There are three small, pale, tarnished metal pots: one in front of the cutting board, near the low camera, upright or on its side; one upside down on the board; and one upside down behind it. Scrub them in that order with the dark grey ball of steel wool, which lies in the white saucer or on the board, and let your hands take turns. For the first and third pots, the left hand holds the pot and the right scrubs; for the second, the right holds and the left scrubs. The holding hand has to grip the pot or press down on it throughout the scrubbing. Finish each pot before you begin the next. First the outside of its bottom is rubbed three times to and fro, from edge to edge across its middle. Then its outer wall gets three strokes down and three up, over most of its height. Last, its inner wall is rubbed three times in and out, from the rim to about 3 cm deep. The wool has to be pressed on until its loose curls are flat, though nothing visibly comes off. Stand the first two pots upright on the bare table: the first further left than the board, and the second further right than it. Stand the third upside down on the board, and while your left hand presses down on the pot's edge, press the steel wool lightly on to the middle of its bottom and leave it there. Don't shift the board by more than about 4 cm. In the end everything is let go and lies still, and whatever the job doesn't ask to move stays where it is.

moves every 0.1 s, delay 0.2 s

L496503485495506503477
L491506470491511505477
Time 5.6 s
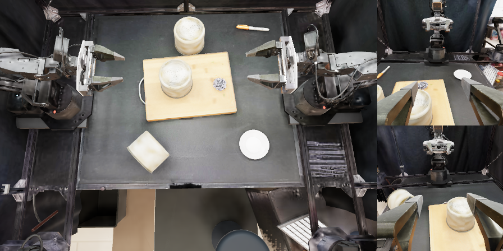C577 R535643323400500501501501600062 L452644323600502501501491400057

L485510450482518514488
L482514439475521522500
L481512436474519529500
L487504457485510520500
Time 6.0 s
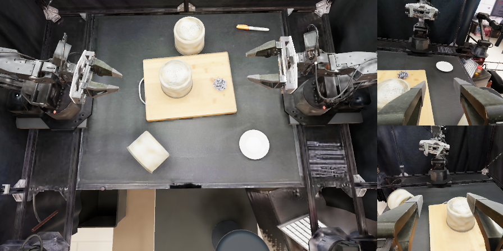C577 R535643323400500501501501600062 L448650306595520478486464408040

L487505457490508522500
L488514453495504529500
L485524443498503536500
L488537451507493536500
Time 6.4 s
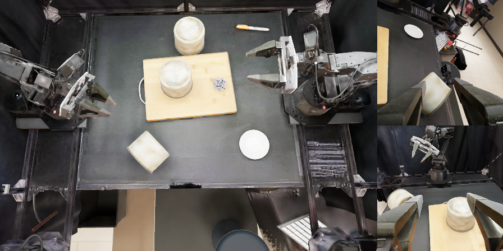C577 R535643323400500501501501600062 L443655292584542465494444418040

L493546460514484534500
L498551473522475524500
L502553484527470516500
L505551491531469504500
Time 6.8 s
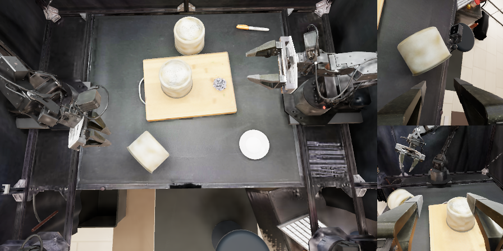C577 R535643323400500501501501600062 L439673277560578485534458416040

L507549494534470495500
L508541498529478494500
L510533501523486496500
L509516502513493498500
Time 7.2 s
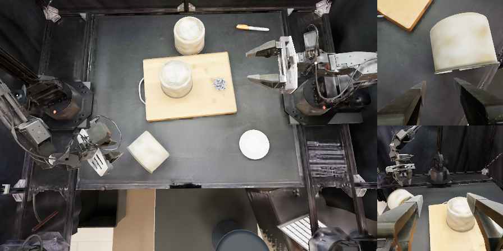C577 R535643323400500501501501600062 L439693276553576538566492425040

L507502500505497498500
L505495499
L505493499
L505493499
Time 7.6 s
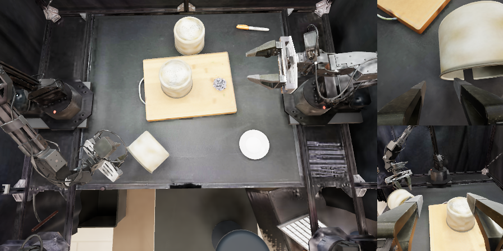C577 R535643323400500501501501600062 L441699276550571549570501428040

L505493499
L503494500
L502495500
L501496499
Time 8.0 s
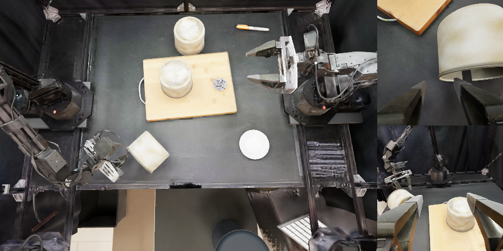C577 R535643323400500501501501600062 L441698276551571550570500429040

L501498499
hold
hold
hold
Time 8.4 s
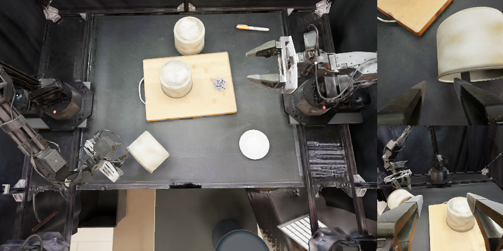C577 R535643323400500501501501600062 L442697276551571549570498429040

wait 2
L503506502
L507513504
L509517508
L509518511
L506517512
L503514510503501501500
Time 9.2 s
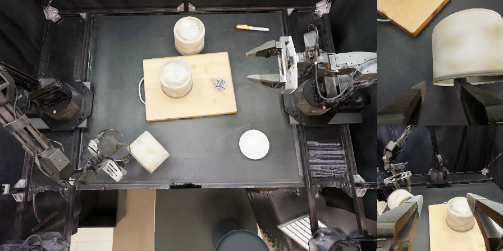C577 R535643323400500501501501600062 L445700277552571547570496429040

L501512510503501502500
L501512509502501502500
L502512510
L501512510503500501500
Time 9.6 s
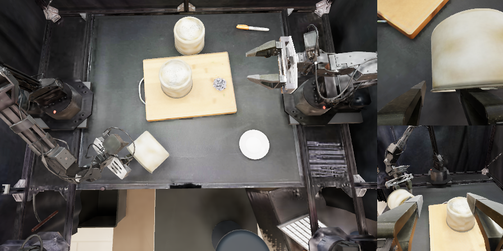C577 R535643323400500501501501600062 L447703278552571547570496429040

L501511509503500501500
L500511509503500502500
L499509508503500502460
L498507507503500501460
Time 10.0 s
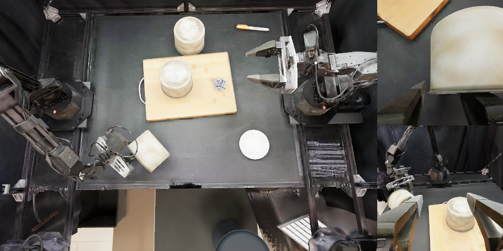C577 R535643323400500501501501600062 L449704279552571547570496429040

L497507507503500502475
L496507506503500502494
L497506506503500502500
L496506506503500502500
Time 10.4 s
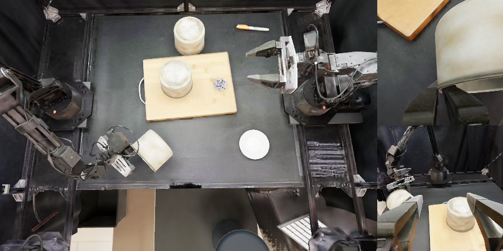C577 R535643323400500501501501600062 L449705280552571547570496429003

L497505505
L497505505
L496505504
L497504503
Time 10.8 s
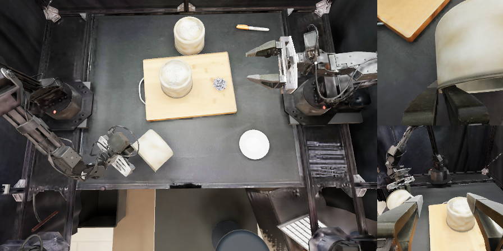C577 R535643323400500501501501600062 L449705280553570548570497428003

L497504503
L497504503
L496504503
L497504502
L497504503
L497503502
L497503502
L497503502
L497504503
L497504502
L497503502
L497503502
L497500503
L497495502
L497487502
L498479502
L500473500497494498497
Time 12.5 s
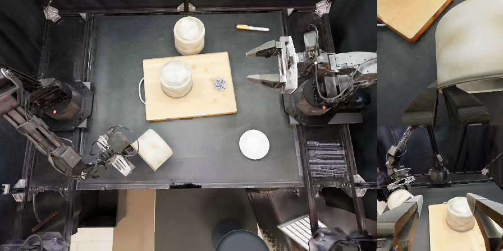C577 R535643323400500501501501600062 L448704281551571549570500429003

L503469498494489495497
L510469491493481493497
L516469485492474493497
L521479480494471495497
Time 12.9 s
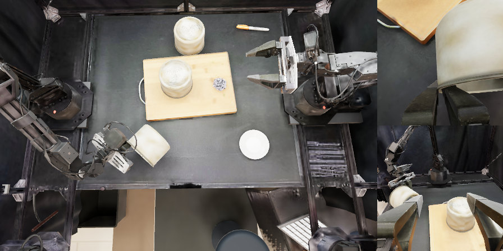C577 R535643323400500501501501600062 L447697282543572555581497441003

L525487479496469497497
L522499480499470499497
L519507483501470501497
L513511488502477502497
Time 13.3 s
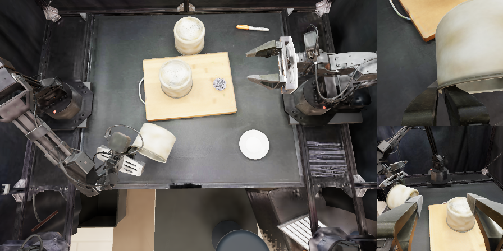C577 R535643323400500501501501600062 L453697276520572566597497475003

L508511492502482501497
L506508494500490499497
L505507494499496498497
L506504494498499496497
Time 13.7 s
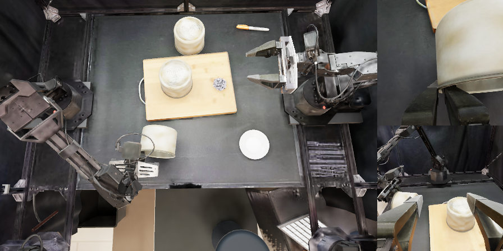C577 R535643323400500501501501600062 L454703275503570571600502494003

L506503495498500496497
L505504494498500497497
L504505494498501498497
L503505494
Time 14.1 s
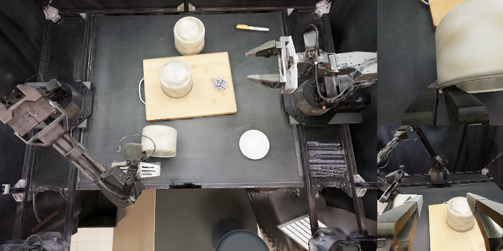C577 R535643323400500501501501600062 L455705276504569572600500495003

L502504494497501499497
L502502493497501499497
L502501494
L502501495
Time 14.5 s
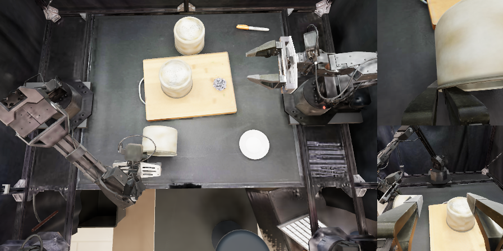C577 R535643323400500501501501600062 L456706275504569572600499495004

L501501494
L502500494
L501501494
L501501494
L502500494
L502500494
L501501494
L502500494
L501500495
L502500494
R498510503506501495500 L501501494497500500537
R496521506512502490500 L502500494497500499537
R495530510523501482500 L503497495498501498526
R494534512531499477500 L503495497499501498507
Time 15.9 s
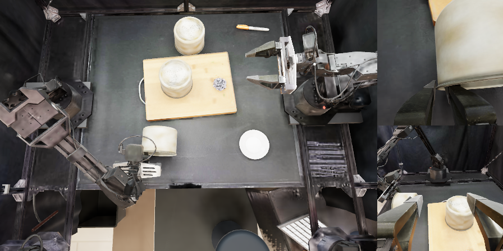C577 R534648324400508502501490599062 L455708275503570571600500495035

R494533514536496474500 L503494497
R493531513536494473500 L503494497
R493529513534491473500 L501490492
R494529513533489472500 L500485489
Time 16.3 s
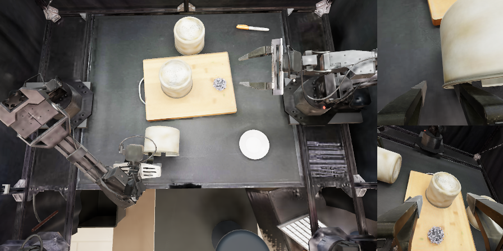C577 R532662328407537507485449584062 L456707274504570571600499495039

R494527513530487472500 L498476480
R494526513529486471500 L496470471
R494526513528484470500 L496472477491502500523
R494527512527482470500 L497478487482503500523
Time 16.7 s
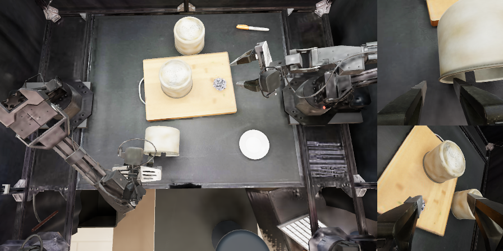C577 R531673331422562511454432557062 L456701269504570571600498495039

R494526510525480470500 L499480496469504498512
R494525510523479470500 L499482502460504497500
R494524510522477469500 L498483507456503494500
R494523510521476469500 L496485509455501492500
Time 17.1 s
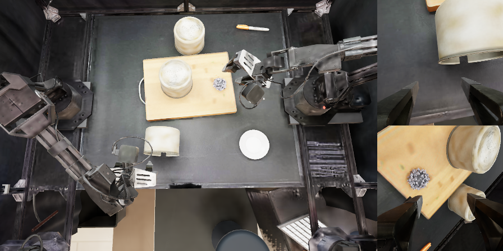C577 R530685336447583519419444519062 L455694265510589544599494490061

R494523509519476468500 L494488511456498488500
R494522509518475468500 L494489513457496485500
R495522507512482474500 L492491515461493480500
R496521504508488481500 L492493517463490477500
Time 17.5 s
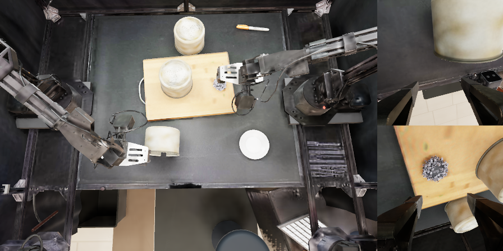C577 R529698340480593531403487478062 L454687269529595486596471501061

R496510502504494491500 L492498518468489475500
R497499501502497497500 L492502522472487474500
R497494501 L492508523480486474500
R497492501 L493513524486486476500
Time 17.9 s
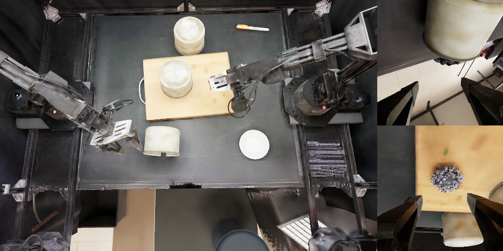C577 R529704340490593534404501471062 L451684274556573461583449524061

R497492500 L492518522496487478500
R497492501 L491520520503489478500
R498493500 L491525520513490479500
R498493500 L493526522520490479500
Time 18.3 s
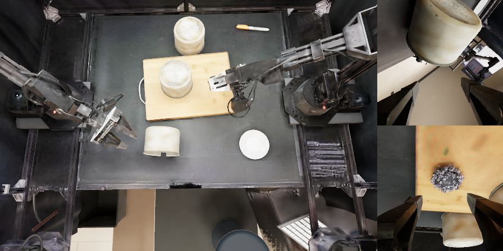C577 R529703340490593535405501470062 L449688281583544466555427540061

R499495500 L496526520530491478500
R499498500 L499525519536492477500
L505522515532493482500
L511517510524493487500
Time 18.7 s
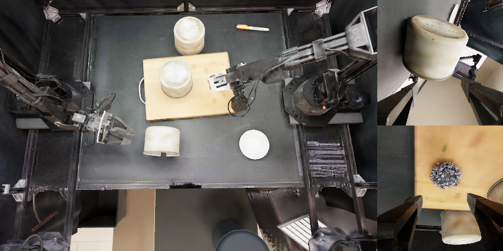C577 R528702340489593535405500470062 L449695286595529487531406516061

L509511507514495493500
L503507505508497497500
L500504505505499499500
L499503505504499500500
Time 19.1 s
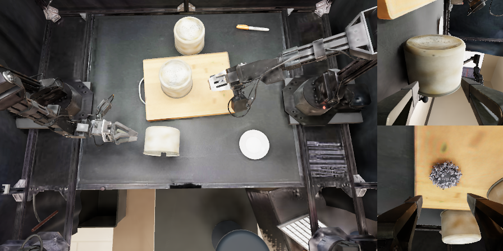C577 R528702340489593535405500470062 L452698287597522495523403504061

L499503505504500500500
L499503504
L499503504
L499502503
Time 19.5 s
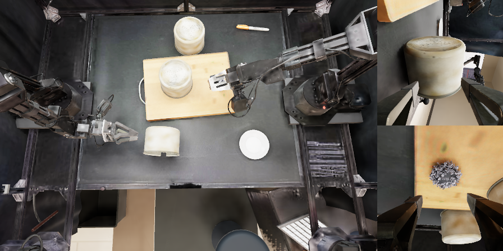C577 R528702340489593535405500470062 L452698287597522495522403502061

L499501503
L499501502
L499501502
L499501502
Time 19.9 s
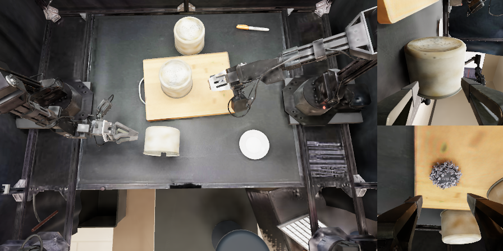C577 R528702340489593535405500470062 L452698288597522496522403501061

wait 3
R498510501
R497519502
R498522502
R502522503
R504521502
R506519502
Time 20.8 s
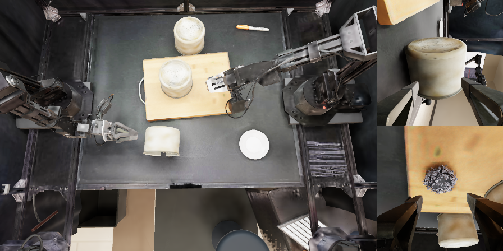C577 R526707340487593535405498469062 L452698288597522496522403501061

R506517502
R506513502
R506512502
R506513502
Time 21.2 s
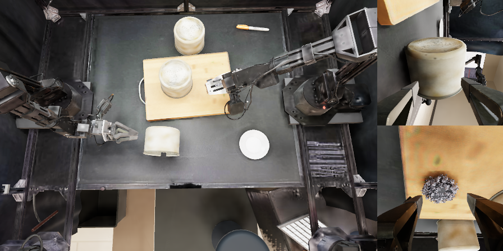C577 R526710340487593535405498469062 L452698288597522496522403501061

R506511502
R506510502500501498492
R506509502500501498492
R506509502500501498488
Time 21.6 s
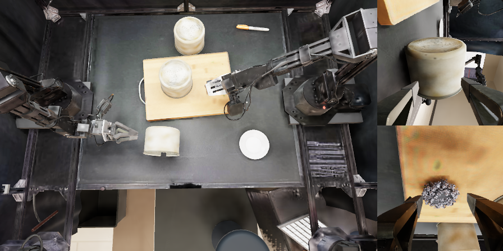C577 R526712340487593535405498469057 L452698288597522495522403501061

R506508502500501498492
R507508502500501498490
R506507502500501498494
R506506502500501498494
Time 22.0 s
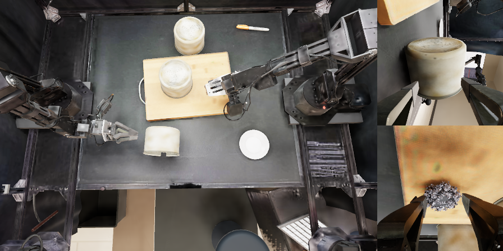C577 R526713340487593535405498469044 L452698288597522495522403501061

R507506502
R506505502
R505505501
R503503502
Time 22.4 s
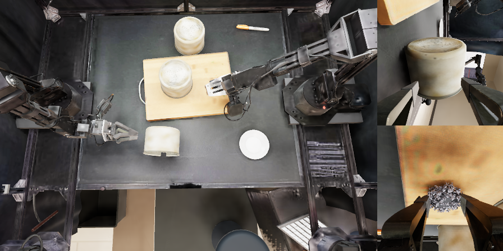C577 R526714340488593535405499469040 L452698288597522495522403501061

R502502502
R501501501500501500495
R501501500500500500495
R501501500499500500495
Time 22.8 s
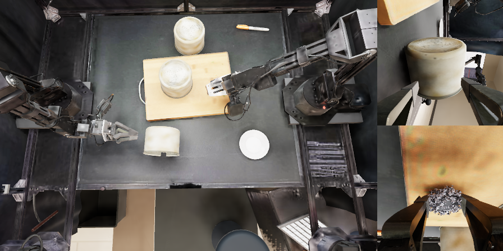C577 R527714341488593535405499470038 L452698288597522495522403501061

hold
hold
hold
hold
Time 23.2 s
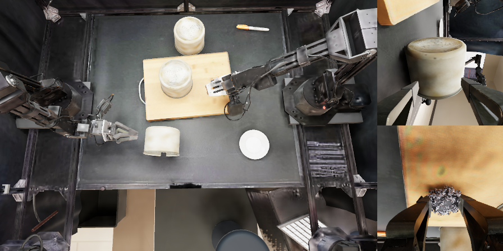C577 R527714341488593534405499470034 L452698288597522495522403501061

hold
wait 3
R501501500500500499492
R500500500500500500492
R501501500501500500469
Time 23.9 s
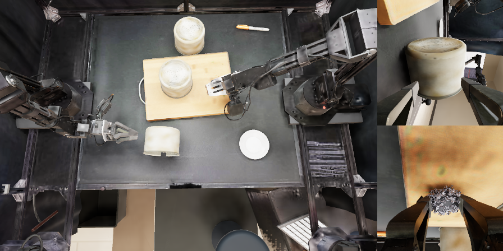C577 R527714341488593534405499470031 L452698288597522495522403501061

R500501500500500500470
R500501500500500500471
hold
hold
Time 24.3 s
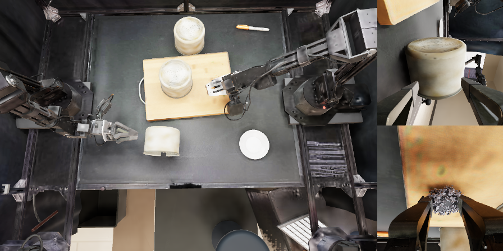C577 R527714341488593534405499470030 L452698288597522495522403501061

hold
R500491500
R500481500
R498471495499501505490
R490462489498502512490
R483467477496502515490
R480476466495502514490
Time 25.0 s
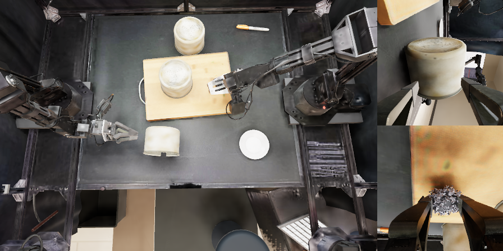C577 R528708340486593533404496472030 L452698288597522495522403501061

R478482459494500513490
R482485469496499510490
R479485469495500510490
R477484465493502511490
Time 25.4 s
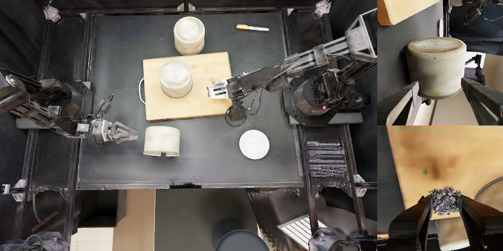C577 R524705330477593529405484474030 L452698288597522495522403501061

R474484458492502512490
R479487467494500509490
R480489467494501508490
R478489464492502508490
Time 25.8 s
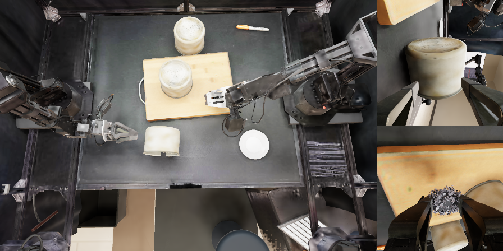C577 R519702319469592523406474479030 L452698288597522495522403501061

R475488457491502509490
R480490465493501507490
R480490466493502507490
R478490463491504508490
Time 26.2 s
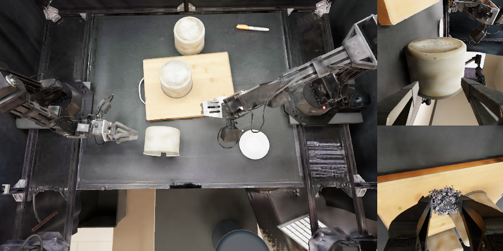C577 R514701308464592517407467484030 L452698288597522495522403501061

R476489456490504508490
R481489465492502507490
R480490466492502506490
R479492467491503506490
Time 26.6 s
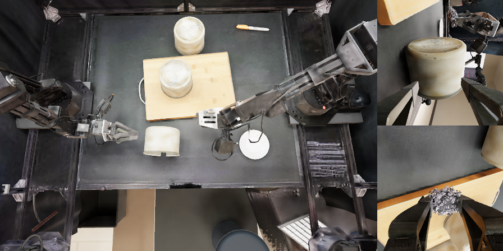C577 R509701297460591511408461492030 L452698288597522495522403501061

R479492466491503506490
R482492469492502505490
R484491474494502505490
R488490481495502504490
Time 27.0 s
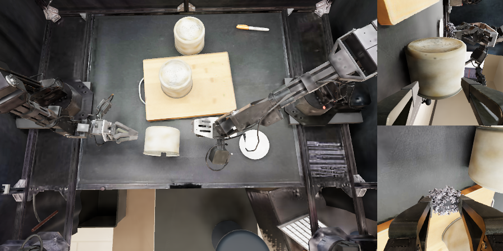C577 R504702288458590505409458500030 L452698288597522495522403501061

R489493486497501503490
R490496489497500503490
R490497489498500503490
R490496489498500503490
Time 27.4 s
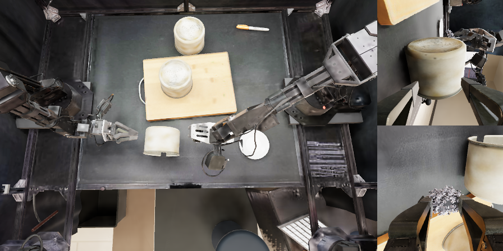C577 R502703286458590504410457502030 L452698288597522495522403501061

R490496490498501502490
R489496489498500503490
R490496489498500503490
R491493490498500503490
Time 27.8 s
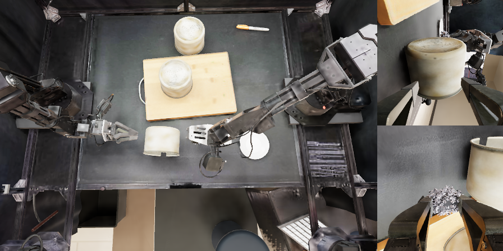C577 R501706285459591505409458503030 L452698288597522495522403501061

R492490491498500503490
R493489491498499503490
R494488491498499503490
R494488491498499503490
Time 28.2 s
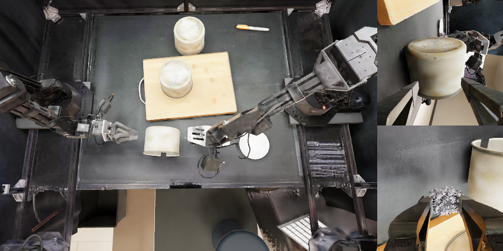C577 R500707285459591505409459504030 L452698288597522495522403501061

R494488492498499503490
R495490494498499503490
R498493496
R497493497
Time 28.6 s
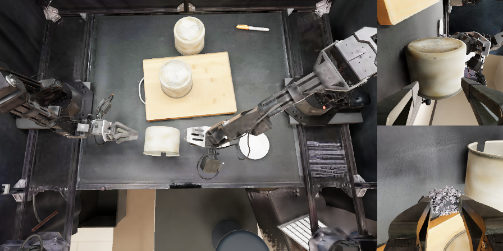C577 R500706284458591503409458504030 L452698288597522495522403501061

R498494498
R499496500
R499498500
hold
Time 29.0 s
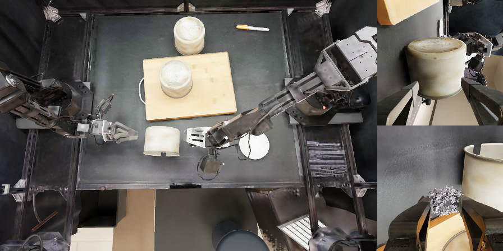C577 R499705283457590502410456504030 L452698288597522495522403501061

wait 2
R492509501 L512506499
R484517501 L524510497
R482519502 L525509498
R484515505 L520506498
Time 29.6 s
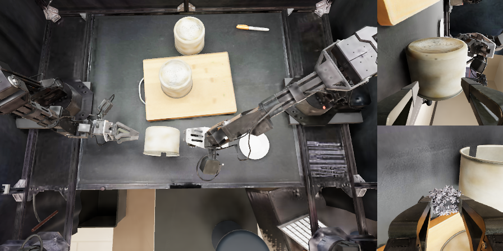C577 R496706281455589501411455503030 L456700288597523496523403500061

R486511508 L513503497
R488509510 L511502498
R490508510 L507501499
R491507511 L506501500
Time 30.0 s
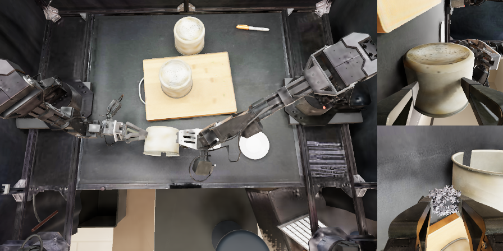C577 R492707282455589501411455503030 L460701288597522496522403501061

R491497512 L505494500
R491490513 L505486499
R494478513 L507474498507501499500
R496468512500503502490 L509465495514503497500
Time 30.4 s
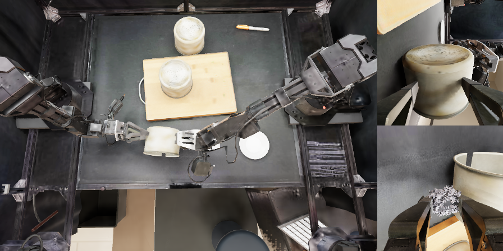C577 R492708281458591501409458502030 L461700288597524495524403499062

R502469510500502502490 L515467491522505497500
R508474507 L520473486526506497500
R514479503 L527479481530507499500
R517482502501500502490 L530483479532507500500
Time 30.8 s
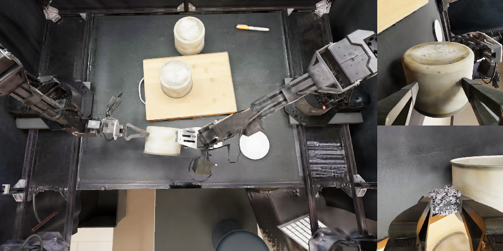C577 R495700281459591501409459502030 L463692287597526496523407470062

R520486500 L533487477535505501500
R520488499 L534490476536504501500
R519493498500501503490 L534496475536503501500
R518496498 L532502474536502502500
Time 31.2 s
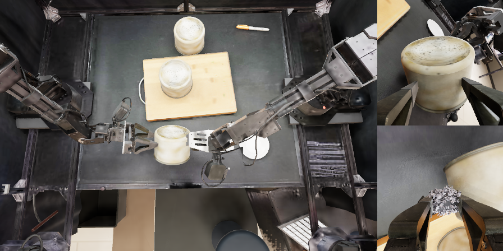C577 R505696276459591500409459500030 L474689280595531502522438425062

R514499498501500503490 L529506476534500501500
R510501497501500503490 L526507478533499500500
R504504500 L520507483529499499500
R499506502 L516505487525498497500
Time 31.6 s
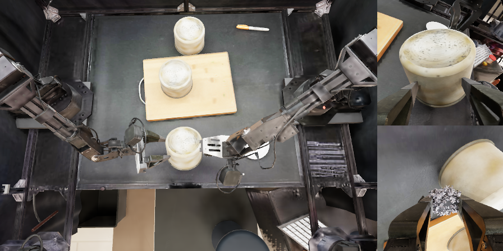C577 R513697272459591500409459499030 L481694273593533514522480405062

R495512506 L512509491515498497500
R493519508 L510511494507499496500
R494522510 L508509494501500496500
R498523509 L507506493499500496500
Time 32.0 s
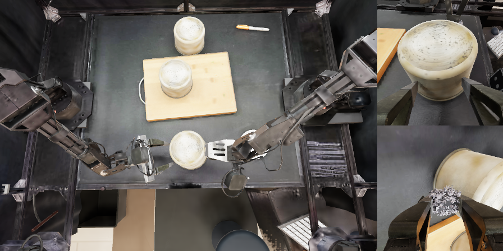C577 R514699270456590499410456499030 L483700272593531522523500403062

R501519507 L505500490497500496500
R503516507 L502499489497500497500
R502512508 L502497490497501498500
R502511507 L502496491498501498500
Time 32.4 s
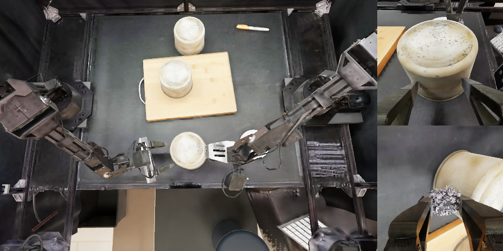C577 R514702270455589499411455500030 L483703271593528523524501403062

R501510507 L502496492497501498500
R502510507 L502496491497501498500
R502510507 L502495492497501498500
R502510508 L502495492497501498500
R501509506 L502496492
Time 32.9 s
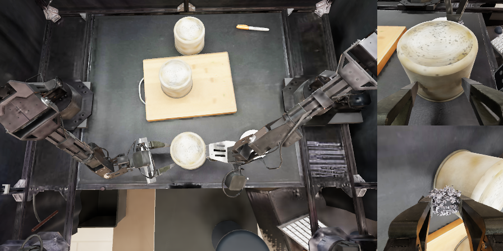C577 R515703270455589499411455500030 L483703271593528524525500403062

R500505505 L501496493
R499502503 L502497496
R498500503 L501497498
R498500503 L502498499
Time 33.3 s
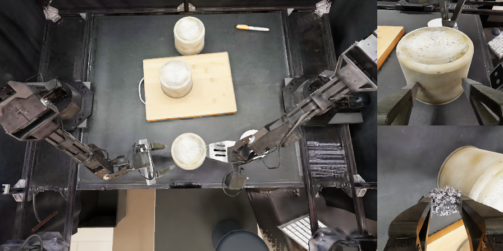C577 R515705271456590500410456499030 L483703269593528522524498403062

R498501503 L502498500
R499501503 L501498499
R498500503 L501498500
R498500502 L502499500
R498500503 L502498499
R498500503 L501498500
R498500503 L501498500
R498500503 L502498499
R498500503 L501498500
R502502502 L498500499
R506503502 L495501499
R512501502 L488499499
R518497499 L481498501
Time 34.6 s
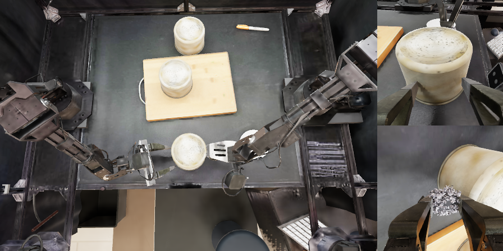C577 R516706273456590501410456500030 L483702268594527522523497403062

R518487494492501502490 L480488503499504503467
R515480491486503503490 L482477505498509506467
R504476486475510505490 L495462507496513507481
R494476485468516506490 L506455510495516507500
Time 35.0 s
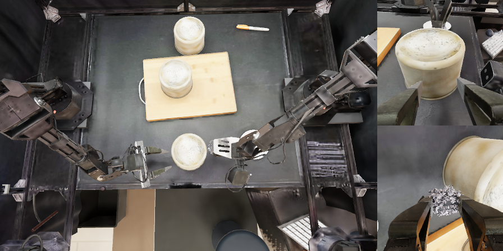C577 R520703272454589494411455509030 L478696266595529512514495401031

R485476484464520508490 L523467514499515508500
R482477483463521508490 L533484515503514510500
R480477482463521509490 L524509511506511511500
R477477481464522510490 L513519506506508510500
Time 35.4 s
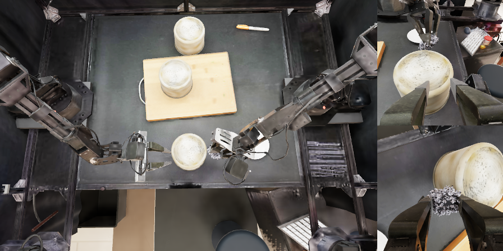C577 R514696268443577471422460548030 L487686269592538494496495400030

R475476481465523511490 L504517501504504506500
R474479481466524510490 L500513501502502504500
R473484481467525511490 L499508503
R472485478469525512490 L500506505
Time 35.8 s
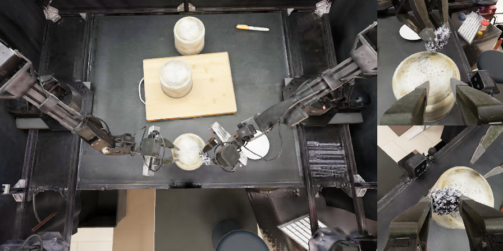C577 R503688264424554463446480582030 L489689268589544489489498401030

R480497480478520508490 L499506505
R488509484486515504490 L499506505
R497509487493507501490 L499505504
R500503490497502501490 L499504503
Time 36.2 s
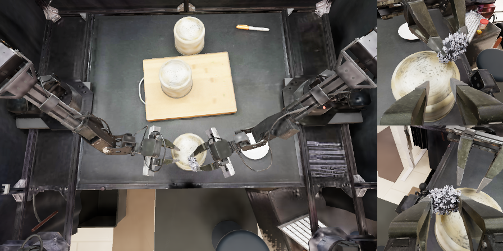C577 R496688261413540471468498595030 L489689269589544489489498401030

R502498490 L499503503
R502497489 L499503502
R503497489 L498503501
R503496489 L499502501
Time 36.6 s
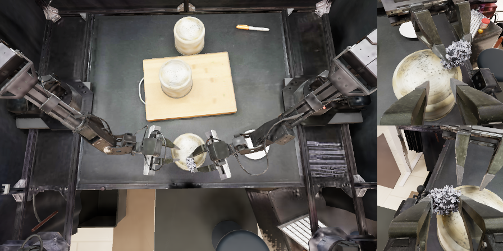C577 R495689261412539473471500596030 L489690269589545490490497401030

R503498490
R501498495
R500498498
hold
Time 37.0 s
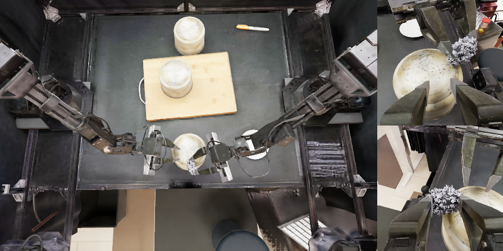C577 R496688258412538472470500595030 L489690270589545490490498401030

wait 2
R501504503 L501506503
R502507506 L502511507500499500500
R503509508500501500490 L503512508
R503510508 L502507505
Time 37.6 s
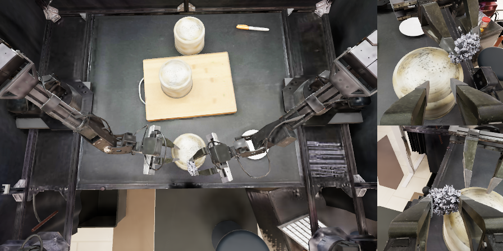C577 R496688258412537471469501595030 L489692270589545490491497400030

R502512507 L501507503
R502513506 L500507500
R502514506 L500509501
R502513506 L499510500
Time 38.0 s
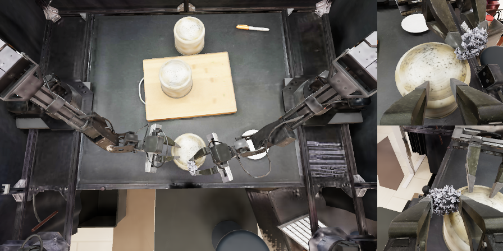C577 R496690258411536471469501595030 L489694272589545491491498400030

R502513506 L499511501
R502514506 L498512501
R502512506 L498512501
R502511506 L497512501
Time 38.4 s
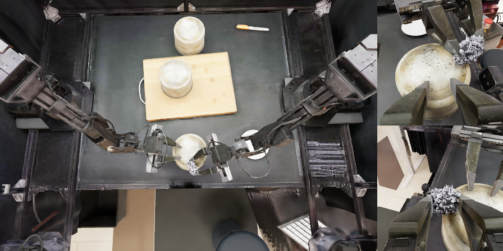C577 R496692258411536471470501595030 L490694271590542491491498400030

R503510506501501497490 L497511502
R502510506501501497490 L497511502500499503500
R503510506501501497490 L497511502500499503500
R503510506501501497490 L497511501500500503500
R503510506501501497490 L497511501500500503500
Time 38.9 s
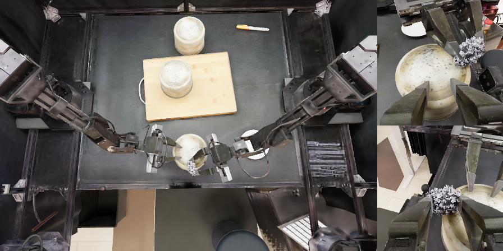C577 R496692258411535471470501595030 L490694271590542491491498400030

R502508506 L497512501500500503500
R502508506 L497511502500499503500
R502507505 L496512502501499504500
R502507505 L496511502501499504500
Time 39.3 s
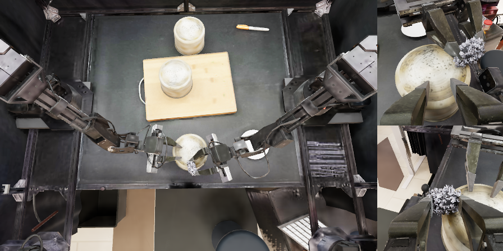C577 R496692258411535471470501595030 L490694271591541490490498400030

R502507504 L496511501500499504500
R502507503 L496512502500499504500
R502507503 L496512502500499504500
R502507503 L496512502500499504500
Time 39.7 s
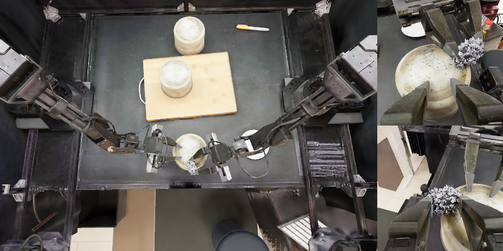C577 R495692259411535472470501596030 L490694271591541491491498400030

R502507503 L497511501500499504500
R503507502 L496512501500500504500
R503507502 L496511501500499503500
R503507502 L496511501500500503500
R501506513501502498490 L496512501500500504500
R499504524501505498490 L496511501500500504500
R495504544501509498490 L496512502500500504500
R492505560501512497490 L496512501500500504500
R491505563501513498490 L496512501500499504500
R492505559501513498490 L496512502500499504500
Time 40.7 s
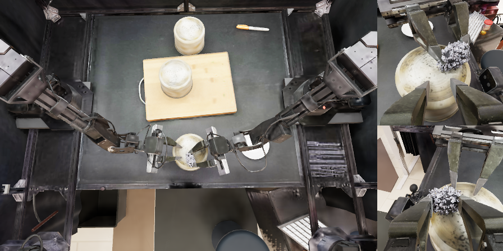C577 R493692270409536479478501598030 L491694271591541491490498400030

R495504542501509498490 L496511501500499504500
R498503529501507498490 L496512501501500504500
R502503503501501499490 L496512501500500504500
R506505483500496499490 L496512501500500504500
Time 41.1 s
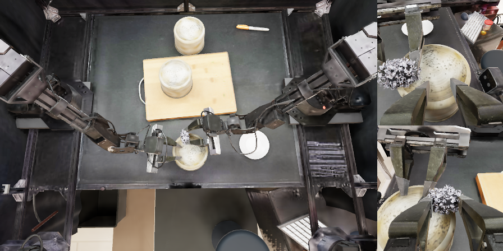C577 R490692286408537491490500600030 L491694272590542491491498400030

R510505458500490499490 L496512501501500503500
R514505437500486500490 L496511501500500503500
R515504427500484500490 L496512500500500504500
R515504428500484500490 L496512502500499504500
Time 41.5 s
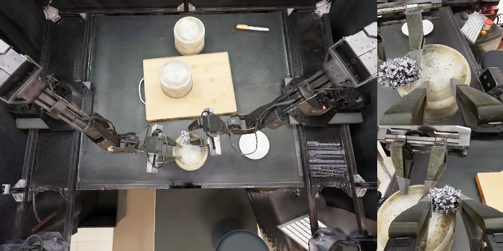C577 R492692279408537486485500599030 L491694272591541491491498400030

R512503447500488500490 L496512501500500504500
R510503462500491500490 L496512502500499504500
R504504490501497499490 L496512501500499504500
R500506510501502498490 L496512502500499504500
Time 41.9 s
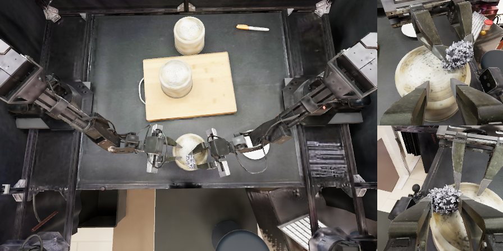C577 R495692261410536474472501596030 L491694271591541491490498400030

R496505535501507498490 L495512501500500504500
R492504556501512497490 L496511502501500504500
R490505568501514497490 L496512501500499504500
R490505565501514498490 L496512501500499504500
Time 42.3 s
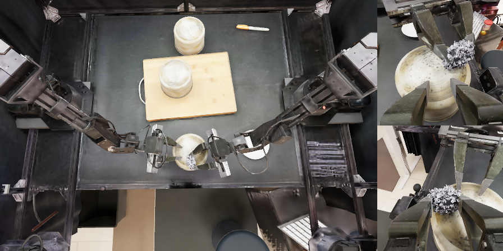C577 R493692272409537481479500598030 L491694271591541491491498400030

R494504547501510498490 L496511501500500504500
R498503531500507499490 L496510501500500503500
R503504503500501499490 L496512501500499504500
R506505484500496499490 L496512501501500504500
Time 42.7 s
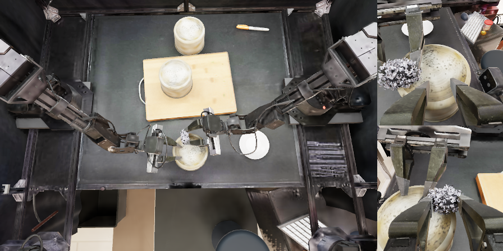C577 R490692286408537491490500599030 L491694272591541491491498400030

R510504459500491499490 L496512501500500504500
R513503437500486499490 L496512501500500504500
R516504426500483500490 L496512501501500504500
R515505429500484500490 L496512501500499504500
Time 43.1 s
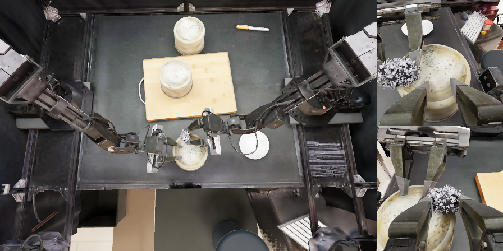C577 R492692275409537483482501598030 L491694272591541491491498400030

R512505447500488500490 L496511501500499504500
R509502461500492500490 L496511501500500504500
R504504489501497499490 L496512501500500504500
R501505509501501498490 L496512501500500504500
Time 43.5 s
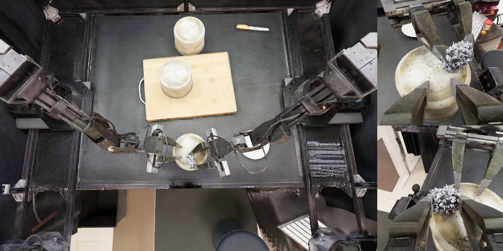C577 R495692261410536474472501596030 L491694272591542491491498400030

R496505535501507498490 L495511501500500503500
R492504557501512497490 L496511501500499503500
R490505567501514497490 L496512501501500504500
R491504565501514498490 L496512501501500504500
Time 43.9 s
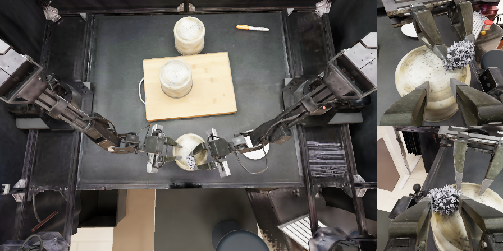C577 R493692272409537480479500598030 L491694272591541491491498400030

R495504547501510498490 L495512501500500504500
R498503531500507499490 L496511501500500504500
R503503498500500499490 L496512501500500504500
R507505473500494499490 L496511501500500504500
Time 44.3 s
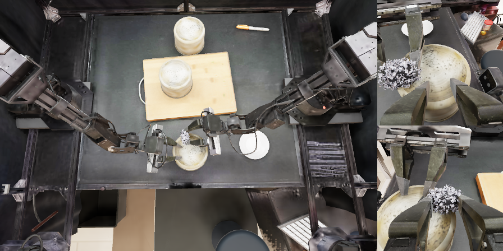C577 R490692286408537491490500599030 L491694272591541491491498400030

R512504446500488500490 L496511501500500504500
R516504424500483500490 L496511501500499504500
R516503422500483500490 L495512501501499504500
R515503432500485500490 L495512502500499504500
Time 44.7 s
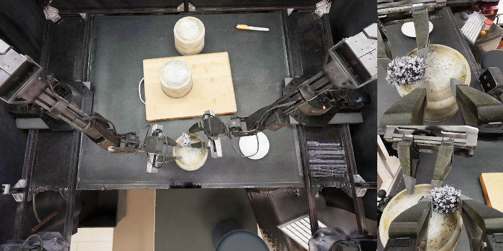C577 R493692271409536481479501598030 L491694272590542491491498400030

R510495458500491500490 L496512501500500504500
R507488477500495499490 L495512500500500503500
R504489488500497499490 L496512501500500504500
R502490490 L496512501500500504500
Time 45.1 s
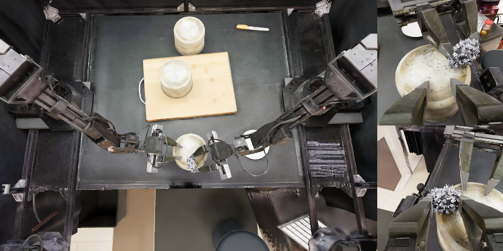C577 R496692260411538473471500596030 L491694272591542491491498400030

R500490491499498502490 L495512501500500504500
R500489491499498503490 L495512501500500504500
R500490492499498503490 L495512501501500504500
R500491492499498502490 L495512501501500504500
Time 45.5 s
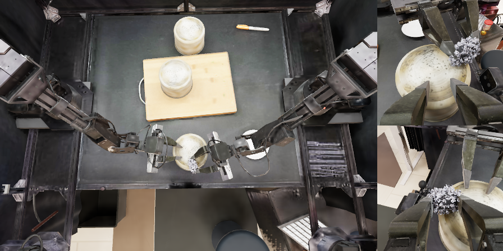C577 R497692260412539473471501596030 L491694272591541491491498400030

R500492493 L495512501500499504500
R499491496 L495512501500499504500
R499492497 L495512501500500504500
R498493499 L496512501500500504500
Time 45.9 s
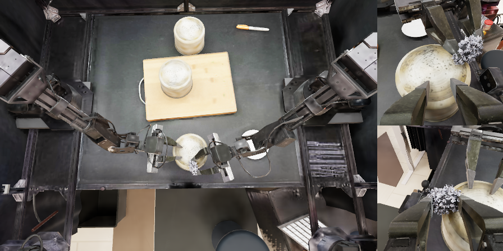C577 R497691258412539471469501595030 L491694272591541491491498400030

R498494500 L496512500501500504500
R498497501 L495511501501500504500
R498498501 L495511501500500504500
L495512501500500504500
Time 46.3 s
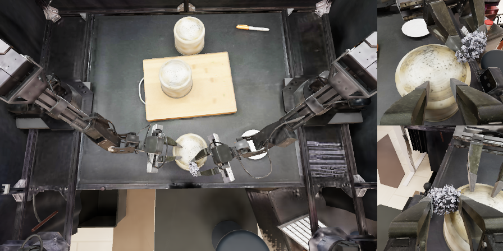C577 R497690258412538471469501595030 L491694272591542491491499400030

L496511500500500503500
L495512501500500504500
R506498503508495501490 L498497501500500502500
R512496504515490501490 L500483500500500500500
R518498507526482502490 L505485501500503500500
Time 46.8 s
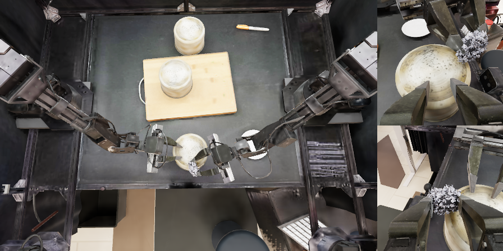C577 R497689257412537470467499594030 L490694272590542491491498400030

R520502511534477502490 L512488503499506501500
R521506513538474502490 L516491504499507501500
R521508513539474502490 L518489503499506500500
R522512514540473503490 L513488499499504499500
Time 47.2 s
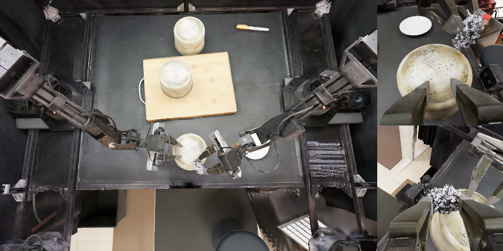C577 R504687259420546462443459571030 L493694274587547486485499401030

R521513513539473503490 L508488496499502498500
R520514513538473503490 L505489495
R520515514538473502490 L505489496498501498500
R520516514538472502490 L504489496498501497500
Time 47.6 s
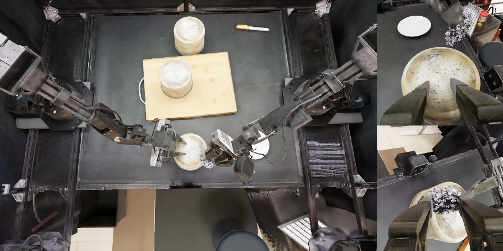C577 R510688263429558460431430520030 L494694274587548484482499402030

R519516514538472502490 L504489496498500497500
R518516514537471502490 L504490498
R517514513537470502490 L503492498
R516513512536471501490 L501495498
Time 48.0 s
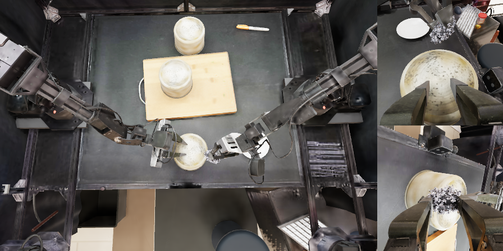C577 R516692267439571466440430461030 L495692274587546483482498402030

R515512511536470501490 L500498499
R515513510536469500490
R515514509535468499490
R510516509536468498490
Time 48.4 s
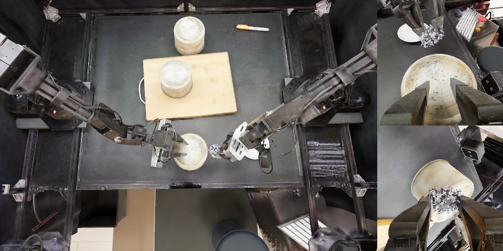C577 R520695272445580476463451421030 L495691274588545483482498402030

R505519508536469497490
R499522505530476496490
R494522503523482495490
R496518502513491495490
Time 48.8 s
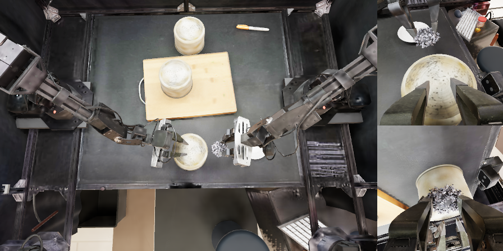C577 R521699274451587492499491400030 L495691274588545483482498402030

R500513502507496496490
R503509501503499497490
R503509501503499498490
R503508502503499498490
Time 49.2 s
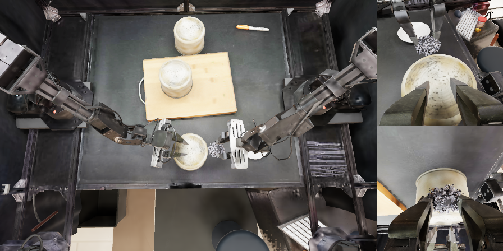C577 R519700274453588496504497400030 L495691274588545483482498402030

R503509501502499497490
R503507501
R501504501
R501502501
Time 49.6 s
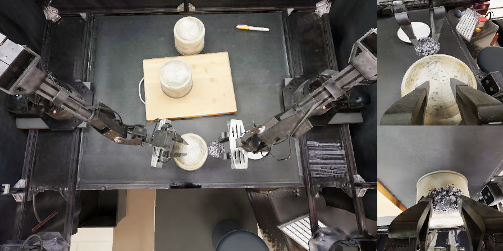C577 R520702274454589497505499400030 L495691273588545483482498402030

hold
hold
hold
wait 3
R494497500 L499507500
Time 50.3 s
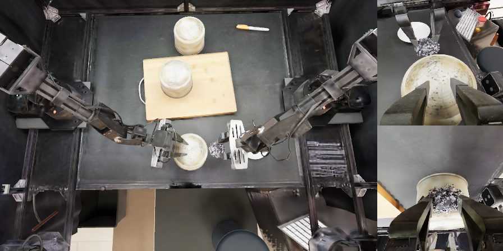C577 R520702274455589497505499400030 L495691273588545483482498402030

R488495500 L498515500
R484496500 L498520501
R483498502 L497523500
R487499502 L497519500
R491499502 L497516501
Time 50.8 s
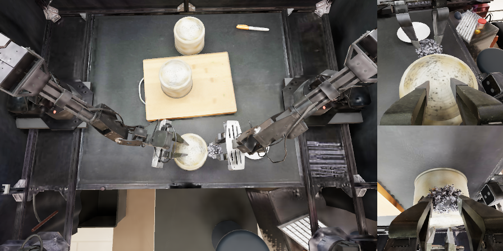C577 R515701274455589497506500400030 L496694273589543483483497402030

R495509501501501499490 L497514501
R496519502503501497490 L496514501502501503500
R496530502504501494490 L496514502501500503500
R496535501504501493490 L496515502501500504500
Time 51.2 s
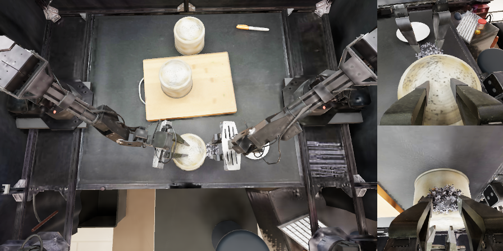C577 R515707274458591499506502400030 L496694273589542483482498402030

R496524501502501495490 L496513502501500504500
R497520501502501497490 L496514502502500504500
R496520502502501497490 L496513501501500503500
R497507502501501499490 L496513502501500503500
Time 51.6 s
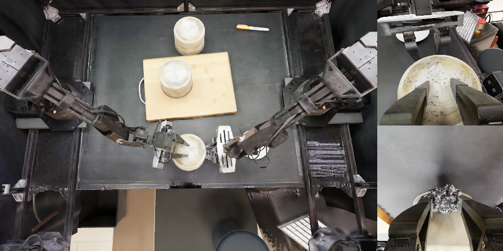C577 R515717274465594504506506400030 L496694273589542483482498402030

R496490501499501503490 L497513502501500503500
R496473502497501506490 L497513502501500504500
R496459501495501509490 L497513502501500504500
R496454501494501510490 L497513502501500504500
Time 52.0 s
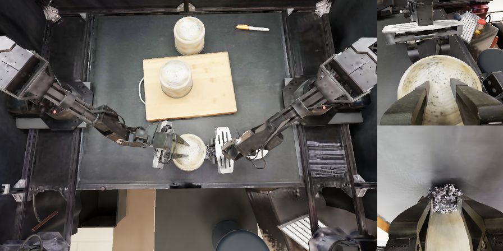C577 R514715274464593503506506400030 L496694273589542482481498402030

R496456501494501509490 L497512502501500504500
R497468501496500507490 L498512503501499503500
R497476503497500505490 L497513502501500504500
R497495503500500502490 L498513503501500504500
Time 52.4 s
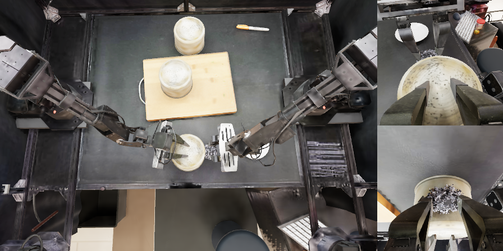C577 R514704273457590498505501400030 L496694273589542482481498402030

R497511504501501498490 L498513503501499504500
R498527504503501495490 L498513503501499504500
R497537503504501493490 L498513503501499503500
R497527502503501495490 L498513503501500503500
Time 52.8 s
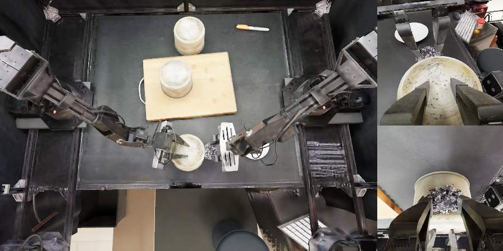C577 R514709274460592500506503400030 L496694272589542482481498402030

R497522501502501496490 L498512503501500503500
R497521502502501497490 L498513503501499504500
R496507502501501499490 L498513504501499504500
R496490502499501502490 L498513503501499504500
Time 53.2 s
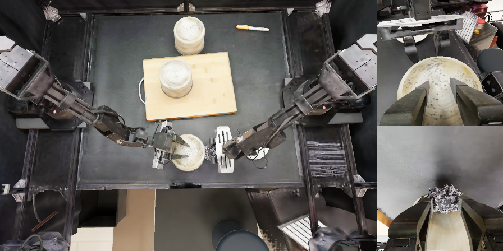C577 R514718274465594504506506400030 L496694272589542482481498402030

R496473502497501506490 L499513504501500504500
R496459501495501509490 L499513504501500503500
R496454502494501510490 L498514504501499504500
R496457502494501509490 L498513504501499504500
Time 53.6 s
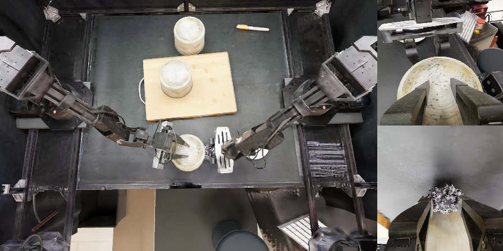C577 R513712274461592502506504400030 L496694272589542482481498402030

R496467501496501507490 L499513505501499504500
R497476502497501506490 L499512504501499503500
R497495504499501502490 L499513505501499503500
R497511503501500499490 L499513505501499504500
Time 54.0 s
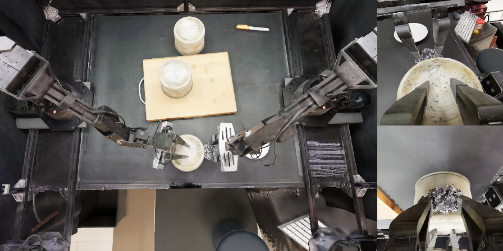C577 R513703273456590498505500400030 L497694272589542482481498402030

R497526503503501495490 L499512505501499504500
R497537503504501493490 L499513505501499504500
R496526503503501495490 L499513505501499503500
R497521503503501496490 L499513505501499503500
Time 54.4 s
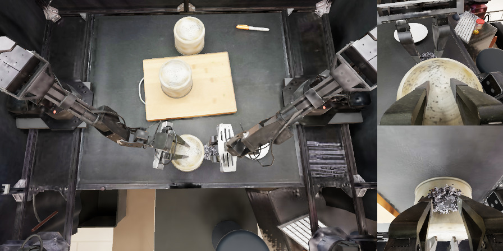C577 R513711273461592501505503400030 L497694272589542482481498402030

R496521502502501497490 L500512505501499503500
R496507503501501500490 L500512505501499504500
R496490502499501503490 L500512505501499504500
R496475501497501505490 L499513505501499504500
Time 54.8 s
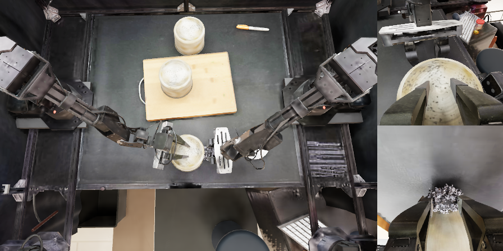C577 R513719274465594504506507400030 L497694272589542482481498402030

R496467502496501507490 L499513505501499504500
R495465502496501507490 L499513505501499504500
R496470502496501507490 L499513505501499503500
R496475503497501506490 L499513506501499503500
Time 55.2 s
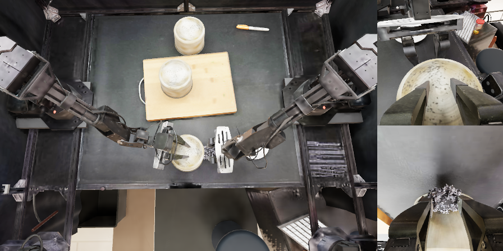C577 R513712273462592502505504400030 L497694272589542482481498402030

R496478503497500505490 L499513506501499503500
R497482503498500504490 L499513506501499504500
R498483503498501504490 L499512506501498504500
R497484504498501504490 L499513506501499504500
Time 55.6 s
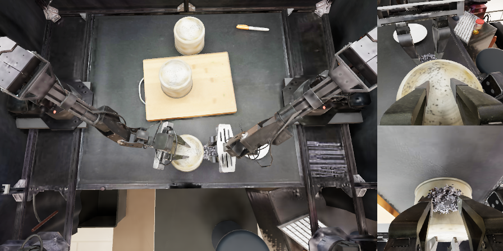C577 R512707273458591499505501400030 L497694272589542481480498402030

R497484504498501504490 L499512506501499503500
R497485504498501504490 L499513506501499503500
R497487504498501503490 L499513507501498504500
R497489504499501503490 L499513506501499504500
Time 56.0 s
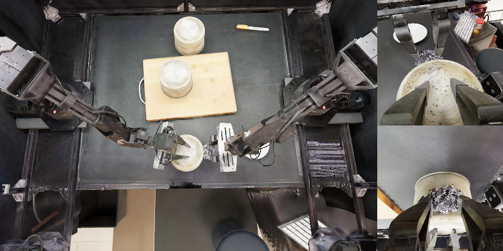C577 R512704273456590498505500400030 L497694272589542481480498402030

R498491504 L499513506501498504500
R498493504 L499513507501498504500
R497493504 L499513506501499504500
R497492503 L499513505501499503500
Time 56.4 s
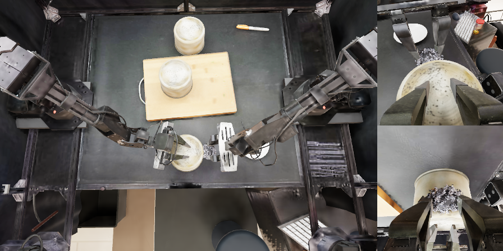C577 R512703273455589498505500400030 L497694272589542482481498402030

R498495503 L499512506501499503500
R498497503 L498512505501499503500
R498498503 L498513505501499504500
R499499502 L498513505501499504500
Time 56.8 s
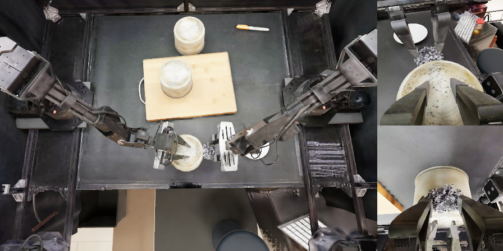C577 R512701273454589497505500400030 L497694272589542482480498402030

R499500502 L498513505501499504500
L498513505501499504500
R499500502 L499513506501499504500
R499500502 L499512506501499503500
R499501502 L498512505501499503500
L498512506501499504500
L498513506501499504500
L498512506501499504500
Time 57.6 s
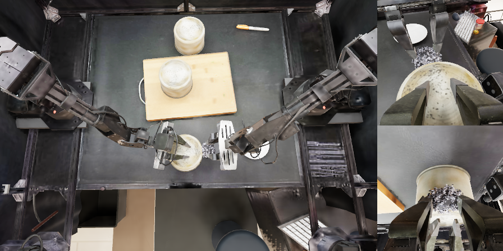C577 R511701274454589498504499400030 L497694272589542481480499402030

L499512506501499503500
L498513506501499504500
L499512506501498503500
L498513506501498504500
L499512506501499503500
L498514506501499504500
L498514506501499504500
R507500500 L498512505500499504500
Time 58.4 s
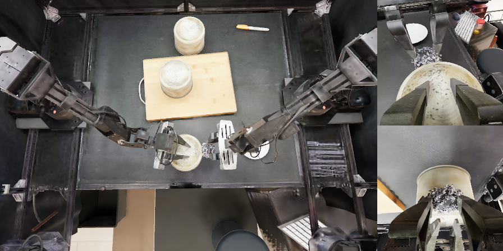C577 R511701274454589498504499400030 L497694272589542482480499402030

R514500500 L498512505500499504500
R517500500496508500490 L499496502500499502500
R517502498492516499490 L500479500500500500500
R517501493487525498490 L487479499499500498532
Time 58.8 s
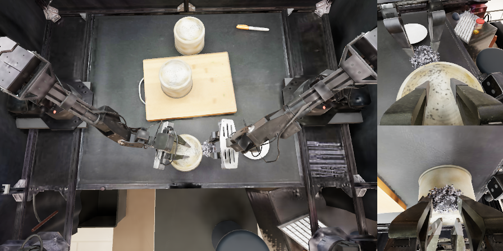C577 R513700276453588498499497400030 L497694272589543482481498402030

R516500491483532498490 L476480499497500495532
R516499488481536499490 L458486499496499492519
R515499487480536499490 L446487501494498490500
R513500485480536499490 L445495505494498490500
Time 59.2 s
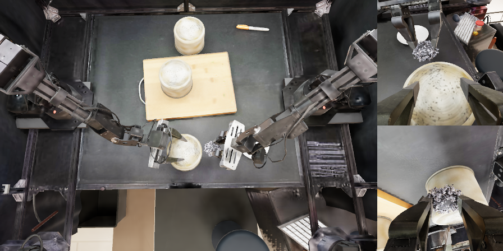C577 R517699274453588498460477411030 L490689273590539482482497402061

R512501486480536499490 L449504509496498491500
R508506488482537498490 L464528511501497494500
R504510490483538498490 L476545509504496497500
R501513493483538498490 L494545505505496499500
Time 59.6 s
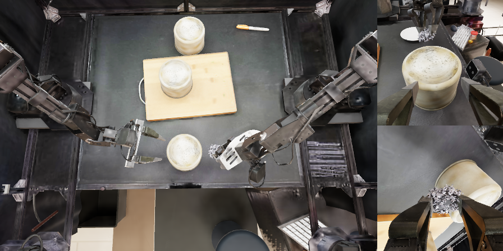C577 R519699271453588500421457455030 L472692274595528484485494401061

R500515494484538498490 L507534503504496499500
R499514495488531498490 L509519502502497499500
R499514496492523498490 L507507501
R501510494496511499490 L504502502
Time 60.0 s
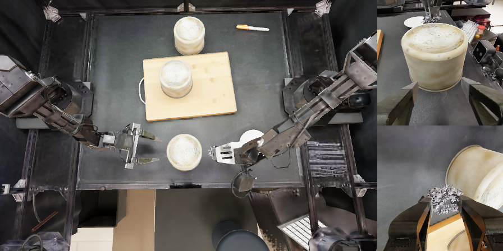C577 R518703271455589505411455503030 L472703274595528488488498401061

R502506494498503499490 L503501503
R502503494 L502501503
R502503494 L502501503
R502503495 L502501502
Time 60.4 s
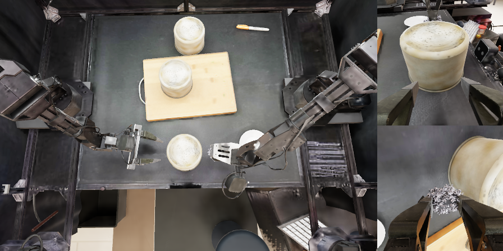C577 R518705271456589505411455510030 L472703274595528488488498401061

R503503495 L502500501
R502502496
R502502496
R501501498
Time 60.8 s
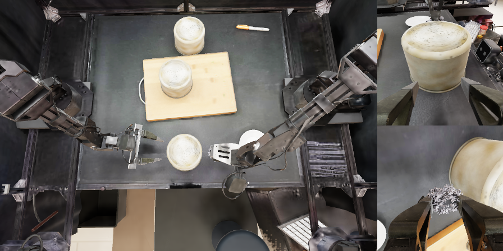C577 R519705270456590505411456510030 L473703275596527489489498401061

hold
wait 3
R491509502 L507505500
R482519503 L514510500
R480516505 L517510500
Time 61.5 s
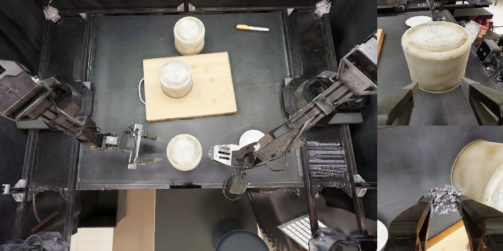C577 R518706269456590505411456509030 L474704275596527489489498401061

R481508507 L516507499
R483502508 L511503499
R485500508 L509502500
R488499509 L506501501
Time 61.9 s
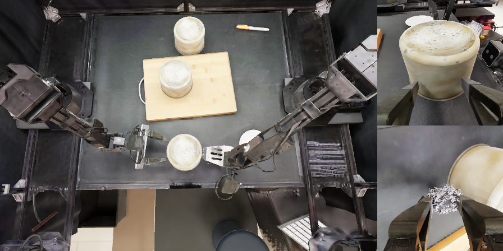C577 R512711269456590504410456508030 L479706275596527490490498401061

R488498509 L506500503
R489489509 L505493505
R490480511500503501490 L504484505
R490468510500504502490 L505471505509501498500
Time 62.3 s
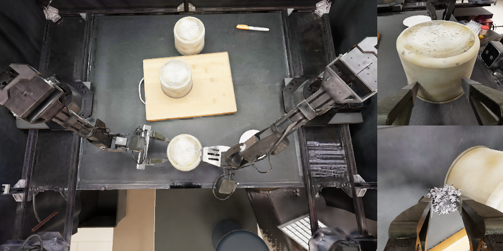C577 R512711269459591504409458507030 L480706275595529488488498401061

R490457509499504503490 L505460504517503495500
R490457507499504504490 L504464503524506494500
R489462506499505504490 L504470502529508493500
R490468504499505504490 L504476501533510493500
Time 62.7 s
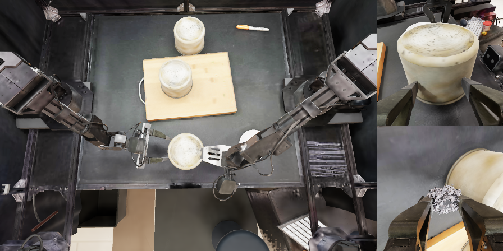C577 R513704269460592506409460508030 L481697275595528489484518403062

R491471503499505504490 L505478500536511492500
R492475502498505505490 L506482499537511491500
R494481501498505504490 L507484497538512490500
R494486500498504504490 L507488495537513490500
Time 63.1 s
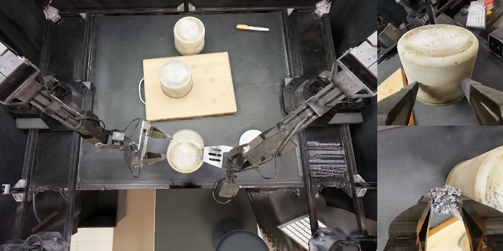C577 R512699268460591508409459511030 L482692275595527488472565430062

R495491500499504504490 L508490493536513489500
R494497501499504503490 L506495493534513490500
R494501503500504503490 L506500493532512490500
R493505506500504502490 L505505494528511492500
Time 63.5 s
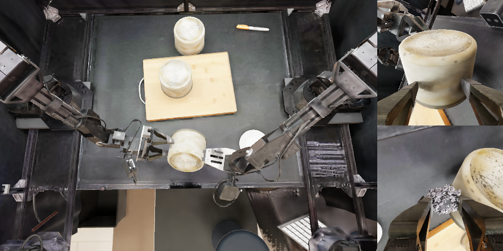C577 R513698266459591508410458514030 L483691274596525484471590467062

R493508508500504502490 L504506494525510492500
R492513509500503502490 L504512496515506495500
R493518511501503502490 L503517497508504497500
R495518512501503501490 L502516498503502498500
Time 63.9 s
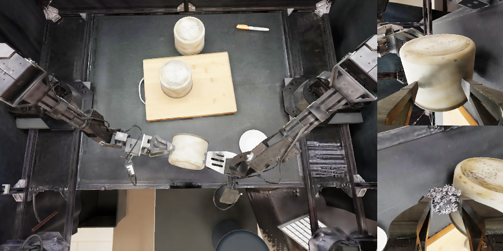C577 R514702264458591507411458517030 L483695272595524481475597500062

R496515511501503501490 L502512497
R499509508 L501507497
R502505506 L500503495
R501502506 L500501496
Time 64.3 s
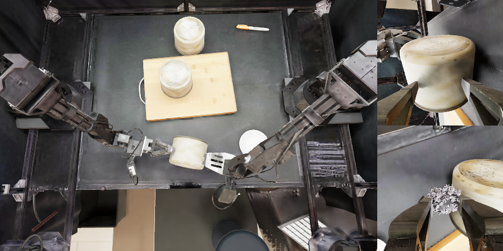C577 R514707264458590508412457518030 L483700272595524480477597505062

R501503506 L499500495
R500502506 L499500496
R500502507 L499500496
R500501506 L499500496
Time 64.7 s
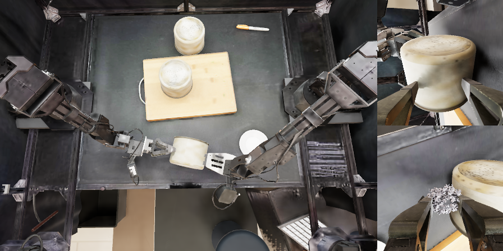C577 R514707264457590508412456518030 L483700272595523480477597505062

R501502507 L499500496
R500501506 L499500496
R500500504 L499500497
R499499502
R499499503 L499500498
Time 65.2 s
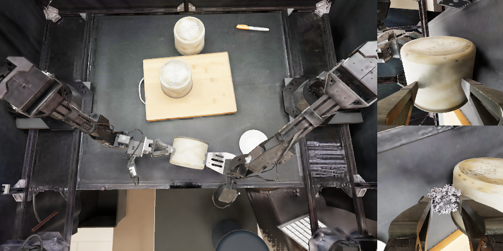C577 R514708265458590509412457518030 L483700272595523480477597504062

R499499502
R499498501
R499498501
R499498501
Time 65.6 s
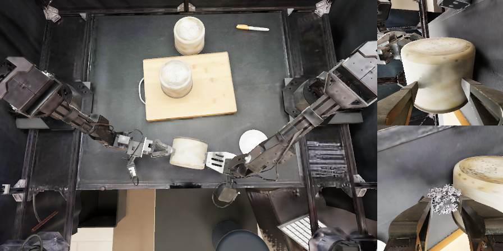C577 R514708265458590509412457518030 L483700271595523480477597503062

hold
R499498500
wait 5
R503500499 L497501500
R507502498 L494503501
R513501495 L487500503
R519498493 L481499506
R522489494498496497490 L482494506497501506500
R522482496495495494490 L486487506494503512500
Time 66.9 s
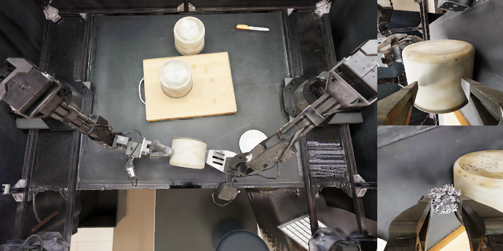C577 R516707267457590510413456521030 L480700271595523479477597503062

R519481513490496486490 L492483505492505520500
R516485529486499479490 L497482507493505525500
R508491540479502478490 L501483508496504527500
R502495539473503479490 L506480504498505526500
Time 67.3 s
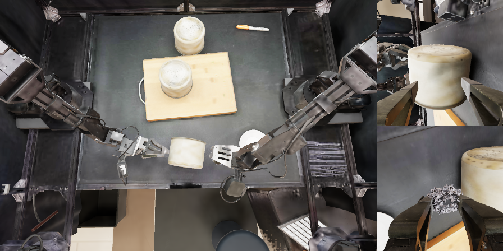C577 R521700274473596497406474520030 L477695271585543470454588496062

R488502532467502484490 L509480502503505526500
R479507525463502488490 L511480503507505525500
R467512515460501496490 L513483501512504526500
R461514509458501502490 L515484502515503526500
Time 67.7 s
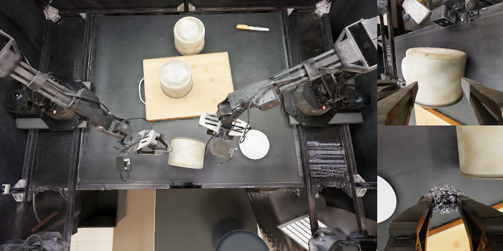C577 R517700287490594467403499526030 L479691270567566466430571501062

R457517503459502510490 L517491502521501526500
R455518500459503515490 L520497503524500527500
R465519489469502513490 L519501502521499521500
R475519480479500509490 L516503499516498516500
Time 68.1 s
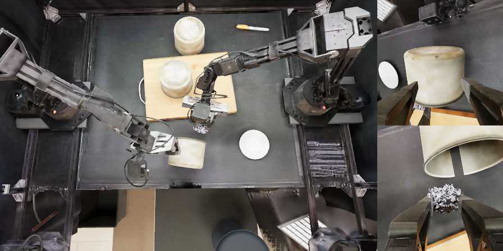C577 R501706292480563425404501526030 L485687270537592484409539516062

R488513477489498504490 L510501498509499508500
R496507481494498501490 L505499498503500503500
R500502485496498500490 L502497499
R501501487497497500490 L501497499
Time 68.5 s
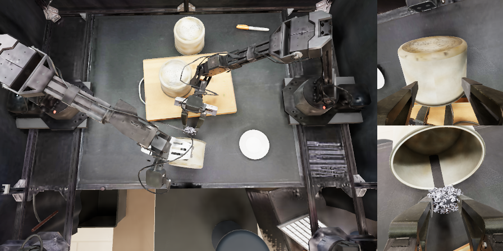C577 R496709290476552418404499528030 L488689270527596494405527518062

R501503487498497500490 L501497499
R501503488498498500490 L501497499
R501501490 L501497499
R501501493
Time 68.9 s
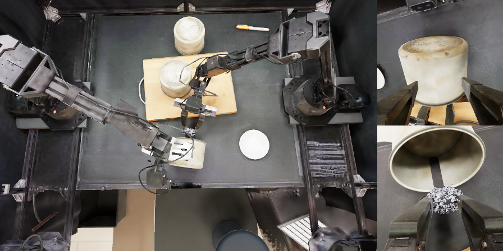C577 R496709289476551417404500527030 L488688270527596494405527518062

R501501497
hold
hold
hold
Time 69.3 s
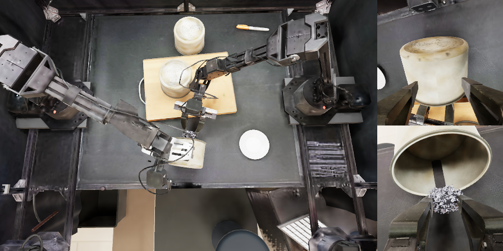C577 R496710287477550417403500526030 L489688270527596494406527518062

R498503490500496500490 L504505499500496500500
R497507482500492500490 L508509498500493500500
R499506482501493499490 L507510498500493500500
R498506484501496499490 L504509499500496500500
R498506488 L502509498
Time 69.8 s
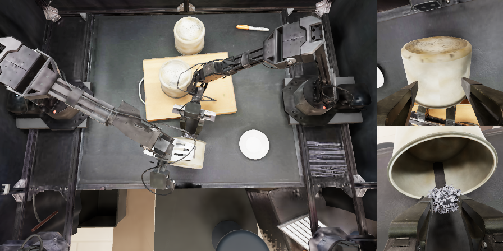C577 R496711282483550415402500519030 L490690269527596495405527512062

R497506489 L502507498
R497507493 L501508499
R498507496 L500510499
R498507499 L499511499
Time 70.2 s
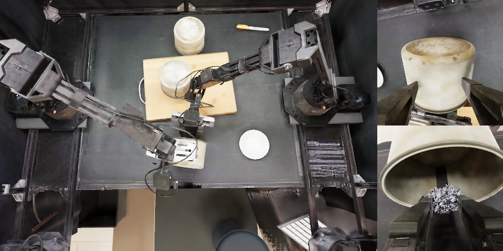C577 R496714278484551415402501518030 L492691269528596495405529512062

R499507499 L498510500
R499508500 L497511500
R500511501 L497511500
R502511501 L497511500
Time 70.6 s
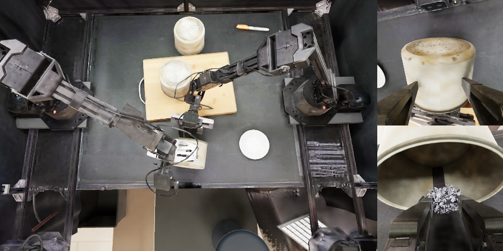C577 R495714278483550415402500519030 L492691269529596495405529512062

R502510502 L497511500
R503509501 L497511500
R504510501 L497510500
R504510502 L496511501
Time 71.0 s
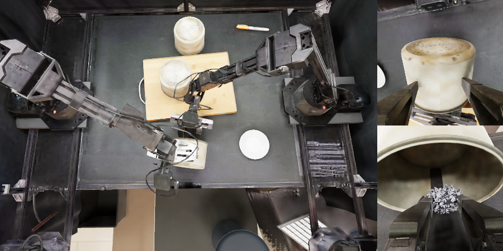C577 R494714277483549414402499519030 L492691269529596495405529511062

R503509501 L497510500
R504510501 L497510500
R504510502 L497511500
R504510501 L497511500
R505510501 L496511501
R504509501 L497511500
R504510501 L497511501
R504510501 L497511500
R504510501 L497510500
R504510502 L497511500
R504510501 L497511501
R506506497 L497511501
R508501493 L496511501
R507503485 L497511501
R504502479 L497510501
R503502477 L496510501
R503503478 L496512502
R503503485 L497510501
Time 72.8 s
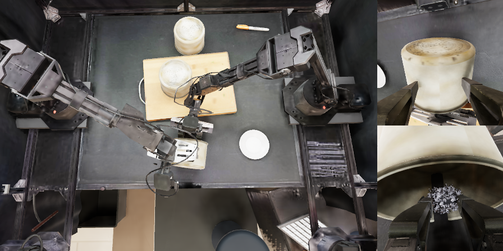C577 R495714271483549415402500519030 L492691269529596495405530511062

R502502489 L497510501
R503503502 L496511501
R504504513 L496511502
R506504521 L497510501
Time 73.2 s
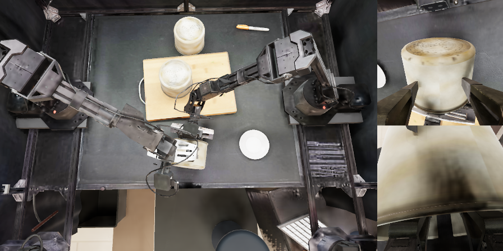C577 R495714268483550415402500519030 L492691269529596495405530511062

R506504527 L496510501
R506504529 L496511501
R506503528 L496510501
R505502522 L496511501
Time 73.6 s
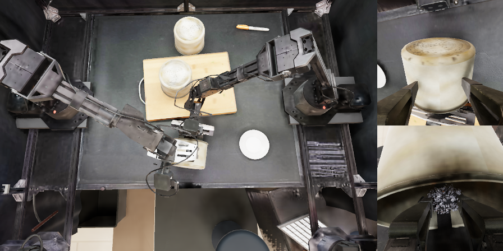C577 R496714274484549414402500518030 L492691269529595495405530512062

R505501517 L496511501
R503501502 L496511501
R501503492 L496511501
R500502483 L496511501
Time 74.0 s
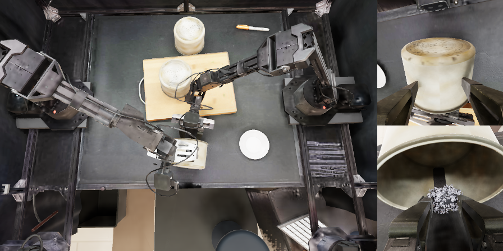C577 R496714278484549415402500518030 L492691269529595495405530512062

R500502478 L496511501
R501503478 L496510501
R500502480 L496511502
R501503485 L496510501
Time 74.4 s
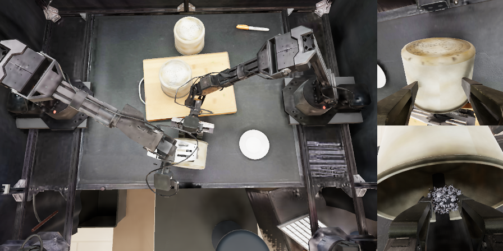C577 R495714271483550415402500519030 L492691269529595495405530512062

R501502490 L496511501
R502503503 L496510502
R503504513 L496511502
R504504521 L496510501
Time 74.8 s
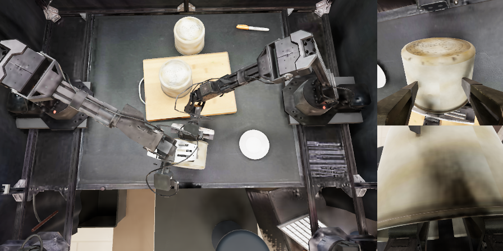C577 R495714268484550415402499519030 L492691269529595495405530512062

R505504528 L496511502
R505503529 L496511501
R506503526 L496510501
R505502520 L496511501
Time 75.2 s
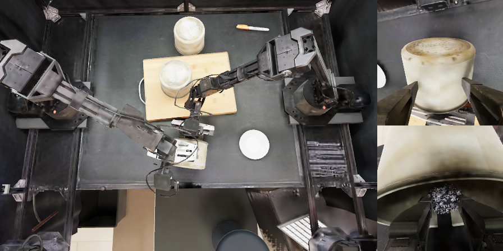C577 R495714275484550415402500518030 L492691269529595495405530512062

R505502515 L496510501
R502502502 L496511501
R501502492 L496511501
R501503483 L496511501
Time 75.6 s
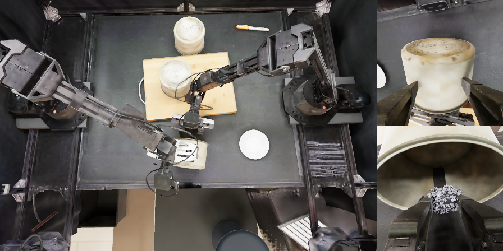C577 R496715277484549415402500519030 L492691269529595495405530512062

R501503478 L496511501
R501503478 L496511502
R501503479 L496511502
R500502485 L496510501
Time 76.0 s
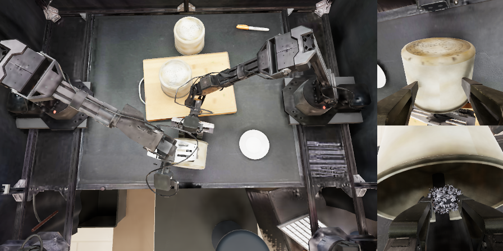C577 R495714272483550415402500519030 L492691269529595495405530512062

R500502490 L496510502
R502503503 L496511501
R503504513 L496510502
R504504520 L496511502
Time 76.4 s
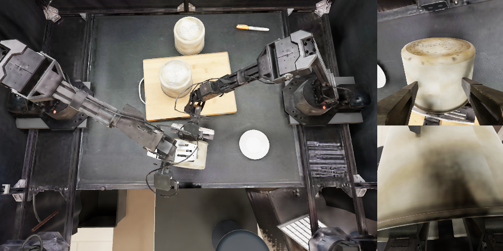C577 R495714268484550415402499518030 L492691269529595495405530512062

R505504523 L496510501
R505504522 L496510501
R504505516 L496511501
R504504514 L496510501
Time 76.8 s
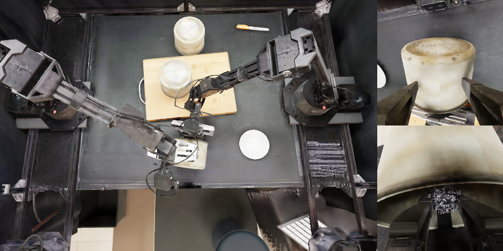C577 R495714273484550415402499518030 L492691269529595495405530512062

R504503513 L496510501
R505503514 L496511501
R505503515 L496511501
R504502513 L496511501
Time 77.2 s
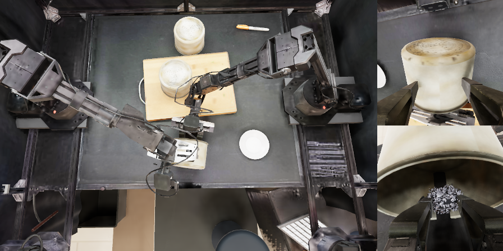C577 R496714276484550415402500518030 L492691269529595495405530512062

R504502512 L496511501
R504501512 L497510501
R503501511 L496511501
R503501509 L496511501
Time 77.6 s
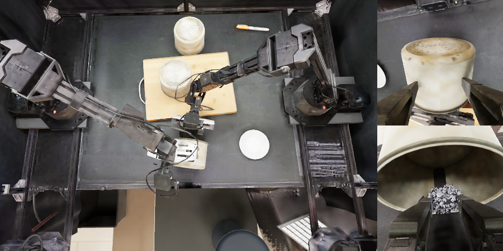C577 R496715277484549415402500518030 L492691269529595495405530512062

R503502507 L496511501
R503502507 L496511501
R503501507 L496511501
R503501507 L496510502
R502501505 L496510501
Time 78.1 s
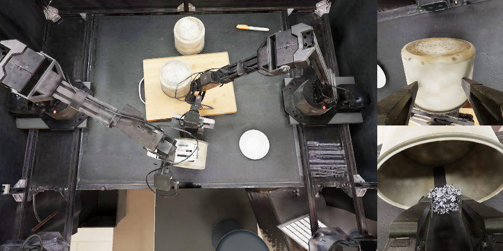C577 R496715278484550415402500518030 L492691269529595495405530512062

R501501503 L496510502
L496511501
L496511502
L496511501
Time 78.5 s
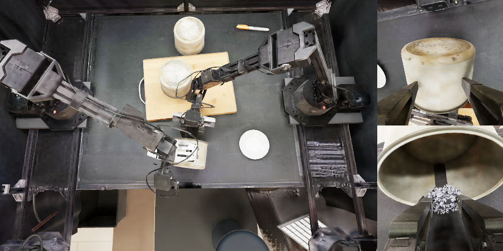C577 R497715280484551415402500519030 L492691269529595495405530512062

L496511501
R500500497 L496511502501499503500
R500500498 L496511501
L496510501
L496510501
L495511501
L496511502
L496510501
L495511501
L496510502
L495510501
L495511501
L495511501
L496510502
L496511502
L496510501
L495510501
L496510501
L495511501
L496510502
R500494497 L496510502
R500488495 L495510501
R502485509 L496498501501500501500
R503483523 L496486500500500500500
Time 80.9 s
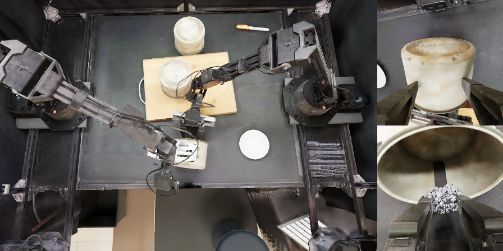C577 R497715280484551415402501519030 L492691269529596495405529512062

R504477530506498505490 L496487499
R503472534512497508490 L498488499
R517474528524490511490 L500489498
R531480524533483512490 L501488498
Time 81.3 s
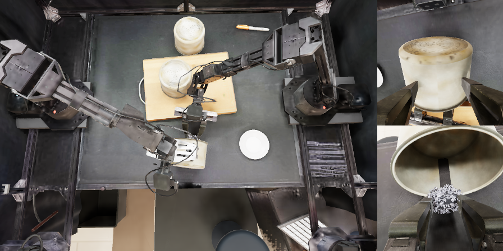C577 R500710288486559420401494513030 L491691269527596496404527512062

R539485519538478512490 L500489498
R542489515538475512490 L500491498
R542492513537473512490 L500495498
R542493514536472513490 L500497499
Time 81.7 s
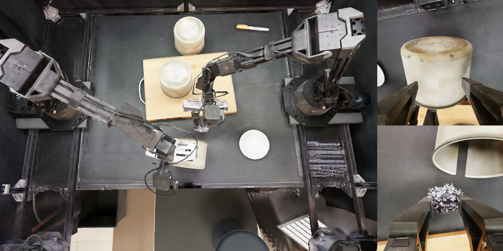C577 R512706294493583445403481485030 L491689269528596495405528511062

R541494513535471514490 L501488509496498502477
R540495513533469514490 L503476517492497504477
R539496512531467515490 L518472540484494508488
R539496513529466515490 L533474558478491513500
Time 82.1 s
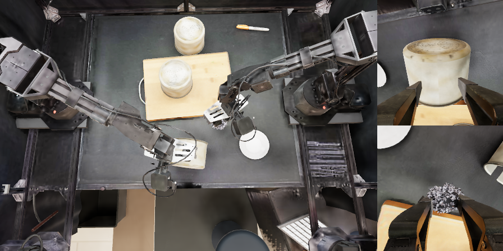C577 R530705299490598485424483438030 L491683270525596489404526510040

R537496512527464516490 L546487563472492514500
R536497510525463516490 L551503558469496514500
R533498509518471513490 L539534520466506516500
R530498508511479510490 L526557487463516518500
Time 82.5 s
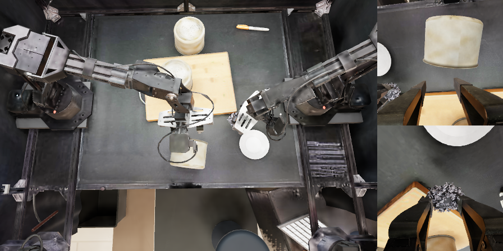C577 R542704303475597506456494410030 L504677288515592463401516498040

R518500507506489505490 L511558472471516515500
R507500505503496502490 L501549476480511512500
R500502503 L499527489490505507500
R498501502 L499514496495502504500
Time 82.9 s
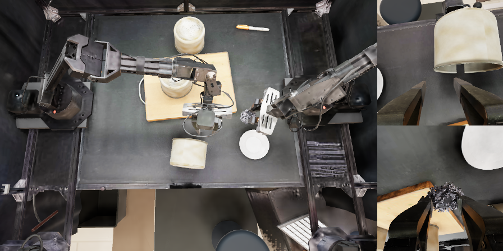C577 R550703304465593508474499403030 L511694284494574433401501511040

R498501502 L500505500
R499501502 L500505501
R499501502 L499505502
L499505502
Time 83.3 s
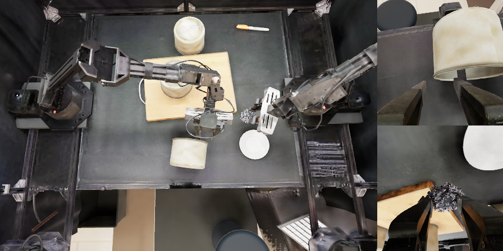C577 R550703305465593509474499403030 L511696282491571431401499512040

L499504502
L500502503
L500502502
L500502502
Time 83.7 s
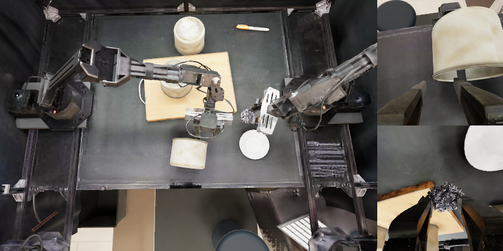C577 R550704305465593509474500403030 L511697282490571430401499513040

hold
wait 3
L501506493
L503511487
L503509487
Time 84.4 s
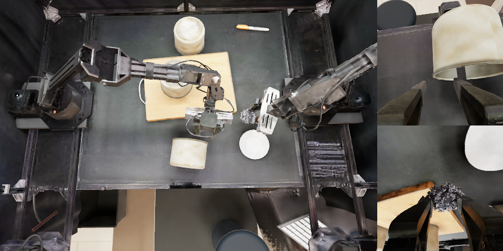C577 R550704305465593509474500403030 L511699283490571430401498512040

L501507484
L499508483
L498510483
L497508486
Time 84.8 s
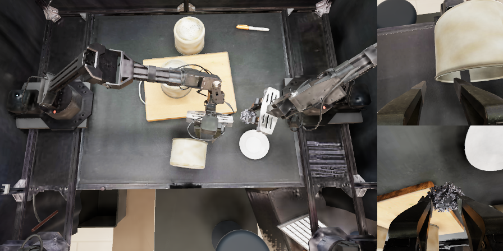C577 R550704305465593509474500403030 L512702280491571430401499511040

L496509488
L496508489
L495509489
L495508488
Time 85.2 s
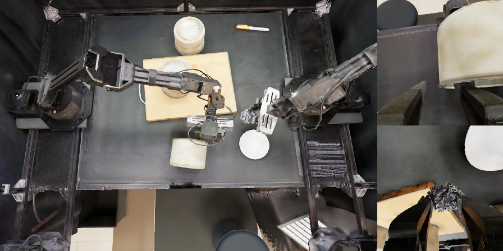C577 R550704305465593509474500403030 L512704277491571430401499511040

L495508489
L495507489
L495506491500501501460
L496504492500501501460
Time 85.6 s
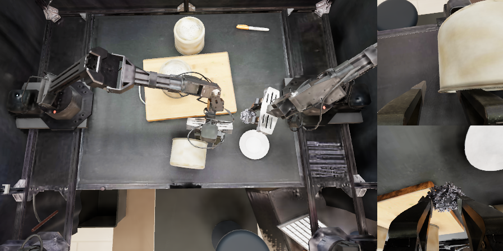C577 R550704305465593509474500403030 L512705276491571430401499511033

L496503494500501501475
L496503494500501501495
L496502494
L496502494
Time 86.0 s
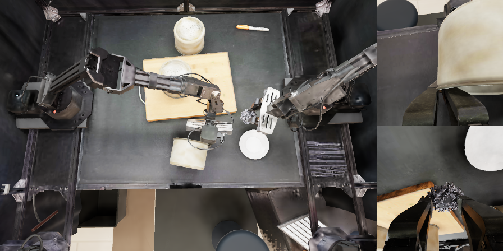C577 R550704305465593509474500403030 L512706275492570430401499511002

L496502495
L497501497
L498501498
hold
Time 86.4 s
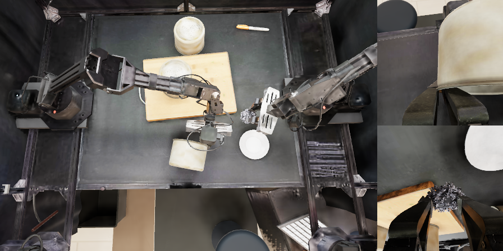C577 R550704305465593509474500403030 L511706274491570429401498511003

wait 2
L500496500
L500492500
L499484501
L501475500
L497465502503498500498
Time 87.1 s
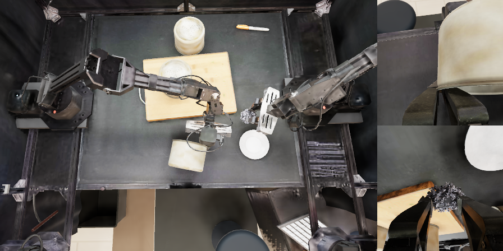C577 R550704305465593509474500403030 L510706273489571430401496513003

L493455503505497500498
L474457505514494507498
L455468506521492515498
R484500496501501499490 L445476506526491518498
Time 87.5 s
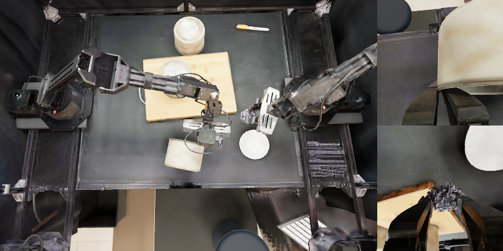C577 R550704305465593509474500403030 L506698275486576437401490509003

R468501493501502498490 L443481506528491517498
R448503488502502497490 L442485508530490515498
R435502485502502497490 L442487509531491512498
R428502484 L443488509532492509498
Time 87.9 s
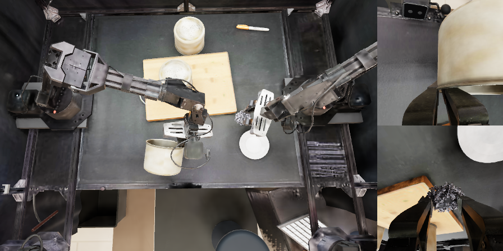C577 R537704301467594511472502404030 L482694276470590469408464487003

R427502484 L443489509533492507498
R427502484499499501490 L444490509535494503498
R427503483 L444491510536496500498
R428508483498499502490 L446493509535499496498
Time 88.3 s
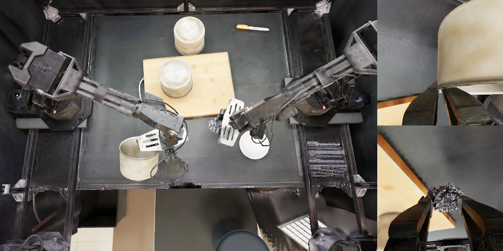C577 R511705294469594512472503404030 L461692278462592506413466463002

R429512484498499502490 L448494510535501494498
R452520489499498503490 L451497509534504491498
R475525494499499504490 L453500509534507490498
R491521497499499503490 L467509508526507494498
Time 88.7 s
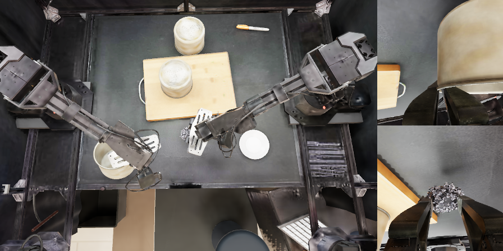C577 R492711289468594510473501404030 L443691279467585541411487456002

R495514499 L481518506519504499498
R499508500 L495521507511500501498
R501505500 L499520506506498501498
L501517504503498501498
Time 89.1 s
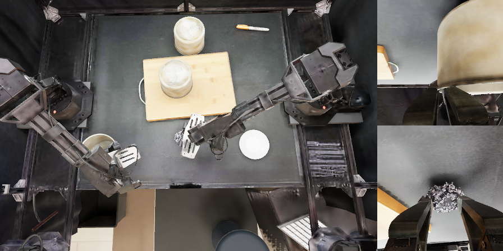C577 R489719288465593509474500403030 L434696280474573563408501462002

R502499501 L502515503
R502498501500500500522 L502513503
R504499501500500500522 L501511503
R503498501500500500518 L501509503
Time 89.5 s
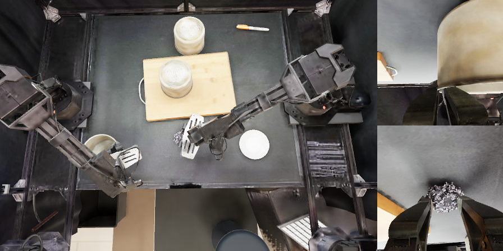C577 R488719288465593509474500403041 L434700280474572564408500462002

R502498501 L501509503
R502497501 L501509503
R502497500 L501509503
R502497500 L501509503
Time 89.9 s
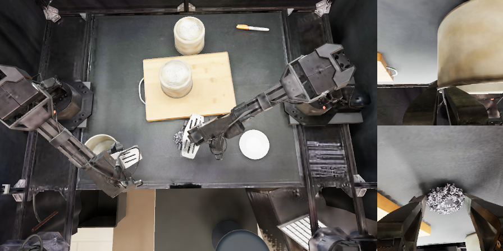C577 R489719288465593509475500403052 L434700280474572564408500462002

R500497499 L501509503
L501509503
R500498499 L501508503
R499498500 L501509503
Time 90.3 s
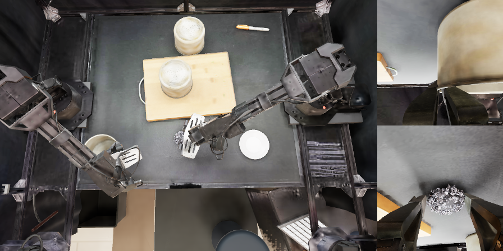C577 R489719289465593509474500403052 L434700280474572564408500462002

R499498500 L501509503
R499498499 L501509503
R499498499 L501509503
R499498499 L501508502
L501509503
L501509503
L501508503
R499492500 L501509503502498500538
R500485500 L501508503501498500538
R499474499 L501507503501498500527
R498466498 L501502503501498500507
R497466502496505504478 L501500502
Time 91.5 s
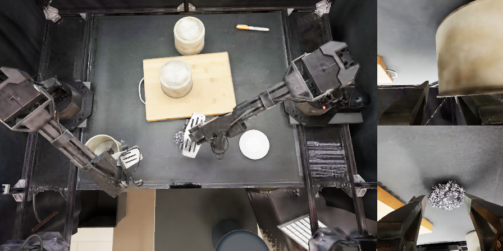C577 R490714289466593510474500403052 L434702280474572565408501461038

R497468504493510508478 L501500502
R498472512487522513488 L503495497
R501477520483530515500 L505489492
R501479525480533516500 L508479481
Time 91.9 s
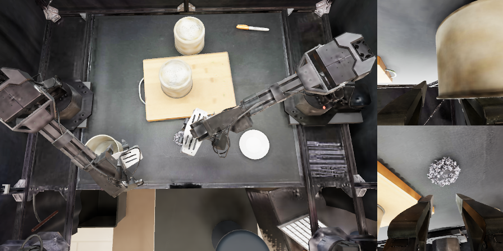C577 R489702290457590506457486411031 L434702280472571565408501460038

R502481527478534516500 L511472473
R502481528476533515500 L512469479492506498522
R502482527475532515500 L512469488486511497522
R501483527473531514500 L533479499477521497512
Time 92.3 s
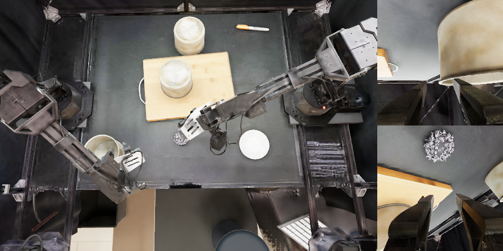C577 R489694300442582503431453445031 L437694275473572563408499462054

R502485527472530514500 L552489507472530498500
R502486528471529514500 L566501516475536498500
R502487530470529513500 L570505519479538497500
R502489530469528512500 L569509517485542496500
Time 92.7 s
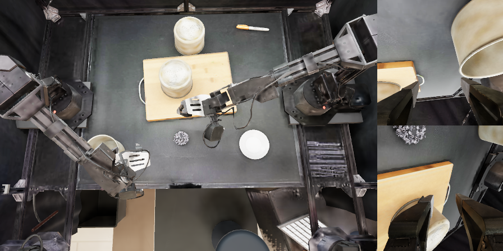C577 R489688308431572501428432488031 L451693277490588547400493494060

R502491530468528512500 L567510516488543494500
R502493531467527512500 L566511515493544493500
R502494531467526512500 L565512514496545493500
R503497533465526511500 L548516510500532496500
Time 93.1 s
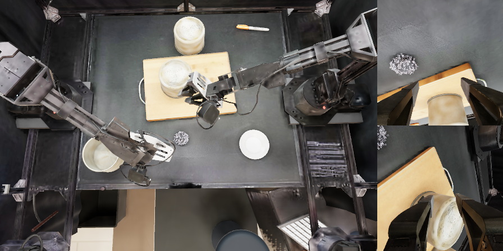C577 R490683318421562500444428541031 L475698284515594531411499546060

R503498533463525510500 L531522507502519499500
R503501533463523510500 L516514500501509500500
R503503533465521509500 L509503496500505499500
R503506532464520509500 L507495496499502498500
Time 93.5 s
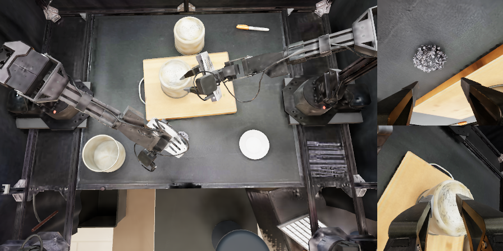C577 R491680332414550502476457587031 L486707289523594526428498570060

R503509532462520508500 L506494496499502498500
R502519525472515504500 L506493496499502498500
R502528519481509499500 L506493497
R501526509490504497500 L505494498
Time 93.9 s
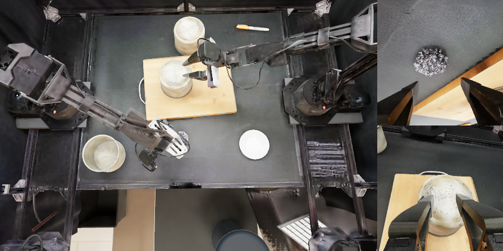C577 R491679342410543503499491600031 L486707288524594526429499571060

R500517503495501498500 L503496498
R500513501498501498500 L502498498
R500511500 L501498499
R500511500
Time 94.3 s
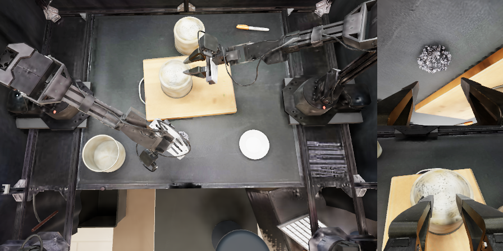C577 R491683344410544503503499600031 L488706288525593525430500571060

R500511500
R500509499
R500505499
R500502500
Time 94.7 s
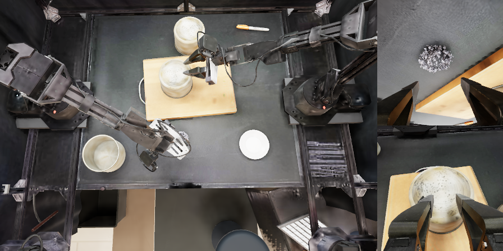C577 R492685344411546503503499600031 L488705288525593525430500571060

hold
hold
L502510499
L504518497
L504523497
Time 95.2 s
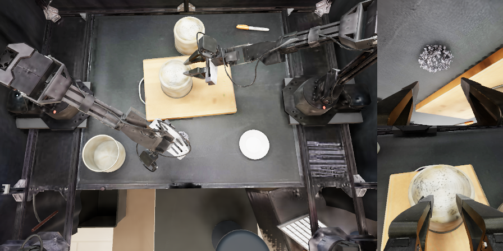C577 R492686344411546503503500600031 L488706288526593525430500572060

L502524498
L501522499
L499519500
L498518501
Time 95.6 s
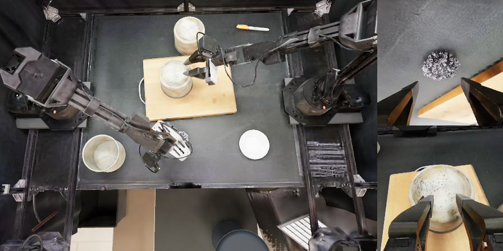C577 R492686344411546503503499600031 L490711287526593524430501572060

L496515502
L496515502
L495516502
L495515502
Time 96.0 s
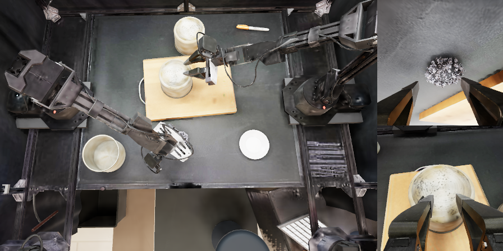C577 R492686344411546503503499600031 L491714286527593524431502572060

L494514503501499502493
L494514503501499502493
L494514504501499502489
L493513503501499502492
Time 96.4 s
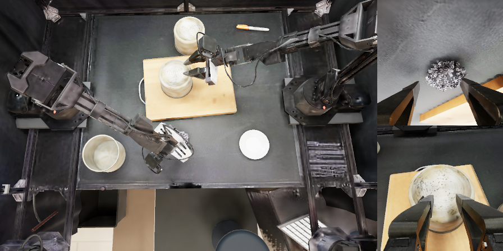C577 R492686344411546503503499600031 L491715286528593524430503572054

L493511504501499502491
L493511503501500503494
L493510503501500503494
L493510503
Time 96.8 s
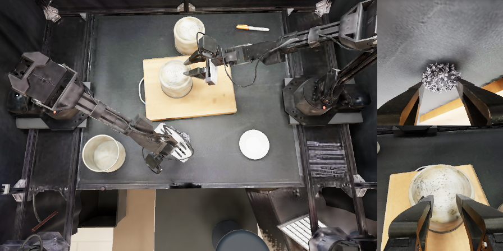C577 R492686344411546503503499600031 L491716286528593524430503572042

L495508503
L497506502
L498503501
L499502501
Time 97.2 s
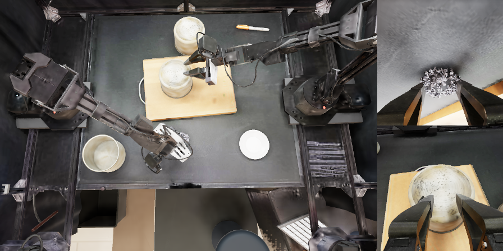C577 R492686344411546503503499600031 L490718287526593524430501572039

L499502501500499500495
L499501501500499500495
L500501500500500500495
hold
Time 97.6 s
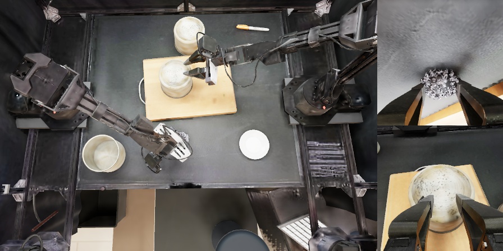C577 R492686344411546503503499600031 L489718287526593525430501572036

hold
hold
L500501500500500500495
L500501499500500500495
L500502500500500500493
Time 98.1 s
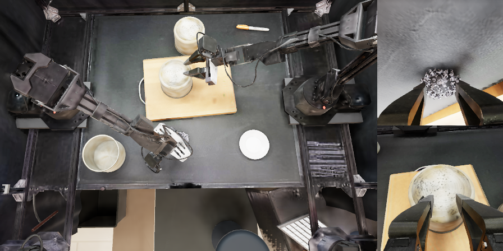C577 R492686344411546503503499600031 L489718287526593525430500572033

L500502499500500500494
L499502499500500500469
L499502500500500500470
L500502499500500500470
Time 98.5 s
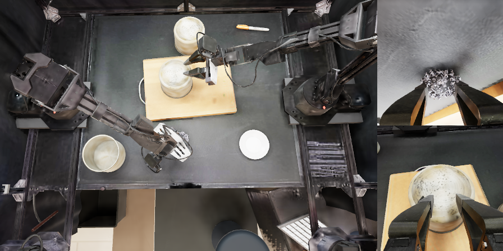C577 R492686344411546503503499600031 L489718287526593525430500572030

hold
hold
L500502499
L500502499
hold
hold
L499502499
hold
L499502499
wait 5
L500502499
hold
hold
L499492499
L499482499
L499473499494496497490
L502465499489492492490
L504462506481482486490
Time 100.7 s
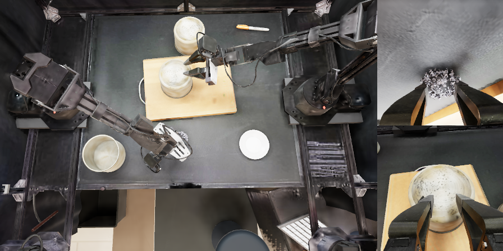C577 R492686344411546503503499600031 L488717287524594524429500570030

L504465513475474484490
L504467519472470483490
L504469521471469484490
L504470521471469484490
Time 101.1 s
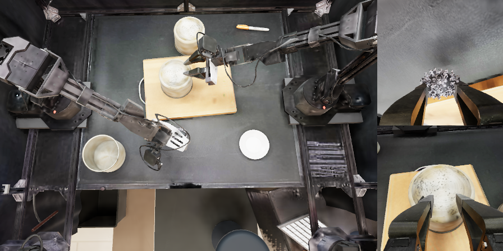C577 R492686344411546503503499600031 L488708291535593509415528544030

L503471521471469485490
L504471522471468484490
L503472522472468485490
L503473523472469485490
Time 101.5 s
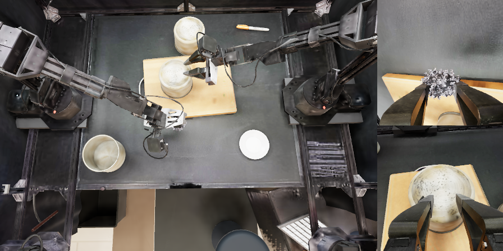C577 R492686344411546503503499600031 L489699300553585495415552488030

L503473524471470484490
L503473525470469483490
L503473526470469483490
L503474526471470484490
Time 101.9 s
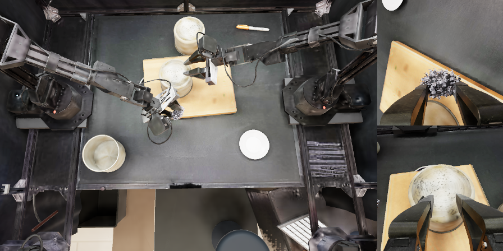C577 R492686344411546503503499600031 L488694308568573491435553445030

L503474527470470483490
L502473527470472482490
L502474528471473481490
L502475530471473480490
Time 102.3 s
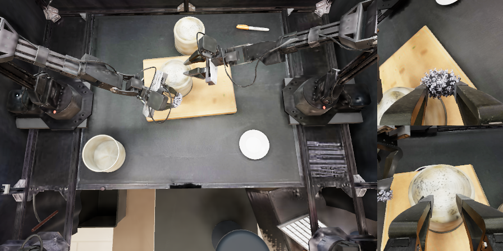C577 R492686344411546503503499600031 L488687318583556497473534410030

L502476531471473480490
L501490525479480486490
L501501519487486492490
L502506509494493498490
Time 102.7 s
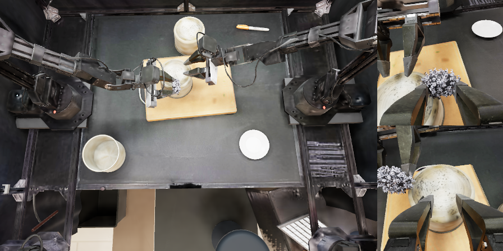C577 R492686344411546503503499600031 L488682329592538511511502401030

L502503504498498499490
hold
L502498500
hold
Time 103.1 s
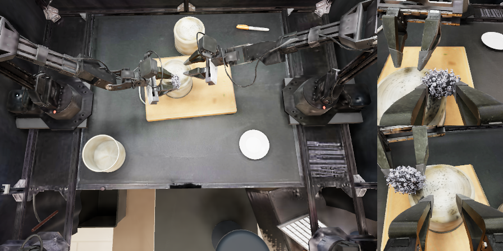C577 R492686344411546503503499600031 L488683331592537513515498401030

L501498499
hold
hold
hold
hold
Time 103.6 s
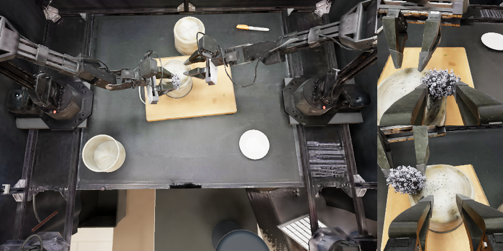C577 R492686344411546503503499600031 L488683331592537513515498401030

R499507500 L500504500
R500513499 L500508499
R500514500 L500508499
R501514500 L499509499
R500511501 L499509499
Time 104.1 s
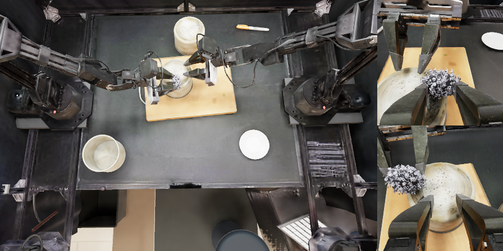C577 R491688344411546503503499600031 L488684331592536513515499401030

R500510501 L499509499
R501510500 L500508499
R501510500 L499508499
R502510500 L499509499
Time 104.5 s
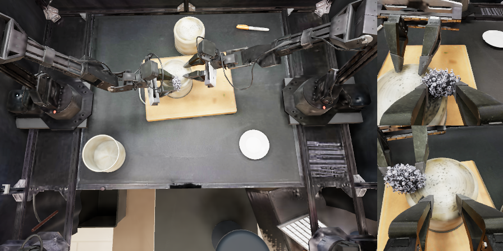C577 R491691344410544503503499600031 L488687331592536514515499401030

R503510500 L499508499
R503510500 L498508499
R503510500 L497507499
R503509499 L497507498
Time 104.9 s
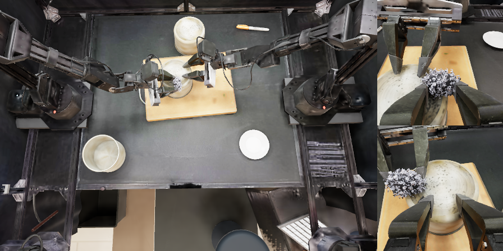C577 R490691344410543503503500600030 L489687331593534514515499401030

R503508500 L497507498
R503508500 L498506499
R503508501 L498505499
R502508500 L497505499
R502507499 L498505498
R502507500 L497505500
R503507501 L498504500
R503507500 L498504500
R503507500 L498504499
R502507499 L498505499
R503507500 L498504499
R503507500 L498505500
R502507500 L498505499
R502507500 L497504511499497502490
R503507500 L496504522499494502490
R502507499 L494504544500488502490
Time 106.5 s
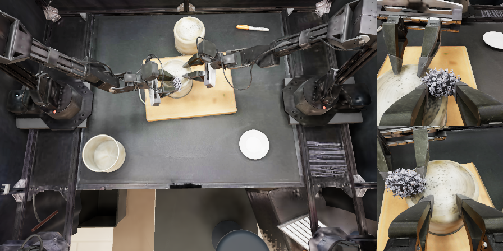C577 R490691344410543503503499600030 L489687331593534514515498401030

R502507500 L493504562500484501490
R502507500 L492505567500482501490
R502507500 L493504563500483501490
R503508500 L494504546500488501490
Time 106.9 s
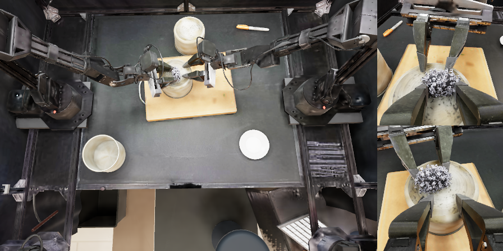C577 R490691344410543503503499600030 L487687346590534526529498404030

R502507500 L495503534500492501490
R503508500 L498504507500498502490
R503509499 L500505487500503502490
R503507500 L503505461500510502490
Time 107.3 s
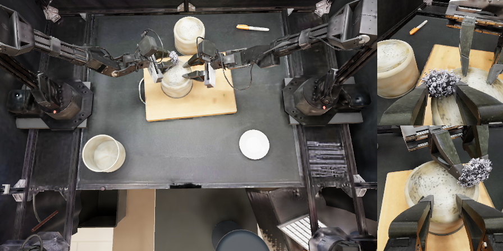C577 R490691344410543503503499600030 L486687356587534535538497407030

R502507499 L505505438500516503490
R503507500 L504505428500519503490
R502507500 L502505432501518502490
R503507500 L500504451501513502490
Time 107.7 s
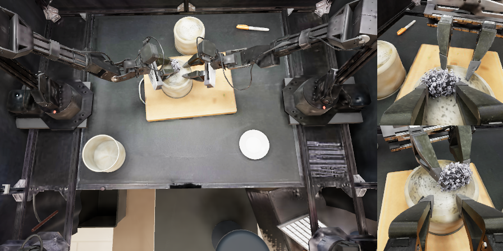C577 R490691344410543503503499600030 L488687342591535523526497403030

R503507500 L499504465501509502490
R503507500 L497504494501502502490
R502507499 L496504514501497502490
R502507499 L494505540501490502490
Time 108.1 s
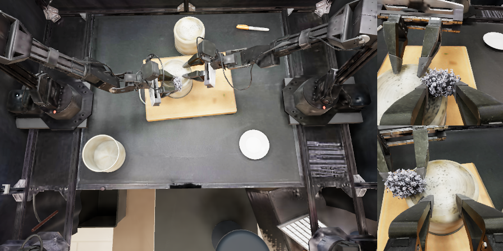C577 R490691344410543503503499600030 L489687330593535514516497401030

R503507500 L492504562500484501490
R502507500 L491505572500482501490
R503507500 L492504568500483501490
R502507500 L494504550500487501490
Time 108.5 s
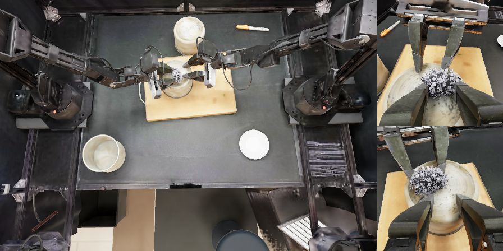C577 R490691344410543503503499600030 L487687345590534525528498404030

R502507500 L495503535500491501490
R502507499 L498504507500498501490
R503507500 L500505487500503502490
R503507500 L503504461500510502490
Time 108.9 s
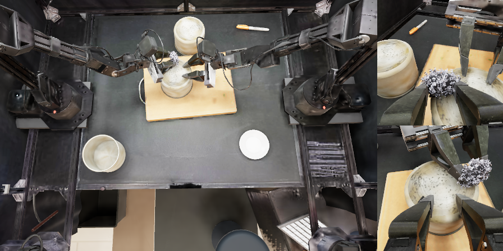C577 R490691344410543503503499600030 L486687356587534534537498407030

R502508500 L504505439500516502490
R502507500 L504505429500519502490
R503508500 L503505432500518502490
R502507499 L500504451500513502490
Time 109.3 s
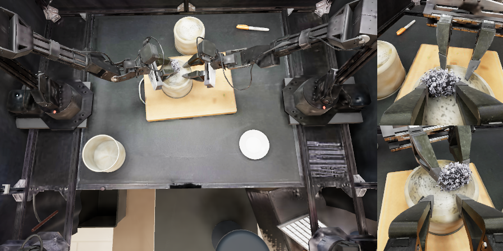C577 R490691344410543503503499600030 L488687339592534521523498403030

R503508500 L499503464501509502490
R503507500 L496505494500501502490
R503507500 L495505514501497502490
R502507499 L494505541501490502490
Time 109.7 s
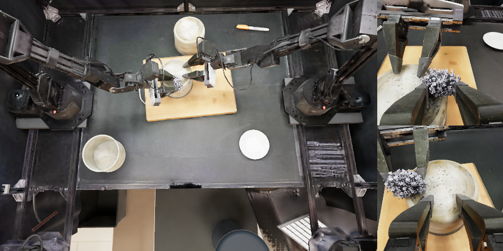C577 R490691344410543503503499600030 L489687330593535514515497401030

R503507500 L492505563500484502490
R503507500 L491505571500482501490
R503507500 L492504568500482501490
R503508500 L494504551500487501490
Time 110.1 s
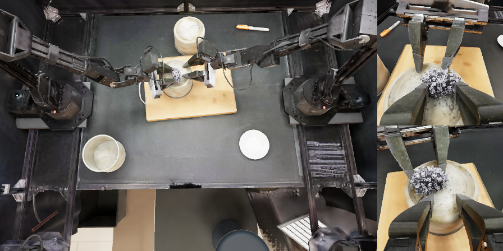C577 R490691344410543503503499600030 L487687345590534525527498404030

R503507500 L495503536500491501490
R503507500 L498503502500499501490
R503507500 L501505476500506502490
R503508500 L504504448500513502490
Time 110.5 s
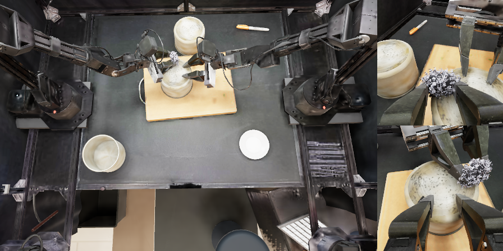C577 R490691344410543503503499600030 L486687356587534534537498407030

R503508500 L505505425500519503490
R503507500 L504504425500519502490
R502507499 L501503436501517502490
R502507499 L499494463501510501490
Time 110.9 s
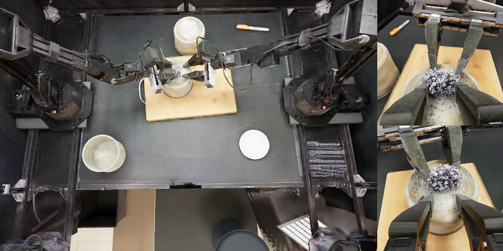C577 R490691344410543503503499600030 L489687335592535518520497402030

R503508500 L497486481501506502490
R502507500 L498487493
R502507500 L500488497
R502507500 L502489498501501497490
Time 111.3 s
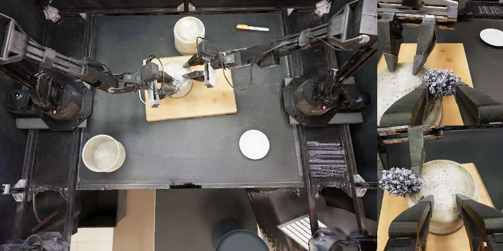C577 R490691344410543503503499600030 L488687329591539512514497401030

R503507500 L503489498501501496490
R503507500 L503488498501501496490
R502507500 L502489498501500496490
R503507500 L503489498501500497490
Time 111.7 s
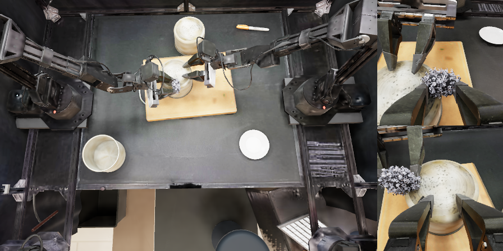C577 R490691344410543503503499600030 L488687328591539511514498401030

R503507500 L502493499
R503507500 L501496500
R503507500 L501497500
R503508500 L501498501
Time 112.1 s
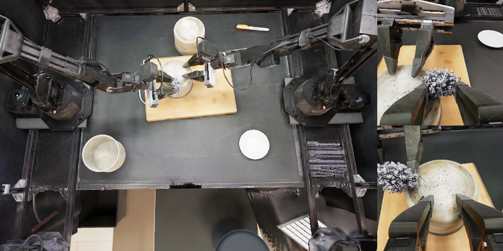C577 R490691344410543503503499600030 L488685328592537512513498401030

R502508500
R503507500
R503507500
R503507500
R502507499 L501499500
R503507500
R503508500 L501498500
R503507500
R503507500
R502507499
R502507499
R501495500500500499500 L492497499493498500490
R500483500500500500500 L484494498487496501490
R496485499500502499500 L476495499475491503490
R489485499500503500500 L470499500465487505490
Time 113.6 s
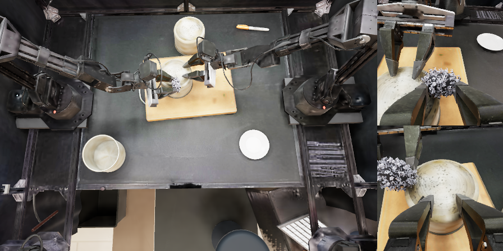C577 R491691344411546503504500600030 L486681328592537511517487402030

R484485497500503501500 L468501503461483506490
R483485496500502502500 L468504506461482507490
R487488498 L469506511461480507490
R491489498 L469506512462479507490
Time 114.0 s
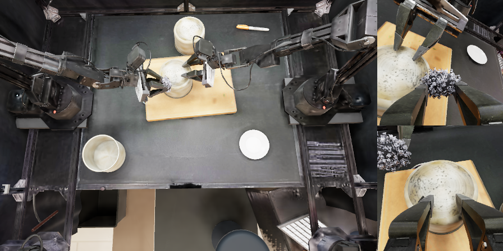C577 R489689344413548506507500600030 L478679327590543509533449420030

R493490500 L469507512463478508490
R494489500501500503500 L470507511463477507490
R494490499 L471509512463476507490
R494489499 L471511513463475507490
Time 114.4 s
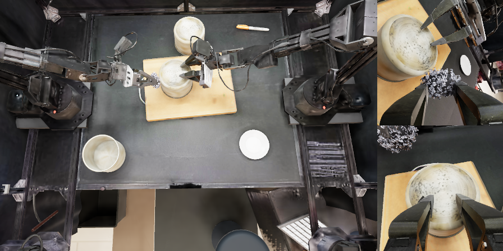C577 R488689344413548507508500600030 L467678331585552510552420470030

R495491498 L474513515464474508490
R497494499 L476515516465473509490
R499496500 L481520518468473511490
R499496500 L486522520469473512490
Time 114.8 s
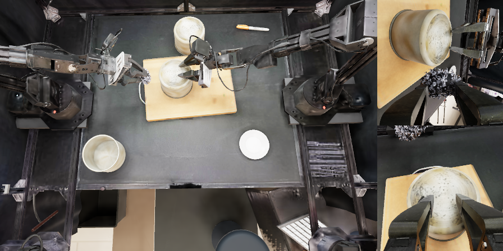C577 R487688343412547507508500600030 L460678334580559510557420521030

R499496500 L495521520469472513490
R499497500 L500521519468471514490
L504522518469472514490
L505523517469472514490
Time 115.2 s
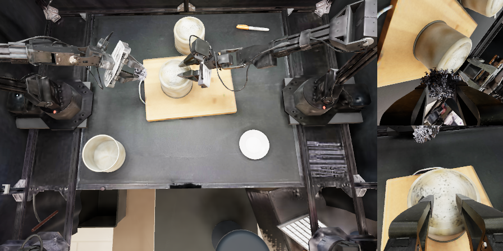C577 R487687343412546507508500600030 L457684340568573510549445567030

L507523515468470515490
L508524512468470516490
L512524506476478514490
L514525501482486513490
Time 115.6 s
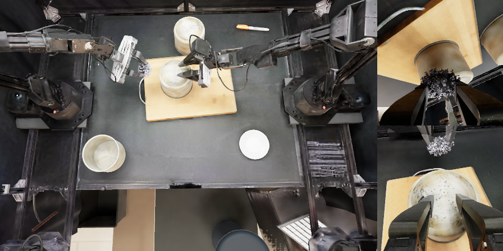C577 R487687343412546507508500600030 L460690345554584501525483595030

L509517499490493508490
L503510499495497505490
L500507498497498503490
L499506499498499502490
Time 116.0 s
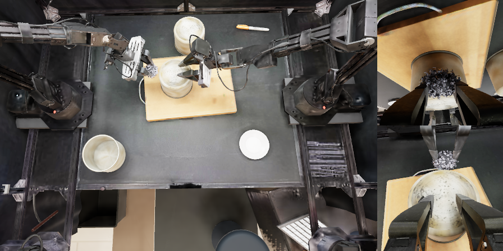C577 R487687343412546507508500600030 L463694346546588495515498599030

L499505499
L498506499498499502490
L499504499
L500502499
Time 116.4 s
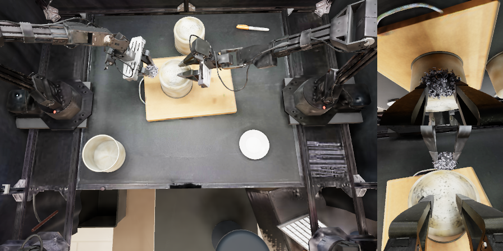C577 R487687343412546507508500600030 L463695346545589494515499599030

hold
hold
hold
hold
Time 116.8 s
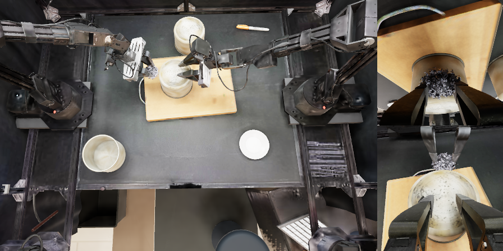C577 R487687343411546507508500600030 L463696346545589494514500599030

R500508500 L505498499
R500514500 L510495498
R501520500 L514496497
R502523499 L515498495
R504521499 L512500495
R504518499 L508499496
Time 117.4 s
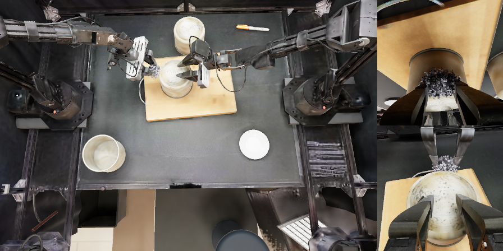C577 R485689343410544507507499600030 L468695345545589494513500599030

R504514499 L504510497499501503490
R504512499 L503520498498501505490
R504511498 L502531497497501508490
R504510499 L502537498497501510490
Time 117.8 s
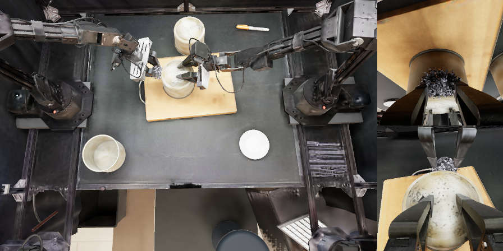C577 R485691343410544507508500600030 L469700345540591492513503599030

R504511499 L502526498498501507490
R504511499 L502521497498501505490
R503510499 L502521497498501505490
R503508500 L502507497500501501490
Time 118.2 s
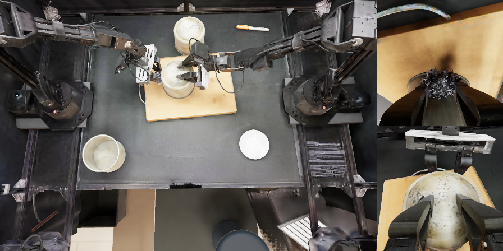C577 R485691343410543507507500600030 L469710345531594488512508599030

R503507500 L503490498501501497490
R503507500 L503473498503501493490
R502507499 L503460497504501489490
R502508500 L503456497504501487490
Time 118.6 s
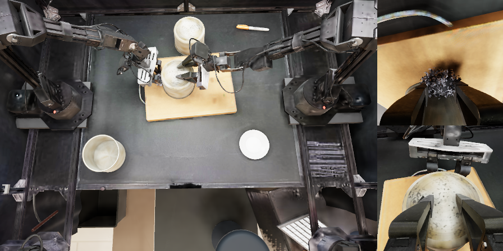C577 R485691343410543507507499600030 L469710345531594489513508599030

R502507500 L502460496504501488490
R502507500 L501470496503501491490
R502507500 L502478496502501493490
R502507500 L502498496501501499490
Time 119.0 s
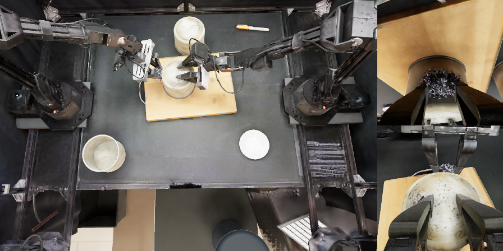C577 R485691343410543507507499600030 L469697346543590493513501599030

R501507500 L501513496499501503490
R501507500 L502529495497501507490
R502508500 L502537496496501509490
R502509500 L502527497498502507490
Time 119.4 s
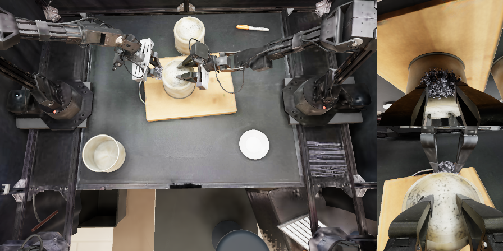C577 R485691343410543507507499600030 L469703345538592491513505599030

R502509500 L503522498498502505490
R502508500 L503522497498502505490
R502508500 L503508497500501502490
R501508500 L503490498501501497490
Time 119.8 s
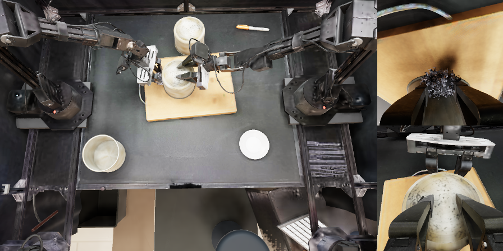C577 R485691343410543507507499600030 L469712345530595488513509599030

R501509500 L503472498503501492490
R501508500 L503460498504501489490
R501508500 L504456497505501488490
R501508500 L503459497504501488490
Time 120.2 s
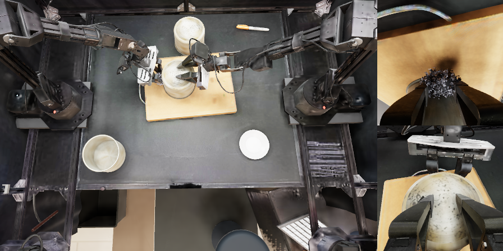C577 R485691343410543507507499600030 L469706345535593490513506599030

R501509500 L502469495503501491490
R501509501 L503477495502501493490
R501509500 L502497495500501498490
R501509500 L502512495499501502490
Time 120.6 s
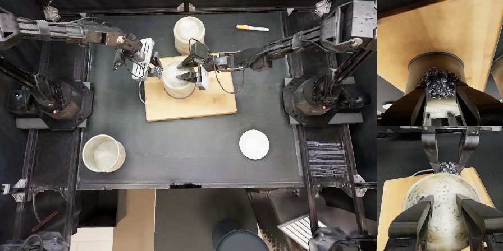C577 R485691343410543507507499600030 L470696346543590493513501599030

R500507501 L502528495497501507490
R501508501 L503538495497502509490
R501508500 L503527495498502507490
R501509500 L503523495498502505490
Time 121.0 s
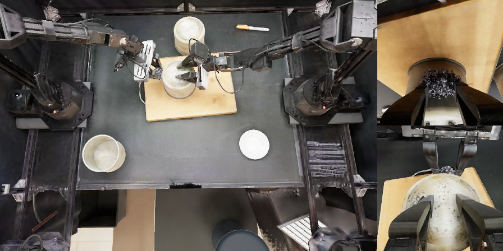C577 R485691343410543507507499600030 L470704345536593490513505599030

R501509500 L504522496498502505490
R500507500 L504507496499501501490
R501509501 L504490496501502497490
R500508500 L505475497503501493490
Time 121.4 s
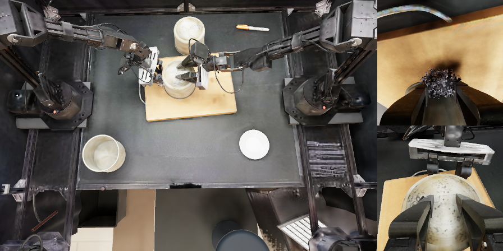C577 R485691343410543507507499600030 L470712345530595488513509599030

R500508500 L505467497504502491490
R501508500 L503467495503501490490
R501509500 L502472495502501492490
R501509500 L502477495502501493490
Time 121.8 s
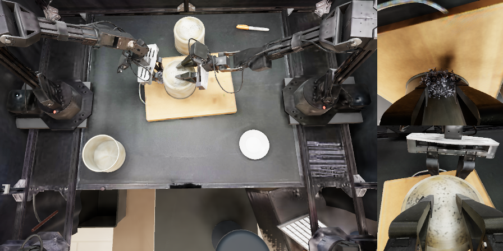C577 R484691343410543507507499600030 L470704346536593491513505599030

R501509501 L503480495502502494490
R501507500 L502483495502501494490
R501508501 L503484495502501495490
R501508501 L503486495501502495490
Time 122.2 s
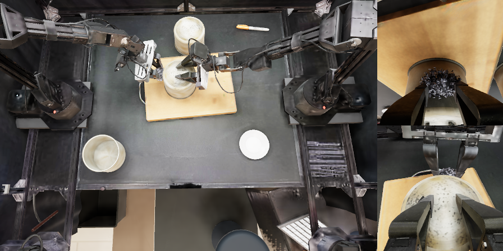C577 R484691343410543507507499600030 L470699346540591492513503599030

R501508501 L502487495501502496490
R501508501 L502486495501501495490
R501508501 L502488495501501496490
R501508501 L502491495501501497490
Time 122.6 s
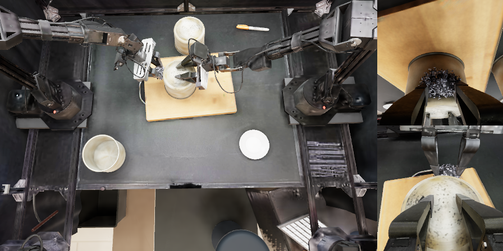C577 R484691343410543507507499600030 L471697345543590493514501599030

R501508500 L502493495501501497490
R501509501 L502494496
R501509501 L502494495
R501509501 L501494495
R501508501 L501496495
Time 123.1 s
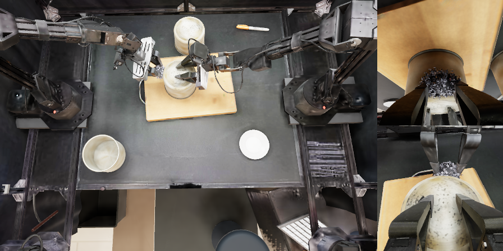C577 R484691343410543507507499600030 L471696346544590493514501599030

R502509500 L501498496
R502509501 L501499496
R502508501 L502499497
R502508501 L502499497
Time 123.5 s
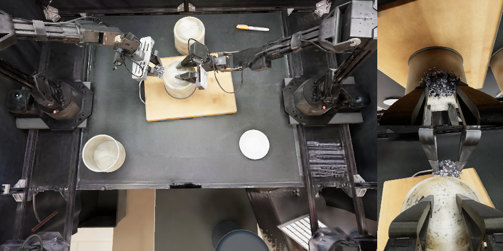C577 R484691343410543507507499600030 L471695345545589494514500599030

R501508501 L502499497
R501508500 L501500497
R502509501 L502499497
R502509501 L501500498
R502509501 L500500498
R502509501
R502509501499501497500
R502508501
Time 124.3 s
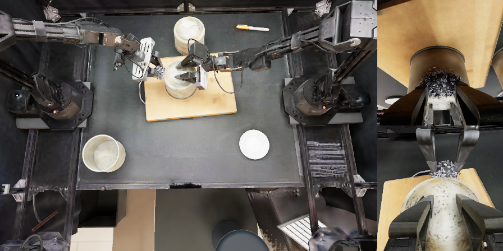C577 R484691343410543507507499600030 L471695344545589493515500599030

R502509501
R502509500
R502508501
R502508501
R502508500
R502508500 L493500502
R502508501 L486500502
R501493501500500499500 L483501504505507500490
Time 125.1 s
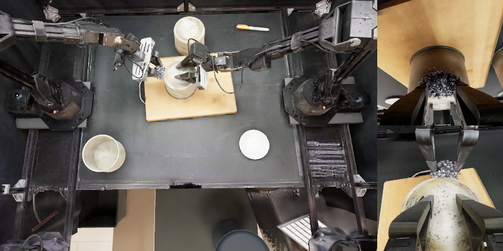C577 R484691343410543507507499600030 L471694344546588493515500599030

R500479500500500500500 L481505506510514500490
R517480500501499503532 L481505505516523499490
R531479500503498508532 L480503504521529498490
R552476500504498514519 L481503502523533498490
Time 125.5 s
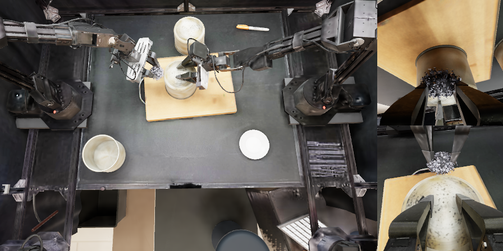C577 R486690342411546506506499600043 L467693343548588494533488594030

R565472503505498519500 L482503499524535499490
R557502501502498515500 L486509498523536501490
R544535499499497508500 L489514499523536502490
R517545498497496502500 L494519501523536504490
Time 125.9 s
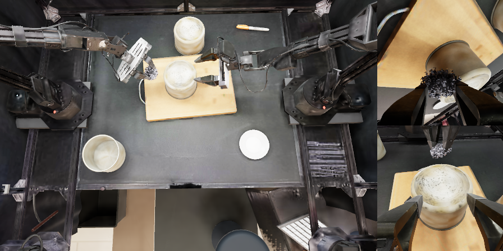C577 R507688342405530503502497600061 L463692342550587499572459556030

R496537500497497501500 L497521503523536505490
R491520501 L498523503518530506490
R493504502 L498522504513522506490
R495497502 L497516505507511505490
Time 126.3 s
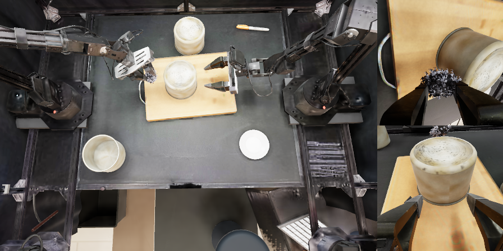C577 R509700341405530499499501600061 L463696341547588500588453511030

R497496502 L498509506503504503490
R497495502 L498506506
R497495502 L498506506
R497497502 L498506506
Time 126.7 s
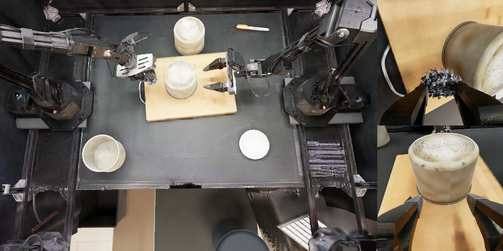C577 R509700341404529499499501600061 L463698341546589500589454503030

R498497501 L498506506
R499498501 L498504506
L499502506
L500500504
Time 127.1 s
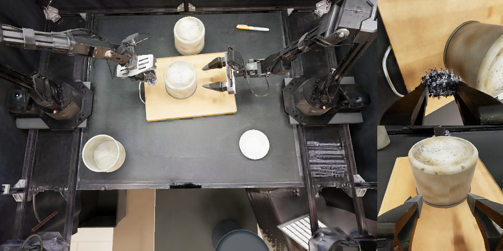C577 R508699342404528499499500600061 L463699341544590500590456503030

L500500502
hold
hold
R492504501 L508509500
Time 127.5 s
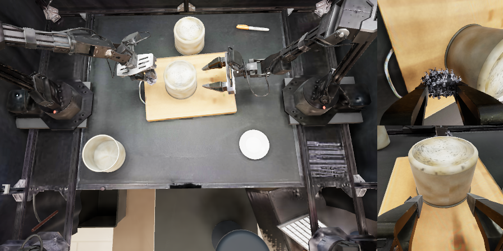C577 R508699342404528499499500600061 L463700342544590501590456503030

R484509502 L516518500
R482510500 L519515498
R484508498 L518508497
R488504496 L515502495
R491504496 L514500494
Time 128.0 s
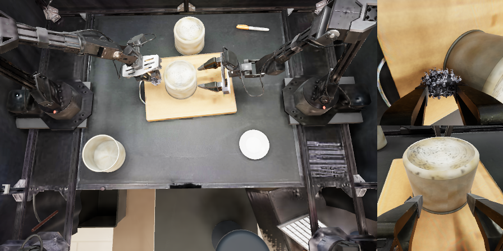C577 R502701342404528500500500600061 L468705344544590501590456503030

R494504496 L511500494
R496503496 L510499494
R496494496 L510488494
R496485496 L510478493
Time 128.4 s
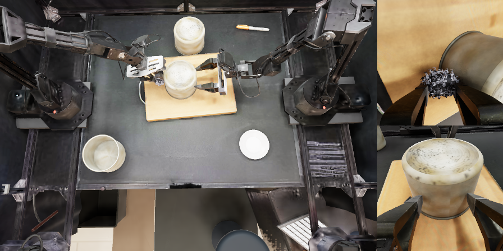C577 R501702342404528500500500600062 L469706344542591501591458503030

R496473496492501500500 L509466493500501497490
R496461496483503502500 L509457495500501496490
R496461497475505504500 L508462495500501496490
R496467500471507504500 L507469496500501496490
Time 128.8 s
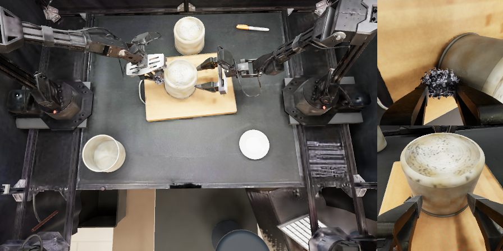C577 R501697341405531499502511599062 L470699344541591501591459503030

R495471503466509505500 L507475496500500497490
R495472506464510505500 L507477497500500497490
R495475510462512505500 L507482496500501497490
R495478514461513505500 L507485495500501496490
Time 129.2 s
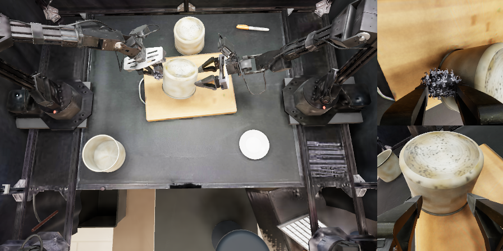C577 R501690337405530493512556582062 L470692345541591501591459503030

R495484517462514505500 L508490495500501496490
R496488516463514505500 L508494494500501496490
R496495514465513504500 L508498493500501496490
R496501513466512503500 L509503491500502496490
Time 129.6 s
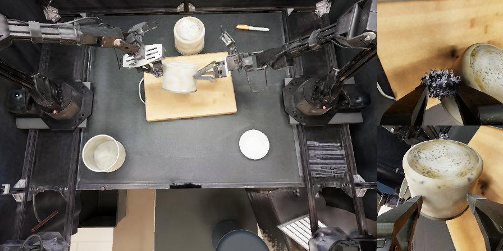C577 R501687340404526495521588543062 L470692346541591502591459504030

R496505511470510503500 L509506490500502496490
R497507510474509502500 L510506489499502496490
R497512506484506502500 L509511490499501496490
R497517504492503502500 L510515490499501496490
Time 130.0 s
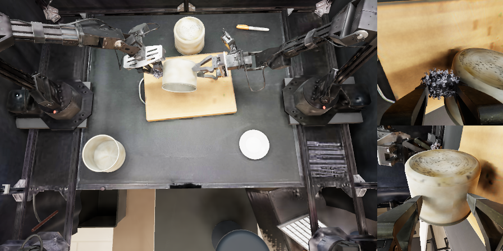C577 R501689343403525497524597508062 L470695346541591502591459503030

R497516501497501502500 L508514491500501496490
R498513500 L507511491500501496490
R499508501 L504505492500501496490
R501504501 L501502492500501496490
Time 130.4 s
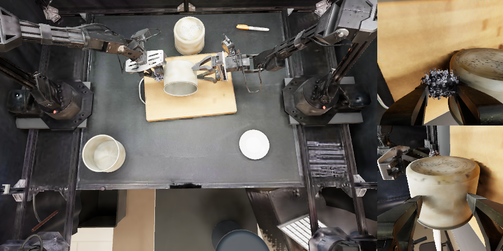C577 R501696344403524499524597499062 L470702346541591501591459504030

L501499493500501497490
L501498493
L501498493
L502497494
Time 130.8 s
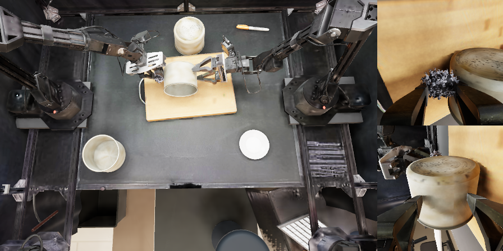C577 R501696344403523498523597499062 L469703346543590502590457503030

L502497493
L502497493
L502497494
L501497494
L501498494
L501498495
L501498498
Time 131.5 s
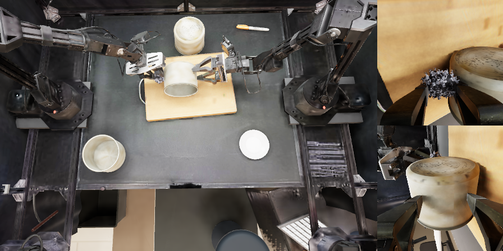C577 R501696344403523498523597500062 L469702345543590501590457503030

L501498500
L501498500
L502499500
L502498500
L502498501
L502498501
L502498501
L502498501
L501498501
L502498501
R503501500 L498499501
R507503500 L494502501
R513501500 L487500501
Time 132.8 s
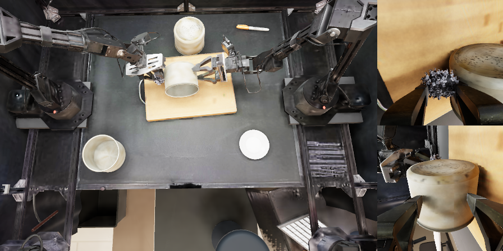C577 R501696344403522499522597500062 L470702344544590501590456503030

R518499499 L479500502
R518493500504502495500 L476491497501501505490
R515485500508504491500 L475483490503503508490
R510480500511505485500 L488484471511508518490
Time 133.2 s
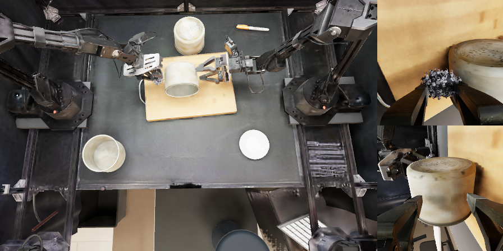C577 R505695345403523500523597501062 L467699342546589501589454501030

R506478497513505480500 L502489454519514528490
R502477497510506477500 L523501457531511530490
R498474498507506477500 L536510470539505527490
R496474499502506475500 L542515485545496517490
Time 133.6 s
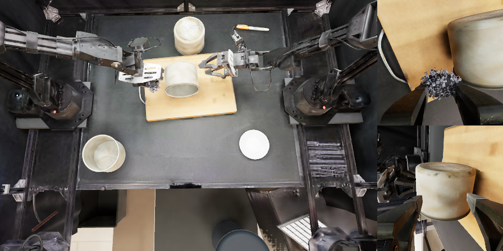C577 R507687345412545513547587514062 L470694326520596519597483483030

R495474499499506474500 L543515493548492508490
R490483500494504471500 L541515499548490498490
R486493499490503468500 L540514502548489492490
R483504498484502464500 L528514513538490493490
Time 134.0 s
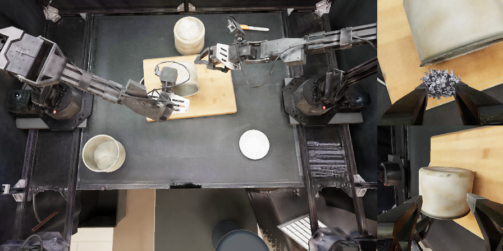C577 R505680346432571517573567510062 L486700319509574567599500487030

R480510497482501462500 L517513522527490496490
R481510497485499470500 L507507524515492498490
R482508500488499479500 L502500520508494499490
R489502501494500489500 L500496517505496499490
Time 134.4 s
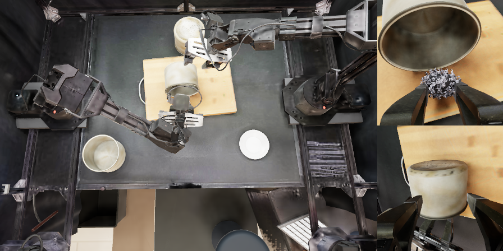C577 R498684344466594502594534502062 L492705321507553584600498493030

R496499503497500495500 L499496515504496499490
R499497502 L498497514503496500490
R500497503 L498498514503496500490
R501497503 L499498513502497500490
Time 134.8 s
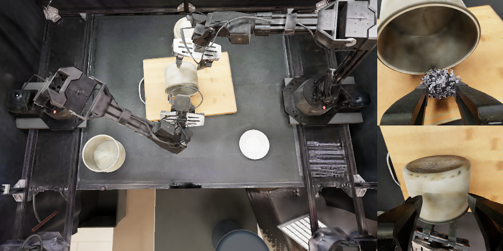C577 R496685344473596498596527502062 L492705322506552585600498494030

R501497503 L499499508
R500497502 L499499503
R500498501
hold
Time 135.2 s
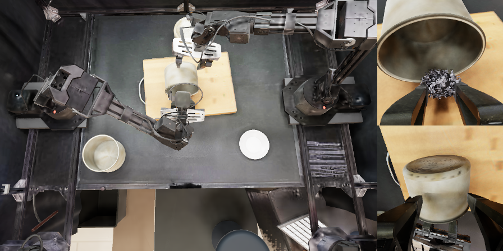C577 R496685344473596498596527501062 L492704325505550586600498496030

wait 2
R494504497500497500500 L497503507500496500490
R488509494500493500500 L495505513500492500490
R490509494500493500500 L496505512500493501490
R494508496500496500500 L498505513500496500490
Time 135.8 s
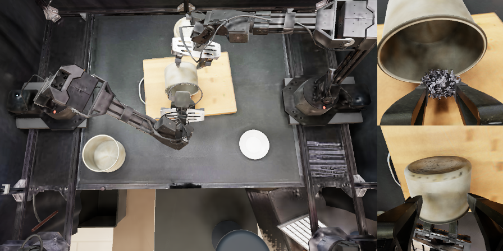C577 R495686344473596498596527505062 L491705327501550587600498500030

R496507497 L500505512
R495507496 L501507511
R496507496 L499509509
R497508496 L498511507
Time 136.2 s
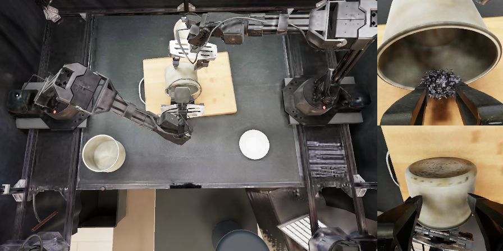C577 R493688344473596497596527506062 L491706330499550587600497503030

R499509495 L498510504
R500509496 L499509502
R500508496 L499510502
R501509495 L498511502
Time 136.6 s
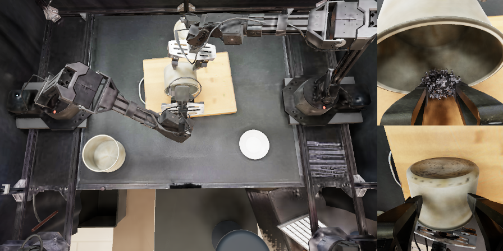C577 R493688344472596498596528506062 L491709331499550587600497503030

R500509496 L499508502
R500508495 L498507502
R500508496 L498507502
R500508496 L498507502
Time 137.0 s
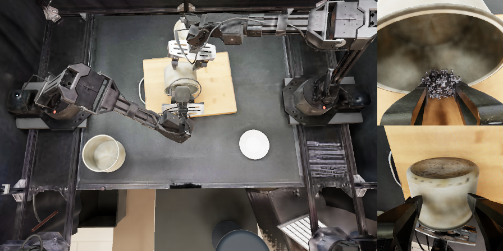C577 R493688344472596498596528506062 L491709331500549587600497502030

R500508496 L497507502
R501509496 L498506501
R501509496 L498506501
R501509496 L497506502
R500508495 L498506501
R500508496 L498506501
R500509496 L498507501
R500508495 L498506501
R500508496 L498506501
R500508496 L498505501
R501509496 L498506501
R500508496 L498506501
R500509496 L498506501
R501509496 L498506501
R500508496 L496504505
R500509496 L494502509
R500508496 L495502516
R501509496 L495502523
R500509496 L495502526
R501508496 L495501524
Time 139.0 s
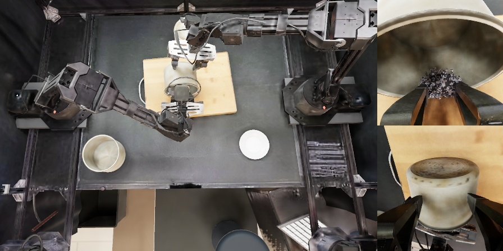C577 R493688344472596498596528506062 L491710335501549587600497501030

R500508496 L496501518
R500508497 L496502514
R500508496 L496503501
R501509496 L497503491
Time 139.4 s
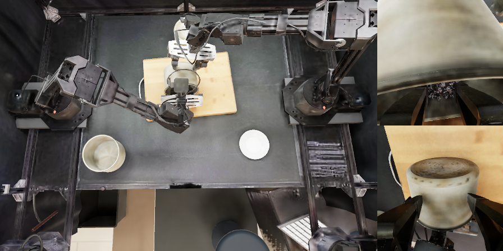C577 R493688344472596498596528506062 L490710340500549587600497502030

R500509496 L497503482
R500508496 L497504475
R500508496 L499504470
R500508496 L500503469
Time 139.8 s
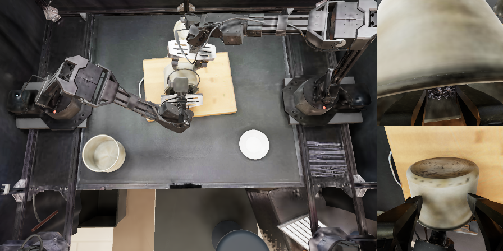C577 R493688344472596498596528506062 L489709339498548588600497504030

R501509496 L500502475
R501509496 L500502480
R500508496 L499503494
R500509496 L499503506
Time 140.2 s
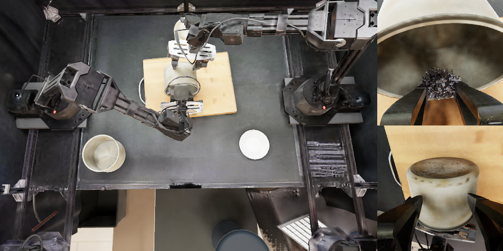C577 R493688344472596498596528506062 L490709333498548587600497504030

R500508496 L498503514
R501509496 L497502520
R500508496 L496503523
R500509496 L495502524
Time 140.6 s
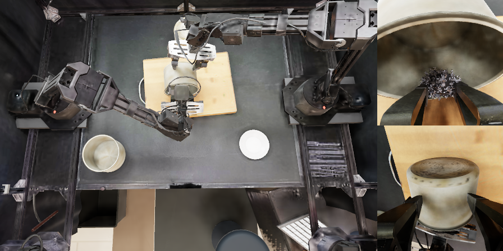C577 R493688344472596498596528506062 L491710335501549587600497501030

R500508496 L496502519
R500509496 L496502514
R501509496 L496502501
R500508496 L497503491
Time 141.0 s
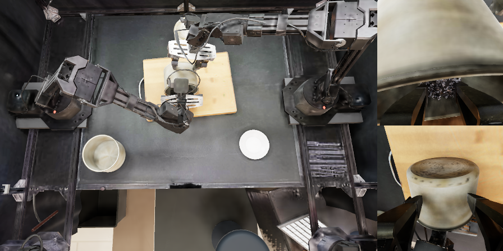C577 R493688344472596498596528506062 L490710340500549587600496502030

R500509496 L497503482
R500509496 L498504475
R500508496 L500503470
R501508496 L500503468
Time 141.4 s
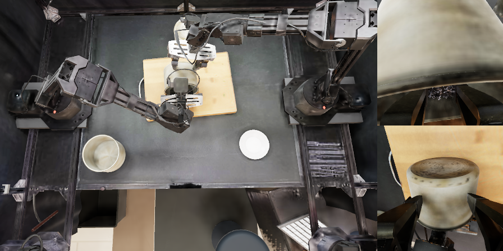C577 R493688344472596498596528506062 L489709339498548588600497504030

R500508496 L500502475
R500508496 L500502481
R500508496 L499503495
R501509496 L499503505
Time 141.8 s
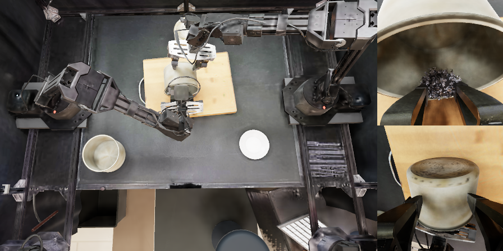C577 R493688344472596498596528506062 L490709333498548587600497504030

R500508496 L498503514
R500508496 L497502520
R501509496 L496503523
R501509496 L496502525
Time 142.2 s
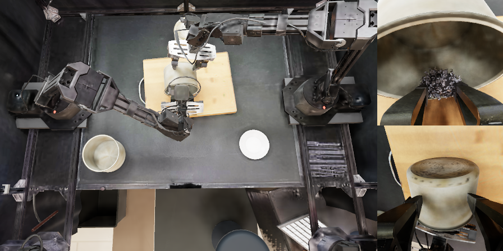C577 R493688344472596498596528506062 L490710335501549587600497501030

R501509496 L496502519
R500508496 L496501515
R500509496 L497502502
R500509496 L497503492
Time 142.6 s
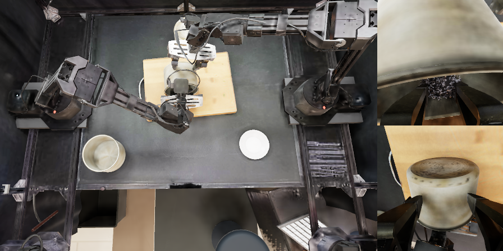C577 R493688344472596498596528506062 L490710340500549587600496502030

R501508496 L497503485
R501509496 L498503480
R500509496 L499503477
R500508496 L499504480
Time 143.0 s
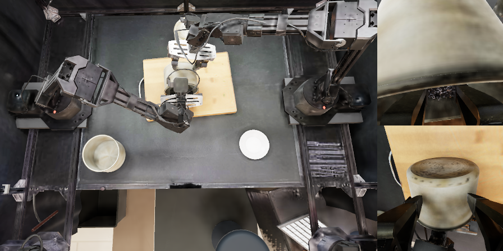C577 R493688344472596498596528506062 L489709339498548587600497504030

R501509496 L500504481
R500508496 L500503482
R501509496 L500503481
R501509496 L500503481
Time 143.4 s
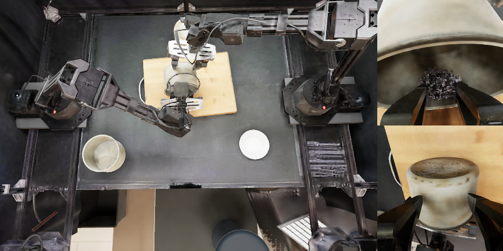C577 R493688344472596498596528506062 L490710335498548587600497504030

R501509496 L500502483
R501509496 L500502484
R501509496 L500501484
R501508496 L500502486
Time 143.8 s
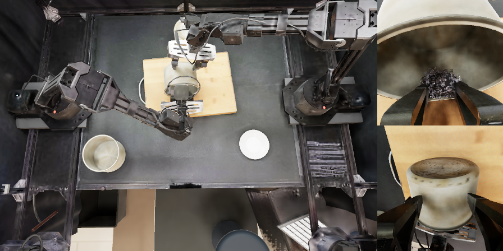C577 R493688344472596498596528506062 L490710333498549587600497504030

R501509496 L500501488
R500509496 L500502490
R500509496 L500502490
R501509496 L500502490
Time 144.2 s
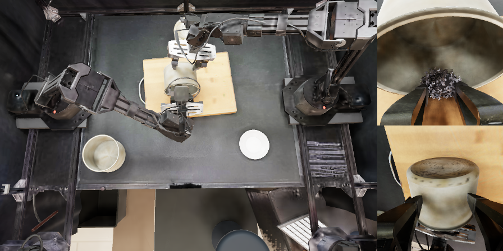C577 R493688344472596498596528506062 L490710332498549587600497504030

R501509496 L500502490
R501508496 L500502492
R500508496 L500502494
R500509496 L500502498
R501509496
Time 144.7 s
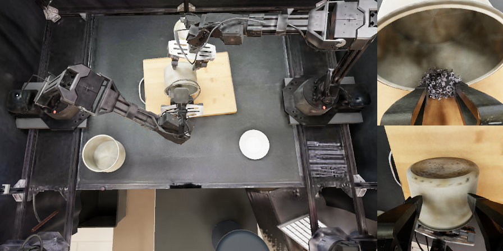C577 R493688344472596498596528506062 L490710329499549587600497503030

R500508496 L501499502
R501509496
R500508496
R501509496
R501508496
R501509496
R501509496
R501509496
R501509496
R501509496 L500494504
R501509496 L500487507
R502497498500499500500 L501482493
R504486500 L501478479
R503487500 L500467470495501500490
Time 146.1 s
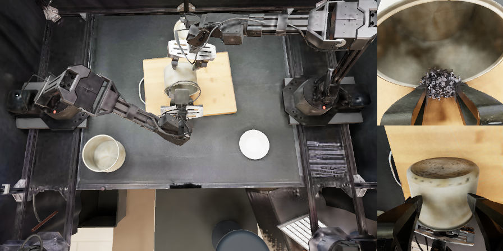C577 R493688344472596498596528506062 L489710329498550586600500503030

R501488499 L498459465490505502490
R500491500 L483448466479508510490
R499492500 L468441468471510518490
R499492500 L456441473466514521490
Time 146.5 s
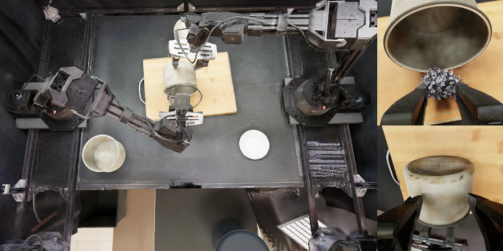C577 R494687344474597497596526507062 L486699316496565576599512494030

R499492500 L449445475465517521490
R500495499 L443450485464517518490
R500496499 L438455496463517517490
L434465516461512515490
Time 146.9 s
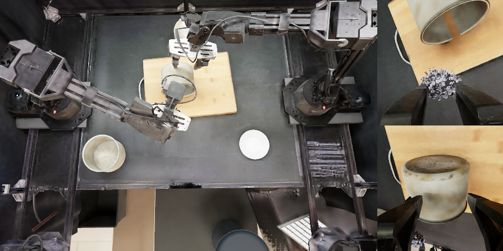C577 R493685344473596497596527507062 L469682305489591541588528461030

L432473530460507514490
L435485543459497508490
L437492548458489504490
R502491494503500499477 L450497542471483500490
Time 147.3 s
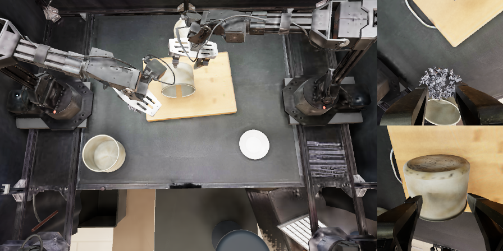C577 R493684344472596497596528507062 L446673315479597492580513441030

R504481489507499499477 L461498533484481498490
R495475469514495497488 L476499515494489499490
R486476451520491495500 L488501507498495501490
R478481440524490494500 L494502502
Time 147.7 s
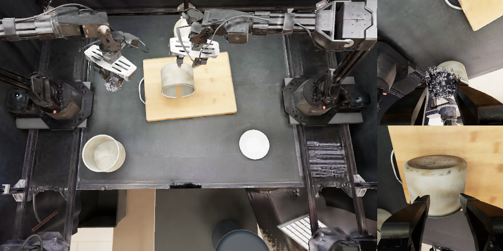C577 R494679342474596505596526510040 L435672325485594469589499454030

R475489440526493494500 L495502501
R470509457527500494500 L496502501
R466524473529505494500 L496502501
R471542499532512494500 L496502501
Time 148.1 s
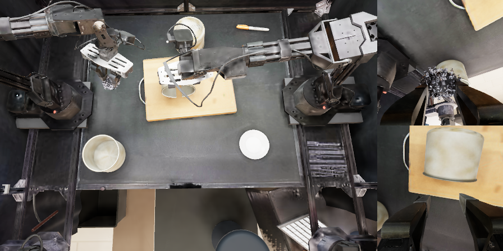C577 R486673321477592531596516524040 L434672324485594469589499455030

R477551520534517494500 L498501501
R487547523526514494500
R495539518517510494500
R498522509509505496500
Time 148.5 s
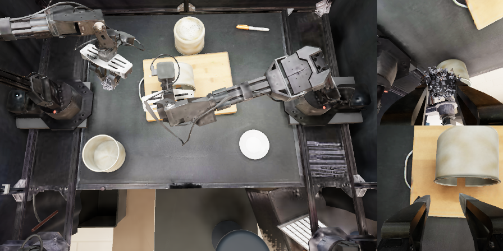C577 R477688323489576564599504512040 L434673324484594469589500455030

R500511505505503498500
R500503502
R500503501
R500502501
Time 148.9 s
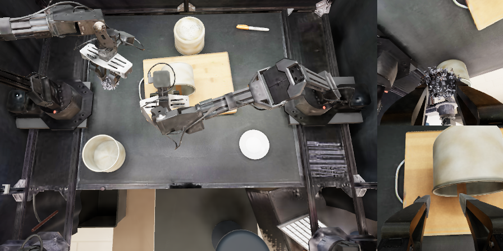C577 R477693326494572569600500508040 L434673325484594469589500455030

R501503501
hold
hold
hold
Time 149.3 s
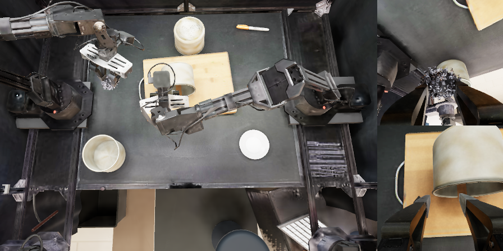C577 R477693326494571570600500507040 L434673325484594469589500455030

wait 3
R493506505
R487512509
R489509509
R494508513
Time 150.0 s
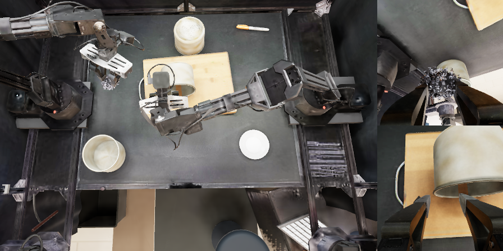C577 R475696327495571570600500507040 L434673325484594469589500455030

R496507514
R498510513
R500509511
R501508509
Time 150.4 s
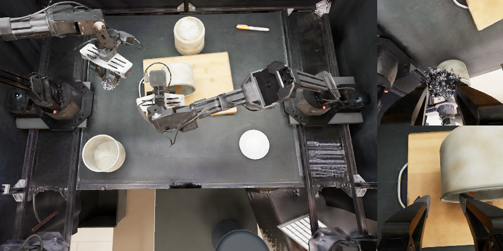C577 R473698330494571570600501507040 L434673325484594469589500455030

R501508508
R501509508
R502508509
R502507509
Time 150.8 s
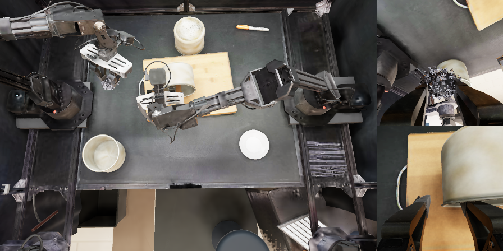C577 R473700332494571570600501508040 L434673325484594469589500455030

R501506507
R501504505500500499460
R501504505500500499460
R502503505500500499475
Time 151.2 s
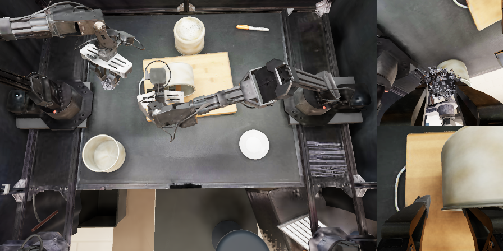C577 R473702333494571570600501508026 L434673325484594469589500455030

R502502504500500499494
R502503504
R502502504
R502502504
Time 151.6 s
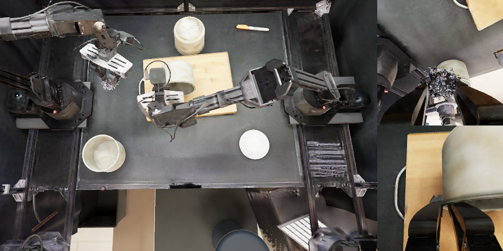C577 R472702333494571570600501508004 L434673325484594469589500455030

R502501503
R502501503
R502501503
R501501503
R501501503
R501501503
R501501503
R501501503
R501501503
R500500503
R500500503
R500500503
R501501503
R501502503
R501501503
R501496503
R501493502
R501484503
R500476500
R503467500499499500497
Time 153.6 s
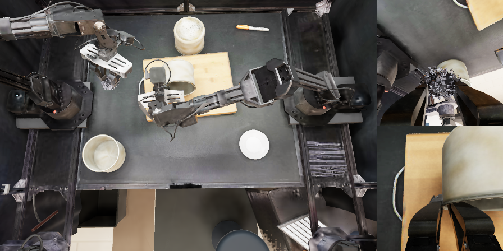C577 R474702335497572570600497507004 L434673325484594469589500455030

R506458497499496500497
R522460498497490491497
R538469502495486481497
R547478505492484475497
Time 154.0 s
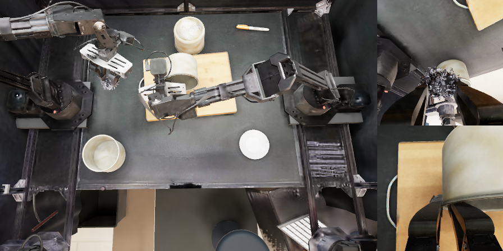C577 R481695338502574567598486512004 L434673325484594469589500455030

R551483508491484474497
R552485509489484474497
R553487509487485475497
R554489508485485476497
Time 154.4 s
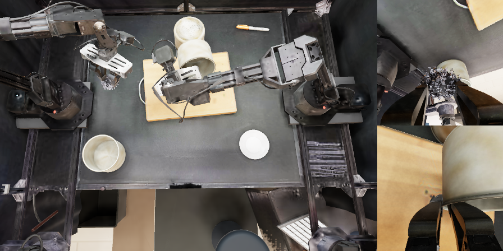C577 R500692345519579559583456533004 L434673325484594469589500455030

R555490509484486476497
R556492510482486477497
R557493511480487478497
R558494512477488481497
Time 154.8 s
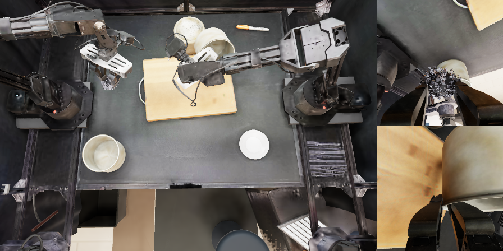C577 R518691350535581547562442554004 L434673325484594469589500455030

R559495512476490482497
R559495512473492485497 L513506500499501502490
R560497512472494486497 L527511501499502504490
R561498513470497490497 L547517500499503505490
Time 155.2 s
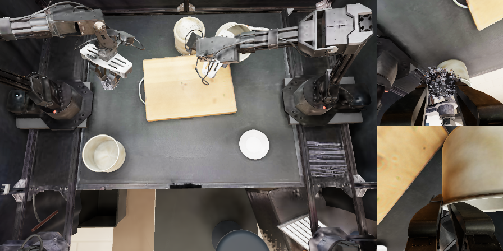C577 R544691357554581522538454580004 L435674325481593468589502455030

R559500512469500493497 L560521499499503505490
R558503513469504497497 L567524498499502503490
R557506513469507499497 L568524497
R540513508477507497497 L568524497
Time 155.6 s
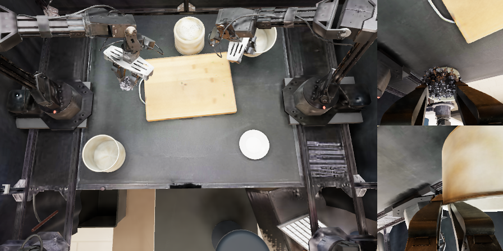C577 R566692364561578488538485592004 L454683327474591467588508453030

R522520503485505494497 L568524497501501497490
R506522498491500494497 L568524496501501495490
R499520496496498496497 L568525496501500493490
R496517496498497498497 L565528496501499493490
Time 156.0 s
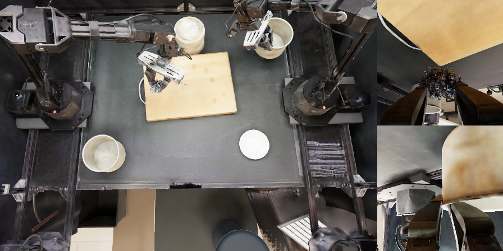C577 R576696366562572469545499589004 L474692328475591467588508453030

R496515497499497499497 L563530496501499493490
R496513497499497499497 L542531495501499494490
R496511497499497499497 L523528494501500494490
R496508497500497499497 L512519494501500495490
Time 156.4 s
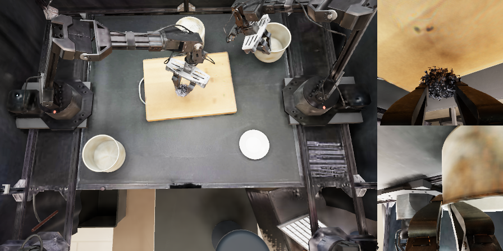C577 R576701366562571469545500589004 L493705329480593468589504455030

R497507497500497499497 L507512494500501496490
R496507497500497499497 L503507495
R496507497500497499497 L501504494
R496507497500497498497 L501499494
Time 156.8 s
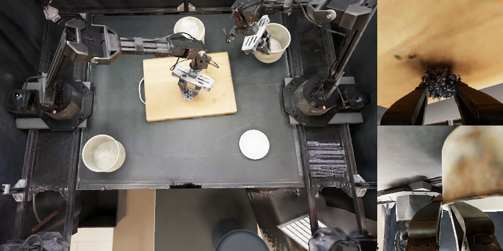C577 R576701366562571469545500589004 L496712329484593468590501457030

R496507497500497499497 L502497494
R496507497 L502497494500502499523
R496507497499497499497 L501497494500502499523
R496507497499497499497 L501497494500502499518
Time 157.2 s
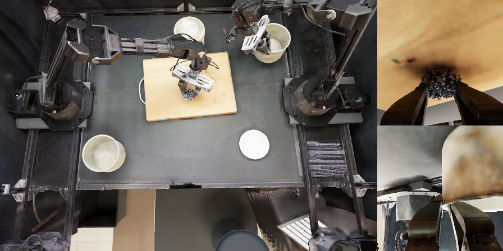C577 R576701366562571469545500589004 L496713329483593468590501456040

R496507498500497499497 L502498494
R497507497499497499497 L502498493
R496507497500497499497 L502498494
R496507498500497499497 L502498494
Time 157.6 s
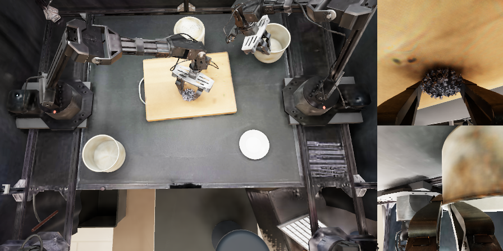C577 R576701366562571469545500589004 L496713329483593468590501456050

R496507497500497499497 L501497494
R496507497500497499497 L501497495
R496507497499497499497 L501497495
R496507497499497499497 L501497495
R496507497499497499497 L501497494
R496507497499497499497 L501497494
R497507497499497499497 L501497494
R497507497500497499497 L501497495
R496507498500497499497 L501497494
R496507497499497499497 L501497495
R496507497499497499497 L501498494
R496507498500497499497 L501497494
R496507498500497499497 L501497494
R496507497499497499537 L501490494
R496507497499497499537 L501482495
R496506497499497499527 L501471494
R497502497499497499507 L503460497
R497500498 L505454508506499491479
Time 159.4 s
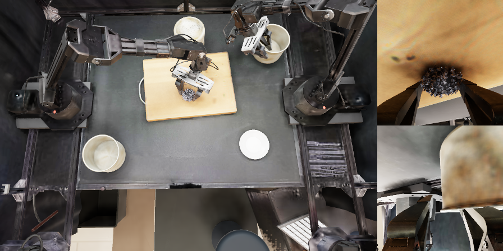C577 R575703366563571469544500590039 L495710327481593468589503454050

R498500498 L505456516512499485479
R494495501 L503464530522502477488
R491489504 L501472541531505473500
R482479510 L500476549535510469500
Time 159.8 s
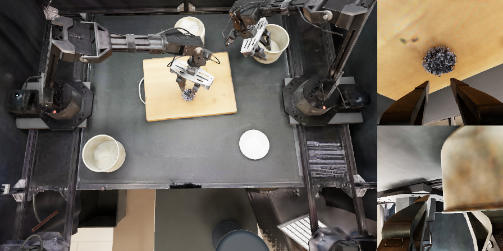C577 R574702365564570469543500590039 L495700333497599486588496453030

R475472513 L500477553535514469500
R477470508503495506521 L499477556533518469500
R482470501505490511521 L498478559532521469500
R475477492503476516512 L497479564530524470500
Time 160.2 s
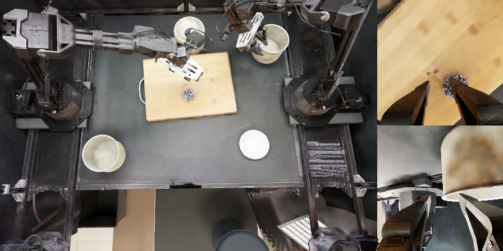C577 R569696368564571470542500591048 L495696347528594520577490437030

R466483486501464519500 L496480568527525472500
R460492480499457518500 L495481568522526474500
R458495478498455516500 L493482566519527476500
R458498478497455514500 L492484565514529478500
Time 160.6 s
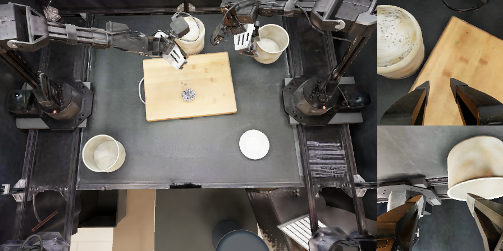C577 R556691362555584496497507600060 L494690372569565532547494412030

R458498478497455513500 L491489562511531481500
R456499477497455512500 L491504549507523490500
R455499477498455512500 L495509537503514494500
R454500475498454511500 L500507519501507498500
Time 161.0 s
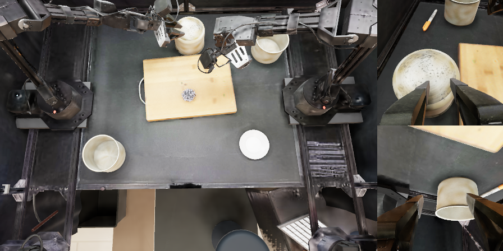C577 R543692354541590515448509585060 L491688390587547516519498402030

R453500475498454510500 L501501511501502499500
R451501474499454508500 L501496509
R449501473500454508500 L501494509
R446502472501454507500 L501495509
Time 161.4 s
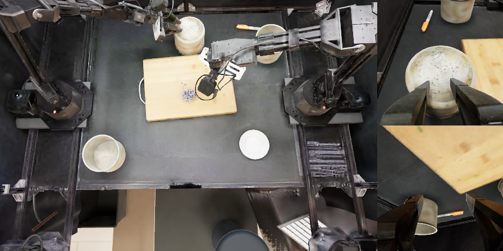C577 R525694343516594530406505534060 L491691392588546509512498401030

R444502472502454507500 L501494509
R443503472503454506500 L499497508
R442505470504454506500 L499498506
R454510476503468503500 L499499504
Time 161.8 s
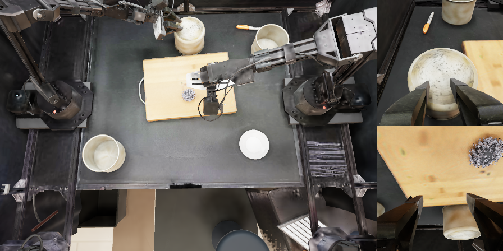C577 R507697332492594533403500476060 L491690393588546511512499401030

R465514483502481501500
R479508493501492501500
R488501498501497502500
R493495501
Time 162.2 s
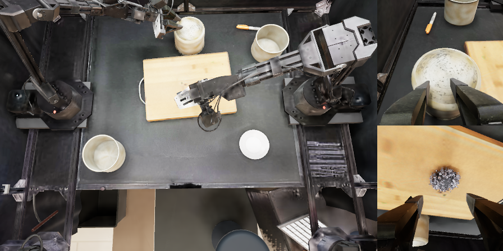C577 R498703326485594532411501454060 L491690394588545511513499401030

R494494501
R495494501
R494494501
R496494501
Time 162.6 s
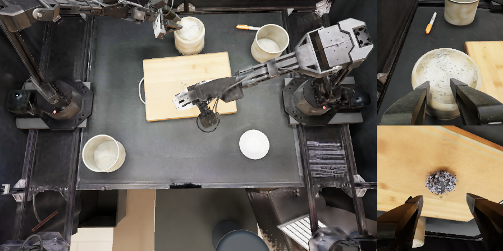C577 R497703326484593532411501454060 L491690394588545511513499401030

R498496501
R499497501
R499498500
R499498501
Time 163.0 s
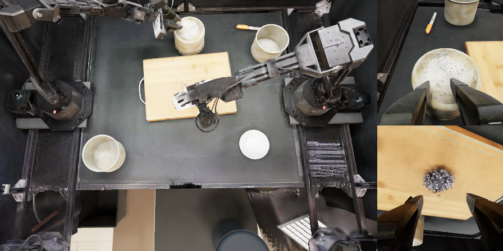C577 R496702326483593532411500453060 L491690394588545511513499401030

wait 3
R501509507
R502517512
R504523516
R506521513
R505520507
R505522503
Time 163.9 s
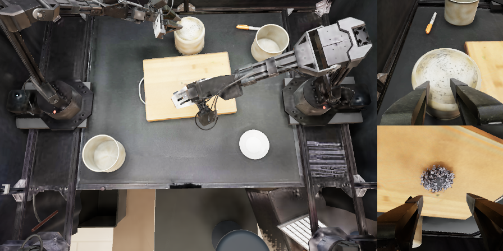C577 R495705329480593532412497453060 L491690394588545511513499401030

R505522502
R506521501500501497500
R506517501500501497500
R506515502
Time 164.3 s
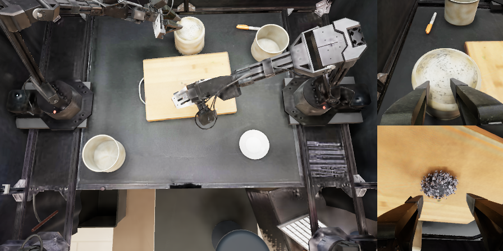C577 R495709329480593532412498453060 L491690394588545511513499401030

R506516502
R507515502
R506514502500501498493
R507513503500501497493
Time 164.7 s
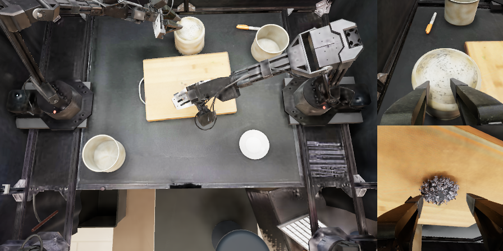C577 R495711329480593531412498453060 L491690394588545511513499401030

R506512502500501498489
R506512503500501497493
R506511502500501497491
R506510502500501497494
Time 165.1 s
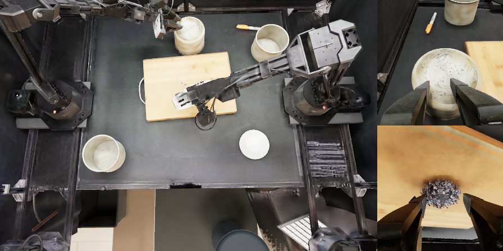C577 R495712329481593531412498452047 L491690394588545511513499401030

R505508502500501498494
R505508502
R505509502
R505508502
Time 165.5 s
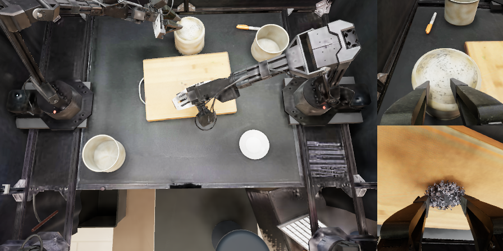C577 R495713330481593532412498452040 L491690394588545511513499401030

R504505502
R503503501
R502502501500500499495
R500501500500500500495
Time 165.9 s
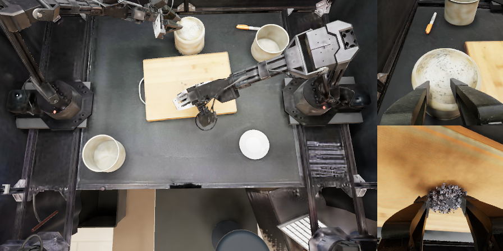C577 R496714330482593532412499453040 L491690394588545511513499401030

R500501500500500500495
hold
hold
hold
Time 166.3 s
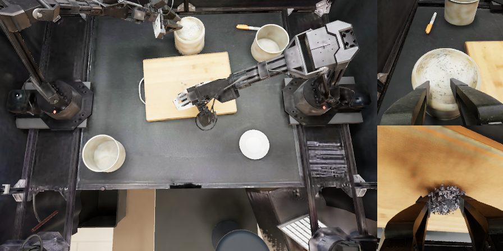C577 R496714330482593532412499453035 L491690394588545511513499401030

R501501501500500499495
R501501500500500500495
R501501500500500500492
R500501500500500500493
R500500500500500500467
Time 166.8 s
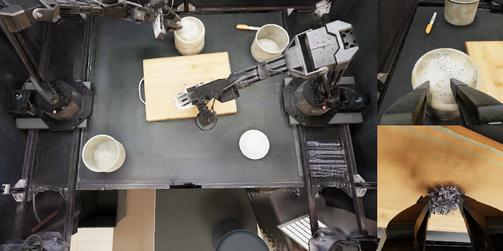C577 R496714330482593532412499453033 L491690394588545511513499401030

R500501500500500500467
R500501500500500500468
hold
hold
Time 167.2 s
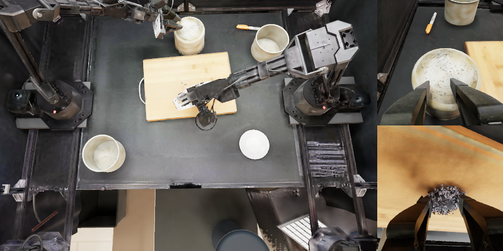C577 R496714330482593532412499453033 L491690394588545511513499401030

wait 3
R500491500
R500481500
R501473501498504505490
R497465502495508512490
R494463509490517522490
R493465516486525527490
R493469523484530529490
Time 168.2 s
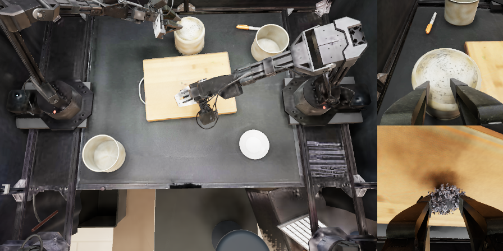C577 R497708332475593527406485468033 L491690394588545511513499401030

R494471525483530528490
R494473526483530528490
R494474526482530528490
R493474526481530528490
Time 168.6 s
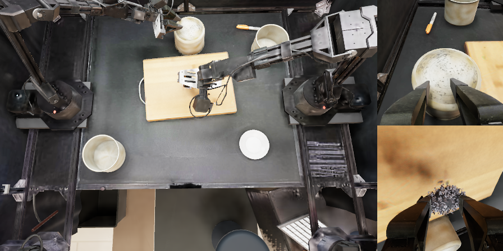C577 R496702341459589522410457506033 L491690394588545511513499401030

R493475527481530528490
R494475528480529528490
R494475529480528528490
R494475529479528528490
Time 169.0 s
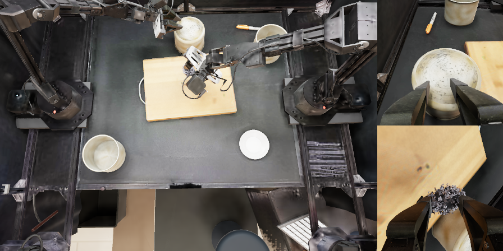C577 R495697352441578521442441555033 L491690394588545511513499401030

R494474529479528529490
R494474530478527529490
R494474531478527530490
R494474532478525530490
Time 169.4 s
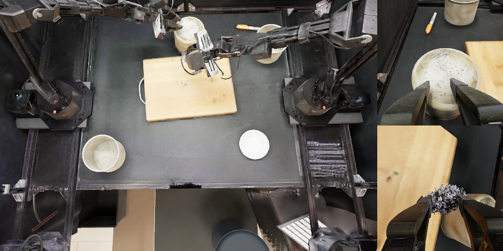C577 R494693363427564525485450585033 L491690394588545511513499401030

R495476532478523531490
R496481533478522530490
R496483534477521530490
R496495526483515522490
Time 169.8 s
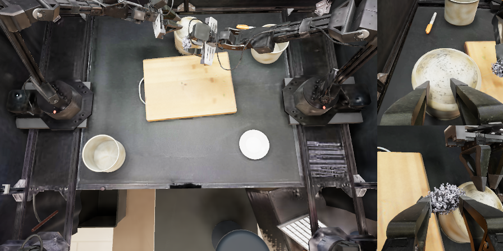C577 R493687375417546533527481594033 L491690394588545511513499401030

R496506518488510513490
R496505508494504507490
R495498502498501504490
R495492500501500503490
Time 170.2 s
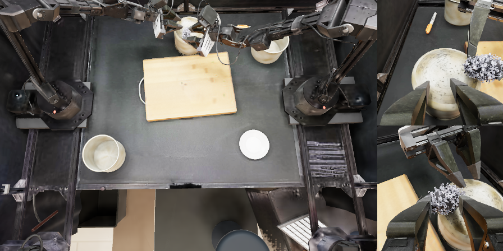C577 R493690381416540537540499592033 L491690394588545511513499401030

R495491500501500503490
R496491500
R495491499
R496493500
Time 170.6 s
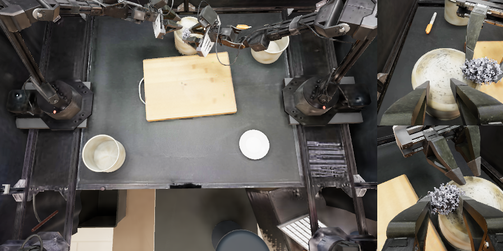C577 R493690381416540537541500591033 L491690394588545511513499401030

R497493500
R497493500
R498495500
R498495500
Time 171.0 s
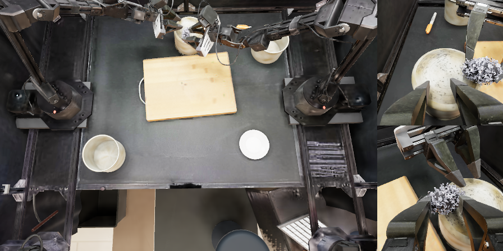C577 R492690381416539537541500591033 L491690394588545511513499401030

R499497499
R499498499
R499498499
hold
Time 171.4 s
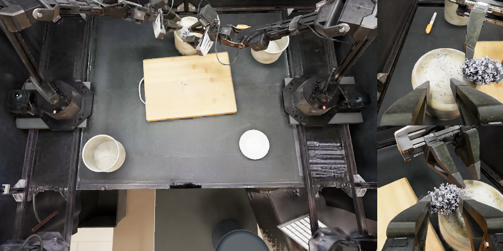C577 R492689381415538537541501591033 L491690394588545511513499401030

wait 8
R500504500 L500507500
R500507500 L500512501
R500509499 L500514500
R501514499 L499513500
R502518499 L498513499
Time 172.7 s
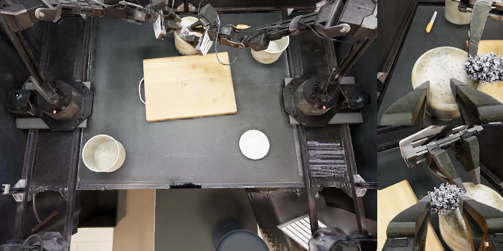C577 R491688382415536538541501591033 L491692395588545512513499401030

R502518499 L498511499
R503518498 L498511499
R503519498 L497512499
R503521498 L496513498
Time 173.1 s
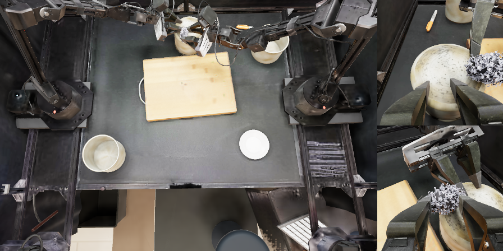C577 R491690382414536538541501591033 L492694395589544512513499401030

R504519498499500497490 L496513498
R504514498 L495513498
R504513498499500497490 L495513498
R504514498499500497490 L495512498
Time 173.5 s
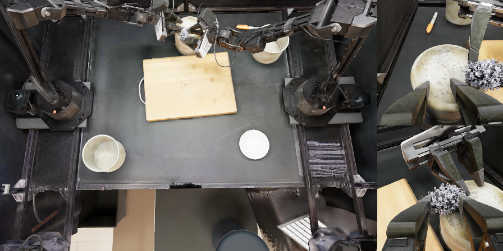C577 R491692382414535538541500591033 L492694395590543512513499401030

R504513498499500497490 L496512497
R504513497499500497490 L496513498
R503509498 L495512498
R502506499 L496512498
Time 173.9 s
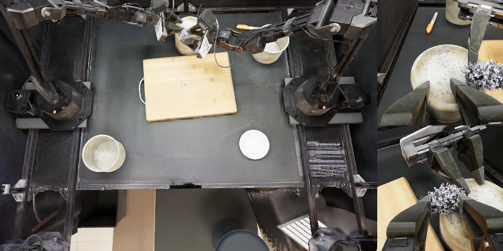C577 R491693382415537538541500591033 L492694395590543512513499401030

R501505499 L495512498
R502505499 L496511499
R501504499 L495512498
R501503499 L496512498
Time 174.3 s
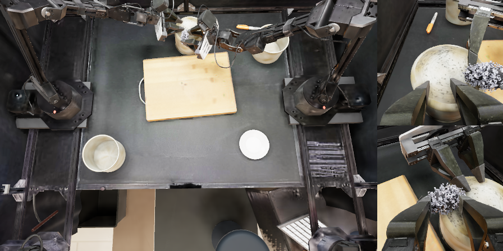C577 R491693382415536538541500591033 L492694395590543512513499401030

R501503500 L496510499
R501503499 L496511498
R501503499 L496511498
R501503499 L495512498
R501503499 L495512498
R501502499 L495511498
R501502499 L495511498
R501502499 L496511499
R501502500 L496511499
L495512498
L496512497
L495512498
L496510499
L496511499
L496511498
L495512498
L496511497
R504503511500502500490 L496512498
R507504521500505500490 L495512498
R514503541500509500490 L495511498
R521503560500513501490 L496511498
R525503568500515501490 L495512498
R525504565500514501490 L495512498
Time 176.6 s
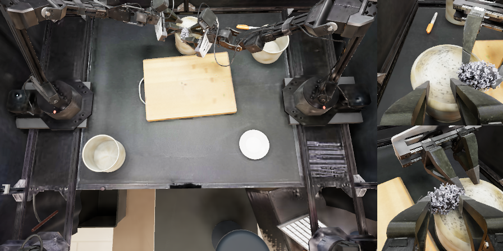C577 R493693389417535542545499589033 L492694395590543512513499401030

R520503550500511501490 L496512498
R516501537500508501490 L496512498
R507503510499503500490 L496512498
R500503491498499499490 L496512497
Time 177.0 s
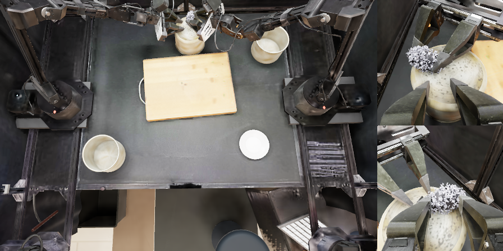C577 R497693405421534552555499584033 L492694395590543512513499401030

R491504467498494498490 L496512498
R485504447498490497490 L495512498
R479504436498487497490 L496511498
R479504435498486498490 L496510498
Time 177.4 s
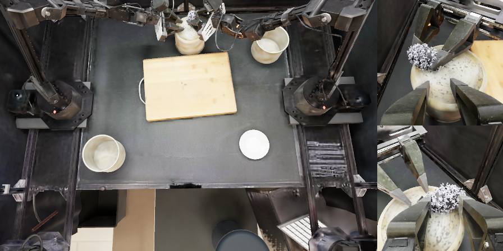C577 R495694395419535547550500587033 L492694395590543512513499401030

R486503453499490498490 L495512499
R491502468499493499490 L495512498
R500503495499499499490 L496511498
R506504514499503499490 L495512499
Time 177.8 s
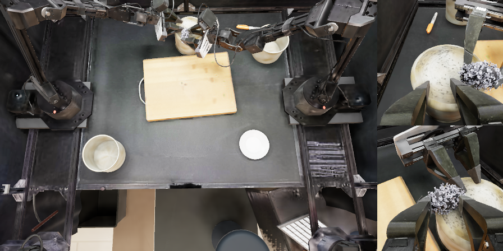C577 R491694381415536538540499592033 L492694395590543512513499401030

R514504539499509500490 L496512498
R521503559500513501490 L495511499
R526504571500516501490 L495511498
R526502570500515501490 L495511498
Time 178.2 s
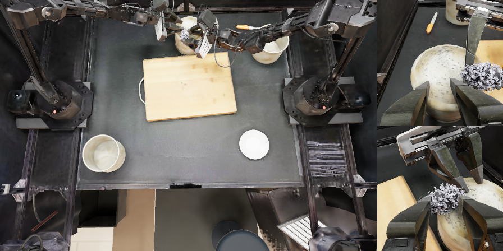C577 R492694388416536541544499590033 L492694395590543512513499401030

R521503553500512501490 L496512498
R517502539500509501490 L496510498
R506501511499503500490 L495511498
R500504492498499499490 L496512498
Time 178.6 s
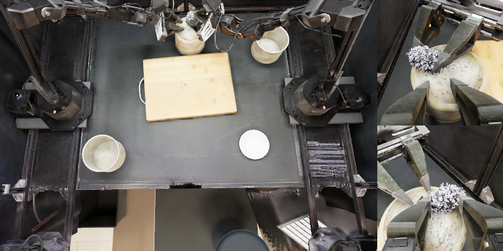C577 R497694405421534552555499584033 L492694395590543512513499401030

R492503468498494498490 L495512498
R485504447498489498490 L496510498
R479504436498487498490 L496510498
R479504436498486498490 L496510499
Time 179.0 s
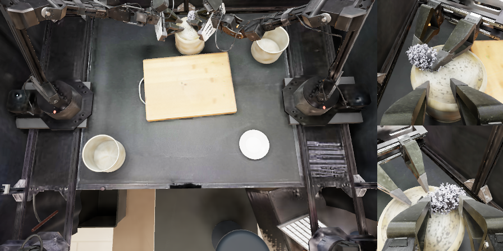C577 R496694398420535548552499586033 L492694395590543512513499401030

R485502452499490498490 L496511498
R491503467499493498490 L496510498
R500504495499499499490 L496511498
R507504514499503499490 L495511499
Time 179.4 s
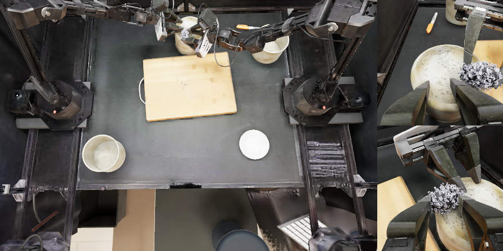C577 R491694381415536537540499592033 L492694395590543512513499401030

R514503539499509500490 L495511498
R521503560500514501490 L496512498
R526504571500516501490 L496512498
R527503571500515501490 L496510498
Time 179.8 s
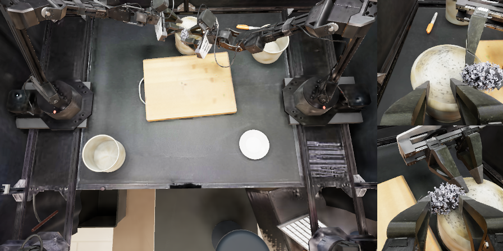C577 R492694388416536541544499590033 L492694395590543512513499401030

R522503555500512501490 L496511498
R519502542500509501490 L496512497
R505502507499502500490 L496511498
R496502481498497499490 L496511498
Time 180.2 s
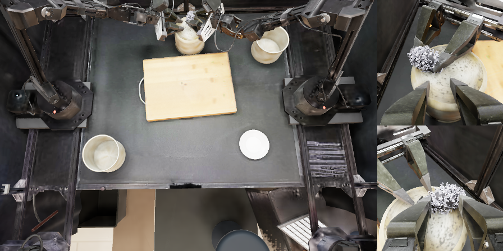C577 R497694405421534552555499584033 L492694395590542512514499401029

R487503454498491498490 L496511497
R479504433498487498490 L496511497
R477503431498486498490 L495512497
R480501438498487498490 L496510498
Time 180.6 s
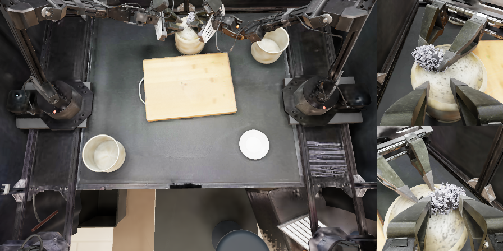C577 R494694392418535544547500588033 L492694395590542512514499401029

R490492464499492499490 L496511497
R497482484499497499490 L496511497
R499483495 L496511498
R498483500 L496511498
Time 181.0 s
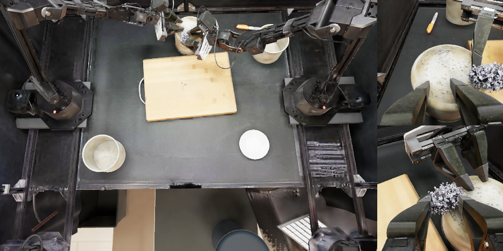C577 R491694379416540536539500592033 L492694395590542512514499401029

R497485502501500503490 L496511498
R497484504501500504490 L496511497
R497484504501501504490 L496513496
R497484504501501504490 L496511497
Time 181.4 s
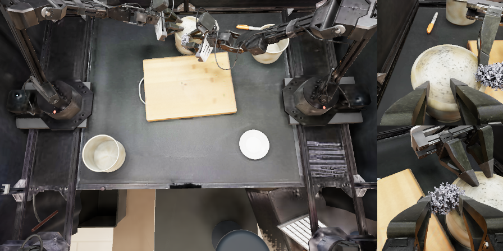C577 R492694378416541535538500593033 L492694395590542512514499401029

R497485504502501504490 L496512497
R498488504502500503490 L496511498
R498490503 L496511497
R498494502 L496512497
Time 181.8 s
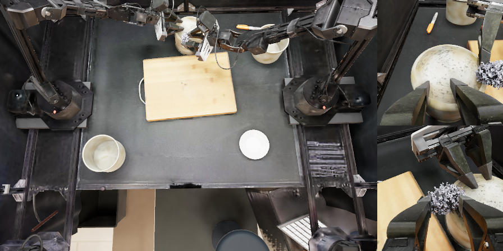C577 R491692378415540535538500592033 L492694395590542512514499401029

R499497502 L496511497
R499497502 L496512497
R499497502 L496511498
L496511497
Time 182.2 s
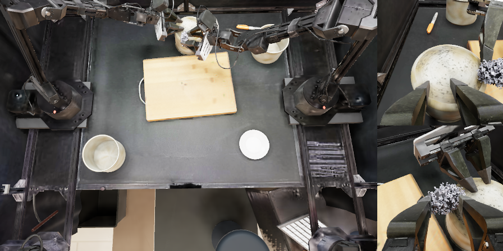C577 R491691378415538535538500592033 L492694395590542512514499401029

L496511497
L496511497
L496511498
L496511497
L496511497
R508497495493504501490 L498497498500500501500
R516493491486507502490 L500483500
R525494488474514503490 L504485497500496500500
R531498488466519503490 L509487495501492500500
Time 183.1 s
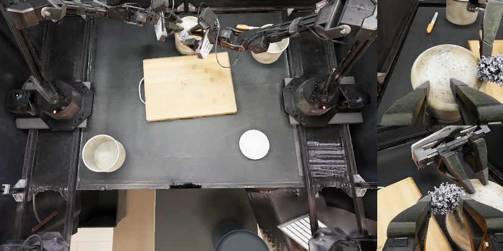C577 R494687378416540537545512589033 L491694395589545513515498401029

R532501489462522504490 L514489490501491499500
R533504491461523504490 L514490487500492500500
R533506493461525505490 L508491492500495500500
R534506496462526504490 L503490496
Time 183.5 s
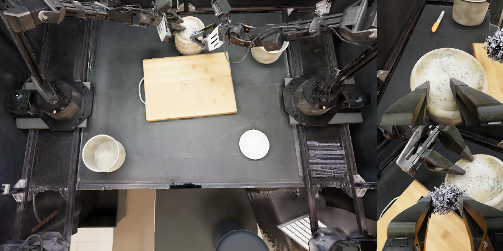C577 R504685376423552538564551557033 L495693393586546521525498403029

R534507499463527504490 L500491498
R533509500463528505490 L500491499
R531511503464529505490 L500491499
R530514506465529504490 L500490499
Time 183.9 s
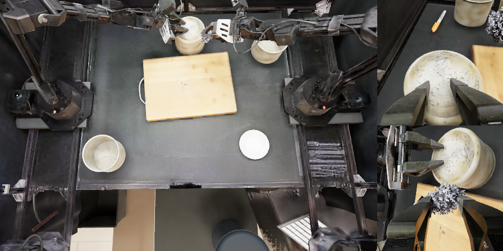C577 R515684377432564537569572502033 L496693393586547522526498404029

R525518510466529502490 L500493498
R520517514465530502490 L500496499
R512518518466530503490 L501498499
R508523519465530502490 L501499498
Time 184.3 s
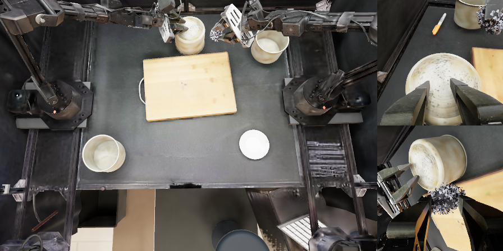C577 R523687381442575532555565447033 L496691393586546523526499404029

R504525519465530502490
R501526518464529501490
R498527517464529501490
R495528515463529501490
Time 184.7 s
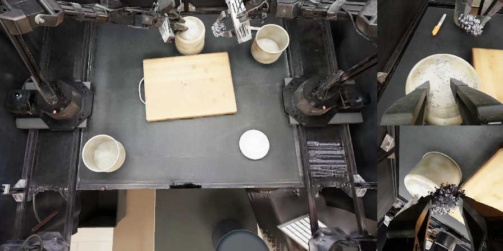C577 R524692387449583521528539412033 L496691393586545523526499403029

R490528509471521499490
R486529504478513497490
R489521498488505498490
R494514496494501498490
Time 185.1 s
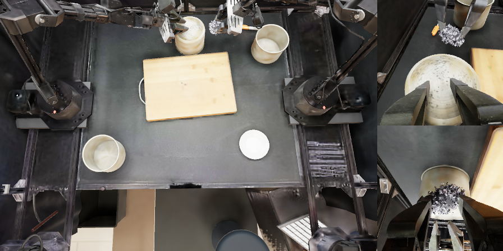C577 R521699393453588506498505400032 L496691393586545523526499403029

R497508495497499499490
R498508494497498498490
R499508494498498498490
R499508494498498498490
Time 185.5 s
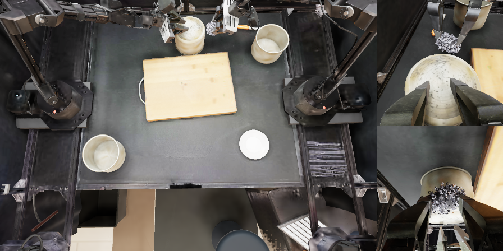C577 R520700393453588503496502400032 L496691393586545523526499403029

R499506496
R500504497
R500502498
hold
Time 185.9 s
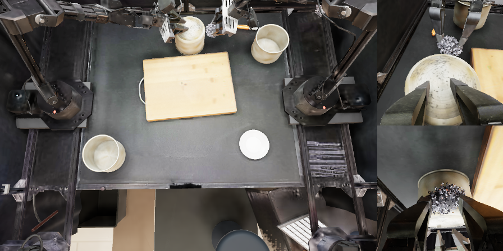C577 R520702392454589501497500400032 L496691393586545523526499403029

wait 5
R495498500 L499507500
R489495500 L499514500
R485496500 L499519499
R484498500 L498524499
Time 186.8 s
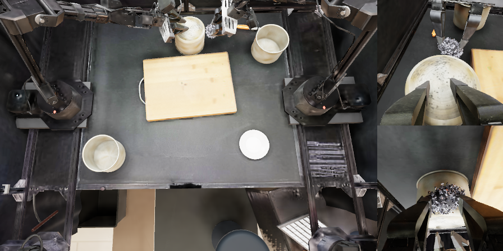C577 R518702392455589501497500400032 L496690393587544523526500403029

R488498501 L498521499
R491499501 L498518499
R496509502498501499490 L498515499
R498519502497501498490 L498513499
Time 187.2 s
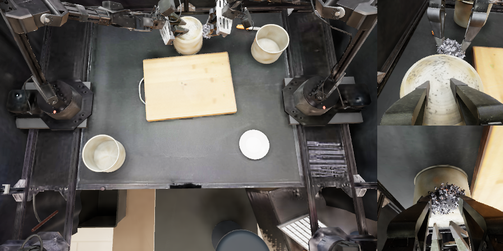C577 R514702391455589501498500400032 L496694393587543523526500403029

R498530501496500496490 L498513499
R498535501495500496490 L497513498
R498526502496501497490 L497513498
R497520501497500498490 L498513499
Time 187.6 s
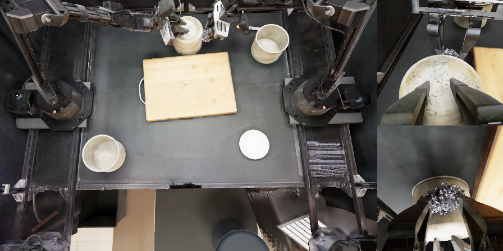C577 R514712391460591496497494400032 L496694393587543523526499403029

R497520502498500498490 L498512498
R498506501500500500490 L498512498
R497489502 L499512498
R497471502504500504490 L498512498
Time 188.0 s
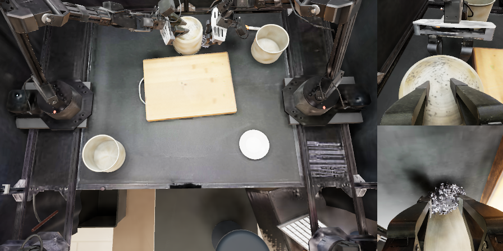C577 R514719391463593493497491400032 L497694393587543523526499403029

R497458502507500507490 L498512499
R497452502507500508490 L499512499
R497455502507501507490 L499511499
R496464501506501506490 L499512498
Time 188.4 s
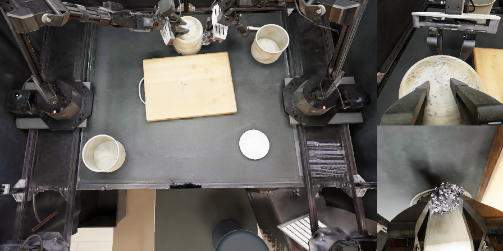C577 R514709391459591497498496400032 L497694393587543523526499403029

R497473500504500505490 L500511498
R496492501501501502490 L499512498
R496508500499501500490 L499512498
R496524499496500498490 L499511498
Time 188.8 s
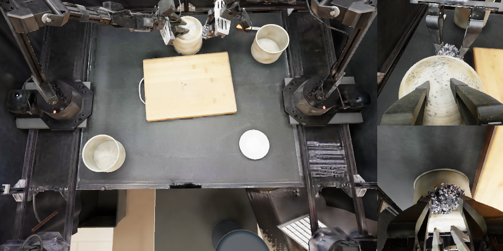C577 R514704392457590499498498400032 L497694393587542523526499403029

R496534500495500496490 L499512498
R496526500496500497490 L499512498
R495522501497500498490 L500512498
R496521501498500498490 L500511498
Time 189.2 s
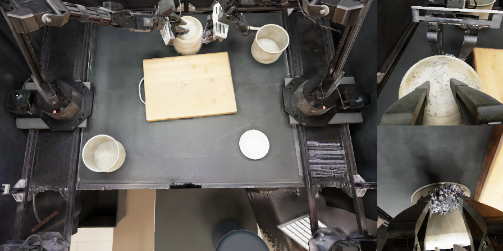C577 R514714391461592495497493400032 L497694393587542523526499403029

R496506501500500500490 L500511498
R495489501502500502490 L500512498
R495470502505500505490 L500512498
R495457502507500507490 L500511498
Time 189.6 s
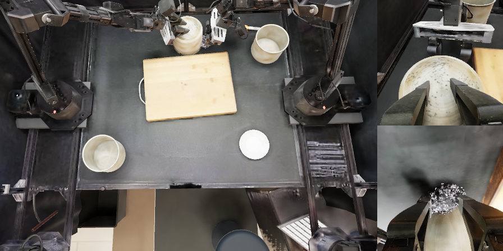C577 R514719391463593493497491400032 L497694393588542523526499403029

R495451501507500508490 L500511498
R494453500507500508490 L500511497
R495463500505500506490 L500512497
R496472499504500505490 L500512497
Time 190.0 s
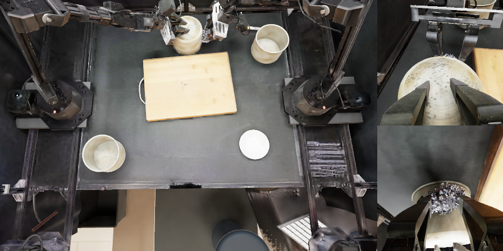C577 R513706392457590499498497400032 L497694393587542523526499404029

R496493499501500502490 L500512497
R496508499499500500490 L501511497
R496524499497500498490 L501511497
R495535499495500496490 L501512497
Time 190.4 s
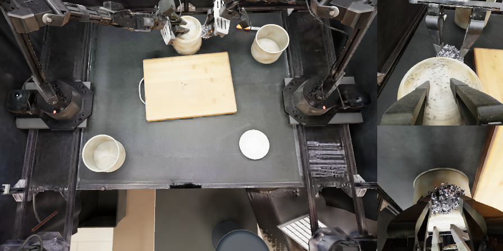C577 R513706392457590498498497400032 L497694393587542524526499404029

R496526500496500497490 L500512497
R495521500497500498490 L501511496
R495521500498500498490 L501511496
R495506501500500500490 L500513496
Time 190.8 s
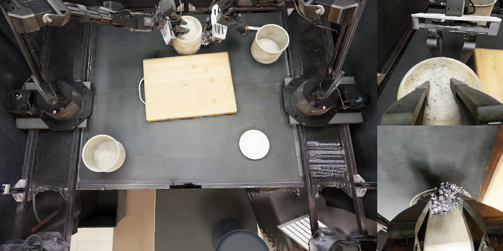C577 R513716391461592494498492400032 L497694394587542524526499404029

R495489500502500502490 L500512497
R495474501504500504490 L501512496
R495465501505500506490 L501510497
R495463500505500506490 L501511497
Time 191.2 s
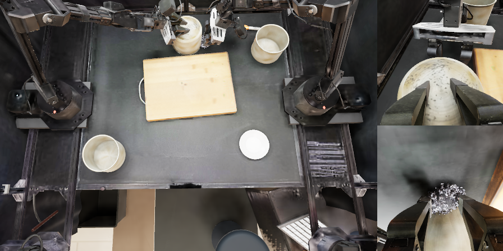C577 R513717392462592494498493400032 L497694394587542524526499404029

R495466500505500506490 L501512495
R495471500504500505490 L501512495
R496476499504500504490 L500512496
R496478499503500504490 L500512496
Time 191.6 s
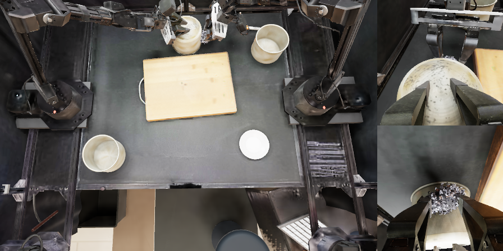C577 R513710392459591497498496400032 L497694394587542524527499404029

R496480499503500504490 L500512496
R496482499503500504490 L500512496
R495481499503500504490 L501512496
R496482499503500504490 L501513496498500503500
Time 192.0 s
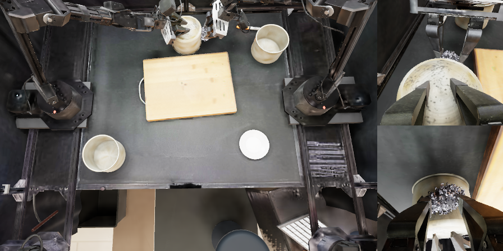C577 R513706392457590499499498400032 L497694394587542524527499404029

R496483499503500504490 L500512495
R496486499502500503490 L501511495
R496488499502500503490 L500512495
R496489499 L500512496
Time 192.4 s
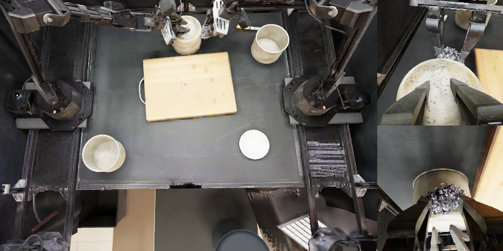C577 R513704392456590500499499400032 L497694394587542524527499404029

R496489499 L500512495
R496489499 L501512495
R496492499 L501511495
R497496499 L500512495
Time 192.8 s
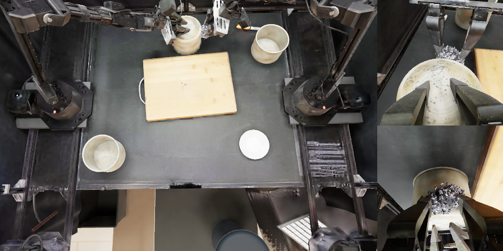C577 R512702392455589500498500400032 L497694394587542524527499404029

R498497499 L500512494
R498498498 L500512495
R498499499 L501512495
L501511495
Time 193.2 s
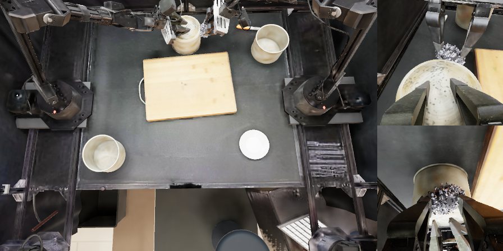C577 R512701392454589501498500400032 L497694394587542524527499404029

L500512494
L500512495
L500513494499501503500
L500512495
L500513494499501503500
L500512494498501503500
L500513494498501503500
L500512494
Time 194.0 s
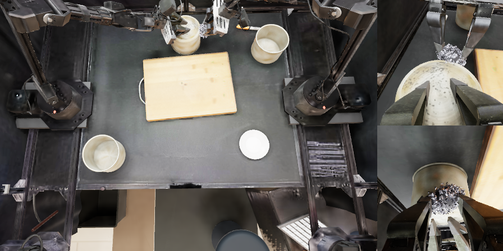C577 R511701392453589501499500400032 L497694394587542524527499404029

L500512495
L500512495
L500512495
L500512495
L500512495
L500512495
L500512494
L500512495
L500512495
L500512494
L500512495
L500512494
L500512494
L500513494499501503500
L500512495
L500512494
L500512494
L500512494
R507500500 L500512494
R514501499 L500512494
R517501499503493499490 L500496497499500501500
R519503500507487498490 L500480500500500500500
R520505503513478498490 L487480500501501499532
R521504504516471497490 L475481502503502497532
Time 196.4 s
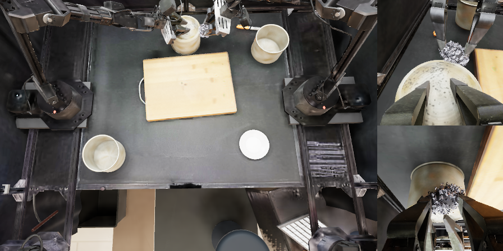C577 R513700391453588501509506401032 L497694394587544523527498404029

R520503507519468497490 L457483504505504495520
R520504508519467497490 L444484507506506493500
R518508508518467497490 L443496508505507492500
R516511508517467496490 L448509505503508492500
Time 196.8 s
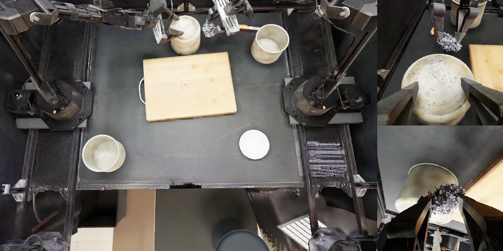C577 R518700393453588502554531422032 L483689393590538519519503402061

R512515505517466496490 L464530502498510493500
R508518503516466496490 L477548500494512493500
R505521502515466496490 L495545499495511495500
R504521503516466496490 L510530501498509495500
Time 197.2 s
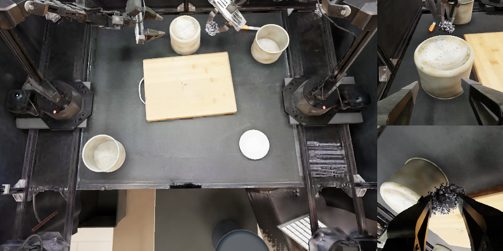C577 R519701394453588502580543458032 L472698393595532508508501400061

R503518504512473496490 L511514503500505497500
R501517503508480497490 L507504502500502498500
R503513503504490498490 L504499502
R504510502501496498490 L503498501
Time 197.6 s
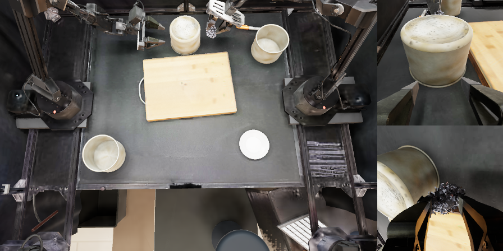C577 R519706394455589500589545499032 L473706393596528501501498400061

R504508502 L502497502
R504507501 L503497502
R504506502 L502498501
R504507502
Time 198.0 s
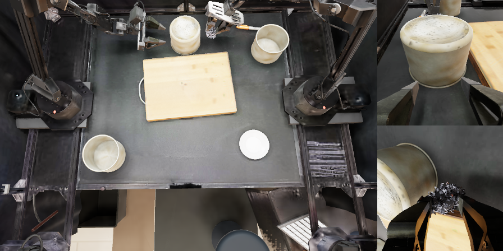C577 R519706394456590500590544501032 L474706393596528501501498400061

R503505501
R503503501
R502502501
R502502500
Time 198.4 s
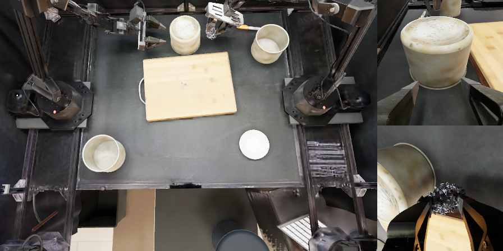C577 R519708394456590499590544501032 L474705393596528501501498400061

R502502501
R502501501
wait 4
R492509499 L508505500
R483518500 L516510500
R480515500 L519509499
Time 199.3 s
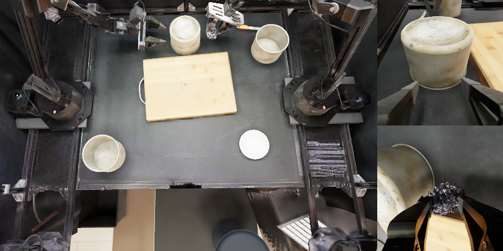C577 R519710395457590499590543501032 L475706393596527501501498400061

R478507499 L517506499
R480500497 L513503498
R482499495 L511500496
R485498495 L508500495
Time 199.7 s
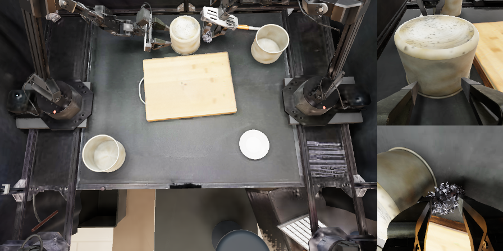C577 R514714395457590499590543501032 L480708393596527501501498400061

R483497492 L509500492
R484487492 L508490492
R484477490 L507482491
R483467489500498503490 L507471490
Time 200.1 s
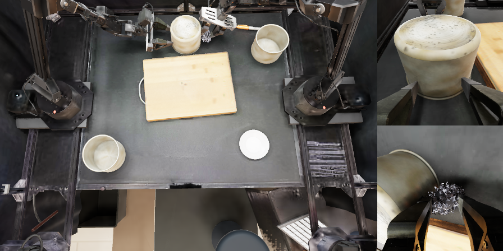C577 R515714396459591500591541499032 L481708393596528502503499400062

R482457490501498503490 L506461492
R481456486502497504490 L505463487
R481460480502497504490 L504466482501502498500
R480463470502497504490 L504469471492500498500
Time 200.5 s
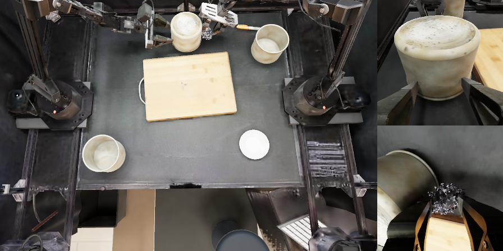C577 R515706395460592499592540497032 L481699393596529502503498400062

R479463463502497504490 L503471463483499499500
R480466454501496503490 L504472454474497499500
R480468449501496503490 L503473451470496499500
R480473444501496503490 L503476447466495499500
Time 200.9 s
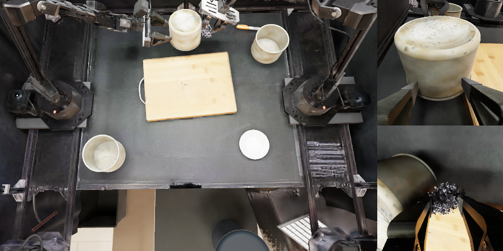C577 R514698387460592500591540497032 L480691384596528501509474404062

R479476441501496504490 L502479446463494498500
R480481441501496504490 L501484447461493498500
R480483442501496505490 L501486451460491498500
R480489445501495505490 L501491456460491499500
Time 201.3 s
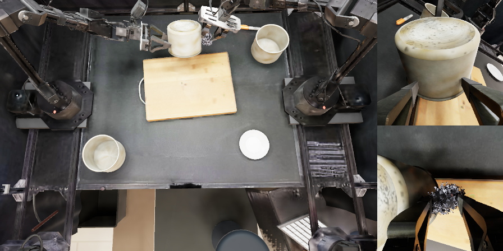C577 R513694373461592500592539496032 L480686368597526499517433428062

R480492448501496505490 L500494461461491499500
R481496454501496505490 L500500469464491499500
R481498458501496505490 L500503474466491499500
R482502468501496505490 L501507484470492498500
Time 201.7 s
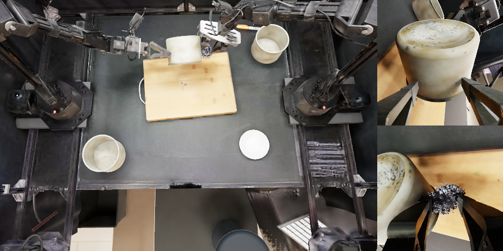C577 R512696361461592500592539497032 L480686356597524500523407470062

R484505475501497505490 L501512489473493499500
R484508482501497505490 L502516494482496499500
R484512485501498505490 L502519495490499499500
R486510487500498505490 L501517495496500500500
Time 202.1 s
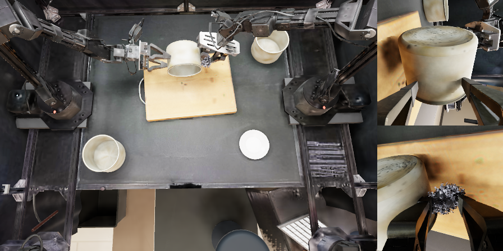C577 R512699357461592500592539498032 L480690354597522502522403498062

R487506487500497505490 L500513497
R490501489501497504490 L499509497
R493499490501498504490 L498506499
R493497491500498503490 L498504499
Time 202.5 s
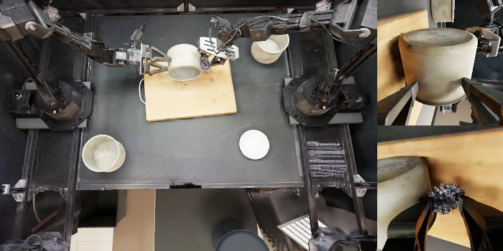C577 R512704356459591499591541499032 L480695354597522502522403502062

R492495492500498503490 L498503499
R493495493 L498503499
R493495493 L498502499
R492495493 L498502500
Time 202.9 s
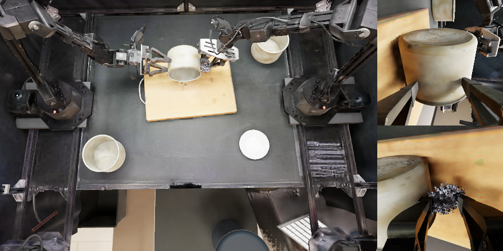C577 R512705356459591499591541499032 L479695354598522501522402502062

R493495494 L498502500
R493495494 L498501500
R493495494 L498502499
R493495494 L498502500
R493495494 L498502499
R493495494 L499501500
R493495494
R493495494
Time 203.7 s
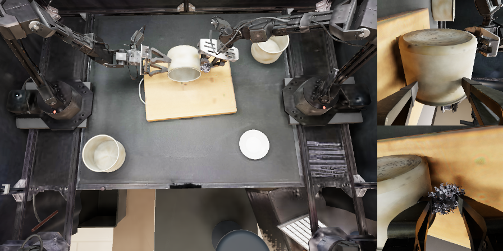C577 R512705356458591499591542499032 L479695354598522501522402502062

R497496494 L495504500
R501498495 L492505500
R508495495 L486502500
R515494497 L480500501
R518485492503499497490 L481494502505497505500
R517476487504497494490 L484489503511495509500
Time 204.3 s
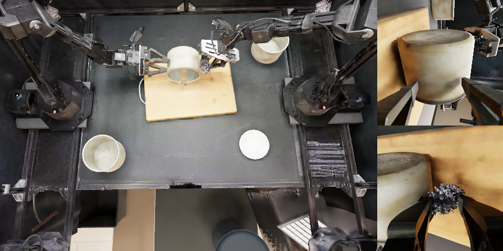C577 R513703354456590498590544501032 L477695353598522501522402501062

R506476468512491484490 L490485500517493516500
R495482449519486474490 L494485498519492521500
R473493451530488472490 L499485497516492525500
R460504464537493474490 L502485499511492525500
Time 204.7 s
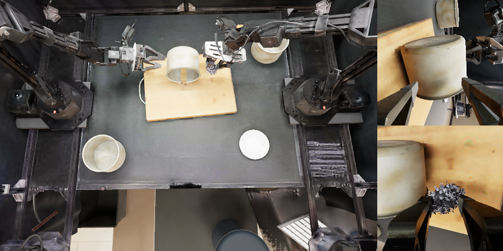C577 R516696344471595506595528510032 L473690354592536514538408486062

R454512481543500483490 L507482502505492526500
R453513489546505491490 L509482502500492527500
R454513496548508500490 L511484502495493529500
R457512498548509506490 L512486501489494530500
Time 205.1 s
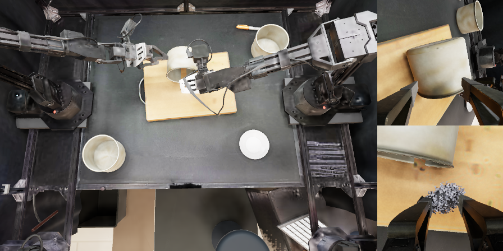C577 R500700333493583556599498517032 L475684355571565526570430485062

R469511508537508506490 L514493499483496532500
R481511517526507505490 L517499498479498534500
R491504518514505503490 L516503499481499528500
R497498514507504502490 L515504502485500521500
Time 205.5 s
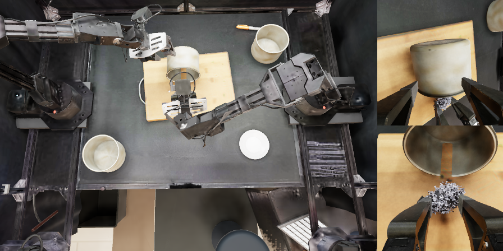C577 R490706333493555583600498509032 L481682353541591511591459499062

R498494508504502502490 L509502504491500511500
R499494506503502502490 L503499505496499505500
R500494506502502502490 L500498505
R499495506502502502490 L500498505
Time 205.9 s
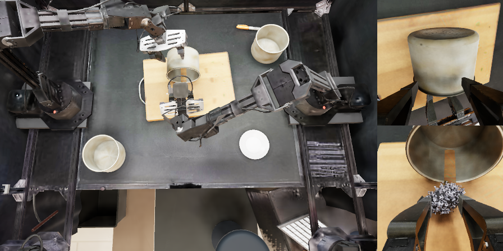C577 R489706334494552585600499508032 L484683353528596500596472502062

R500496504 L500498505
R500496503 L499498505
R500498502 L499498505
L499499504
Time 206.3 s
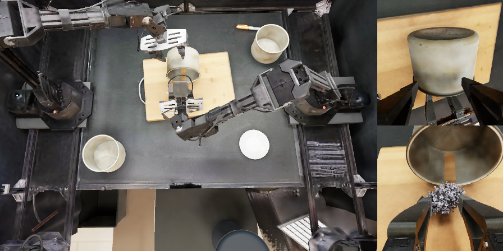C577 R489705335495551586600500506032 L484683353528596500596472502062

L499500502
hold
hold
hold
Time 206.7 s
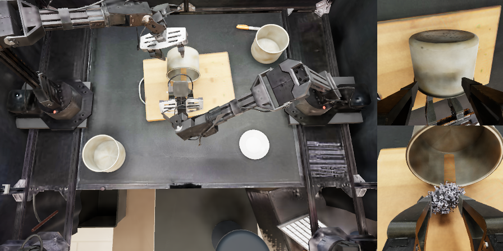C577 R489705336495551586600500506032 L484683354528596500596472503062

R505495501500499500490
R510491501500498500490
R509492503
R505495504
R502499506500500501490
R502501507
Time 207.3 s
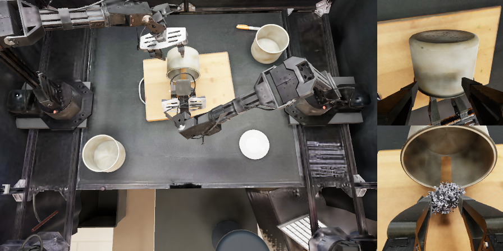C577 R491705337494550586600500507032 L484683354528596500596472503062

R502502508
R502503507500501499490
R502501503
R502501501
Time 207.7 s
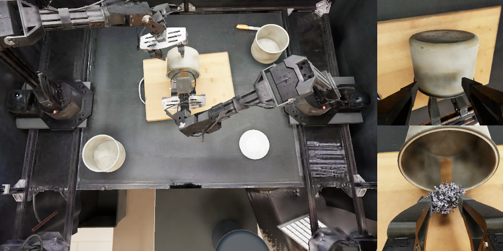C577 R491705339494550586600501506032 L484683354528596500596472503062

R502501500
R502502499
R502502499
R501501499
R502501500
hold
R501504510 L507505507
R501507517 L513509512
R500505518 L511509512
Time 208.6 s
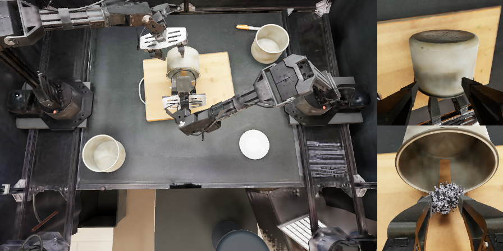C577 R492706340495551586600500506032 L484683354528596500596472503062

R500505518 L507507508
R500506515 L505507503
R500506513 L503507502
R500508509 L503507501
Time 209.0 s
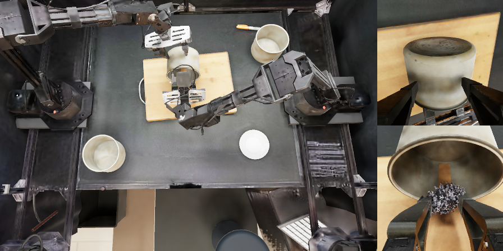C577 R492707346495551586600500506032 L487686357528596500596472504062

R500509506 L501509500
R500510504 L500510500
R500510503 L500510500
R500511502 L499510500
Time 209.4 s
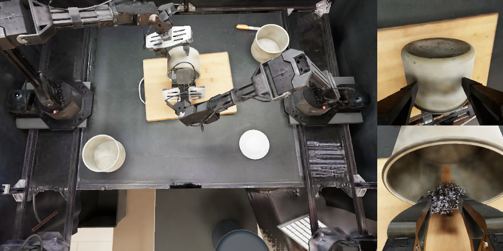C577 R491709348495551586600500506032 L488686358529596501596471504062

R501511502 L499510500
R500508501 L500509500
R501507501 L499510500
R501506501 L499509500
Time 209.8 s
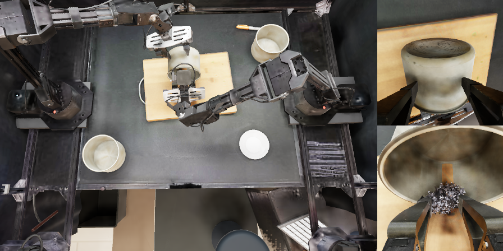C577 R491711348494550586600500506032 L488686358529596501596471504062

R501506501 L499510500
R502506501 L499510500
R502506501 L499509500
R501505501 L499510500
R501505501 L499510501
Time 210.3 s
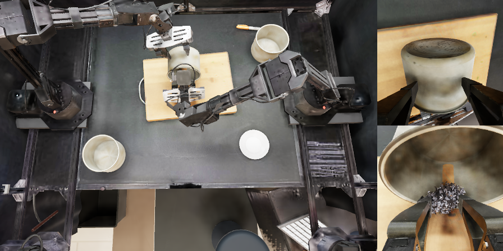C577 R491711348494549587600501507032 L488686358529596501596471504062

R502505500 L499510500
R502505500 L499510500
R502505500 L499510500
R501505500 L499510500
R501505500 L499510500
R502505500 L499510500
R502505500 L499510500
R501505500 L499510500
R504503505 L499510500
R506502509 L499510500
R505502516 L499510500
R505502524 L499510500
R505502526 L499510500
R505502524 L499510500
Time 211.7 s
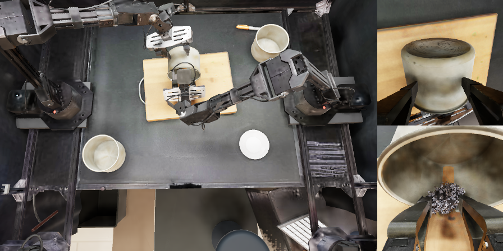C577 R491711352493549587600501507032 L488686358529596501596471504062

R504502518 L499510500
R504501512 L499510500
R503502500 L499510500
R503503490 L499510500
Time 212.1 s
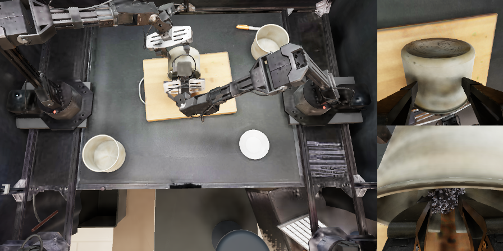C577 R491711357494549587600501507032 L488686358529596501596471504062

R503503482 L499510500
R502503475 L499510500
R499503471 L499509500
R498503470 L499509500
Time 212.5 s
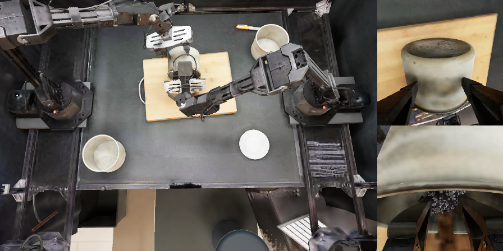C577 R493711355496549587600500505032 L488686358529596501596471504062

R498502476 L499510500
R497501481 L499510500
R497501496 L499510500
R498503507 L499510500
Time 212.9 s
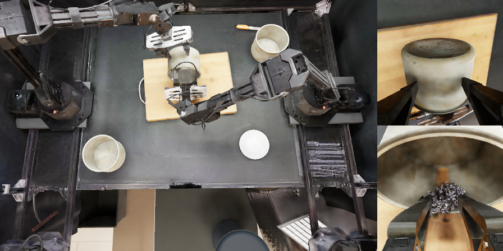C577 R493711349496549587600500505032 L488686358529596501596471504062

R498503515 L499510500
R500503520 L499510500
R502502523 L499510500
R503502524 L499510500
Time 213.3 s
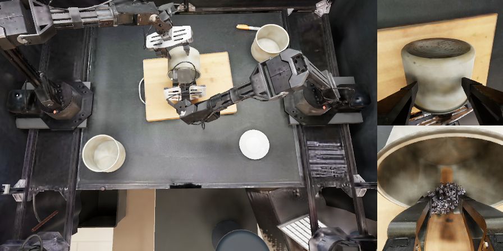C577 R491711352493549587600501507032 L488686358529596501596471504062

R504501518 L499510500
R504502513 L499510500
R504502500 L499509500
R504503490 L499510500
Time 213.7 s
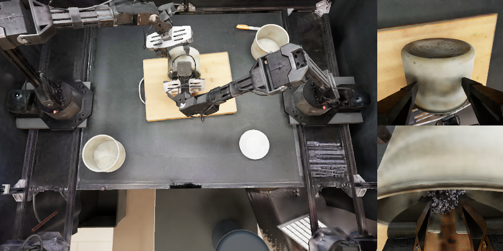C577 R491711357494549587600501507032 L488686358529596501596471504062

R502503481 L499510500
R502503475 L499510500
R500503471 L499510500
R498502471 L499509500
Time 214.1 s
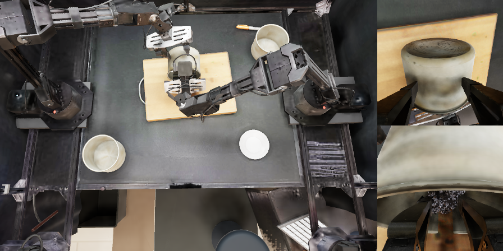C577 R493711354496549587600500505032 L488686358529596501596471504062

R497502476 L499510500
R498502481 L499510500
R498502495 L499509500
R498502507 L499510500
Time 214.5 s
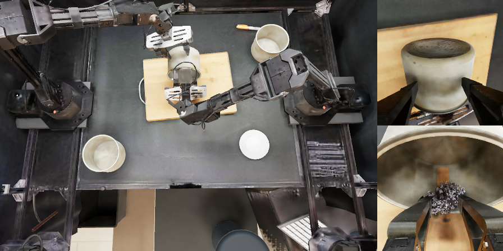C577 R493711349496549587600500505032 L488686358529596501596471504062

R498502515 L499509500
R500502521 L499509500
R502502523 L499510500
R504502523 L499510500
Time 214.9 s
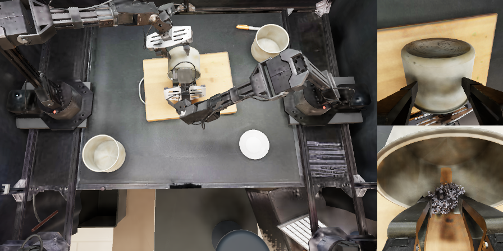C577 R492711352494549587600501507032 L488686358529596501596471504062

R504502518 L499510500
R503501512 L499510500
R503501500 L499510500
R503503489 L499510500
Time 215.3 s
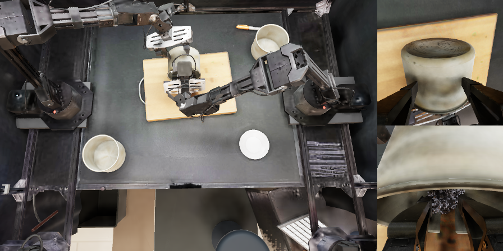C577 R491711357494549587600501507032 L488686358529596501596471504062

R502503483 L499510500
R502503480 L499510500
R500503477 L499510500
R498503482 L499510500
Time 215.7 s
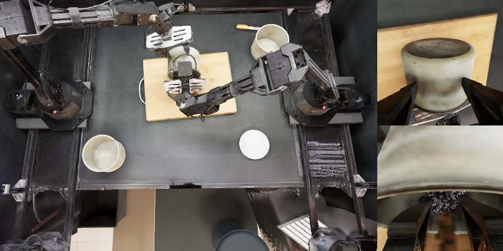C577 R493711356496549587600500505032 L488686358529596501596471504062

R497503483 L499510500
R498503484 L499510500
R498502482 L499510500
R497502481 L499510500
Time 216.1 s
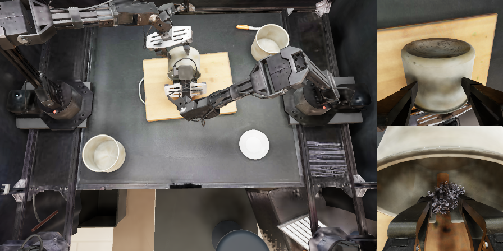C577 R493711353496549587600500505032 L488686358529596501596471504062

R497503484 L499510500
R498502485 L499509500
R498501486 L499509500
R498501487 L499510500
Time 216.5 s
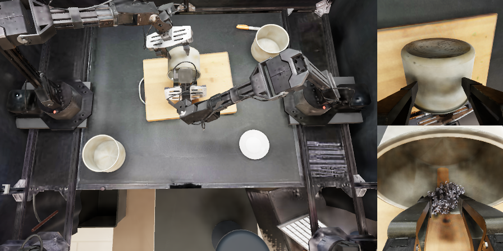C577 R493711350496549587600500505032 L488686358529596501596471504062

R497501489 L499510500
R497501491 L499510500
R497501491 L499509500
R497501491 L499510500
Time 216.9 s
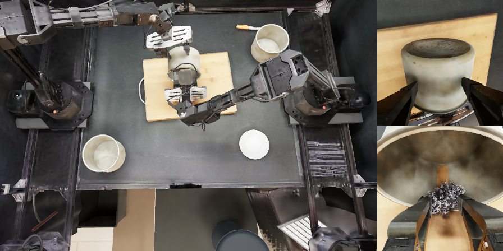C577 R493711349496549587600500505032 L488686358529596501596471504062

R498502493 L499510500
R498501495 L499510500
R500500498 L499509500
L499509500
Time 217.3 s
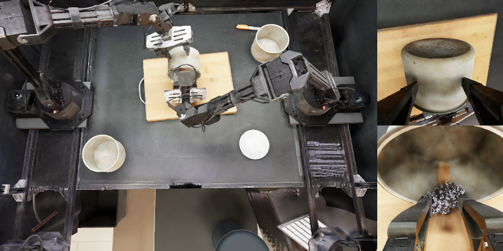C577 R493711347495550587600500505032 L488686358529596501596471504062

L499510500
L499510500
L499510500
L499509500
L499510500
R500494502 L499510500
R500488504 L499509500
R500483491 L499510500
R499478478 L499510500
R498474476497499496490 L499510500
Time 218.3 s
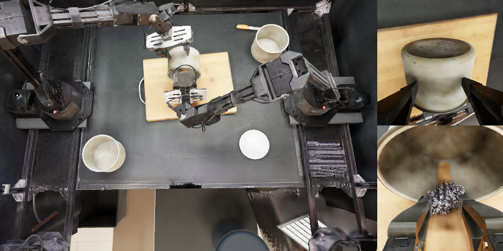C577 R494711345496551586600498505032 L488686358529596501596471504062

R496471482494497491490 L499510500
R496470490487495483490 L499510500
R496469492482493476490 L499510500
R497470491479490474490 L499509500
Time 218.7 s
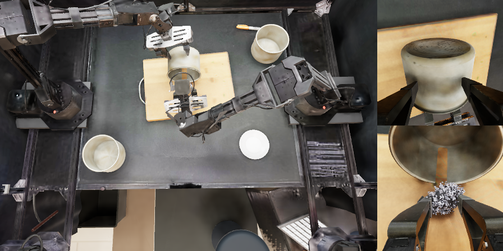C577 R494708335502561580596477515032 L488686358529596501596471504062

R497472491477488475490 L499509500
R498476490475486477490 L499510500
R498478490474484479490 L499510500
R499481490474482480490 L499510500
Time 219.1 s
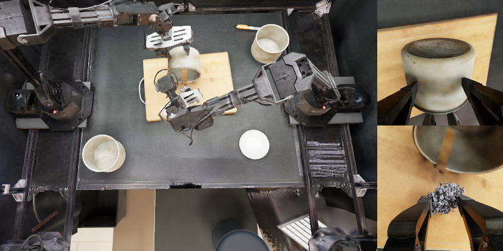C577 R495705328514576564579453538032 L488686358529596501596471504062

R499484490474480481490 L499510500
R499490492473479483490 L499509500
R499495493473478484490 L499510500
R498500497472478485490 L499510500
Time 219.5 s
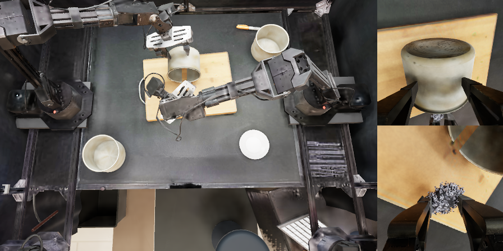C577 R496704320526589538545454577032 L488686358529596501596471504062

R499503500471478486490 L499510500
R499506504470478488490 L499509500
R498507507469478490490 L499510500
R497506509478485497490 L499509500
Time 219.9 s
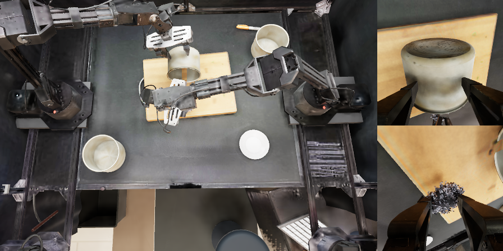C577 R496708317537592513509482598032 L488686358529596501596471504062

R497506509486491503490 L499510500
R496505508494497505490 L499510500
R498504507498499504490 L499510500
R498499508 L499509500
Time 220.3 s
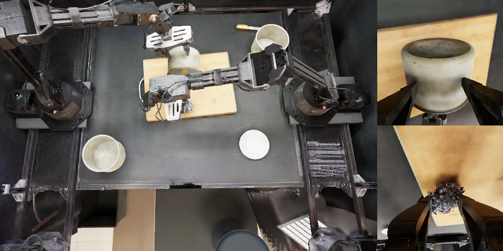C577 R496714317538592502497499600032 L488686358529596501596471504062

R498497508 L499510500
R498497508 L500509500
R498497508 L499510500
R498497508500500501521 L499510500
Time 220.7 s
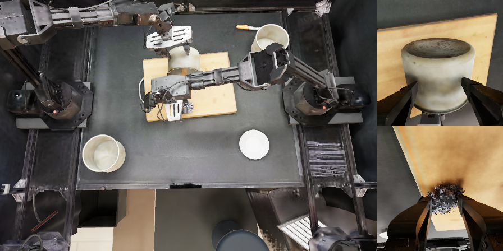C577 R496714317537593502497499600032 L488686358529596501596471504062

R498497507500500501521 L499510500
R498497508500501501517 L499510500
R498497513 L499510500
R498497514 L499510500
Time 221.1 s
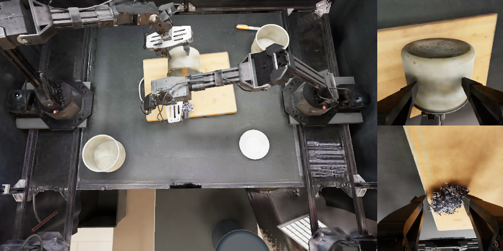C577 R496714315537593501496500600051 L488686358529596501596471504062

R498497514 L499510500
R498497514 L499510500
R498497514 L499510500
R498497514 L499510500
R498497514 L499510500
R498497514 L499510500
R498497514 L499509500
R498497514 L499510500
R498497514 L499510500
R498497514 L499510500
R498497514 L499509500
R498497514 L499509500
R498497514 L499510500
R498497514 L499510500
R498497514 L499510500
R498497514 L499510500
R498497514 L499509500
R498498514 L499510500
R498490514 L499510500
R498482514 L499510500
R498470514 L499510500
R497460513 L499510500
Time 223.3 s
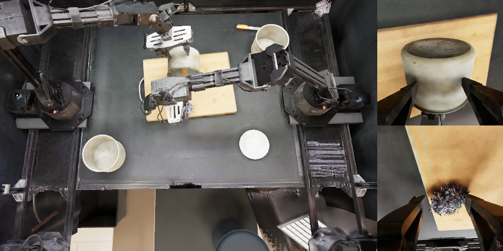C577 R497714316538592501496500600051 L488686358529596501596471504062

R496454511501501505509 L499510500
R495449511501501508509 L499510500
R495462511501501507505 L499510500
R496477511501501504500 L499510500
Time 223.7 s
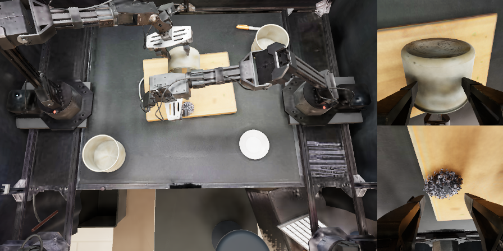C577 R497705316538593501497500600060 L488686358529596501596471504062

R496487511 L499510500
R496492510501501501500 L499510500
R497494510 L499509500
R498494510 L499510500
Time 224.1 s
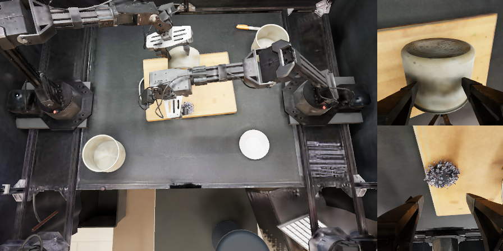C577 R496703316537593501497500600060 L488686358529596501596471504062

R498492510 L499510500
R497492510 L499510500
R497492510 L499510500
R498491510 L499510500
R498493509 L499510500
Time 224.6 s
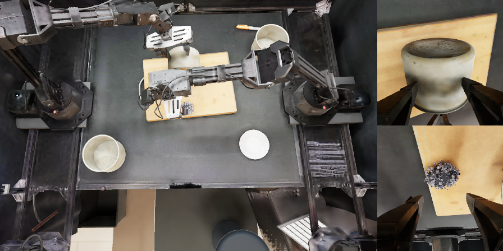C577 R496703317538593501497500600060 L488686358529596501596471504062

R499494506 L499510500
R498494503 L499510500
R499495500 L499510500
R499494500 L499510500
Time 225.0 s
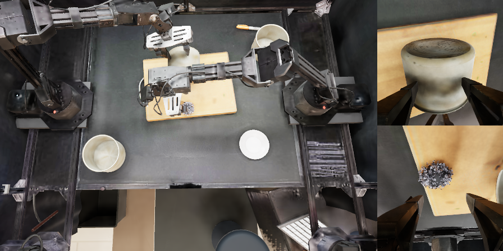C577 R496703319537593502498499600060 L488686358529596501596471504062

R499496500 L499510500
R500497499 L499510500
L499509500
L499510500
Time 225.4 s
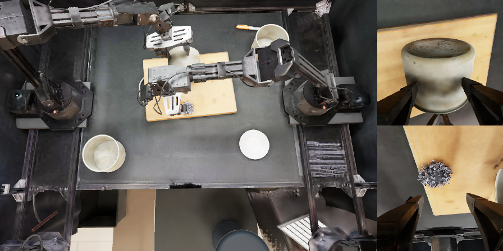C577 R495702319537593502498499600060 L488686358529596501596471504062

L499510500
L499509500
L499510500
L499509500
L499510500
L499509500
L499510500
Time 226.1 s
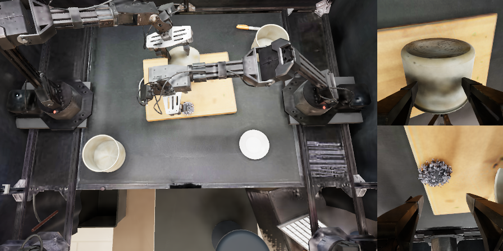C577 R496702319537593502498499600060 L488686358529596501596471504062

L499510500
L499510500
R500510494 L499510499
R500518490 L499510500
R501522488 L499510500
R501517489 L499510500
R501516493 L499510500
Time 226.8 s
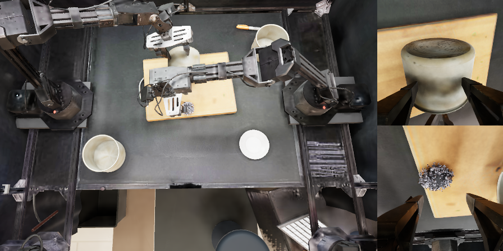C577 R495705317535594502497499600060 L488686358529596501596471504062

R501519496 L499510500
R501520498 L499510499
R502520498 L499510500
R502517498 L499510500
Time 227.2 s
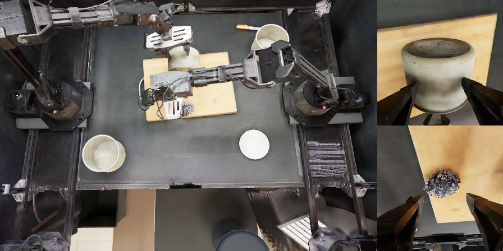C577 R495708316534594502497499600060 L488686358529596501596471504062

R503518498 L499510500
R503518498 L499509500
R503517498 L499510500
R502516498499500497494 L499510500
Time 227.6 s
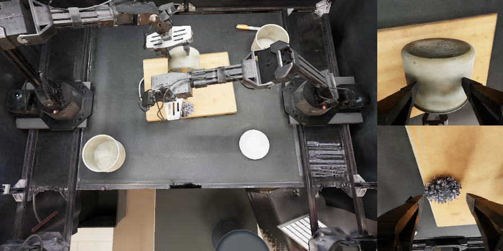C577 R495710316534594502497499600060 L488686358529596501596471504062

R502514498499500498494 L499510500
R502513499500500498489 L499510500
R503513499500500497492 L499510500
R503511499500500497491 L499509500
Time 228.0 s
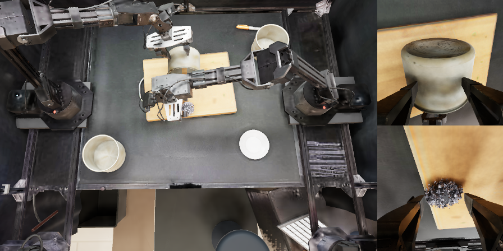C577 R495712316534594501497500600049 L488686358529596501596471504062

R503512499500501497494 L499510500
R502511499500500498494 L499510500
R502511499 L499510500
R502508499 L499509500
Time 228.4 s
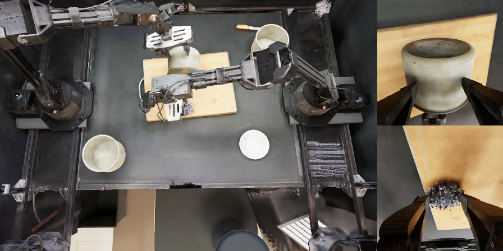C577 R495713316535594501497500600041 L488686358529596501596471504062

R502506499 L499510500
R502503499 L499510500
R501502499 L499510500
R501501499500500499495 L499509500
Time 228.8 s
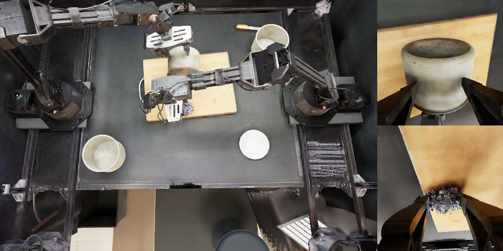C577 R496714316536593501497500600040 L488686358529596501596471504062

R501501499500500500495 L499510500
R500502499500500500495 L499510500
R500501498 L499510500
R500501498 L499510500
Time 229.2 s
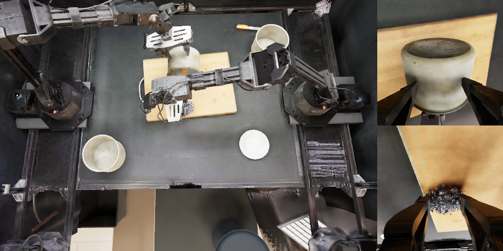C577 R496714316536593502497499600036 L488686358529596501596471504062

R500501498 L499509500
R500502498500500500494 L499510500
R500502498500500500495 L499510500
R500502498500500500492 L499510500
R500502498500500500492 L499510500
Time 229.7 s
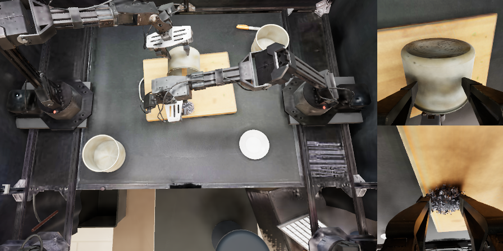C577 R496714316536593502497499600034 L488686358529596501596471504062

R500502498500500500467 L499510500
R500502499500500500467 L499510500
R500502498500500500467 L499510500
R500502499 L499509500
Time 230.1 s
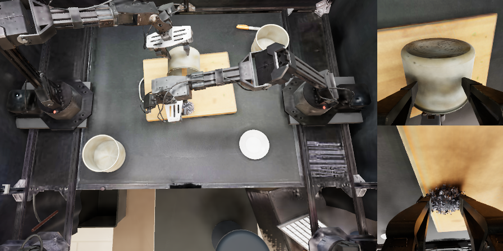C577 R496714316536593502497499600034 L488686358529596501596471504062

R500502498 L499510500
R501502498 L499510500
R501502499 L499510500
R500501498 L499510500
L499510500
L499510500
L499510499
L499510500
L499510500
L499509500
R500501498 L499509500
L499510500
R499491499 L499510500
R500482499 L499510500
R500467499499501504490 L498498500
R497454501500503509490 L496486500500500500500
R495432504499509519490 L493480501506499493500
R494420504498514526490 L493476502513498485500
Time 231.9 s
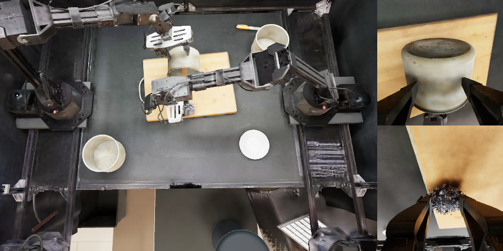C577 R497708314533594500499500600034 L488685358529596501596471504062

R494412506496518531490 L486485501519500476500
R496412509495519532490 L481496498522502472500
R502415518494522531490 L478503497520505470500
R507418524493524530490 L478508496518507470500
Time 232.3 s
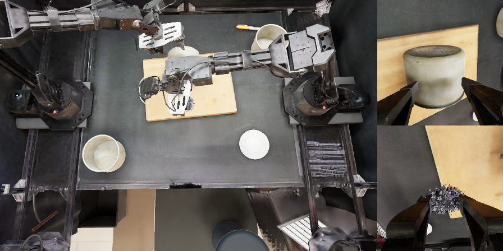C577 R495682313500600490518509598034 L483680360554581522584445497062

R518431539493528527490 L478513497511508472500
R526442551493531525490 L477514497507510473500
R532462562494534521490 L475517499500510475500
R536476567493536517490 L476518499494510476500
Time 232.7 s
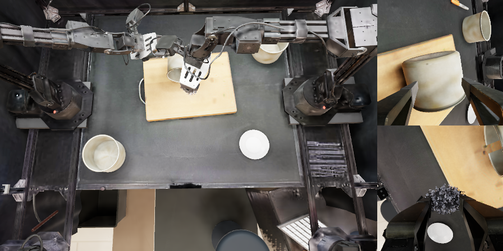C577 R501661325466593487545528585034 L476683360580553527559421483062

R538492567493537514490 L479523497486510477500
R538501567492538513490 L481527496480510478500
R535518561492537509490 L493524494480510483500
R532533555490535506490 L503520493483510487500
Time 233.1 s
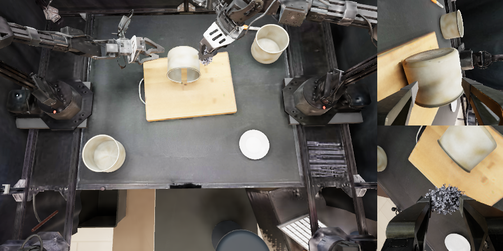C577 R511659344450586495569543558034 L471688361594532514533406490062

R521552537488529502490 L505513493490507494500
R512561523488525499490 L502506496496504497500
R503569512487521496490 L500503499
R499573507487518493490 L499502500
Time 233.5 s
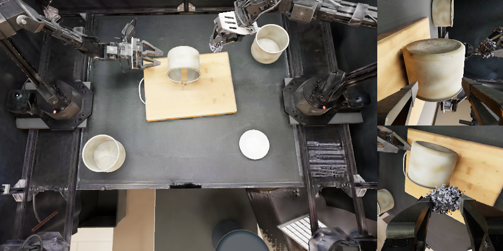C577 R519675358447584503583552521034 L472693359597522502522403501062

R496560506491511492490 L499503500
R494546505494504492490 L498503501
R495526504498501495490 L499502500
R496509505
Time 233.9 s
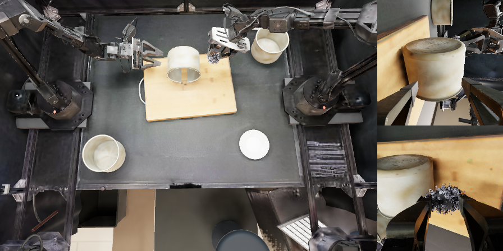C577 R518697358455589499589545501034 L472693359598522501522402502062

R496498506
R497497506
R497497506
R497497505
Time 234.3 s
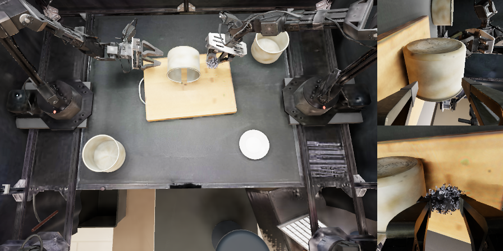C577 R518700358457590498590543500034 L472693359598522501522402502062

R498497505
R499498503
R500499503
R500500502
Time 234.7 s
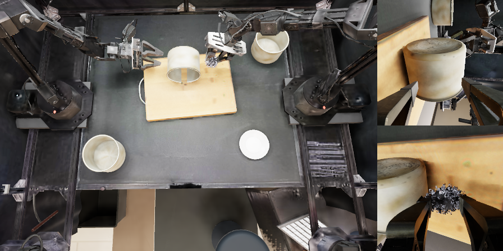C577 R517700359457590499590543501034 L472693359598522501522402502062

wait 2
R493509500 L509505499
R486518499 L518510499
R484516499 L522508498
R483508497 L521503498
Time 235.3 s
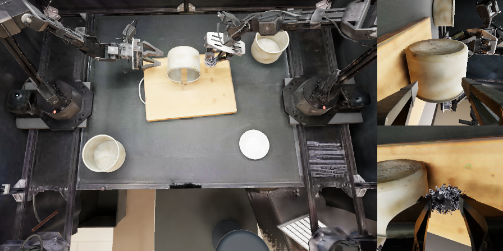C577 R515703360457590500590543501034 L475696359597523502523403502062

R485502496 L516499498
R487501495 L513498497
R489500495 L510497497
R488497495 L509498496
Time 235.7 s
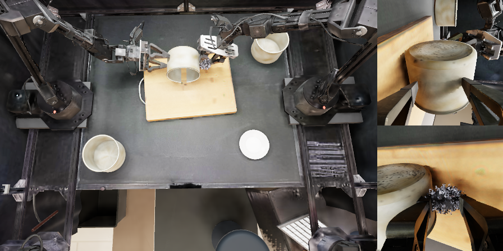C577 R511705359458591499591542500034 L478697359597522502522403503062

R488488494 L508492495
R488479493500499503490 L508483496
R488468494501498503490 L507472494509505500500
R487458494502498504490 L507462494517507498500
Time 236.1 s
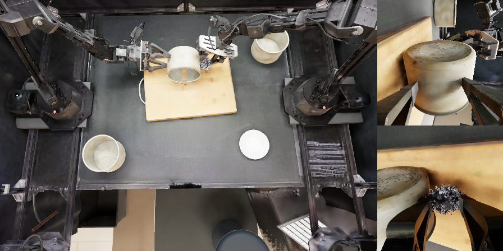C577 R512705360460592499592540498034 L479695359597524503524403502062

R489459495502498505490 L506464492526509498500
R489465495502498505490 L507470491531510498500
R489470495501498505490 L507475487535511500500
R490474494501498504490 L507479483538511501500
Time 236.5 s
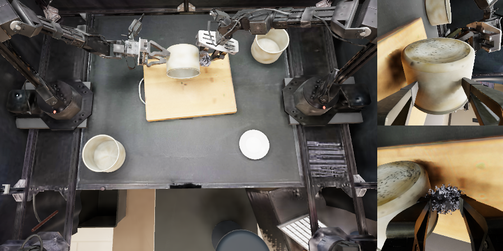C577 R511697359460592499592540499034 L478688358597526502526406476062

R490477492501499504490 L508483480540511502500
R490480492502499504490 L507487478540510502500
R489483489501499505490 L508492476540508502500
R490486489501499505490 L507497475539507502500
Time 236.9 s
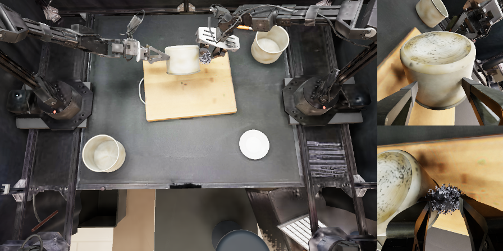C577 R511694359461592499592539500034 L478685356594532507527436428063

R489490487501499505490 L508501476536505501500
R489493485501499505490 L508504476534505500500
R490496486501498505490 L508505478530504499500
R490498486501498505490 L507508480526503498500
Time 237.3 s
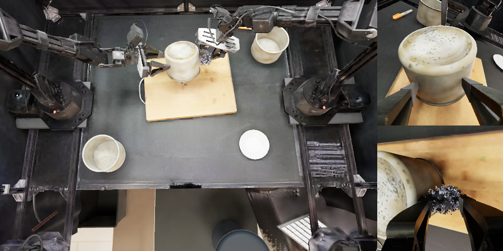C577 R511694357461592499592539499034 L478688352593533519527479406063

R490504489501499505490 L508512483516503497500
R490510490501499505490 L508516485508503497500
R492512491501498504490 L507513487503504497500
R494512491501498503490 L506510488501504497500
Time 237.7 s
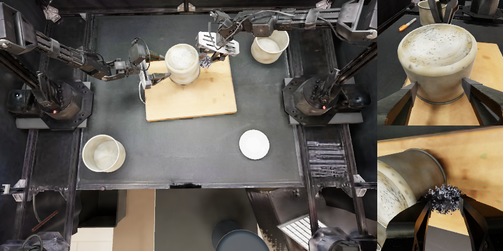C577 R511697356460591499591540499034 L478694350592530526528497404063

R497506492501498503490 L505504489501504497500
R500503494500498503490 L504500491501504498500
R500501493 L504497491501504498500
R498498495 L504497492500504498500
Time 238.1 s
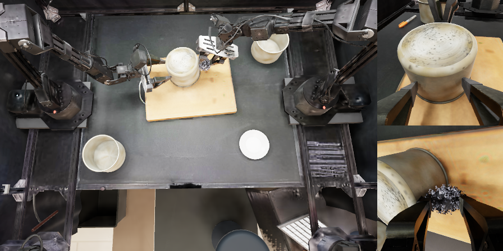C577 R511701356458591499591542500034 L478698350592528526527498404063

R498498496 L504497493500503498500
R498497497 L503498493
R498497497 L504497494
R498497497 L503498494
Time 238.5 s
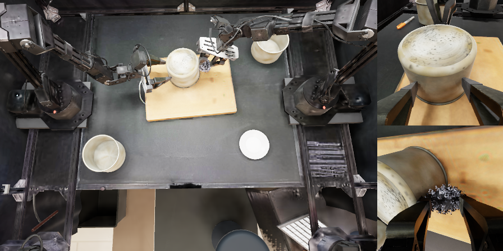C577 R511701355458591499591542500034 L479698350593528525526499403063

R498497497 L503497494
R498496498 L503498495
R498495498 L503498495
R498496498 L502498496
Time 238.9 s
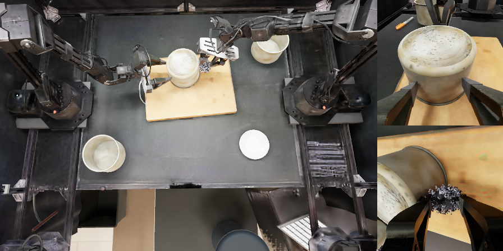C577 R511702355458591499591542500034 L479697349593528524525499403063

R498496498 L502498496
R497496498 L502498497
R498496499 L502498497
R497496498 L502498497
R498497498 L502498498
R497496498 L502498497
R497495498 L502498497
R497495499 L502498497
R497496498 L502498497
R497495499 L502498497
R497495499 L502498497
R497496499 L502498498
R501498499 L498500498
R505499500 L495502499
R511497499 L488500499
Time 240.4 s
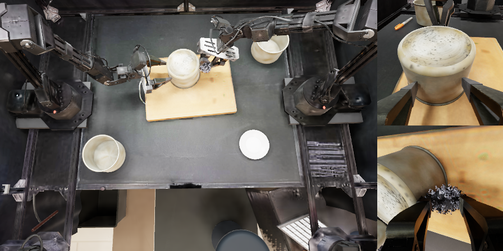C577 R511702355457590499590543501034 L479697348594527523524498403063

R518495500 L482499501
R518487500507496499490 L481483505498500501460
R515477502514493498490 L484465508496501499460
R499465501525485498490 L500452516498502502472
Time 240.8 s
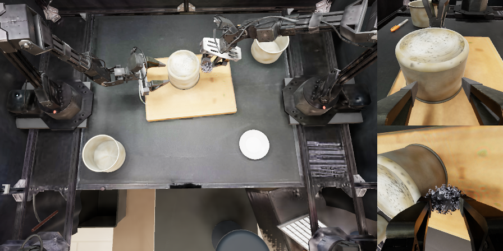C577 R514697354454589502589546506034 L476693345595525518519497402039

R485460498534479496490 L514447520502504505491
R469458498539477496490 L517477519503503511500
R460459501542477497490 L513509518502501515500
R452476503542479496490 L506517514501499512500
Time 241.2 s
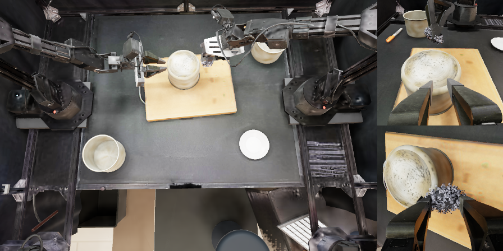C577 R509685353452585522585538537034 L479680347595531511512497401021

R447494504542481493490 L502509513500497506500
R461514505533486492490 L501502513500496502500
R478525506523491493490 L500500512499496500500
R492519508513496495490 L500500512499496500500
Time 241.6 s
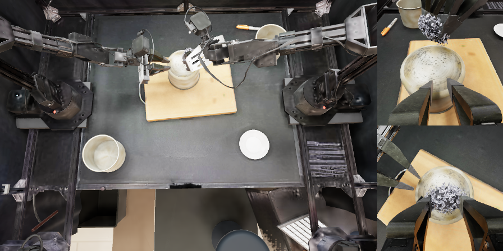C577 R491680351445570547571508570034 L481685348591540509510499401021

R499511508507499497490 L500499512499496500500
R502506507503501498490 L500499509
R504506506502502498490 L499500507
R504506506501502497490 L500500503
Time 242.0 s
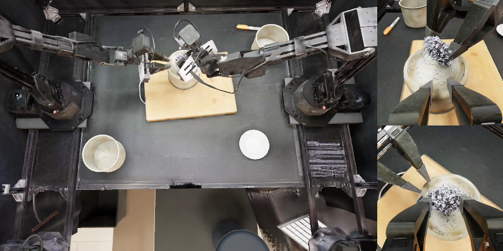C577 R489682352445567550568502573034 L481685350591540511513499401021

R504506505501502498490
R503505505
R502502504
R502502503
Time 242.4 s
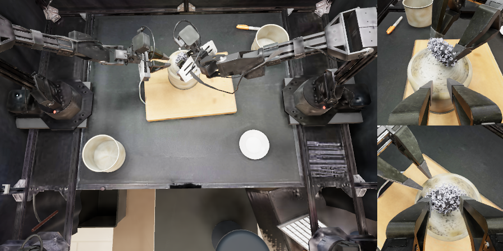C577 R489683353446567551569501572034 L481685351591540512513499401021

R502502502
hold
hold
hold
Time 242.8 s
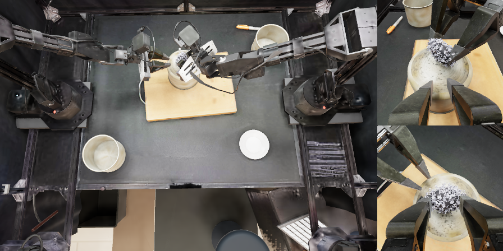C577 R490684353446567551569501572034 L481685351591540512513498401021

hold
R501504502 L500507501
R501508503 L501512502
R501507502 L500512502
R500507501 L498511501
R499506501 L498510501
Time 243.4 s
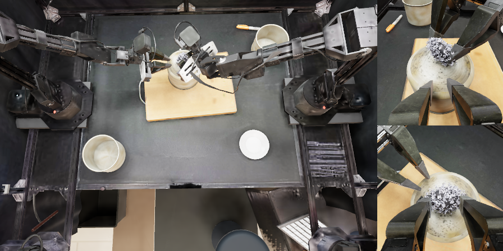C577 R490686354447567551570501572034 L481687351591540512514498401021

R500507501 L498510499
R500507501 L497511499
R500508500 L496511499
R500505500 L495511499
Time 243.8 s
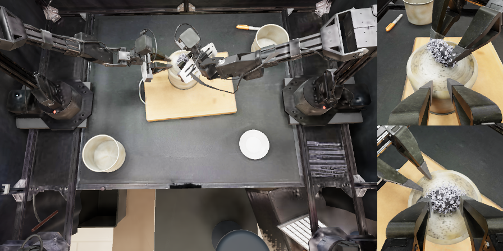C577 R490688354447567551570501572034 L482689352591539512514498401021

R500505500 L494511498
R500506501 L493511498500500503500
R500505500 L493511497500500503500
R501505500 L494510497500501503500
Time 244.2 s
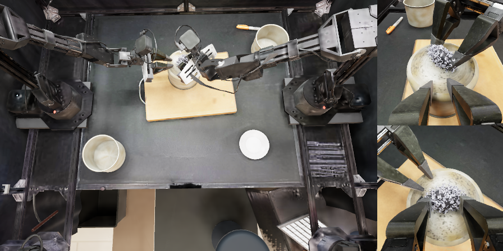C577 R490689354446567551569501572034 L483689352592537512514498401020

R502505500 L494510497500501503500
R502504500 L494510497500500503500
R501504499 L494509497500500503500
R502504500 L495508498499500503500
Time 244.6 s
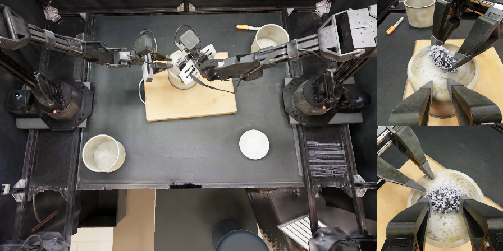C577 R490689354446566552569501572034 L482689352592537512514499401020

R501504500 L495508498499500503500
R501503500 L495508498499501503500
R501503500 L495509498499500503500
R501503500 L495508498499500503500
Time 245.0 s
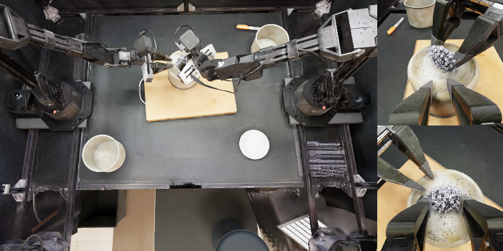C577 R490689354446566551569501572034 L482689352592537512514499401020

R501503500 L495508498499500503500
R501503500 L495508498499500503500
R501502500 L495508498499500503500
R500502499 L495508498499500503500
R501503500 L495508498499500503500
R501503500 L495508498499500503500
R501502500 L495508498499500503500
R501503500 L495508498499500503500
R501503499 L495508498
R501503500 L495508498499500503500
R501503499 L495508498499500503500
R501503500 L495508498499500503500
R501503499 L495508498499500503500
R501503500 L495508498499500503500
R501502500 L495508498499500503500
R501503499 L495508498499500503500
R501503500 L495508498499500503500
R501503499 L495508498499500503500
R501502500 L495509498499500503500
R501502499 L495508498499500503500
R501501499493500492490 L495508498499500503500
R501500500486500485490 L495508498499500503500
R501501499479501481490 L495508498499500503500
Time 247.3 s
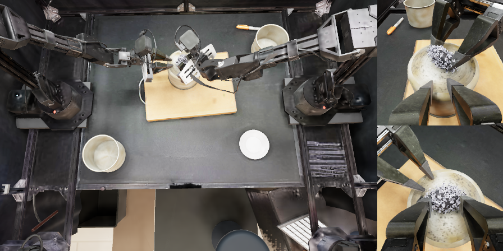C577 R490690354449571548568498574034 L482689352592537512514499401020

R502502498475503479490 L495508498499500503500
R501503498475504479490 L495508498499500503500
R501502496476503480490 L495508498499500503500
R501502496481502484490 L496508498
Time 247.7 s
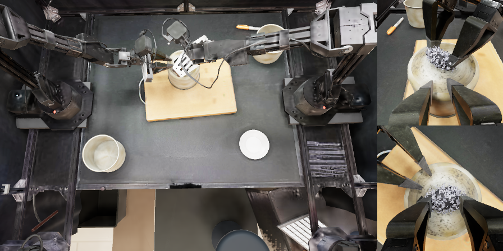C577 R491691354470590531568498573034 L482689352592537512514499401020

R500501495485500488490 L495508498499500503500
R500500496491500493522 L495508498499500503500
R499499496496500497522 L495508498499500503500
R499499496499499499518 L495508498499500503500
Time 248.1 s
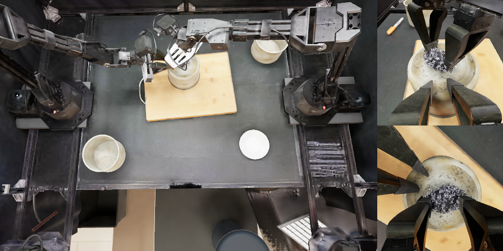C577 R491692354486598514570499571036 L482689352592537512514499401020

R496497495 L495508498499500503500
R496497494 L495508498499500503500
R496497494 L495508498499500503500
R495497494 L495508498499500503500
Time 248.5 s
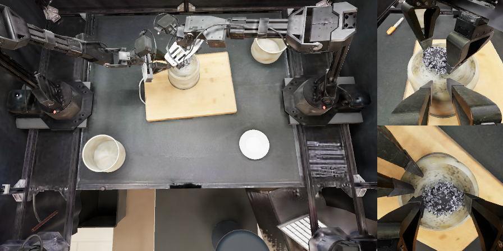C577 R492692355488598514571499571054 L482689352592537512514499401020

R496497494 L495508498499500503500
R496497494 L495508498499500503500
R495497494 L495509498499500503500
R495497494 L495508498499500503500
R496491494 L495509498499500503500
R496484494 L496507498
R495471494 L498502499500500501500
R494458495501498503500 L500496500500500500500
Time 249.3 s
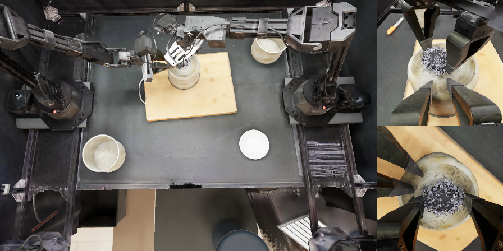C577 R493692354489599513571498571054 L482689352592537512514499401020

R499453495501498505508 L488491497
R506452494502498507508 L475486494
R524455489502498507500 L464481492500500500540
R542462484501498504500 L460478492500500499540
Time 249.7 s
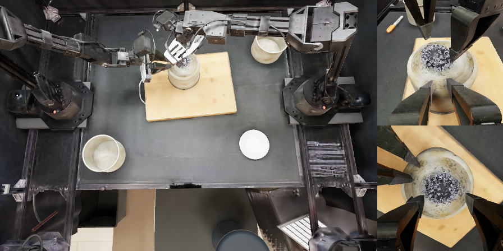C577 R494684353490599512571498571061 L478689351591539512513499401020

R552469481501498503500 L461477492501500497528
R554473480501498502500 L463479492502500497508
R544478483501498503500 L477485495502500497500
R535482485501498503500 L490491498
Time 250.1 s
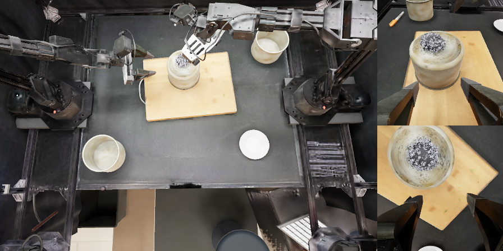C577 R514676349490599512570498571062 L463683347591539512514499401061

R519487491501499503500 L499494499
R506490495501499503500 L502494500
R499491497501499503500 L502494500
R498491497501499503500 L502495501
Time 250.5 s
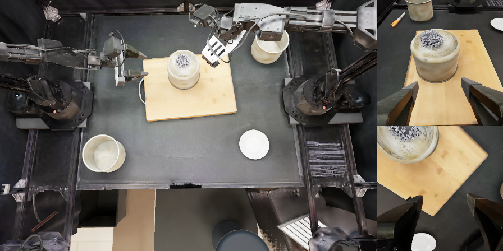C577 R521674347489599512570499571062 L461682347591539513514500401061

R498490497501499503500 L502494501
R497490497501499503500 L502496500
R498493498 L502496501
R498495499 L502498500
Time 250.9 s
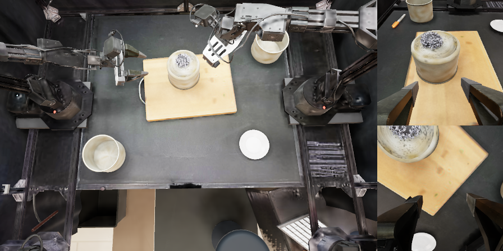C577 R521673346488598513570499572062 L461681347592538513514499401061

R499496501 L501498500
R498497500 L502498500
R499498501 L501498500
R499499501
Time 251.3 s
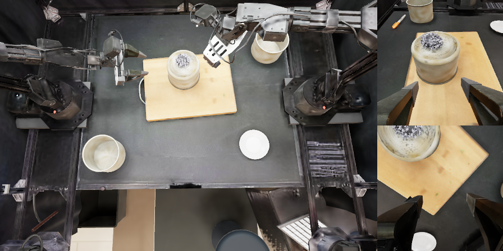C577 R521672346487598513569500572062 L461681347592538513514499401061

hold
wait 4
R488502505499500499460 L513500503500501501460
R475504509499500498460 L525501505500501501460
R466509512498500497460 L534502507499501501472
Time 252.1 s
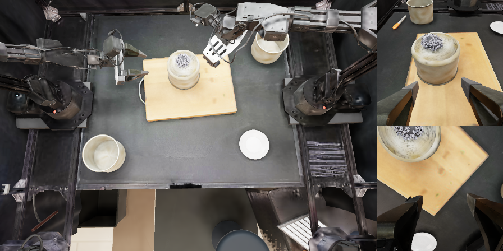C577 R519671346486598513569500572048 L462680347592537513514500401048

R463511515498501497471 L537503506500501500492
R463511517497501497485 L538502507
R476509512498500497500 L525502504
R476510511 L516505502500500501500
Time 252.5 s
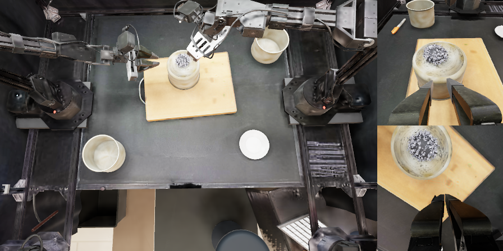C577 R506673350488599511570500572000 L475681351592538512514499401020

R470511513498500499500 L511510501500500502500
R464513515 L511513501499500503500
R477510512 L508509499
R486515508498500497500 L504512499
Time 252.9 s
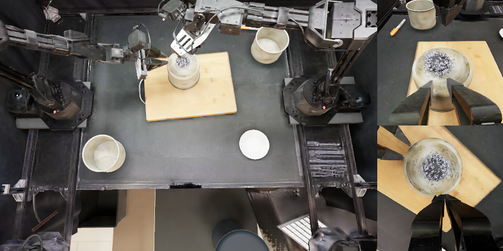C577 R494676354489599510570501572000 L480684352591540512515498401020

R490521506497499495500 L502515498
R494518505498499496500 L501512498
R498517503 L499513497
R500517502 L498514497
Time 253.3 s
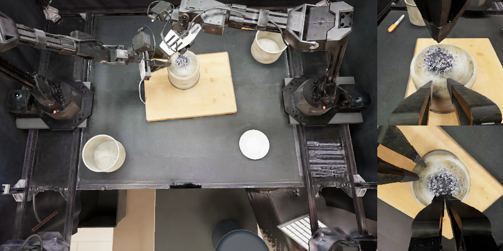C577 R491681355492599508569500572000 L481687353591540513515498401020

R501515501 L498512496
R503517501 L497511496
R504517501 L496511496
R503516500 L496511496
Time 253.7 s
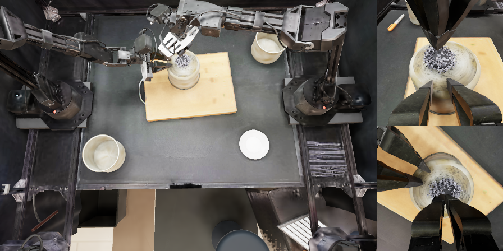C577 R490684355491599508569500573000 L482689353591538513515498401020

R504515501 L495511496
R504515500 L494511496500501503500
R504514501 L494511496500501503500
R503514500 L494511496500501504500
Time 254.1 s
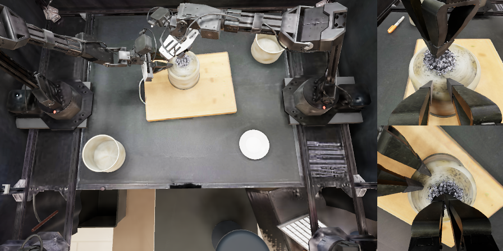C577 R490687355491599508569500573000 L482689353592537513514498401020

R503515500 L495509497500501503500
R504513500 L494509496
R505512501499501497500 L495509497500500503500
R504509500 L495509497500500503500
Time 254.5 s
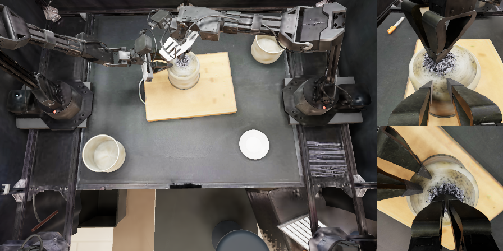C577 R489689355490599508569501573000 L482689353592537513514498401020

R505508501 L495508497
R505508499 L495508497
R505508501 L495508497
R504508500 L495509497499501503500
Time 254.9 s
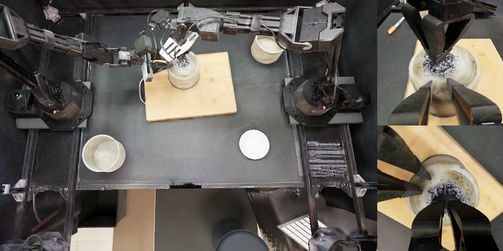C577 R489689355491599508569501573000 L482689353592537513514499401020

R504507500 L495508497
R503505500 L495507497
R502504501 L495508497
R503505500 L495508497
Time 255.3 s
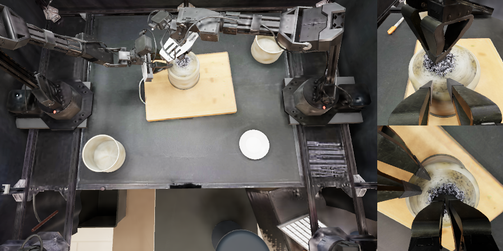C577 R490690355491599508569500573000 L482689353592537512514499401020

R502505500 L495508497
R502505500 L495509497499500503500
R502505500 L495508498
R503505501 L495508497
R503505501 L495508497
R502505501 L495508497
R502505500 L495508498
R501498500 L495508498
R501492501500500500500 L495508498
R501483500 L498502498499500501500
R499472501 L500496500500500500500
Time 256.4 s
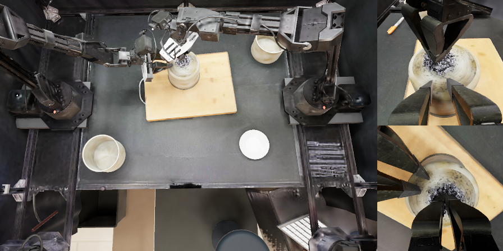C577 R491689355493599508569499572000 L482689353592537512514499401020

R503464500501500503540 L487492497
R508462498502500506540 L476486493
R520463494501499506540 L469483493500500499540
R531469491501499504531 L469481496500499499540
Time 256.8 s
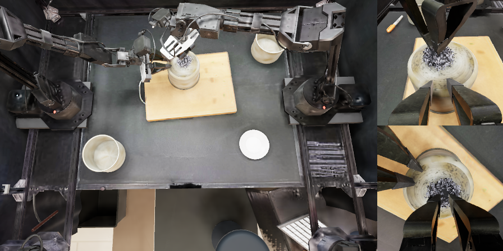C577 R494683355494600507569499572037 L477688350591540511512499401027

R535476491501500502518 L470482498500499498528
R534480490501499502507 L474483498500499498508
R531483491 L478486498
R527485492 L483487499
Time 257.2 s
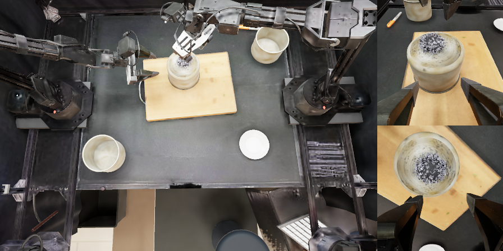C577 R505678352494600507569499572061 L467684348591540511512498401061

R521487493 L486490499
R517489495 L489491501501499498500
R513491496 L494493502
R510491497 L498494503
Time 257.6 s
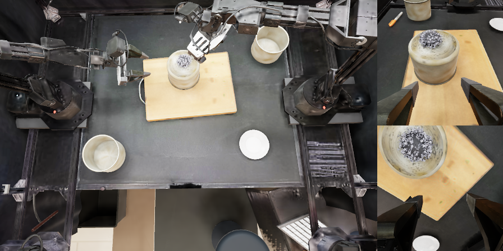C577 R514676350493600507569499572061 L462682346591540511512500401061

R508491497 L500495504
R507492497 L500495503500498498500
R507492497 L500495503
R507491498 L501495502
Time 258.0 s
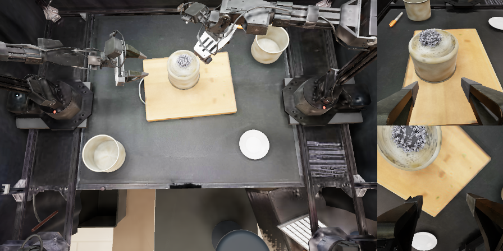C577 R517675349493600507569499572061 L461682346591540511513500401061

R505492498 L501496501
R503493499 L501497501
R500494499 L501497501
R499494500 L501498501
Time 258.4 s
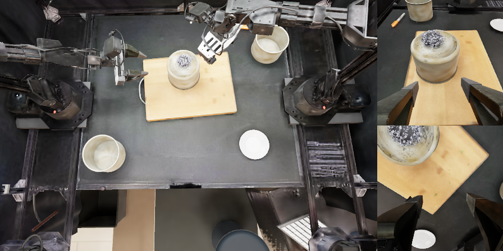C577 R519674348493599507569499572061 L461681347591539512514499401061

R499494500 L501498501
R499494500
R499494500
R499496500
R499498499
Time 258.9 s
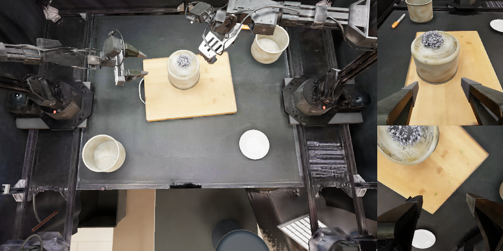C577 R519673348492599508569500572061 L461681347591539512514500401061

hold
hold
hold
hold
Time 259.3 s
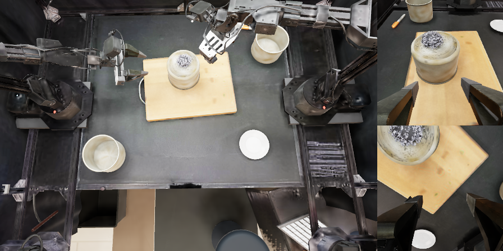C577 R519673348491599508569500572061 L461681347591539512514499401061

hold
hold
hold
hold
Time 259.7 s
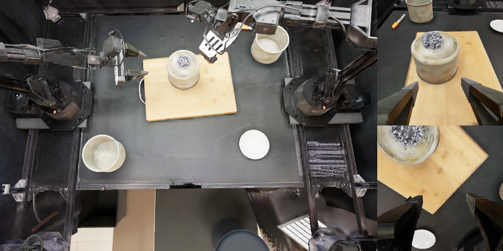C577 R519673348491599508569500572061 L461681347591538512514500401061

hold
hold
hold
hold
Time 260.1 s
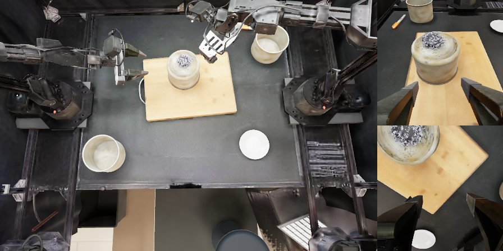C577 R519673348491599508569500572061 L461681347592538512514500401061

hold
hold
hold
hold
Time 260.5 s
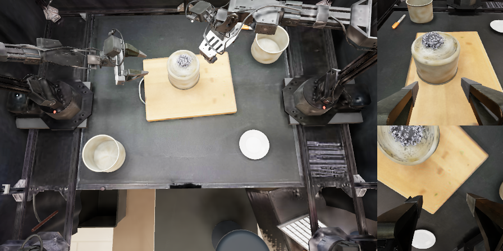C577 R519673348491599508569500572061 L461681347592538512514500401061

done
